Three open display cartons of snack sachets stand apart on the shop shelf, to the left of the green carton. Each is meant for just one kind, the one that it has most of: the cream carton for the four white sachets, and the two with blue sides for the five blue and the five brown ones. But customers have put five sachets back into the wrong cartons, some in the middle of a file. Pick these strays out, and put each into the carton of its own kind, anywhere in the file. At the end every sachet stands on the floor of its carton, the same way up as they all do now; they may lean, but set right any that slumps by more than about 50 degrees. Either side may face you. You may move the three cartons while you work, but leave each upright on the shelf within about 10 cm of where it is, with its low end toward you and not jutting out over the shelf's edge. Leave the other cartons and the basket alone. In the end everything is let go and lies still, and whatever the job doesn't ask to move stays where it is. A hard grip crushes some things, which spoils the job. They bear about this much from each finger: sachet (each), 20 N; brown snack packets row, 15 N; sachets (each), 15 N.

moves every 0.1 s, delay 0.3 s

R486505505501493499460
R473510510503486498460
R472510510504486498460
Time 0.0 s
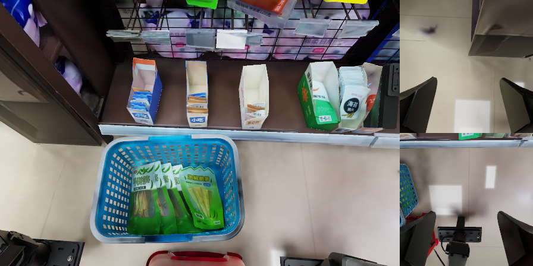C563 R589597302503588548600501493087 L325601321506558581600497494087

R469505512507484498473
R468501514510483497480
R471499512510484497493
R469501513509483498500
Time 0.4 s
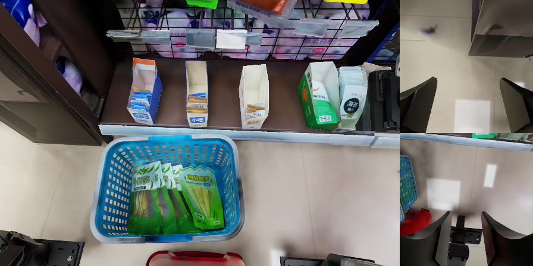C563 R582603305497589545600501504035 L325601321506558581600497494087

R468502515510482498500
R471501513509484498500
R468502514509482498500
R466501516510481499500
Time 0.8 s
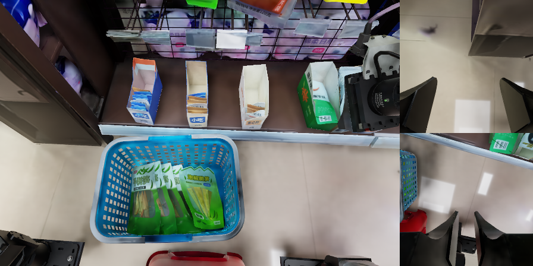C563 R572606308491587548598499521021 L325601321506558581600497494087

R470501514509483499500
R467504515509482499500
R463506517509480500500
R466506515507482500500
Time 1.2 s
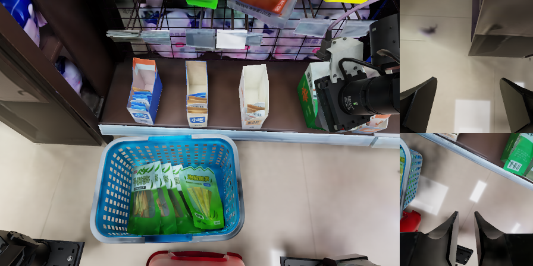C563 R562609312485585550592495538021 L325601321506558581600497494087

R463507516507481500500
R460510519506480500500
R464510516505482500500
R461512516505480500500
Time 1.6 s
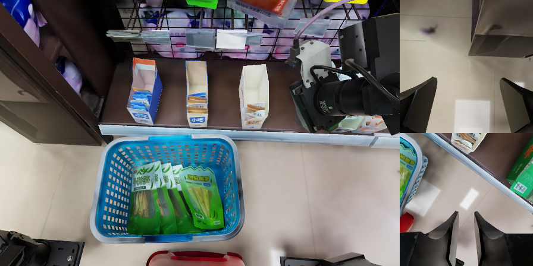C563 R553611315478583551585490552021 L325601321506558581600497494087

R459511516506479500500
R463509514505481501500
R460511515505480501500
R459512516505478501500
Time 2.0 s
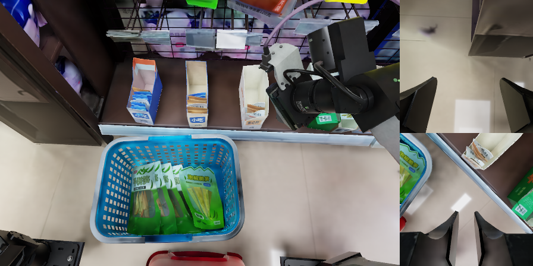C563 R545614319472582550576487564021 L325601321506558581600497494087

R462509514505480501500
R459508515506479501500
R456505517507478502500
R460501516507480502500
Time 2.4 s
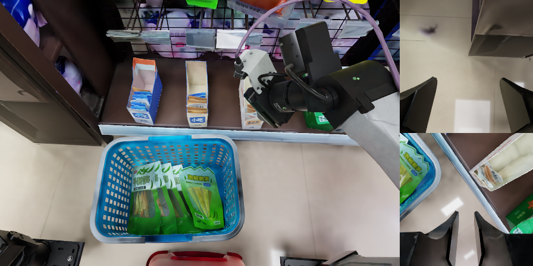C563 R533620323464581546561483577021 L325601321506558581600497494087

R457501517508479503500
R455501517508478502500
R459498515507480503500
R456501516507479503500
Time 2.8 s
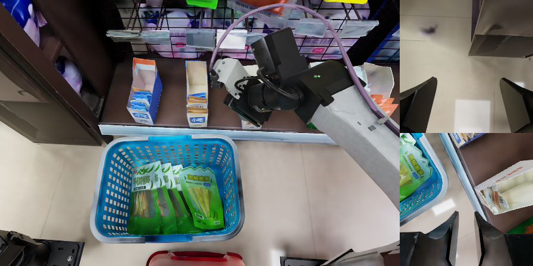C563 R524625326459582540546480587021 L325601321506558581600497494087

R455503515507477502500
R459501514506480503500
R456504513506479502500
R455506512505478502500
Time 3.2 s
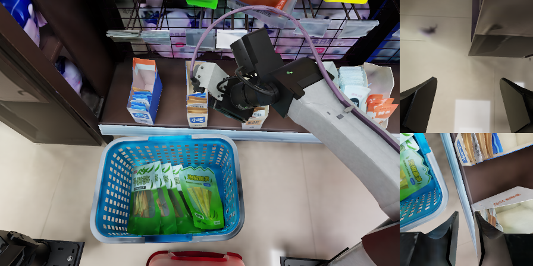C563 R515628330454581536532477592021 L325601321506558581600497494087

R459505511505480502500
R468515505500484501500
R479522500497488500500
R483523499495491499500
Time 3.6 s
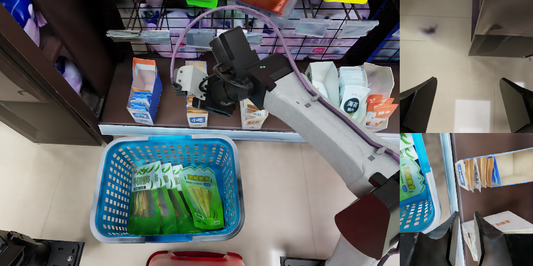C563 R503631336448580531513471595021 L325601321506558581600497494087

R486517497496493500500
R488514496496494500500
R490512494495495500500
R490513494494496500500
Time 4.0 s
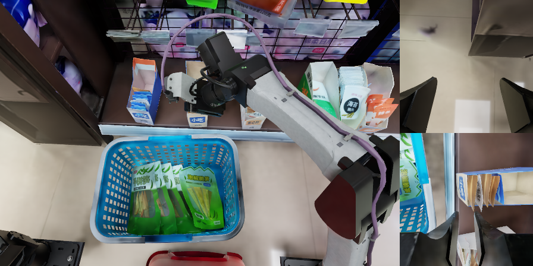C563 R498638338448581525503472596021 L325601321506558581600497494087

R491515493494497500500
R492514491494497500500
R493512491494497500500
R493514491493497500500
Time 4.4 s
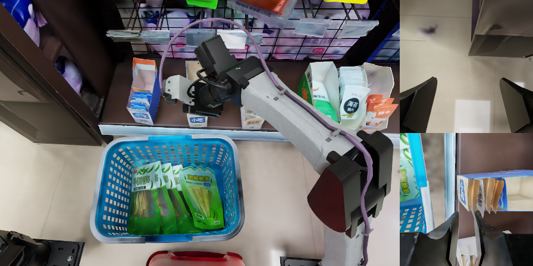C563 R497642339448582523502474596021 L325601321506558581600497494087

R493516491493497500500
R493513491493497500500
R493508491494497501500
R493505491495497501500
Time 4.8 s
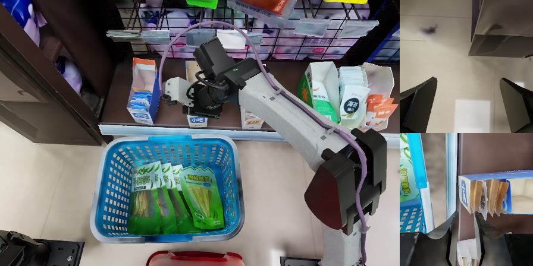C563 R497644338449583522502475597021 L325601321506558581600497494087

R493503491495497501500
R494503491495497501500
R494503491496497501500
R495504492496498501500
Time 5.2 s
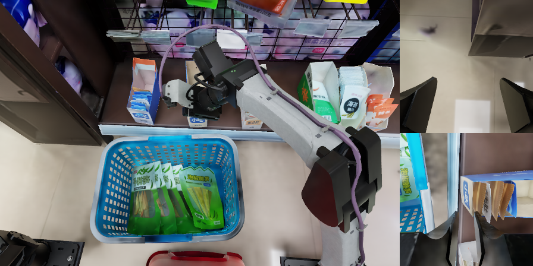C563 R497646338450584521501477597021 L325601321506558581600497494087

R496503494497498500500
R498503496
hold
hold
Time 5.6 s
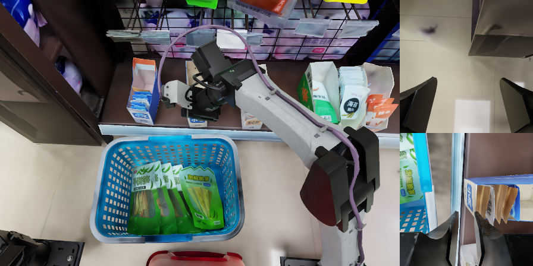C563 R496647337448584518500479598021 L325601321506558581600497494087

hold
hold
R500498501
hold
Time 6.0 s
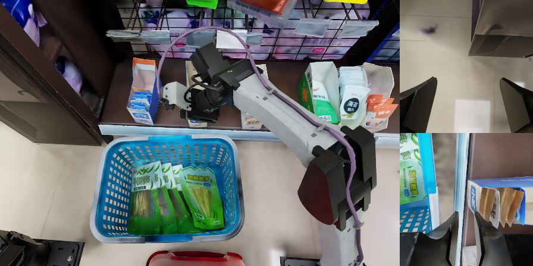C563 R495647336448584516499481598021 L325601321506558581600497494087

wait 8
R500499503502500501500
R499498506503500501500
R498497507504500501500
R497496510505500502500
R496495512507500502500
R496494513507500502500
R496495513507501502500
R497495512506501502500
R497495511506501502500
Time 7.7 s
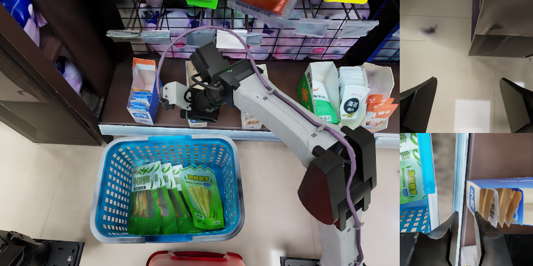C563 R495647336448584516498480598021 L325601321506558581600497494087

R498496510505501501500
R498496510505501501500
R498496510505501501500
R498497509505501501500
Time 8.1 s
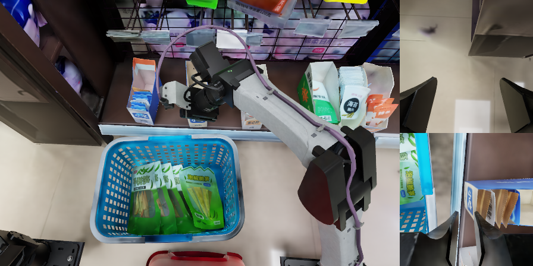C563 R495647337448583517498479598021 L325601321506558581600497494087

R499498507503501501500
R500499504
hold
hold
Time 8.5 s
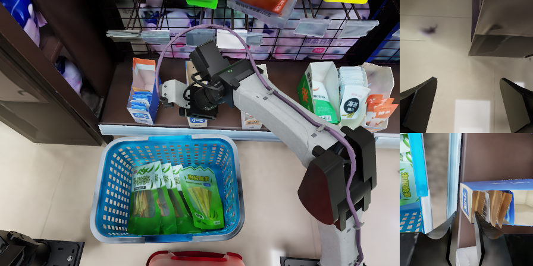C563 R494646339447582520498476597021 L325601321506558581600497494087

hold
hold
hold
hold
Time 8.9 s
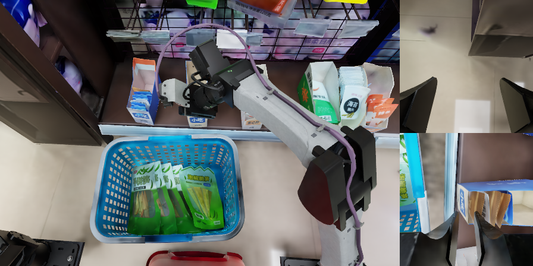C563 R494646340447582521499474597021 L325601321506558581600497494087

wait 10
R501503499
R501506499
R500507500499500499500
R499507501
R498508503
R499508503500500499500
R499511503
R499515503499501498500
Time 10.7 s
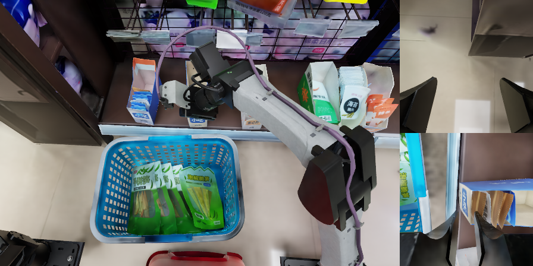C563 R494647339447583520498475597021 L325601321506558581600497494087

R499515504
R500515503
R500513503
R500510503
R500510503
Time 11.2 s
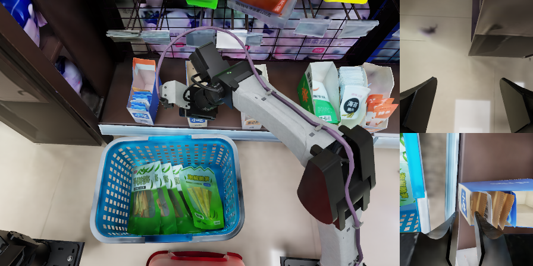C563 R494648340448583520499475597021 L325601321506558581600497494087

R500510503
R500509502
R500506501
R500502501
hold
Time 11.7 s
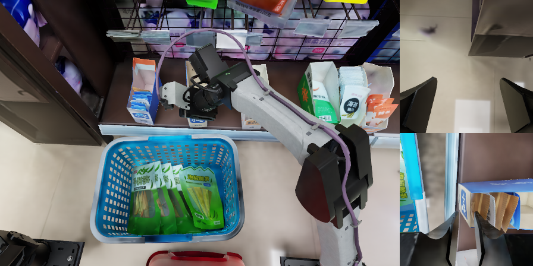C563 R494650340448583520499476597021 L325601321506558581600497494087

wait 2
R499500496498500500500
R499500493496500501500
R499500492495500501500
R499500489494499501500
R499500486492499502500
R499499484492499502500
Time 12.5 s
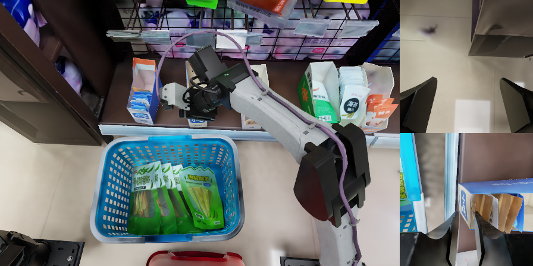C563 R494651340449583520499476597021 L325601321506558581600497494087

R499499481490499502500
R499499479489498502500
R499499478489498502500
R499499476488498502500
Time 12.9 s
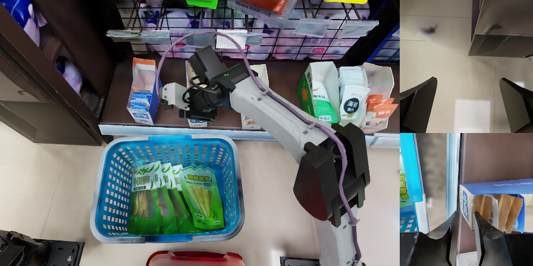C563 R494651340448583519500477597021 L325601321506558581600497494087

R499498475487498503500
R500498474487498502500
R501498476488499502500
R501498478489499501500
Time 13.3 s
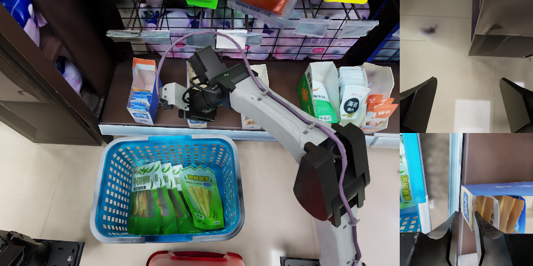C563 R493651339447583517500479598021 L325601321506558581600497494087

R502498480490499501500
R502498480491498501500
R502498481491498501500
R502498481491498501500
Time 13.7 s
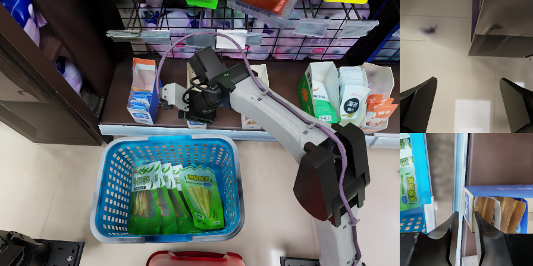C563 R493651337446583515500482598021 L325601321506558581600497494087

R502498483492499500500
R502497487494499500500
R502496492496500500500
R502496496
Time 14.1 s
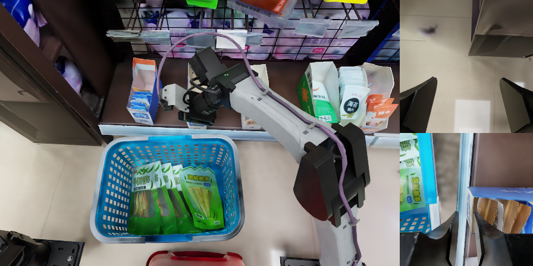C563 R493652335445583511499486599021 L325601321506558581600497494087

R501495499
R501495501
R500495503
R500495504
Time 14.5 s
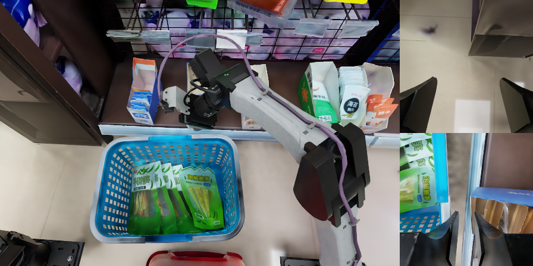C563 R493652332445583506498492600021 L325601321506558581600497494087

R499495503
R499495504
R499496504
R500496504
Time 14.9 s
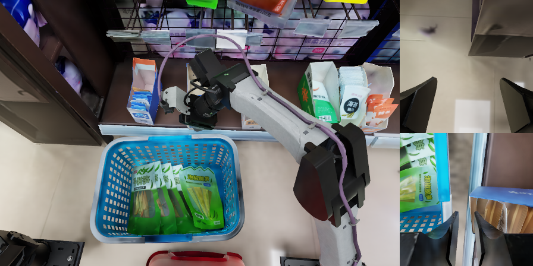C563 R493652332445583505499493600021 L325601321506558581600497494087

R500497503
R500498502
R499498502
R500498502
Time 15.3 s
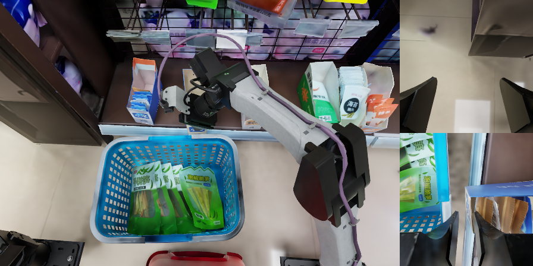C563 R493652332445583506499493600021 L325601321506558581600497494087

R501498502
R501498502
R500498501
R500489501504500501500
R500480502505500502500
R500475502507498503500
R501476501507497503500
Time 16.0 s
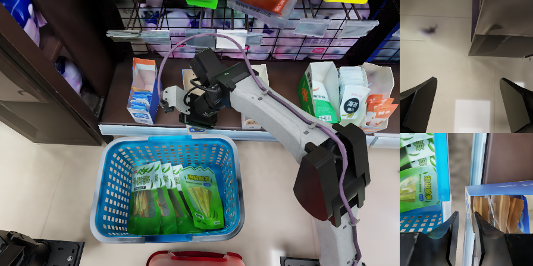C563 R493651332445583506499492600021 L325601321506558581600497494087

R501473500507497503500
R501470499508497503500
R502466502512498501500
R502463507516499499500
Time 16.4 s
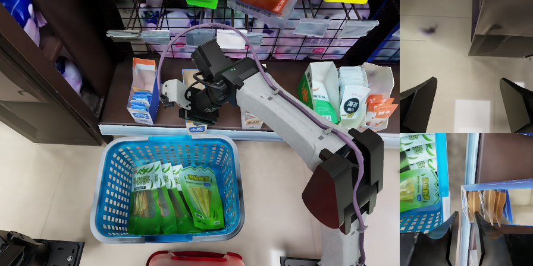C563 R493643332442581511499486599021 L325601321506558581600497494087

R502471514519501495489
R499480519521502491489
R496496519516501490493
R495504518511500492500
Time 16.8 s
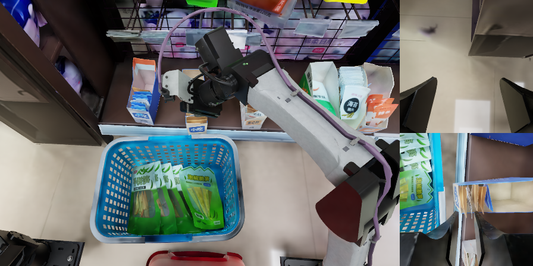C563 R495631333441578520500475597019 L325601321506558581600497494087

R495509517506500495500
R495516515503500495500
R494522512501499495500
R494528510499499495500
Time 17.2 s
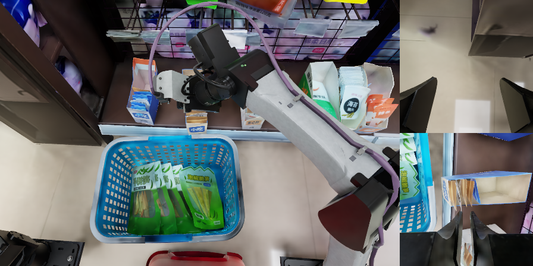C563 R495628334447579530499464593011 L325601321506558581600497494087

R494531509498498494500
R493531509497498494500
R494528508498498495500
R495525506498498495500
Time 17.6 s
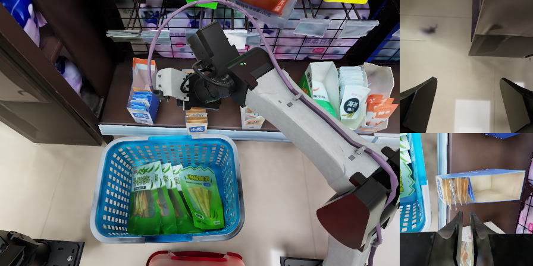C563 R495627336449579533499462592011 L325601321506558581600497494087

R496523504498498496500
R495523504498498496500
R495523504498498496500
R495523504498498496500
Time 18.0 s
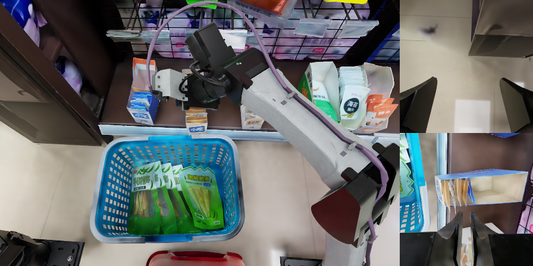C563 R495629337450580532499462593011 L325601321506558581600497494087

R496520504499499496500
R497512502
R498502502
R498498502
R499497502
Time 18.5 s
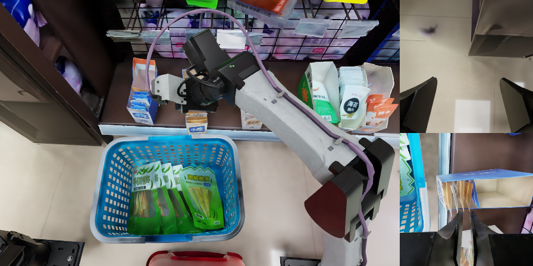C563 R494634338452583530497465593011 L325601321506558581600497494087

R499497502
R499497502
R499497502
R499498502
R499498501
R499498501
R499498501
R499498501
R499499501
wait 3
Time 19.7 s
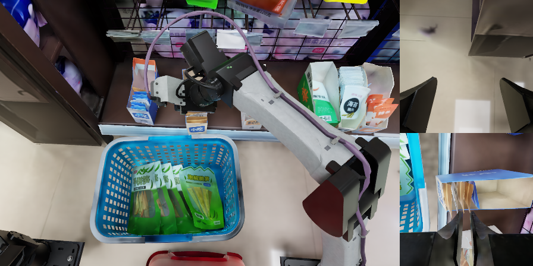C563 R494635338453583530496464593011 L325601321506558581600497494087

hold
hold
R500501496498498500500
R499502493497497501500
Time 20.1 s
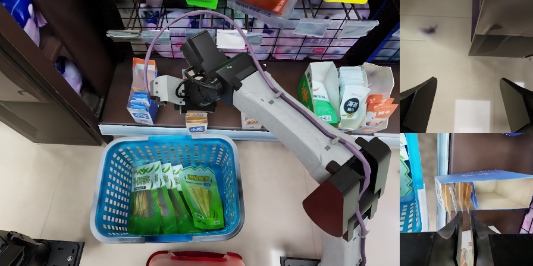C563 R494635339452583531496463593011 L325601321506558581600497494087

R499502493497497501500
R499502493497497501500
R499502493496497501500
R499502493496497501500
R499502493496497501500
R500502494497498500500
R502502495
R503502496
R502502497
R502501499
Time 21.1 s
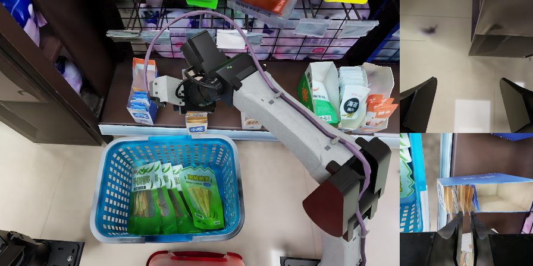C563 R493635338451582528494464593011 L325601321506558581600497494087

hold
hold
hold
hold
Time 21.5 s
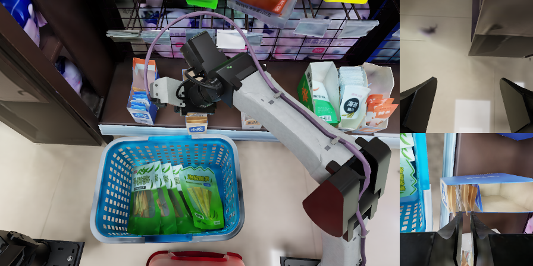C563 R493635337451583527494466594011 L325601321506558581600497494087

R500502501
R500506501499500499500
R500507501
R500509501
R500513501498500498500
R499513501
R500516501497500498500
R500517501497500498500
R500514500498500498500
R499515500498500498500
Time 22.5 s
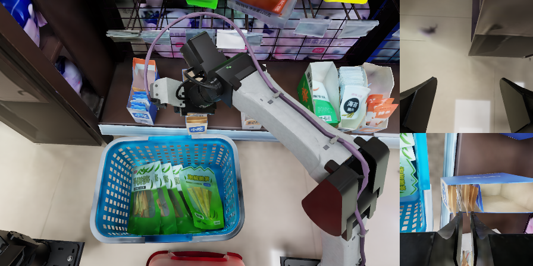C563 R493636337451583526493467594011 L325601321506558581600497494087

R499516500497500498500
R500516501497500498500
R500518501497500498500
R500517500497500498500
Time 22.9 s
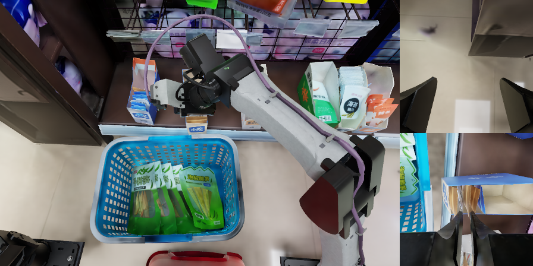C563 R493638337452584525493468594011 L325602321506558581600497494087

R500514500
R500512500
R500511500
R499510500
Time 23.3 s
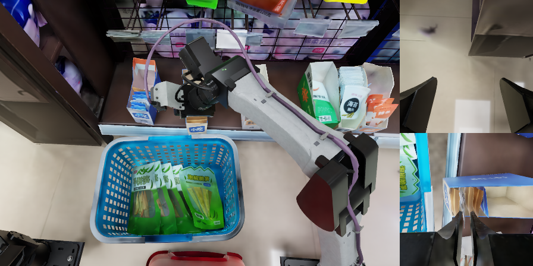C563 R493640337453585524493470595011 L325601321506558581600497494087

R499510500
R500510500
R500508500
R500504500
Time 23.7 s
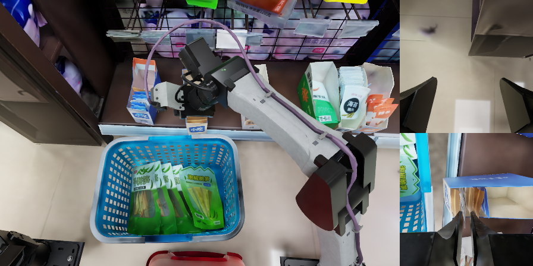C563 R493641337453585523493470595011 L325602321506558581600497494087

R499502499
hold
hold
hold
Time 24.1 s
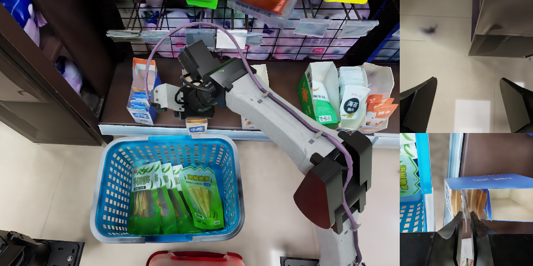C563 R493643337454586522492471596011 L325602321506558581600497494087

hold
R500505500
R500508500499500499500
R500508500
R500507500
R500505500
R500504501
R500503501
R500503501
R500502500
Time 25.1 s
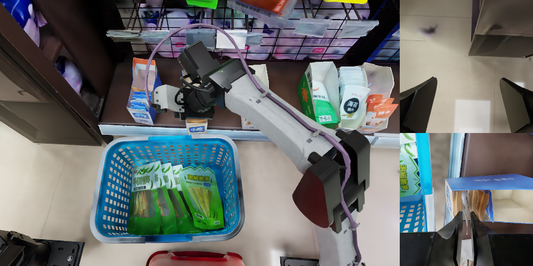C563 R493644337454586521492472596011 L325602321506558581600497494087

hold
hold
hold
hold
hold
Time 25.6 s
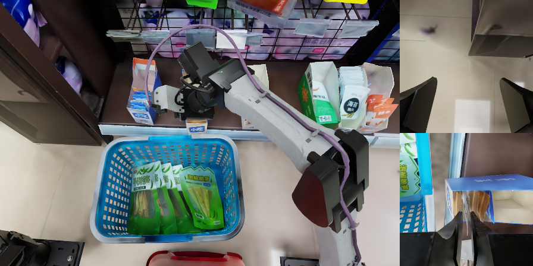C563 R493645337455587521492472596011 L325602321506558581600497494087

hold
hold
hold
R501499503501501499500
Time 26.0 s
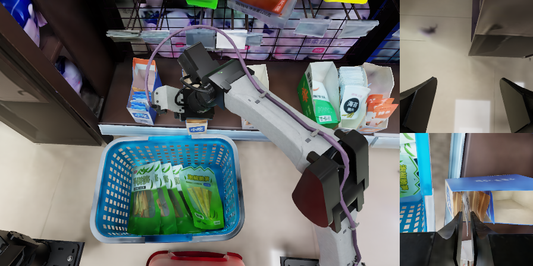C563 R493645337455587521492472596011 L325602321506558581600497494087

R501498506503502499500
R501498507503502499500
R501499510504502499500
R501500513505502499500
R501500512505502499500
R501500507503502499500
R501500502501502499500
R502500501
R502500502
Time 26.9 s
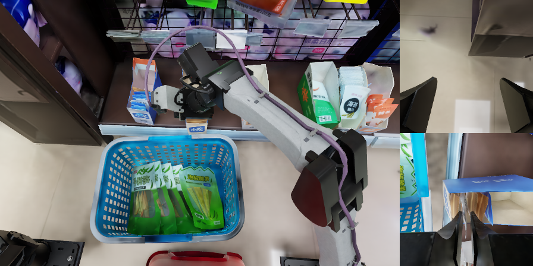C563 R493646338455586523492471595011 L325602321506558581600497494087

R503500503
R502499503
R502499503
R502498503
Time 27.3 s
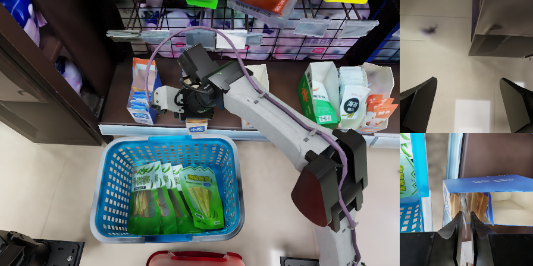C563 R493646338455586522492471595011 L325602321506558581600497494087

R502498503
R502498503
R501498502
R500498502
R500498501
R499498501
R499498501
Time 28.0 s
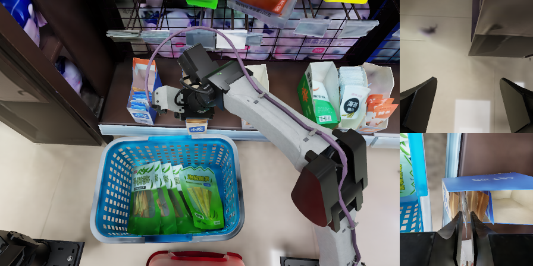C563 R493646338456587523493471595011 L325602321506558581600497494087

hold
hold
hold
hold
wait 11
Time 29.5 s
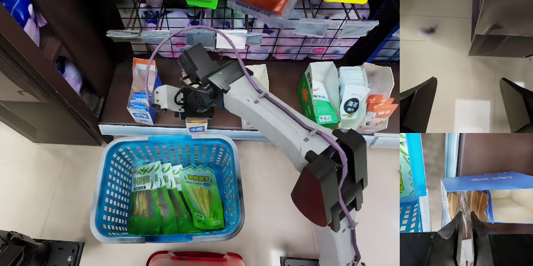C563 R493646339456586524494470595011 L325602321506558581600497494087

R500500499499499500495
R500501499499499500495
hold
R501504497
R501503497
R501503497
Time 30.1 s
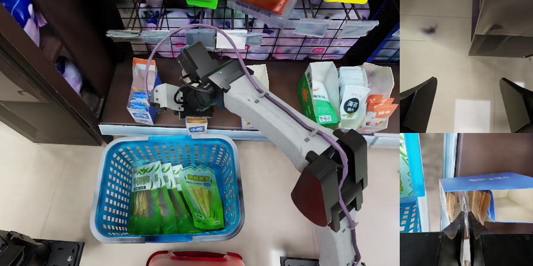C563 R493645339455586525494469595005 L325602321506558581600497494087

R500492496501499501506
R501481496502499502500
R502474493502499503500
R504467491502499504500
R504460488503499505500
R505453486504499506500
R505447485505498506500
R506448484504498506500
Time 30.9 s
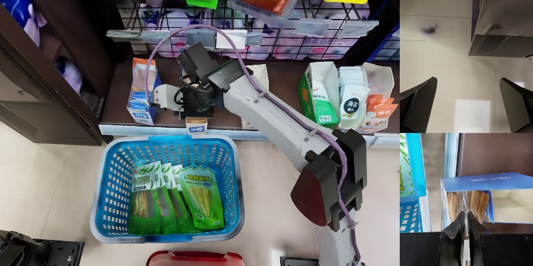C563 R493645338456586524494470595005 L325602321506558581600497494087

R507453483503498506500
R507456483503498506500
R507454482503498506500
R507454481503498506500
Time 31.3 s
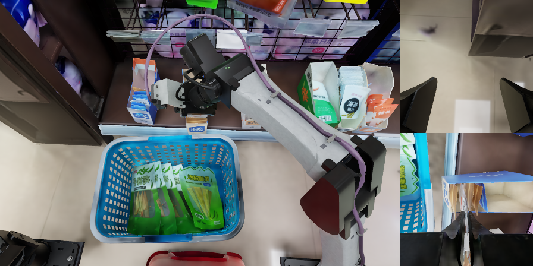C563 R494637336453584525494468595005 L325602321506558581600497494087

R508455480503498506500
R508456480503498506500
R509456479503498506500
R509457479503498506500
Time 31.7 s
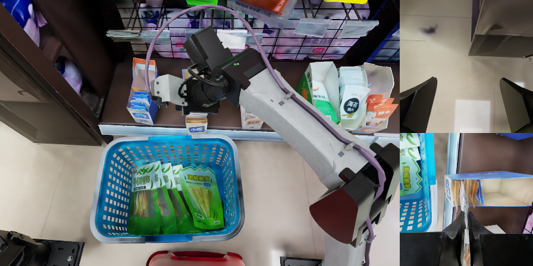C563 R495630334450583526494467594005 L325602321506558581600497494087

R509456480504498506500
R509455482506498506500
R515450485508501507500
R522445487510503509500
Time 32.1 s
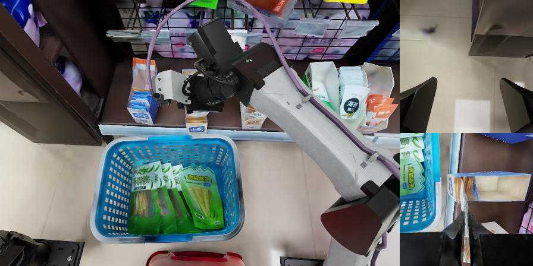C563 R496623330447581526494466594004 L325602321506558581600497494087

R533454494508508509500
R543468503505513508500
R542481510502516508500
R540488515501517508500
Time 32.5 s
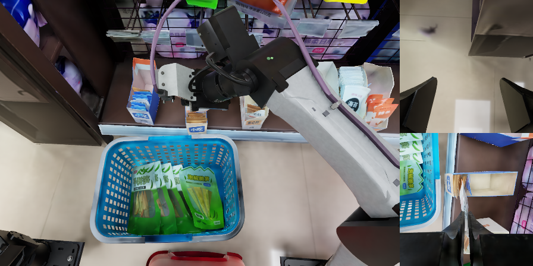C563 R499612327443576531496460592004 L325602321506558581600497494087

R538488515502518509500
R536483514504517509500
R537479514506518510500
R538476515506518510500
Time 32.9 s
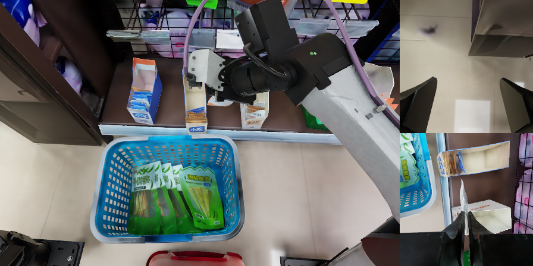C563 R513611331447575539512462592004 L325602321506558581600497494087

R537478514506518509500
R537481516505518508500
R534485514505517508500
R531486513505516507500
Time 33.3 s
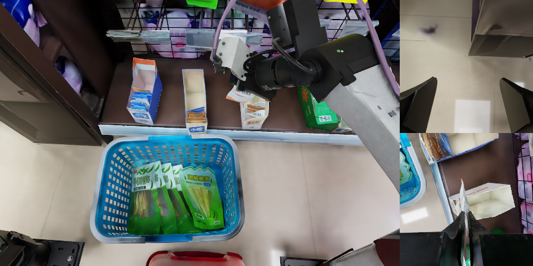C563 R526611336451574547530464588004 L325602321506558581600497494087

R525485510505513506500
R515487508505509504500
R509491506504506503500
R505495506503504502500
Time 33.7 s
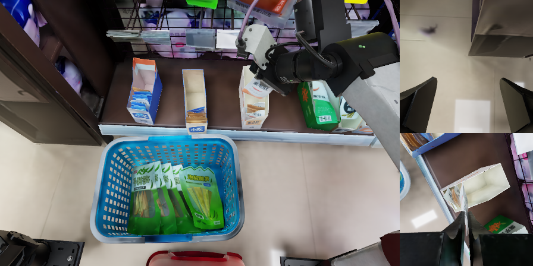C563 R536612340456573553545467583004 L325602321506558581600497494087

R505499506503504501500
R504501507502504501500
R504504508501504501500
R504507508501504501500
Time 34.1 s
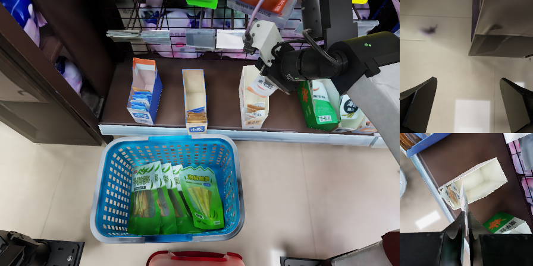C563 R539612341457572554549468581004 L325602321506558581600497494087

R505508509500504500500
R505506508501504500500
R504503507502503500500
R504500506503503501500
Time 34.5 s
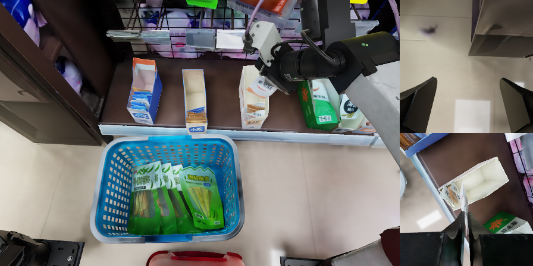C563 R539613342457573554550469581004 L325602321506558581600497494087

R504498506503503501500
R504498505503503501500
R504498505503503500500
R504498505503503500500
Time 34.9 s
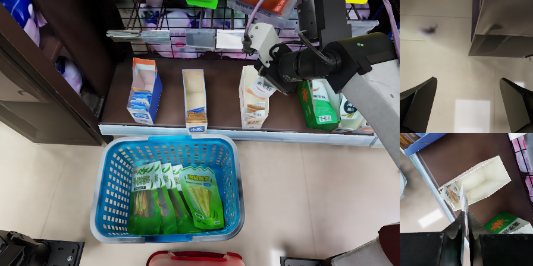C563 R539615342458574553550470581004 L325602321506558581600497494087

R504498504502503500500
R504498503502502500500
R503497502
R501497500
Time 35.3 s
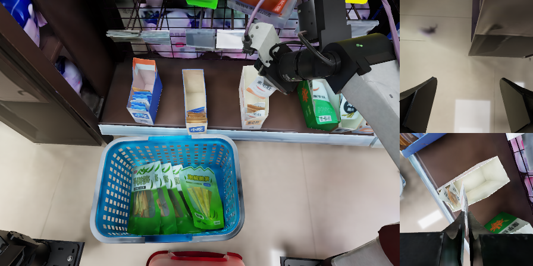C563 R539615343458573554551470581004 L325602321506558581600497494087

R500496499
R500496499
R500496498
R499496498
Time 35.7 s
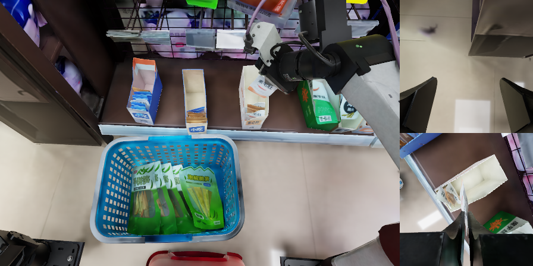C563 R540616344459573555552469579004 L325602321506558581600497494087

R500496498
R500496498
R500496498
R500496498
R500497498
R500497499
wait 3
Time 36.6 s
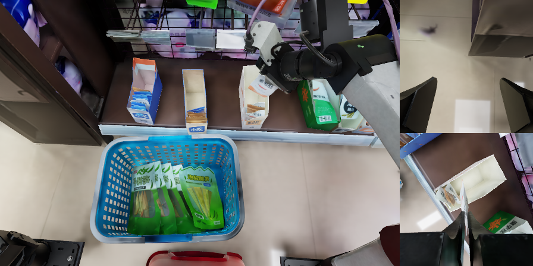C563 R540615344459572556552469579004 L325602321506558581600497494087

R500499502501500499500
R501498505503500499500
R502496507504501498500
R501496507504501499500
R501497506503500499500
R500497505503500499500
R500497505
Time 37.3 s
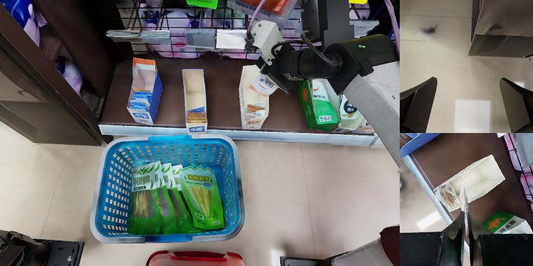C563 R540614344460572557553468579004 L325602321506558581600497494087

R500497505
R500497505
R500497504
R500498504
R500499503
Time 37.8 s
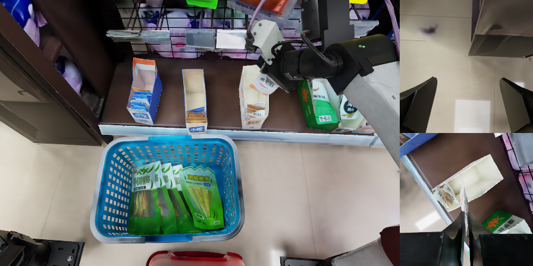C563 R541614345460572557553467578004 L325602321506558581600497494087

hold
hold
hold
hold
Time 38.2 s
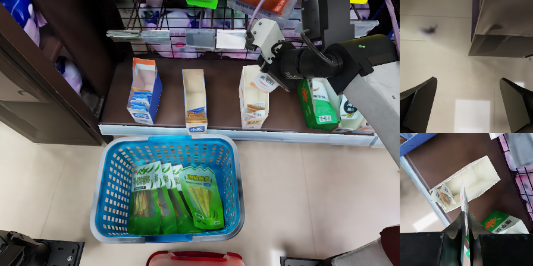C563 R541614346461571559553465577004 L325602321506558581600497494087

R500503501
R500506502499500500500
R499507503
R499511503498500500500
R499514504497501499500
R499516504496501499500
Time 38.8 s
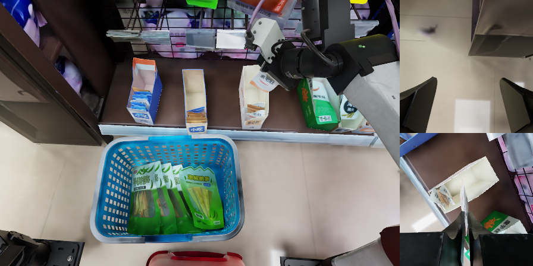C563 R541613346461570559553464577004 L325602321506558581600497494087

R499519504495501499500
R500521505495501499500
R499523506495501499500
R499524506494501499500
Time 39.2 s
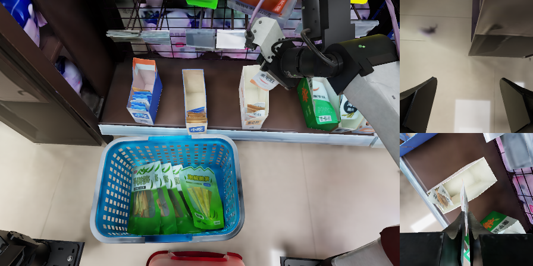C563 R541613347461570560553464577004 L325602321506558581600497494087

R499525506494501499500
R499525506494501499500
R499525506494501499500
R499525506494501499500
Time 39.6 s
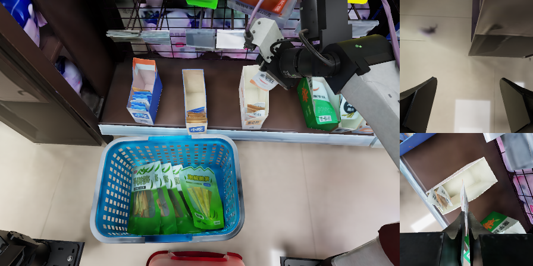C563 R541615347461570560553464577004 L325602321506558581600497494087

R499524505494501499500
R499524506494501499500
R499524506495501499500
R499523506495501499500
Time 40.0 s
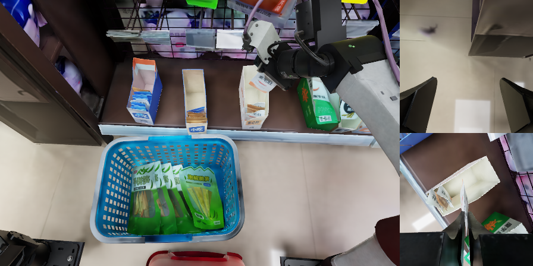C563 R541617348462572558553465577004 L325602321506558581600497494087

R499523506495501499500
R499525506494501499500
R499525505494501499500
R499524506495501499500
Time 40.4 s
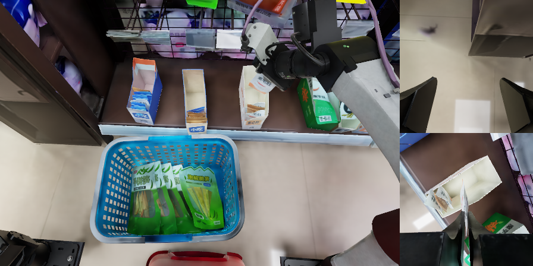C563 R541619350462572558553466578004 L325602321506558581600497494087

R499523506495501499500
R499522506495501499500
R498524506495501499500
R499524506495501499500
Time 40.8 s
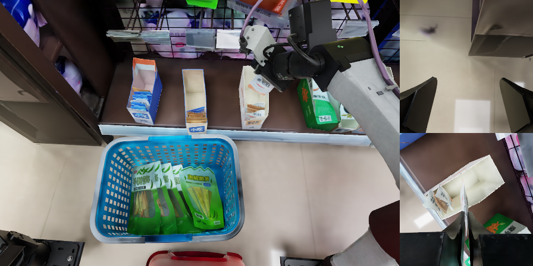C563 R540622350463574557553466578004 L325602321506558581600497494087

R499522506496501499500
R499523506495501499500
R498525505495500499500
R499525505495500499500
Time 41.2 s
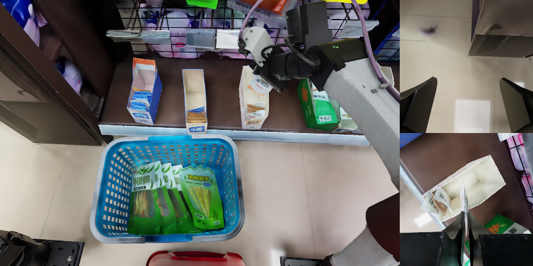C563 R540624352463574556553467578004 L325602321506558581600497494087

R498525504495497497500
R498526502496494496500
R498526501496492496500
R498526500496491495500
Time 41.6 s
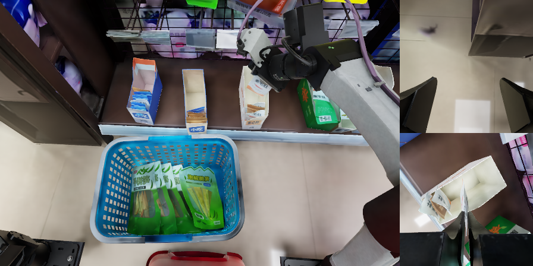C563 R540626353464575556553467578004 L325602321506558581600497494087

R496527498495489495500
R495529498494489496500
R495530496494488496500
R494529495494487496500
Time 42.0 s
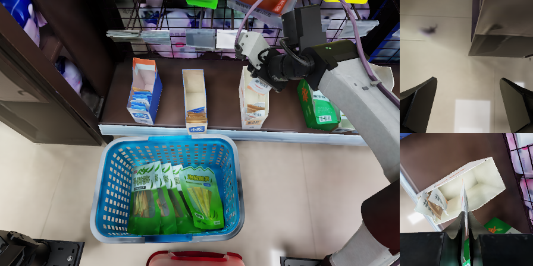C563 R540628354464575555546463581004 L325602321506558581600497494087

R493528493493488496500
R493530492492488496500
R494532491491488496500
R495531490491489497500
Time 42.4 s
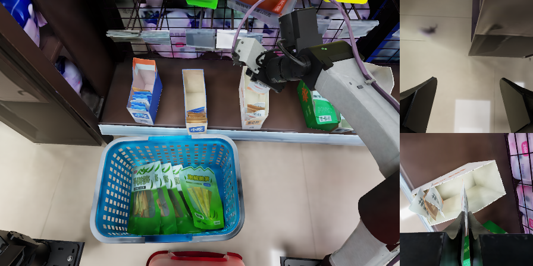C563 R540630355463576553537459584004 L325602321506558581600497494087

R495530488491488497500
R495530486490488497500
R495532485489489498500
R495534484488489497500
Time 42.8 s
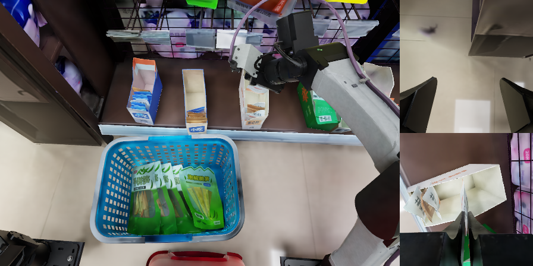C563 R540632356462577551527457586004 L325602321506558581600497494087

R495535484488489497500
R496534484488490497500
R496534484488489497500
R496533483488489497500
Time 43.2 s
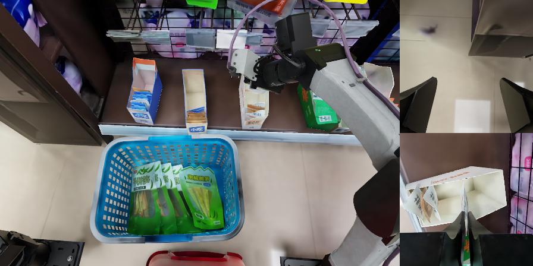C563 R539634355461579548518455588004 L325602321506558581600497494087

R496532483488489497500
R496529484489492499500
R496526485489494500500
R496524485489496500500
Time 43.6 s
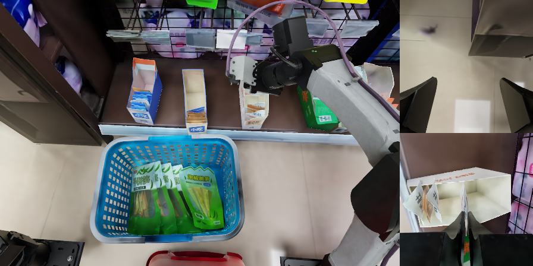C563 R539637355460581544509456589004 L325602321506558581600497494087

R496524485489497501500
R496524485488498501500
R497524485488498501500
R497522486489498500500
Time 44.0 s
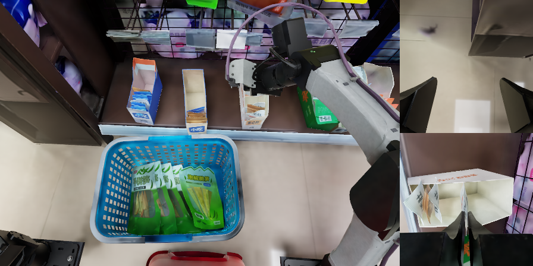C563 R539638355460581543505455589004 L325602321506558581600497494087

R499514490493499500500
R499504494497499500500
R500499498
hold
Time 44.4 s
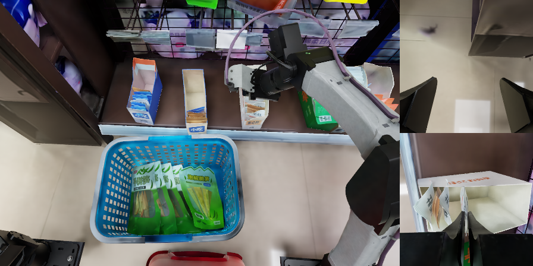C563 R538643352459584535504463593004 L325602321506558581600497494087

hold
hold
R500498500
hold
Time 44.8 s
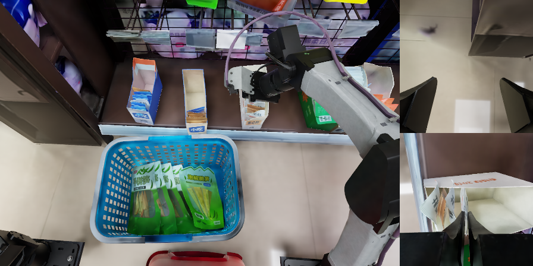C563 R538644351459585533503465594004 L325602321506558581600497494087

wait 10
R500498501
R500497501
R500497501
R500498499500501501500
R499498497499500501500
R498498495498500502500
R497498494497500502500
R497498494497500502500
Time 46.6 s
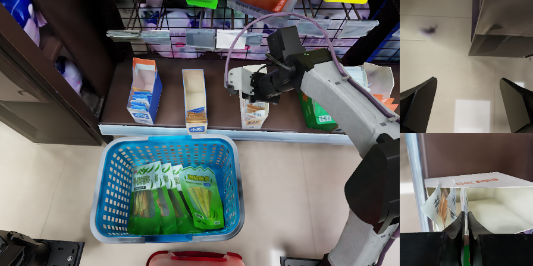C563 R538645350459585532503466594004 L325602321506558581600497494087

R497498494497500502500
R498498494497500502500
R498497494497500502500
R498497495498500502500
R498497497
R498496498
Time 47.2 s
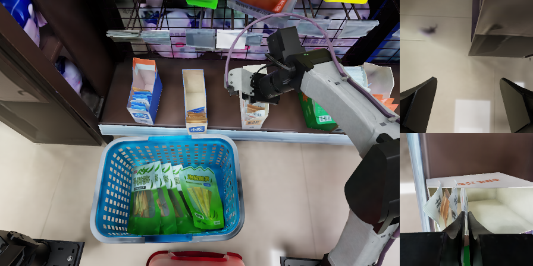C563 R538645350459585531503467594004 L325602321506558581600497494087

R499497499
R499497500
R500498501
R500498501
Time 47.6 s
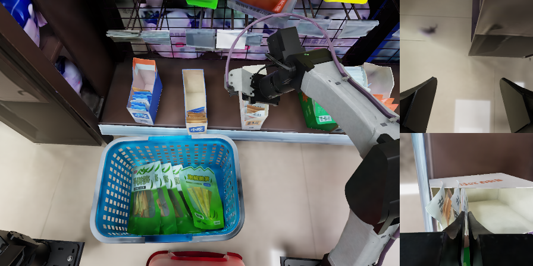C563 R538645349458586530503468595004 L325602321506558581600497494087

R500498501
R499498501
R500499501
R500499502
hold
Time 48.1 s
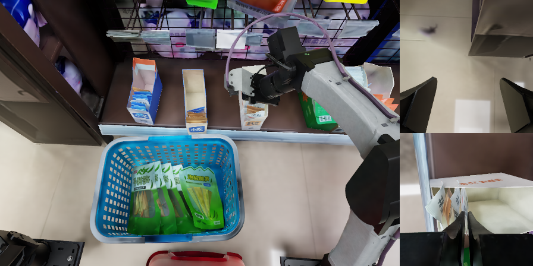C563 R538645348457585530503469595004 L325602321506558581600497494087

hold
R500499501500500500514 L515503499501504502460
R500500501500500500507 L530507499501508503460
L542508498502511505460
L535498500504510507462
R501502500 L534494501506510509469
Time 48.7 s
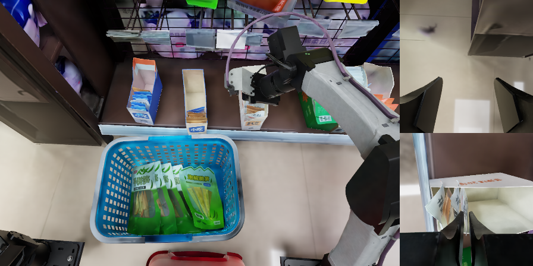C563 R537644348457585530503468595011 L327603321508559580600496494060

R500502500 L535497501506511509487
R500502500 L543503501505513508500
R500502500 L533500502505511507500
R501496500501500500500 L532499501505511508500
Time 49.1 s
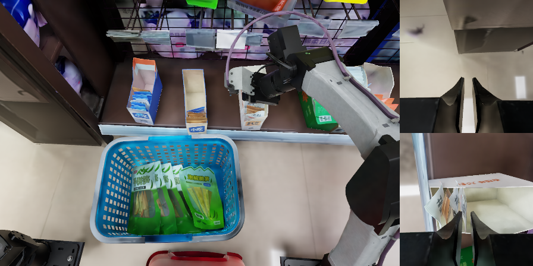C563 R537644349457585530503468595012 L338606320513559580599499485011

R501491500502500500500 L534501501505511508500
R501485500504500501500 L543505500505513508500
R500485500504500501500 L532501500505510507500
R500482499505499501500 L530500500505509508500
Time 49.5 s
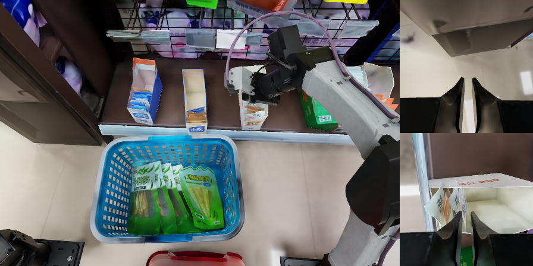C563 R537644349457585530503468595012 L349608319518558579597503475011

R500483498504499501500 L531503501505509508500
R500483497504499501500 L540508500504511508500
R500487497503499501500 L528504500504508507500
R500483497504499501500 L525502500504507507500
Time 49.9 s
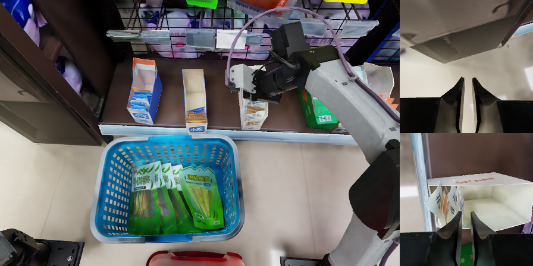C563 R537640348456584533504465594012 L363610319526557578592509462011

R500480496505499501500 L527504501503507507500
R500476495506499501500 L536509500503508507500
R500480496505499501500 L527505500503505506500
R504482491504499501500 L524504500504504506500
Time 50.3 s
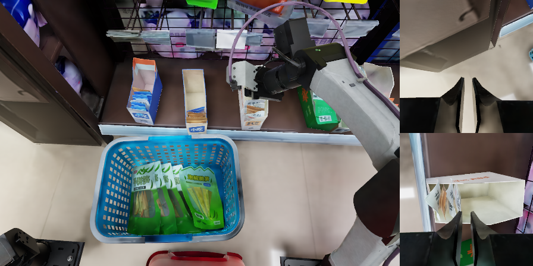C563 R537636348455582535504462593012 L375612318533556576586515451011

R508485486503500500500 L526504502504504506500
R511484481503500500500 L535508501503506507500
R510490483 L524505502503503505500
R516498478499500498500 L522503503504502505500
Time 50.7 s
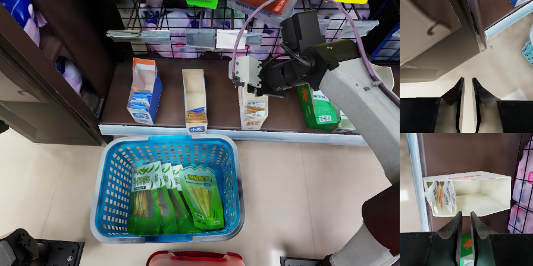C563 R538629347454579540505457590012 L387615317540557572579520441011

R521508472497500498500 L524504504505502506500
R527513464495501497500 L535506503505506506500
R521510472496500497500 L523503504505503505500
R519505473497499497500 L520502507506501505500
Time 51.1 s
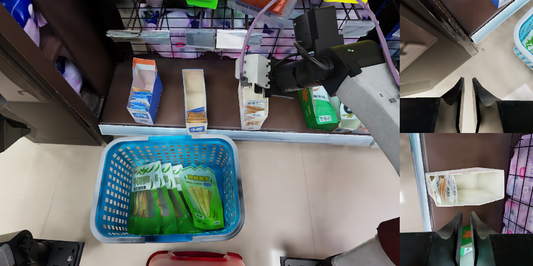C563 R540622341454578543506454589012 L399618316545558568571524433011

R520507471497499497500 L524502508506502505500
R525512463495500497500 L535504506506505505500
R520510471496500497500 L523502507506502504500
R519509471496499498500 L522503512506502504500
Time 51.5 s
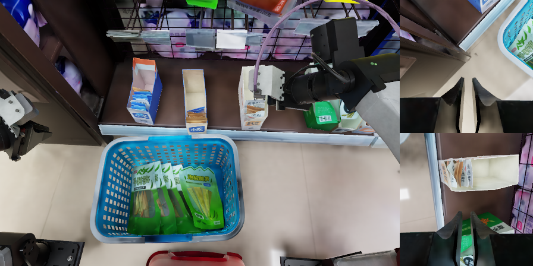C563 R547622333456579542507457590012 L410621315549560563561528426011

R520510469496499497500 L526505516505503505500
R525513462494499497500 L536506516505507506500
R519511470495499497500 L526503514505504504500
R510510482496498498500 L524498521508504504500
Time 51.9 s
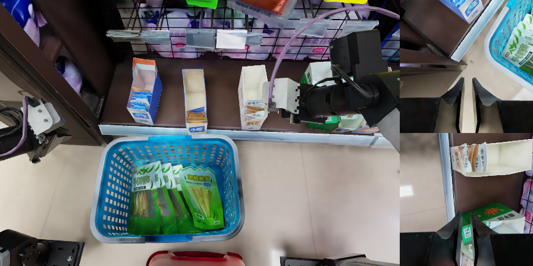C563 R554622324458581541509458590012 L421623314553561559551533420011

R503512491496497499500 L527494527510507504500
R501514494496497499500 L532495530510510505500
R501514495497498499500 L533490537511513505500
R501514496497498499500 L530484544513515505500
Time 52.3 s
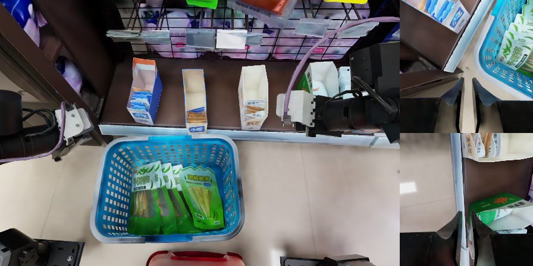C563 R559621316460582541509460591012 L431628315555565552540534415011

R501513496497498499500 L528482544513515504500
R501509498 L524483544511517503500
R501505500 L520485545510518503500
R501504500 L518486549509518504500
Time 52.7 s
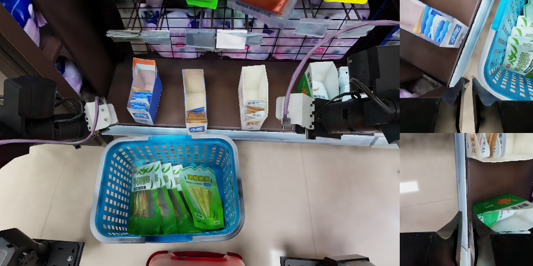C563 R559623315460583538508461592012 L440631324556569546526538411011

R500502501 L511490534507514503500
L510495530505515505500
L508498528503515505500
L509498533502514505500
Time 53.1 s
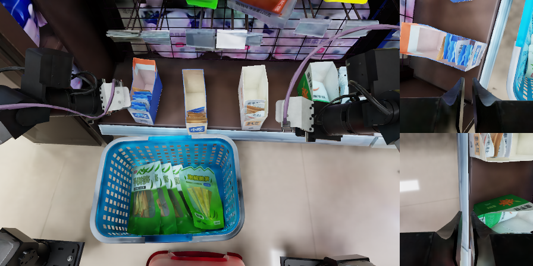C563 R559625315460584537507462592012 L447629338561567542511545411011

L506502528501513505500
L504509516498510505500
L503512507497507504500
L501514503496505503500
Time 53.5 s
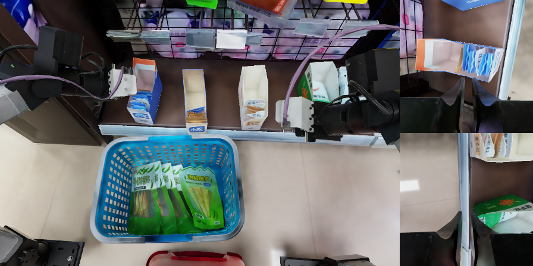C563 R559625315460584537507462592012 L450628349563569536498548412011

L500513503496503503500
L501510504496502502500
L501508505497502502500
L500508505497502501500
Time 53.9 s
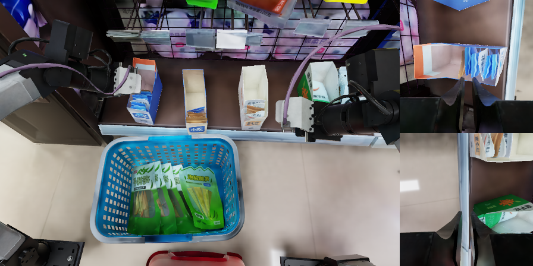C563 R559625315460584537507462592012 L451632352562572530491545411011

L500509505496502501500
L500508504497501501500
L500505503
L499502502
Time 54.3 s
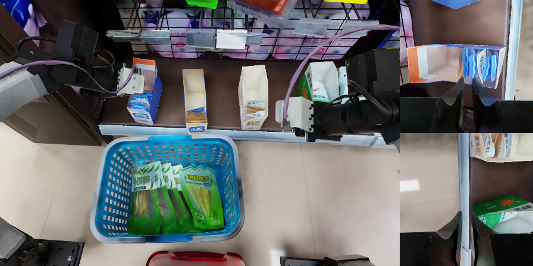C563 R559625315460584537507463592012 L452635352561574527489542410011

L499501502
L499501502
L499501502
L499502501
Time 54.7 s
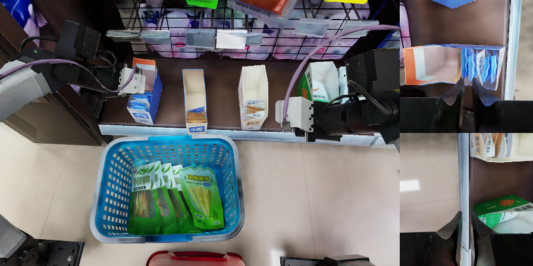C563 R559625315460584537507463593012 L452636353561575526488541409011

hold
hold
hold
hold
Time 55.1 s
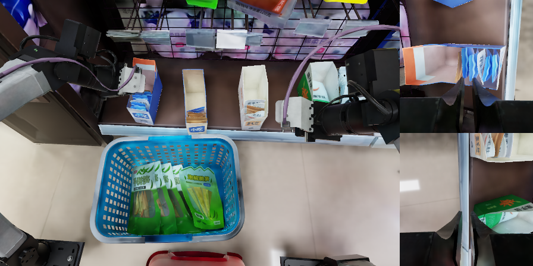C563 R559625315460584537507463593012 L451636353561575526488540409011

L505496503501501497500
L510492505502502495500
L508494503501501496500
L505497500500501497500
L502500497499500499500
L500501496498500500500
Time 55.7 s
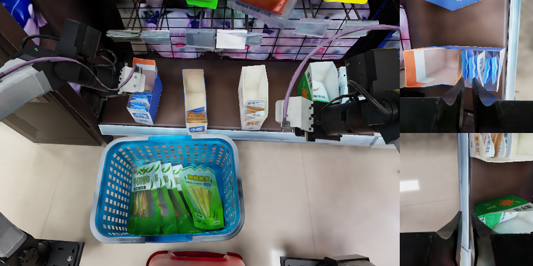C563 R559625315460584537507462592012 L452636353562574524487540409011

L500501497
L500501497
hold
hold
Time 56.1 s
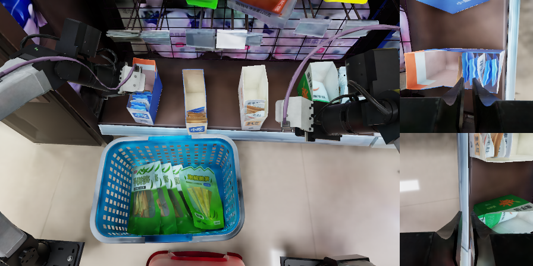C563 R559625315460584537507462592012 L453636353563574523487540409011

hold
L501503499
L501506500498499500500
L501507500
L501509500
L501509500498499500500
L500508499
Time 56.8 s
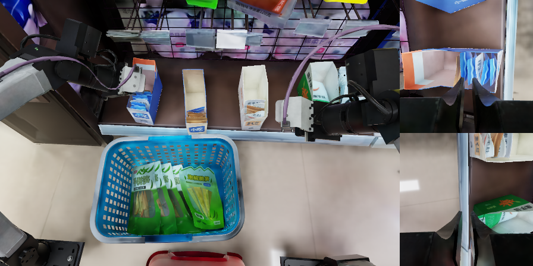C563 R559625315460584537507462592012 L453636353563575522487538409011

L500511500497499501500
L500513500497499501500
L500512500497499501500
L501511499
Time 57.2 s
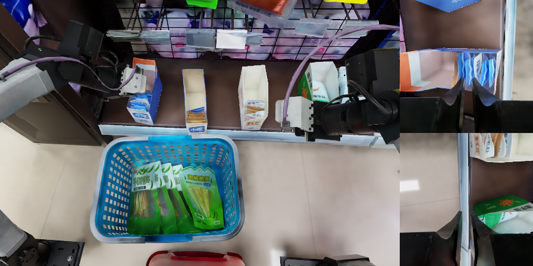C563 R559625315460584537507462592012 L453638353562575521487537408011

L500509499498499500500
L500509499
L500512499497499501500
L500514499497499501500
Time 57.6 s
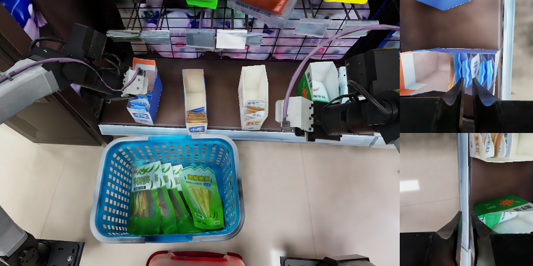C563 R559625315460584537507462592012 L453641353562576520486535407011

L500513499497499501500
L500512499
L500513499497499501500
L500514499497499501500
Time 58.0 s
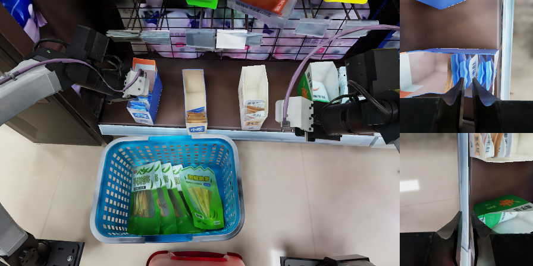C563 R559625315460584537507462592012 L453643353561577519486533407011

L500513499497499501500
L500512499
L500511499
L500511499
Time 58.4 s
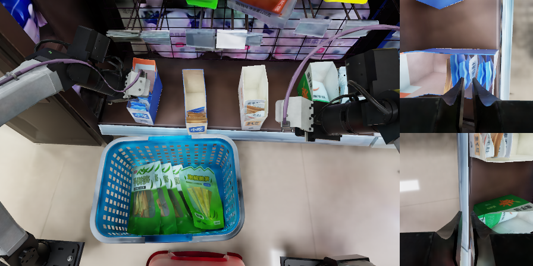C563 R559625315460584537507462592012 L453644353561577518486533407011

L500511499
L500500500500500500500
L500500500
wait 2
L500494500501500499500
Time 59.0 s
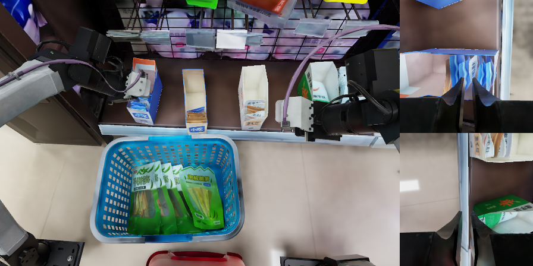C563 R559625315460584537507462592012 L453644353561577518486532406011

L500488500503500499500
L500491498501499499500
L501493497499499498500
L501494497
L501494497
L501494497
L501494497
L500494497
L500494498
L500495498
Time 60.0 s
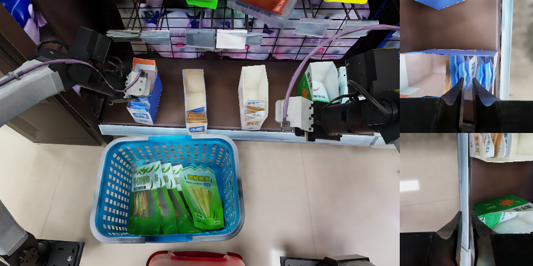C563 R559625315460584537507462592011 L453644353562577517487532406011

L500495498
L500495498
L500495498
L500496498
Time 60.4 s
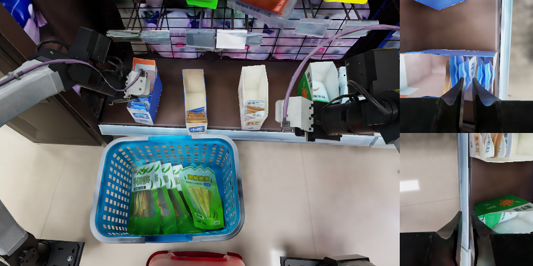C563 R559625315460584537507462592011 L453644353562577517487531406011

L499497499
L499498499
hold
hold
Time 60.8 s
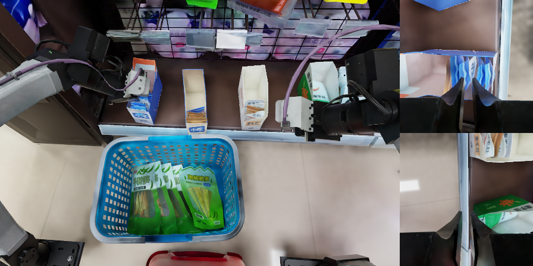C563 R559625315460584537507462592011 L453644353562576517488532406011

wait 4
L500503499499500501500
L500506499
L500507499498500501500
L499510499497500501500
L500513499497500502500
L500514499496500502500
L500514499496500502500
L499513500496500502500
L500513500497500502500
L500513500497500501500
L500512501497500501500
L500512500497500501500
L500511500497500501500
L500500500500500500500
L500500500
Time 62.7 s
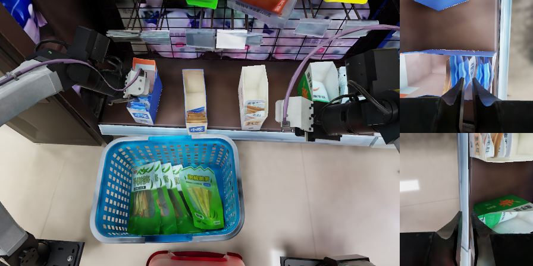C563 R559625315460584537507462592011 L453644352562576517488531406011

hold
L500498501
L500496502
L500495502
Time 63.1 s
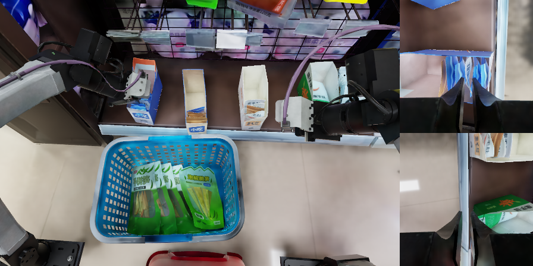C563 R559625315460584537507462592011 L453646351561577515487528405011

L500495502
L501495505503500500500
L501495508504499500500
L501496508504499500500
L501497511505499500500
L502498513506499500500
L502498514506499500500
L501498511505499500500
L501498507504499500500
L501497507504499500500
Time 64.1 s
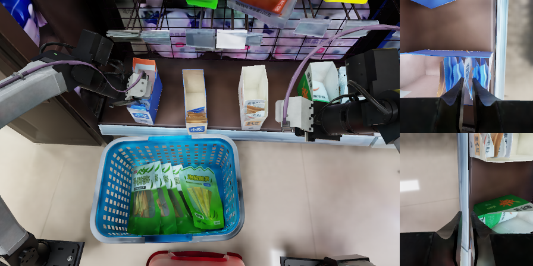C563 R559625315460584537507462592011 L453647352561578514487528405011

L501496507504499500500
L500496507504499500500
L500496507504499500500
L500496507504499500500
L501496507504499500500
L500497507504499500500
L500497506503499500500
L500498504
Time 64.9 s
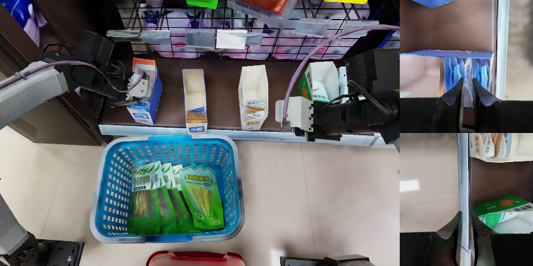C563 R559625315460584537507462592011 L453648352561578515487528405011

L500498502
L500498501
hold
hold
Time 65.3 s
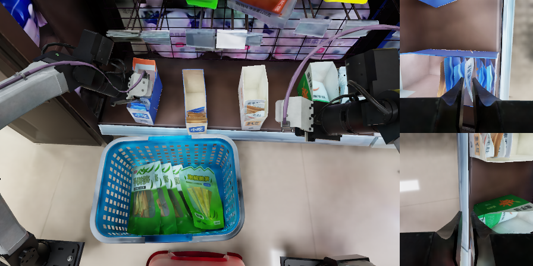C563 R559625315460584537507462592011 L454648354561577517488530406011

hold
L500500499
L500502499
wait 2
L500499500500500500495
L500499500500501500495
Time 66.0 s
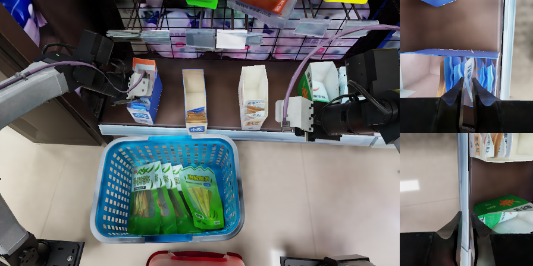C563 R559625315460584537507462592011 L453648354561577517488531406011

hold
hold
hold
hold
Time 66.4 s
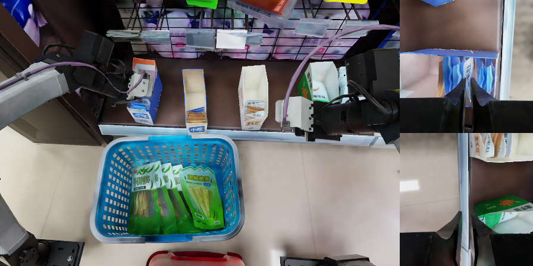C563 R559625315460584537507462592011 L453648354561577517488530406006

L501488499502501499506
L501477498504501498500
L500471495504501497500
L499464493504501496500
L499458490505501496500
L499455488505502495500
L499455487505502495500
L499457486504502495500
L499459485504502495500
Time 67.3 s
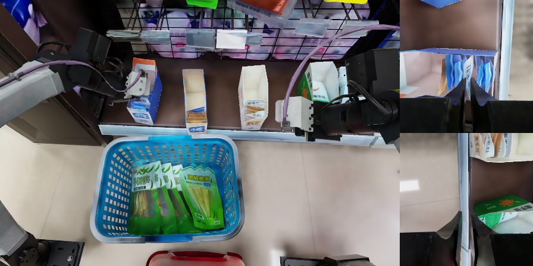C563 R559625315460584537507462592011 L453644353561577519488532406005

L499459484504502495500
L499459483504502495500
L498460482504502495500
L498461481504502495500
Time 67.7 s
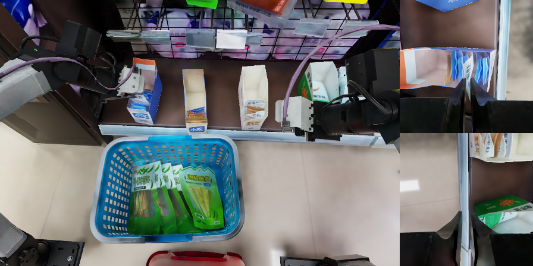C563 R559625315460584537507462592011 L452636350563575521489535407005

L498462481503503495500
L498464480503503495500
L498464481503503495500
L498460483506503495500
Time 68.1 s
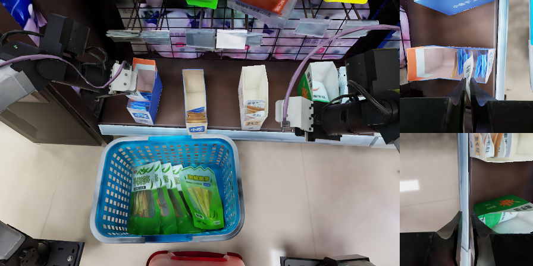C563 R559625315460584537507462592011 L451628347564573523489538408005

L498455484509503494500
L506452486509499492500
L514450487508495491500
L528462494501488489500
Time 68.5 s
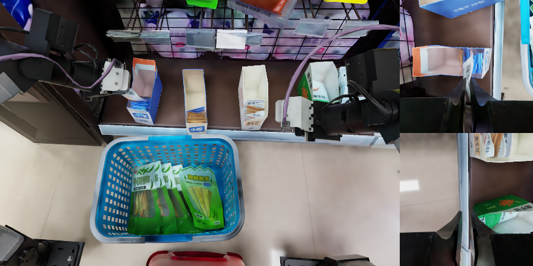C563 R559625315460584537507462592011 L450622343566571524489540409005

L540472501497483489500
L530477507498484490500
L531482514496481490500
L534488517493478490500
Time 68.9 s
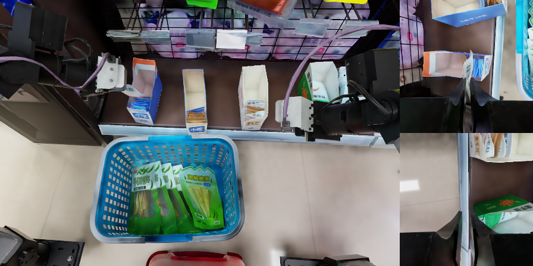C563 R559625315460584537507462592011 L455613339569567528495543410005

L528489517495481492500
L534489514495480491500
L535487515494478490500
L529485516497481490500
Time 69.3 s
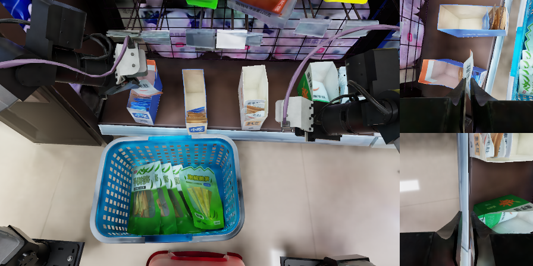C563 R559625315460584537507462592011 L465611340568565534512536407005

L533487515495480489500
L535488515493477489500
L529486516496481491500
L530492512494482492500
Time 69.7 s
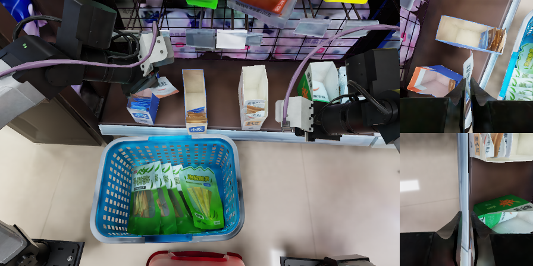C563 R559625315460584537507462592011 L475611341566565539528528408005

L525496510493481493500
L526497511493481493500
L517499506495486495500
L509506505495490498500
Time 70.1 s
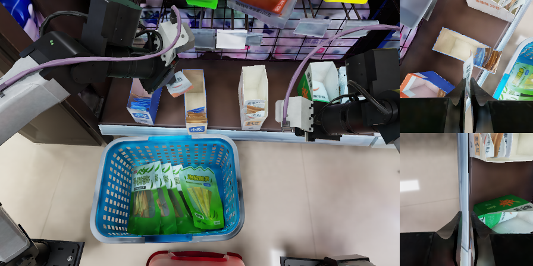C563 R559625315460584537507462592011 L485609344564562545543519412005

L503508506497492500500
L504508508498493500500
L504509507498495500500
L505507506499496500500
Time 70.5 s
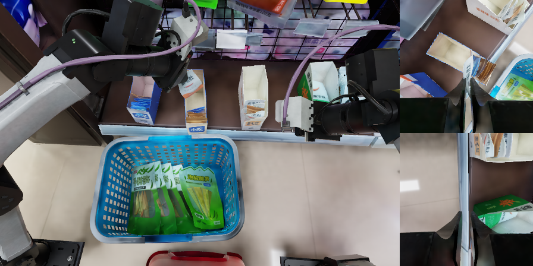C563 R559625315460584537507462592011 L491611345561563548553512416005

L505504505500496500500
L506503506500496500500
L506503505500497500500
L506502505
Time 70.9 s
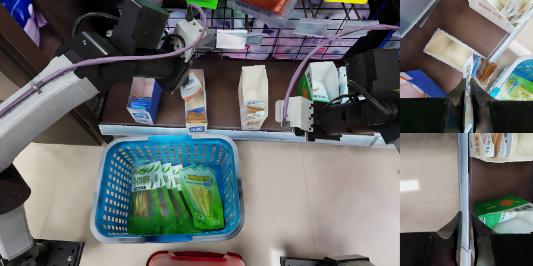C563 R559625315460584537507462592011 L492615346558566547555510417005

L503501504
L503498503
L503496503501497499500
L503496503501497499500
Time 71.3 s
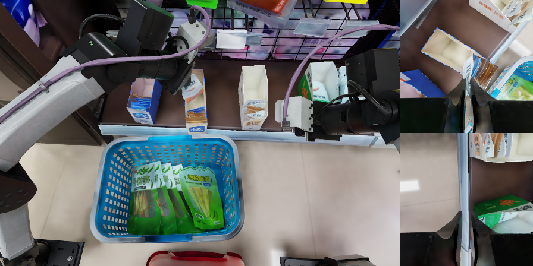C563 R559625315460584537507462592011 L492617346557567547556510418005

L503496503
L503498503
L502500502
L501501502
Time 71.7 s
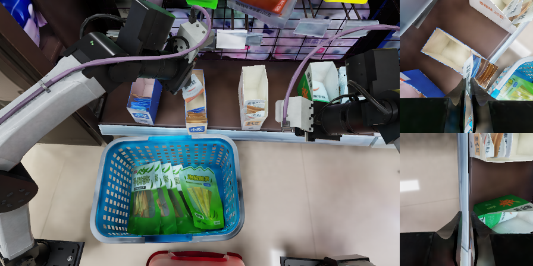C563 R559625315460584537507462592011 L493617347557567548557510418005

hold
hold
hold
hold
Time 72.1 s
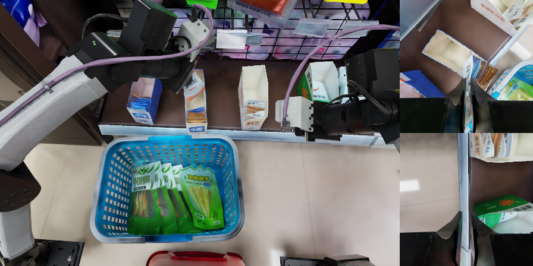C563 R559625315460584537507462592011 L493616347556566549558510419005

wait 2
L498502498500502501500
L497503497500503503500
L497503497500503503500
L497503498500502502500
L498502499
L499501499
L499501499
L499501499
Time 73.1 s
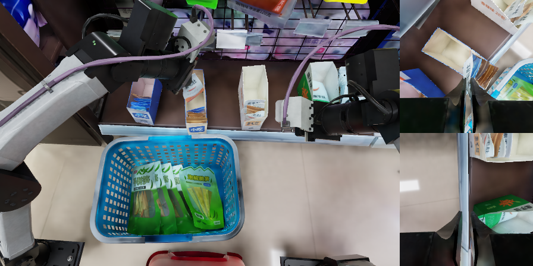C563 R559625315460584537507462592011 L493617347556567549558510419005

L499501499
L499501499
L499501499
hold
hold
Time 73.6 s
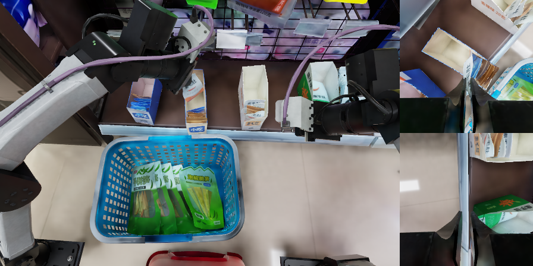C563 R559625315460584537507462592011 L493617347556567549558511419005

L499497500
L500496500
L500496500
L500494500
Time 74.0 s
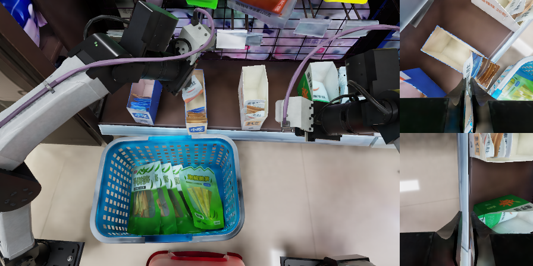C563 R559625315460584537507462592011 L492618347555568548557511419005

L500494500
L500494500
L500494500
L500494500
L500493500
L500493500
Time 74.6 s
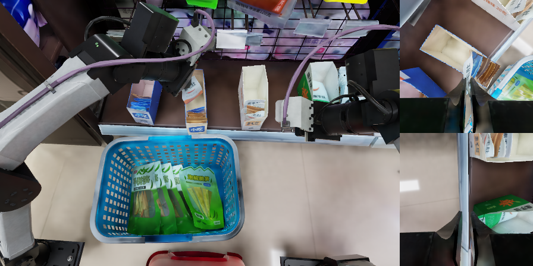C563 R559625315460584537507462592011 L492619347555569548557511418005

L500494500
L501495500
L501497500
hold
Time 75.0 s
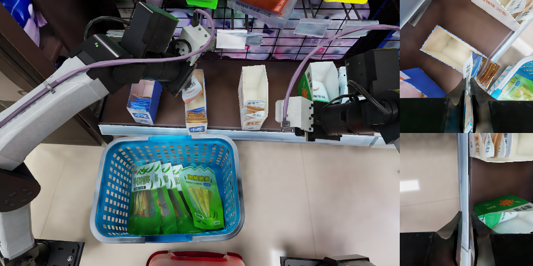C563 R559625315460584537507462592011 L492619347555568548557511418005

hold
L501502502
L501505503500500501500
L501506503
L502509504500500502500
L503512505
L502513506501500503500
L502516507501500504500
L502519508500500504500
L501521508500500505500
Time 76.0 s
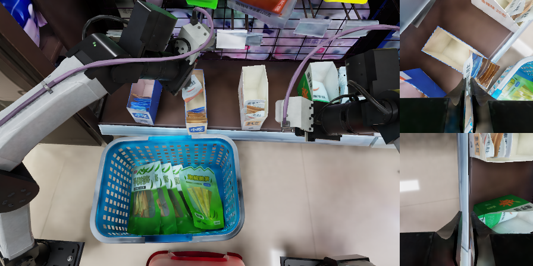C563 R559625315460584537507462592011 L492618347555568548557512419005

L502524509500499505500
L503527510499499506500
L503528510499499506500
L502532511499499507500
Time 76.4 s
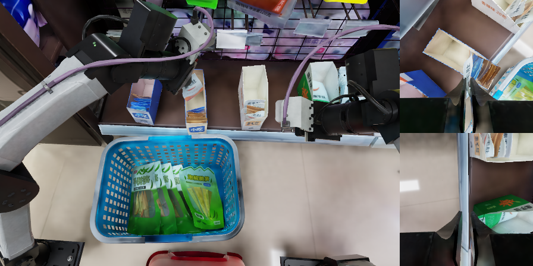C563 R559625315460584537507462592011 L493617347556567549556513418005

L502533511499499507500
L502532512499498507500
L502533512499498507500
L502534513499498507500
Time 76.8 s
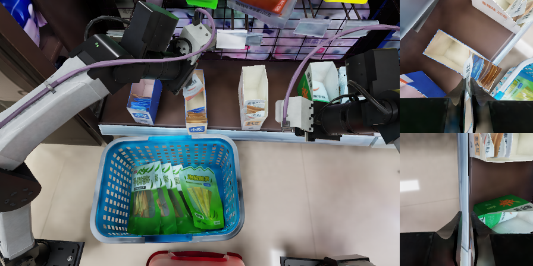C563 R559625315460584537507462592011 L493618348556567549556514418005

L502531513500498506500
L502530513500498506500
L502531513500498506500
L502533512500498507500
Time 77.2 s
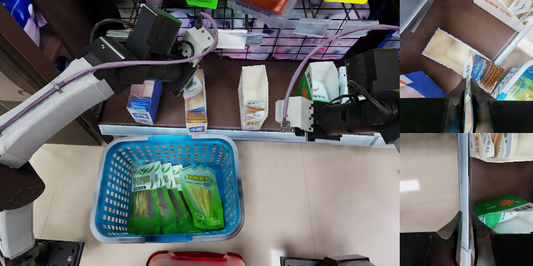C563 R559625315460584537507462592011 L493621349554568549555515418005

L502535512500499508500
L501536512500499508500
L501535512499499507500
L501535511500501508500
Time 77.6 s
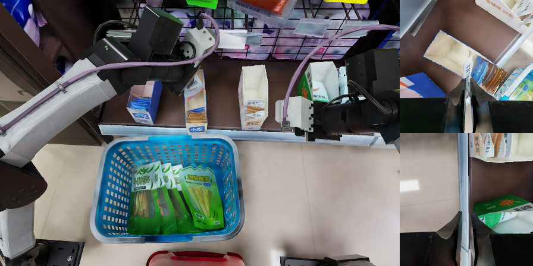C563 R559625315460584537507462592011 L494622350554568550556516418005

L502537509500503509500
L502537508500504510500
L502539508500506510500
L502539507500507511500
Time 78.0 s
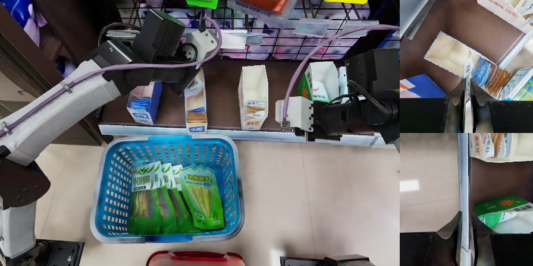C563 R559625315460584537507462592011 L494624351553568551554519418005

L502538506500507510500
L503538505500508510500
L504538504499508510500
L504540503499508510500
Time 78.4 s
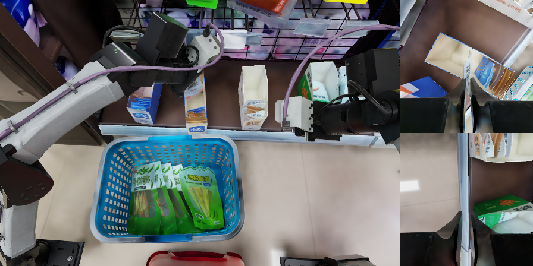C563 R559625315460584537507462592011 L494626352552569550549524416005

L504542503498509510500
L504540503498510510500
L504538502498509509500
L504538501498510509500
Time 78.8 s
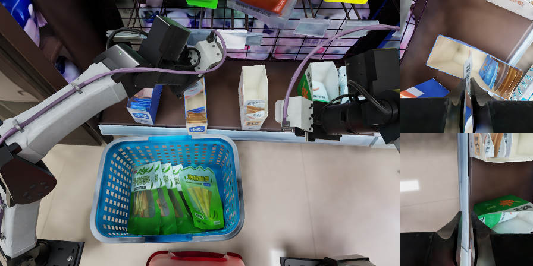C563 R559625315460584537507462592011 L494629353552570549542529414005

L504537500498510509500
L504536499498509509500
L504539498497510509500
L503541498497510510500
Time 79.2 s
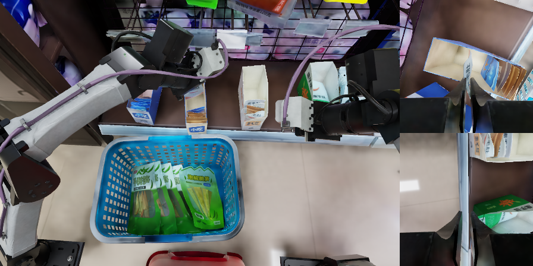C563 R559625315460584537507462592011 L495632353552572546533533411005

L502540498496509509500
L502541497496510510500
L501542496496510510500
L501541496496510510500
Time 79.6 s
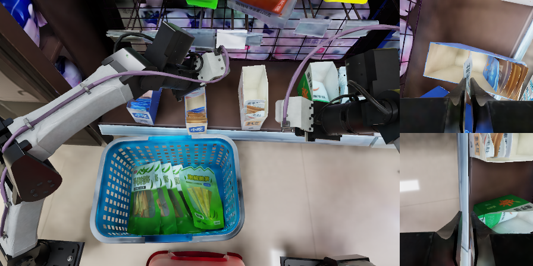C563 R559625315460584537507462592011 L496633353553573543525536410005

L500540495496510510500
L500542495495510510500
L499543494494510510500
L499542494494507509500
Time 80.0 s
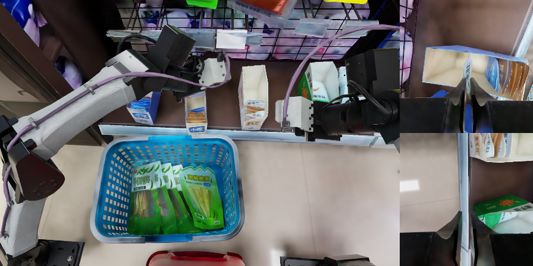C563 R559625315460584537507462592011 L497635353554573541516539409005

L499539494494505508500
L498535494494503507500
L497535495493502507500
L497535495493502507500
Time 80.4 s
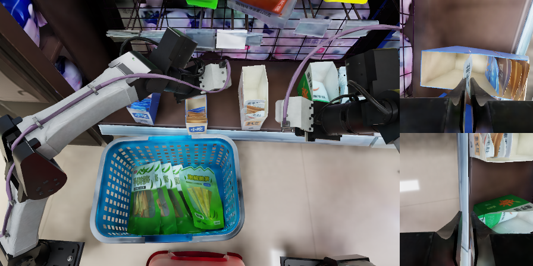C563 R559625315460584537507462592011 L497637353554575538509540409005

L497535495493502507500
L498531495494502506500
L497520496496501504500
L499505498
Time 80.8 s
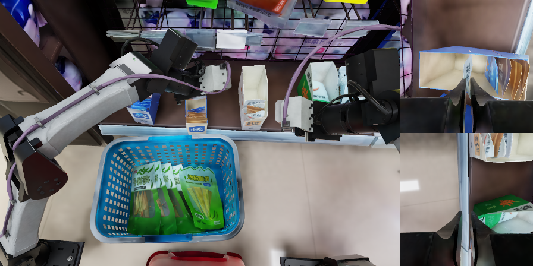C563 R559625315460584537507462592011 L497640353554576537507539408005

L499498499
L499498500
L499498500
L499498500
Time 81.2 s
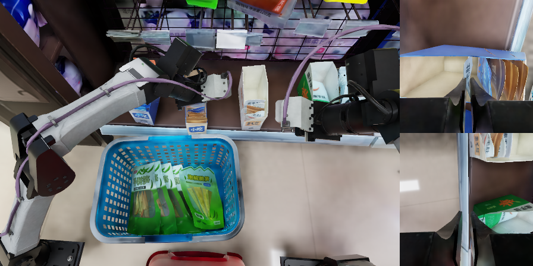C563 R559625315460584537507462592011 L497647352551580532504535407005

L499498500
L499498500
L499498500
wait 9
L500500497498500500500
L500501494496500500500
L500501494496500500500
L501499496
L502498498
L503498499
L503498499
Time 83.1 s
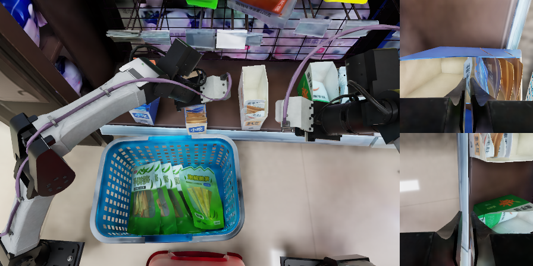C563 R559625315460584537507462592011 L496648350550581530503533406005

L503498499
L503499500
L503500501
L503501501
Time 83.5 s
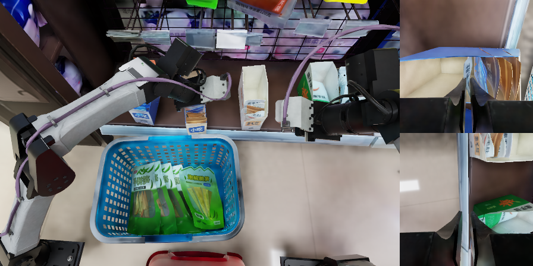C563 R559625315460584537507462592011 L496647350550582530502533406005

L502502501
L501504501
L501505501
L501505501
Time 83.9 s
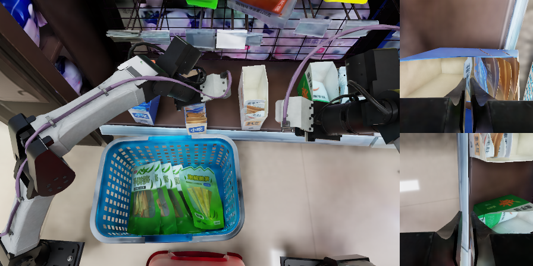C563 R559625315460584537507462592011 L496646350551581529503532405005

L501504501
L501504501
L501504501
L500503501
L500502501
L501501501
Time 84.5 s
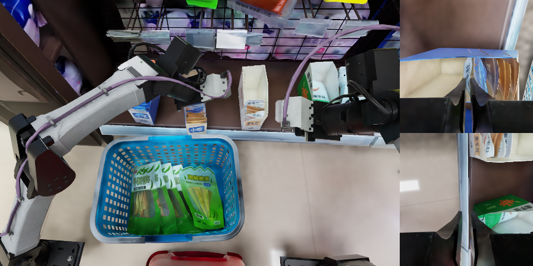C563 R559625315460584537507462592011 L496646350551581529504532405005

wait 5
L500503501
L500505501
L500505500
L499505499
L499504499
L498503499
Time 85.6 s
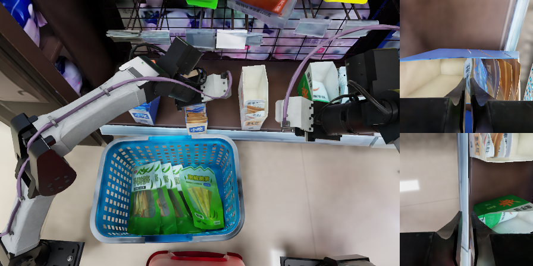C563 R559625315460584537507462592011 L497647350551581530504532405005

L498503499
L498503499
L499501499
L498500499
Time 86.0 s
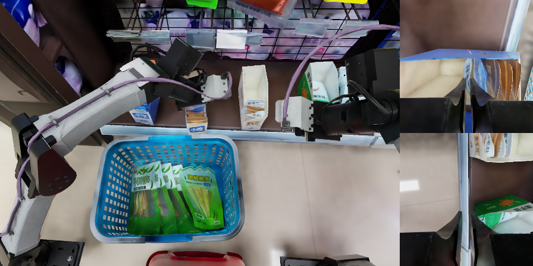C563 R559625315460584537507462592011 L497648350551581530504532405005

L498500499
L498500499
L499500498
L499499498
L499499498
L498499499
L498499499
L498499499
L499498498
L499498499
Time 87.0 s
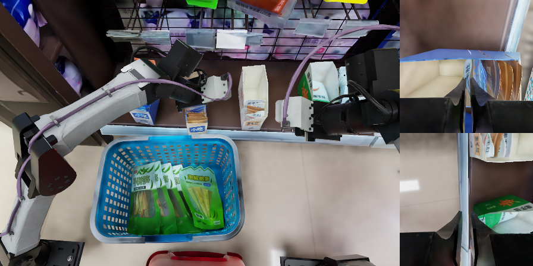C563 R559625315460584537507462592011 L497649350551581529504532405005

L499498499
L498498499
L499498499
L499499499
L499498499
L499499499
L499499499
L499496499
L499493499
L499492500500500500517
L500492500501500499517
L501491502501500498512
L504490503502500498500
L504490503502500497500
L505489503503500497500
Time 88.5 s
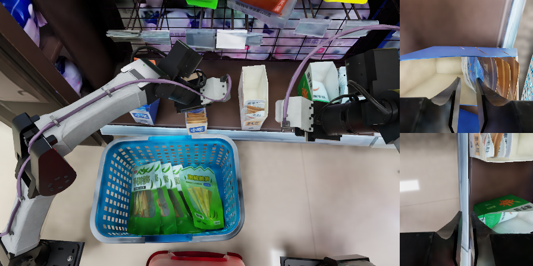C563 R559625315460584537507462592011 L496649349549583528503530405021

L504489504503500497500
L504490504503500497500
L504481504503500496500
L504472503504499494500
L504465500504499493500
L503461497503499492500
L501455497504499491500
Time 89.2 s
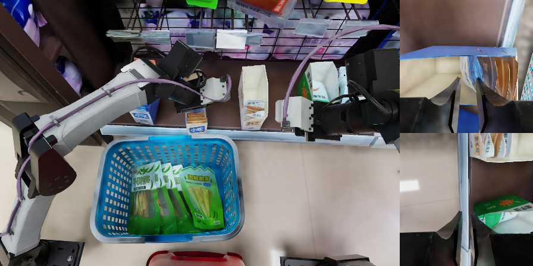C563 R559625315460584537507462592011 L496649349549582528503530405021

L500451496505499491500
L500463496504499493500
L487476490502500496500
L474488486500500500500
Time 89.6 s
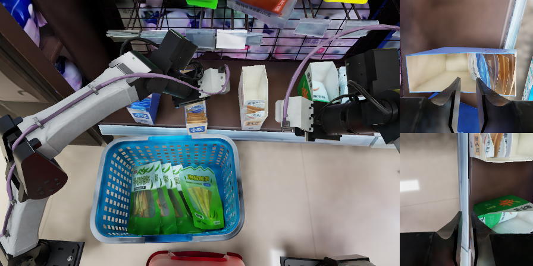C563 R559625315460584537507462592011 L496638349554578532505535406021

L466496482
L463495486501501501500
L462496488502502502500
L462497487503503502500
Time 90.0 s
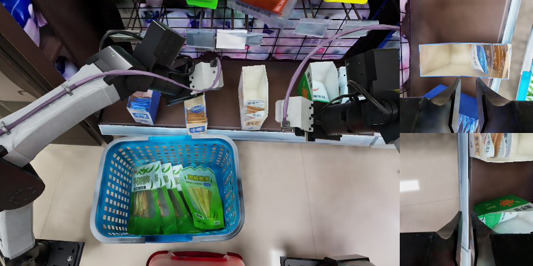C563 R559625315460584537507462592011 L491630344556576533506536407021

L476499492502504501500
R487500506501499500509 L475501491502504502500
R474501512502498501509 L471503490501504502500
R464501519503498501506 L462506484500504504500
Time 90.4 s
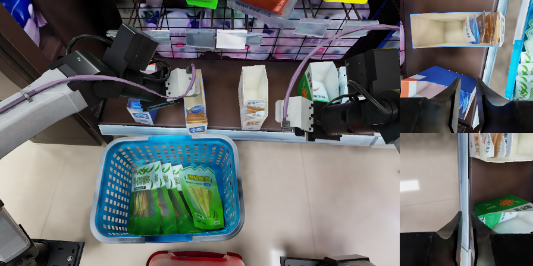C563 R559625315460584537507462592011 L478627339554578533505536407021

R473500520503500501500 L471503489501503503500
R475497524505501501500 L472501488501504503500
R473494526506502501500 L468505485500504504500
R464494529506500501500 L459510480498504506500
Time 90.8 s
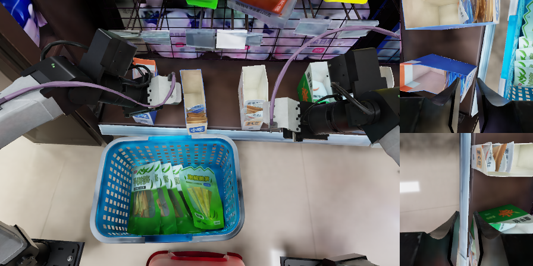C563 R551626316457584534503464593019 L468627335553579533503537407021

R472495524506501501500 L468509485498503505500
R473496525506501501500 L469508483498504505500
R471496525506501501500 L467510481497504506500
R463495529506500502500 L458513476496504507500
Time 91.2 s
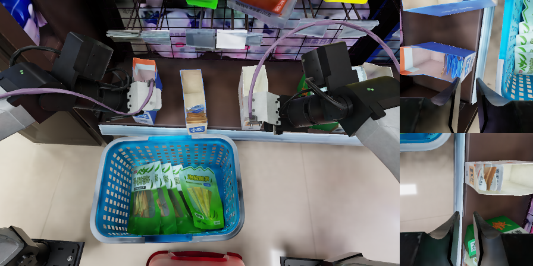C563 R542627321455583534501462592019 L458625332552579534500539408021

R472496524505501502500 L467511481496504506500
R472496524506502502500 L468510480497504506500
R470495525506501502500 L466512479496505506500
R461495529507500502500 L458515475495505507500
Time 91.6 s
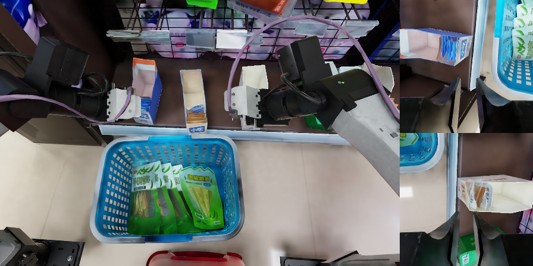C563 R532627326454581535499460592019 L447624327549580534498540408021

R469496524506500501500 L468513480495504506500
R470497524506501501500 L483512485496504504500
R467496525506501502500 L495514490495504503500
R460495529507500502500 L497516492494503503500
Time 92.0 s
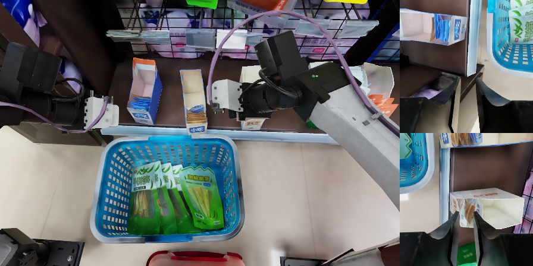C563 R523627331452580536498458591019 L436623323547582534495540409021

R456497529506499502500 L497515493495502503500
R457499529506500502500 L497515494495502502500
R458498529506500503500 L498513495495501502500
R461503527505500502500 L499509497497501501500
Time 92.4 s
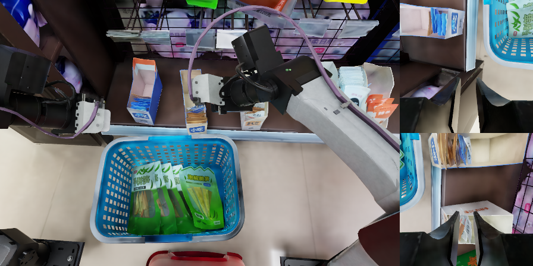C563 R513627337450578537496455589019 L434622321547582533493540409021

R464507524503500501500 L500505499
R470509521 L500505500
R478509516 L500503501
R488513510500502498500 L500503501
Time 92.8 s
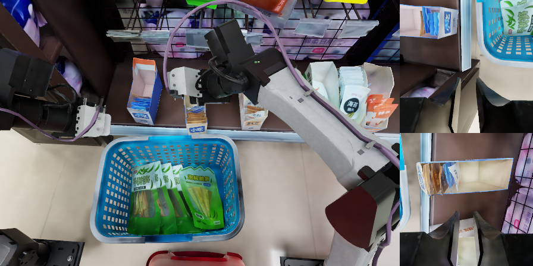C563 R500628344447576538494453588019 L434625320546584530491538408021

R494515506498502497500 L500502501
R497517504497502496500
R497517503497502496500
R498518501497502496500
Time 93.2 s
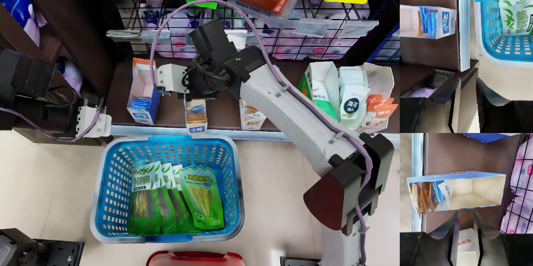C563 R494630348447576538493451587019 L434625320546584529491537408021

R499517500497501496500
R498516500497501496500
R498517500496501496500
R498514500497501497500
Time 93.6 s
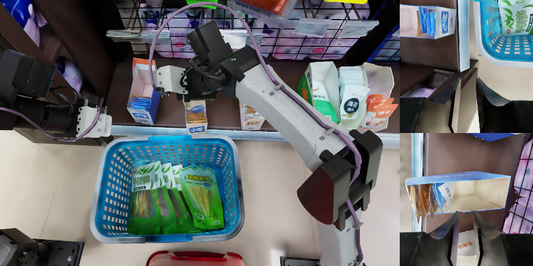C563 R493633349448577536493453588019 L433626320546584529491537407021

R499512499498501497500
R499509499498501498500
R499508499499501498500
R499508499499501498500
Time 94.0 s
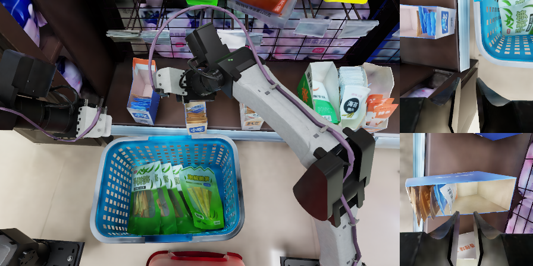C563 R493636350449579535492455589019 L433626320546584529491537407021

R499508499499501498500
R499508499499501498500
R500508500
R500506500
R501503500
hold
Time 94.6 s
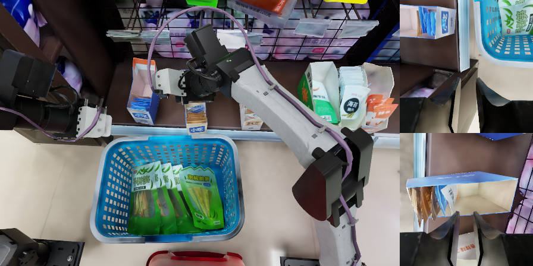C563 R493636349450579535492456589019 L433626320546584529491537407021

hold
hold
R499500497498499500500
R498501494497498501500
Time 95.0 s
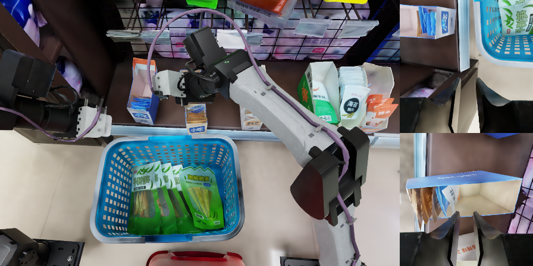C563 R493638349451580535492456590019 L433626320546584529491536407021

R497501492496497502500
R495500492496497502500
R495500492496497503500
R495499494497497503500
R494498495498497503500
R495498496498498503500
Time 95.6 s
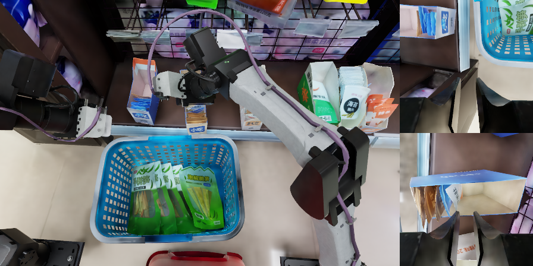C563 R493639348452581533491458591019 L433626320546584529491536407021

R495498496498498503500
R495498496498498503500
R496498497498498502500
R497498498
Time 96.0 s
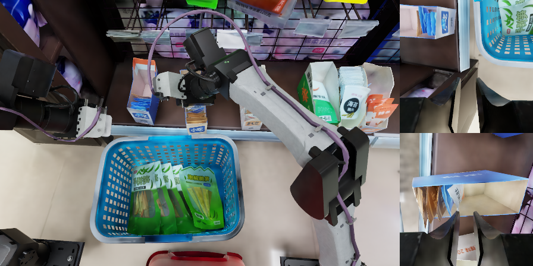C563 R493639348451581532491459591019 L433626320546584529491536407021

R498498499
hold
hold
hold
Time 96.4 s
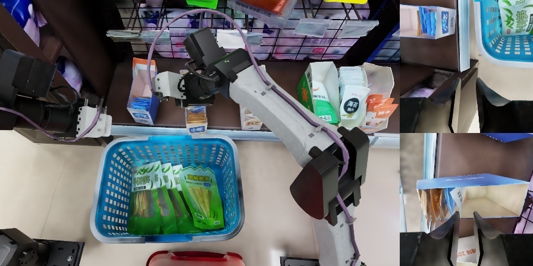C563 R492638347449581530491461591019 L433626320546584529491537407021

hold
hold
hold
hold
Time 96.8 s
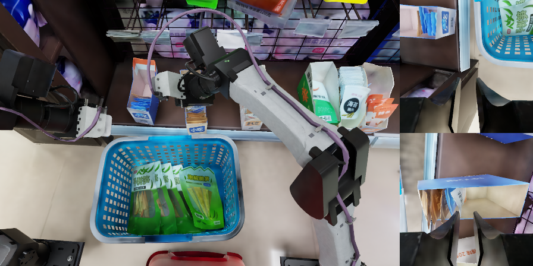C563 R492639347449581529490461592019 L434626320546584529491537407021

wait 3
R500503501
R500506501
R500507501500500499500
R500510501499500499500
R500513501
R500512501499500498500
R500512501
R500513501499500498500
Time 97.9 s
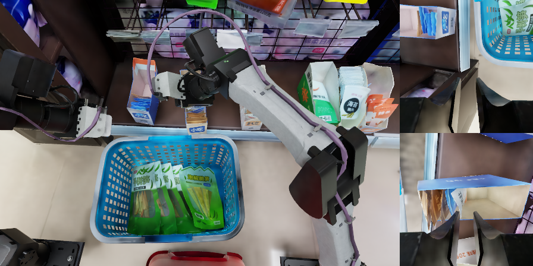C563 R492640347449581529490462592019 L434626320546584529491537407021

R500511501
R501512501499500499500
R501512501499500499500
R501511501
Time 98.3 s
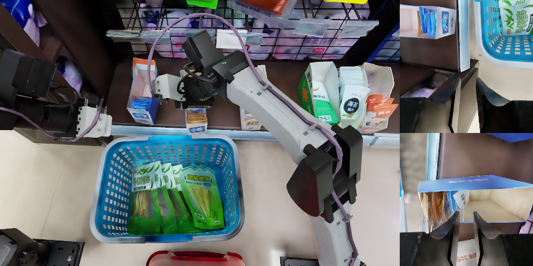C563 R492642347450582527490463592019 L434626320546584529491537407021

R501513501499500498500
R501515501498500498500
R501514501
R501510501
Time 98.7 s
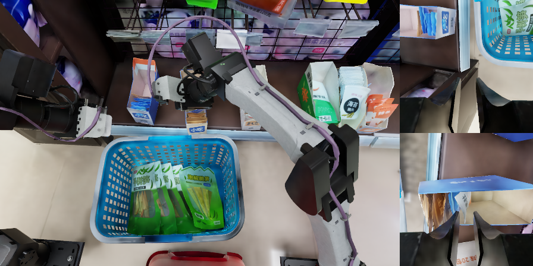C563 R492644347451583526489464593019 L434626320546584529491537407021

R501503501
hold
hold
hold
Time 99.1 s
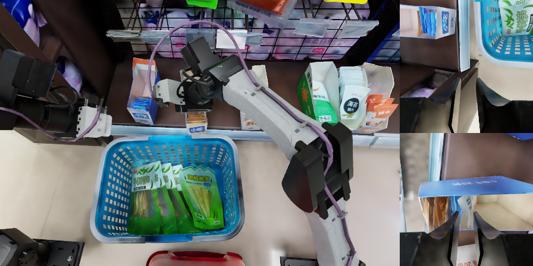C563 R492648347452584524489466594019 L434626320546584529491537407021

hold
R500502504502501500500
R500502507
R500504509504501499500
R499505512505502499500
R500506511504502499500
R500507508502501499500
R501506506
R501504506
R500502506
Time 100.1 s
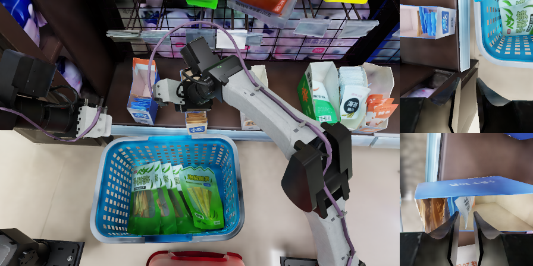C563 R492648347452584526489465593019 L434626320546584529491537407021

R500501506
R501501506
R500501506
R501500505
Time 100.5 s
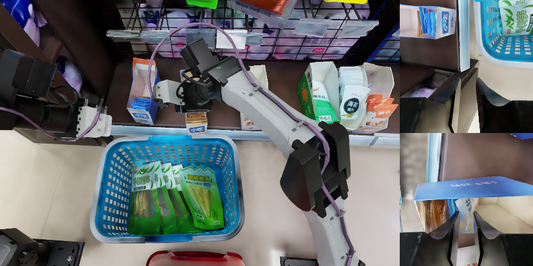C563 R492649347452584525489466593019 L434626320546584529491537407021

R501499504
R501498503
R500498502
R500498502
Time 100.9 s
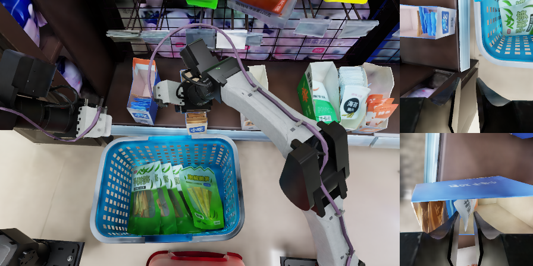C563 R492650348453584526489465593019 L434626320546584529491537407021

R500498501
R500498501
hold
R499498503502500500500
R499497506504500500500
R500496508505501500500
R500495509505501500500
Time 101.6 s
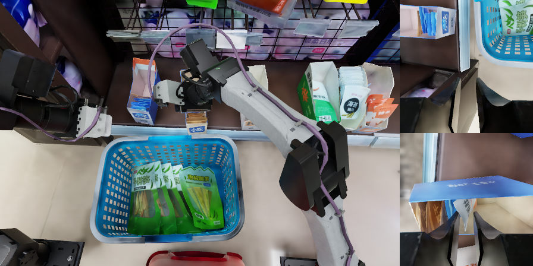C563 R492650349453584527490465593019 L434626320546584529491537407021

R501497506504500499500
R501498503
hold
hold
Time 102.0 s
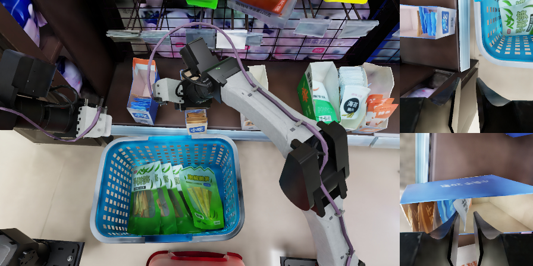C563 R491649351453583531491461592019 L434626320546584529491537407021

hold
R500502499
R500506499499500500500
R500507499
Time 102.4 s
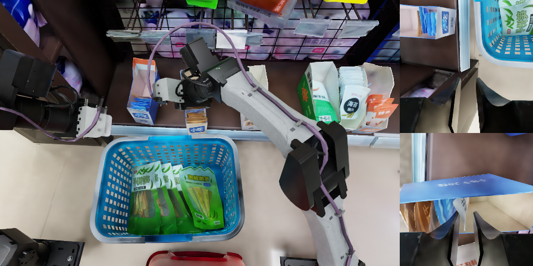C563 R492649352454583532490460591019 L434626320546584529491537407021

R501508498
R501508497
R501508497
R501508496
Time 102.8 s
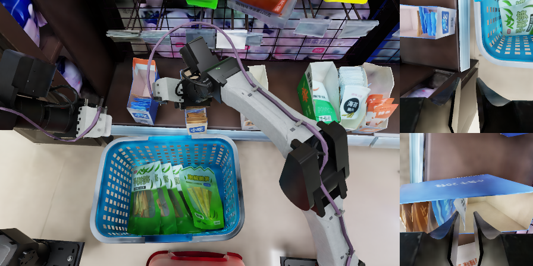C563 R491648352453582533490459590019 L434626320546584529491537407021

R502509496497500499500
R502508496497500499500
R501507497
R501507496
R501505497
R501503497
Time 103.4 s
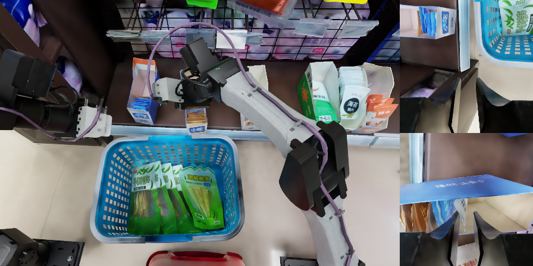C563 R491649352454582533490459591019 L434626320546584529491537407021

R500501498
R500500498
R500500498
R500500498
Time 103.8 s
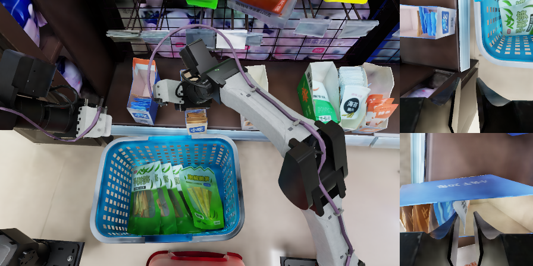C563 R492650352454583532490460591019 L434626320546584529491537407021

R500500498
R500500498
R500500498
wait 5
R499498501501500500486
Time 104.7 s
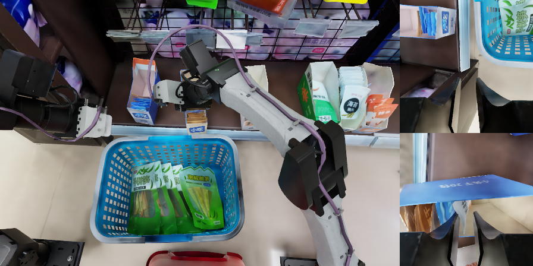C563 R492651351454583531490461591019 L434626320546584529491537407021

R500499501501500500486
R500498501501500500492
hold
hold
hold
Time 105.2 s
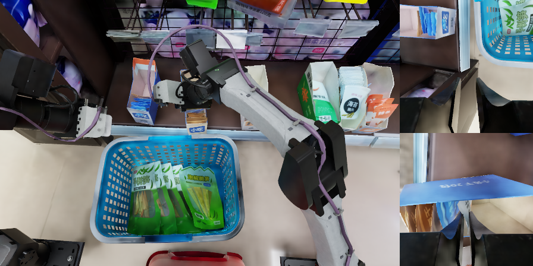C563 R492651351454583531490461591007 L434626320546584529491537407021

R500486500502500501505
R501474499504500503500
R502461494504500504500
R504448489504499505500
R506436482504498506500
R506427477504498508500
R507427472502498509500
R509434468500498508500
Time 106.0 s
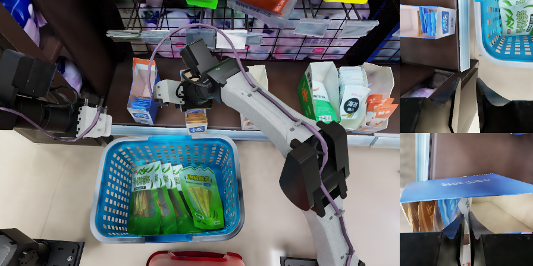C563 R492648350454584530490461592006 L434626320546584529491537407021

R510441468499498507500
R510444469500498507500
R510442474503498507500
R509436478507498508500
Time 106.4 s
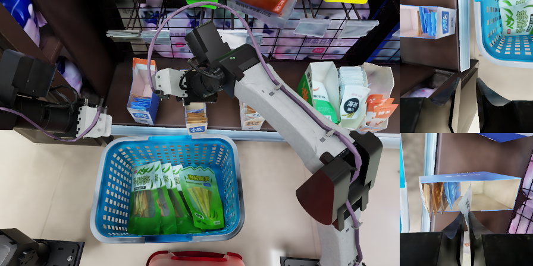C563 R494632344448580531490459591006 L434626320546584529491537407021

R521441485508503509500
R532447492508507509500
R531459495507508508500
R536469505506511508500
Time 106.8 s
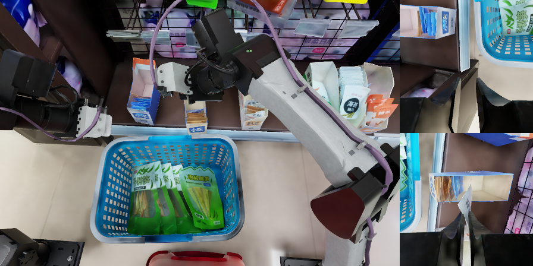C563 R496621338445578530490458590006 L434626320546584529491537407021

R536477509505513508500
R541481511505515508500
R530477510506512508500
R529472510507512509500
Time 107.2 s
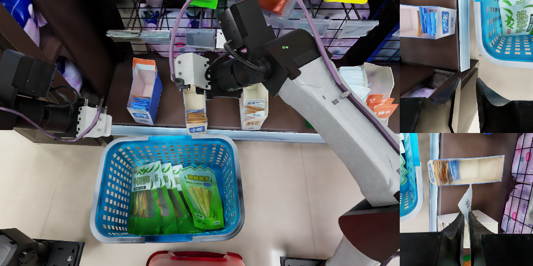C563 R507614337445576536498456590006 L434626320546584529491537407021

R531471511508513509500
R538474510507515509500
R531475509508512508500
R530475510508512508500
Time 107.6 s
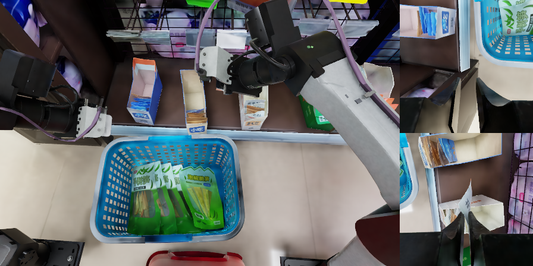C563 R518616339449575541511458590006 L434626320546584529491537407021

R528477510508512507500
R529479510507512507500
R529479510507511506500
R518483509506508505500
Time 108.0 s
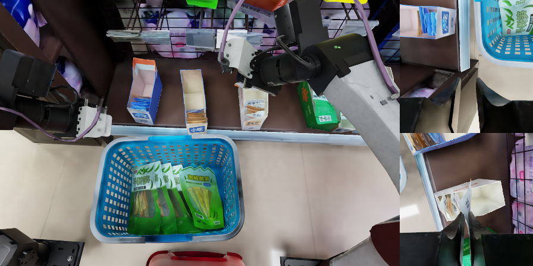C563 R530616342453574548524459588006 L434626320546584529491537407021

R508487507505505504500
R501490505505503504500
R500493506504502503500
R501495506504502503500
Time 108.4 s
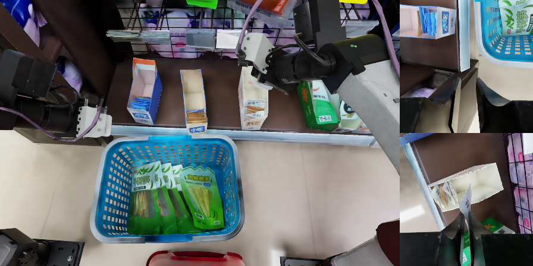C563 R538617344456574551533460585006 L434626320546584529491537407021

R501495507503502503500
R501498508503502503500
R501501509502502502500
R500501509502502502500
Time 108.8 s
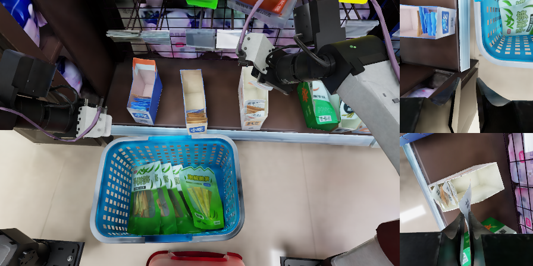C563 R539617344457574551534461585006 L434626320546584529491537407021

R500501508502502502500
R500498507503502503500
R500495507503502503500
R500495507503502503500
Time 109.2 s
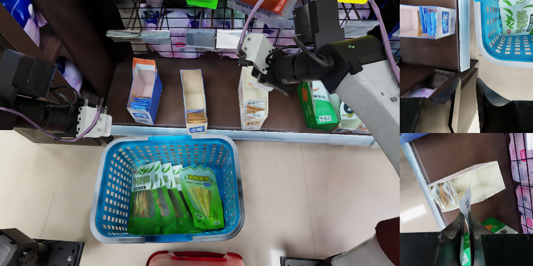C563 R539619345457575551535462586006 L434626320546584529491537407021

R500495507503501503500
R500495506503501502500
R499496504
R499498502
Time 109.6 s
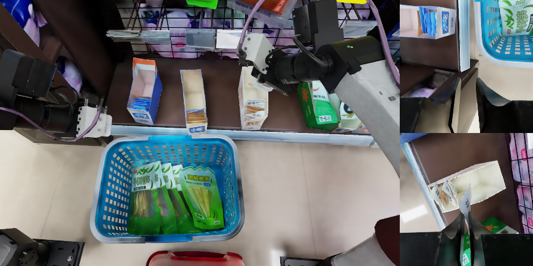C563 R539619345457574551536462585006 L434626320546584529491537407021

hold
hold
hold
hold
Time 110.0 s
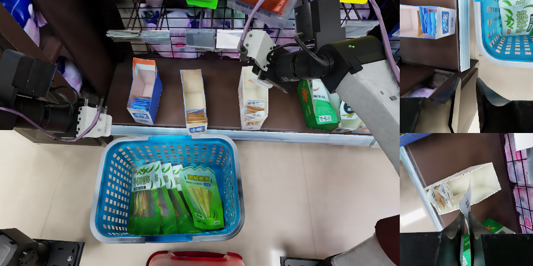C563 R539618347456572553537460584006 L434626320546584529491537407021

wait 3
R499498500501499501500
R498496502502499501500
R498496503
R498495503
R499495502
R499496502
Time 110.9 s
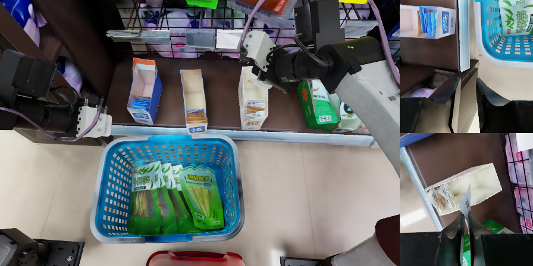C563 R539618347456572553537461584006 L434626320546584529491537407021

R499496502
R499496501
R499496501
R499496501
R499497501
R500497501
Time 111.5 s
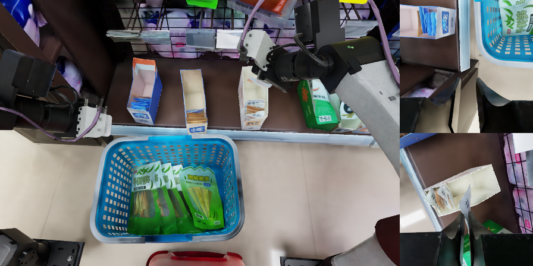C563 R539618347455572554537460584006 L434626320546584529491537407021

R500497501
R500497501
R500497500
R500497501
R500497500
R500497500
R500497500
R500497500
R500497500
R500497500
R500497500
R500498500
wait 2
R500502501
R500505502
R500506502499500500500
R499510502
R500513502497501499500
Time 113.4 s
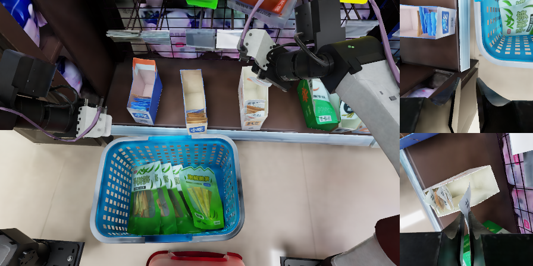C563 R538617348455571554537460584006 L434626320546584529491537407021

R500515503497501499500
R500518503496501499500
R500520504496501499500
R500522505495501498500
R500525505494501498500
R501527505494501498500
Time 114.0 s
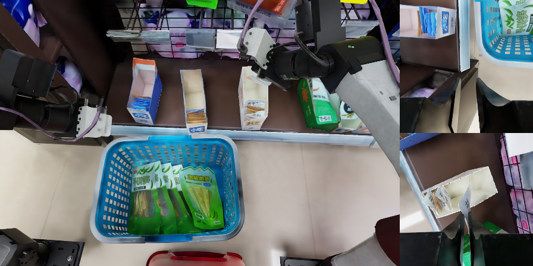C563 R538617348455570555537459583006 L434626320546584529491537407021

R501525505495501498500
R501523505495502498500
R501524505495502498500
R501526505494502498500
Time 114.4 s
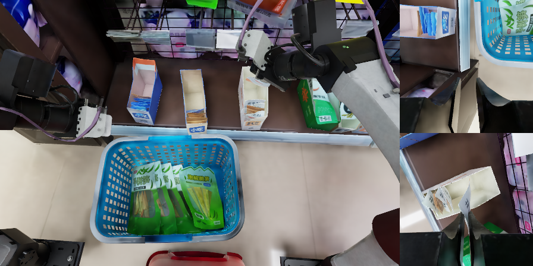C563 R538619349455571554537460584006 L434626320546584529491537407021

R502526505494502498500
R501526505494502498500
R501524505495502498500
R501523506496501498500
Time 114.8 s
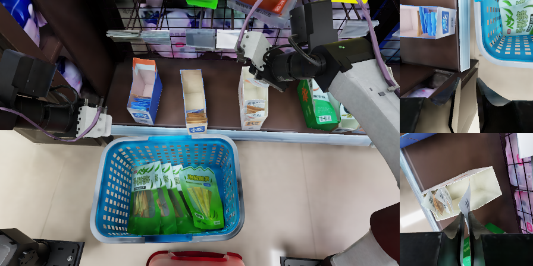C563 R538621350455572553537461584006 L434626320546584529491537407021

R502523507497500497500
R502523507497500497500
R501525507497499496500
R501526507497499496500
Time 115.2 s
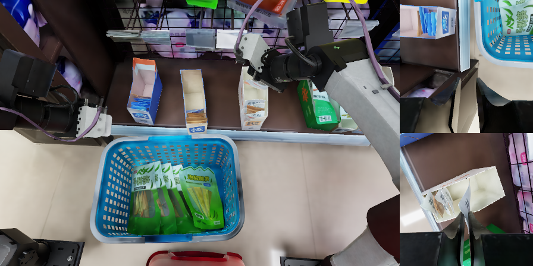C563 R538624350456573552537462585006 L434626320546584529491537407021

R502525506497499496500
R502525506497499496500
R502526506497498495500
R502526506497498495500
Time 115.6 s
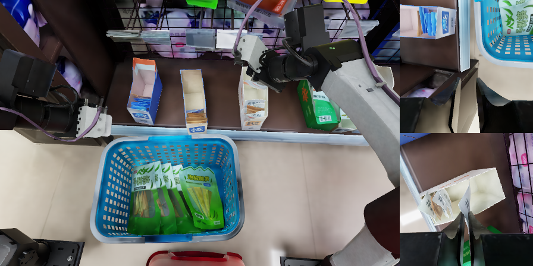C563 R537626352456574551535462585006 L434626320546584529491537407021

R503527506497498495500
R503526507497498495500
R503526506497498495500
R502529506497498495500
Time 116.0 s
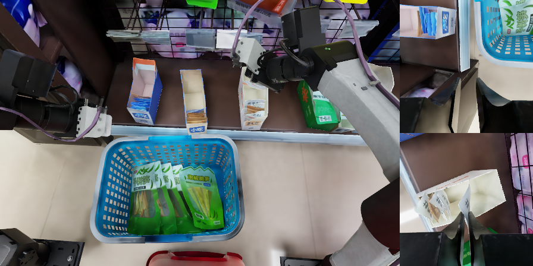C563 R537628353456574551533461586006 L434626320546584529491537407021

R502530505496497495500
R503532504496497494500
R503534503495497494500
R503536502495496494500
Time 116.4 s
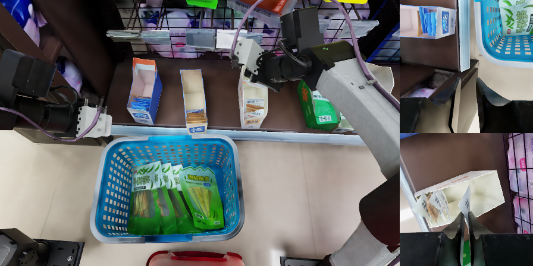C563 R537628355456574551530458586005 L434626320546584529491537407021

R503537502494497494500
R503539501493497493500
R500500500500500500500
R500500500500500500500
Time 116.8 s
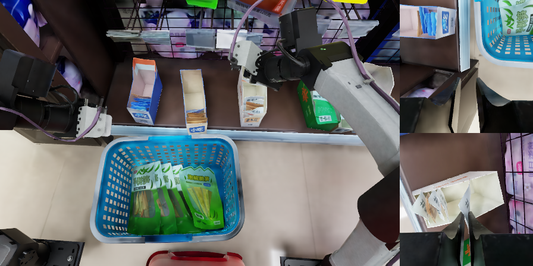C563 R537629356456573552525455586005 L434626320546584529491537407021

R501502499
R501503498
R501504498
R501504498
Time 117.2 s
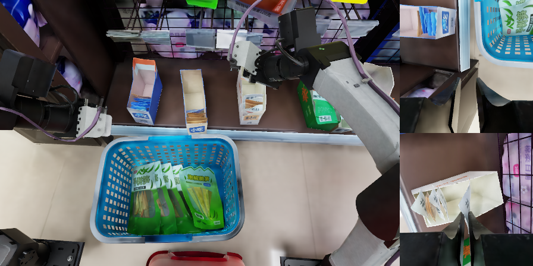C563 R537629357455573552524453585005 L434626320546584529491537407021

R501504495498499499500
R501505492497498498500
R501506489496497498500
R501507486495496497500
R502508484494495497500
R503508481493495497500
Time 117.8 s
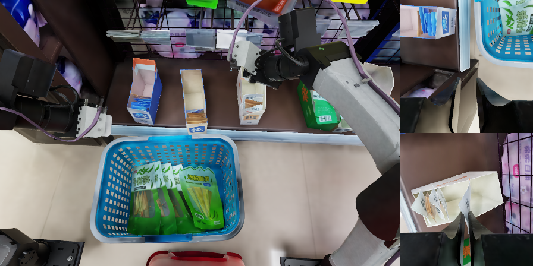C563 R536629357455572552523453585005 L434626320546584529491537407021

R503508481493496497500
R503508482493497498500
R503508483493498498500
R503508484493499498500
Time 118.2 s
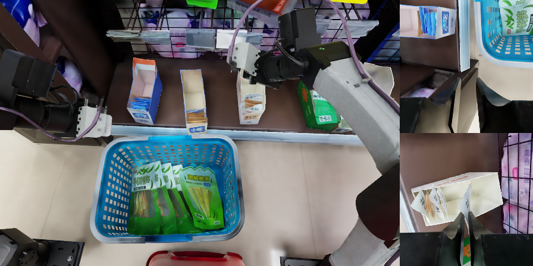C563 R536629357454573551519452586005 L434626320546584529491537407021

R502508485493499499500
R503507485493500499500
R503507486494500499500
R503507489495500499500
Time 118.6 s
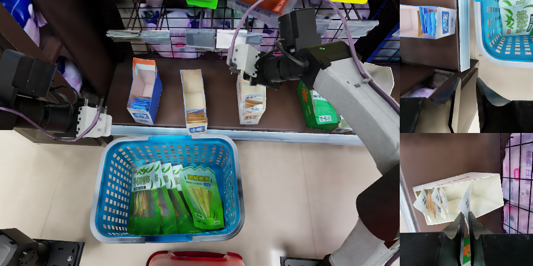C563 R536629356454573550517452586005 L434626320546584529491537407021

R502505493497500499500
R501504497
R501503499
R500503500
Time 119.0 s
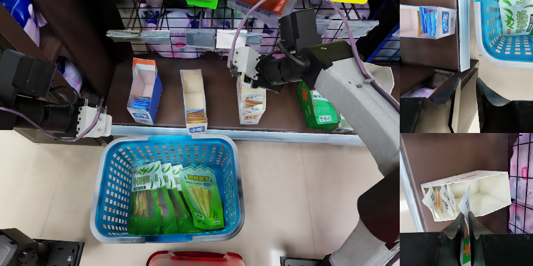C563 R537630353454576546517456588005 L434626320546584529491537407021

R500502500
R500502501
hold
hold
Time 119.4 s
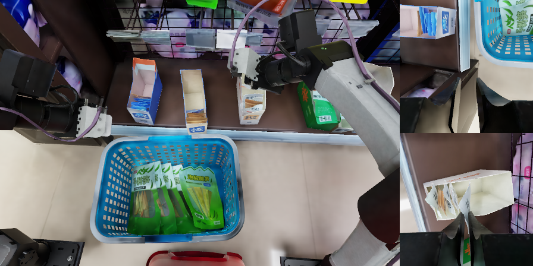C563 R537630352454576545517457589005 L434626320546584529491537407021

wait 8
R501489500503500501500
R501477498506500501500
R501463495509500502500
R502451494512500503500
R502443489512499503500
R502444484510498504500
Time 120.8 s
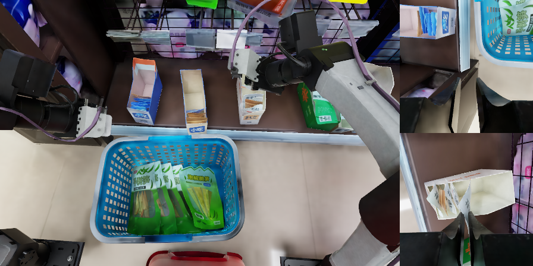C563 R537630352454576546517457589005 L434626320546584529491537407021

R500463472499494503500
R498479460488490503500
R497491452481487503500
R497497447477486503500
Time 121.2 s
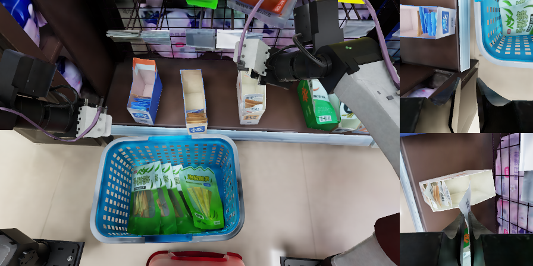C563 R538617349452570553518449584005 L434626320546584529491537407021

R496512455476488502500
R496524466475490502500
R496535482478493501500
R497537493481496500500
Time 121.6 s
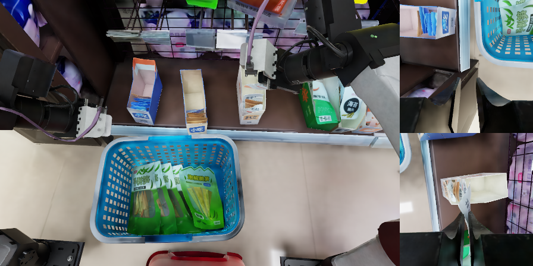C563 R537612337446575538509460591005 L434626320546584529491537407021

R497529498486498500500
R497516498491499501500
R497510499494499501500
R497509500494499501500
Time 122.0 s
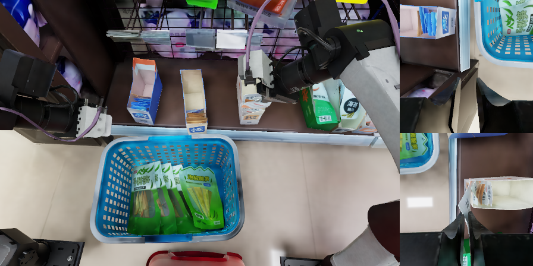C563 R536621332445581521503477597005 L434626320546584529491537407021

R497512501493499501500
R497514501493499501500
R497513501493499501500
R497511501494500501500
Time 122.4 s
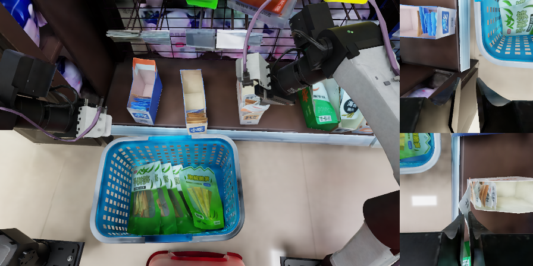C563 R536624333445582518503480598005 L434626320546584529491537407021

R497511501494500501500
R497509501495500501500
R498507500495500502500
R498506499495500502500
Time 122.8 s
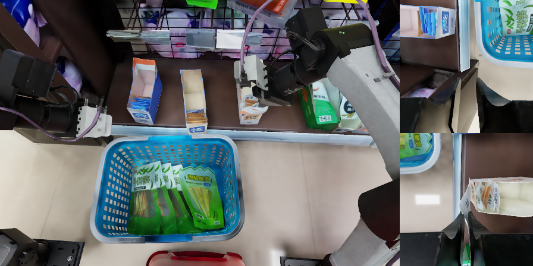C563 R536627334446583516503483599005 L434626320546584529491537407021

R498505499495500502500
R498505499495500502500
R498505499495500502500
R498504499496500501500
R499501498497500501500
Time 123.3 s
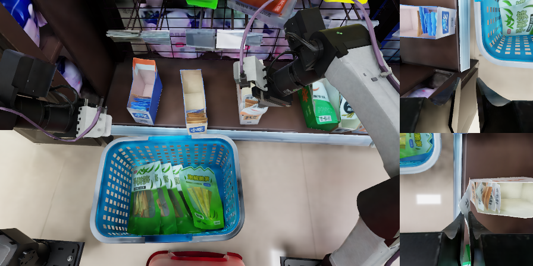C563 R536628334446583515503484599005 L434626320546584529491537407021

R499499497
R500498497
hold
hold
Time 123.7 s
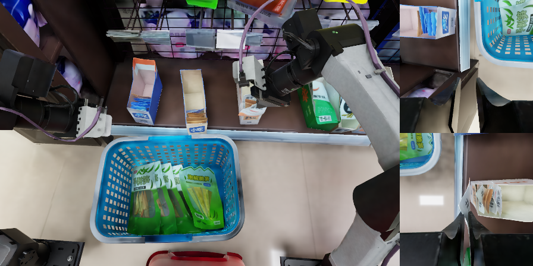C563 R535630334445582513503487599005 L434626320546584529491537407021

hold
hold
hold
R500499504502500500500
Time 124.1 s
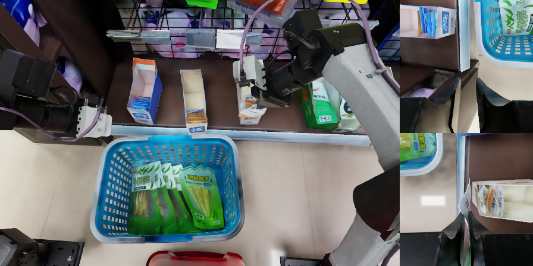C563 R535629334445582512503488599005 L434626320546584529491537407021

R500499507504500499500
R500499507504500499500
R500498510505500499500
R500498512506500499500
R500498512506499499500
R500498514507499499500
R500498517508499499500
R500499516508500499500
R500500515507500499500
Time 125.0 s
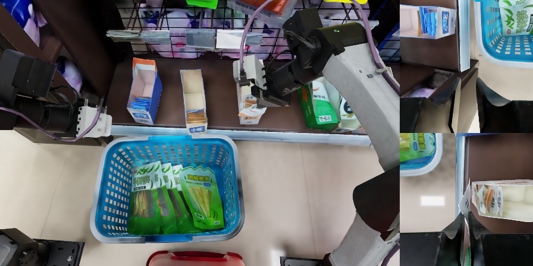C563 R535629334444582512503487599005 L434626320546584529491537407021

R501500513507500499500
R501501512506500499500
R501501511506500498500
R501501510505500498500
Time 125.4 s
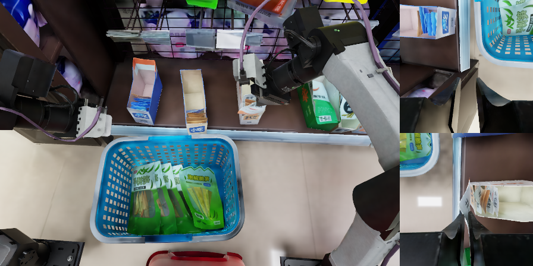C563 R535628335444582514503485599005 L434626320546584529491537407021

R502502508504500498500
R502502505503500498500
R502502503
R501503500
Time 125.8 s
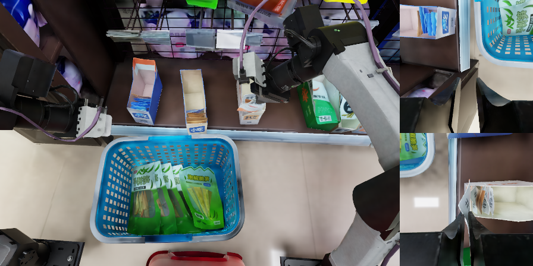C563 R535628337444581517503482598005 L434626320546584529491537407021

R501502499
R500501498
hold
hold
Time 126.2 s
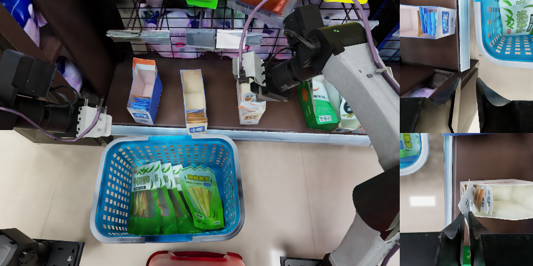C563 R535629339445582518502480598005 L434626320546584529491537407021

hold
R500502499499500500500
R500504500
R500507500497500500500
R499509501497500500500
R499508501
R499507501
R499505500
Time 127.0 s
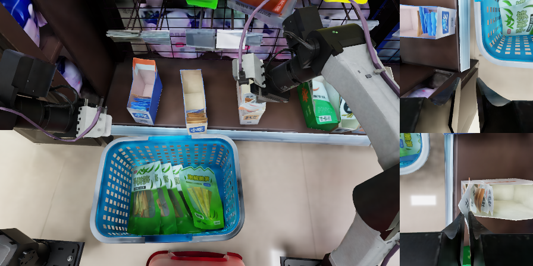C563 R536629338446582518502480598005 L434626320546584529491537407021

R499504500
R499505500
R499504500
R499503500
R499502499
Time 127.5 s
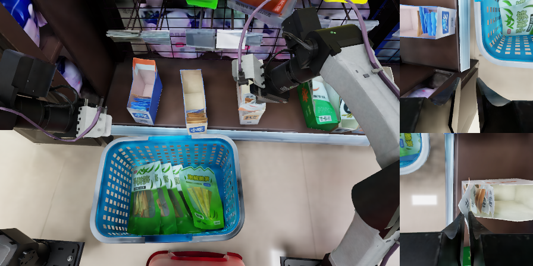C563 R536630339446582517502481598005 L434626320546584529491537407021

hold
R499499498
R500499498
R500499498
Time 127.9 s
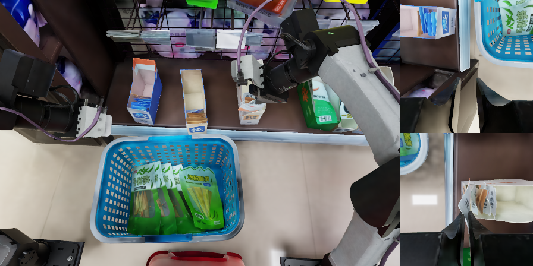C563 R535632339446582517502481598005 L434626320546584529491537407021

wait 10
R499499497498500500500
R499500494497500500500
R500500493497500500500
R500502491496500500500
R500502488494500501500
R500502487494500501500
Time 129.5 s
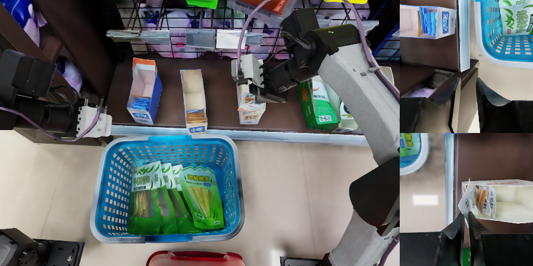C563 R535631339446582516502482598005 L434626320546584529491537407021

R500502486493500500500
R501503485493500500500
R501503485493500500500
R501504484492500500500
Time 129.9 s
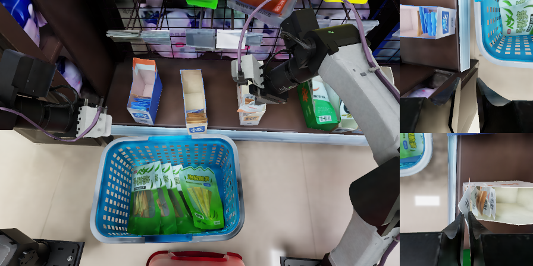C563 R535631338445582515502484599005 L434626320546584529491537407021

R501504483492500500500
R501504484492501500500
R502504484492501500500
R502504482491501500500
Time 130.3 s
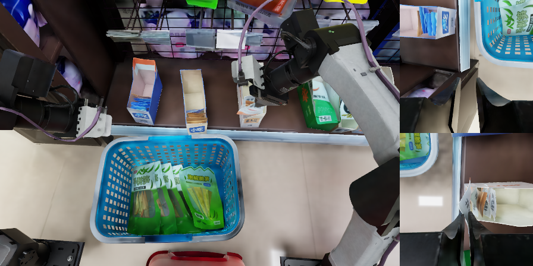C563 R535631336444582512502486599005 L434626320546584529491537407021

R502504483491501499500
R502504485492501499500
R502504488494501499500
R502504490495501499500
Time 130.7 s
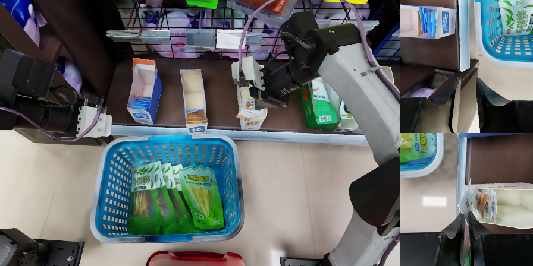C563 R535631334444582509501490599005 L434626320546584529491537407021

R502504491495501499500
R501503491495501499500
R501503491495501499500
R501503492496501499500
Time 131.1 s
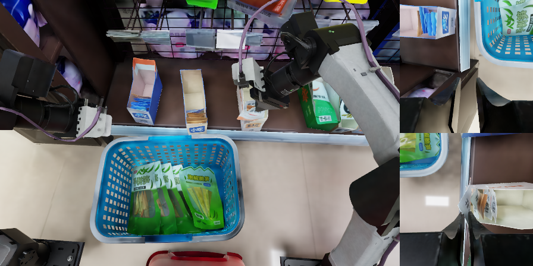C563 R535631333444582507501492600005 L434626320546584529491537407021

R501503495497501500500
R501503497
R500502498
R500502499
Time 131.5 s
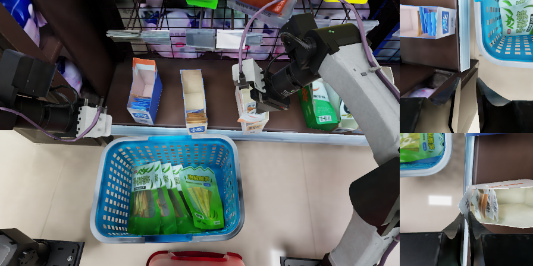C563 R535632331444583505502495600005 L434626320546584529491537407021

R500502499
hold
hold
R500498502
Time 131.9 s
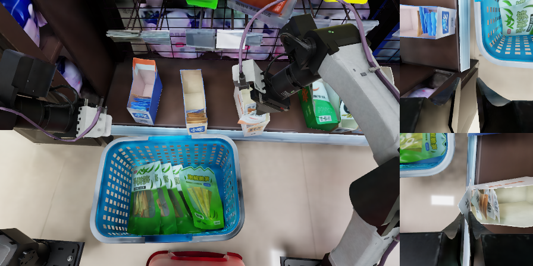C563 R535632330444583504502497600005 L434626320546584529491537407021

R500498503
R500498503
R500498503
R500498502
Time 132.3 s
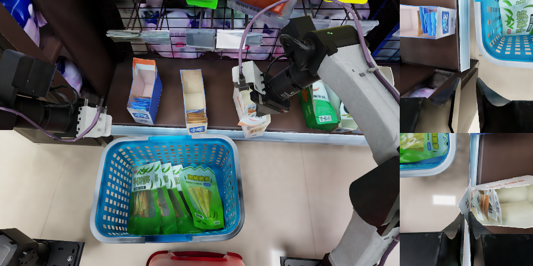C563 R535633330444583503503498600005 L434626320546584529491537407021

R500498502
R500498502
R500498502
R500498502
R500498502
R500498502
R500496501
R500493500
R500490499503500501500
R500488498503500501500
R500485497504500501500
R500483496504500501500
R501481495504500501500
R501481494504499501500
R500483494503499501500
R500486495
R500487495
R500487495
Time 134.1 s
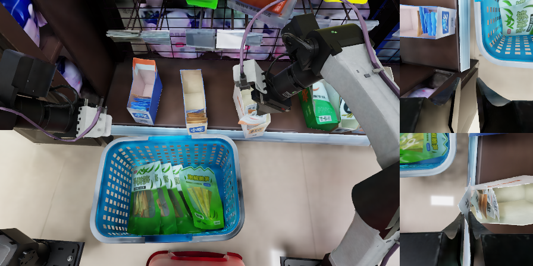C563 R535631330444583505503496600005 L434626320546584529491537407021

R501487495
R501487495
R500488496
R500490498
R500494500
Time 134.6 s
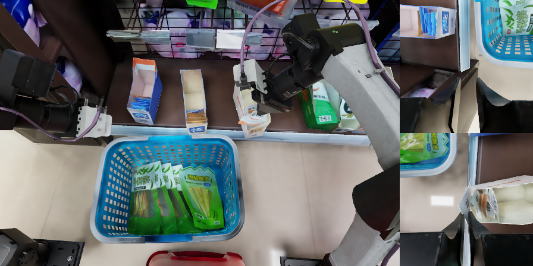C563 R535630329444582505503496600005 L434626320546584529491537407021

R499497501
hold
hold
hold
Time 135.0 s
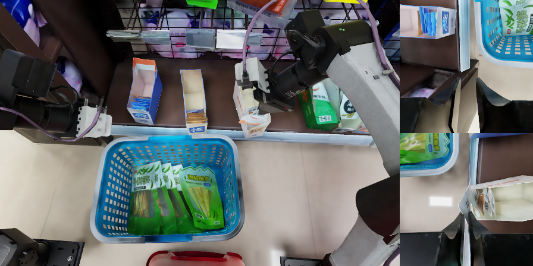C563 R535627328443582506502494600005 L434626320546584529491537407021

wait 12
R502502495498500499500
R503503489495500499500
R504493484497500499500
R505482479500500500500
R505468478506500501500
R506457477510500502500
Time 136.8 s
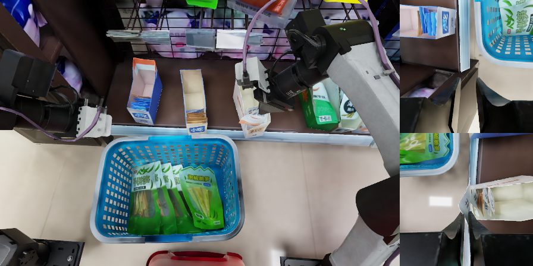C563 R535627328443582506502495600005 L434626320546584529491537407021

R505464489514499501500
R504476503517499499500
R502494523519498496500
R502505541523499494500
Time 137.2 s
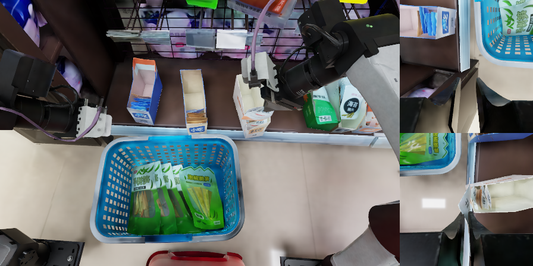C563 R536616324442580514502485599005 L434626320546584529491537407021

R503508539519500494500
R501509543519500495500
R499508547518501495500
R499510546516501496500
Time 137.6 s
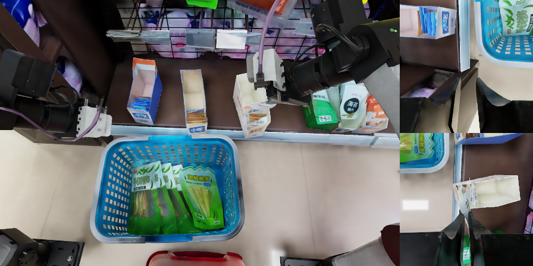C563 R537612326442578524500471596005 L434626320546584529491537407021

R498518543511502495500
R498526539507502495500
R499530534504502495500
R499526529504501496500
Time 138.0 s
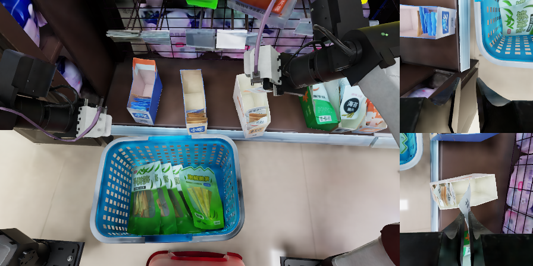C563 R537611336443574536500456590005 L434626320546584529491537407021

R499524523502501496500
R499524519501501496500
R500526517500502496500
R500525517500502496500
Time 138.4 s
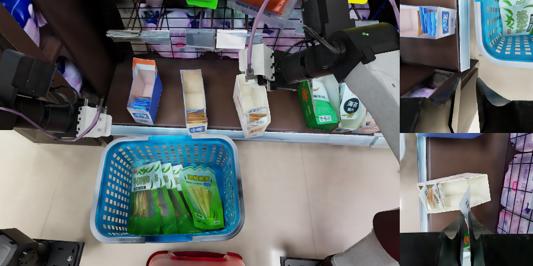C563 R537615342445574538499454589005 L434626320546584529491537407021

R500524516500502496500
R500526515499502496500
R500525514499502497500
R500521513500501497500
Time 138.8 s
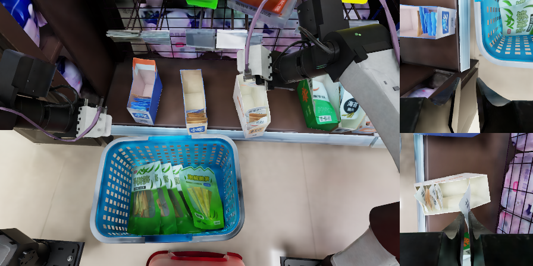C563 R536617344445575538499454589005 L434626320546584529491537407021

R500519512500501497500
R500518511500501497500
R500518511500501497500
R500517511500501497500
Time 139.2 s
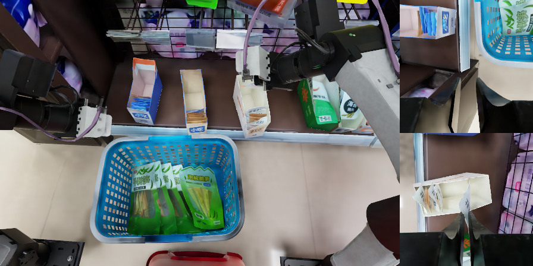C563 R536619345446575537499455589005 L434626320546584529491537407021

R500515509500501497500
R500511505
R500505502
hold
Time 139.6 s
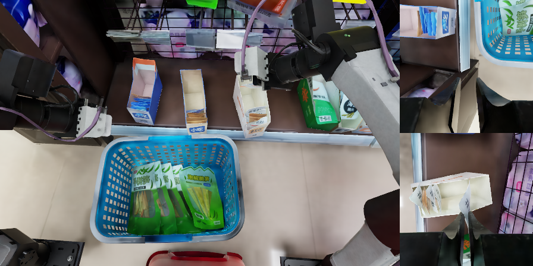C563 R536622347447576537499456590005 L434626320546584529491537407021

hold
hold
hold
hold
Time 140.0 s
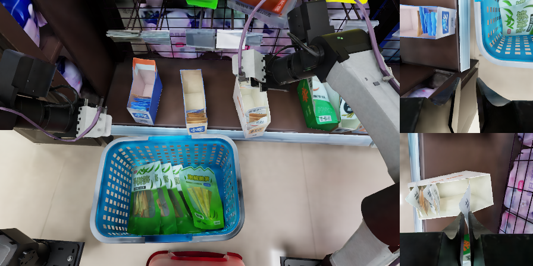C563 R536624348448577537499455589005 L434626320546584529491537407021

R503499500500502499500
R506499500500505498500
R509499500499507498500
R510498500499508497500
R511496500499509498500
R512495500500510498500
R509495500500509498500
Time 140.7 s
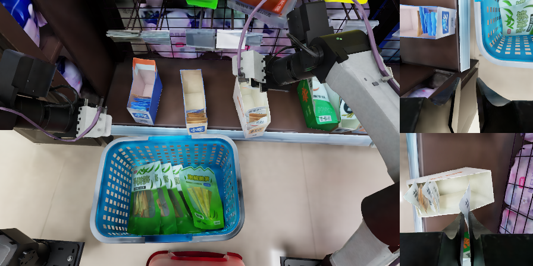C563 R538625348451578538499455590005 L434626320546584529491537407021

R507494499500507499500
R505492499501505500500
R503491499501504501500
R503491499501503501500
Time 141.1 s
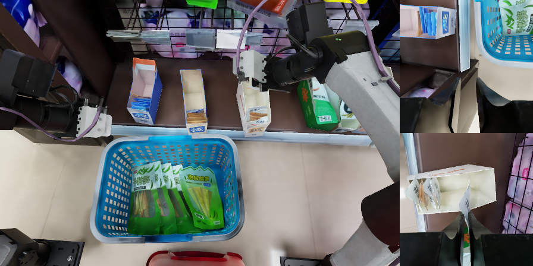C563 R540626348456580540503457590005 L434626320546584529491537407021

R503491499501503501500
R502491499
R502491499
R502491499
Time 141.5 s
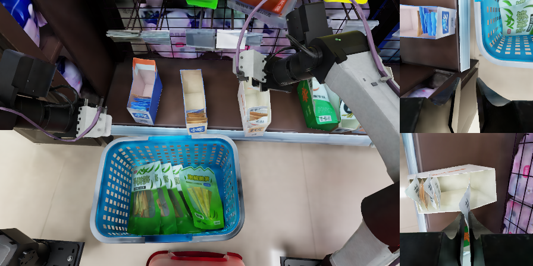C563 R540626349457580541505457590005 L434626320546584529491537407021

R501491499
R501491499
R501494500
R501497500
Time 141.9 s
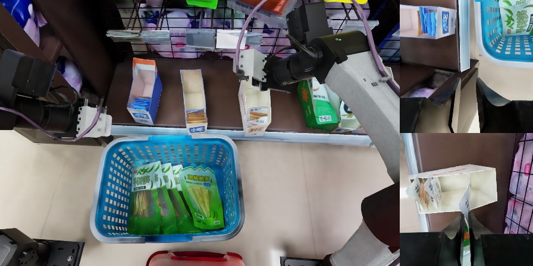C563 R541626348457580541507457590005 L434626320546584529491537407021

hold
hold
hold
R499502499498501501500
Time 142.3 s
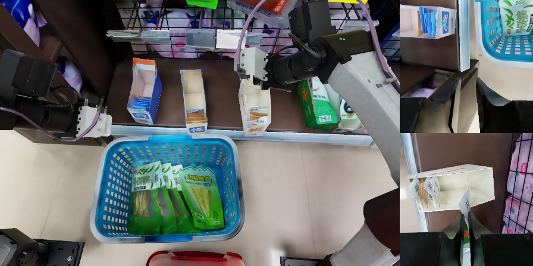C563 R541624348457580543507456590005 L434626320546584529491537407021

R499505499497502501500
R499507498496503501500
R499510498494504502500
R499513498493504502500
R500514498493504502500
R499517498492504501500
R498519497491504501500
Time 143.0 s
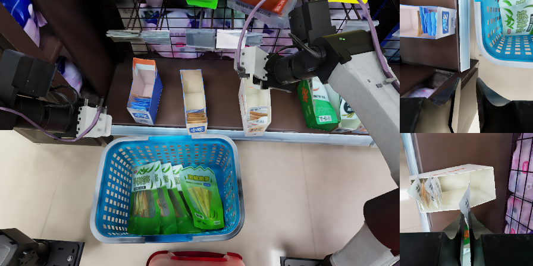C563 R541624348457580543510457590005 L434626320546584529491537407021

R498521497491503501500
R499523498491503501500
R499527499490502500500
R498528499490501500500
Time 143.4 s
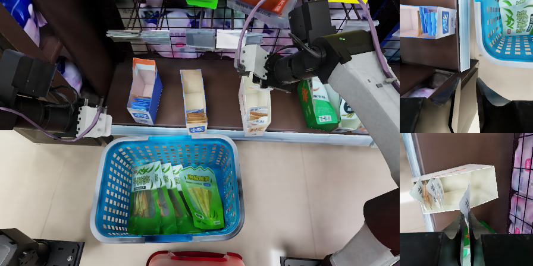C563 R541624348457580543514459590005 L434626320546584529491537407021

R498531499490500500500
R497531499490500500500
R497529498490500500500
R496530498490500500500
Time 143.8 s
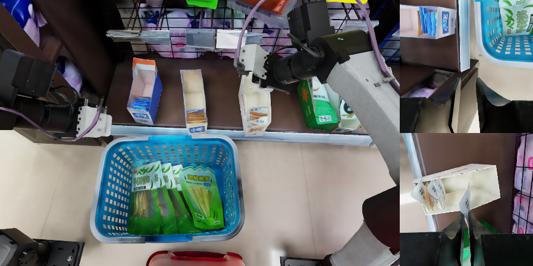C563 R541626348457580542516461591005 L434626320546584529491537407021

R497531498490500500500
R497530498490500500500
R497530498491499500500
R496531498491498499500
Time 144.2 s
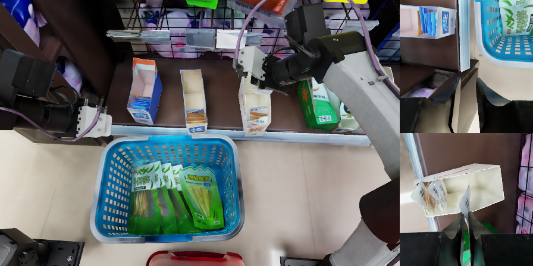C563 R541628348458581540516463592005 L434626320546584529491537407021

R497530498491497499500
R497532499491496499500
R497532499491496499500
R496530498492495499500
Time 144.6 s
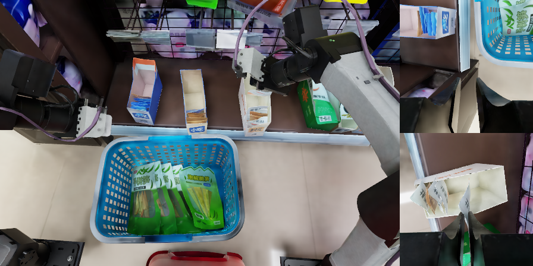C563 R541630348458582539516465592005 L434626320546584529491537407021

R496528498493495499500
R496528498493494499500
R496529498492494499500
R496532498492494499500
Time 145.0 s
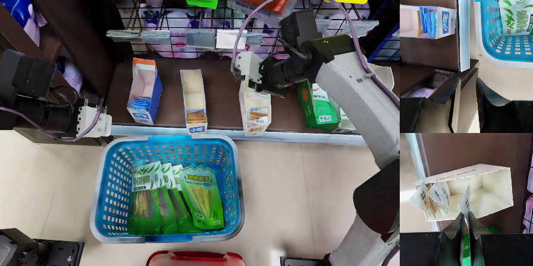C563 R541633349459583536515467593005 L434626320546584529491537407021

R496532498492494499500
R496529497493494499500
R496530497493494499500
R496531497492494499500
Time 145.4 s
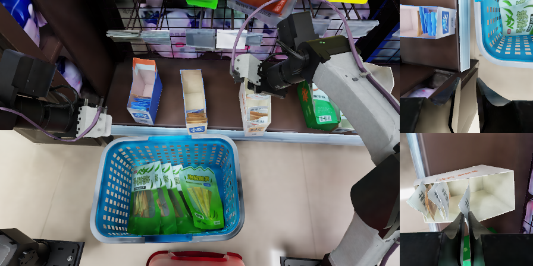C563 R540636349459584534512468594005 L434626320546584529491537407021

R496532497492494499500
R496533497492494499500
R496532497492494499500
R496530497493494499500
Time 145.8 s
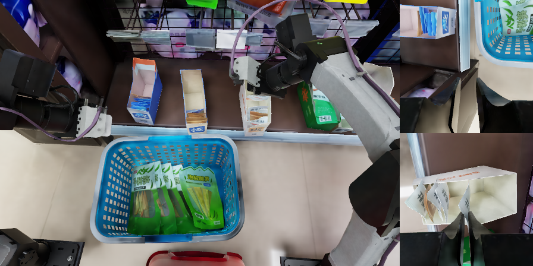C563 R540638349459585533509468594005 L434626320546584529491537407021

R496528497493495499500
R497525496493496500500
R497523496493496500500
R497523496493497500500
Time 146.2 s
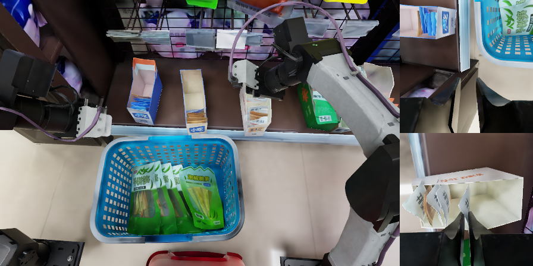C563 R540641350459586531506469595005 L434626320546584529491537407021

R496523496493497500500
R497520495494497500500
R498512495496498501500
R499503496
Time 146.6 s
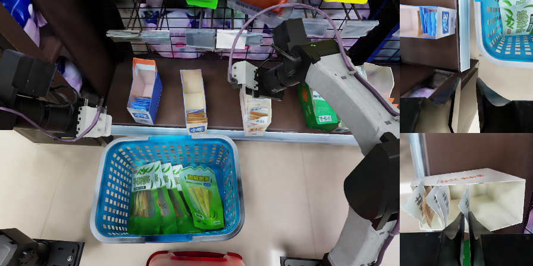C563 R540643350459586529505470595005 L434626320546584529491537407021

R499501496
R500501497
R500501498
R501501498
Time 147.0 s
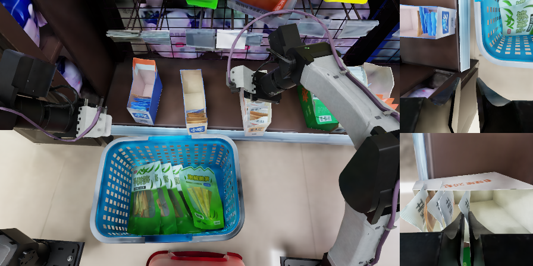C563 R539646350458587525503473596005 L434626320546584529491537407021

hold
hold
hold
R500501498
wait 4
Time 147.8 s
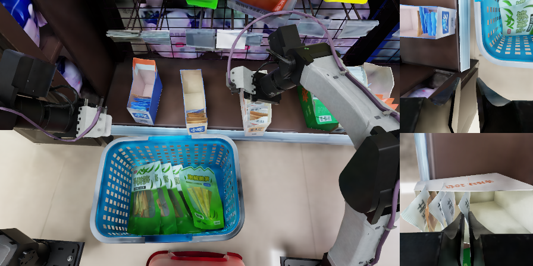C563 R539647349458587525503474597005 L434626320546584529491537407021

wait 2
R501498500
hold
R500498500
R500499498499500500500
R500501496498499500500
R501502494497499500500
R500503492496499500500
R500502494497499500500
R499502496
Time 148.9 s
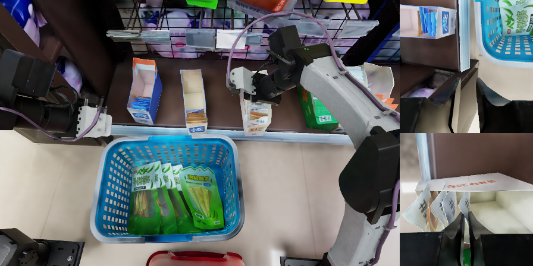C563 R539647349458588524503475597005 L434626320546584529491537407021

R500501498
hold
hold
hold
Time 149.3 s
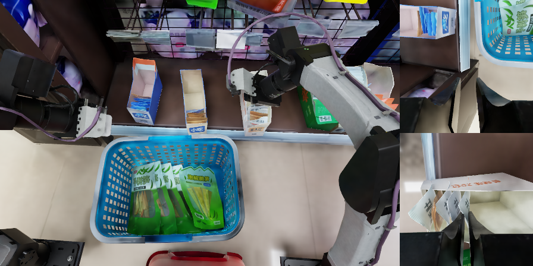C563 R539648347458588522503477597005 L434626320546584529491537407021

hold
hold
hold
hold
R499501500 L511502510504501498489
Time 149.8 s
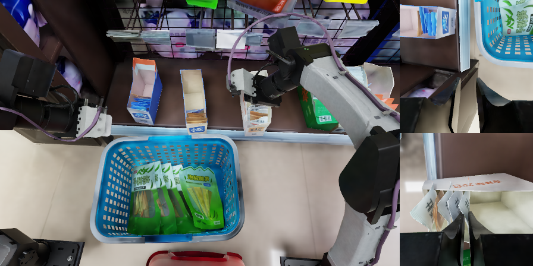C563 R539648347458588521502478597005 L434626320546584529491537407021

R499502500 L523505520508502496489
R500503500499500500500 L530506528511503494493
R500503501 L530509536511503494500
R500503500 L526507543510502494500
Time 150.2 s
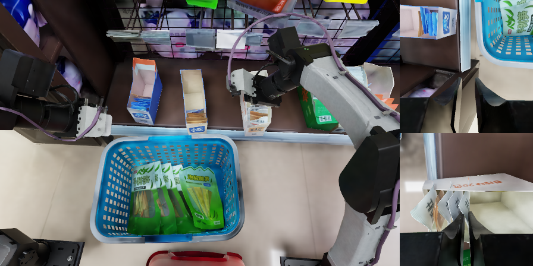C563 R539648347458588521502478598005 L434625321547583530491538408014

R500503501 L524503548511502494500
R500503501499500500514 L524499550511503494500
R500503501499500500506 L523492553512503493500
R499503501 L523486555513503492500
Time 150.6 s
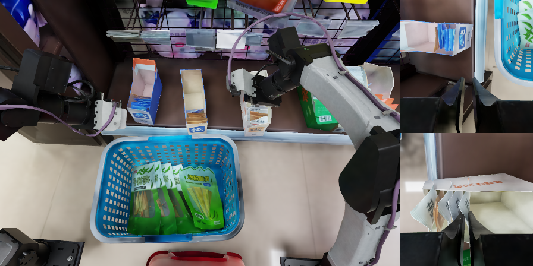C563 R539648347458588521502478598005 L442630330550579534490545411011

R499503501499500499495 L523489554512504493500
R500502502 L522494552510504494500
R500501503 L521497548509504495500
R501491502503501500500 L517511536503504498500
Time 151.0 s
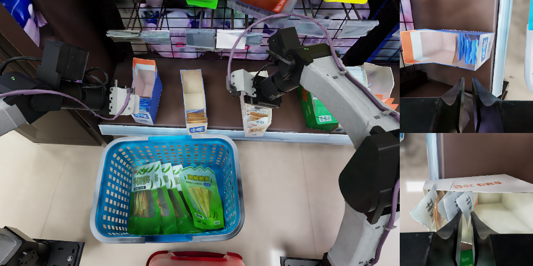C563 R539648346457588520501479598012 L447632343553575539491551414011

R501482502505501501500 L514522526497503500500
R501482501505501501500 L510518517497503500500
R501476499506500501500 L506510509
R500468497508499501500 L503500504
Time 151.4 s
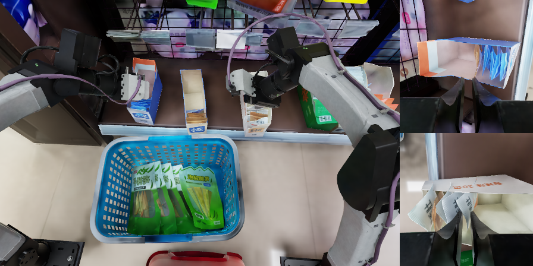C563 R539649346457588519501479598011 L451634355555573541490554416011

R500458496510499502500 L503496503
R501449494512498502500 L503496503
R505442489514499503500 L503496503
R508440484514500503500 L503497503
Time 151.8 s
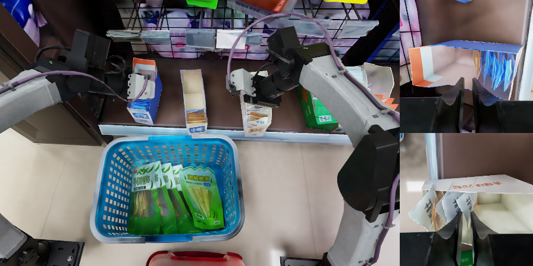C563 R539647346457588520501479598011 L453640358555575538489551415011

R516453472511501501500 L502500502
R522469464508502500500 L501503500
R528483461505503499500 L500504499
R530487462504503499500 L499503500
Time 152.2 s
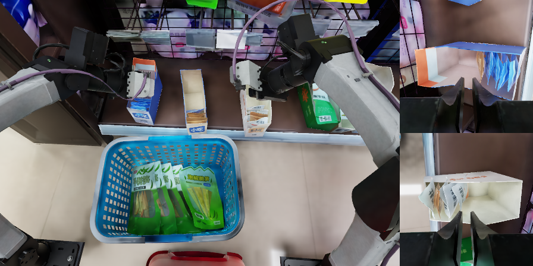C563 R540634344455585529501468595011 L454638359556573538489553416011

R529486465505503499500 L499502500
R526485467506502499500
R518486475505501499500
R515488477504501499500
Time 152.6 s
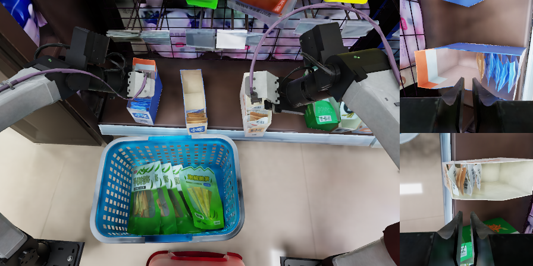C563 R547630332457585531504467594011 L454638359557573538488552416011

R514492479503501499500
R515495477503501499500
R513493479503501499500
R511492482504501499500
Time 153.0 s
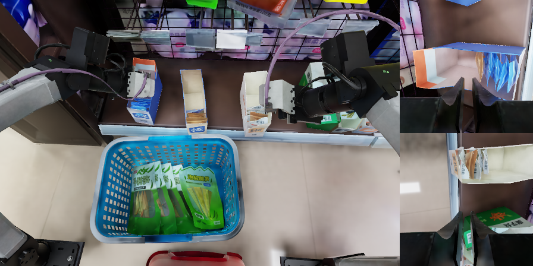C563 R553627325458584534505465593011 L454639359556574537488552415011

R509492485503501499500
R509494486
R509495486
R509496485
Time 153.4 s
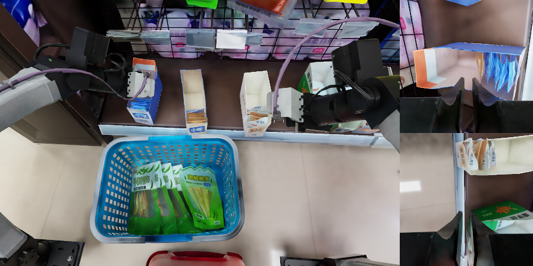C563 R556626320459584535506464593011 L454639359556574537488552415011

R508495485
R505494488503500500500
R503495491
R502496492
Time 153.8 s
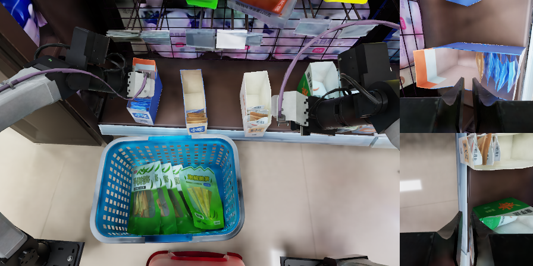C563 R558626318460585535507465593011 L454639359556574537488552415011

R502497493
R502496493
R502496493
R501495495
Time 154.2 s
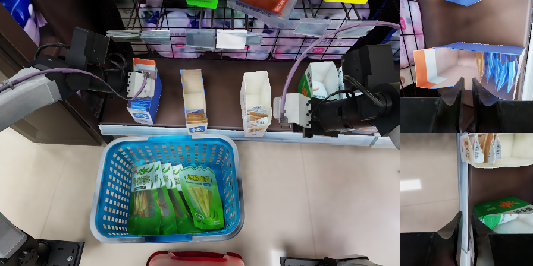C563 R559626317460585535506464593011 L454639359556574537488552415011

R500496498
hold
hold
hold
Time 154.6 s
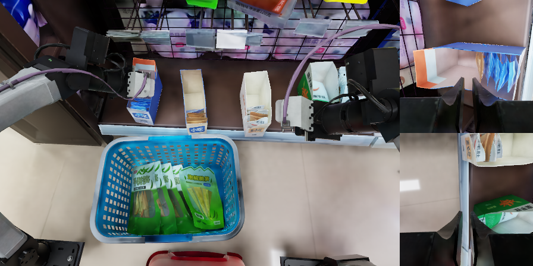C563 R559625315460584536507463593011 L454639359556574537488552415011

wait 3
L500502497499499500500
L499503495497499500500
L499503495497499500500
L499503495
L500502497
L500502497
L500502497
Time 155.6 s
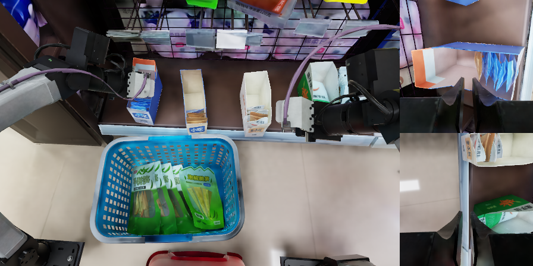C563 R559625315460584537507463593011 L453639358556574537488551415011

L500501498
L500501498
L500501498
L500501498
L501501498
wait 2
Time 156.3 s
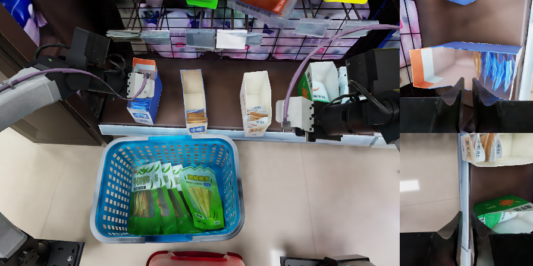C563 R559625315460584537507462592011 L453639358556575536488550414011

hold
L500504499
L500507499499501501500
L500508499
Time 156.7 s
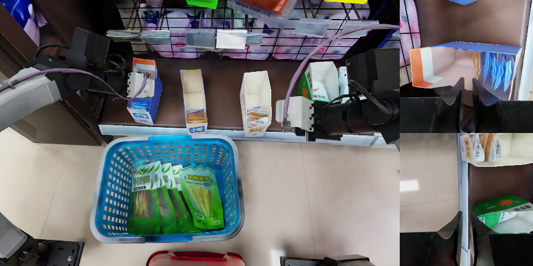C563 R559624315460584537507462592011 L453639358556575536489550414011

L500510499498501501500
L500513499497501502500
L500514499497500502500
L500516499497500502500
L500515500497500502500
L500514500
L500516500497500502500
L500516500497500502500
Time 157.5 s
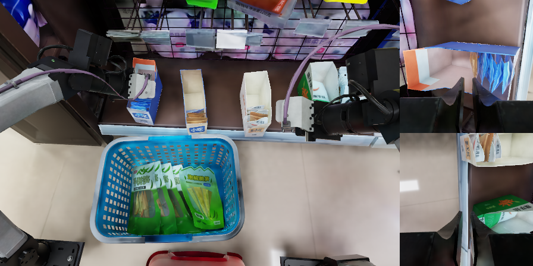C563 R559624315460584537507462592011 L453641358555576535489548413011

L500514500
L500511500
L500508500
L499507500
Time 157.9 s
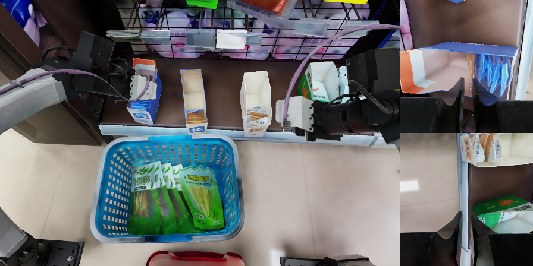C563 R559624315460584537507462592011 L453644358555577533488546412011

L500507500
L500507500
L500507500
L499505500
L499503500
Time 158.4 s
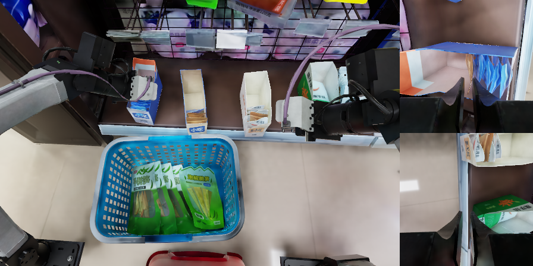C563 R559625315460584537507462592011 L453645358554577533488546412011

hold
hold
L500501503501500500500
L500502506502500500500
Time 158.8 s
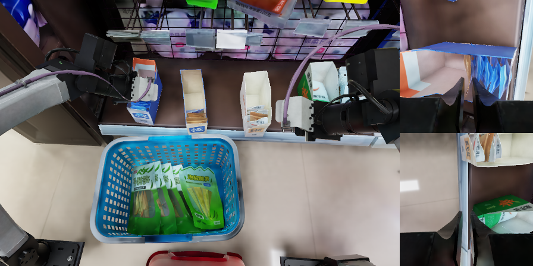C563 R559625315460584537507462592011 L453646358554578532488545411011

L501502507503500500500
L502503509504500500500
L502503511504500500500
L501503511504499501500
L501505508
L501503506502500501500
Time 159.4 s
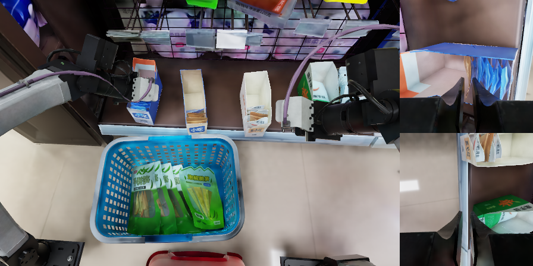C563 R559625315460584537507462592011 L454647358554578532488545412011

L500501505
L499500505
L500498505
L500497505
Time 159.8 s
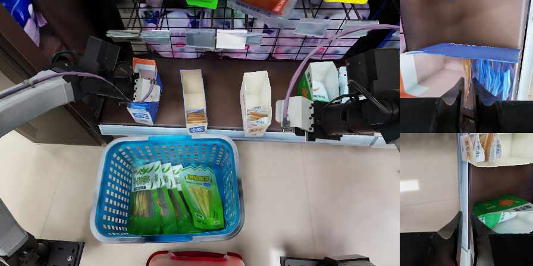C563 R559625315460584537507462592011 L454650359554578532488545411011

L500497504
L500497504
L500497504
L500497504
L500497504
L500498503
L500498502
L501498502
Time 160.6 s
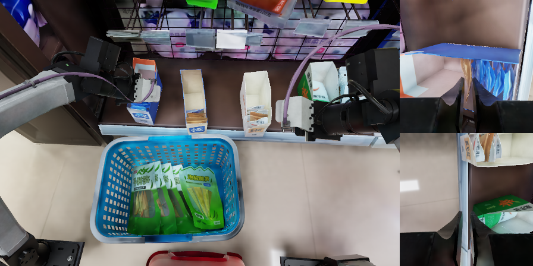C563 R559625315460584537507462592011 L454650359553578533488545412011

hold
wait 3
L500498501
L500498501
L500498501
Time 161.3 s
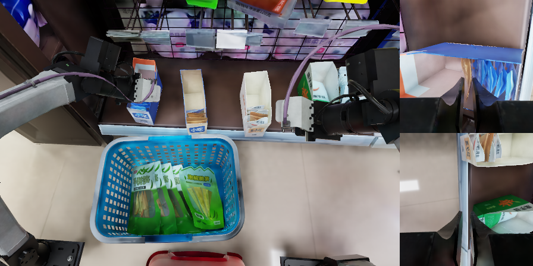C563 R559625315460584537507462592011 L454650360553578533488546412011

L501498501
hold
hold
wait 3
L500501499500500500494
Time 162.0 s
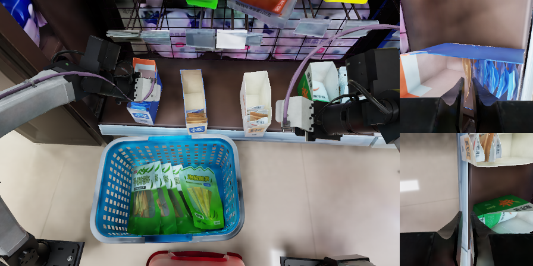C563 R559625315460584537507462592011 L454649360553578534488547412011

L500501499500500500495
hold
hold
hold
hold
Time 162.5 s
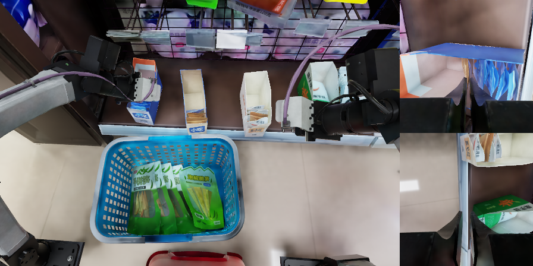C563 R559625315460584537507462592011 L454649360553578534488547412004

L499488498502500499500
L499476497504500498500
L498463491504500497500
L496451485505501496500
L494441477505501495500
L492438471503502494500
L492445465501503495500
L492454461498503495500
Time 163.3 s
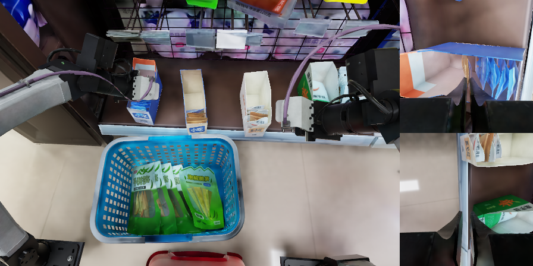C563 R559625315460584537507462592011 L454644360554576536488549414004

L493457461498504495500
L492457462499504495500
L493453465503504494500
L495449469506504494500
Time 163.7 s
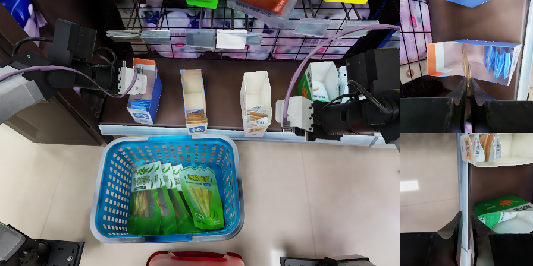C563 R559625315460584537507462592011 L452629355557572539490554416004

L510459469501502494500
L524472467495500494500
L535481468490499494500
L537486470487496494500
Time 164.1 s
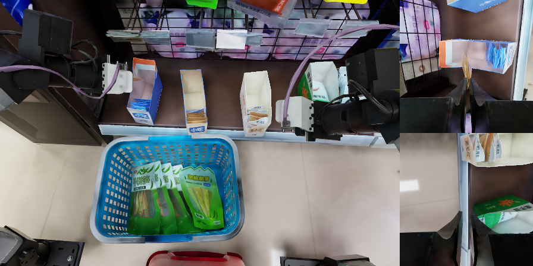C563 R559625315460584537507462592011 L450616348561567542491558419004

L535492475485493495500
L535501476483491496500
L523505481485492498500
L523503481485492498500
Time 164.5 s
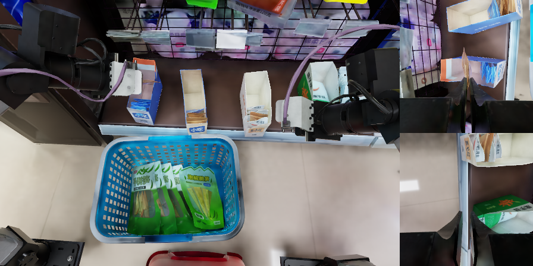C563 R559625315460584537507462592011 L462608339566565537492555417004

L525499481485491497500
L532496479484491496500
L525499479486493497500
L525501479485493498500
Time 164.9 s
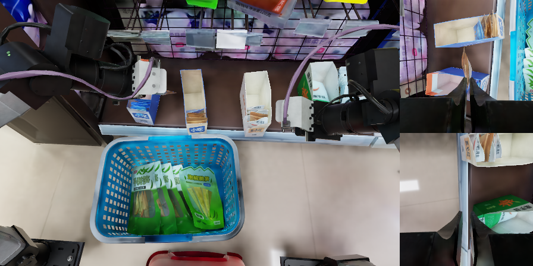C563 R559625315460584537507462592011 L471610334566568532495546411004

L526501480484492498500
L533500479484492498500
L524502480486493499500
L515513486488494502500
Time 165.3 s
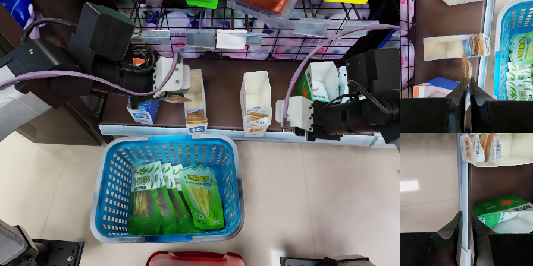C563 R559625315460584537507462592011 L483609329568569527502535406004

L506521494489493504500
L506524499491493505500
L503518499493495504500
L501514499495496504500
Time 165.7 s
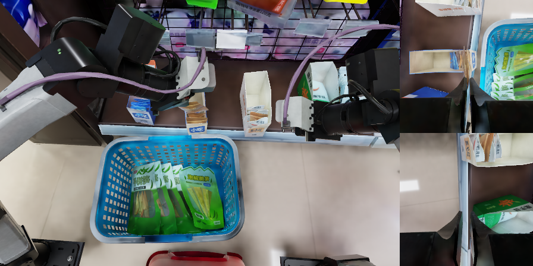C563 R559625315460584537507462592011 L493610325568570522505525403004

L500509498496497503500
L501508499497497503500
L500509498497497503500
L500510498497498503500
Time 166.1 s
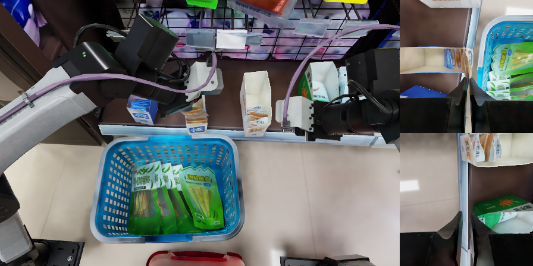C563 R559625315460584537507462592011 L494618326564574520508520402004

L499509498497498503500
L500510498496498503500
L500511498496498503500
L500508497497498503500
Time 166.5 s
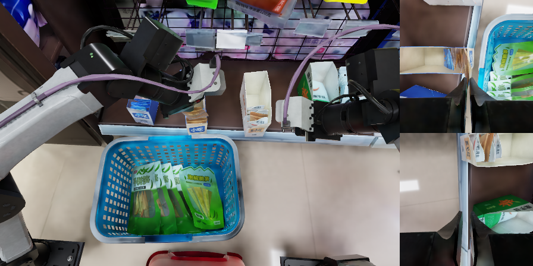C563 R559625315460584537507462592011 L495620327562575521508520402004

L498505495497498502500
L498505495497498502500
L498505495497498502500
L498505495497498502500
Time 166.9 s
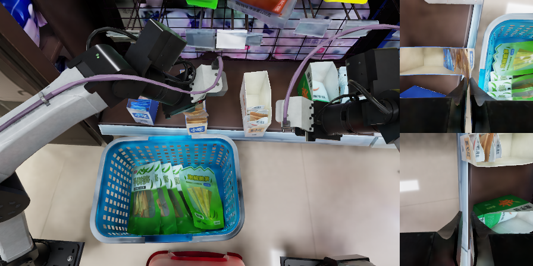C563 R559625315460584537507462592011 L495622328561576521508520402003

L498505495497498502500
L498505496497499502500
L497505496497499502500
L497504496497499502500
L498503497
L498503498
L498503499
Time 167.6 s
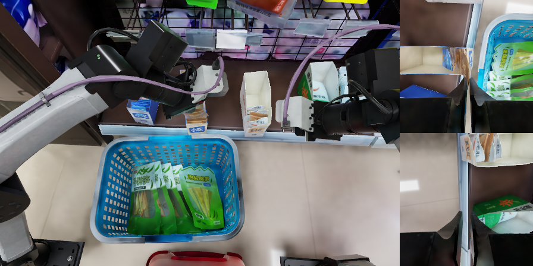C563 R559625315460584537507462592011 L495622328561577521510519402003

L498502499
L499502499
L499501500
hold
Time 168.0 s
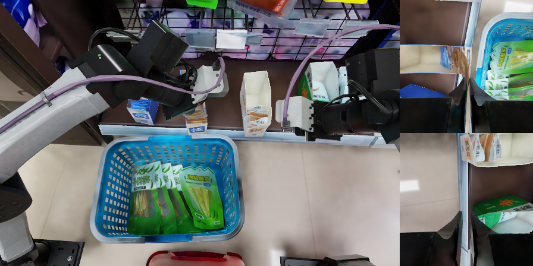C563 R559625315460584537507462592011 L495622327560578520510518402003

hold
hold
hold
L498488499502500498500
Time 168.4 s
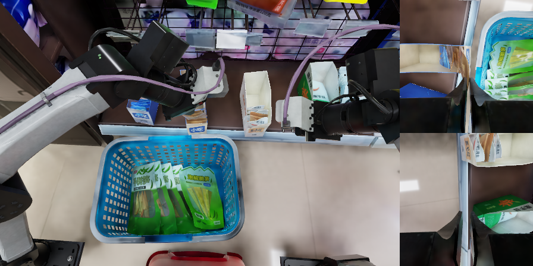C563 R559625315460584537507462592011 L495623327559578520510517402003

L496476497504500496500
L497474490500501494500
L498472482496502492500
L500480484495502493500
L501486487496502495500
L503489492498502495500
L503488494500502495500
L504491496500503495500
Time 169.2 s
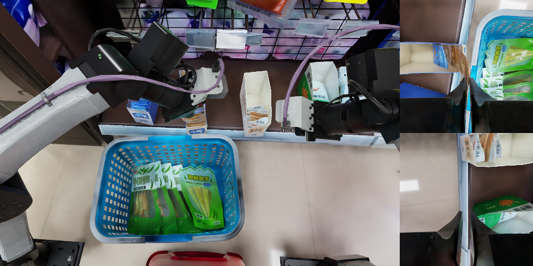C563 R559625315460584537507462592011 L494623325559579516510513401003

L505494497500503496500
L505497498500503497500
L505499499499502497500
L506502499499502498500
L506504500499502498500
L506503500499502498500
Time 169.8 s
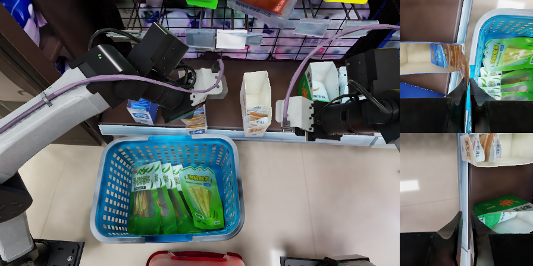C563 R559625315460584537507462592011 L494624324559579516510512401003

L506499499500502497500
L505496499500502497500
L505495499501502496500
L505495499501502496500
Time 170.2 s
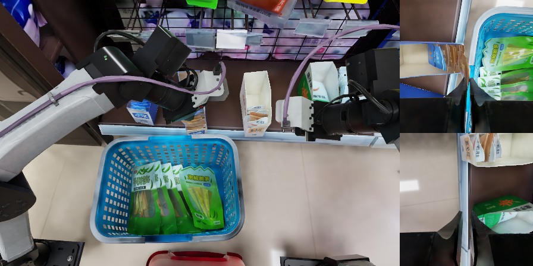C563 R559625315460584537507462592011 L494626324557581515510511401003

L505495499500502496500
L505495499500502496500
L505495499501502497500
L504495500501502497500
L503495501501501498500
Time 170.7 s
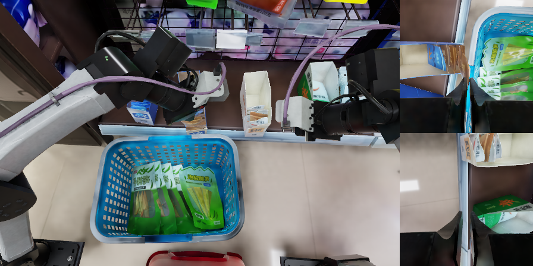C563 R559625315460584537507462592011 L495626324558581514510510401003

L502495501
L501496501
L500496501
L500496501
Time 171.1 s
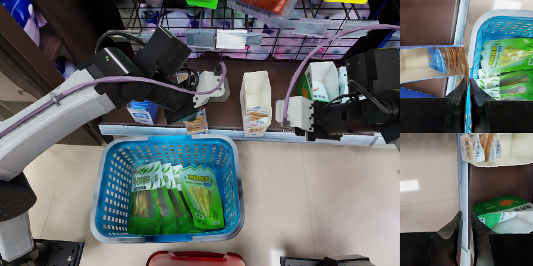C563 R559625315460584537507462592011 L496626324559580513509509401003

L500496501
L500496501
L500496501
L500496501
L500496500
L500496500
L500497500
L500497501
L499498500
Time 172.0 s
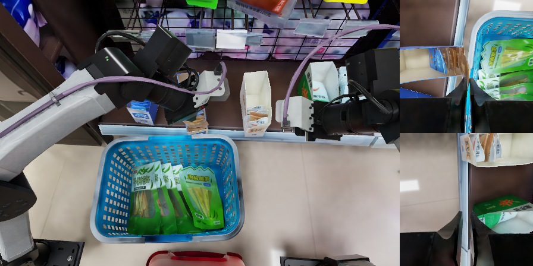C563 R559625315460584537507462592011 L496626324559579513509509401003

L499499500
hold
hold
L499500501501500500500
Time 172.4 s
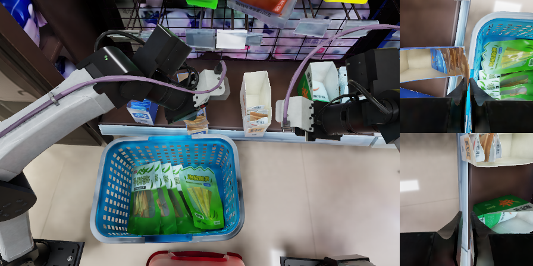C563 R559625315460584537507462592011 L496625324560579513509510401003

L499499503502500500500
L499499504503500500500
L499499505504500501500
L499499506505500501500
L499498508505499501500
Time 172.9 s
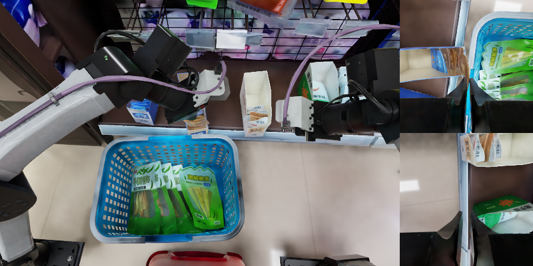C563 R559625315460584537507462592011 L496625324560579513508510401003

L498498509506499501500
L498498509506498501500
L498498508505498501500
L498499507504498501500
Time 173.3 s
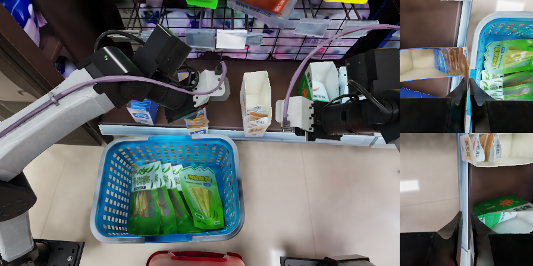C563 R559625315460584537507462592011 L496625325560579514507513401003

L498499505503499501500
L498499505503498501500
L498499505503498501500
L498499505503498501500
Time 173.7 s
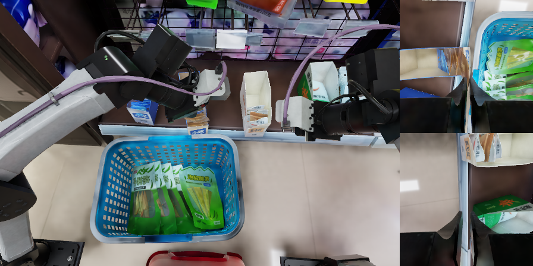C563 R559625315460584537507462592011 L496625326560578516507514401003

L498499505503499500500
L499499504
L499500502
hold
hold
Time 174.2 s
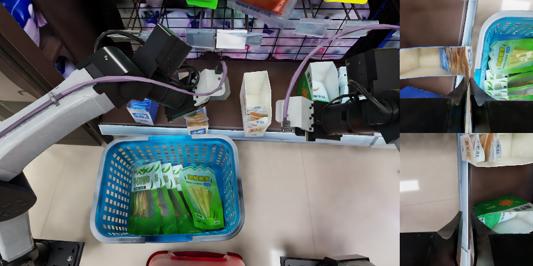C563 R559625315460584537507462592011 L496625327559579518508516402003

L500497500
L500498500
hold
hold
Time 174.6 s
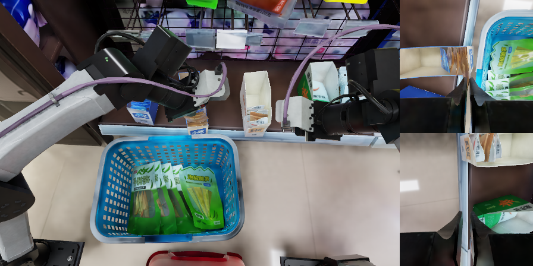C563 R559625315460584537507462592011 L496625327559578519508517402003

L500502500499499501500
L500505501499498502500
L499508503499497502500
L498510504498496503500
L499513505498495503500
L499515505497494503500
L500515504497495503500
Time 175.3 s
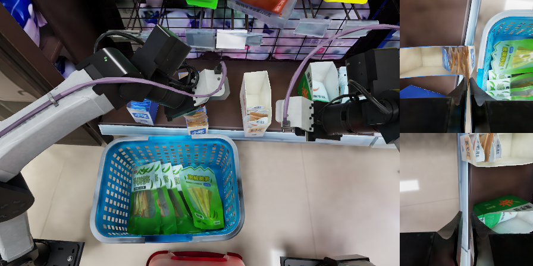C563 R559625315460584537507462592011 L495625328559578520509518402003

L500515503497496503500
L501515502496497503500
L501515502496497502500
L502514501496497502500
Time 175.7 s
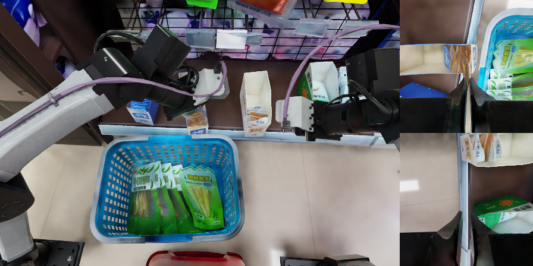C563 R559625315460584537507462592011 L495625329558579522510519402003

L502514501496497502500
L502514501496497502500
L501513501497498502500
L501510501
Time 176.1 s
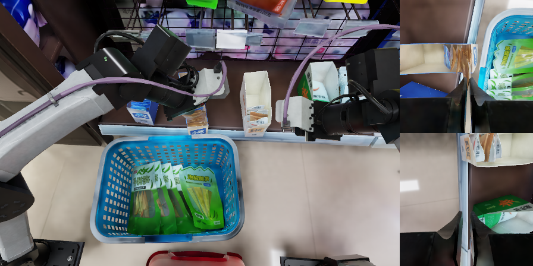C563 R559625315460584537507462592011 L495625329557579522511519403003

L500504500
hold
hold
hold
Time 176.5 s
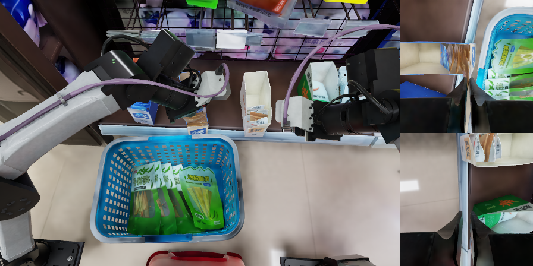C563 R559625315460584537507462592011 L495629329555581521513517402003

L500502501
L501505502500500501500
L501506503
L502508504500500502500
L501510504
L501509503
L500509502500501502500
L501511502
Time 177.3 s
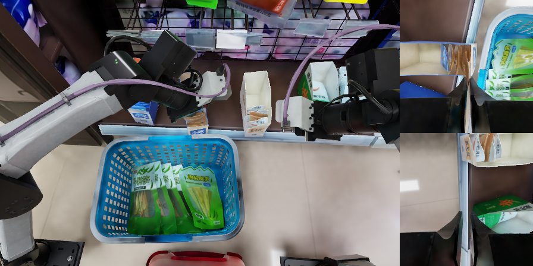C563 R559625315460584537507462592011 L495630330555581522514517402003

L502512503501501502500
L502512503
L502514503501501503500
L501513504
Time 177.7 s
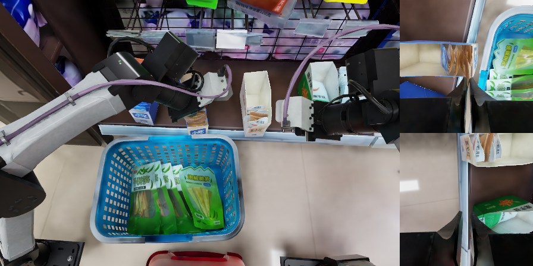C563 R559625315460584537507462592011 L496632330554582522514517402003

L501514504
L501514504
L501512503
L501514503501501503500
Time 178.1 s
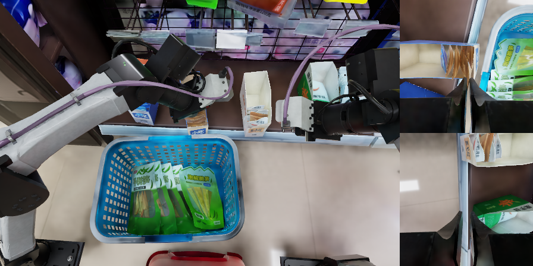C563 R559625315460584537507462592011 L496634331552582523514518403003

L501516504501501503500
L501516504501501503500
L501515504501502503500
L501514504501502503500
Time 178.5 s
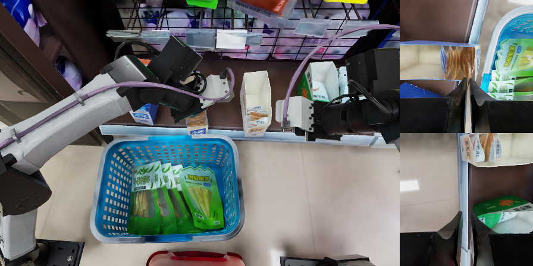C563 R559625315460584537507462592011 L496635332552583523515518403003

L501513503501502503500
L501513504501502503500
L501512504501502502500
L501511503501502502500
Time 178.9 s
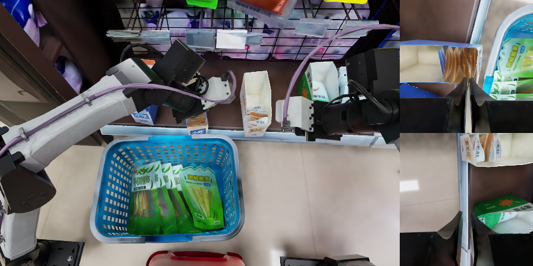C563 R559625315460584537507462592011 L496639333550583524515518403003

L501511503501502502500
L501512504501502502500
L501512504501502502500
L501513504501503503500
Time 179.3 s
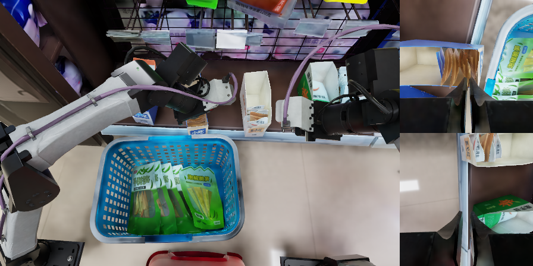C563 R559625315460584537507462592011 L497641334549584524515519403003

L502513504502503502500
L502511504502503502500
L502511504502502502500
L501512504502502502500
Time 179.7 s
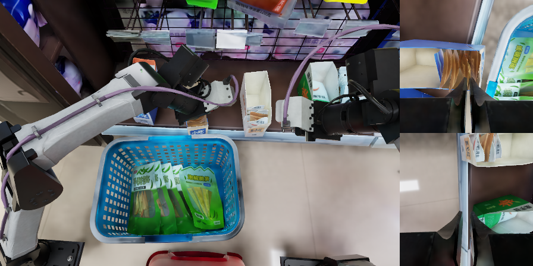C563 R559625315460584537507462592011 L497643335547585524515519403003

L501512504502502502500
L501513505502502502500
L501514505502502503500
L501515505502503503500
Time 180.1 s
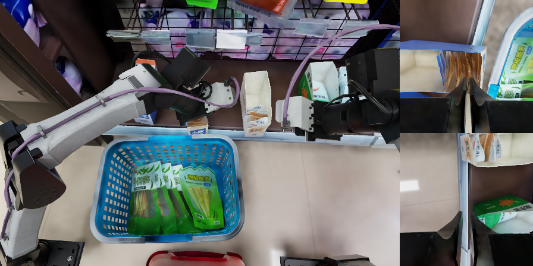C563 R559625315460584537507462592011 L497645336547585524515519403003

L500512504502503503500
L500509503502503502500
L500509503501502502500
L499509502501502502500
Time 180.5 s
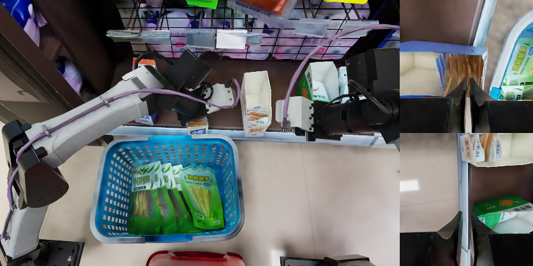C563 R559625315460584537507462592011 L497647336546585525515520403003

L499509502501502503500
L499509502501502502500
L499509501
L500500500500500500500
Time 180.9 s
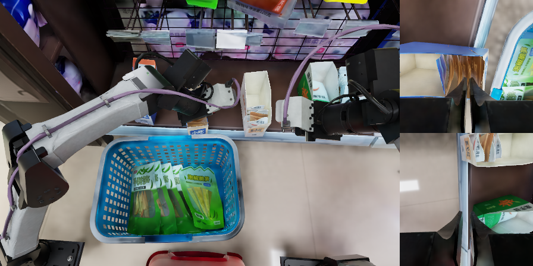C563 R559625315460584537507462592011 L498647337546585525515520403003

L500500500
hold
hold
L500496499500500499500
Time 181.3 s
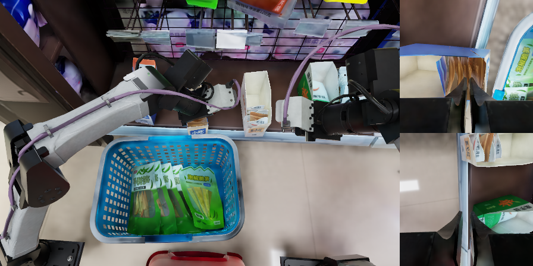C563 R559625315460584537507462592011 L498647337546585526513522403003

L500492499
L500492499501500499507
L500492499501500499507
L500493500501500499505
L500493499
L500493499
L500493499
L500493499
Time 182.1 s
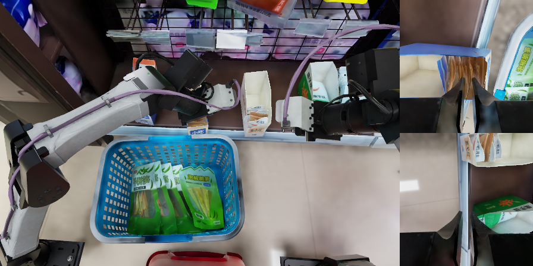C563 R559625315460584537507462592011 L498647337546585526513522403009

L501493499
L500486498501500497500
L500478497501500496500
L500471495502501495500
L500464493502502493500
L499451492503502491500
L498441491505502489500
L498444502510502490500
L498452514515502491500
L500474524515503494500
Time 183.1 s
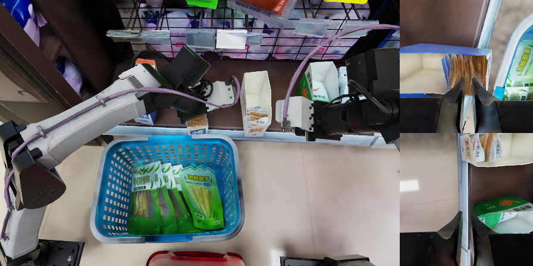C563 R559625315460584537507462592011 L498642337549583528514524404009

L500491529514502497500
L499498530513501498500
L499498524510500499500
L501504516506500500500
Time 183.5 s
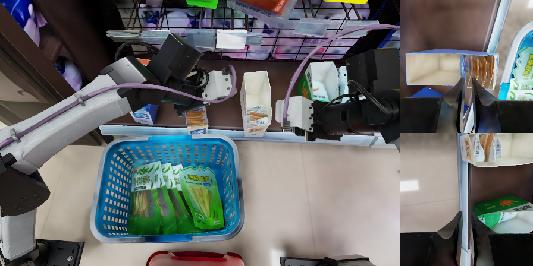C563 R559625315460584537507462592011 L499632340555576534513533406009

L502507510503500500500
L502512508501500501500
L501516507499499502500
L501519506499499503500
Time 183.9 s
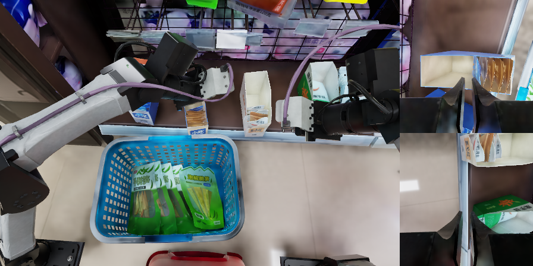C563 R559625315460584537507462592011 L498632345556573540512540409009

L500518506498499503500
L500515506
L501512505499499502500
L500508505
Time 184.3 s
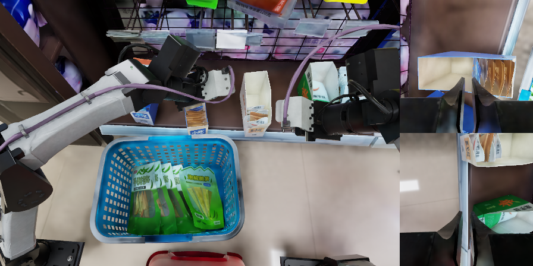C563 R559625315460584537507462592011 L498635346555574539511540409009

L500505505
L500503505
L500501504
L500501504
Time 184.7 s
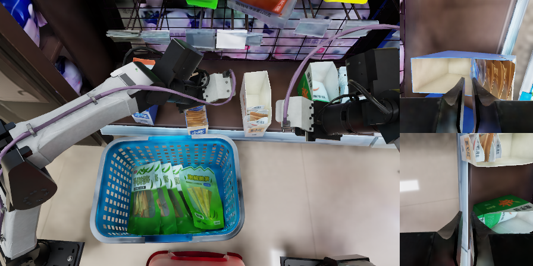C563 R559625315460584537507462592011 L498638346553576538511539408009

L500501504
L500502504
L499502502
L498502501
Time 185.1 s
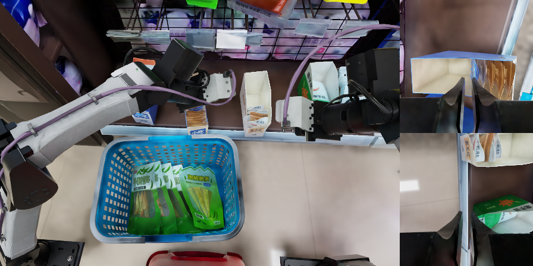C563 R559625315460584537507462592011 L499638346553575539511539409009

L498501501
hold
hold
hold
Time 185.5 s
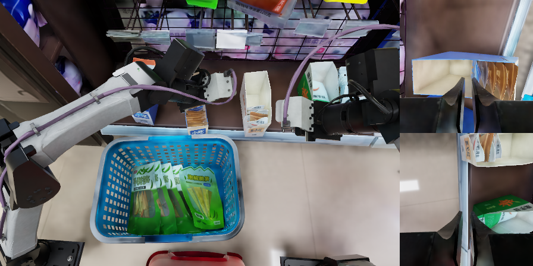C563 R559625315460584537507462592011 L499639347553575539511539409009

hold
L500500499500501500511
L500500499500501500511
L500500500500500500506
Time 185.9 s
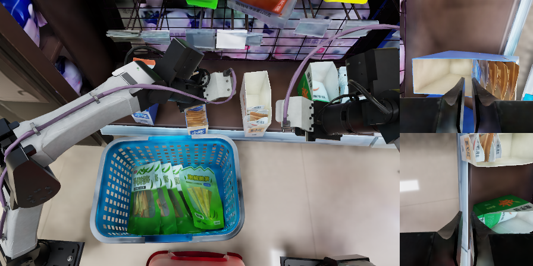C563 R559625315460584537507462592011 L499639347553576539511539409009

hold
hold
hold
L500500500500500500491
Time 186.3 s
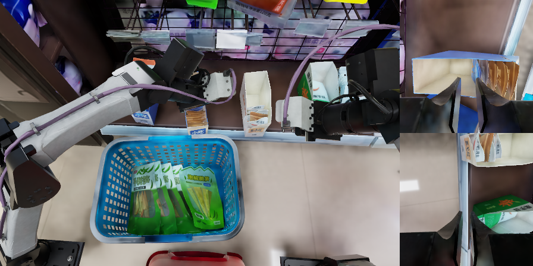C563 R559625315460584537507462592011 L499639347553576539511539409020

L500500500500500500491
L500500499500500500494
hold
hold
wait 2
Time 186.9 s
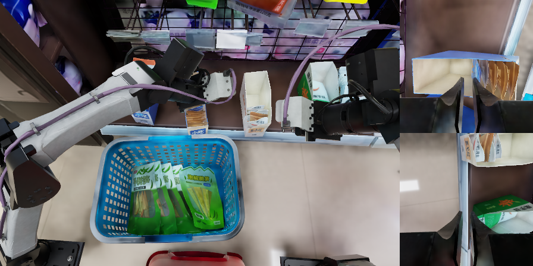C563 R559625315460584537507462592011 L498639347552576539511539409012

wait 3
L500502498499501500500
L500503496497501500500
L500503496
L500502497
L500501497
L501501498
L501500498
L501500498
L502500499
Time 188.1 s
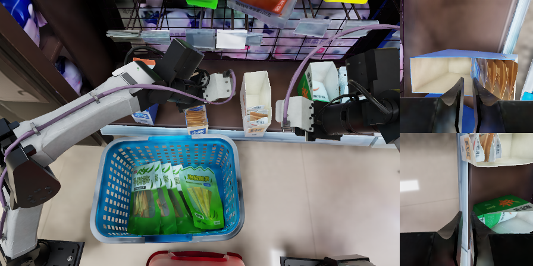C563 R559625315460584537507462592011 L498639347552577538511538408012

L502500499
L502499499
hold
hold
hold
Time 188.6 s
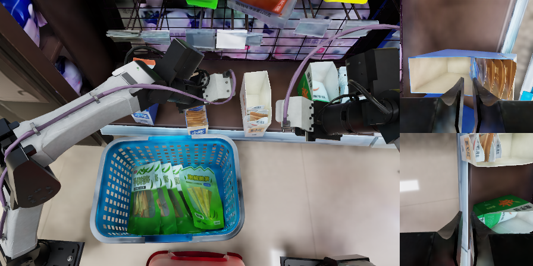C563 R559625315460584537507462592011 L498639346552577537510538408012

hold
hold
hold
hold
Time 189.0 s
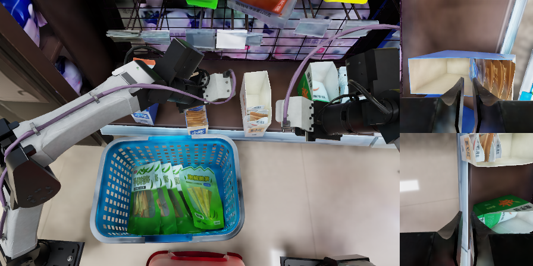C563 R559625315460584537507462592011 L498639346553577537510537408012

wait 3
L500503501
L500506501
L500507501
L500510500499499501500
L501513500
L501513500
L501513500499500501500
L500513500499500501500
L500512500
L500513500499500502500
L501515500
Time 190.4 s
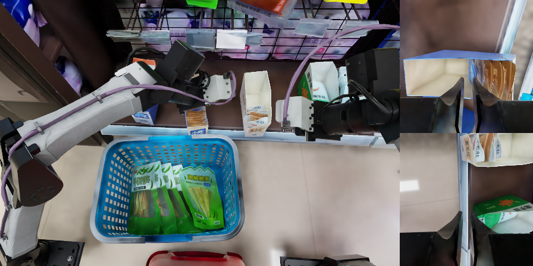C563 R559625315460584537507462592011 L498642346552578536510536407012

L500514500
L501513500499500501500
L500512500499500501500
L500512500
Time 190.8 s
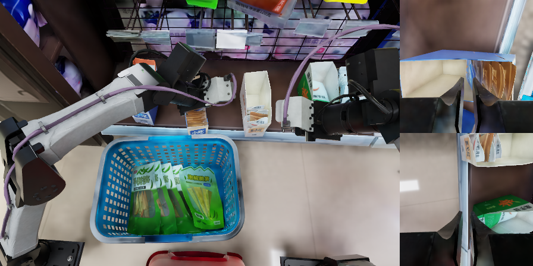C563 R559625315460584537507462592011 L498644346551579535509535407012

L500510500
L501508500
L500507500
L501507500
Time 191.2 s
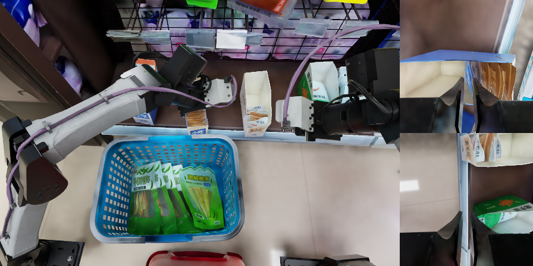C563 R559625315460584537507462592011 L498646346550580534509535407012

L501507500
L500506500
L500506500
L500504500
hold
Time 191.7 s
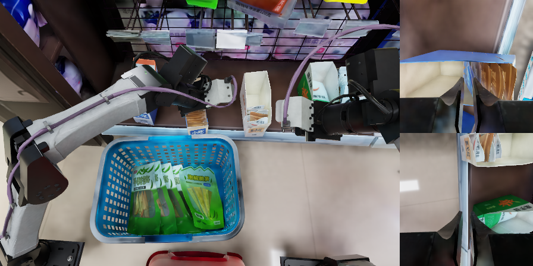C563 R559625315460584537507462592011 L498646346550580534509535407012

hold
hold
hold
L499490499501500499500
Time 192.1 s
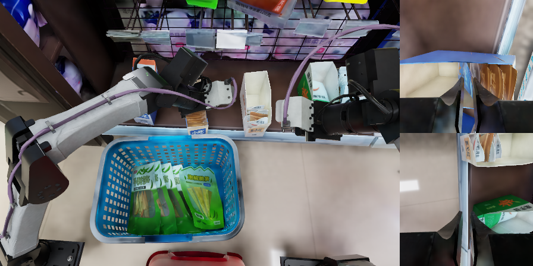C563 R559625315460584537507462592011 L498648346550580534509534407012

L499481499502500498500
L499473499503500497500
L499465499504500495500
L498451498506499493500
L497436497508499491500
L484433492508500492500
L471435486508501493500
L466445484507502495500
L464455486506503497500
L464464486506505499500
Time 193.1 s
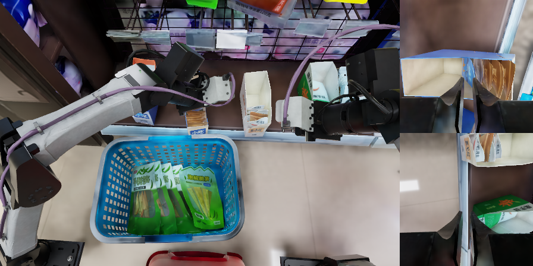C563 R559625315460584537507462592011 L496641345552578536510536407012

L461472483504506501500
L470473486505506500500
R492502508501499500500 L470471486505506499500
R484504517503498501500 L467472483504506500500
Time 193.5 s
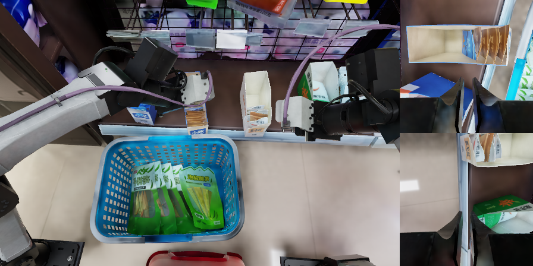C563 R559625315460584537507462592011 L484635340551578536510536407012

R477505526504498501500 L460474480504506501500
R480503525504499501500 L468473484504506501500
R480501529506500502500 L466475481504506502500
R480498532508500502500 L464478479503507502500
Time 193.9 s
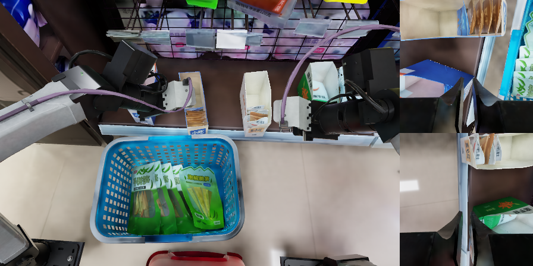C563 R557626316459584536505462593011 L474634337550579534507536407012

R475498536508499502500 L456483474501507504500
R479498531507500501500 L464482479501506503500
R481499531507501501500 L465481478502506503500
R481500531507501501500 L463484475501507504500
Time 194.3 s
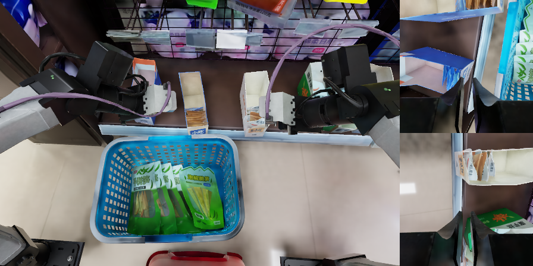C563 R551628322456582536502461592011 L463632333550580534504537407012

R478501534506500502500 L457487472500507505500
R481501529505500501500 L464485476501506504500
R487503523503501501500 L469486477501507503500
R492504516501501500500 L474488478500507503500
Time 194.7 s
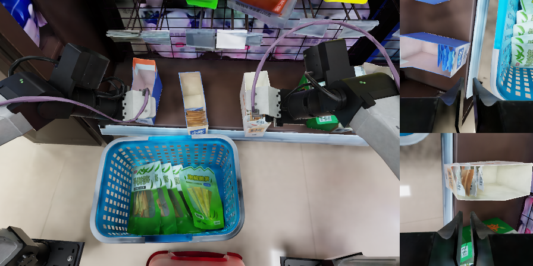C563 R544630329455581537500458591011 L452630329548582532501536407012

R495505514500502500500 L475490479500506503500
R495506512500502499500 L478489480500506503500
R496506510499502499500 L481490480500505502500
R496504510 L483489482500505502500
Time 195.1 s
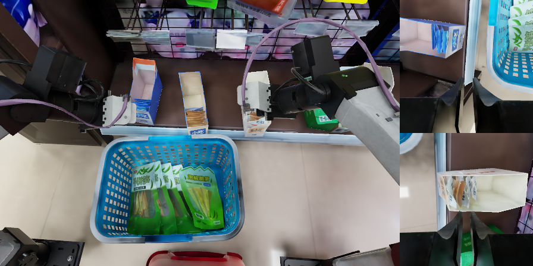C563 R541633334454581537500458591011 L443629326546583531498536407012

R496503509500501499500 L485490483500505501500
R497504508 L486490483500505501500
R497504507499501499500 L487490483501504501500
R497505507 L487490483501504501500
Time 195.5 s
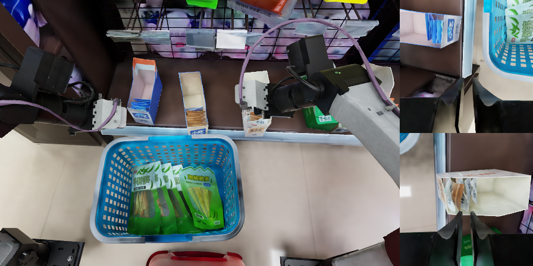C563 R541635335454582535500460592011 L438629324545584530495536407012

R497504506 L489489484501504501500
R497503504 L491490486501504501500
R497502504 L494490487500504501500
R497502504 L495490487500503500500
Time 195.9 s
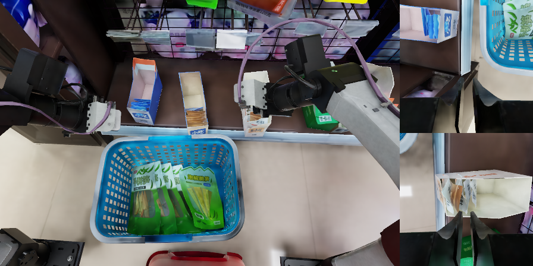C563 R540636336454582534500461592011 L436629323545585529494535407012

R498501504 L495490488
R498501504 L496490488
R498501503 L496491490
R499501502 L498493493
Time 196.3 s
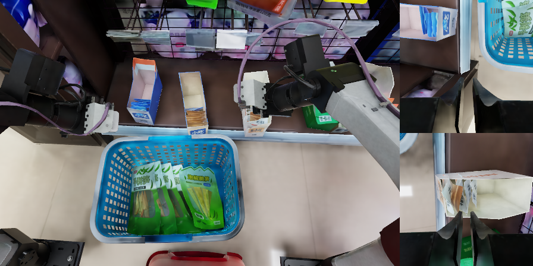C563 R540636336455582534499461592011 L435629322544585529493535407012

L499498497
R500499502
R500499502
R500499502
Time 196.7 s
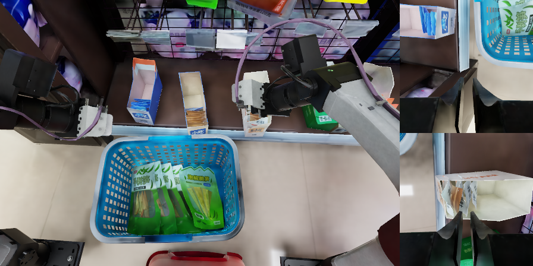C563 R540637336455583534500462592011 L434626320545585528491536407012

hold
hold
hold
hold
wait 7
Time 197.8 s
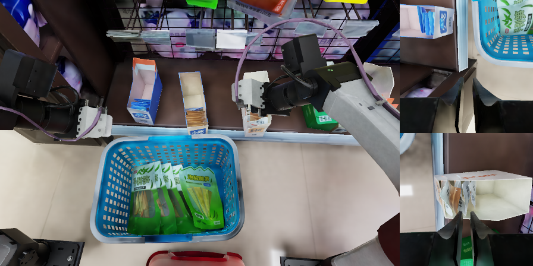C563 R540637337455583535500461592011 L434626319545585528491535407012

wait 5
L501498501
R500501497498500500500
R500502494497500500500
R500502494497500500500
R500503493496500500500
R500503493496500500500
R500503493496501500500
R501504492496500500500
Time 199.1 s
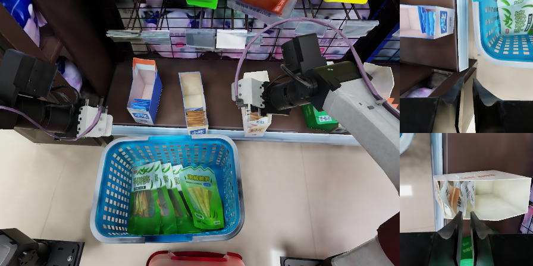C563 R540636337455582535500461592011 L434626319545585528491535407012

R501504492496500500500
R501504492496500500500
R500503493497500500500
R500502495
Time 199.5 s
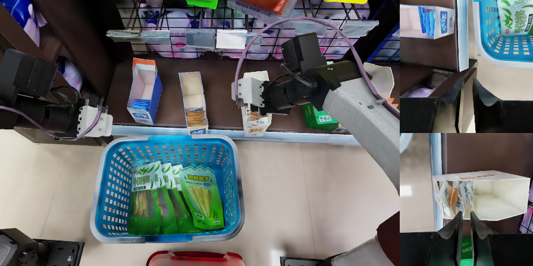C563 R540636338455582535500461592011 L434626320545585528491536407012

R500502496
R500501497
R499501498
R499501498
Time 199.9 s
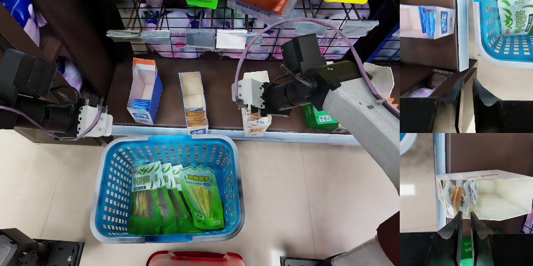C563 R540637336456583533500463593011 L434626320545585528491536407012

hold
hold
hold
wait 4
R500498501
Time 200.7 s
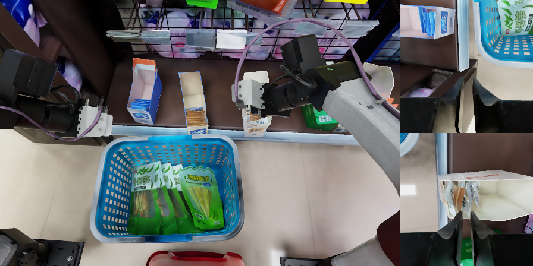C563 R540637336456584532500464593011 L434626320545585528491536407012

R500498501
R500501501500500500500
R500504501499500500500
R500506501
R500508501498500500500
R500511501497500499500
R500512502497500499500
R500514502496501499500
R500516503496501499500
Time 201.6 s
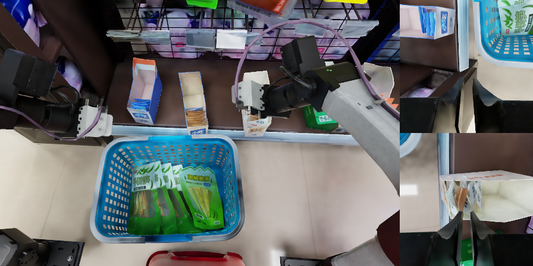C563 R540638335455584532500465594011 L434626320545585528491536407012

R500515503496500499500
R500516502496500499500
R500516503496500499500
R500514503497500499500
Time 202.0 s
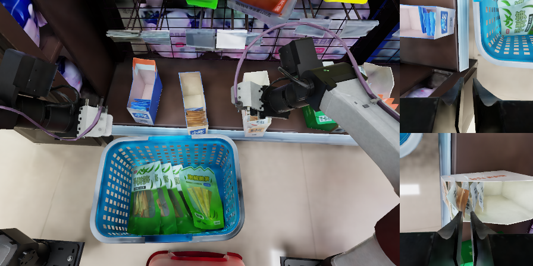C563 R540640335456585530500467594011 L434626320545585528491536407012

R500512502497500499500
R500509502
R500507502
R500507502
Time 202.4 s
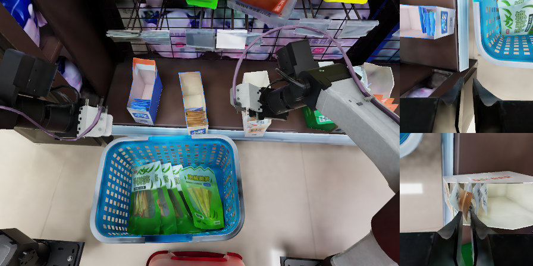C563 R540643335456586528500469595011 L434626320545585528491536407012

R500507502
R500506502
R500503502
R500500502
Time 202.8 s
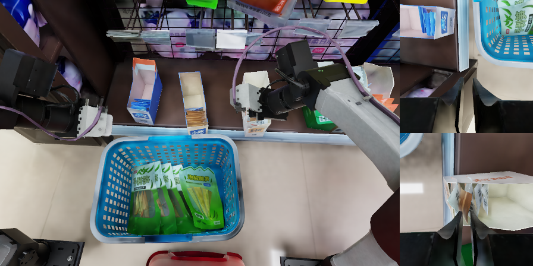C563 R540643335456586527500470595011 L434626320545585528491536407012

R500498502
R500497502
R500498502
R500498502
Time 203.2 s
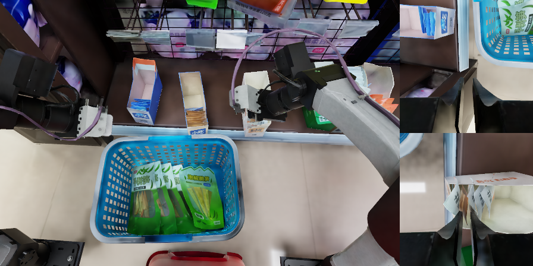C563 R540645335457586526500472596011 L434626320545585528491536407012

R500498502
R500498502
R500498502
hold
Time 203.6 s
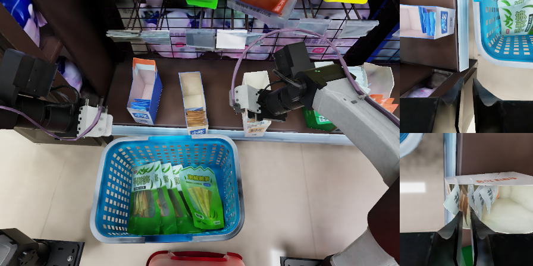C563 R540645335457586526500472596011 L434626320545585528491536407012

hold
hold
hold
R501502500
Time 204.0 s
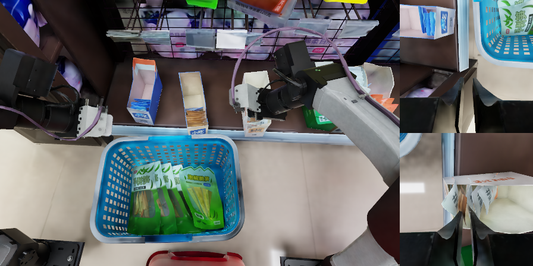C563 R540645336457586526500471596011 L434626320545585528491536407012

R501505500499500499500
R501507499
R501508499498500499500
R501506500
R501505500
R501503500
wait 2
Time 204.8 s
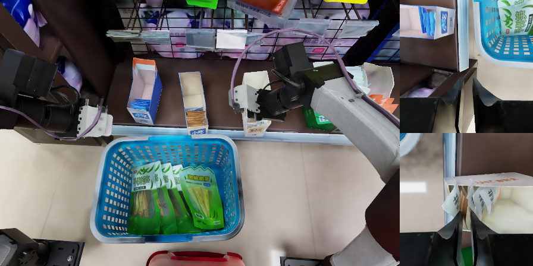C563 R540646336457587525500472596011 L434626320545585528491536407012

R501501500500500500495
R501501500500500500495
hold
hold
hold
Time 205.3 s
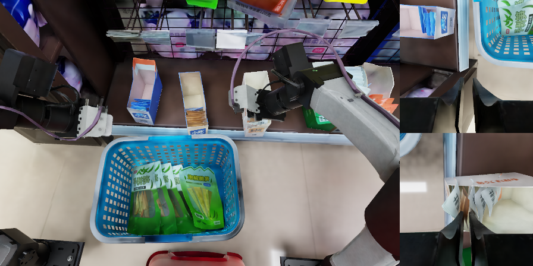C563 R540647336457587525500473596007 L434626320545585528491536407012

hold
R500491499502500500506
R500480498505500501500
R500473496506500502500
R501466494507500502500
R502460491508500503500
R502458488508500503500
R502460486507500503500
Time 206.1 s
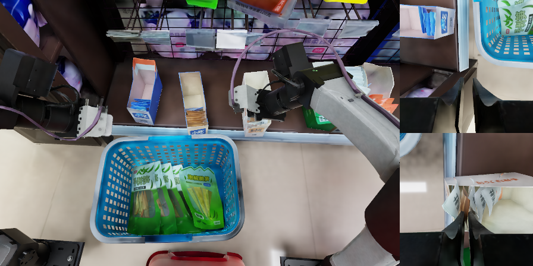C563 R540646336457587525500472596005 L434626320545585528491536407012

R502463483505500503500
R502466482504500503500
R502467481504499503500
R502466480504499503500
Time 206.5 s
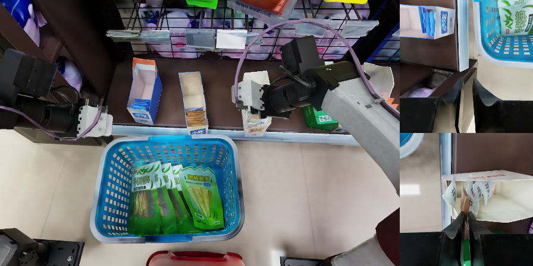C563 R540637334456584531501466594005 L434626320545585528491536407012

R501465480505499503500
R501465479505499503500
R501465479505499504500
R501467478505499504500
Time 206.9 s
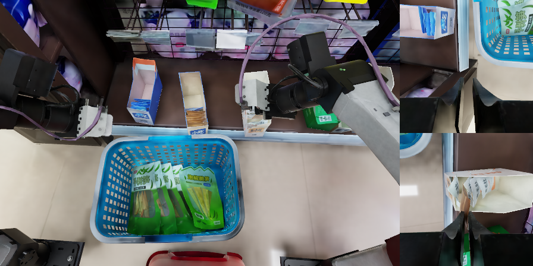C563 R541631331455583532501464593005 L434626320545585528491536407012

R501468477505499504500
R502468479506499504500
R502468479506499504500
R502464479508498504500
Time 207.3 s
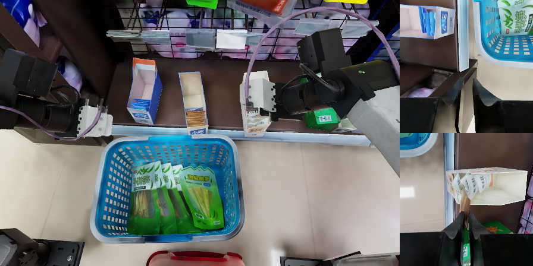C563 R541624327453581535501461592005 L434626320545585528491536407012

R501459478511498504500
R486464484510496504500
R471471490508495504500
R461480496506494503500
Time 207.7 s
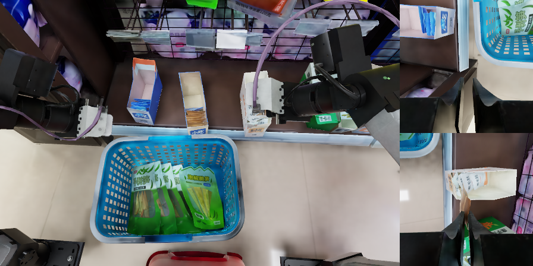C563 R542617323451578539501456590005 L434626320545585528491536407012

R459485503505496503500
R460489511504499503500
R458491516504500503500
R471489515505501503500
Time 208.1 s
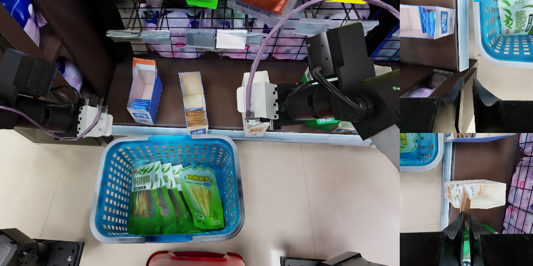C563 R534611319447575540496451587005 L434626320545585528491536407012

R470487515506501503500
R467485515507501503500
R456485516507499504500
R467487514506500504500
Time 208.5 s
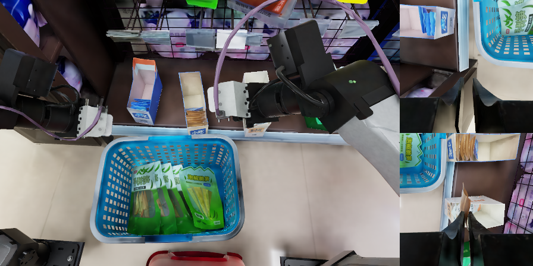C563 R521612320444575535492453588005 L434626320545585528491536407012

R470490515506501503500
R471489516506501503500
R466489516506500503500
R469491514505500503500
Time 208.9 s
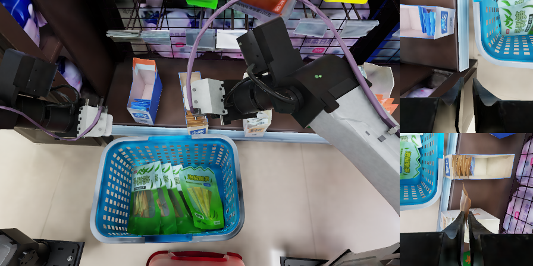C563 R510612323442575533489453588005 L434626320545585528491536407012

R479496513504501502500
R487498512503502502500
R491499511503502501500
R492498511504502501500
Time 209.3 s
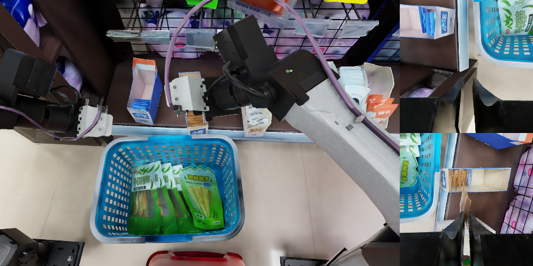C563 R501613325441575531486453587005 L434626320545585528491536407012

R492497510504502501500
R492496509504502502500
R492496509504502502500
R492497510504502502500
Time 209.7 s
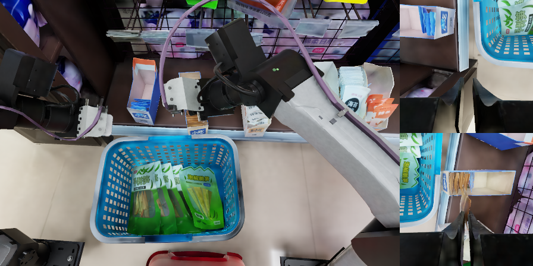C563 R500617326442576529486456588005 L434626320545585528491536407012

R492496509504502502500
R493494509504502502500
R493491508505502502500
R493489507505502502500
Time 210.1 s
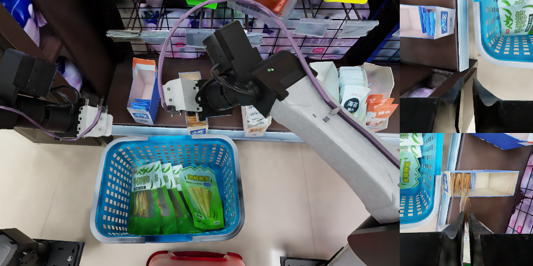C563 R499619327443577528486457589005 L434626320545585528491536407012

R494488507505502502500
R494489507505502502500
R496491507504502502500
R497495505503501502500
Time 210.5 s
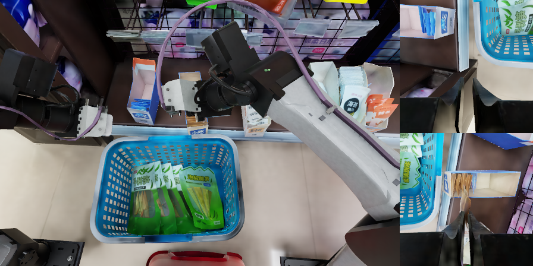C563 R499620327443577528486457589005 L434626320545585528491536407012

R498496503
R499498502
hold
hold
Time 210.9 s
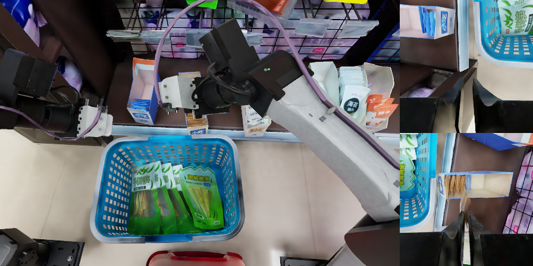C563 R497618329442575531487454588005 L434626320545585528491536407012

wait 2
R501503499
R500506500499500499500
R500507500
R500510500498500498500
R500513501497500498500
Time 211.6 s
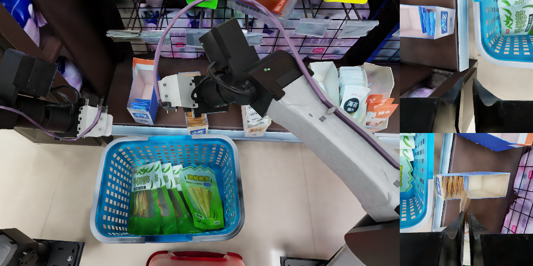C563 R497617330442575532488453587005 L434626320545585528491536407011

R500513501497500498500
R500514501497500497500
R500514501497501497500
R501512501498501498500
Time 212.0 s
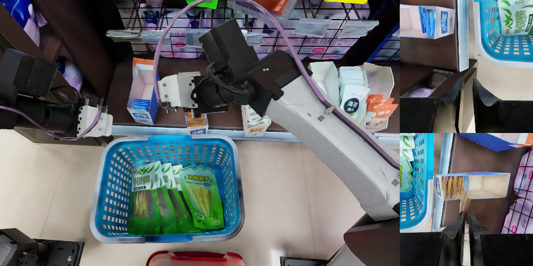C563 R497618330442575532488453588005 L434626320545585528491536407011

R500512501498501498500
R500512501498500498500
R500513500497500498500
R500515500497500497500
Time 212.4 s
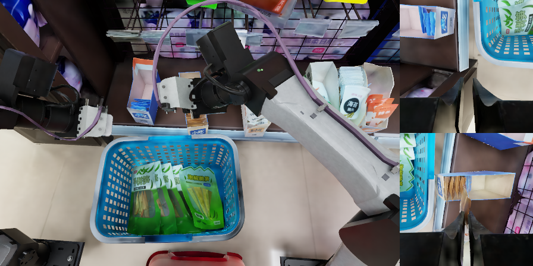C563 R497621330443576531488455588005 L434626320545585528491536407011

R500516500497500497500
R500514500497500498500
R500511500497500498500
R500510499497500498500
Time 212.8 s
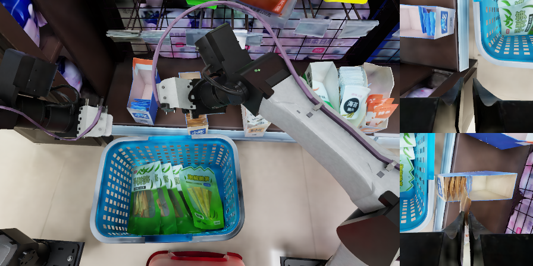C563 R496622331444577530487456589005 L434626320545585528491536407011

R500510499498500498500
R501506499
R501504499
R501504499
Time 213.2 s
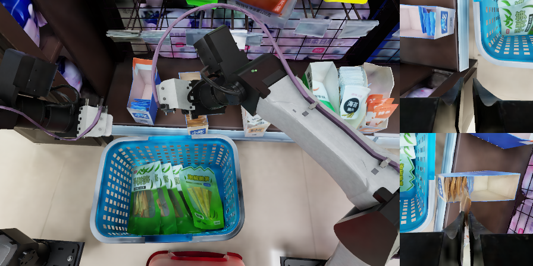C563 R496624331445578530487457589005 L434626320545585528491536407011

R501504498
R501504498
R501504498
R501504498
R501504499
R501503498
R501503498
R501503499
R501503499
R501503499
R501502499
R501502499
R501501499
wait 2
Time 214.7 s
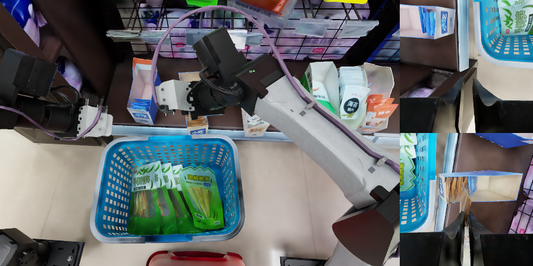C563 R496625331445578529487457589005 L434626320545585528491536407011

hold
R502489497501500502500
R504477495504500503500
R505466493506500505500
R507454492508500507500
R506448500506507509500
R506447510503513511500
R505453520499519512500
R504461526497523512500
R504485529493522509500
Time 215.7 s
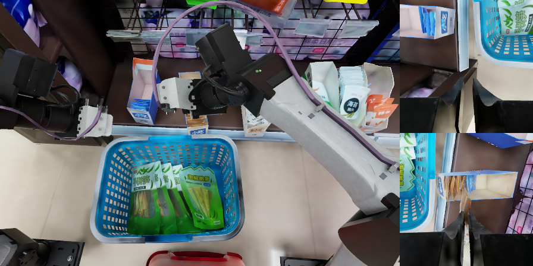C563 R497620330444576532490456589005 L434626320545585528491536407011

R504503527491520506500
R504506521492516504500
R503503516495511503500
R503497512498507503500
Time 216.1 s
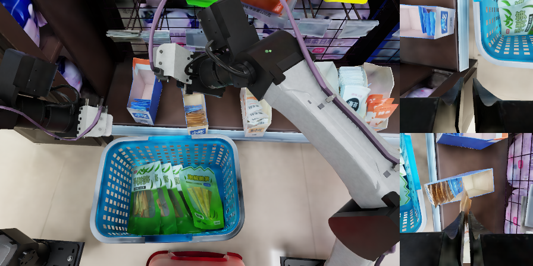C563 R495611337442571541510457590005 L434626320545585528491536407011

R503494510500505503500
R503495510501504502500
R502496511501503502500
R501496511502502502500
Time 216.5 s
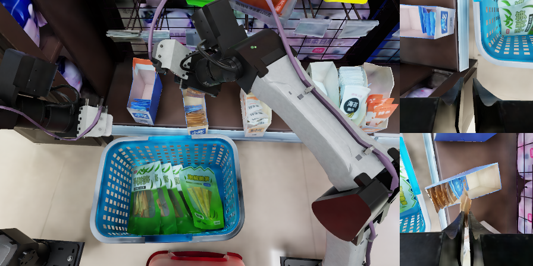C563 R495616341446574540519464592005 L434626320545585528491536407011

R501496512502502502500
R501493511503502502500
R502491511503502502500
R502489511504502503500
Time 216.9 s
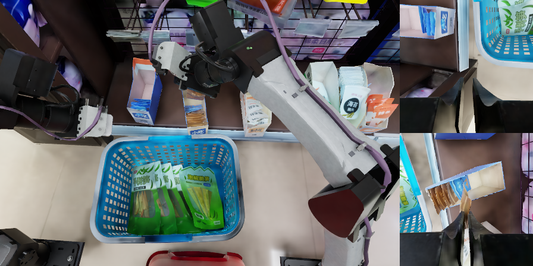C563 R495619341446575539519466592005 L434626320545585528491536407011

R502486510504502503500
R502486510504502503500
R502486510504502503500
R502486510504502503500
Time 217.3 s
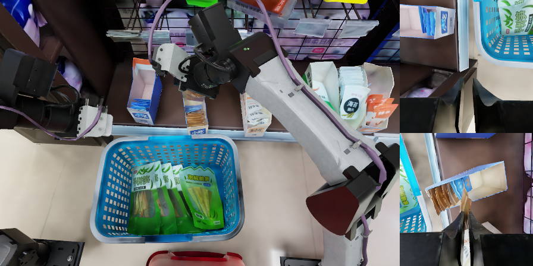C563 R494621342447576538519467592005 L434626320545585528491536407011

R502488509503502503500
R501492506502502502500
R499496503
R498498502
R498499501
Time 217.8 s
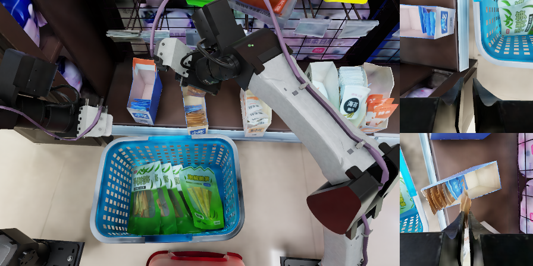C563 R495618343446574540521466592005 L434626320545585528491536407011

R498499501
hold
hold
R498498502502499501500
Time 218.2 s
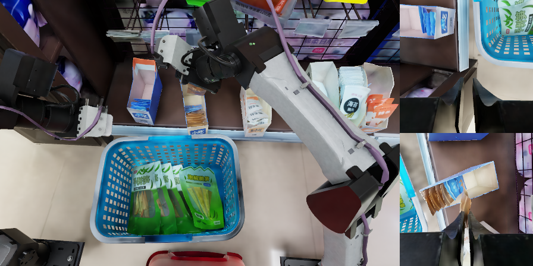C563 R495617344446574541522465591005 L434626320545585528491536407011

R497497504503499501500
R496498505503499501500
R496501505503499500500
R497505505
R498508505
R498509504500499499500
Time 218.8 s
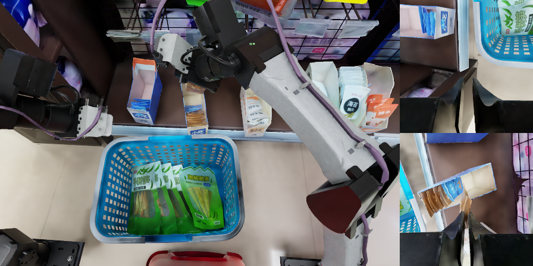C563 R495617345446572543523464590005 L434626320545585528491536407011

R499513503
R499516502498498497500
R499514501499498497500
R498512501499498498500
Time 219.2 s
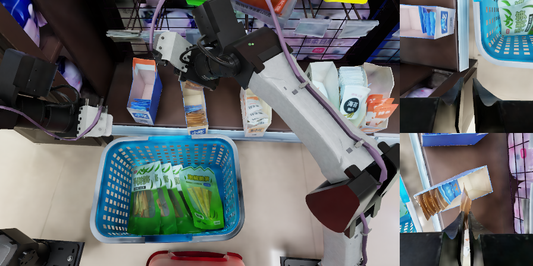C563 R494616346445571544523462590005 L434626320545585528491536407011

R499510502
R499509502
R498511502500498498500
R498513502500498497500
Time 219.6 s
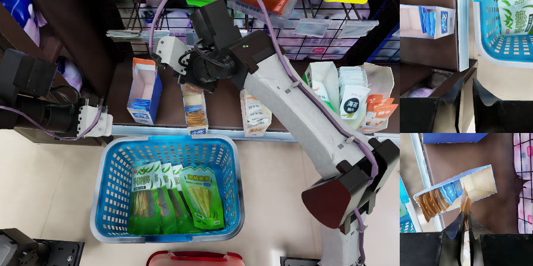C563 R494620347446573543523464590005 L434626320545585528491536407011

R499514502499498497500
R500513503500497497500
R500511503501497497500
R499508502502496497500
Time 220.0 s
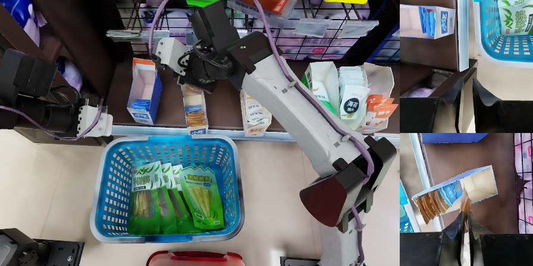C563 R493622348447573542523464591005 L434626320545585528491536407011

R498509503502496497500
R499512503501496497500
R499513503501496497500
R499512503501496497500
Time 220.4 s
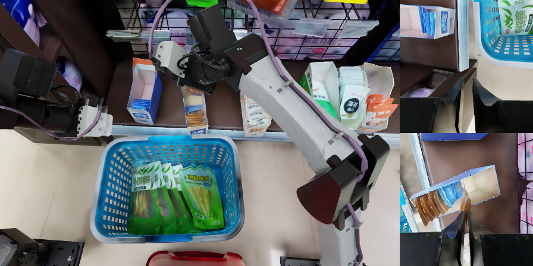C563 R493625349447574542521464591005 L434626320545585528491536407011

R498511503501495497500
R499512502501496497500
R498512502501495497500
R498510503502495497500
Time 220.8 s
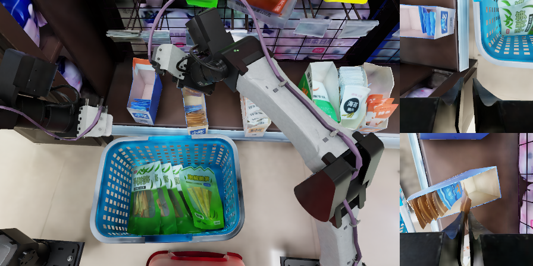C563 R493627350448575541519464591005 L434626320545585528491536407011

R498510502502495497500
R498511503502495497500
R499512503502495497500
R499511503502495497500
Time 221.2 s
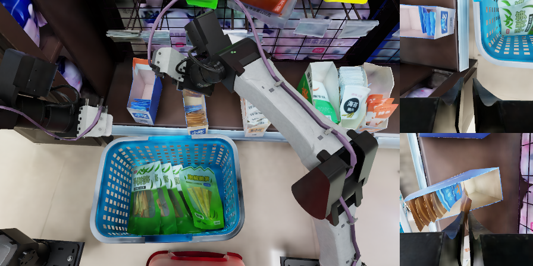C563 R492630350448576540517463591005 L434626320545585528491536407011

R499513502501495496500
R499516502501495496500
R499515501501495496500
R499512502501495496500
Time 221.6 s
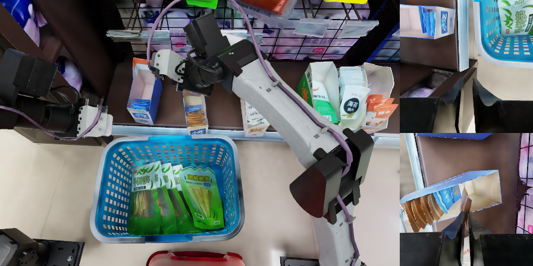C563 R492631352448576540514461591005 L434626320545585528491536407011

R499512502502494496500
R500513502501495496500
R500512503502495496500
R499511503502495497500
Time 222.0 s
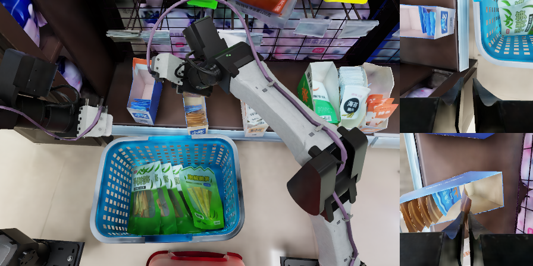C563 R491634352449577539511461591005 L434626320545585528491536407011

R499510503502495497500
R499511503502494497500
R499513502502494496500
R499512502502494496500
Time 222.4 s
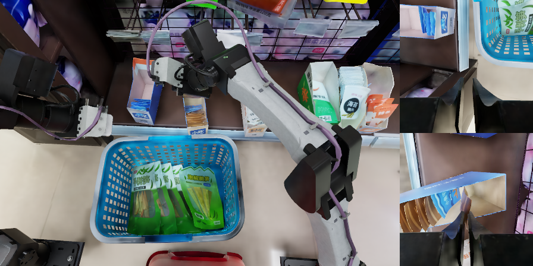C563 R491637353450577538508460591005 L434626320545585528491536407011

R499512501502493496500
R499513502502493496500
R499512501502493496500
R498513501502493496500
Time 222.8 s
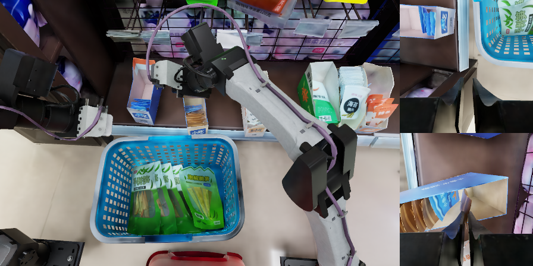C563 R491639354450578538504458591005 L434626320545585528491536407011

R498513501502493496500
R499513501501494496500
R499514501501494496500
R499513502502493496500
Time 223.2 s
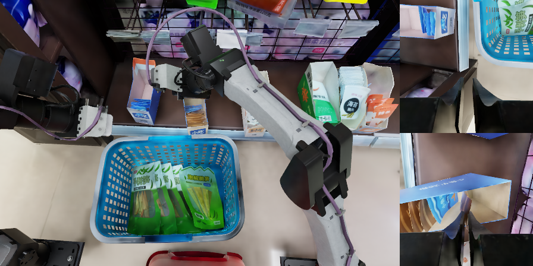C563 R491641355450578537500457590005 L434626320545585528491536407011

R499510502502493497500
R499506501502494498500
R499505500501496498500
R499504499501496499500
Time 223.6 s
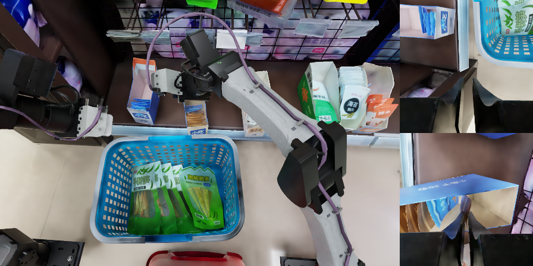C563 R490645356451580536495456590005 L434626320545585528491536407011

R499504499500497499500
R499504498500497499500
R499505498500497499500
R500505498
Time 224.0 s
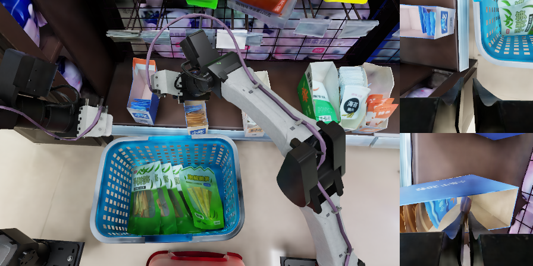C563 R490645356451579536493455589005 L434626320545585528491536407011

R500504498
R500505497
R500505497
R500505497
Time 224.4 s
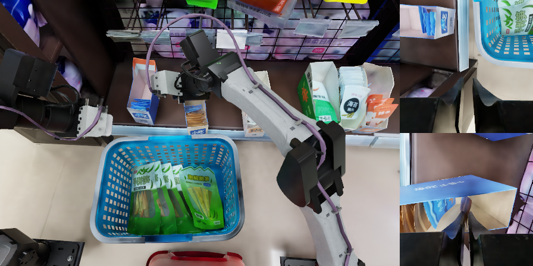C563 R490645356451579536491454588005 L434626320545585528491536407011

R500502498
R499501498
hold
hold
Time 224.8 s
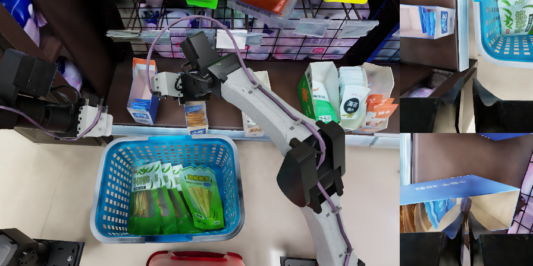C563 R490646356451580536490455589005 L434626320545585528491536407011

hold
hold
hold
R500498497
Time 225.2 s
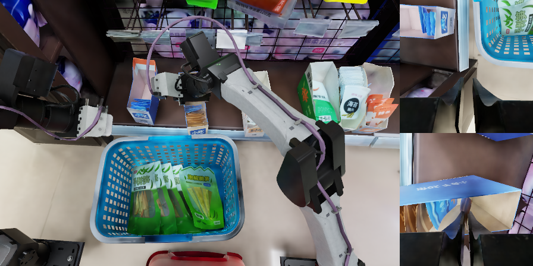C563 R490646356451580535490455589005 L434626320545585528491536407011

R500496495499499500500
R501494495
R501489494499499501500
R501487492498498501500
R501486492
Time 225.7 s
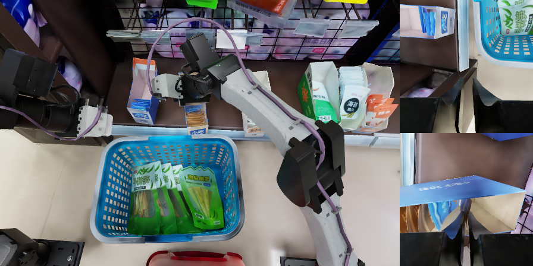C563 R490647355451580534490456589005 L434626320545585528491536407011

R502485490498498501500
R502483489498498501500
R503482488497498501500
R504481487497498500500
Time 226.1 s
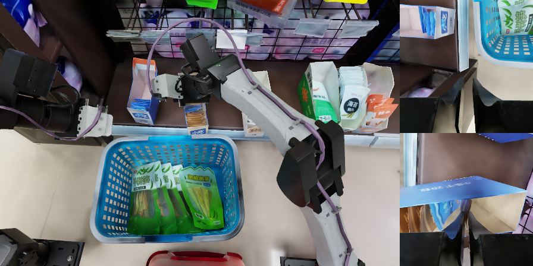C563 R490647355450580533489457590005 L434626320545585528491536407011

R505479486497498500500
R505478486497498500500
R506476485497499501500
R506475484497499501500
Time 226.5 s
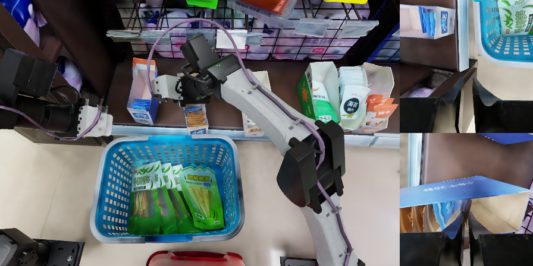C563 R490648354450581531488458590005 L434626320545585528491536407011

R506474483497499501500
R506472482497498501500
R506475484
R506478486498499500500
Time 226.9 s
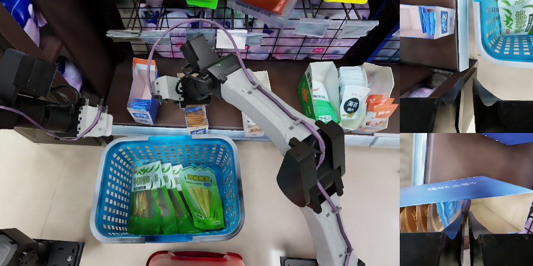C563 R490648352450582529487460591005 L434626320545585528491536407011

R505480489
R504483489
R505485490498500500500
R504488491
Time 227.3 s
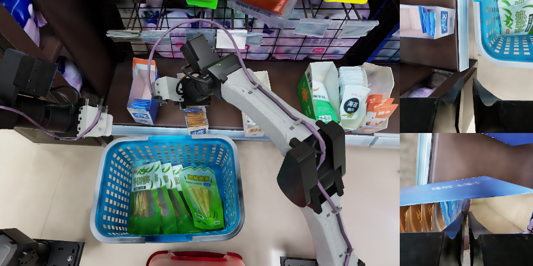C563 R490648351450582527486462591005 L434626320545585528491536407011

R505488491
R505487491
R504488491
R504487491
R504487491
R504488491
R504488491
R504488492
R503488494
R502491498
R501495500
R500499502
R499500503
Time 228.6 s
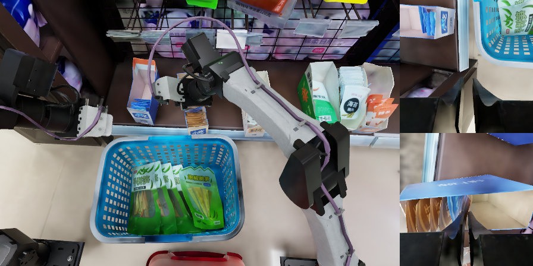C563 R491646349450583525486464592005 L434626320545585528491536407011

R499500503
R499500503
R499500503
R499500503
R499500503
R499500503
R499500502
R499500502
R499500502
R499500503
R499500502
R500500502
R500502501500499499500
R500504500
R500505499499498499500
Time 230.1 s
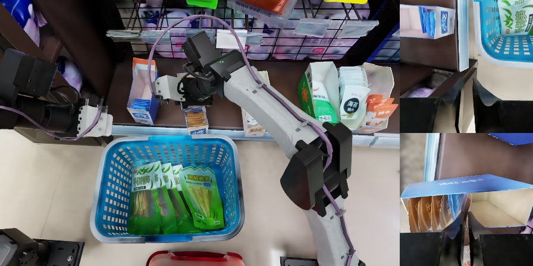C563 R491645348450583525486464592005 L434626320545585528491536407011

R501507498498498498500
R501509497498497498500
R500510496497496498500
R500510496497497498500
R500510496497497498500
R500510496497497498500
R500510496497497498500
R500510496497497498500
R500510496497497498500
R500510497497498498500
R500511497497498499500
R501510497
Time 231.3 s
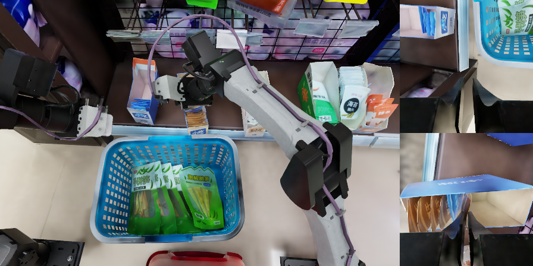C563 R491644349449583525485463592005 L434626320545585528491536407011

R501506497
R501505497
R501505497
R501505497
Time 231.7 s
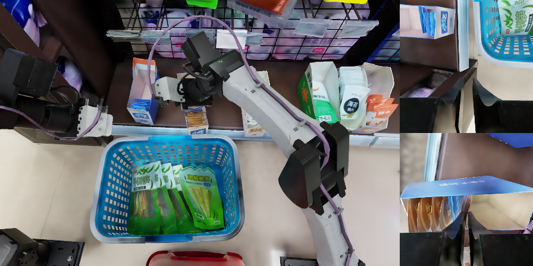C563 R491646348450583523483464592005 L434626320545585528491536407011

R501505497
R501505498
R501505498
R501504498
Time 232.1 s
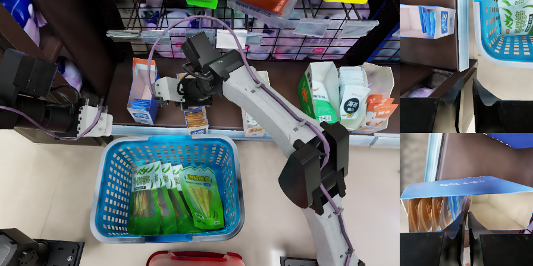C563 R491646348449583523483464592005 L434626320545585528491536407011

R501503499
hold
hold
hold
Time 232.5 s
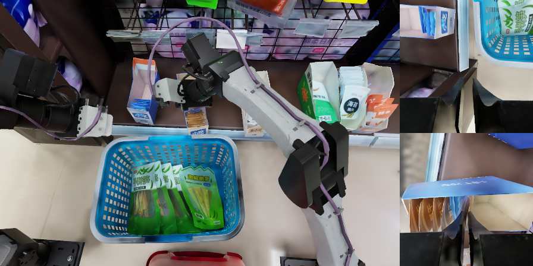C563 R491647348449584521482465592005 L434626320545585528491536407011

hold
R500499501500501500514
R500499501500501500513
R500498501501501500509
R500496502
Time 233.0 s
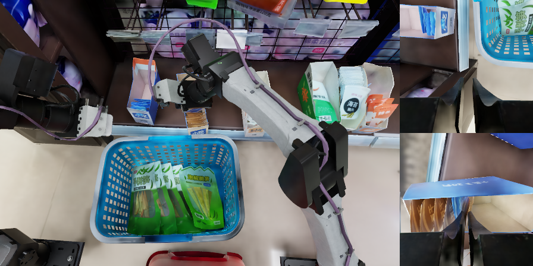C563 R491647347450584521482466592006 L434626320545585528491536407011

R500496502
R500496502
R500496502
R500496502
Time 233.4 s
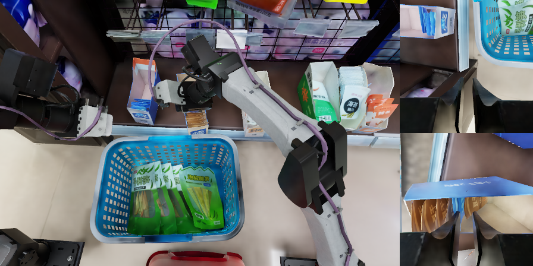C563 R491648347450584520482467593017 L434626320545585528491536407011

R499486502503500501500
R499475503505500502500
R500468500506500503500
R501461498506499504500
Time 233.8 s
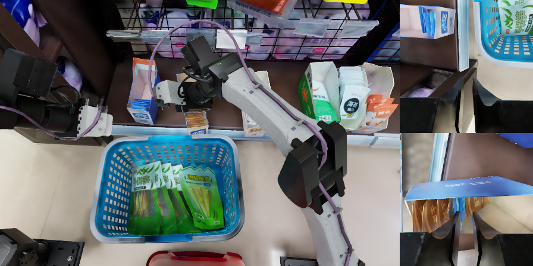C563 R491649347450584520482468593017 L434626320545585528491536407011

R502448496508499505500
R502438494510498506500
R514438488508500506500
R526444484506501504500
R525460485504501503500
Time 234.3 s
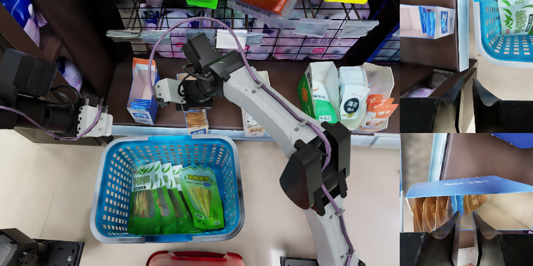C563 R491645347449583522483465592017 L434626320545585528491536407011

R530474487501502501500
R534486484499503500500
R540491481497503499500
R530486486
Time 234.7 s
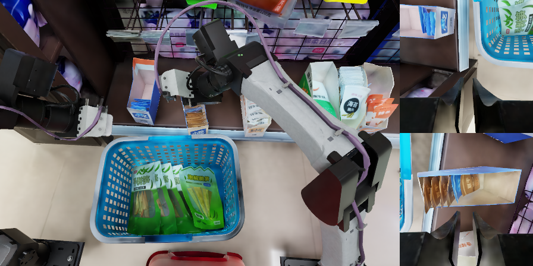C563 R496633343447581526485461591017 L434626320545585528491536407011

R529480487501502501500
R531482483500501501500
R538486478498502500500
R529485484
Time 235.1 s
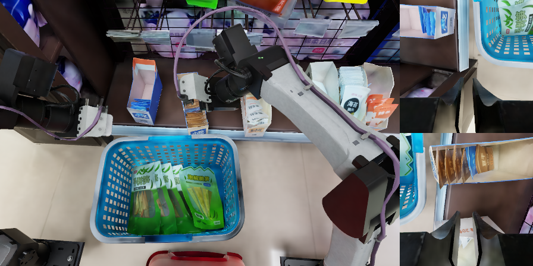C563 R508635339451584525490467594017 L434626320545585528491536407011

R529486483499501500500
R531489481498500499500
R538492476496501499500
R531489481
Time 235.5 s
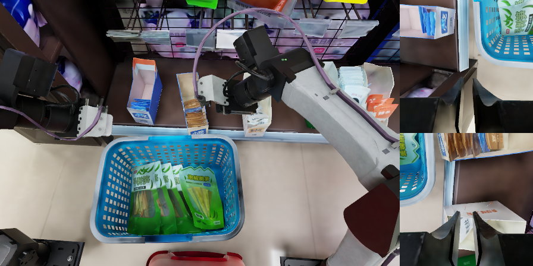C563 R519634335454585525495470595017 L434626320545585528491536407011

R530490480497500499500
R531493478497500499500
R536497475495500498500
R530507480493500498500
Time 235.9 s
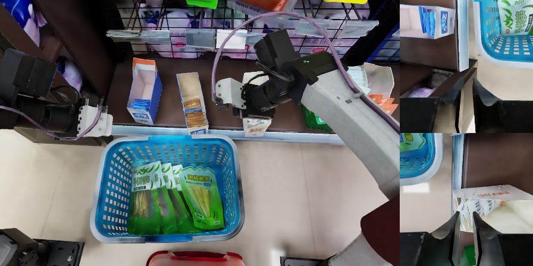C563 R529635331457587523499474597017 L434626320545585528491536407011

R518513487492498498500
R507518489492497498500
R502516490493497499500
R501520491491497499500
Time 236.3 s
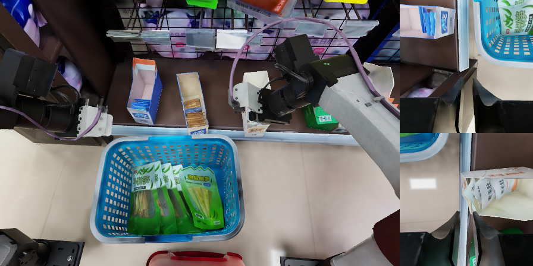C563 R540637327460589520503479598017 L434626320545585528491536407011

R500519493492497499500
R500518494492497499500
R500515495493497499500
R500513495494497499500
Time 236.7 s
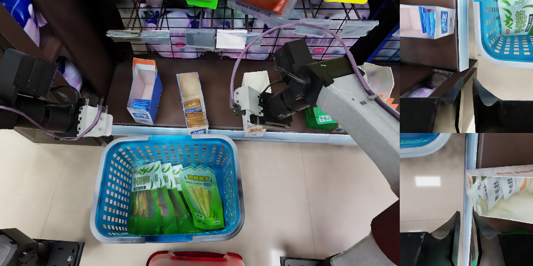C563 R541642326461591516503484599017 L434626320545585528491536407011

R500511495494497499500
R500510495495497499500
R500510496495497499500
R500507496496497500500
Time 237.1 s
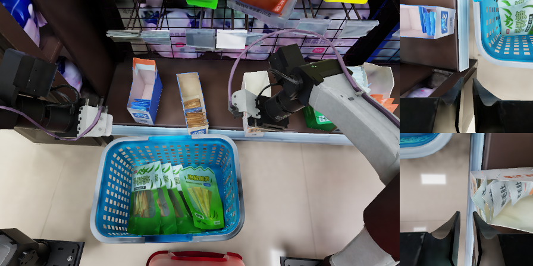C563 R541646326462592511502489599017 L434626320545585528491536407011

R500505496496497500500
R500502496497497500500
R500501496497497500500
R500500496498497500500
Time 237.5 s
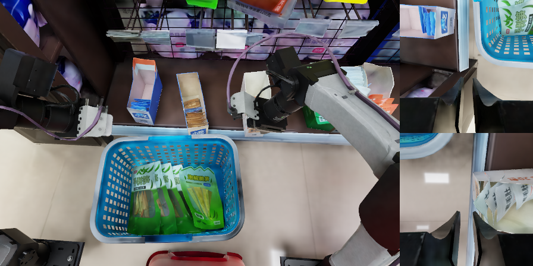C563 R541649326463593509502491600017 L434626320545585528491536407011

R500500496498498500500
R500499497
R500499498
hold
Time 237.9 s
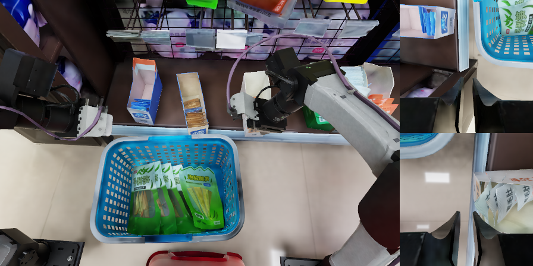C563 R541650326463593508501492600017 L434626320545585528491536407011

hold
hold
hold
hold
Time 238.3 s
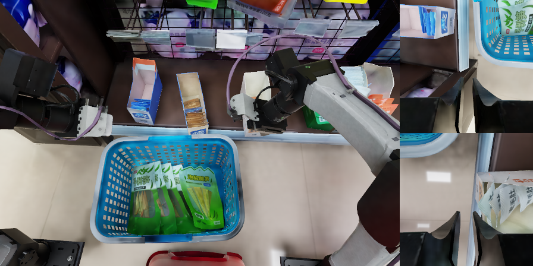C563 R541650325463593506500494600017 L434626320545585528491536407011

R500499504502500500500
R501499508503500499500
R501499511505500499500
R502499513506500499500
R502501513506501498500
R502501515507501498500
R503501516508501497500
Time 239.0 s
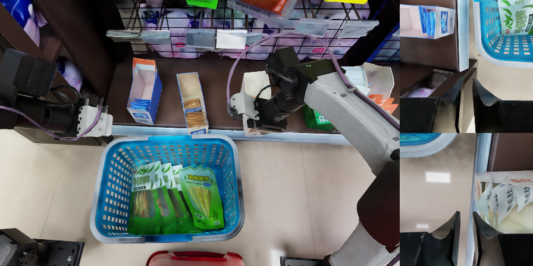C563 R541649326463593506500493600017 L434626320545585528491536407011

R503501517508501497500
R503501516507501497500
R503501514506501497500
R503501513506501497500
R503500513506501497500
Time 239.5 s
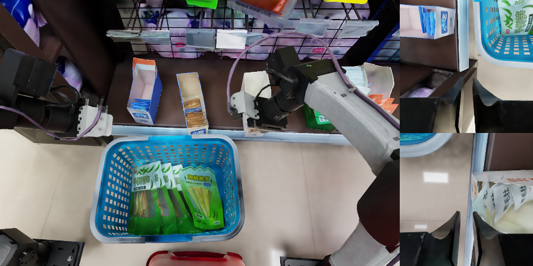C563 R541649327463593508500491600017 L434626320545585528491536407011

R503500513506501497500
R503500512506501498500
R502500510505501498500
R501500507504500499500
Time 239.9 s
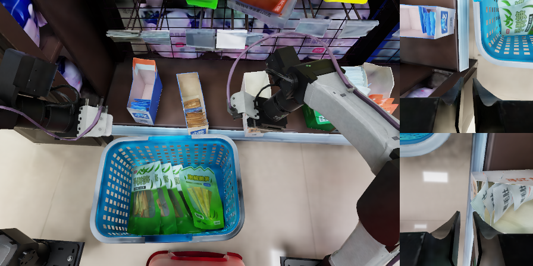C563 R541649327464593509500491600017 L434626320545585528491536407011

R501501504
hold
hold
R500501497
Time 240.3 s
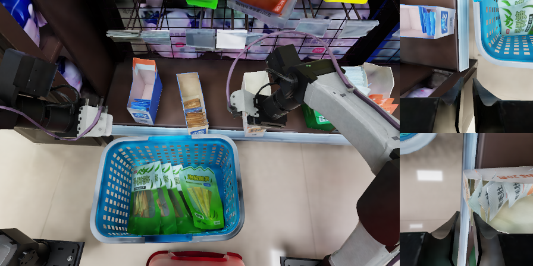C563 R542649330465593513500486599017 L434626320545585528491536407011

R500501496
R500501496
R500501496
R500501497
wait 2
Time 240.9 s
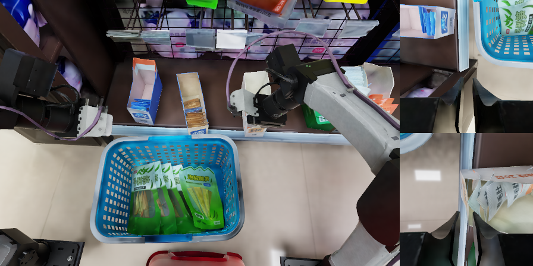C563 R542649331465593514500485599017 L434626320545585528491536407011

R499498499
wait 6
R500501500499501500500
R499504500
R499505500
R499508501498500500500
R499511501
R499511502
R498514502497501500500
R498516503496501500500
R498517502496501500500
R498517503496500500500
R497516504497500500500
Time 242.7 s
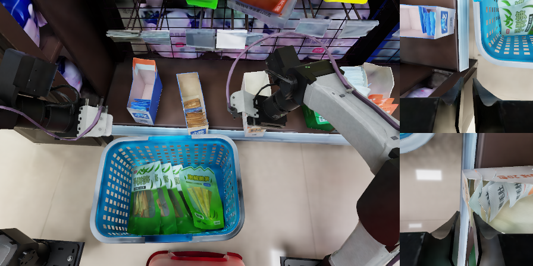C563 R542650330466593513500486599017 L434626320545585528491536407011

R497516504497500500500
R497516504497501500500
R498513503
R498509503
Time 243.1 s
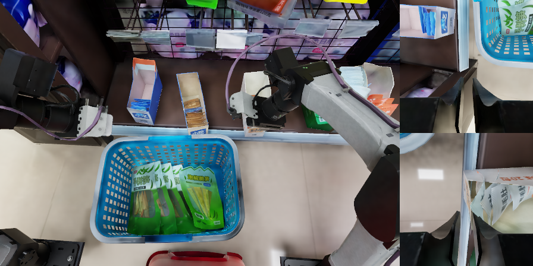C563 R542652330466593512500488599017 L434626320545585528491536407011

R498509503
R498508503
R498508503
R498505502
R498501502
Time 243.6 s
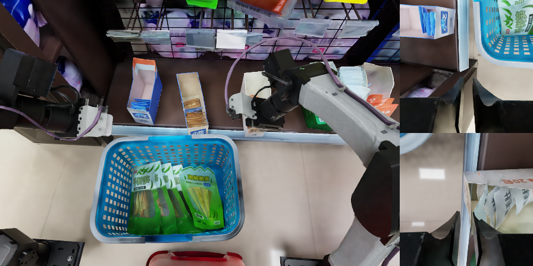C563 R542654331466594510500489599017 L434626320545585528491536407011

R499498501
R499498501
R499498501
R499498501
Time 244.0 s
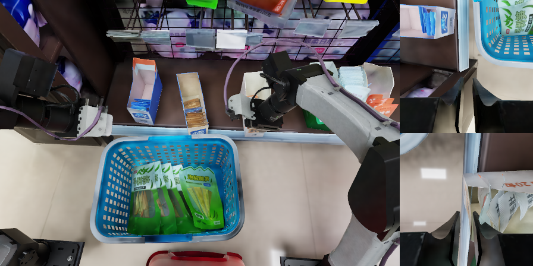C563 R542656331467594509500490600017 L434626320545585528491536407011

R499498501
R499498501
hold
hold
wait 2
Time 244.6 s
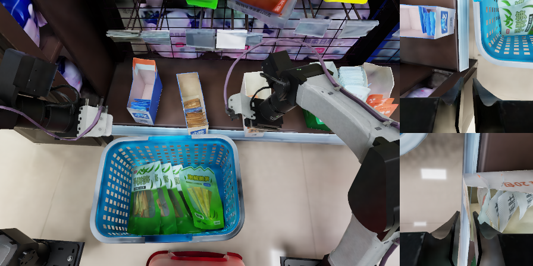C563 R542656331466594510501490599017 L434626320545585528491536407011

R500500499499499500488
R500500499499499500488
R500501498499499500494
R501501498
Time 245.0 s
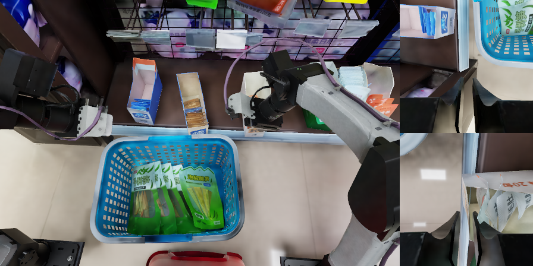C563 R541656331466594510501490599017 L434626320545585528491536407011

R501501498
hold
hold
R500501498
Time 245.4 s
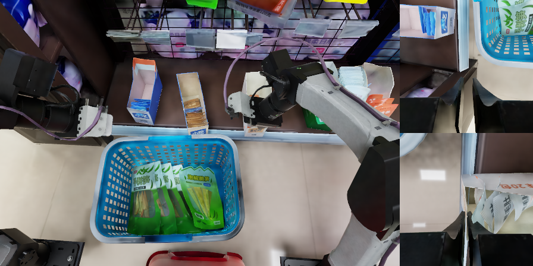C563 R541656332466593510501489599003 L434626320545585528491536407011

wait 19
R500491500503501501500
R500482500506501501500
R500479497513501501500
R500475496522501500500
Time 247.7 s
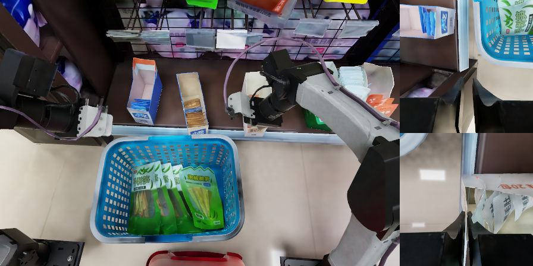C563 R541656332466593510500489599003 L434626320545585528491536407011

R500470500529501500500
R497465510536501500500
R494459523541502502500
R495457528543503502500
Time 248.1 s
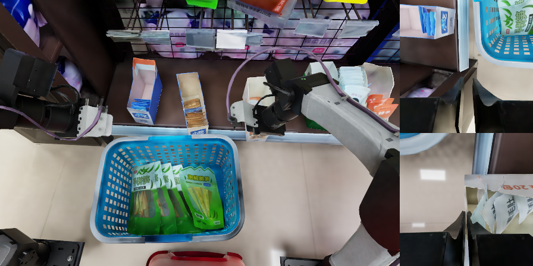C563 R542656324466593511499488599002 L434626320545585528491536407011

R495454530544504503500
R495453531544504503500
R494450531545504504500
R494447531546504504500
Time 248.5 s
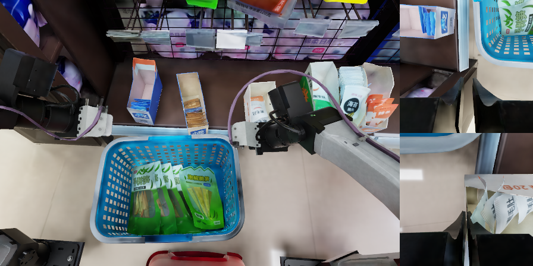C563 R543655318466589531496466594002 L434626320545585528491536407011

R494444530547504505500
R494440530547504505500
R495441532540505505500
R495441533533505506500
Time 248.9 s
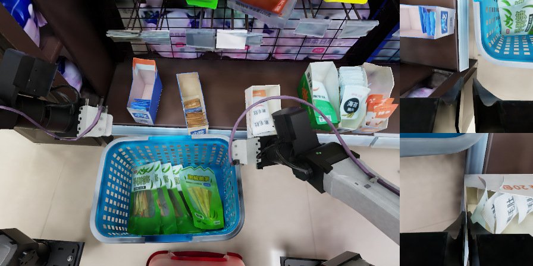C563 R542654317466579551495444583002 L434626320545585528491536407011

R496444532527505506500
R497449527523504506500
R497453523521504505500
R498455522520504505500
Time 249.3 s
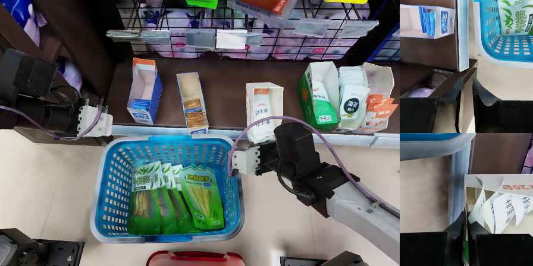C563 R542651318466568565495429571002 L434626320545585528491536407011

R497459520518503505500
R496468516514502504500
R496478512509501503500
R496485509506501503500
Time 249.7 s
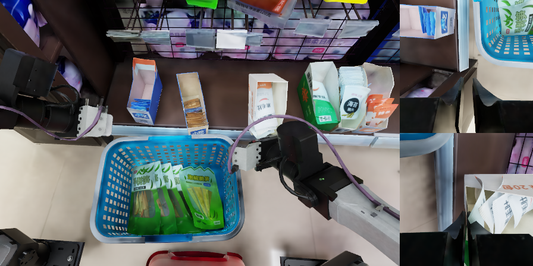C563 R542646321467561572497423564002 L434626320545585528491536407011

R497489507504500502500
R497491505503500502500
R497494503
R498496502
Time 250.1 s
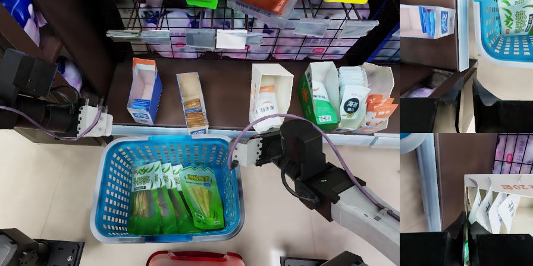C563 R542641323467555577499418558002 L434626320545585528491536407011

R498497502
R499497502
hold
hold
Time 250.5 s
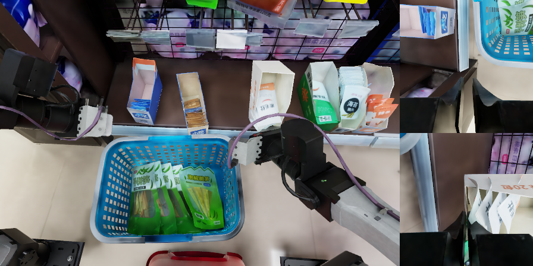C563 R541640324466553578500417556002 L434626320545585528491536407011

R500503499
R500503499
R500503499
R500503499
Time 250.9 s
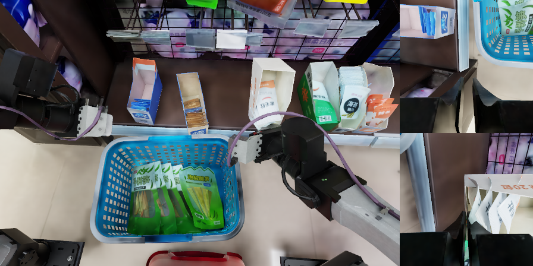C563 R541638325466552579500417555002 L434626320545585528491536407011

R500503499
R500503499
R500503499
R500501498503500500500
R500499497507500500500
R500499497507500500500
R502501496505500499500
R504498498504501499500
R504497498504501499500
R504499497503501499500
R504500497
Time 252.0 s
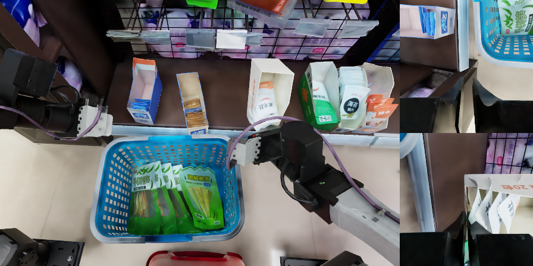C563 R540639324465549580500415553002 L434626320545585528491536407011

R503500497
R502501499
hold
hold
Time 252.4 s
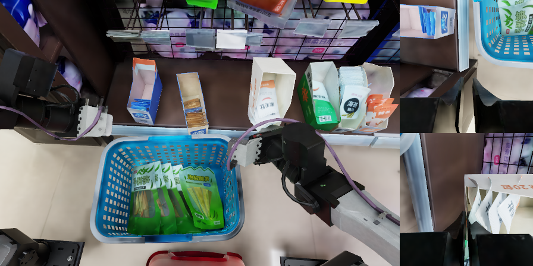C563 R541638324466548581500414551002 L434626320545585528491536407011

hold
hold
R500498498506500500500
R500494496512500500500
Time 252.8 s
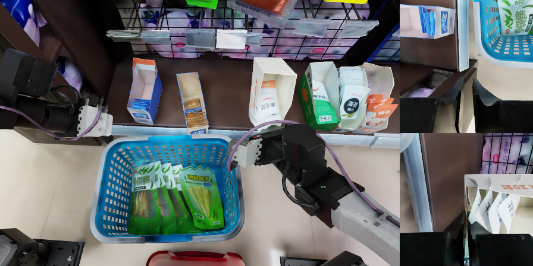C563 R541638324466547582500413550002 L434626320545585528491536407011

R499494497511500500500
R499490502508500501500
R499487506506501502500
R500490504504500501500
R500494503
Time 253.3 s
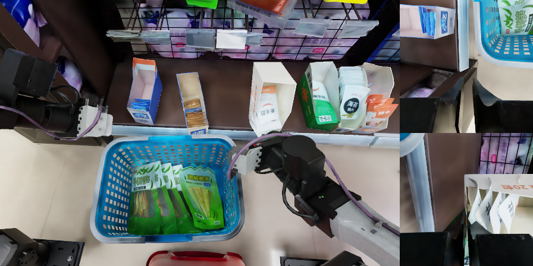C563 R541639322466542584498411545002 L434626320545585528491536407011

R500496502
R500497502
R501498501
R501498501
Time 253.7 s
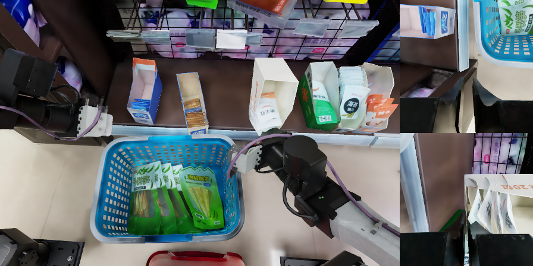C563 R541637323466539586499409541002 L434626320545585528491536407011

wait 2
R499503502492500501500
R499507505484500501500
R499511506477500500500
R499520505471500500500
R499536499465499499500
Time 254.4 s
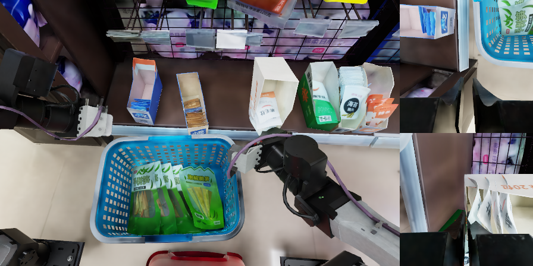C563 R541636323466539585499409541002 L434626320545585528491536407011

R500545493462498499500
R500545490461498499500
R500542489461498500500
R500539490462499500500
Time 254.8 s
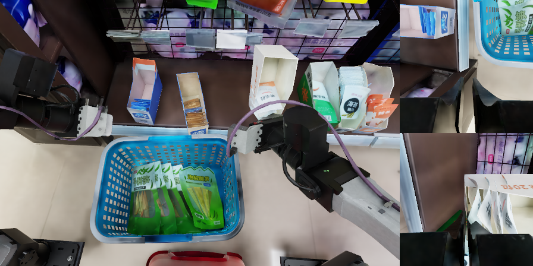C563 R541633329467551579501416555002 L434626320545585528491536407011

R500538489463499500500
R501536489467499500500
R501534490470499501500
R502532490472500501500
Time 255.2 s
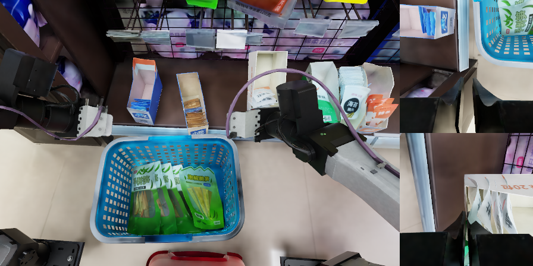C563 R541638333467570563500433574002 L434626320545585528491536407011

R501530492473500501500
R501528493474500501500
R501528493474499500500
R502528491475499500500
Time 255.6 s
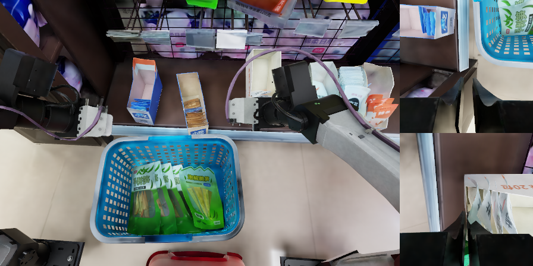C563 R541642337467580550500447585002 L434626320545585528491536407011

R502527488475499500500
R502526484477499500500
R501526483477499501500
R501527481476499501500
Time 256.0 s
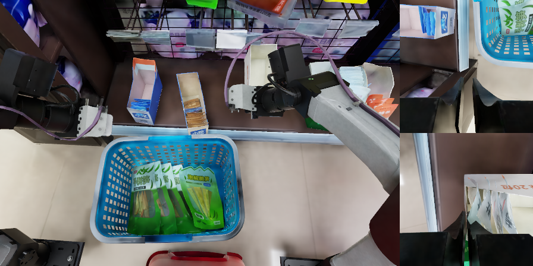C563 R541644343467585541501457590002 L434626320545585528491536407011

R501527481477499501500
R502528479476499501500
R501528476475498501500
R501526475477498501500
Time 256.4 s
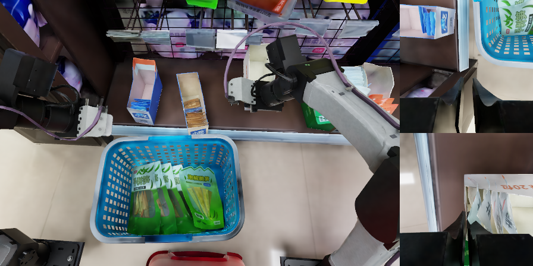C563 R541646345466588534501465594002 L434626320545585528491536407011

R501524474480499501500
R501521472482499501500
R501519474484499501500
R501519476484499501500
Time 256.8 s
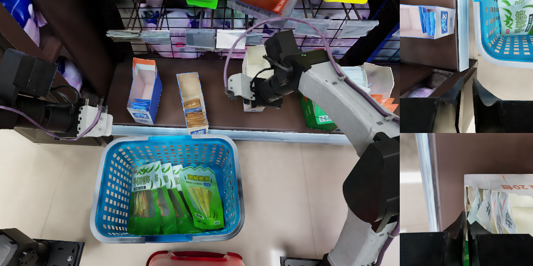C563 R541648347466590527501472596002 L434626320545585528491536407011

R501518477485499501500
R501517478486500500500
R502513480488500500500
R502506484492500500500
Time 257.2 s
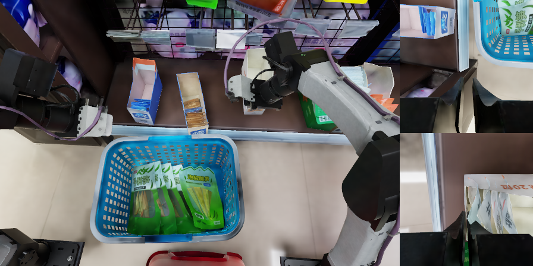C563 R541650345465591523501476597002 L434626320545585528491536407011

R502502489495500500500
R501500494497500499500
R501500497
hold
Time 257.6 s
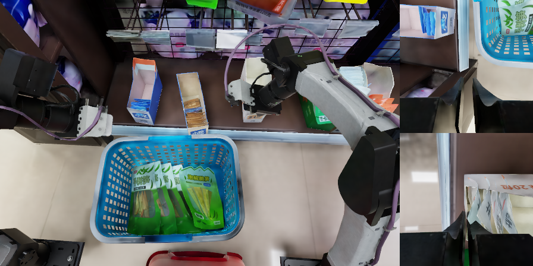C563 R541653341464592515500484599002 L434626320545585528491536407011

hold
hold
R500503500
R500505500499500499500
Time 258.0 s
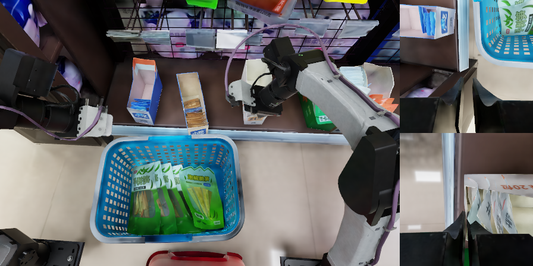C563 R541653340465593513500486599002 L434626320545585528491536407011

R500508500
R500509500498500499500
R500509500
R500508500498500499500
R500505500
R500504500
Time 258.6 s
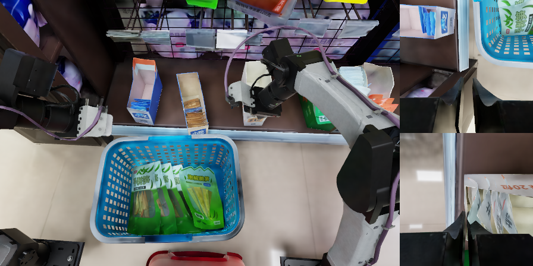C563 R541655340465593511500488599002 L434626320545585528491536407011

R500504500
R500504500
R500504500
R500504500
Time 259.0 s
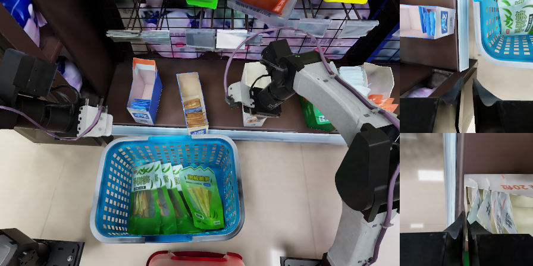C563 R541655340465593511500489599002 L434626320545585528491536407011

R500504500
R500504500
R500500500
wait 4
R501500500499500500500
R501500501497500500500
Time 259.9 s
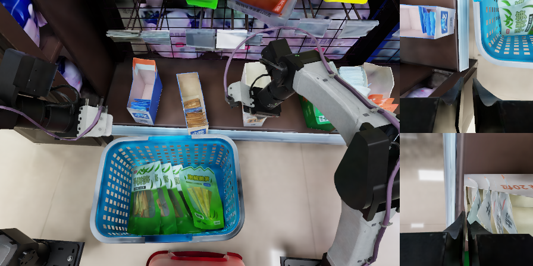C563 R541655340465593510500489599002 L434626320545585528491536407011

R500500502495500500500
R500500501494500500500
R501500498495500501508
R501500495497500501508
R501500494497500501506
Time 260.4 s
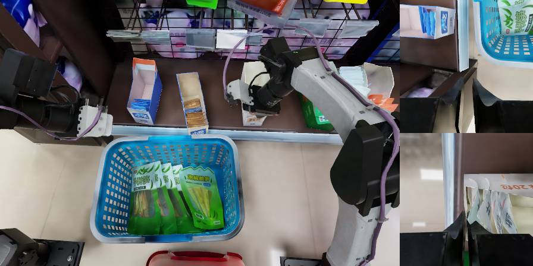C563 R541655341466594509500491600002 L434626320545585528491536407011

R501499494
R501499494
R501499495
R500499497
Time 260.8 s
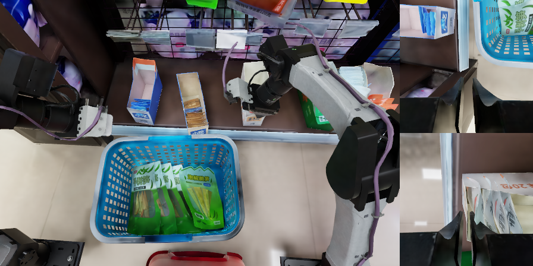C563 R541656342466594507500493600009 L434626320545585528491536407011

R500499497
R500490498501500501500
R500482499504500501500
R500475499505500502500
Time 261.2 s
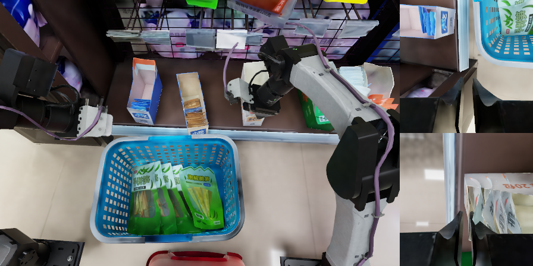C563 R541656341465594505500494600009 L434626320545585528491536407011

R500469498507500502500
R500459497509500503500 L511502506495497495500
R500450497511501503500 L522504511490494490500
R501447496513501503500 L537505512488493488500
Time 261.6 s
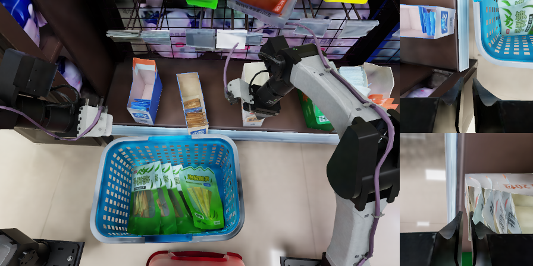C563 R541656341465594504500495600009 L434626320545585528491536407011

R503450494513501503500 L547503511488493487500
R504454493513501503500 L551499509490494486500
R511463484512502503500 L555496506492494487500
R517469478512502503500 L554497506493494488500
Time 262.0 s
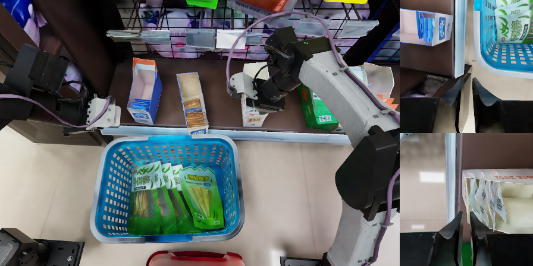C563 R541646340463592511500488599009 L439629322547585523497527404011

R521471475513502503500 L555497505493494489500
R513473490514501502500 L539497505495495491500
R512473493516501503500 L539497505495495491500
R513475491516500503500 L542497505495495491500
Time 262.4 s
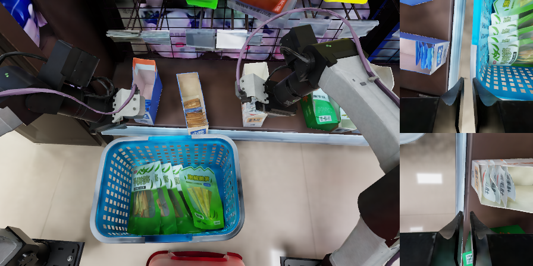C563 R546638331462592514503486599009 L453630323554583518503519402011

R519476482516501502500 L552497505495496491500
R521470482518501502500 L556499504495496491500
R519469482519501503500 L555500504494495491500
R519471482519501503500 L554499505494495491500
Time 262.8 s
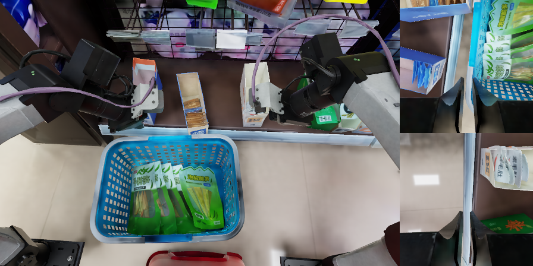C563 R552635323462590519505481598009 L464631323557581516508514401011

R512479492516500502500 L539498505496495492500
R504484502513499501500 L539498504496496493500
R499489510510498501500 L542499504496496493500
R498492510509499501500 L551500505495496492500
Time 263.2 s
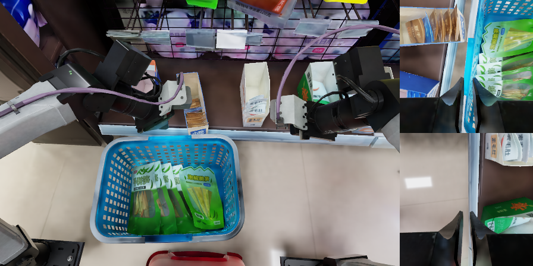C563 R559628313461587529508472596009 L479632323561578513511508401011

R499492510509499501500 L544514503494496496500
R499492510509500500500 L532522504494496499500
R499492509508500500500 L522525505495497500500
R499491508507500500500 L515517506497497500500
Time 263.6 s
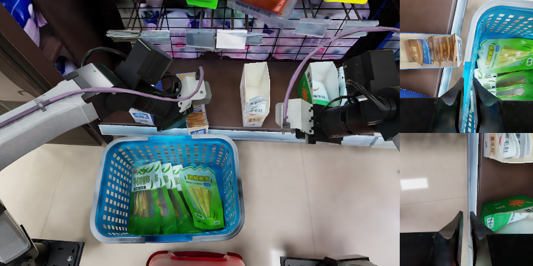C563 R560627312460586531507469595009 L491633323564576512514503401011

R500493506505500500500 L512513506499498500500
R500496503 L511509506500498499500
L510511506500499500500
L509513506
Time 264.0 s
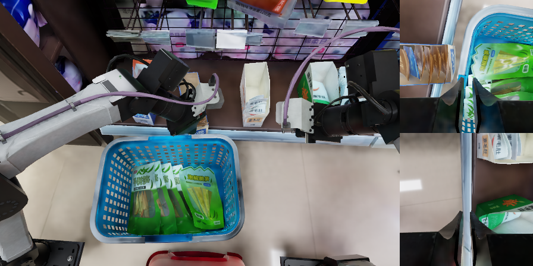C563 R559625314460584536507464593009 L495641323562578508516497401011

L508514506500499501500
L508513505
L508512506500499501500
L507513506
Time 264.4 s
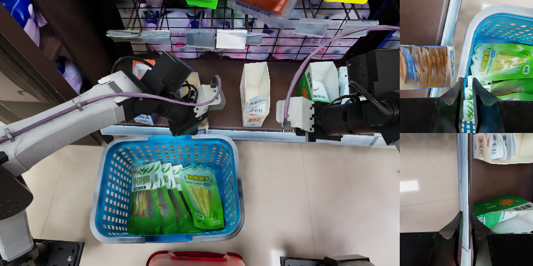C563 R559625315460583538507462592009 L496643323561579507517496401011

L507511505
L506508504
L506506504
L506506504
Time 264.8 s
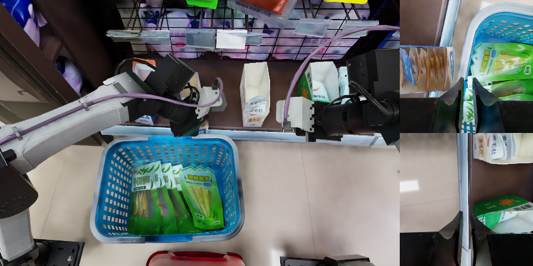C563 R559625315460583538507462592009 L496646324560580507517495402011

L506506504
L506506504
L505505504
L504504503
L503499503
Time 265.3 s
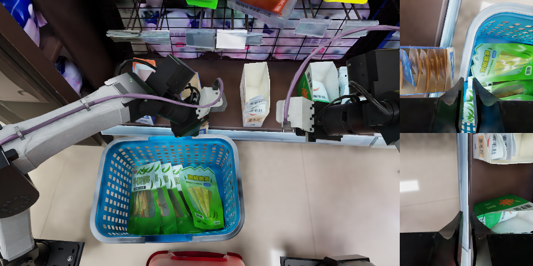C563 R559625315460583538507462592009 L497646324560580507517496402011

L502496502
L502495501
L501498500
hold
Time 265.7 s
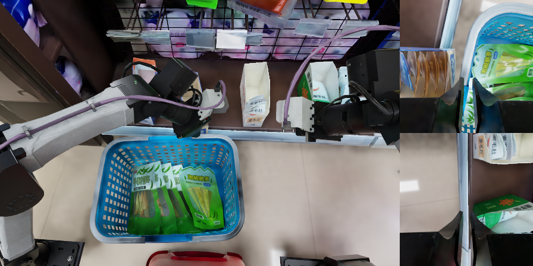C563 R559625315460583538507462592009 L498648325560580507518496402011

hold
hold
hold
L498500503502501501500
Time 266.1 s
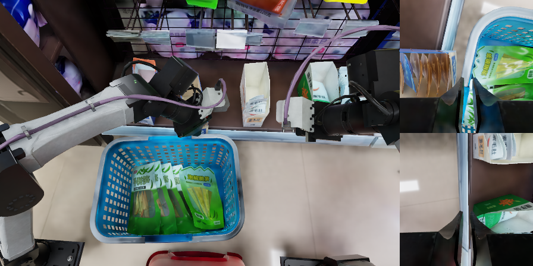C563 R559625315460583538507462592009 L498648325560579508518496402011

L498500507504501502500
L497499509506501503500
L496500511508502503500
L495504509507502504500
L496504509507503504500
L496504510508503503500
L497504510507503503500
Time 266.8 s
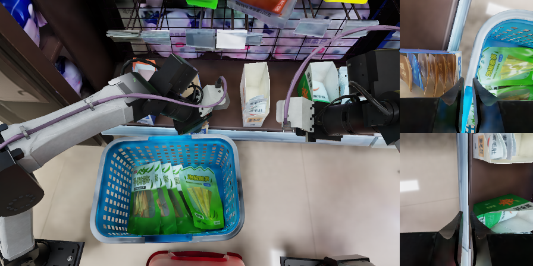C563 R560625315460584538507462592009 L498646327560579512519501402011

L497503508506502502500
L497504506504502502500
L498504505503502502500
L498504504503502502500
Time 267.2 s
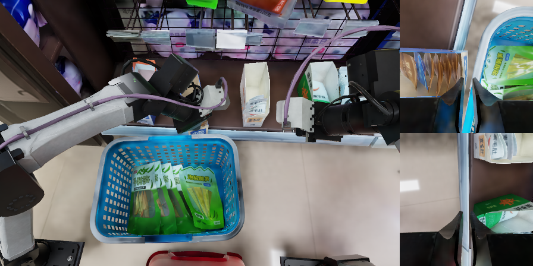C563 R560625315460584537507462592009 L498646329558580515518505402011

L498504503503502502500
L498504503
L498504502
L499504500
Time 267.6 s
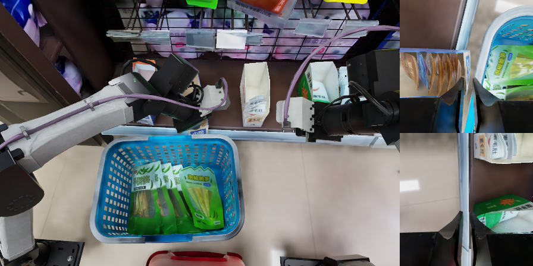C563 R560625315460584537507462592009 L497646330558580516517508402011

L499504500
L499503499
L499503499
L499503499
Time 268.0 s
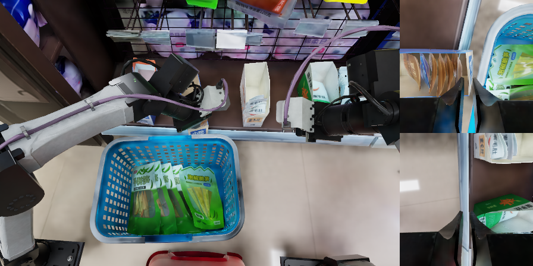C563 R560625315460584537507462592009 L497646331557580517515510402011

L499502499
L499502499
L499502499
L499502499
L499502499
L499502499
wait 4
L500503500
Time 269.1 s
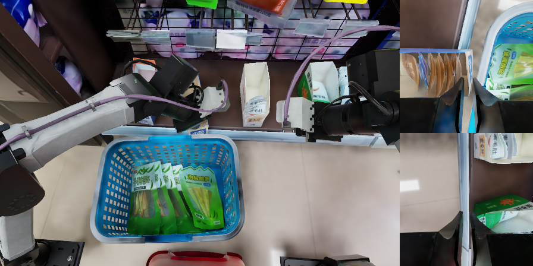C563 R560625315460584537507462592009 L497647330557580517515510402011

L500505500499500500500
L501505500
L502506500
L503506500499500500500
L502505500
L503505501
L505504502499500499500
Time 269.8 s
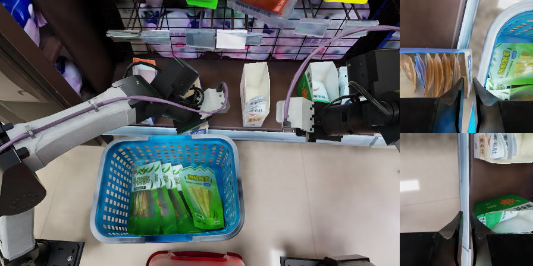C563 R560625315460584537507462592009 L497649330556581517515510402011

L505503502
L506503502499500498500
L508501502499500497500
L508498502500500496500
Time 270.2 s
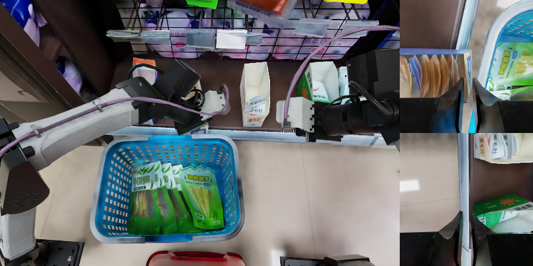C563 R560625315460584537507462592009 L497652330555582516515509402011

L507496501499500496500
L506495500499500497500
L505496499
L505496498
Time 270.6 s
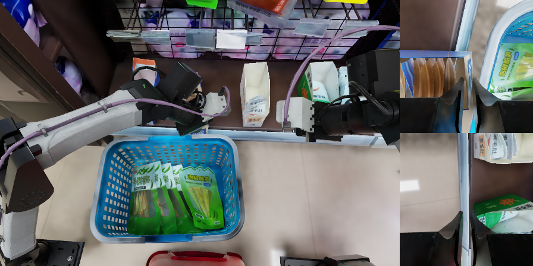C563 R560625315460584537507462592009 L498654331555582516515509402011

L504495499
L504495499
L504495499
L504495500
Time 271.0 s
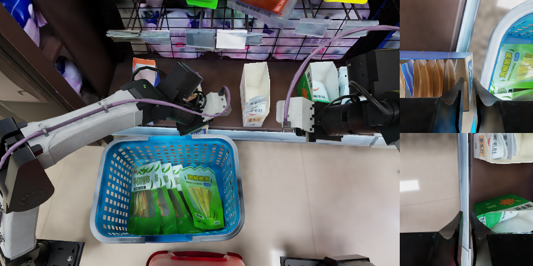C563 R560625315460584537507462592009 L498654331556582516515509402011

L503495501
L502496501
L501497501
hold
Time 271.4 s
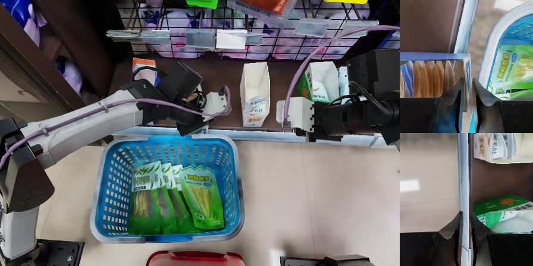C563 R560625315460584537507462592009 L499654331557581515515507401011

hold
L499500500500500500494
L499501500500500500494
hold
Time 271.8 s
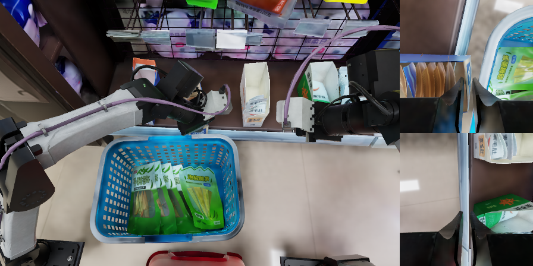C563 R560625315460584537507462592009 L499653331557581515515507401011

hold
hold
hold
hold
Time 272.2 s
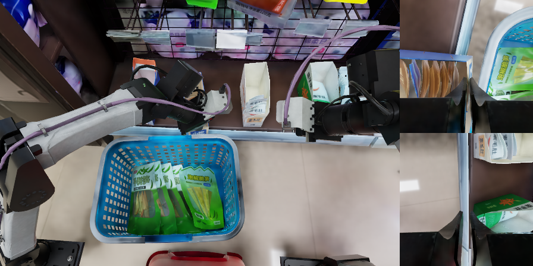C563 R560625315460584537507462592009 L499653331558580515515507401004

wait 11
L499492499501500499500
L499483500503500498500
L499478503509500500500
L499474507515500502500
L498472506522499503500
L499469503527499503500
L498467501531499503500
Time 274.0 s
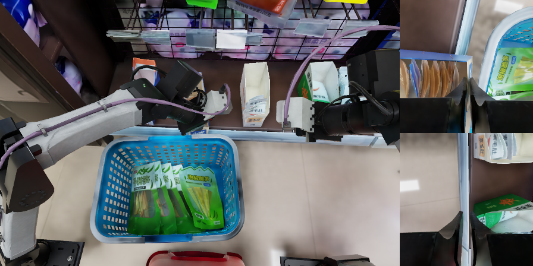C563 R560625315460584537507462592009 L500653331558580515515508401003

L499463502533499501500
L499461501533499500500
L500460498533499500500
L502459497533499500500
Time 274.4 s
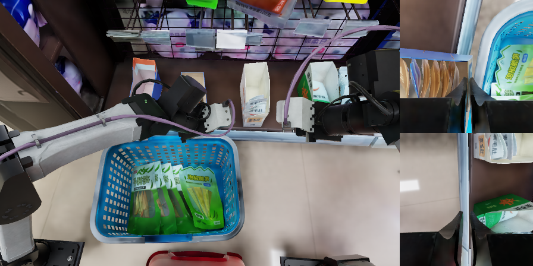C563 R560625315460584537507462592009 L499653329554579529513527404003

L503458497533498499500
L503456496532498498500
L503454495532498498500
L503453494532499498500
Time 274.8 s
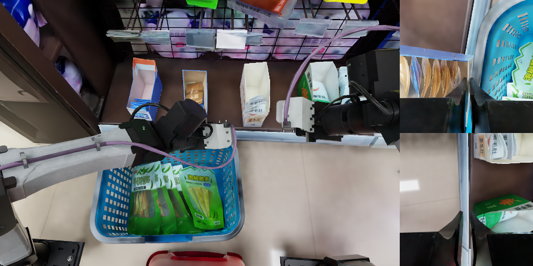C563 R560625315460584537507462592009 L498652327552572546509549413003

L503452494532499497500
L503454498525498496500
L503456502518497494500
L503458506512497493500
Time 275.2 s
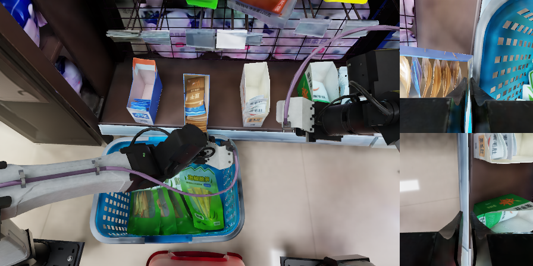C563 R560625315460584537507462592009 L498650323551558564504572430003

L501459508510496493500
L499460509509496494500
L499461509509496494500
L499463508508496494500
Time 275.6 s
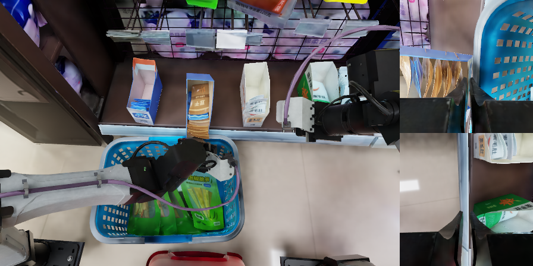C563 R560625315460584537507462592009 L499648321552552568502579438003

L500470506507496494500
L501482504504497496500
L502493502
L503499500
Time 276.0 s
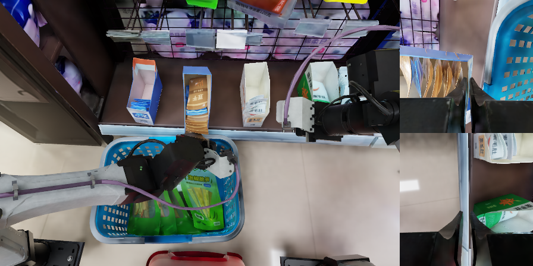C563 R560625315460584537507462592009 L498642322552547572506582443003

L503500500
L503501499
L502503499
L501504499
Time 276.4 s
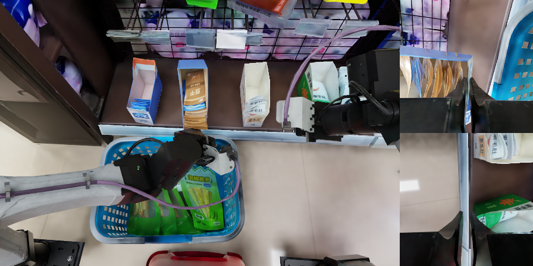C563 R560625315460584537507462592009 L498638323551543574509583446003

L501505499
L500506500
L500506500
L500506500
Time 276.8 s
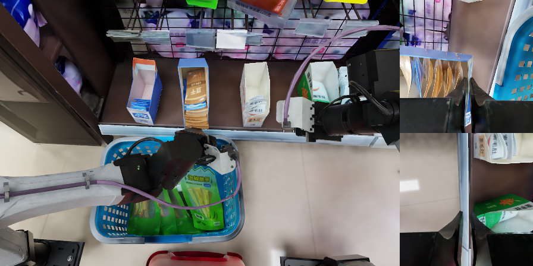C563 R560625315460584537507462592009 L499637323552542574510583446003

L500506499
L500505500
L500505500
L500505500
L500505499
L500505499
L500505500
L500504500
L501504500
L500503500
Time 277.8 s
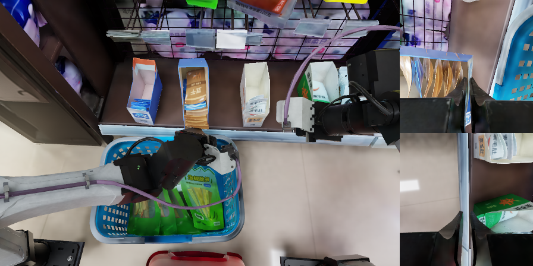C563 R560625315460584537507462592009 L499637323552543574510583446003

hold
hold
hold
hold
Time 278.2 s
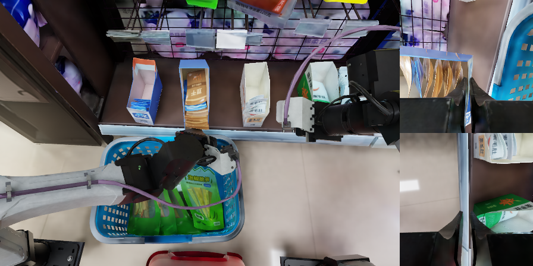C563 R560625315460584537507462592009 L499638323552543574509583445003

L500497499505500500500
L500495497510500501500
L499492497515500502500
L497493496518499503500
L495495498515499502500
L494495501511498501500
L494495503507497500500
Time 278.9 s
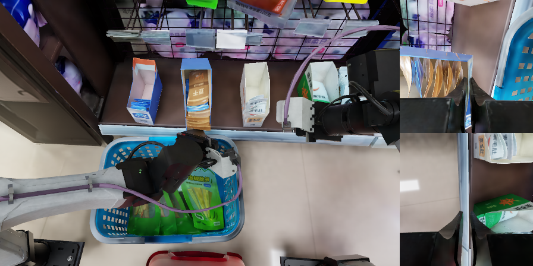C563 R560625315460584537507462592009 L500637322553540575508585449003

L495497502505497500500
L494499502504497501500
L495500501503498501500
L495502500502498501500
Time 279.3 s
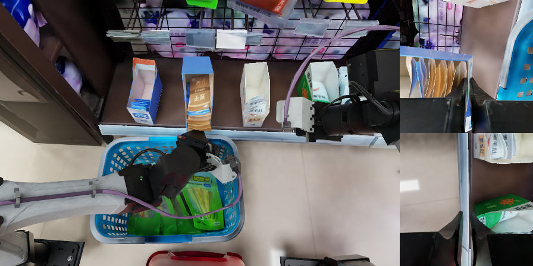C563 R560625315460584537507462592009 L500636321553533578507590457003

L496503499
L498502499
hold
hold
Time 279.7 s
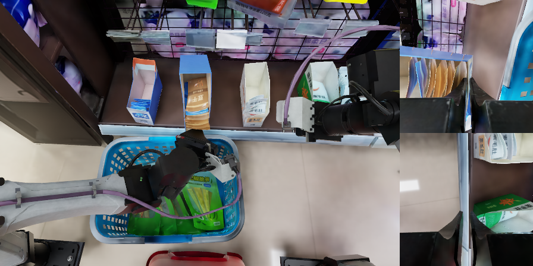C563 R560625315460584537507462592009 L499635322552531580507591460003

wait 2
L500499499505501501500
L500496499510501502500
L500496499509500501500
L501495500506500500500
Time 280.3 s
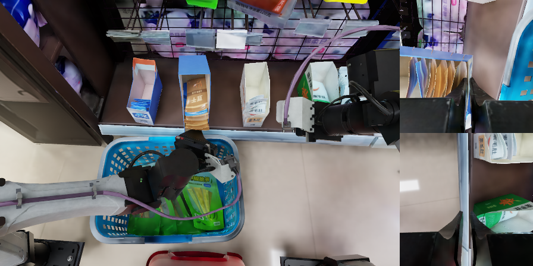C563 R560625315460584537507462592009 L499635322551530580507592461003

L501492501504500499500
L501493502
L500496501
L500497501
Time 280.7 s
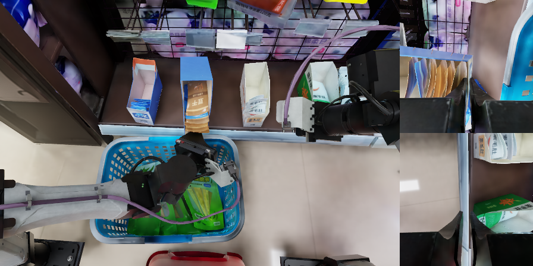C563 R560625315460584537507462592009 L499636321551526582505594467003

hold
hold
hold
hold
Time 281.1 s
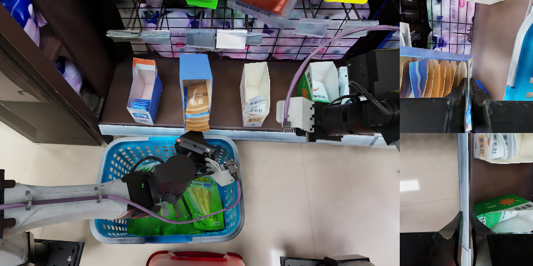C563 R560625315460584537507462592009 L499634321552524582506595468003

L498503503492500499500
L497507505484500498500
L497509505477500497500
L498505508473500494500
L498499509472500492500
L497498508471501492500
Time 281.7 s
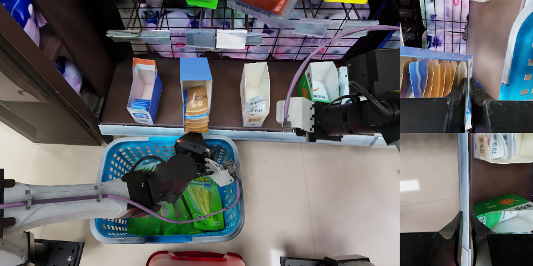C563 R560625315460584537507462592009 L498637321551528581504594465003

L496499507470501493500
L496499506469501493500
L496500506469501493500
L496505504468502494500
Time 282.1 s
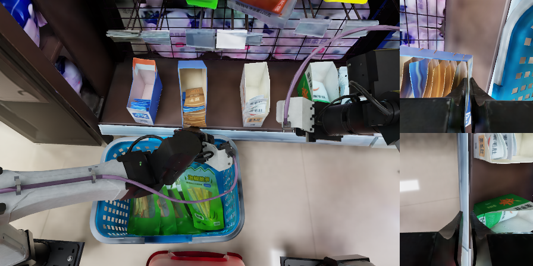C563 R560625315460584537507462592009 L497642327550547573508581442003

L495511505469502496500
L494518506469502498500
L494522506469502500500
L493521506470502500500
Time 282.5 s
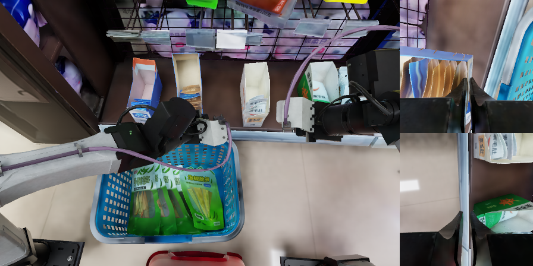C563 R560625315460584537507462592009 L495640333553560560514564424003

L494515506471502499500
L495510504473502498500
L497506498478502498500
L497506494479502499500
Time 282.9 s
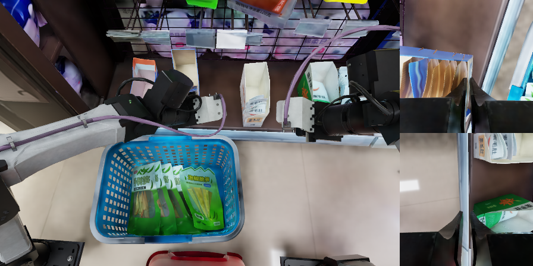C563 R560625315460584537507462592009 L493645340553571546515545412003

L498506492479502499500
L499506494480502499500
L496505493483501499500
L494507491483501499500
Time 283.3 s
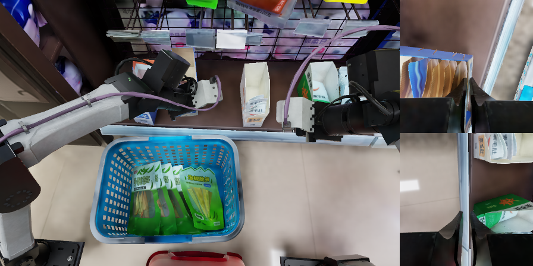C563 R560625315460584537507462592009 L493646345554577535515532406003

L495507490483501499500
L498507492483501498500
L498507492483500498500
L497506489485500498500
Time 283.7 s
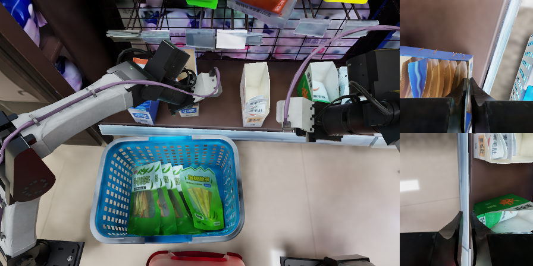C563 R560625315460584537507462592009 L492647347555579528514524404003

L496504487487500498500
L497501486489500499500
L498500487490500499500
L498500487490500499500
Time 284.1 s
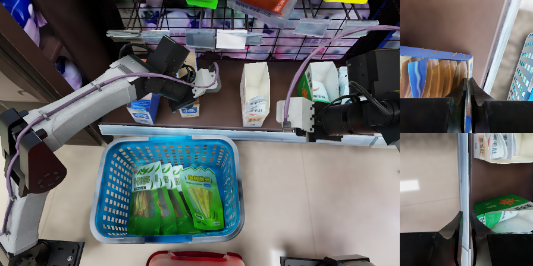C563 R560625315460584537507462592009 L492650349556580522514517402003

L498500488491500499500
L498500490492500499500
L498502492494500500500
L498502495496500500500
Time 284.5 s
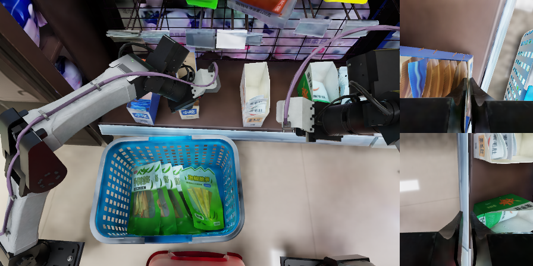C563 R560625315460584537507462592009 L492649348556581519514513402003

L499502497
hold
hold
hold
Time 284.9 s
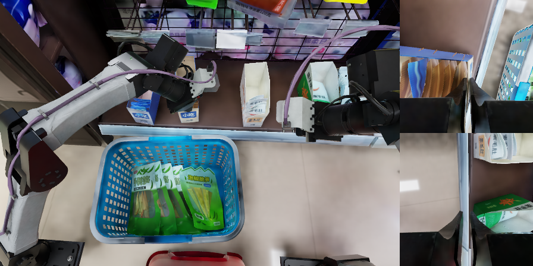C563 R560625315460584537507462592009 L492649345557581514514507401003

hold
L500503501
L500505501500500501500
L500508501
L499510501499500502500
L499510501
L499509501
L500505501
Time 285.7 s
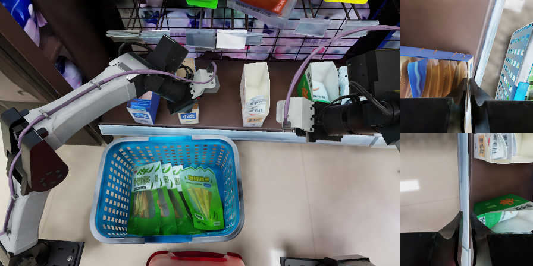C563 R560625315460584537507462592009 L492651345556582513514506401003

L500503501
L500503501
L500503501
L500503501
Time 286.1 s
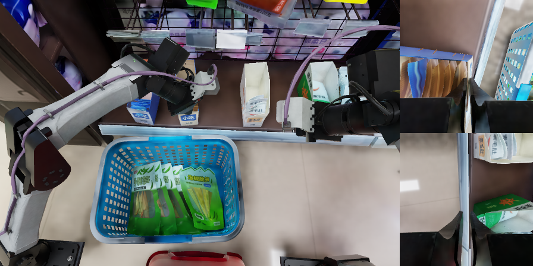C563 R560625315460584537507462592009 L492653345555582512514505401003

L500503501
L500503501
L500503501
L500503501
L499503501
L499502501
L499502500
L500500500
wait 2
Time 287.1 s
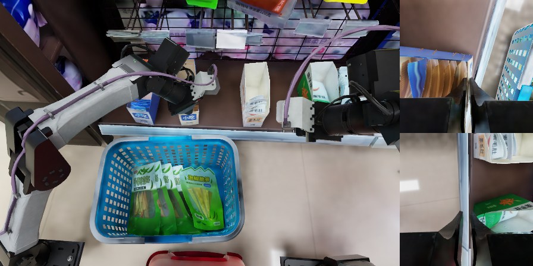C563 R560625315460584537507462592009 L492653345556582513514506401003

hold
L500500500500500500507
L500500500500500500507
L500500500500500500506
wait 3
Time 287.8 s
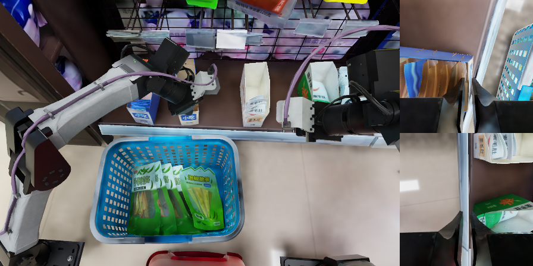C563 R560625315460584537507462592009 L492653345556582513514506401009

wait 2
L499491500501500499500
L500482500503501498500
L500475498505504497500
L500468497507508497500
L499455496509509495500
L499443494511509493500
L499431499515507492500
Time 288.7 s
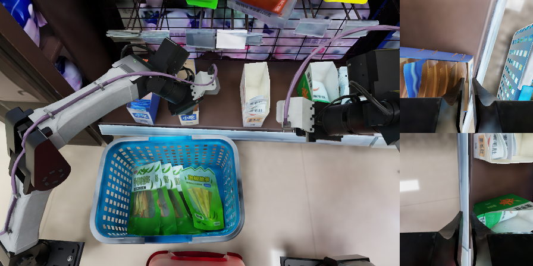C563 R560625315460584537507462592009 L492653346556582513513507401010

L498426505519505491500
L498435515523504493500
L498447525526502495500
L499465532526501498500
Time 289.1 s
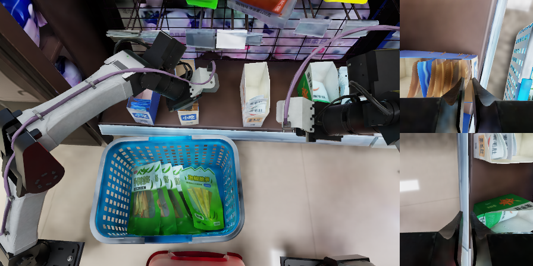C563 R560625315460584537507462592009 L492644346559579517508515401010

L498476533525500499500
L498478527521500499500
L498482520514500499500
L499482514509500499500
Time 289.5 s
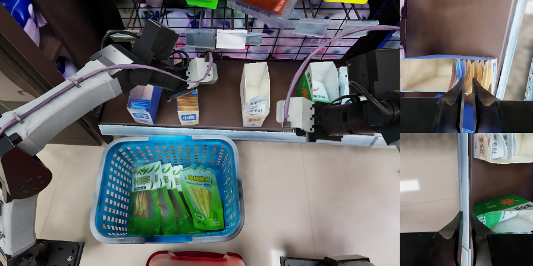C563 R560625315460584537507462592009 L493635352562573530506534406010

L499486510506500499500
L500490509505500499500
L500493508504500499500
L501495508503500499500
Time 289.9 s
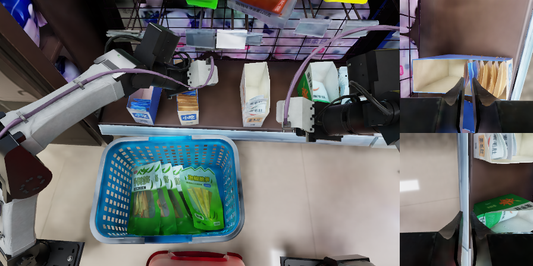C563 R560625315460584537507462592009 L492637356561571536504542409010

L501499508502500500500
L501501508
L501500508
L500496507
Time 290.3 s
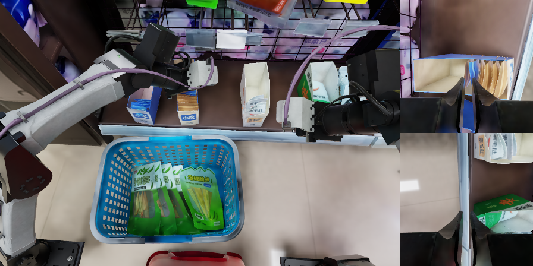C563 R560625315460584537507462592009 L492637357560571536504542410010

L500493507
L500493507
L500493507
L500493507
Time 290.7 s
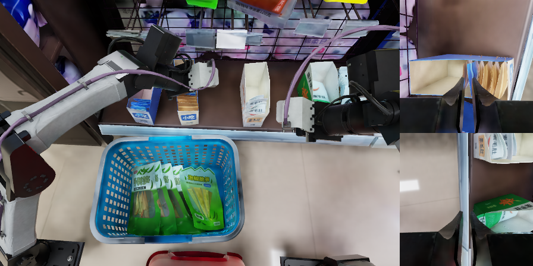C563 R560625315460584537507462592009 L493639357560572535503542409010

L500493507
L501494505
L502495503
L502498501
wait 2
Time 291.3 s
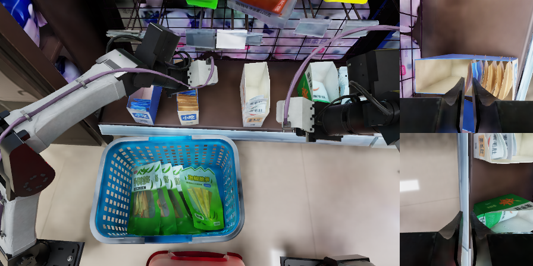C563 R560625315460584537507462592009 L492637359560571537504544410010

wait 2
L500501497498500500500
L500502495496499500500
L500502495496499500500
L499503495496500500500
L498505493495500501500
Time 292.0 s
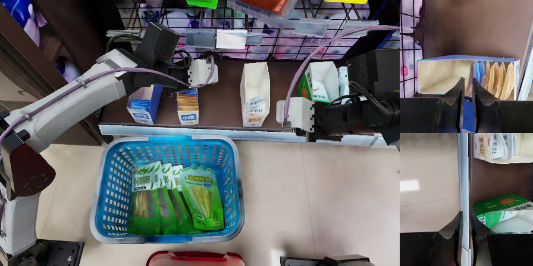C563 R560625315460584537507462592009 L493637359561570538504544410010

L498506493495500501500
L498506493495500501500
L497506492495500501500
L498505493496500501500
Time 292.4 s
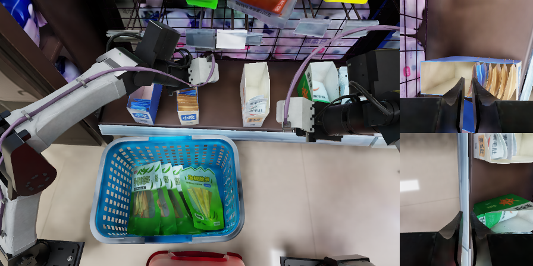C563 R560625315460584537507462592009 L493636360561569538504545411010

L499504494496500500500
L500503496
L501502497
hold
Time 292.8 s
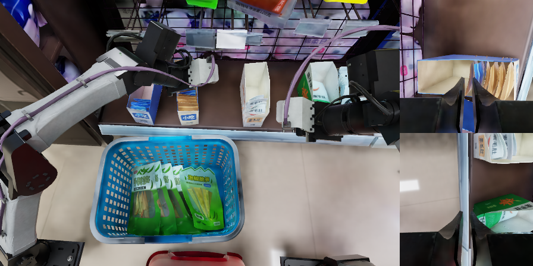C563 R560625315460584537507462592009 L492637359560571537504543410010

hold
hold
hold
L500503501
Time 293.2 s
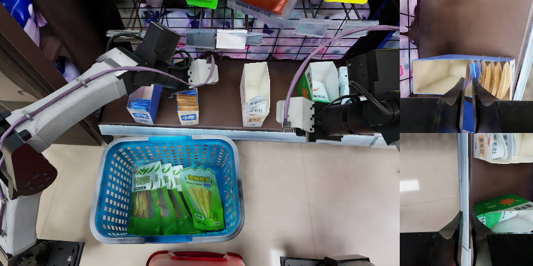C563 R560625315460584537507462592009 L492638358560572535504541409010

L500506501
L500506501500500501500
L500509501
L500512501499500502500
L500510501
L500511501
L500510501499500501500
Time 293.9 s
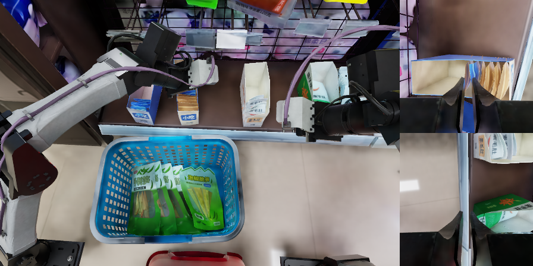C563 R560625315460584537507462592009 L493638358560572535504541409010

L500507501
L500509501
L500511501499500501500
L500509501
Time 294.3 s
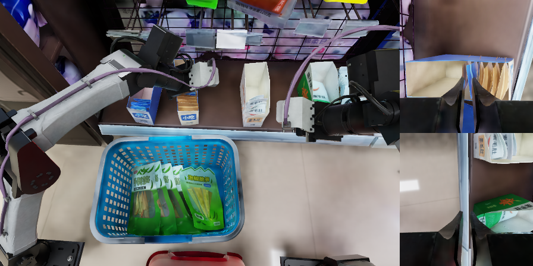C563 R560625315460584537507462592009 L493641358559573534503539408010

L500511501
L500511501499499501500
L500509501
L500508501
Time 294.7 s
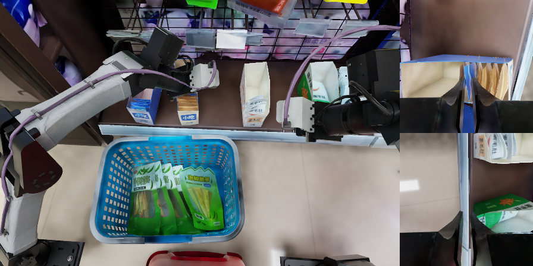C563 R560625315460584537507462592009 L493643358559574533503538408010

L500506501
L499505501
L500505501
L500505501
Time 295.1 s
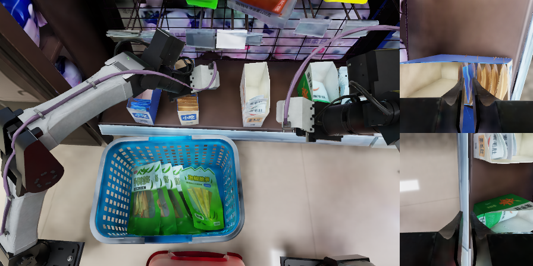C563 R560625315460584537507462592009 L493644358558575532503537407010

L500505501
L499505501
L499505501
L499503500
L499502500
L499502500
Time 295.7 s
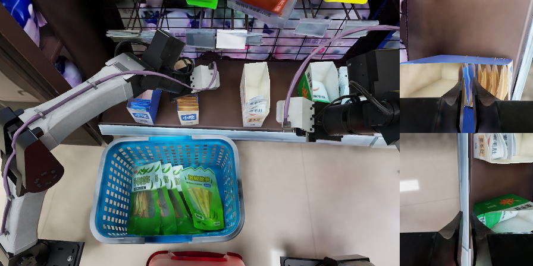C563 R560625315460584537507462592009 L493645358559574532503538407010

L499502500
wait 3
L498501503501499501500
L498500506503499502500
L499500507503498501500
L499501508504499501500
L500500509505499501500
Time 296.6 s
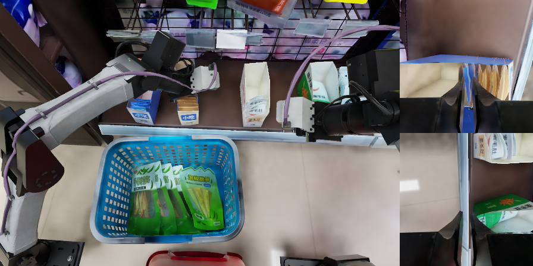C563 R560625315460584537507462592009 L493646358558575533504538408010

L500500509505499501500
L500501510505500502500
L501502510505500502500
L501501510505500502500
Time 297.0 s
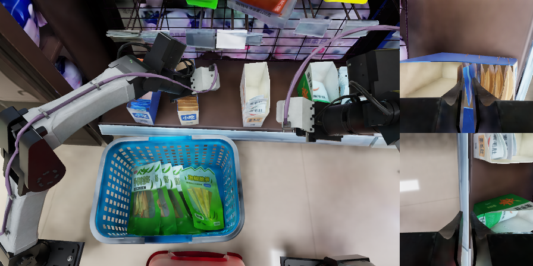C563 R560625315460584537507462592009 L492647360556575535505540408010

L501499505503501501500
L502499501501502500500
L502499499
hold
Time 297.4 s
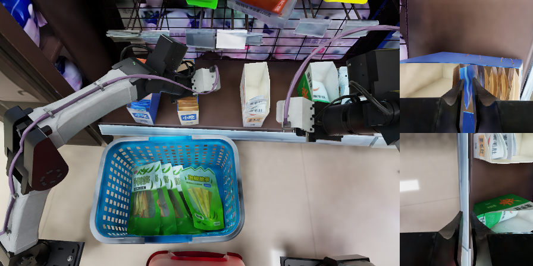C563 R560625315460584537507462592009 L492649361555575537506541409010

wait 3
L501499500500501500495
L501499500500501500495
hold
L501498500
L501498500
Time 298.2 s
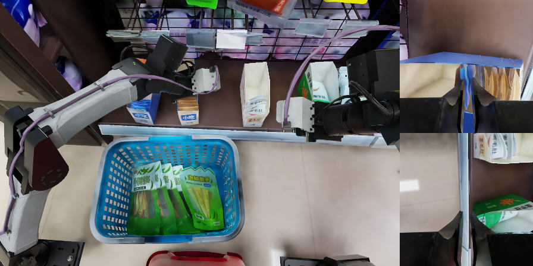C563 R560625315460584537507462592009 L492649361555575537506541409008

L501498500
L501487499501501499505
L501476499503501497500
L501470495502501496500
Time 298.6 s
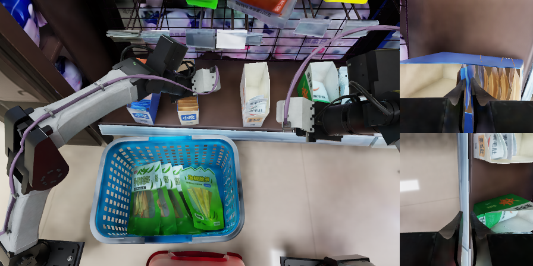C563 R560625315460584537507462592009 L492650361555575537505541409006

L501463492501501495500
L500457490501502494500
L499450487501502493500
L499443485501502492500
L498437484502502491500
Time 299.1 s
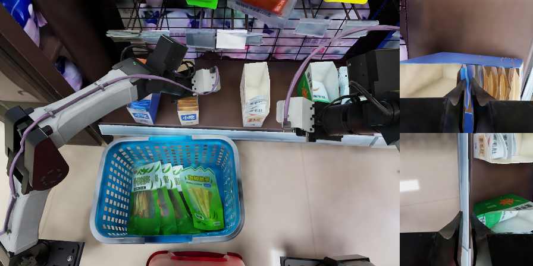C563 R560625315460584537507462592009 L492650361555575536504541409006

L498435482501502490500
L499436481501501490500
L498439480500501490500
L497442479499501490500
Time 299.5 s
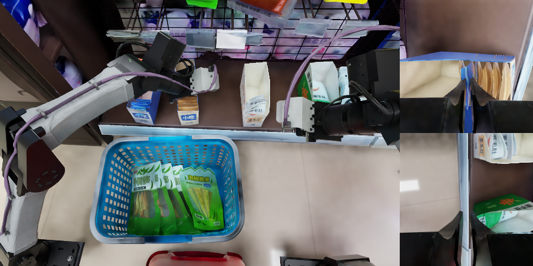C563 R560625315460584537507462592009 L492645358557575533503539408006

L497443479498501490500
L497443478498501490500
L496442478499501490500
L495440478500500490500
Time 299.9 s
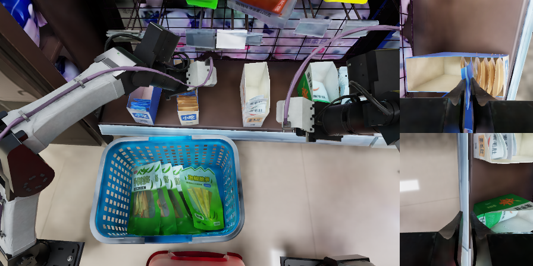C563 R560625315460584537507462592009 L491637355560573532503538407006

L495437480502500489500
L495437482503500489500
L491432484506500489500
L486429484507500489500
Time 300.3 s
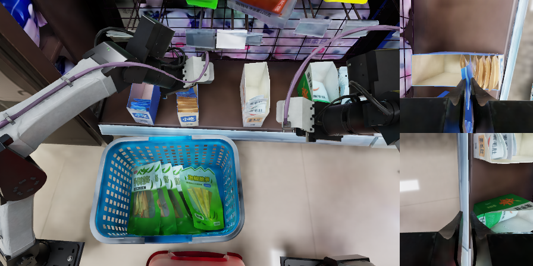C563 R560625315460584537507462592009 L491631351563572529503536407006

L472439488505496488500
L459451492503492489500
L450465497501488489500
L466469502502490490500
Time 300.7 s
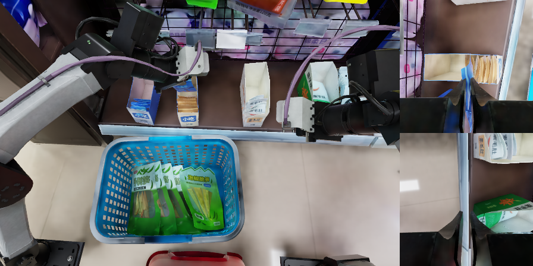C563 R560625315460584537507462592009 L489620349567567531504539408006

L470470502503490489500
L469469502503490488500
L460470500503488488500
L468465501504490488500
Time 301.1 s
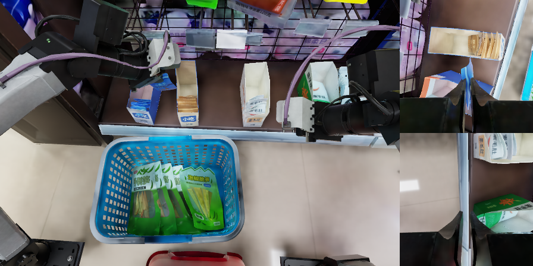C563 R560625315460584537507462592009 L475617349565566537514537408006

L468464502505490488500
L471468501504491488500
L470474499503491489500
L470474501503491490500
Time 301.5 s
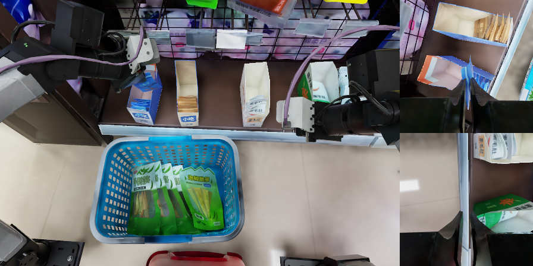C563 R560625315460584537507462592009 L463617351563565542526534409006

L483478501503493491500
L493482499503496492500
L499485498502498494500
L500486498502499494500
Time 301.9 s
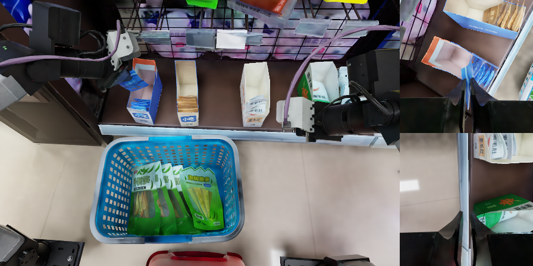C563 R560625315460584537507462592010 L454617352562564546534531411006

L500486500502498495500
L499489501501498495500
L499492501501498495500
L499495502500498496500
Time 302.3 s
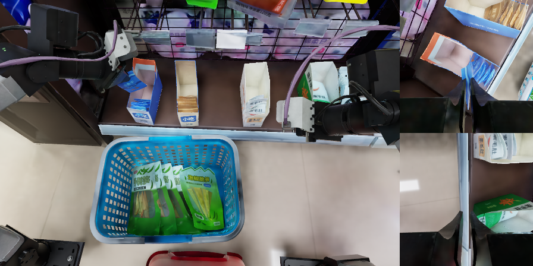C563 R560625315460584537507462592010 L453619353562563547536530412005

L499495502500498496500
L500495501500498496500
L500494501501498496500
L501493500501498496500
L500493501501498496500
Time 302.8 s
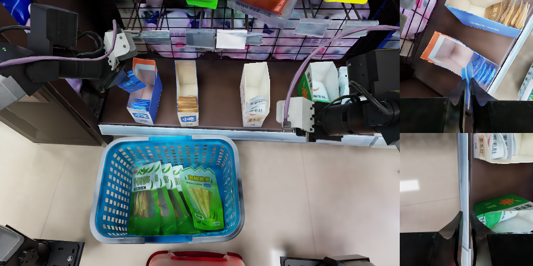C563 R560625315460584537507462592010 L452619353561564547537529412005

L500492501501498496500
L500492500501499496500
L500492500501499497500
L500492499
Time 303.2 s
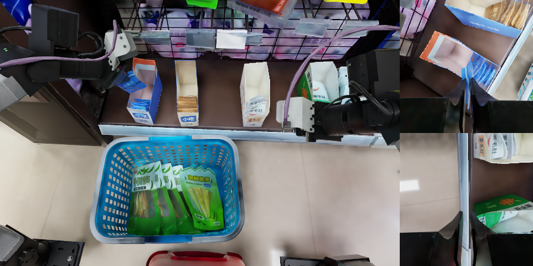C563 R560625315460584537507462592010 L452620353562563547538528412005

L500492498
L500492498
L500493498
L500493498
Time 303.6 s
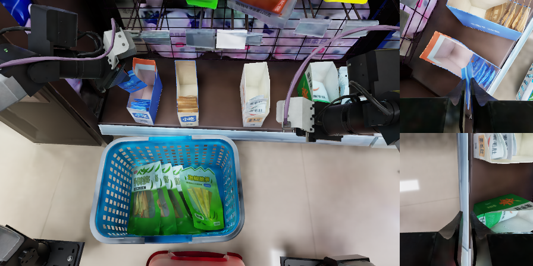C563 R560625315460584537507462592010 L452620354562562547540527412005

L499494498
L500496499
hold
hold
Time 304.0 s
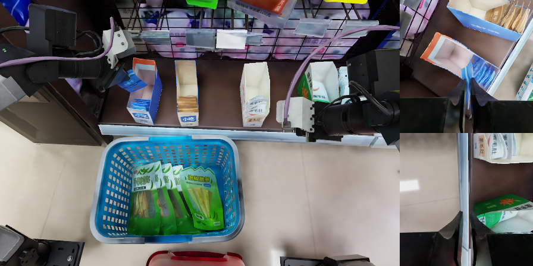C563 R560625315460584537507462592010 L452618354563562548540527412005

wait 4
L501497497506503502500
L501492494511505503500
L501492494515506505500
L503489498518507506500
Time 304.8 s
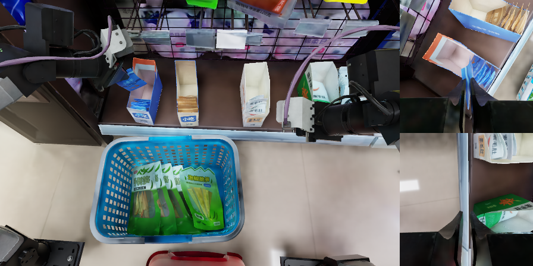C563 R560625315460584537507462592010 L452617353563561548540528413005

L504494504515505505500
L502500508510502505500
L500504510506500504500
L500506510504499504500
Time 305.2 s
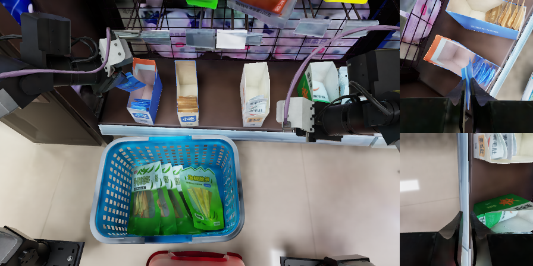C563 R560625315460584537507462592010 L452617350564559549535535413005

L500510509502499504500
L500513509501499505500
L500514508501499504500
L500514508501499504500
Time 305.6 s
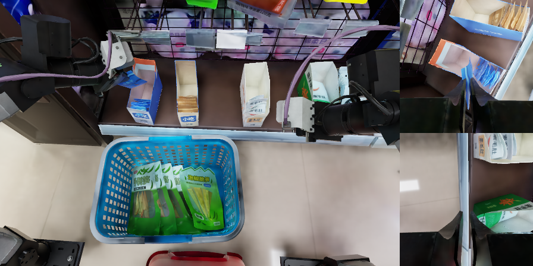C563 R560625315460584537507462592010 L453617351565556552533541415005

L500514508500499504500
L500514507500499504500
L500514507500499504500
L500514507500499504500
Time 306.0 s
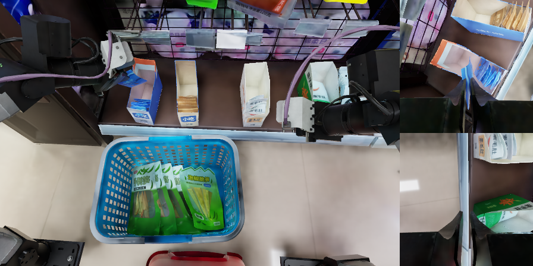C563 R560625315460584537507462592010 L453616352565556552533542415005

L500513506500499504500
L500509503500500503500
L500503501
hold
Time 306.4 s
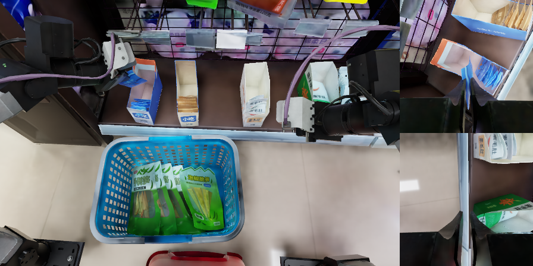C563 R560625315460584537507462592010 L453618353563557553533542415005

hold
hold
hold
L502502502
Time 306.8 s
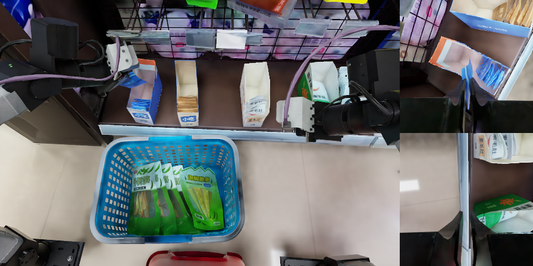C563 R560625315460584537507462592010 L453620353562558553532543415005

L502504504499499499500
L503505504
L503507504
L502507504499498499500
L502507504
L501509504498498500500
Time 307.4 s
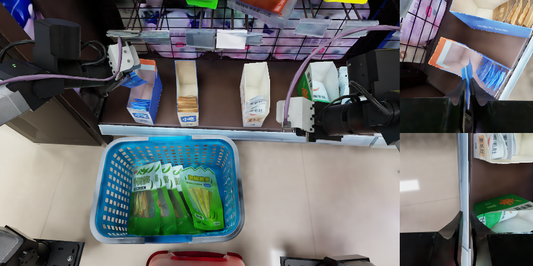C563 R560625315460584537507462592010 L453621354562558553531543415005

L501510504497498500500
L501509504497498500500
L501507504
L501506504
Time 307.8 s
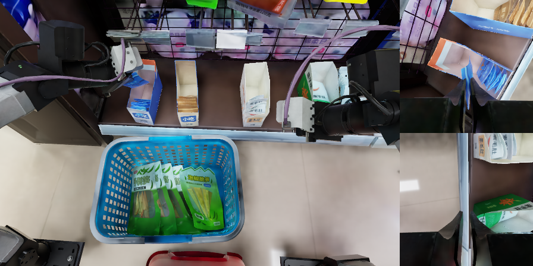C563 R560625315460584537507462592010 L454623355562558553532544416005

L502504505
L502505505499499500500
L501508505
L501508505
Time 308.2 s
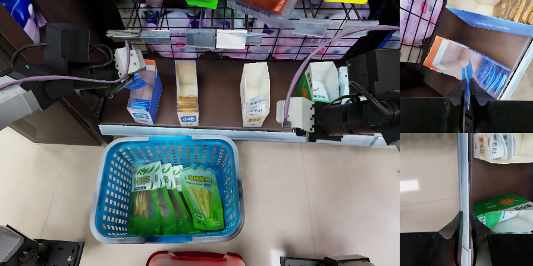C563 R560625315460584537507462592010 L454626356561560552531542415005

L501505505500500500500
L501504506
L501504506501500501500
L501506506
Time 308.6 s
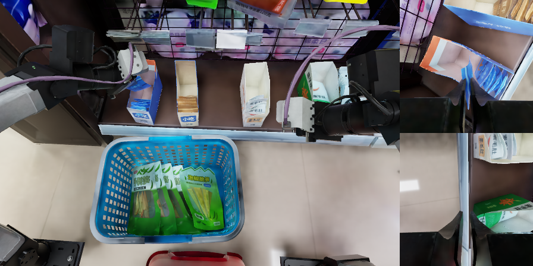C563 R560625315460584537507462592010 L454629357560561552531542415005

L500507506
L501506506501500501500
L501506505501501502500
L501508505501502503500
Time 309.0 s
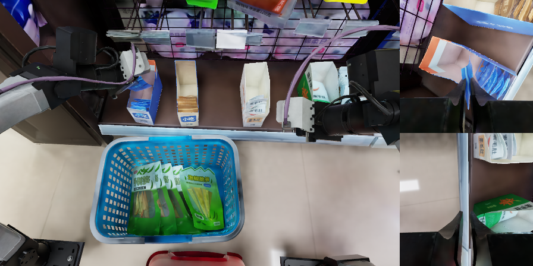C563 R560625315460584537507462592010 L455631359560561552531542415005

L501508504501503503500
L501508504501504503500
L502506504502504503500
L502505503502504502500
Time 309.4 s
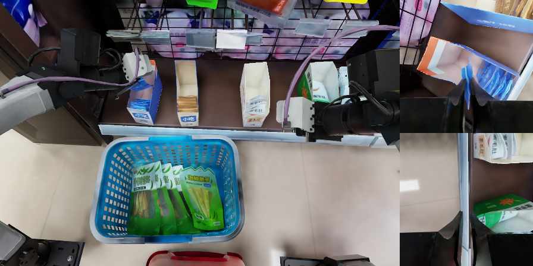C563 R560625315460584537507462592010 L455633360559562551529543415005

L502506503502505502500
L502507503502505503500
L502509502501505503500
L503510501501505503500
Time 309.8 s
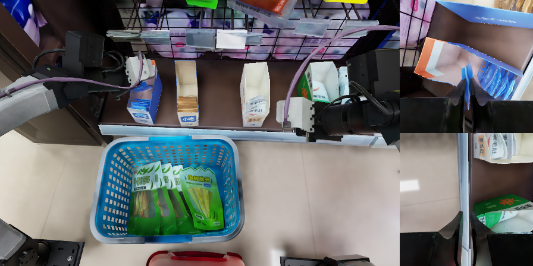C563 R560625315460584537507462592010 L455636361558563551525546414005

L503510501501506503500
L503508501501506502500
L503510501500506503500
L504510500500506503500
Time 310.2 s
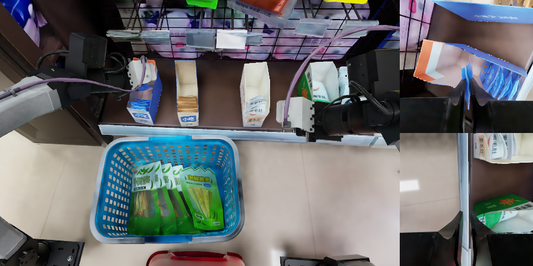C563 R560625315460584537507462592010 L455638361558564550520548415005

L504510500500506502500
L504508500501507502500
L504508500501507502500
L504509499500507502500
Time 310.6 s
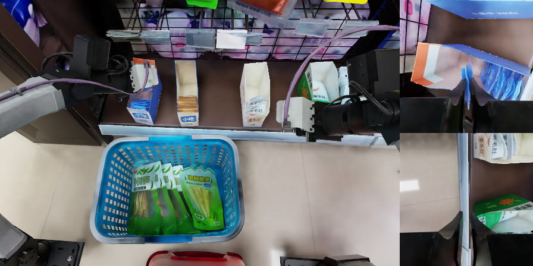C563 R560625315460584537507462592010 L455641362557566548514550415005

L504511499500508503500
L504511498500508503500
L503510498500508503500
L503510498500508503500
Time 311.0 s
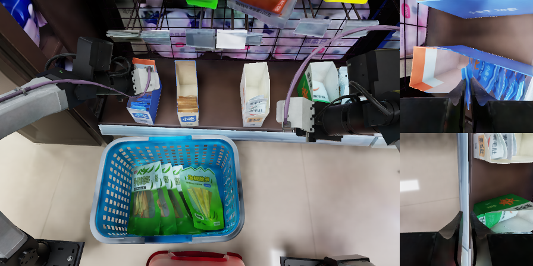C563 R560625315460584537507462592010 L455643363557567547508552415005

L503510497500509503500
L503511497500508503500
L503511497500509503500
L503512497500509504500
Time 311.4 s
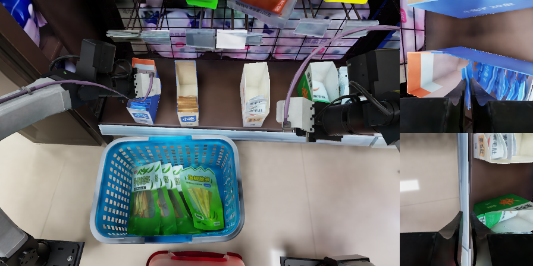C563 R560625315460584537507462592010 L456645363557568545501554416005

L503512496499508503500
L502510496498506502500
L502506496498505501500
L502505495497504500500
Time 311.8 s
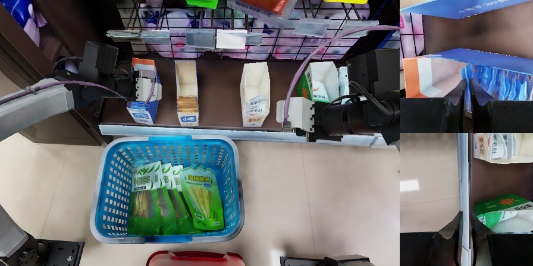C563 R560625315460584537507462592010 L456648363557570543493557418005

L502504495497503499500
L502504495496502499500
L502504495496502499500
L501504495497502499500
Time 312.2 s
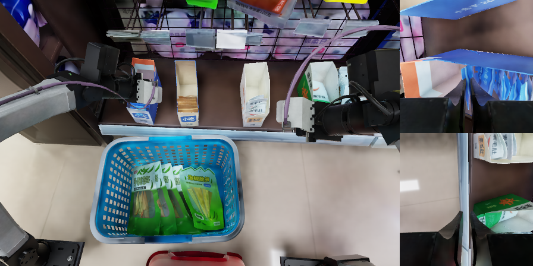C563 R560625315460584537507462592010 L456649364557570543490558419005

L500503496497501500500
L500503496497501500500
L500503497
L500503497
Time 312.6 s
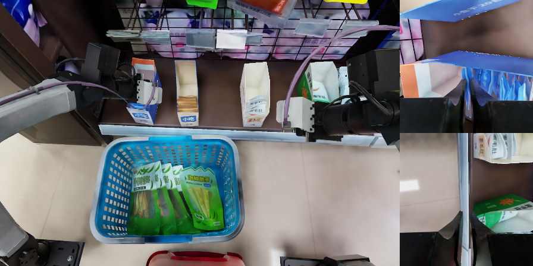C563 R560625315460584537507462592010 L457649363558570541489557419005

L500502498
L499501498
hold
hold
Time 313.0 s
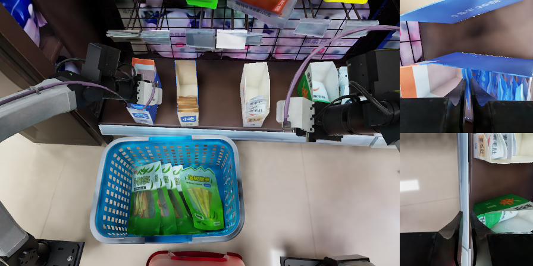C563 R560625315460584537507462592010 L457649362559570540488556418005

hold
hold
hold
L500500504501498500500
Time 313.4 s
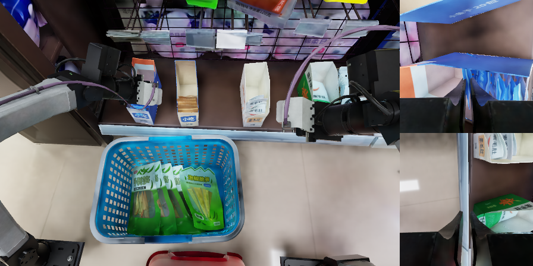C563 R560625315460584537507462592010 L457650362559571539488555418005

L500499507503498499500
L500498509503497499500
L500499511505497499500
L501500513506497499500
L500501514506496499500
L499502515507496499500
L499502515507496499500
L499503514508497499500
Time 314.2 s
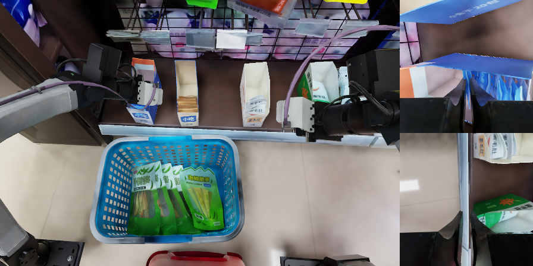C563 R560625315460584537507462592010 L457651363559571539488556418005

L499501512507497499500
L499499510507497500500
L499498510506497500500
L498497510506497500500
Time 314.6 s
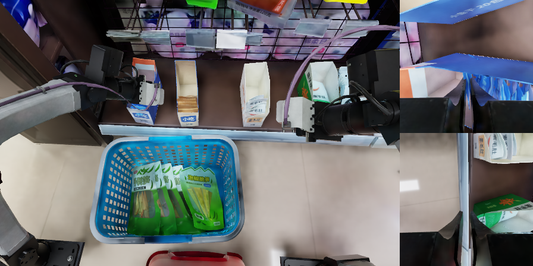C563 R560625315460584537507462592010 L458652364559570541488557419005

L497497510506497500500
L498497510506497500500
L498497508506497499500
L498497507504498499500
L499496505503498499500
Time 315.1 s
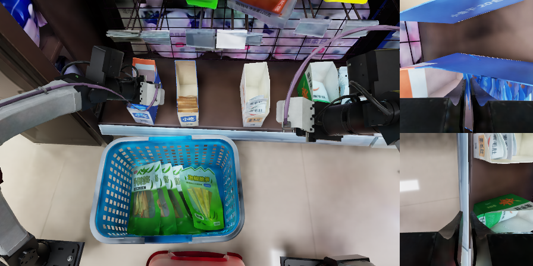C563 R560625315460584537507462592010 L458653365558569542489558419005

L500495503
L500497501
L500498500
hold
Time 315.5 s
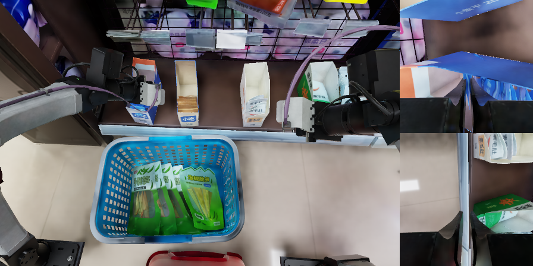C563 R560625315460584537507462592010 L457653367558568545490561421005

hold
hold
hold
hold
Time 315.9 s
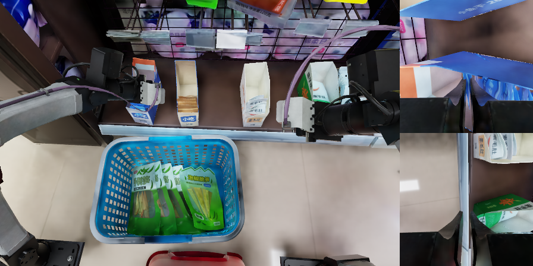C563 R560625315460584537507462592010 L457652367558567546491562422005

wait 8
L503495498499503500500
L505491496498505500500
L505490494496505500500
L506488494496505500500
L505488494496504499500
L505489494496504499500
L505488494495504499500
L505487494495503499500
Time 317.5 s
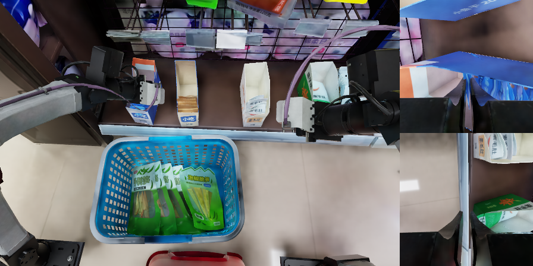C563 R560625315460584537507462592010 L457653366557570543490558419005

L505488493495503499500
L504490492495503499500
L504490492494503499500
L504490491494502498500
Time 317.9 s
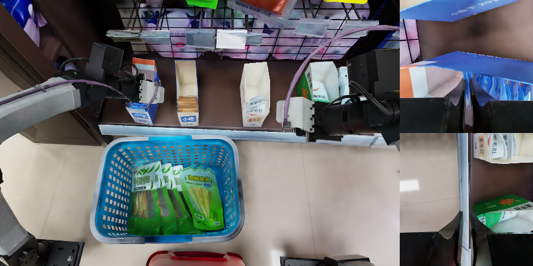C563 R560625315460584537507462592010 L457651364557571540489556418005

L504490490493502498500
L504491490493502498500
L504491489493502498500
L504492489493502498500
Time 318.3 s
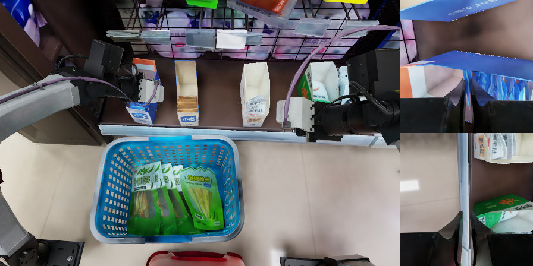C563 R560625315460584537507462592010 L457651363557573537488552416005

L503492489493502498500
L503492488493502498500
L503492487492502499500
L503492487492502499500
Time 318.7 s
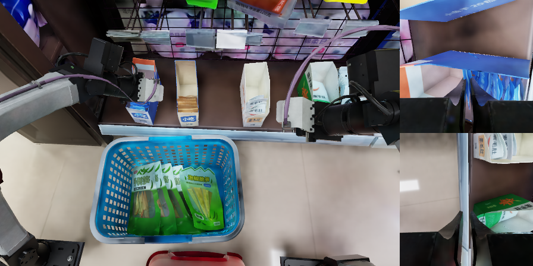C563 R560625315460584537507462592010 L457650362556575535488549414005

L503492486492502498500
L503493487492502498500
L503493488493502498500
L503494489494502498500
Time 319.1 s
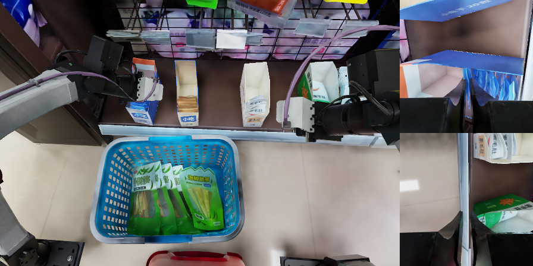C563 R560625315460584537507462592010 L457649360556576532488546412005

L502497491495502499500
L500499493496501500500
L499502494497500500500
L498503494
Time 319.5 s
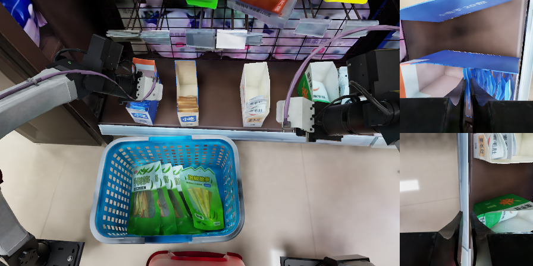C563 R560625315460584537507462592010 L457649359556577530488544411005

L498503494
L499503494
L499502494497500501500
L499502494
L499502495
L498502495
L498502495
L499501497
L499500498
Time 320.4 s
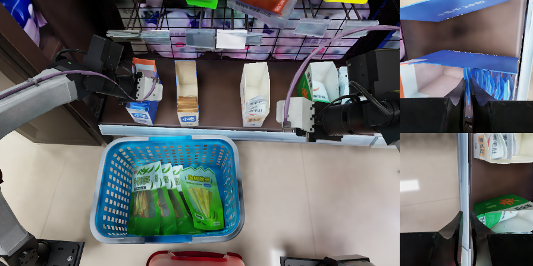C563 R560625315460584537507462592010 L456650359556578530488543411005

hold
hold
L501498501
L501498501
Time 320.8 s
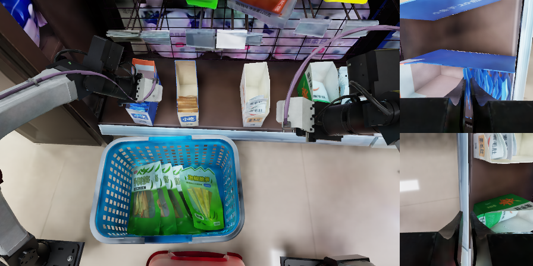C563 R560625315460584537507462592010 L456650358555579528488541410005

L502498501
L501498501
L501498502
L501498502
L501498501
L501498501
L501498502
L501498501
L501498501
L501498501
L501498502
L501498502
L501498504502500499500
L502499506504500499500
L502500508505501499500
L503500510507501499500
L502501509506501499500
L501503506505501500500
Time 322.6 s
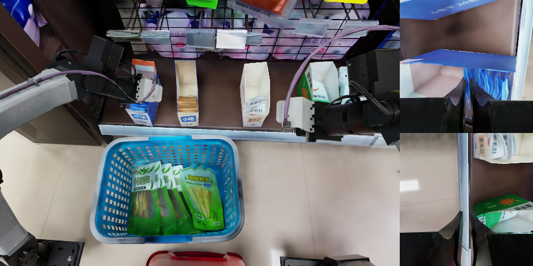C563 R560625315460584537507462592010 L456650358555579528488541410005

L500503505504501500500
L500503504503501500500
L499502503503501501500
L500502503503501501500
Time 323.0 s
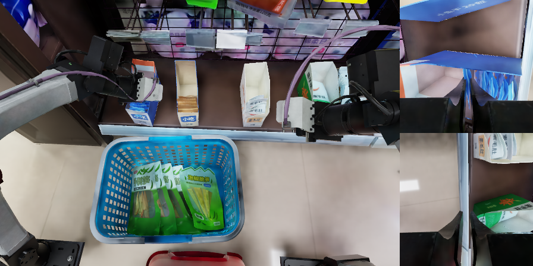C563 R560625315460584537507462592010 L457650359556577530488544411005

L500502502
L499501503
L499500502
L499500502
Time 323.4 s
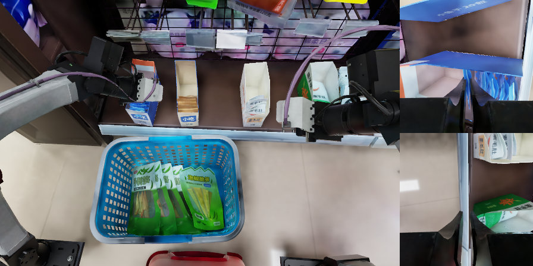C563 R560625315460584537507462592010 L457650359556577531488544411005

hold
hold
hold
hold
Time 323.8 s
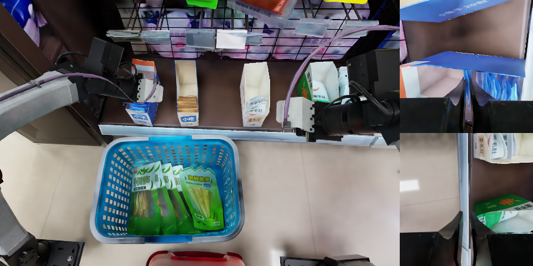C563 R560625315460584537507462592010 L457651360556576532487546412005

hold
hold
L500500499499500500514
L499500500499500500506
hold
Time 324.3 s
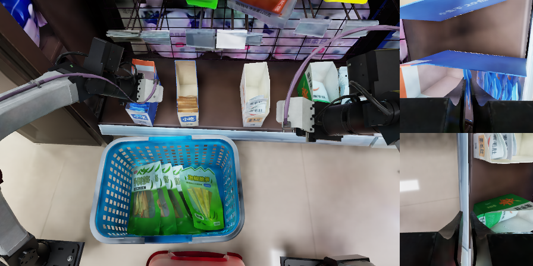C563 R560625315460584537507462592010 L456651360556576532487546412005

L500500499500500500495
hold
hold
hold
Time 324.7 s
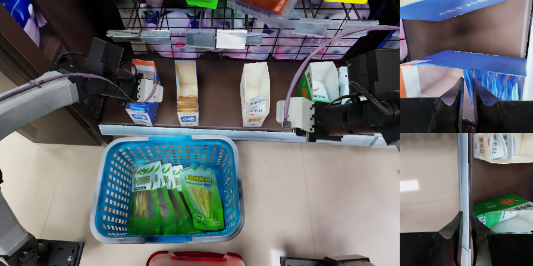C563 R560625315460584537507462592010 L456651360556576532487546412011

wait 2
L500492495499501499500
L500484491499501497500
L500479487498502497500
L500477483497502497500
L501478481497503496500
L501478481497503496500
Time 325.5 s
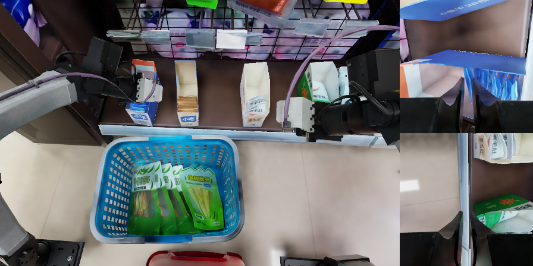C563 R560625315460584537507462592010 L456648360556576533488547413011

L500471479498502496500
L499465477498502496500
L496476466491500500500
L494490456484499503500
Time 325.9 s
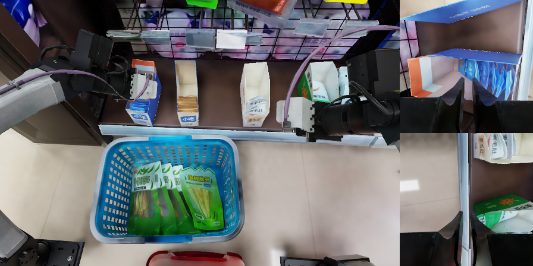C563 R560625315460584537507462592010 L456640357558574534488549414011

L496501459482499504500
L496508460480498506500
L495509464480497506500
L494508467481497506500
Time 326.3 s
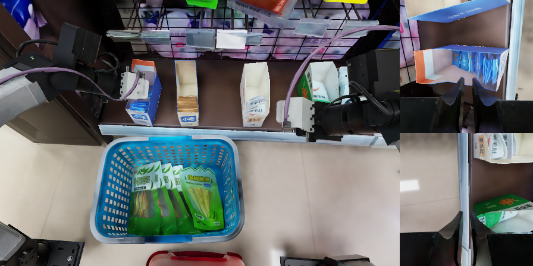C563 R560625315460584537507462592010 L453633349558576531487545412011

L496512478485497506500
L498515488488497505500
L500517495491497504500
L501520499491497504500
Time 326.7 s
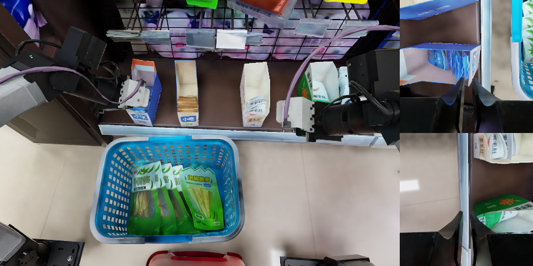C563 R560625315460584537507462592010 L452635339553583519485531406011

L502522500492497504500
L502522500492498504500
L502520500493498504500
L502520501493498504500
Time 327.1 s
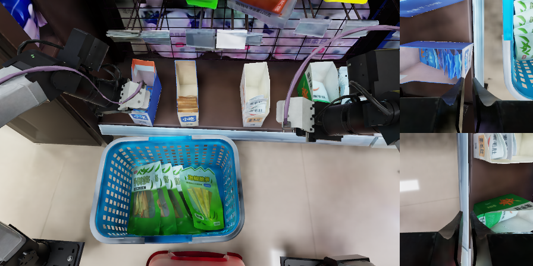C563 R560625315460584537507462592010 L451637338551585516486526405011

L502519501493498504500
L502516500494498503500
L502512500494498502500
L502510499495498502500
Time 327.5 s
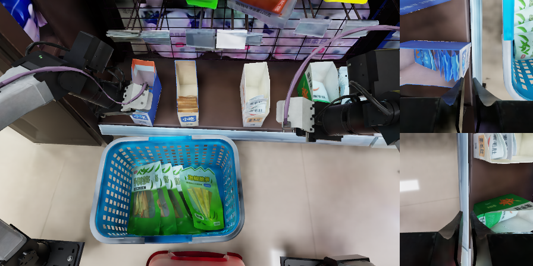C563 R560625315460584537507462592010 L451640338549586514486524404011

L502510499495498502500
L502510499495498502500
L502509499495498502500
L501507498496499501500
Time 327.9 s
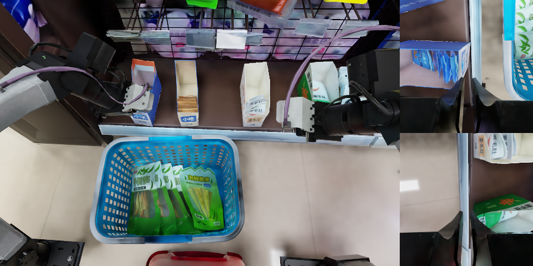C563 R560625315460584537507462592010 L451641338549586514486523404011

L500503498
hold
hold
hold
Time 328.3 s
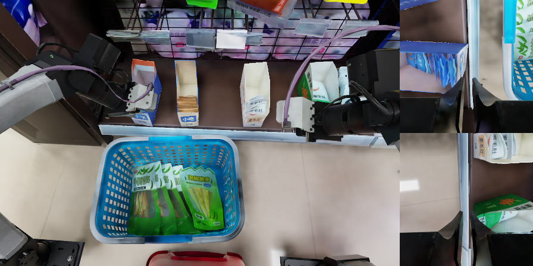C563 R560625315460584537507462592010 L452643338547588511487519403011

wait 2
L504503502499500500500
L507506503498500501500
L509508503497500501500
L507508500497500502500
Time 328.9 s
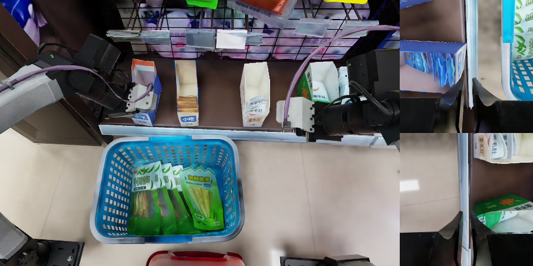C563 R560625315460584537507462592010 L451643338547588510487518403011

L505508499497500502500
L504507500497500502500
L504507501497500502500
L505509501496500502500
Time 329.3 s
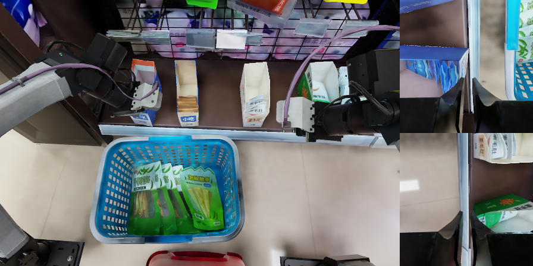C563 R560625315460584537507462592010 L454645339546588509487517402011

L504508500496500502500
L502507498497500501500
L500505497
L500503497
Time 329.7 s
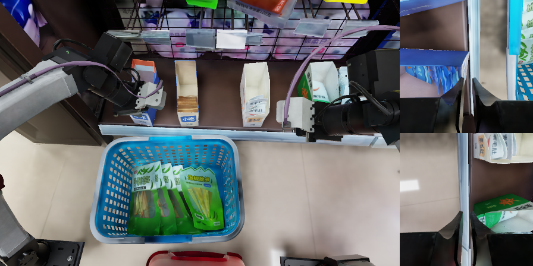C563 R560625315460584537507462592010 L456646340546589507486515402011

L500503497
L499503497
L500503497
L500503498
L500503498
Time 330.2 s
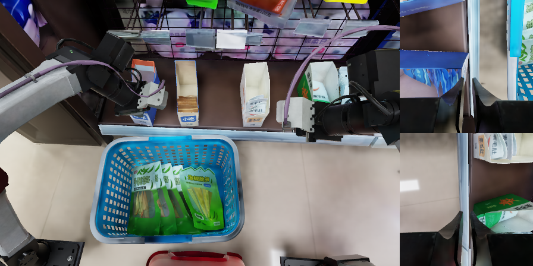C563 R560625315460584537507462592010 L456647340545589506486513402011

L500503498
L500503498
L500503498
L500503498
L500502498
L499503498
L499502498
L499502499
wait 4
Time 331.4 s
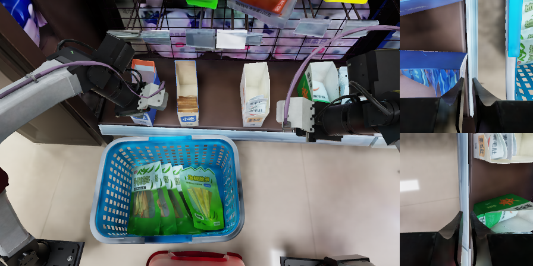C563 R560625315460584537507462592010 L456648340545589505486512402011

L500500502501500500500
L500500505503500501500
L500500507504500501500
L500501509505500501500
L500501511505500501500
L500501514507500502500
L501499514507500501500
L501498514507500501500
L501497512507500501500
L500497512506500501500
L500497511506500501500
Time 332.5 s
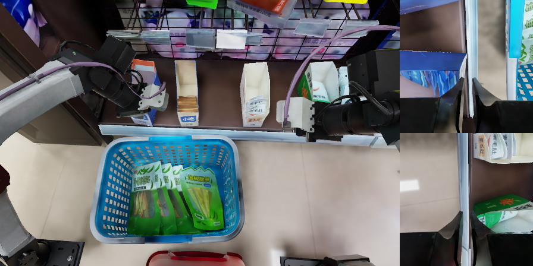C563 R560625315460584537507462592010 L456649340544589505486512402011

L500497511506500501500
L500497510506500501500
L501497509505500501500
L501498506503501500500
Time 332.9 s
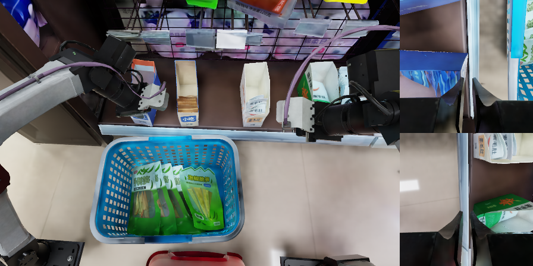C563 R560625315460584537507462592010 L456649341544590506487513402011

L501498504
L501498502
L501498502
L500498502
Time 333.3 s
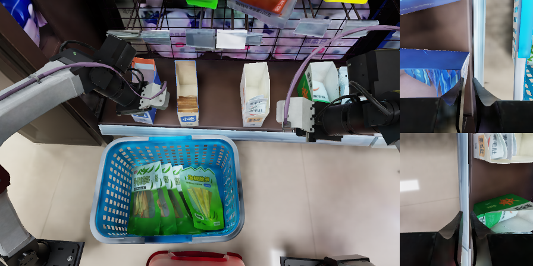C563 R560625315460584537507462592010 L456649342543590509487516402011

L500498501
L500498501
L501498501
L501498501
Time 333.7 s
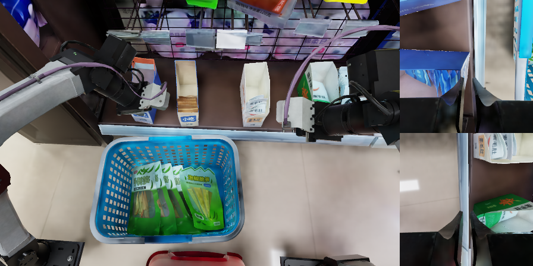C563 R560625315460584537507462592010 L456649343543590509486517402011

L501498501
L501498500
L501498499
hold
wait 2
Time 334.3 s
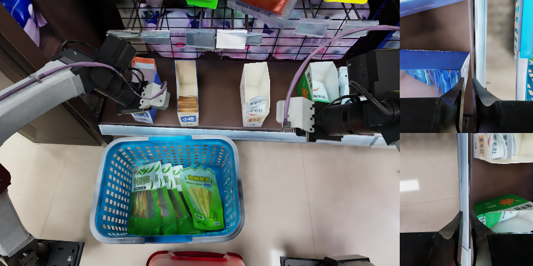C563 R560625315460584537507462592010 L457648343543590510486518403011

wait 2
L501493498501500499500
L502485498503500497500
L502485498503500497500
L501486499502499497500
L500489499
L501492498501500498500
L501495498
L501498498500500499500
L501499498
L501499497
L500498498
L500499498
L500499497
L500498497
L500499497
L500499497
L499499497
L499499497
L499498498
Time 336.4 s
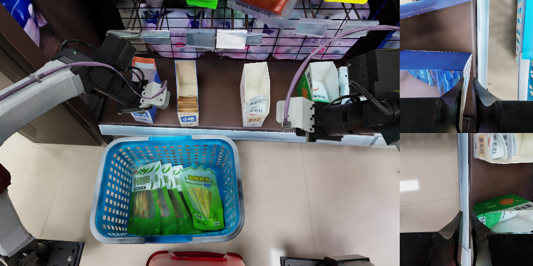C563 R560625315460584537507462592010 L457648344544589511486519403011

L499498498
L499498498
L499498498
L499497499
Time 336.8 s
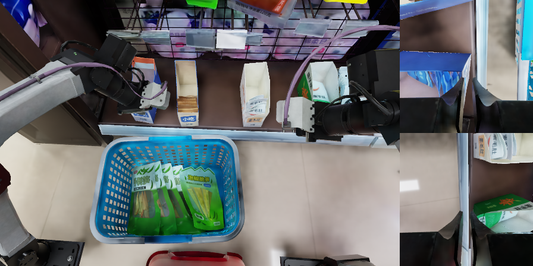C563 R560625315460584537507462592010 L457648343545589510486518403011

L499497500
L499498499
L499498499
L499498500
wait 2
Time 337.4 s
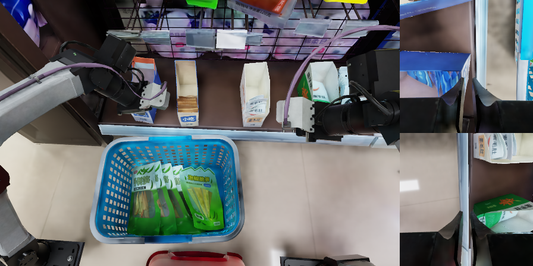C563 R560625315460584537507462592010 L457648343545589510486518403011

hold
L500500502500499501500
L500501505501498501500
L500500508503498501500
L500500512504497501500
L500500512504498501500
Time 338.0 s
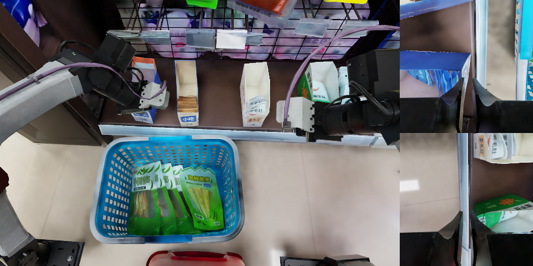C563 R560625315460584537507462592010 L457648343545589510486518403011

L500500511504498501500
L501500511504499501500
L501500511504499501500
L501500511504499501500
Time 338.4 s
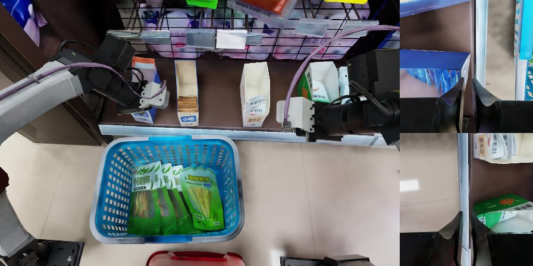C563 R560625315460584537507462592010 L457648343545589511487518402011

L501500511504499501500
L502500510504499500500
L502500509503499500500
L502501506
L502501504
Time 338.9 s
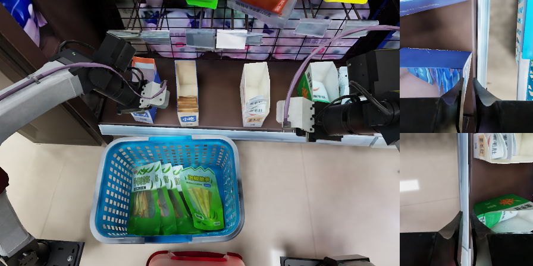C563 R560625315460584537507462592010 L457648344544589512488519403011

L501504502
L501505500
L500505500
L500505499
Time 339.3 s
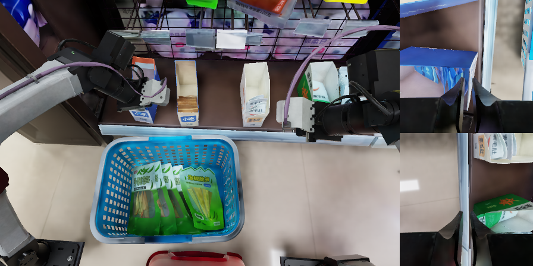C563 R560625315460584537507462592010 L457647346544588515489522403011

L500505499
L500503499
L500502499
hold
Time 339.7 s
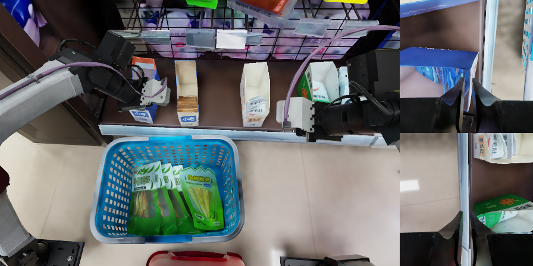C563 R560625315460584537507462592010 L457647346544588515489522403011

hold
L500503499
L500506499498500501500
L500507499
L499509499
L499509499498500501500
L499506499
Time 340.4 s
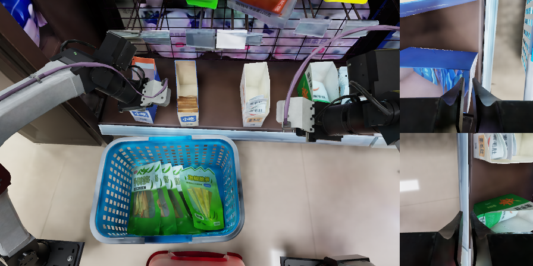C563 R560625315460584537507462592010 L457648346544589515489521403011

L499509499498500501500
L498510499
L499508499498500501500
L499506499
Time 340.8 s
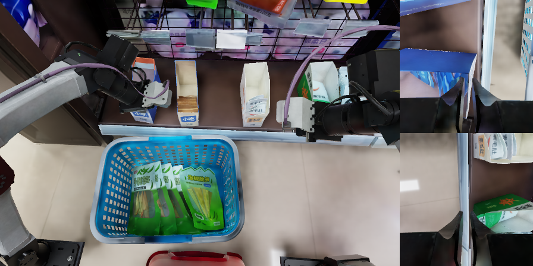C563 R560625315460584537507462592010 L457650346543589513488520403011

L499505498
L498503498
L498501498
L499501498
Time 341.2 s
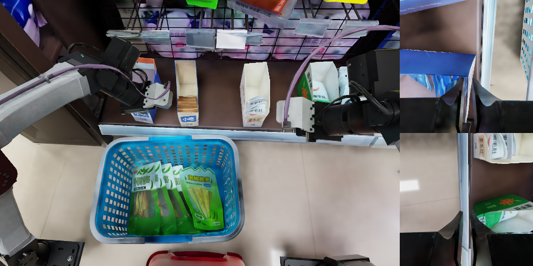C563 R560625315460584537507462592010 L457652346542590512488519402011

L499501498
L499501498
L499501498
L499501498
L499501498
L499501498
L499501498
hold
L499501498
L499501498
L499501498
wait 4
L500499499500500500495
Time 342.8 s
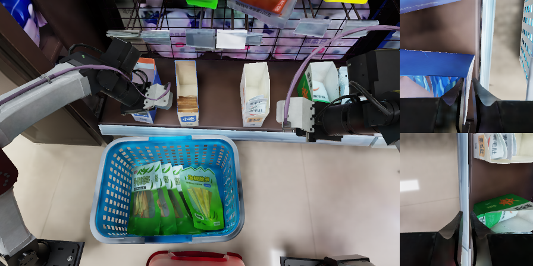C563 R560625315460584537507462592010 L457653346542590512488518402011

L500499500500500500495
hold
hold
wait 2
L500499500500500500506
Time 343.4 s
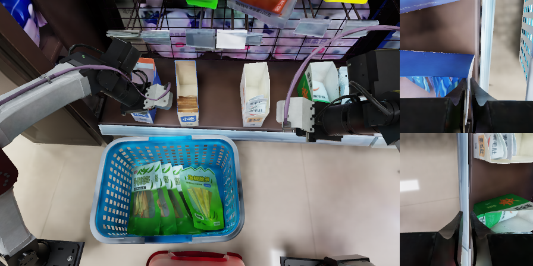C563 R560625315460584537507462592010 L457653346542590512488518402005

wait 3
L500489500503500499500
L501480500505500498500
L500480494510500498500
L499480489515500498500
L500479486522500498500
L504478492527499497500
L507475500532499495500
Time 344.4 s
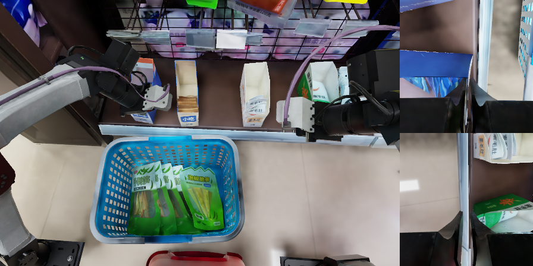C563 R560625315460584537507462592010 L456653343541590512488519402004

L508470507536498493500
L509465511539497491500
L510461512540497490500
L511457513540497489500
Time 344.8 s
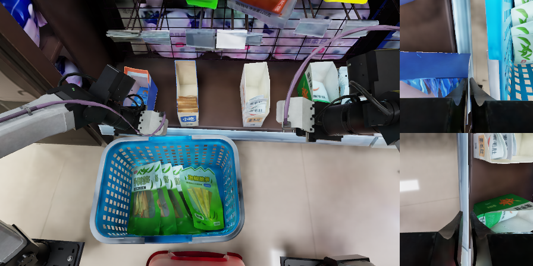C563 R560625315460584537507462592010 L454654333540590520484529406003

L510454514541497489500
L510451513541497489500
L509450511541497490500
L509447511541497489500
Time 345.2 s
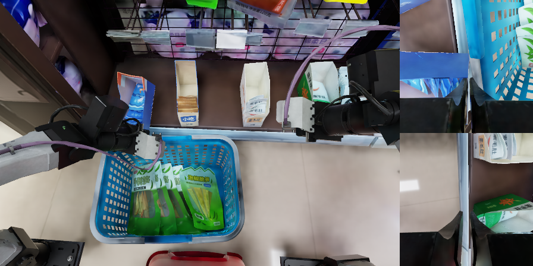C563 R560625315460584537507462592010 L453654326543579543483554417003

L508444511541497489500
L506442511541497489500
L506438511542497488500
L505434514542496487500
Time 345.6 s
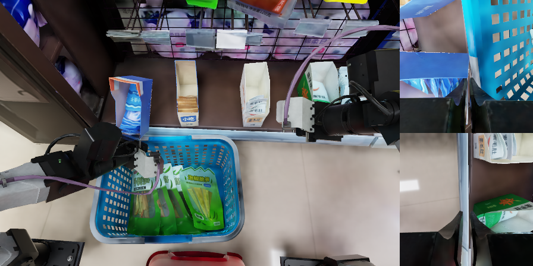C563 R560625315460584537507462592010 L454651323546564561483574435003

L505431516543496486500
L504435517535496486500
L502446514526495487500
L501456511518496489500
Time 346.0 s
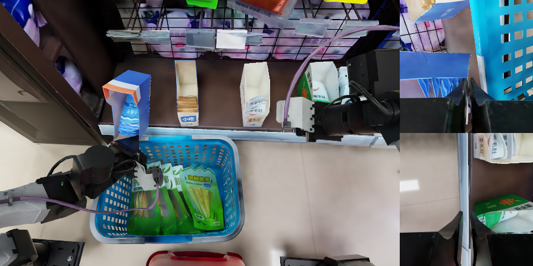C563 R560625315460584537507462592010 L454649322549548573482587454003

L500464508514496491500
L500471506511496492500
L499474506510496493500
L500476505509497493500
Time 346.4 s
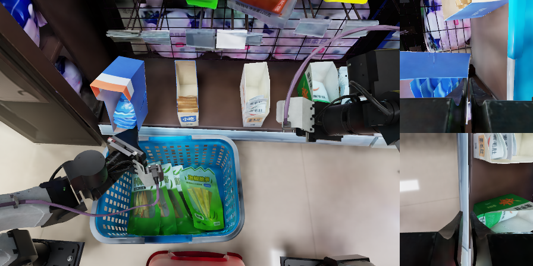C563 R560625315460584537507462592010 L456639325551529581488596474003

L501480504507498494500
L502485502505499495500
L502489501503500496500
L502493500502501497500
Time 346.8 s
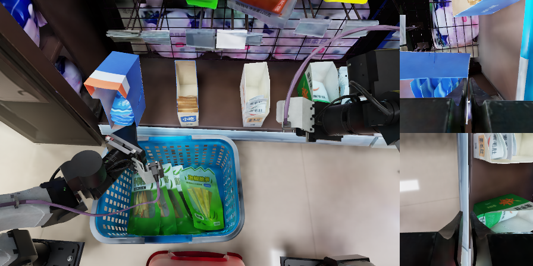C563 R560625315460584537507462592010 L455636326550523584491597479003

L501497500
hold
hold
L501502500
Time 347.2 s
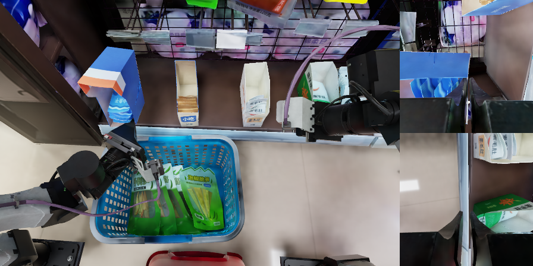C563 R560625315460584537507462592010 L455632326550518585495598482003

L501502500
L501502500
L501502500
hold
L501502499
L501502499
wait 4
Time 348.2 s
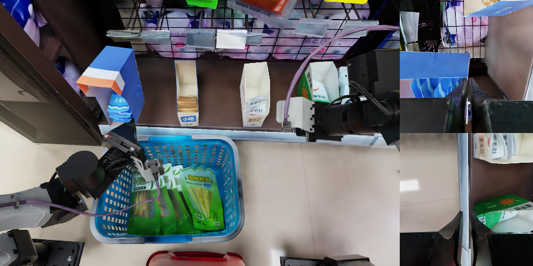C563 R560625315460584537507462592010 L456632326550517585495598483003

hold
L499502498491500501500
L499503495483499502500
L500505496478499501500
L502500500477499499500
L501507504477499499500
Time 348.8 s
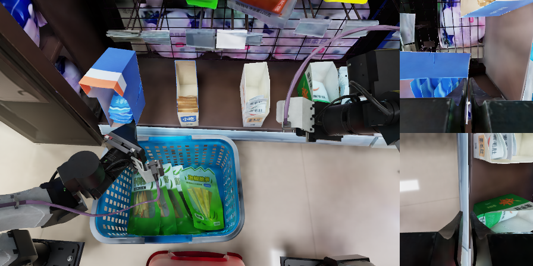C563 R560625315460584537507462592010 L455634326550522584492597479003

L498514506477498500500
L497515507477498500500
L500514509478499500500
L501513511477499500500
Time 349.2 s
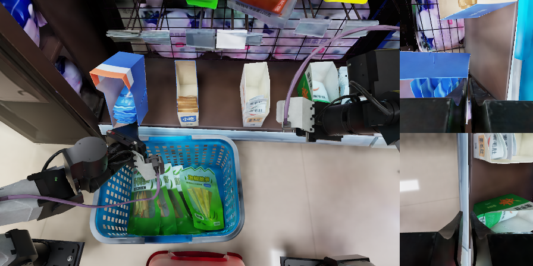C563 R560625315460584537507462592010 L456636326549540577490591460003

L502512511477499501500
L502511511477499501500
L502510510477499501500
L500509510476499501500
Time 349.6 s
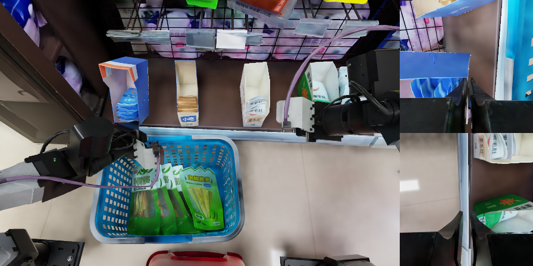C563 R560625315460584537507462592010 L455641330548555568489581442003

L500508510476499501500
L500506510475499501500
L499506508475499501500
L498506506474499502500
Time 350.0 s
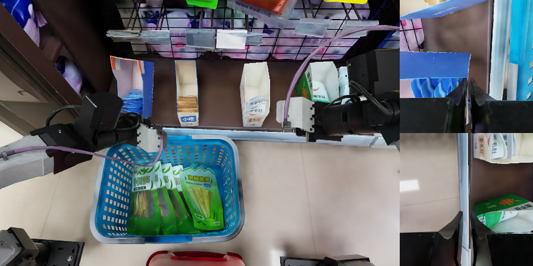C563 R560625315460584537507462592010 L457644335546569556488567427003

L497506505473499503500
L497506502474499503500
L496506499475499503500
L494506492480499502500
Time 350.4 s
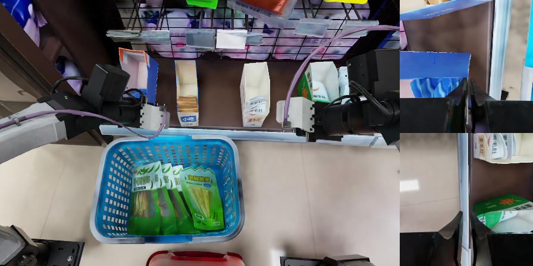C563 R560625315460584537507462592010 L458645342545579541488551415003

L493505490482499502500
L493505491483499502500
L495502495485499502500
L495504496487499501500
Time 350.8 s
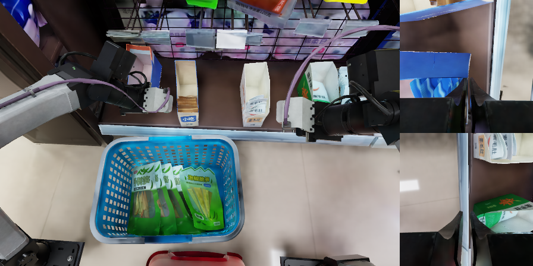C563 R560625315460584537507462592010 L459647346544586527487536408003

L495505492487499501500
L495506491488499501500
L496505493489499501500
L495503493491499501500
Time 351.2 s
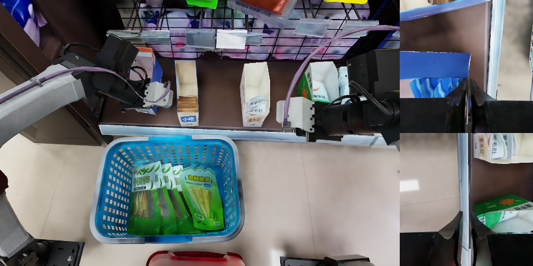C563 R560625315460584537507462592010 L458648347543588519487527405003

L495501492492499501500
L495500492493499501500
L496499492494499501500
L496499493495499501500
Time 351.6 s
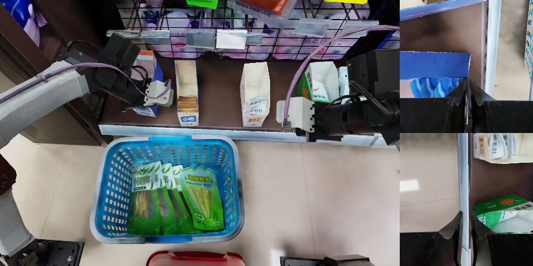C563 R560625315460584537507462592010 L458649347543589515487522403003

L496499494495499501500
L496500494495499501500
L497500495496499500500
L497502495497499500500
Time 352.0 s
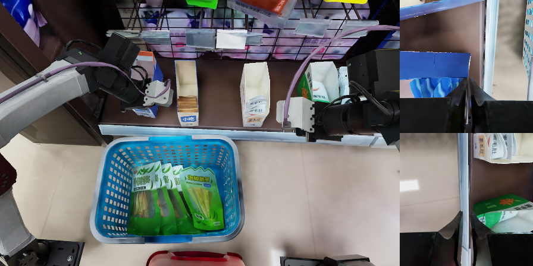C563 R560625315460584537507462592010 L458649347543589514487521403003

L499502496
L500501498
hold
hold
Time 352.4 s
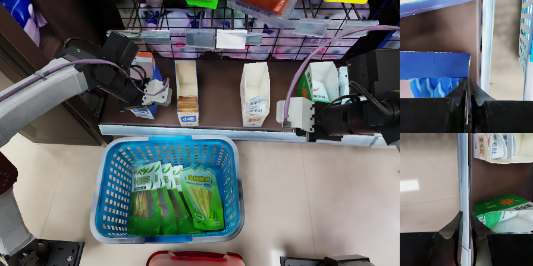C563 R560625315460584537507462592010 L457649346543590511487518402003

hold
hold
L500503499499499501500
L500505499498499501500
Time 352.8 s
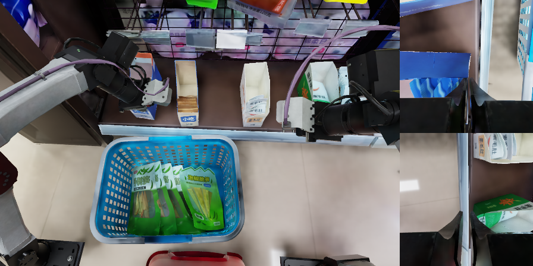C563 R560625315460584537507462592010 L457649346543590511488517402003

L500507498497498501500
L500508498496498502500
L500507498496498502500
L500505499496498501500
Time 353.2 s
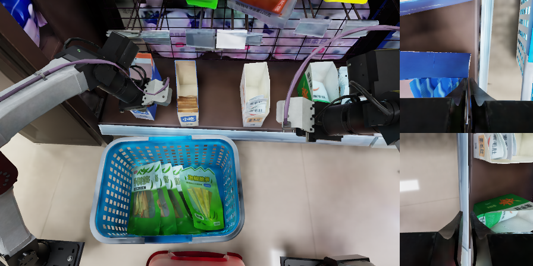C563 R560625315460584537507462592010 L457649345543590510489516402003

L501503500
L501501501
L501501501
L501503501
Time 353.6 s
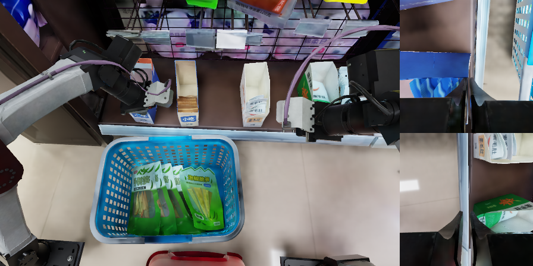C563 R560625315460584537507462592010 L457652344541591507491512401003

L501504501
L501505501499500500500
L501505501
L501505501
L501505501
L501505501
L501505501
L500500500
L500500500
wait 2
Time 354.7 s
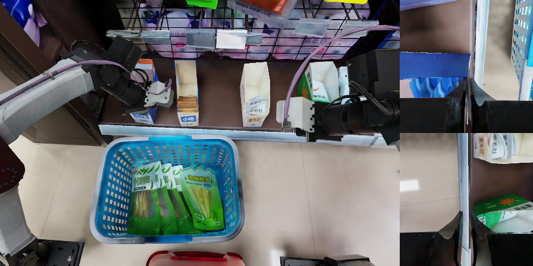C563 R560625315460584537507462592010 L457653344541591506491511401003

hold
L500497500501500500500
L500495500
L500495500501500499514
L500495500501500499507
L500495500
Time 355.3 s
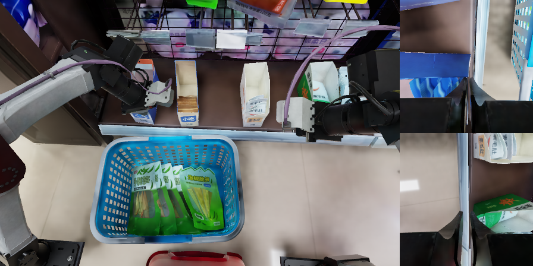C563 R560625315460584537507462592010 L457653345541591506491511401003

L500495500
L499495500
L499495500
L499496500
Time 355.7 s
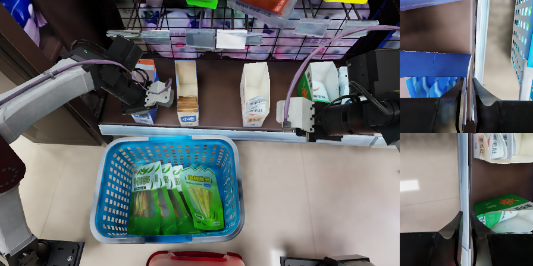C563 R560625315460584537507462592010 L457653345541591506491511401011

L500496500
L500496500
L500488500503500499500
L500479500505500498500
L500474499506500497500
L499470498506500497500
L499466497507501496500
L499467496507501496500
L497460493508501496500
L495454491510501495500
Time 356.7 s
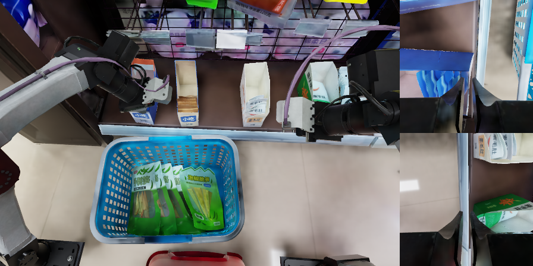C563 R560625315460584537507462592010 L457648345544590509492514401011

L485461480509501497500
L476472471508501499500
L471482468507500501500
L470486471508500502500
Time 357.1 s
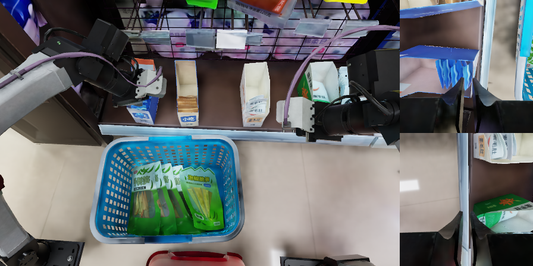C563 R560625315460584537507462592010 L457638345547587516492522403011

L470487475509501503500
L470489478509501504500
L477491487509501504500
L480493489508501504500
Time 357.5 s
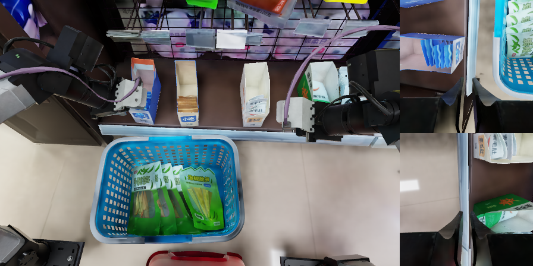C563 R560625315460584537507462592010 L448631332549585519493525403011

L481496490507501504500
L481497490506500504500
L482495492507500504500
L485495493506500504500
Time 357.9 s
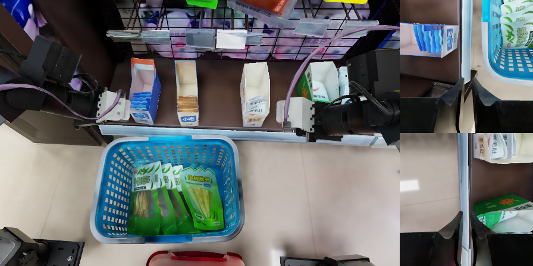C563 R560625315460584537507462592010 L442628325548585522493529405011

L486497494505501504500
L487499495505501504500
L487500495504500504500
L487500494504500504500
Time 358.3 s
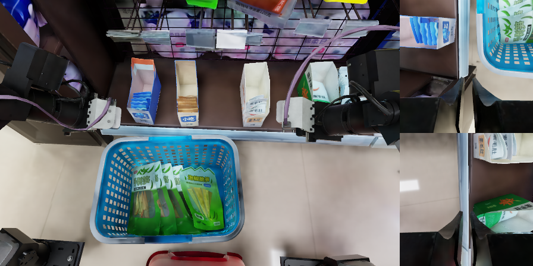C563 R560625315460584537507462592010 L438627322548584525493532406011

L488499495504500504500
L489500496503500504500
L491501498503500504500
L492502499502500504500
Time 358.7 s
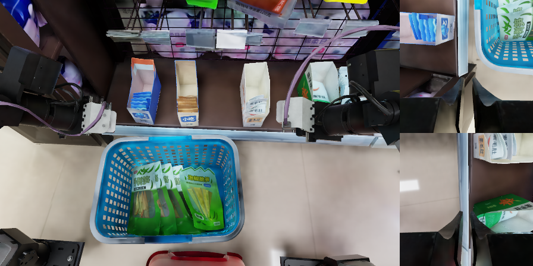C563 R560625315460584537507462592010 L436626320548584527493534406011

L492503499502500504500
L492502499502500504500
L492502499502500504500
L493501500502500504500
L495501500
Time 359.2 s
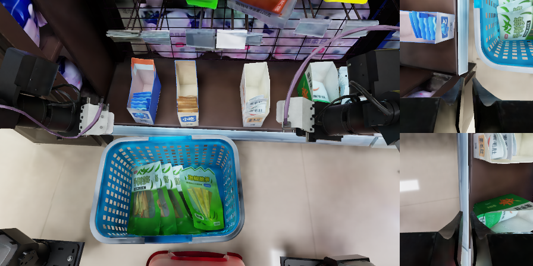C563 R560625315460584537507462592010 L436625319547584527493535407011

L497501499
L499501499
hold
hold
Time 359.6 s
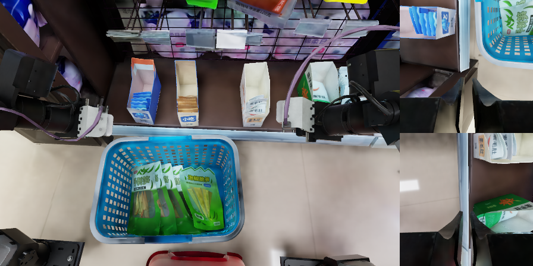C563 R560625315460584537507462592010 L434626320545584529492537407011

hold
hold
hold
hold
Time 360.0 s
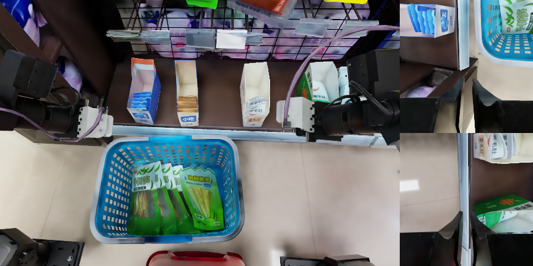C563 R560625315460584537507462592010 L433626319544585529491536407011

hold
hold
hold
hold
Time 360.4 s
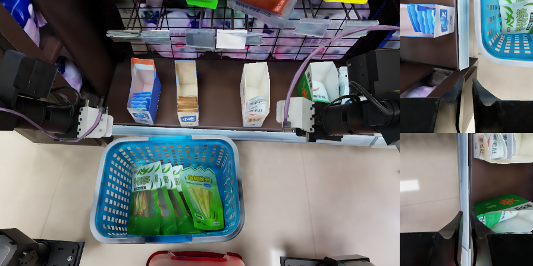C563 R560625315460584537507462592010 L433626319544585529491536407011

hold
hold
hold
hold
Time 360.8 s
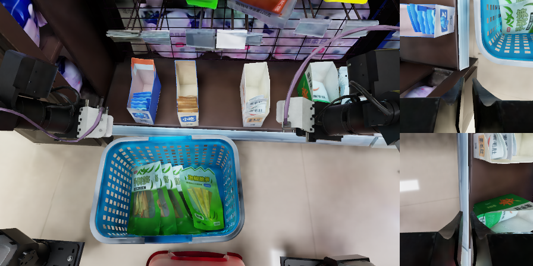C563 R560625315460584537507462592010 L433626319544585529491536407011

done
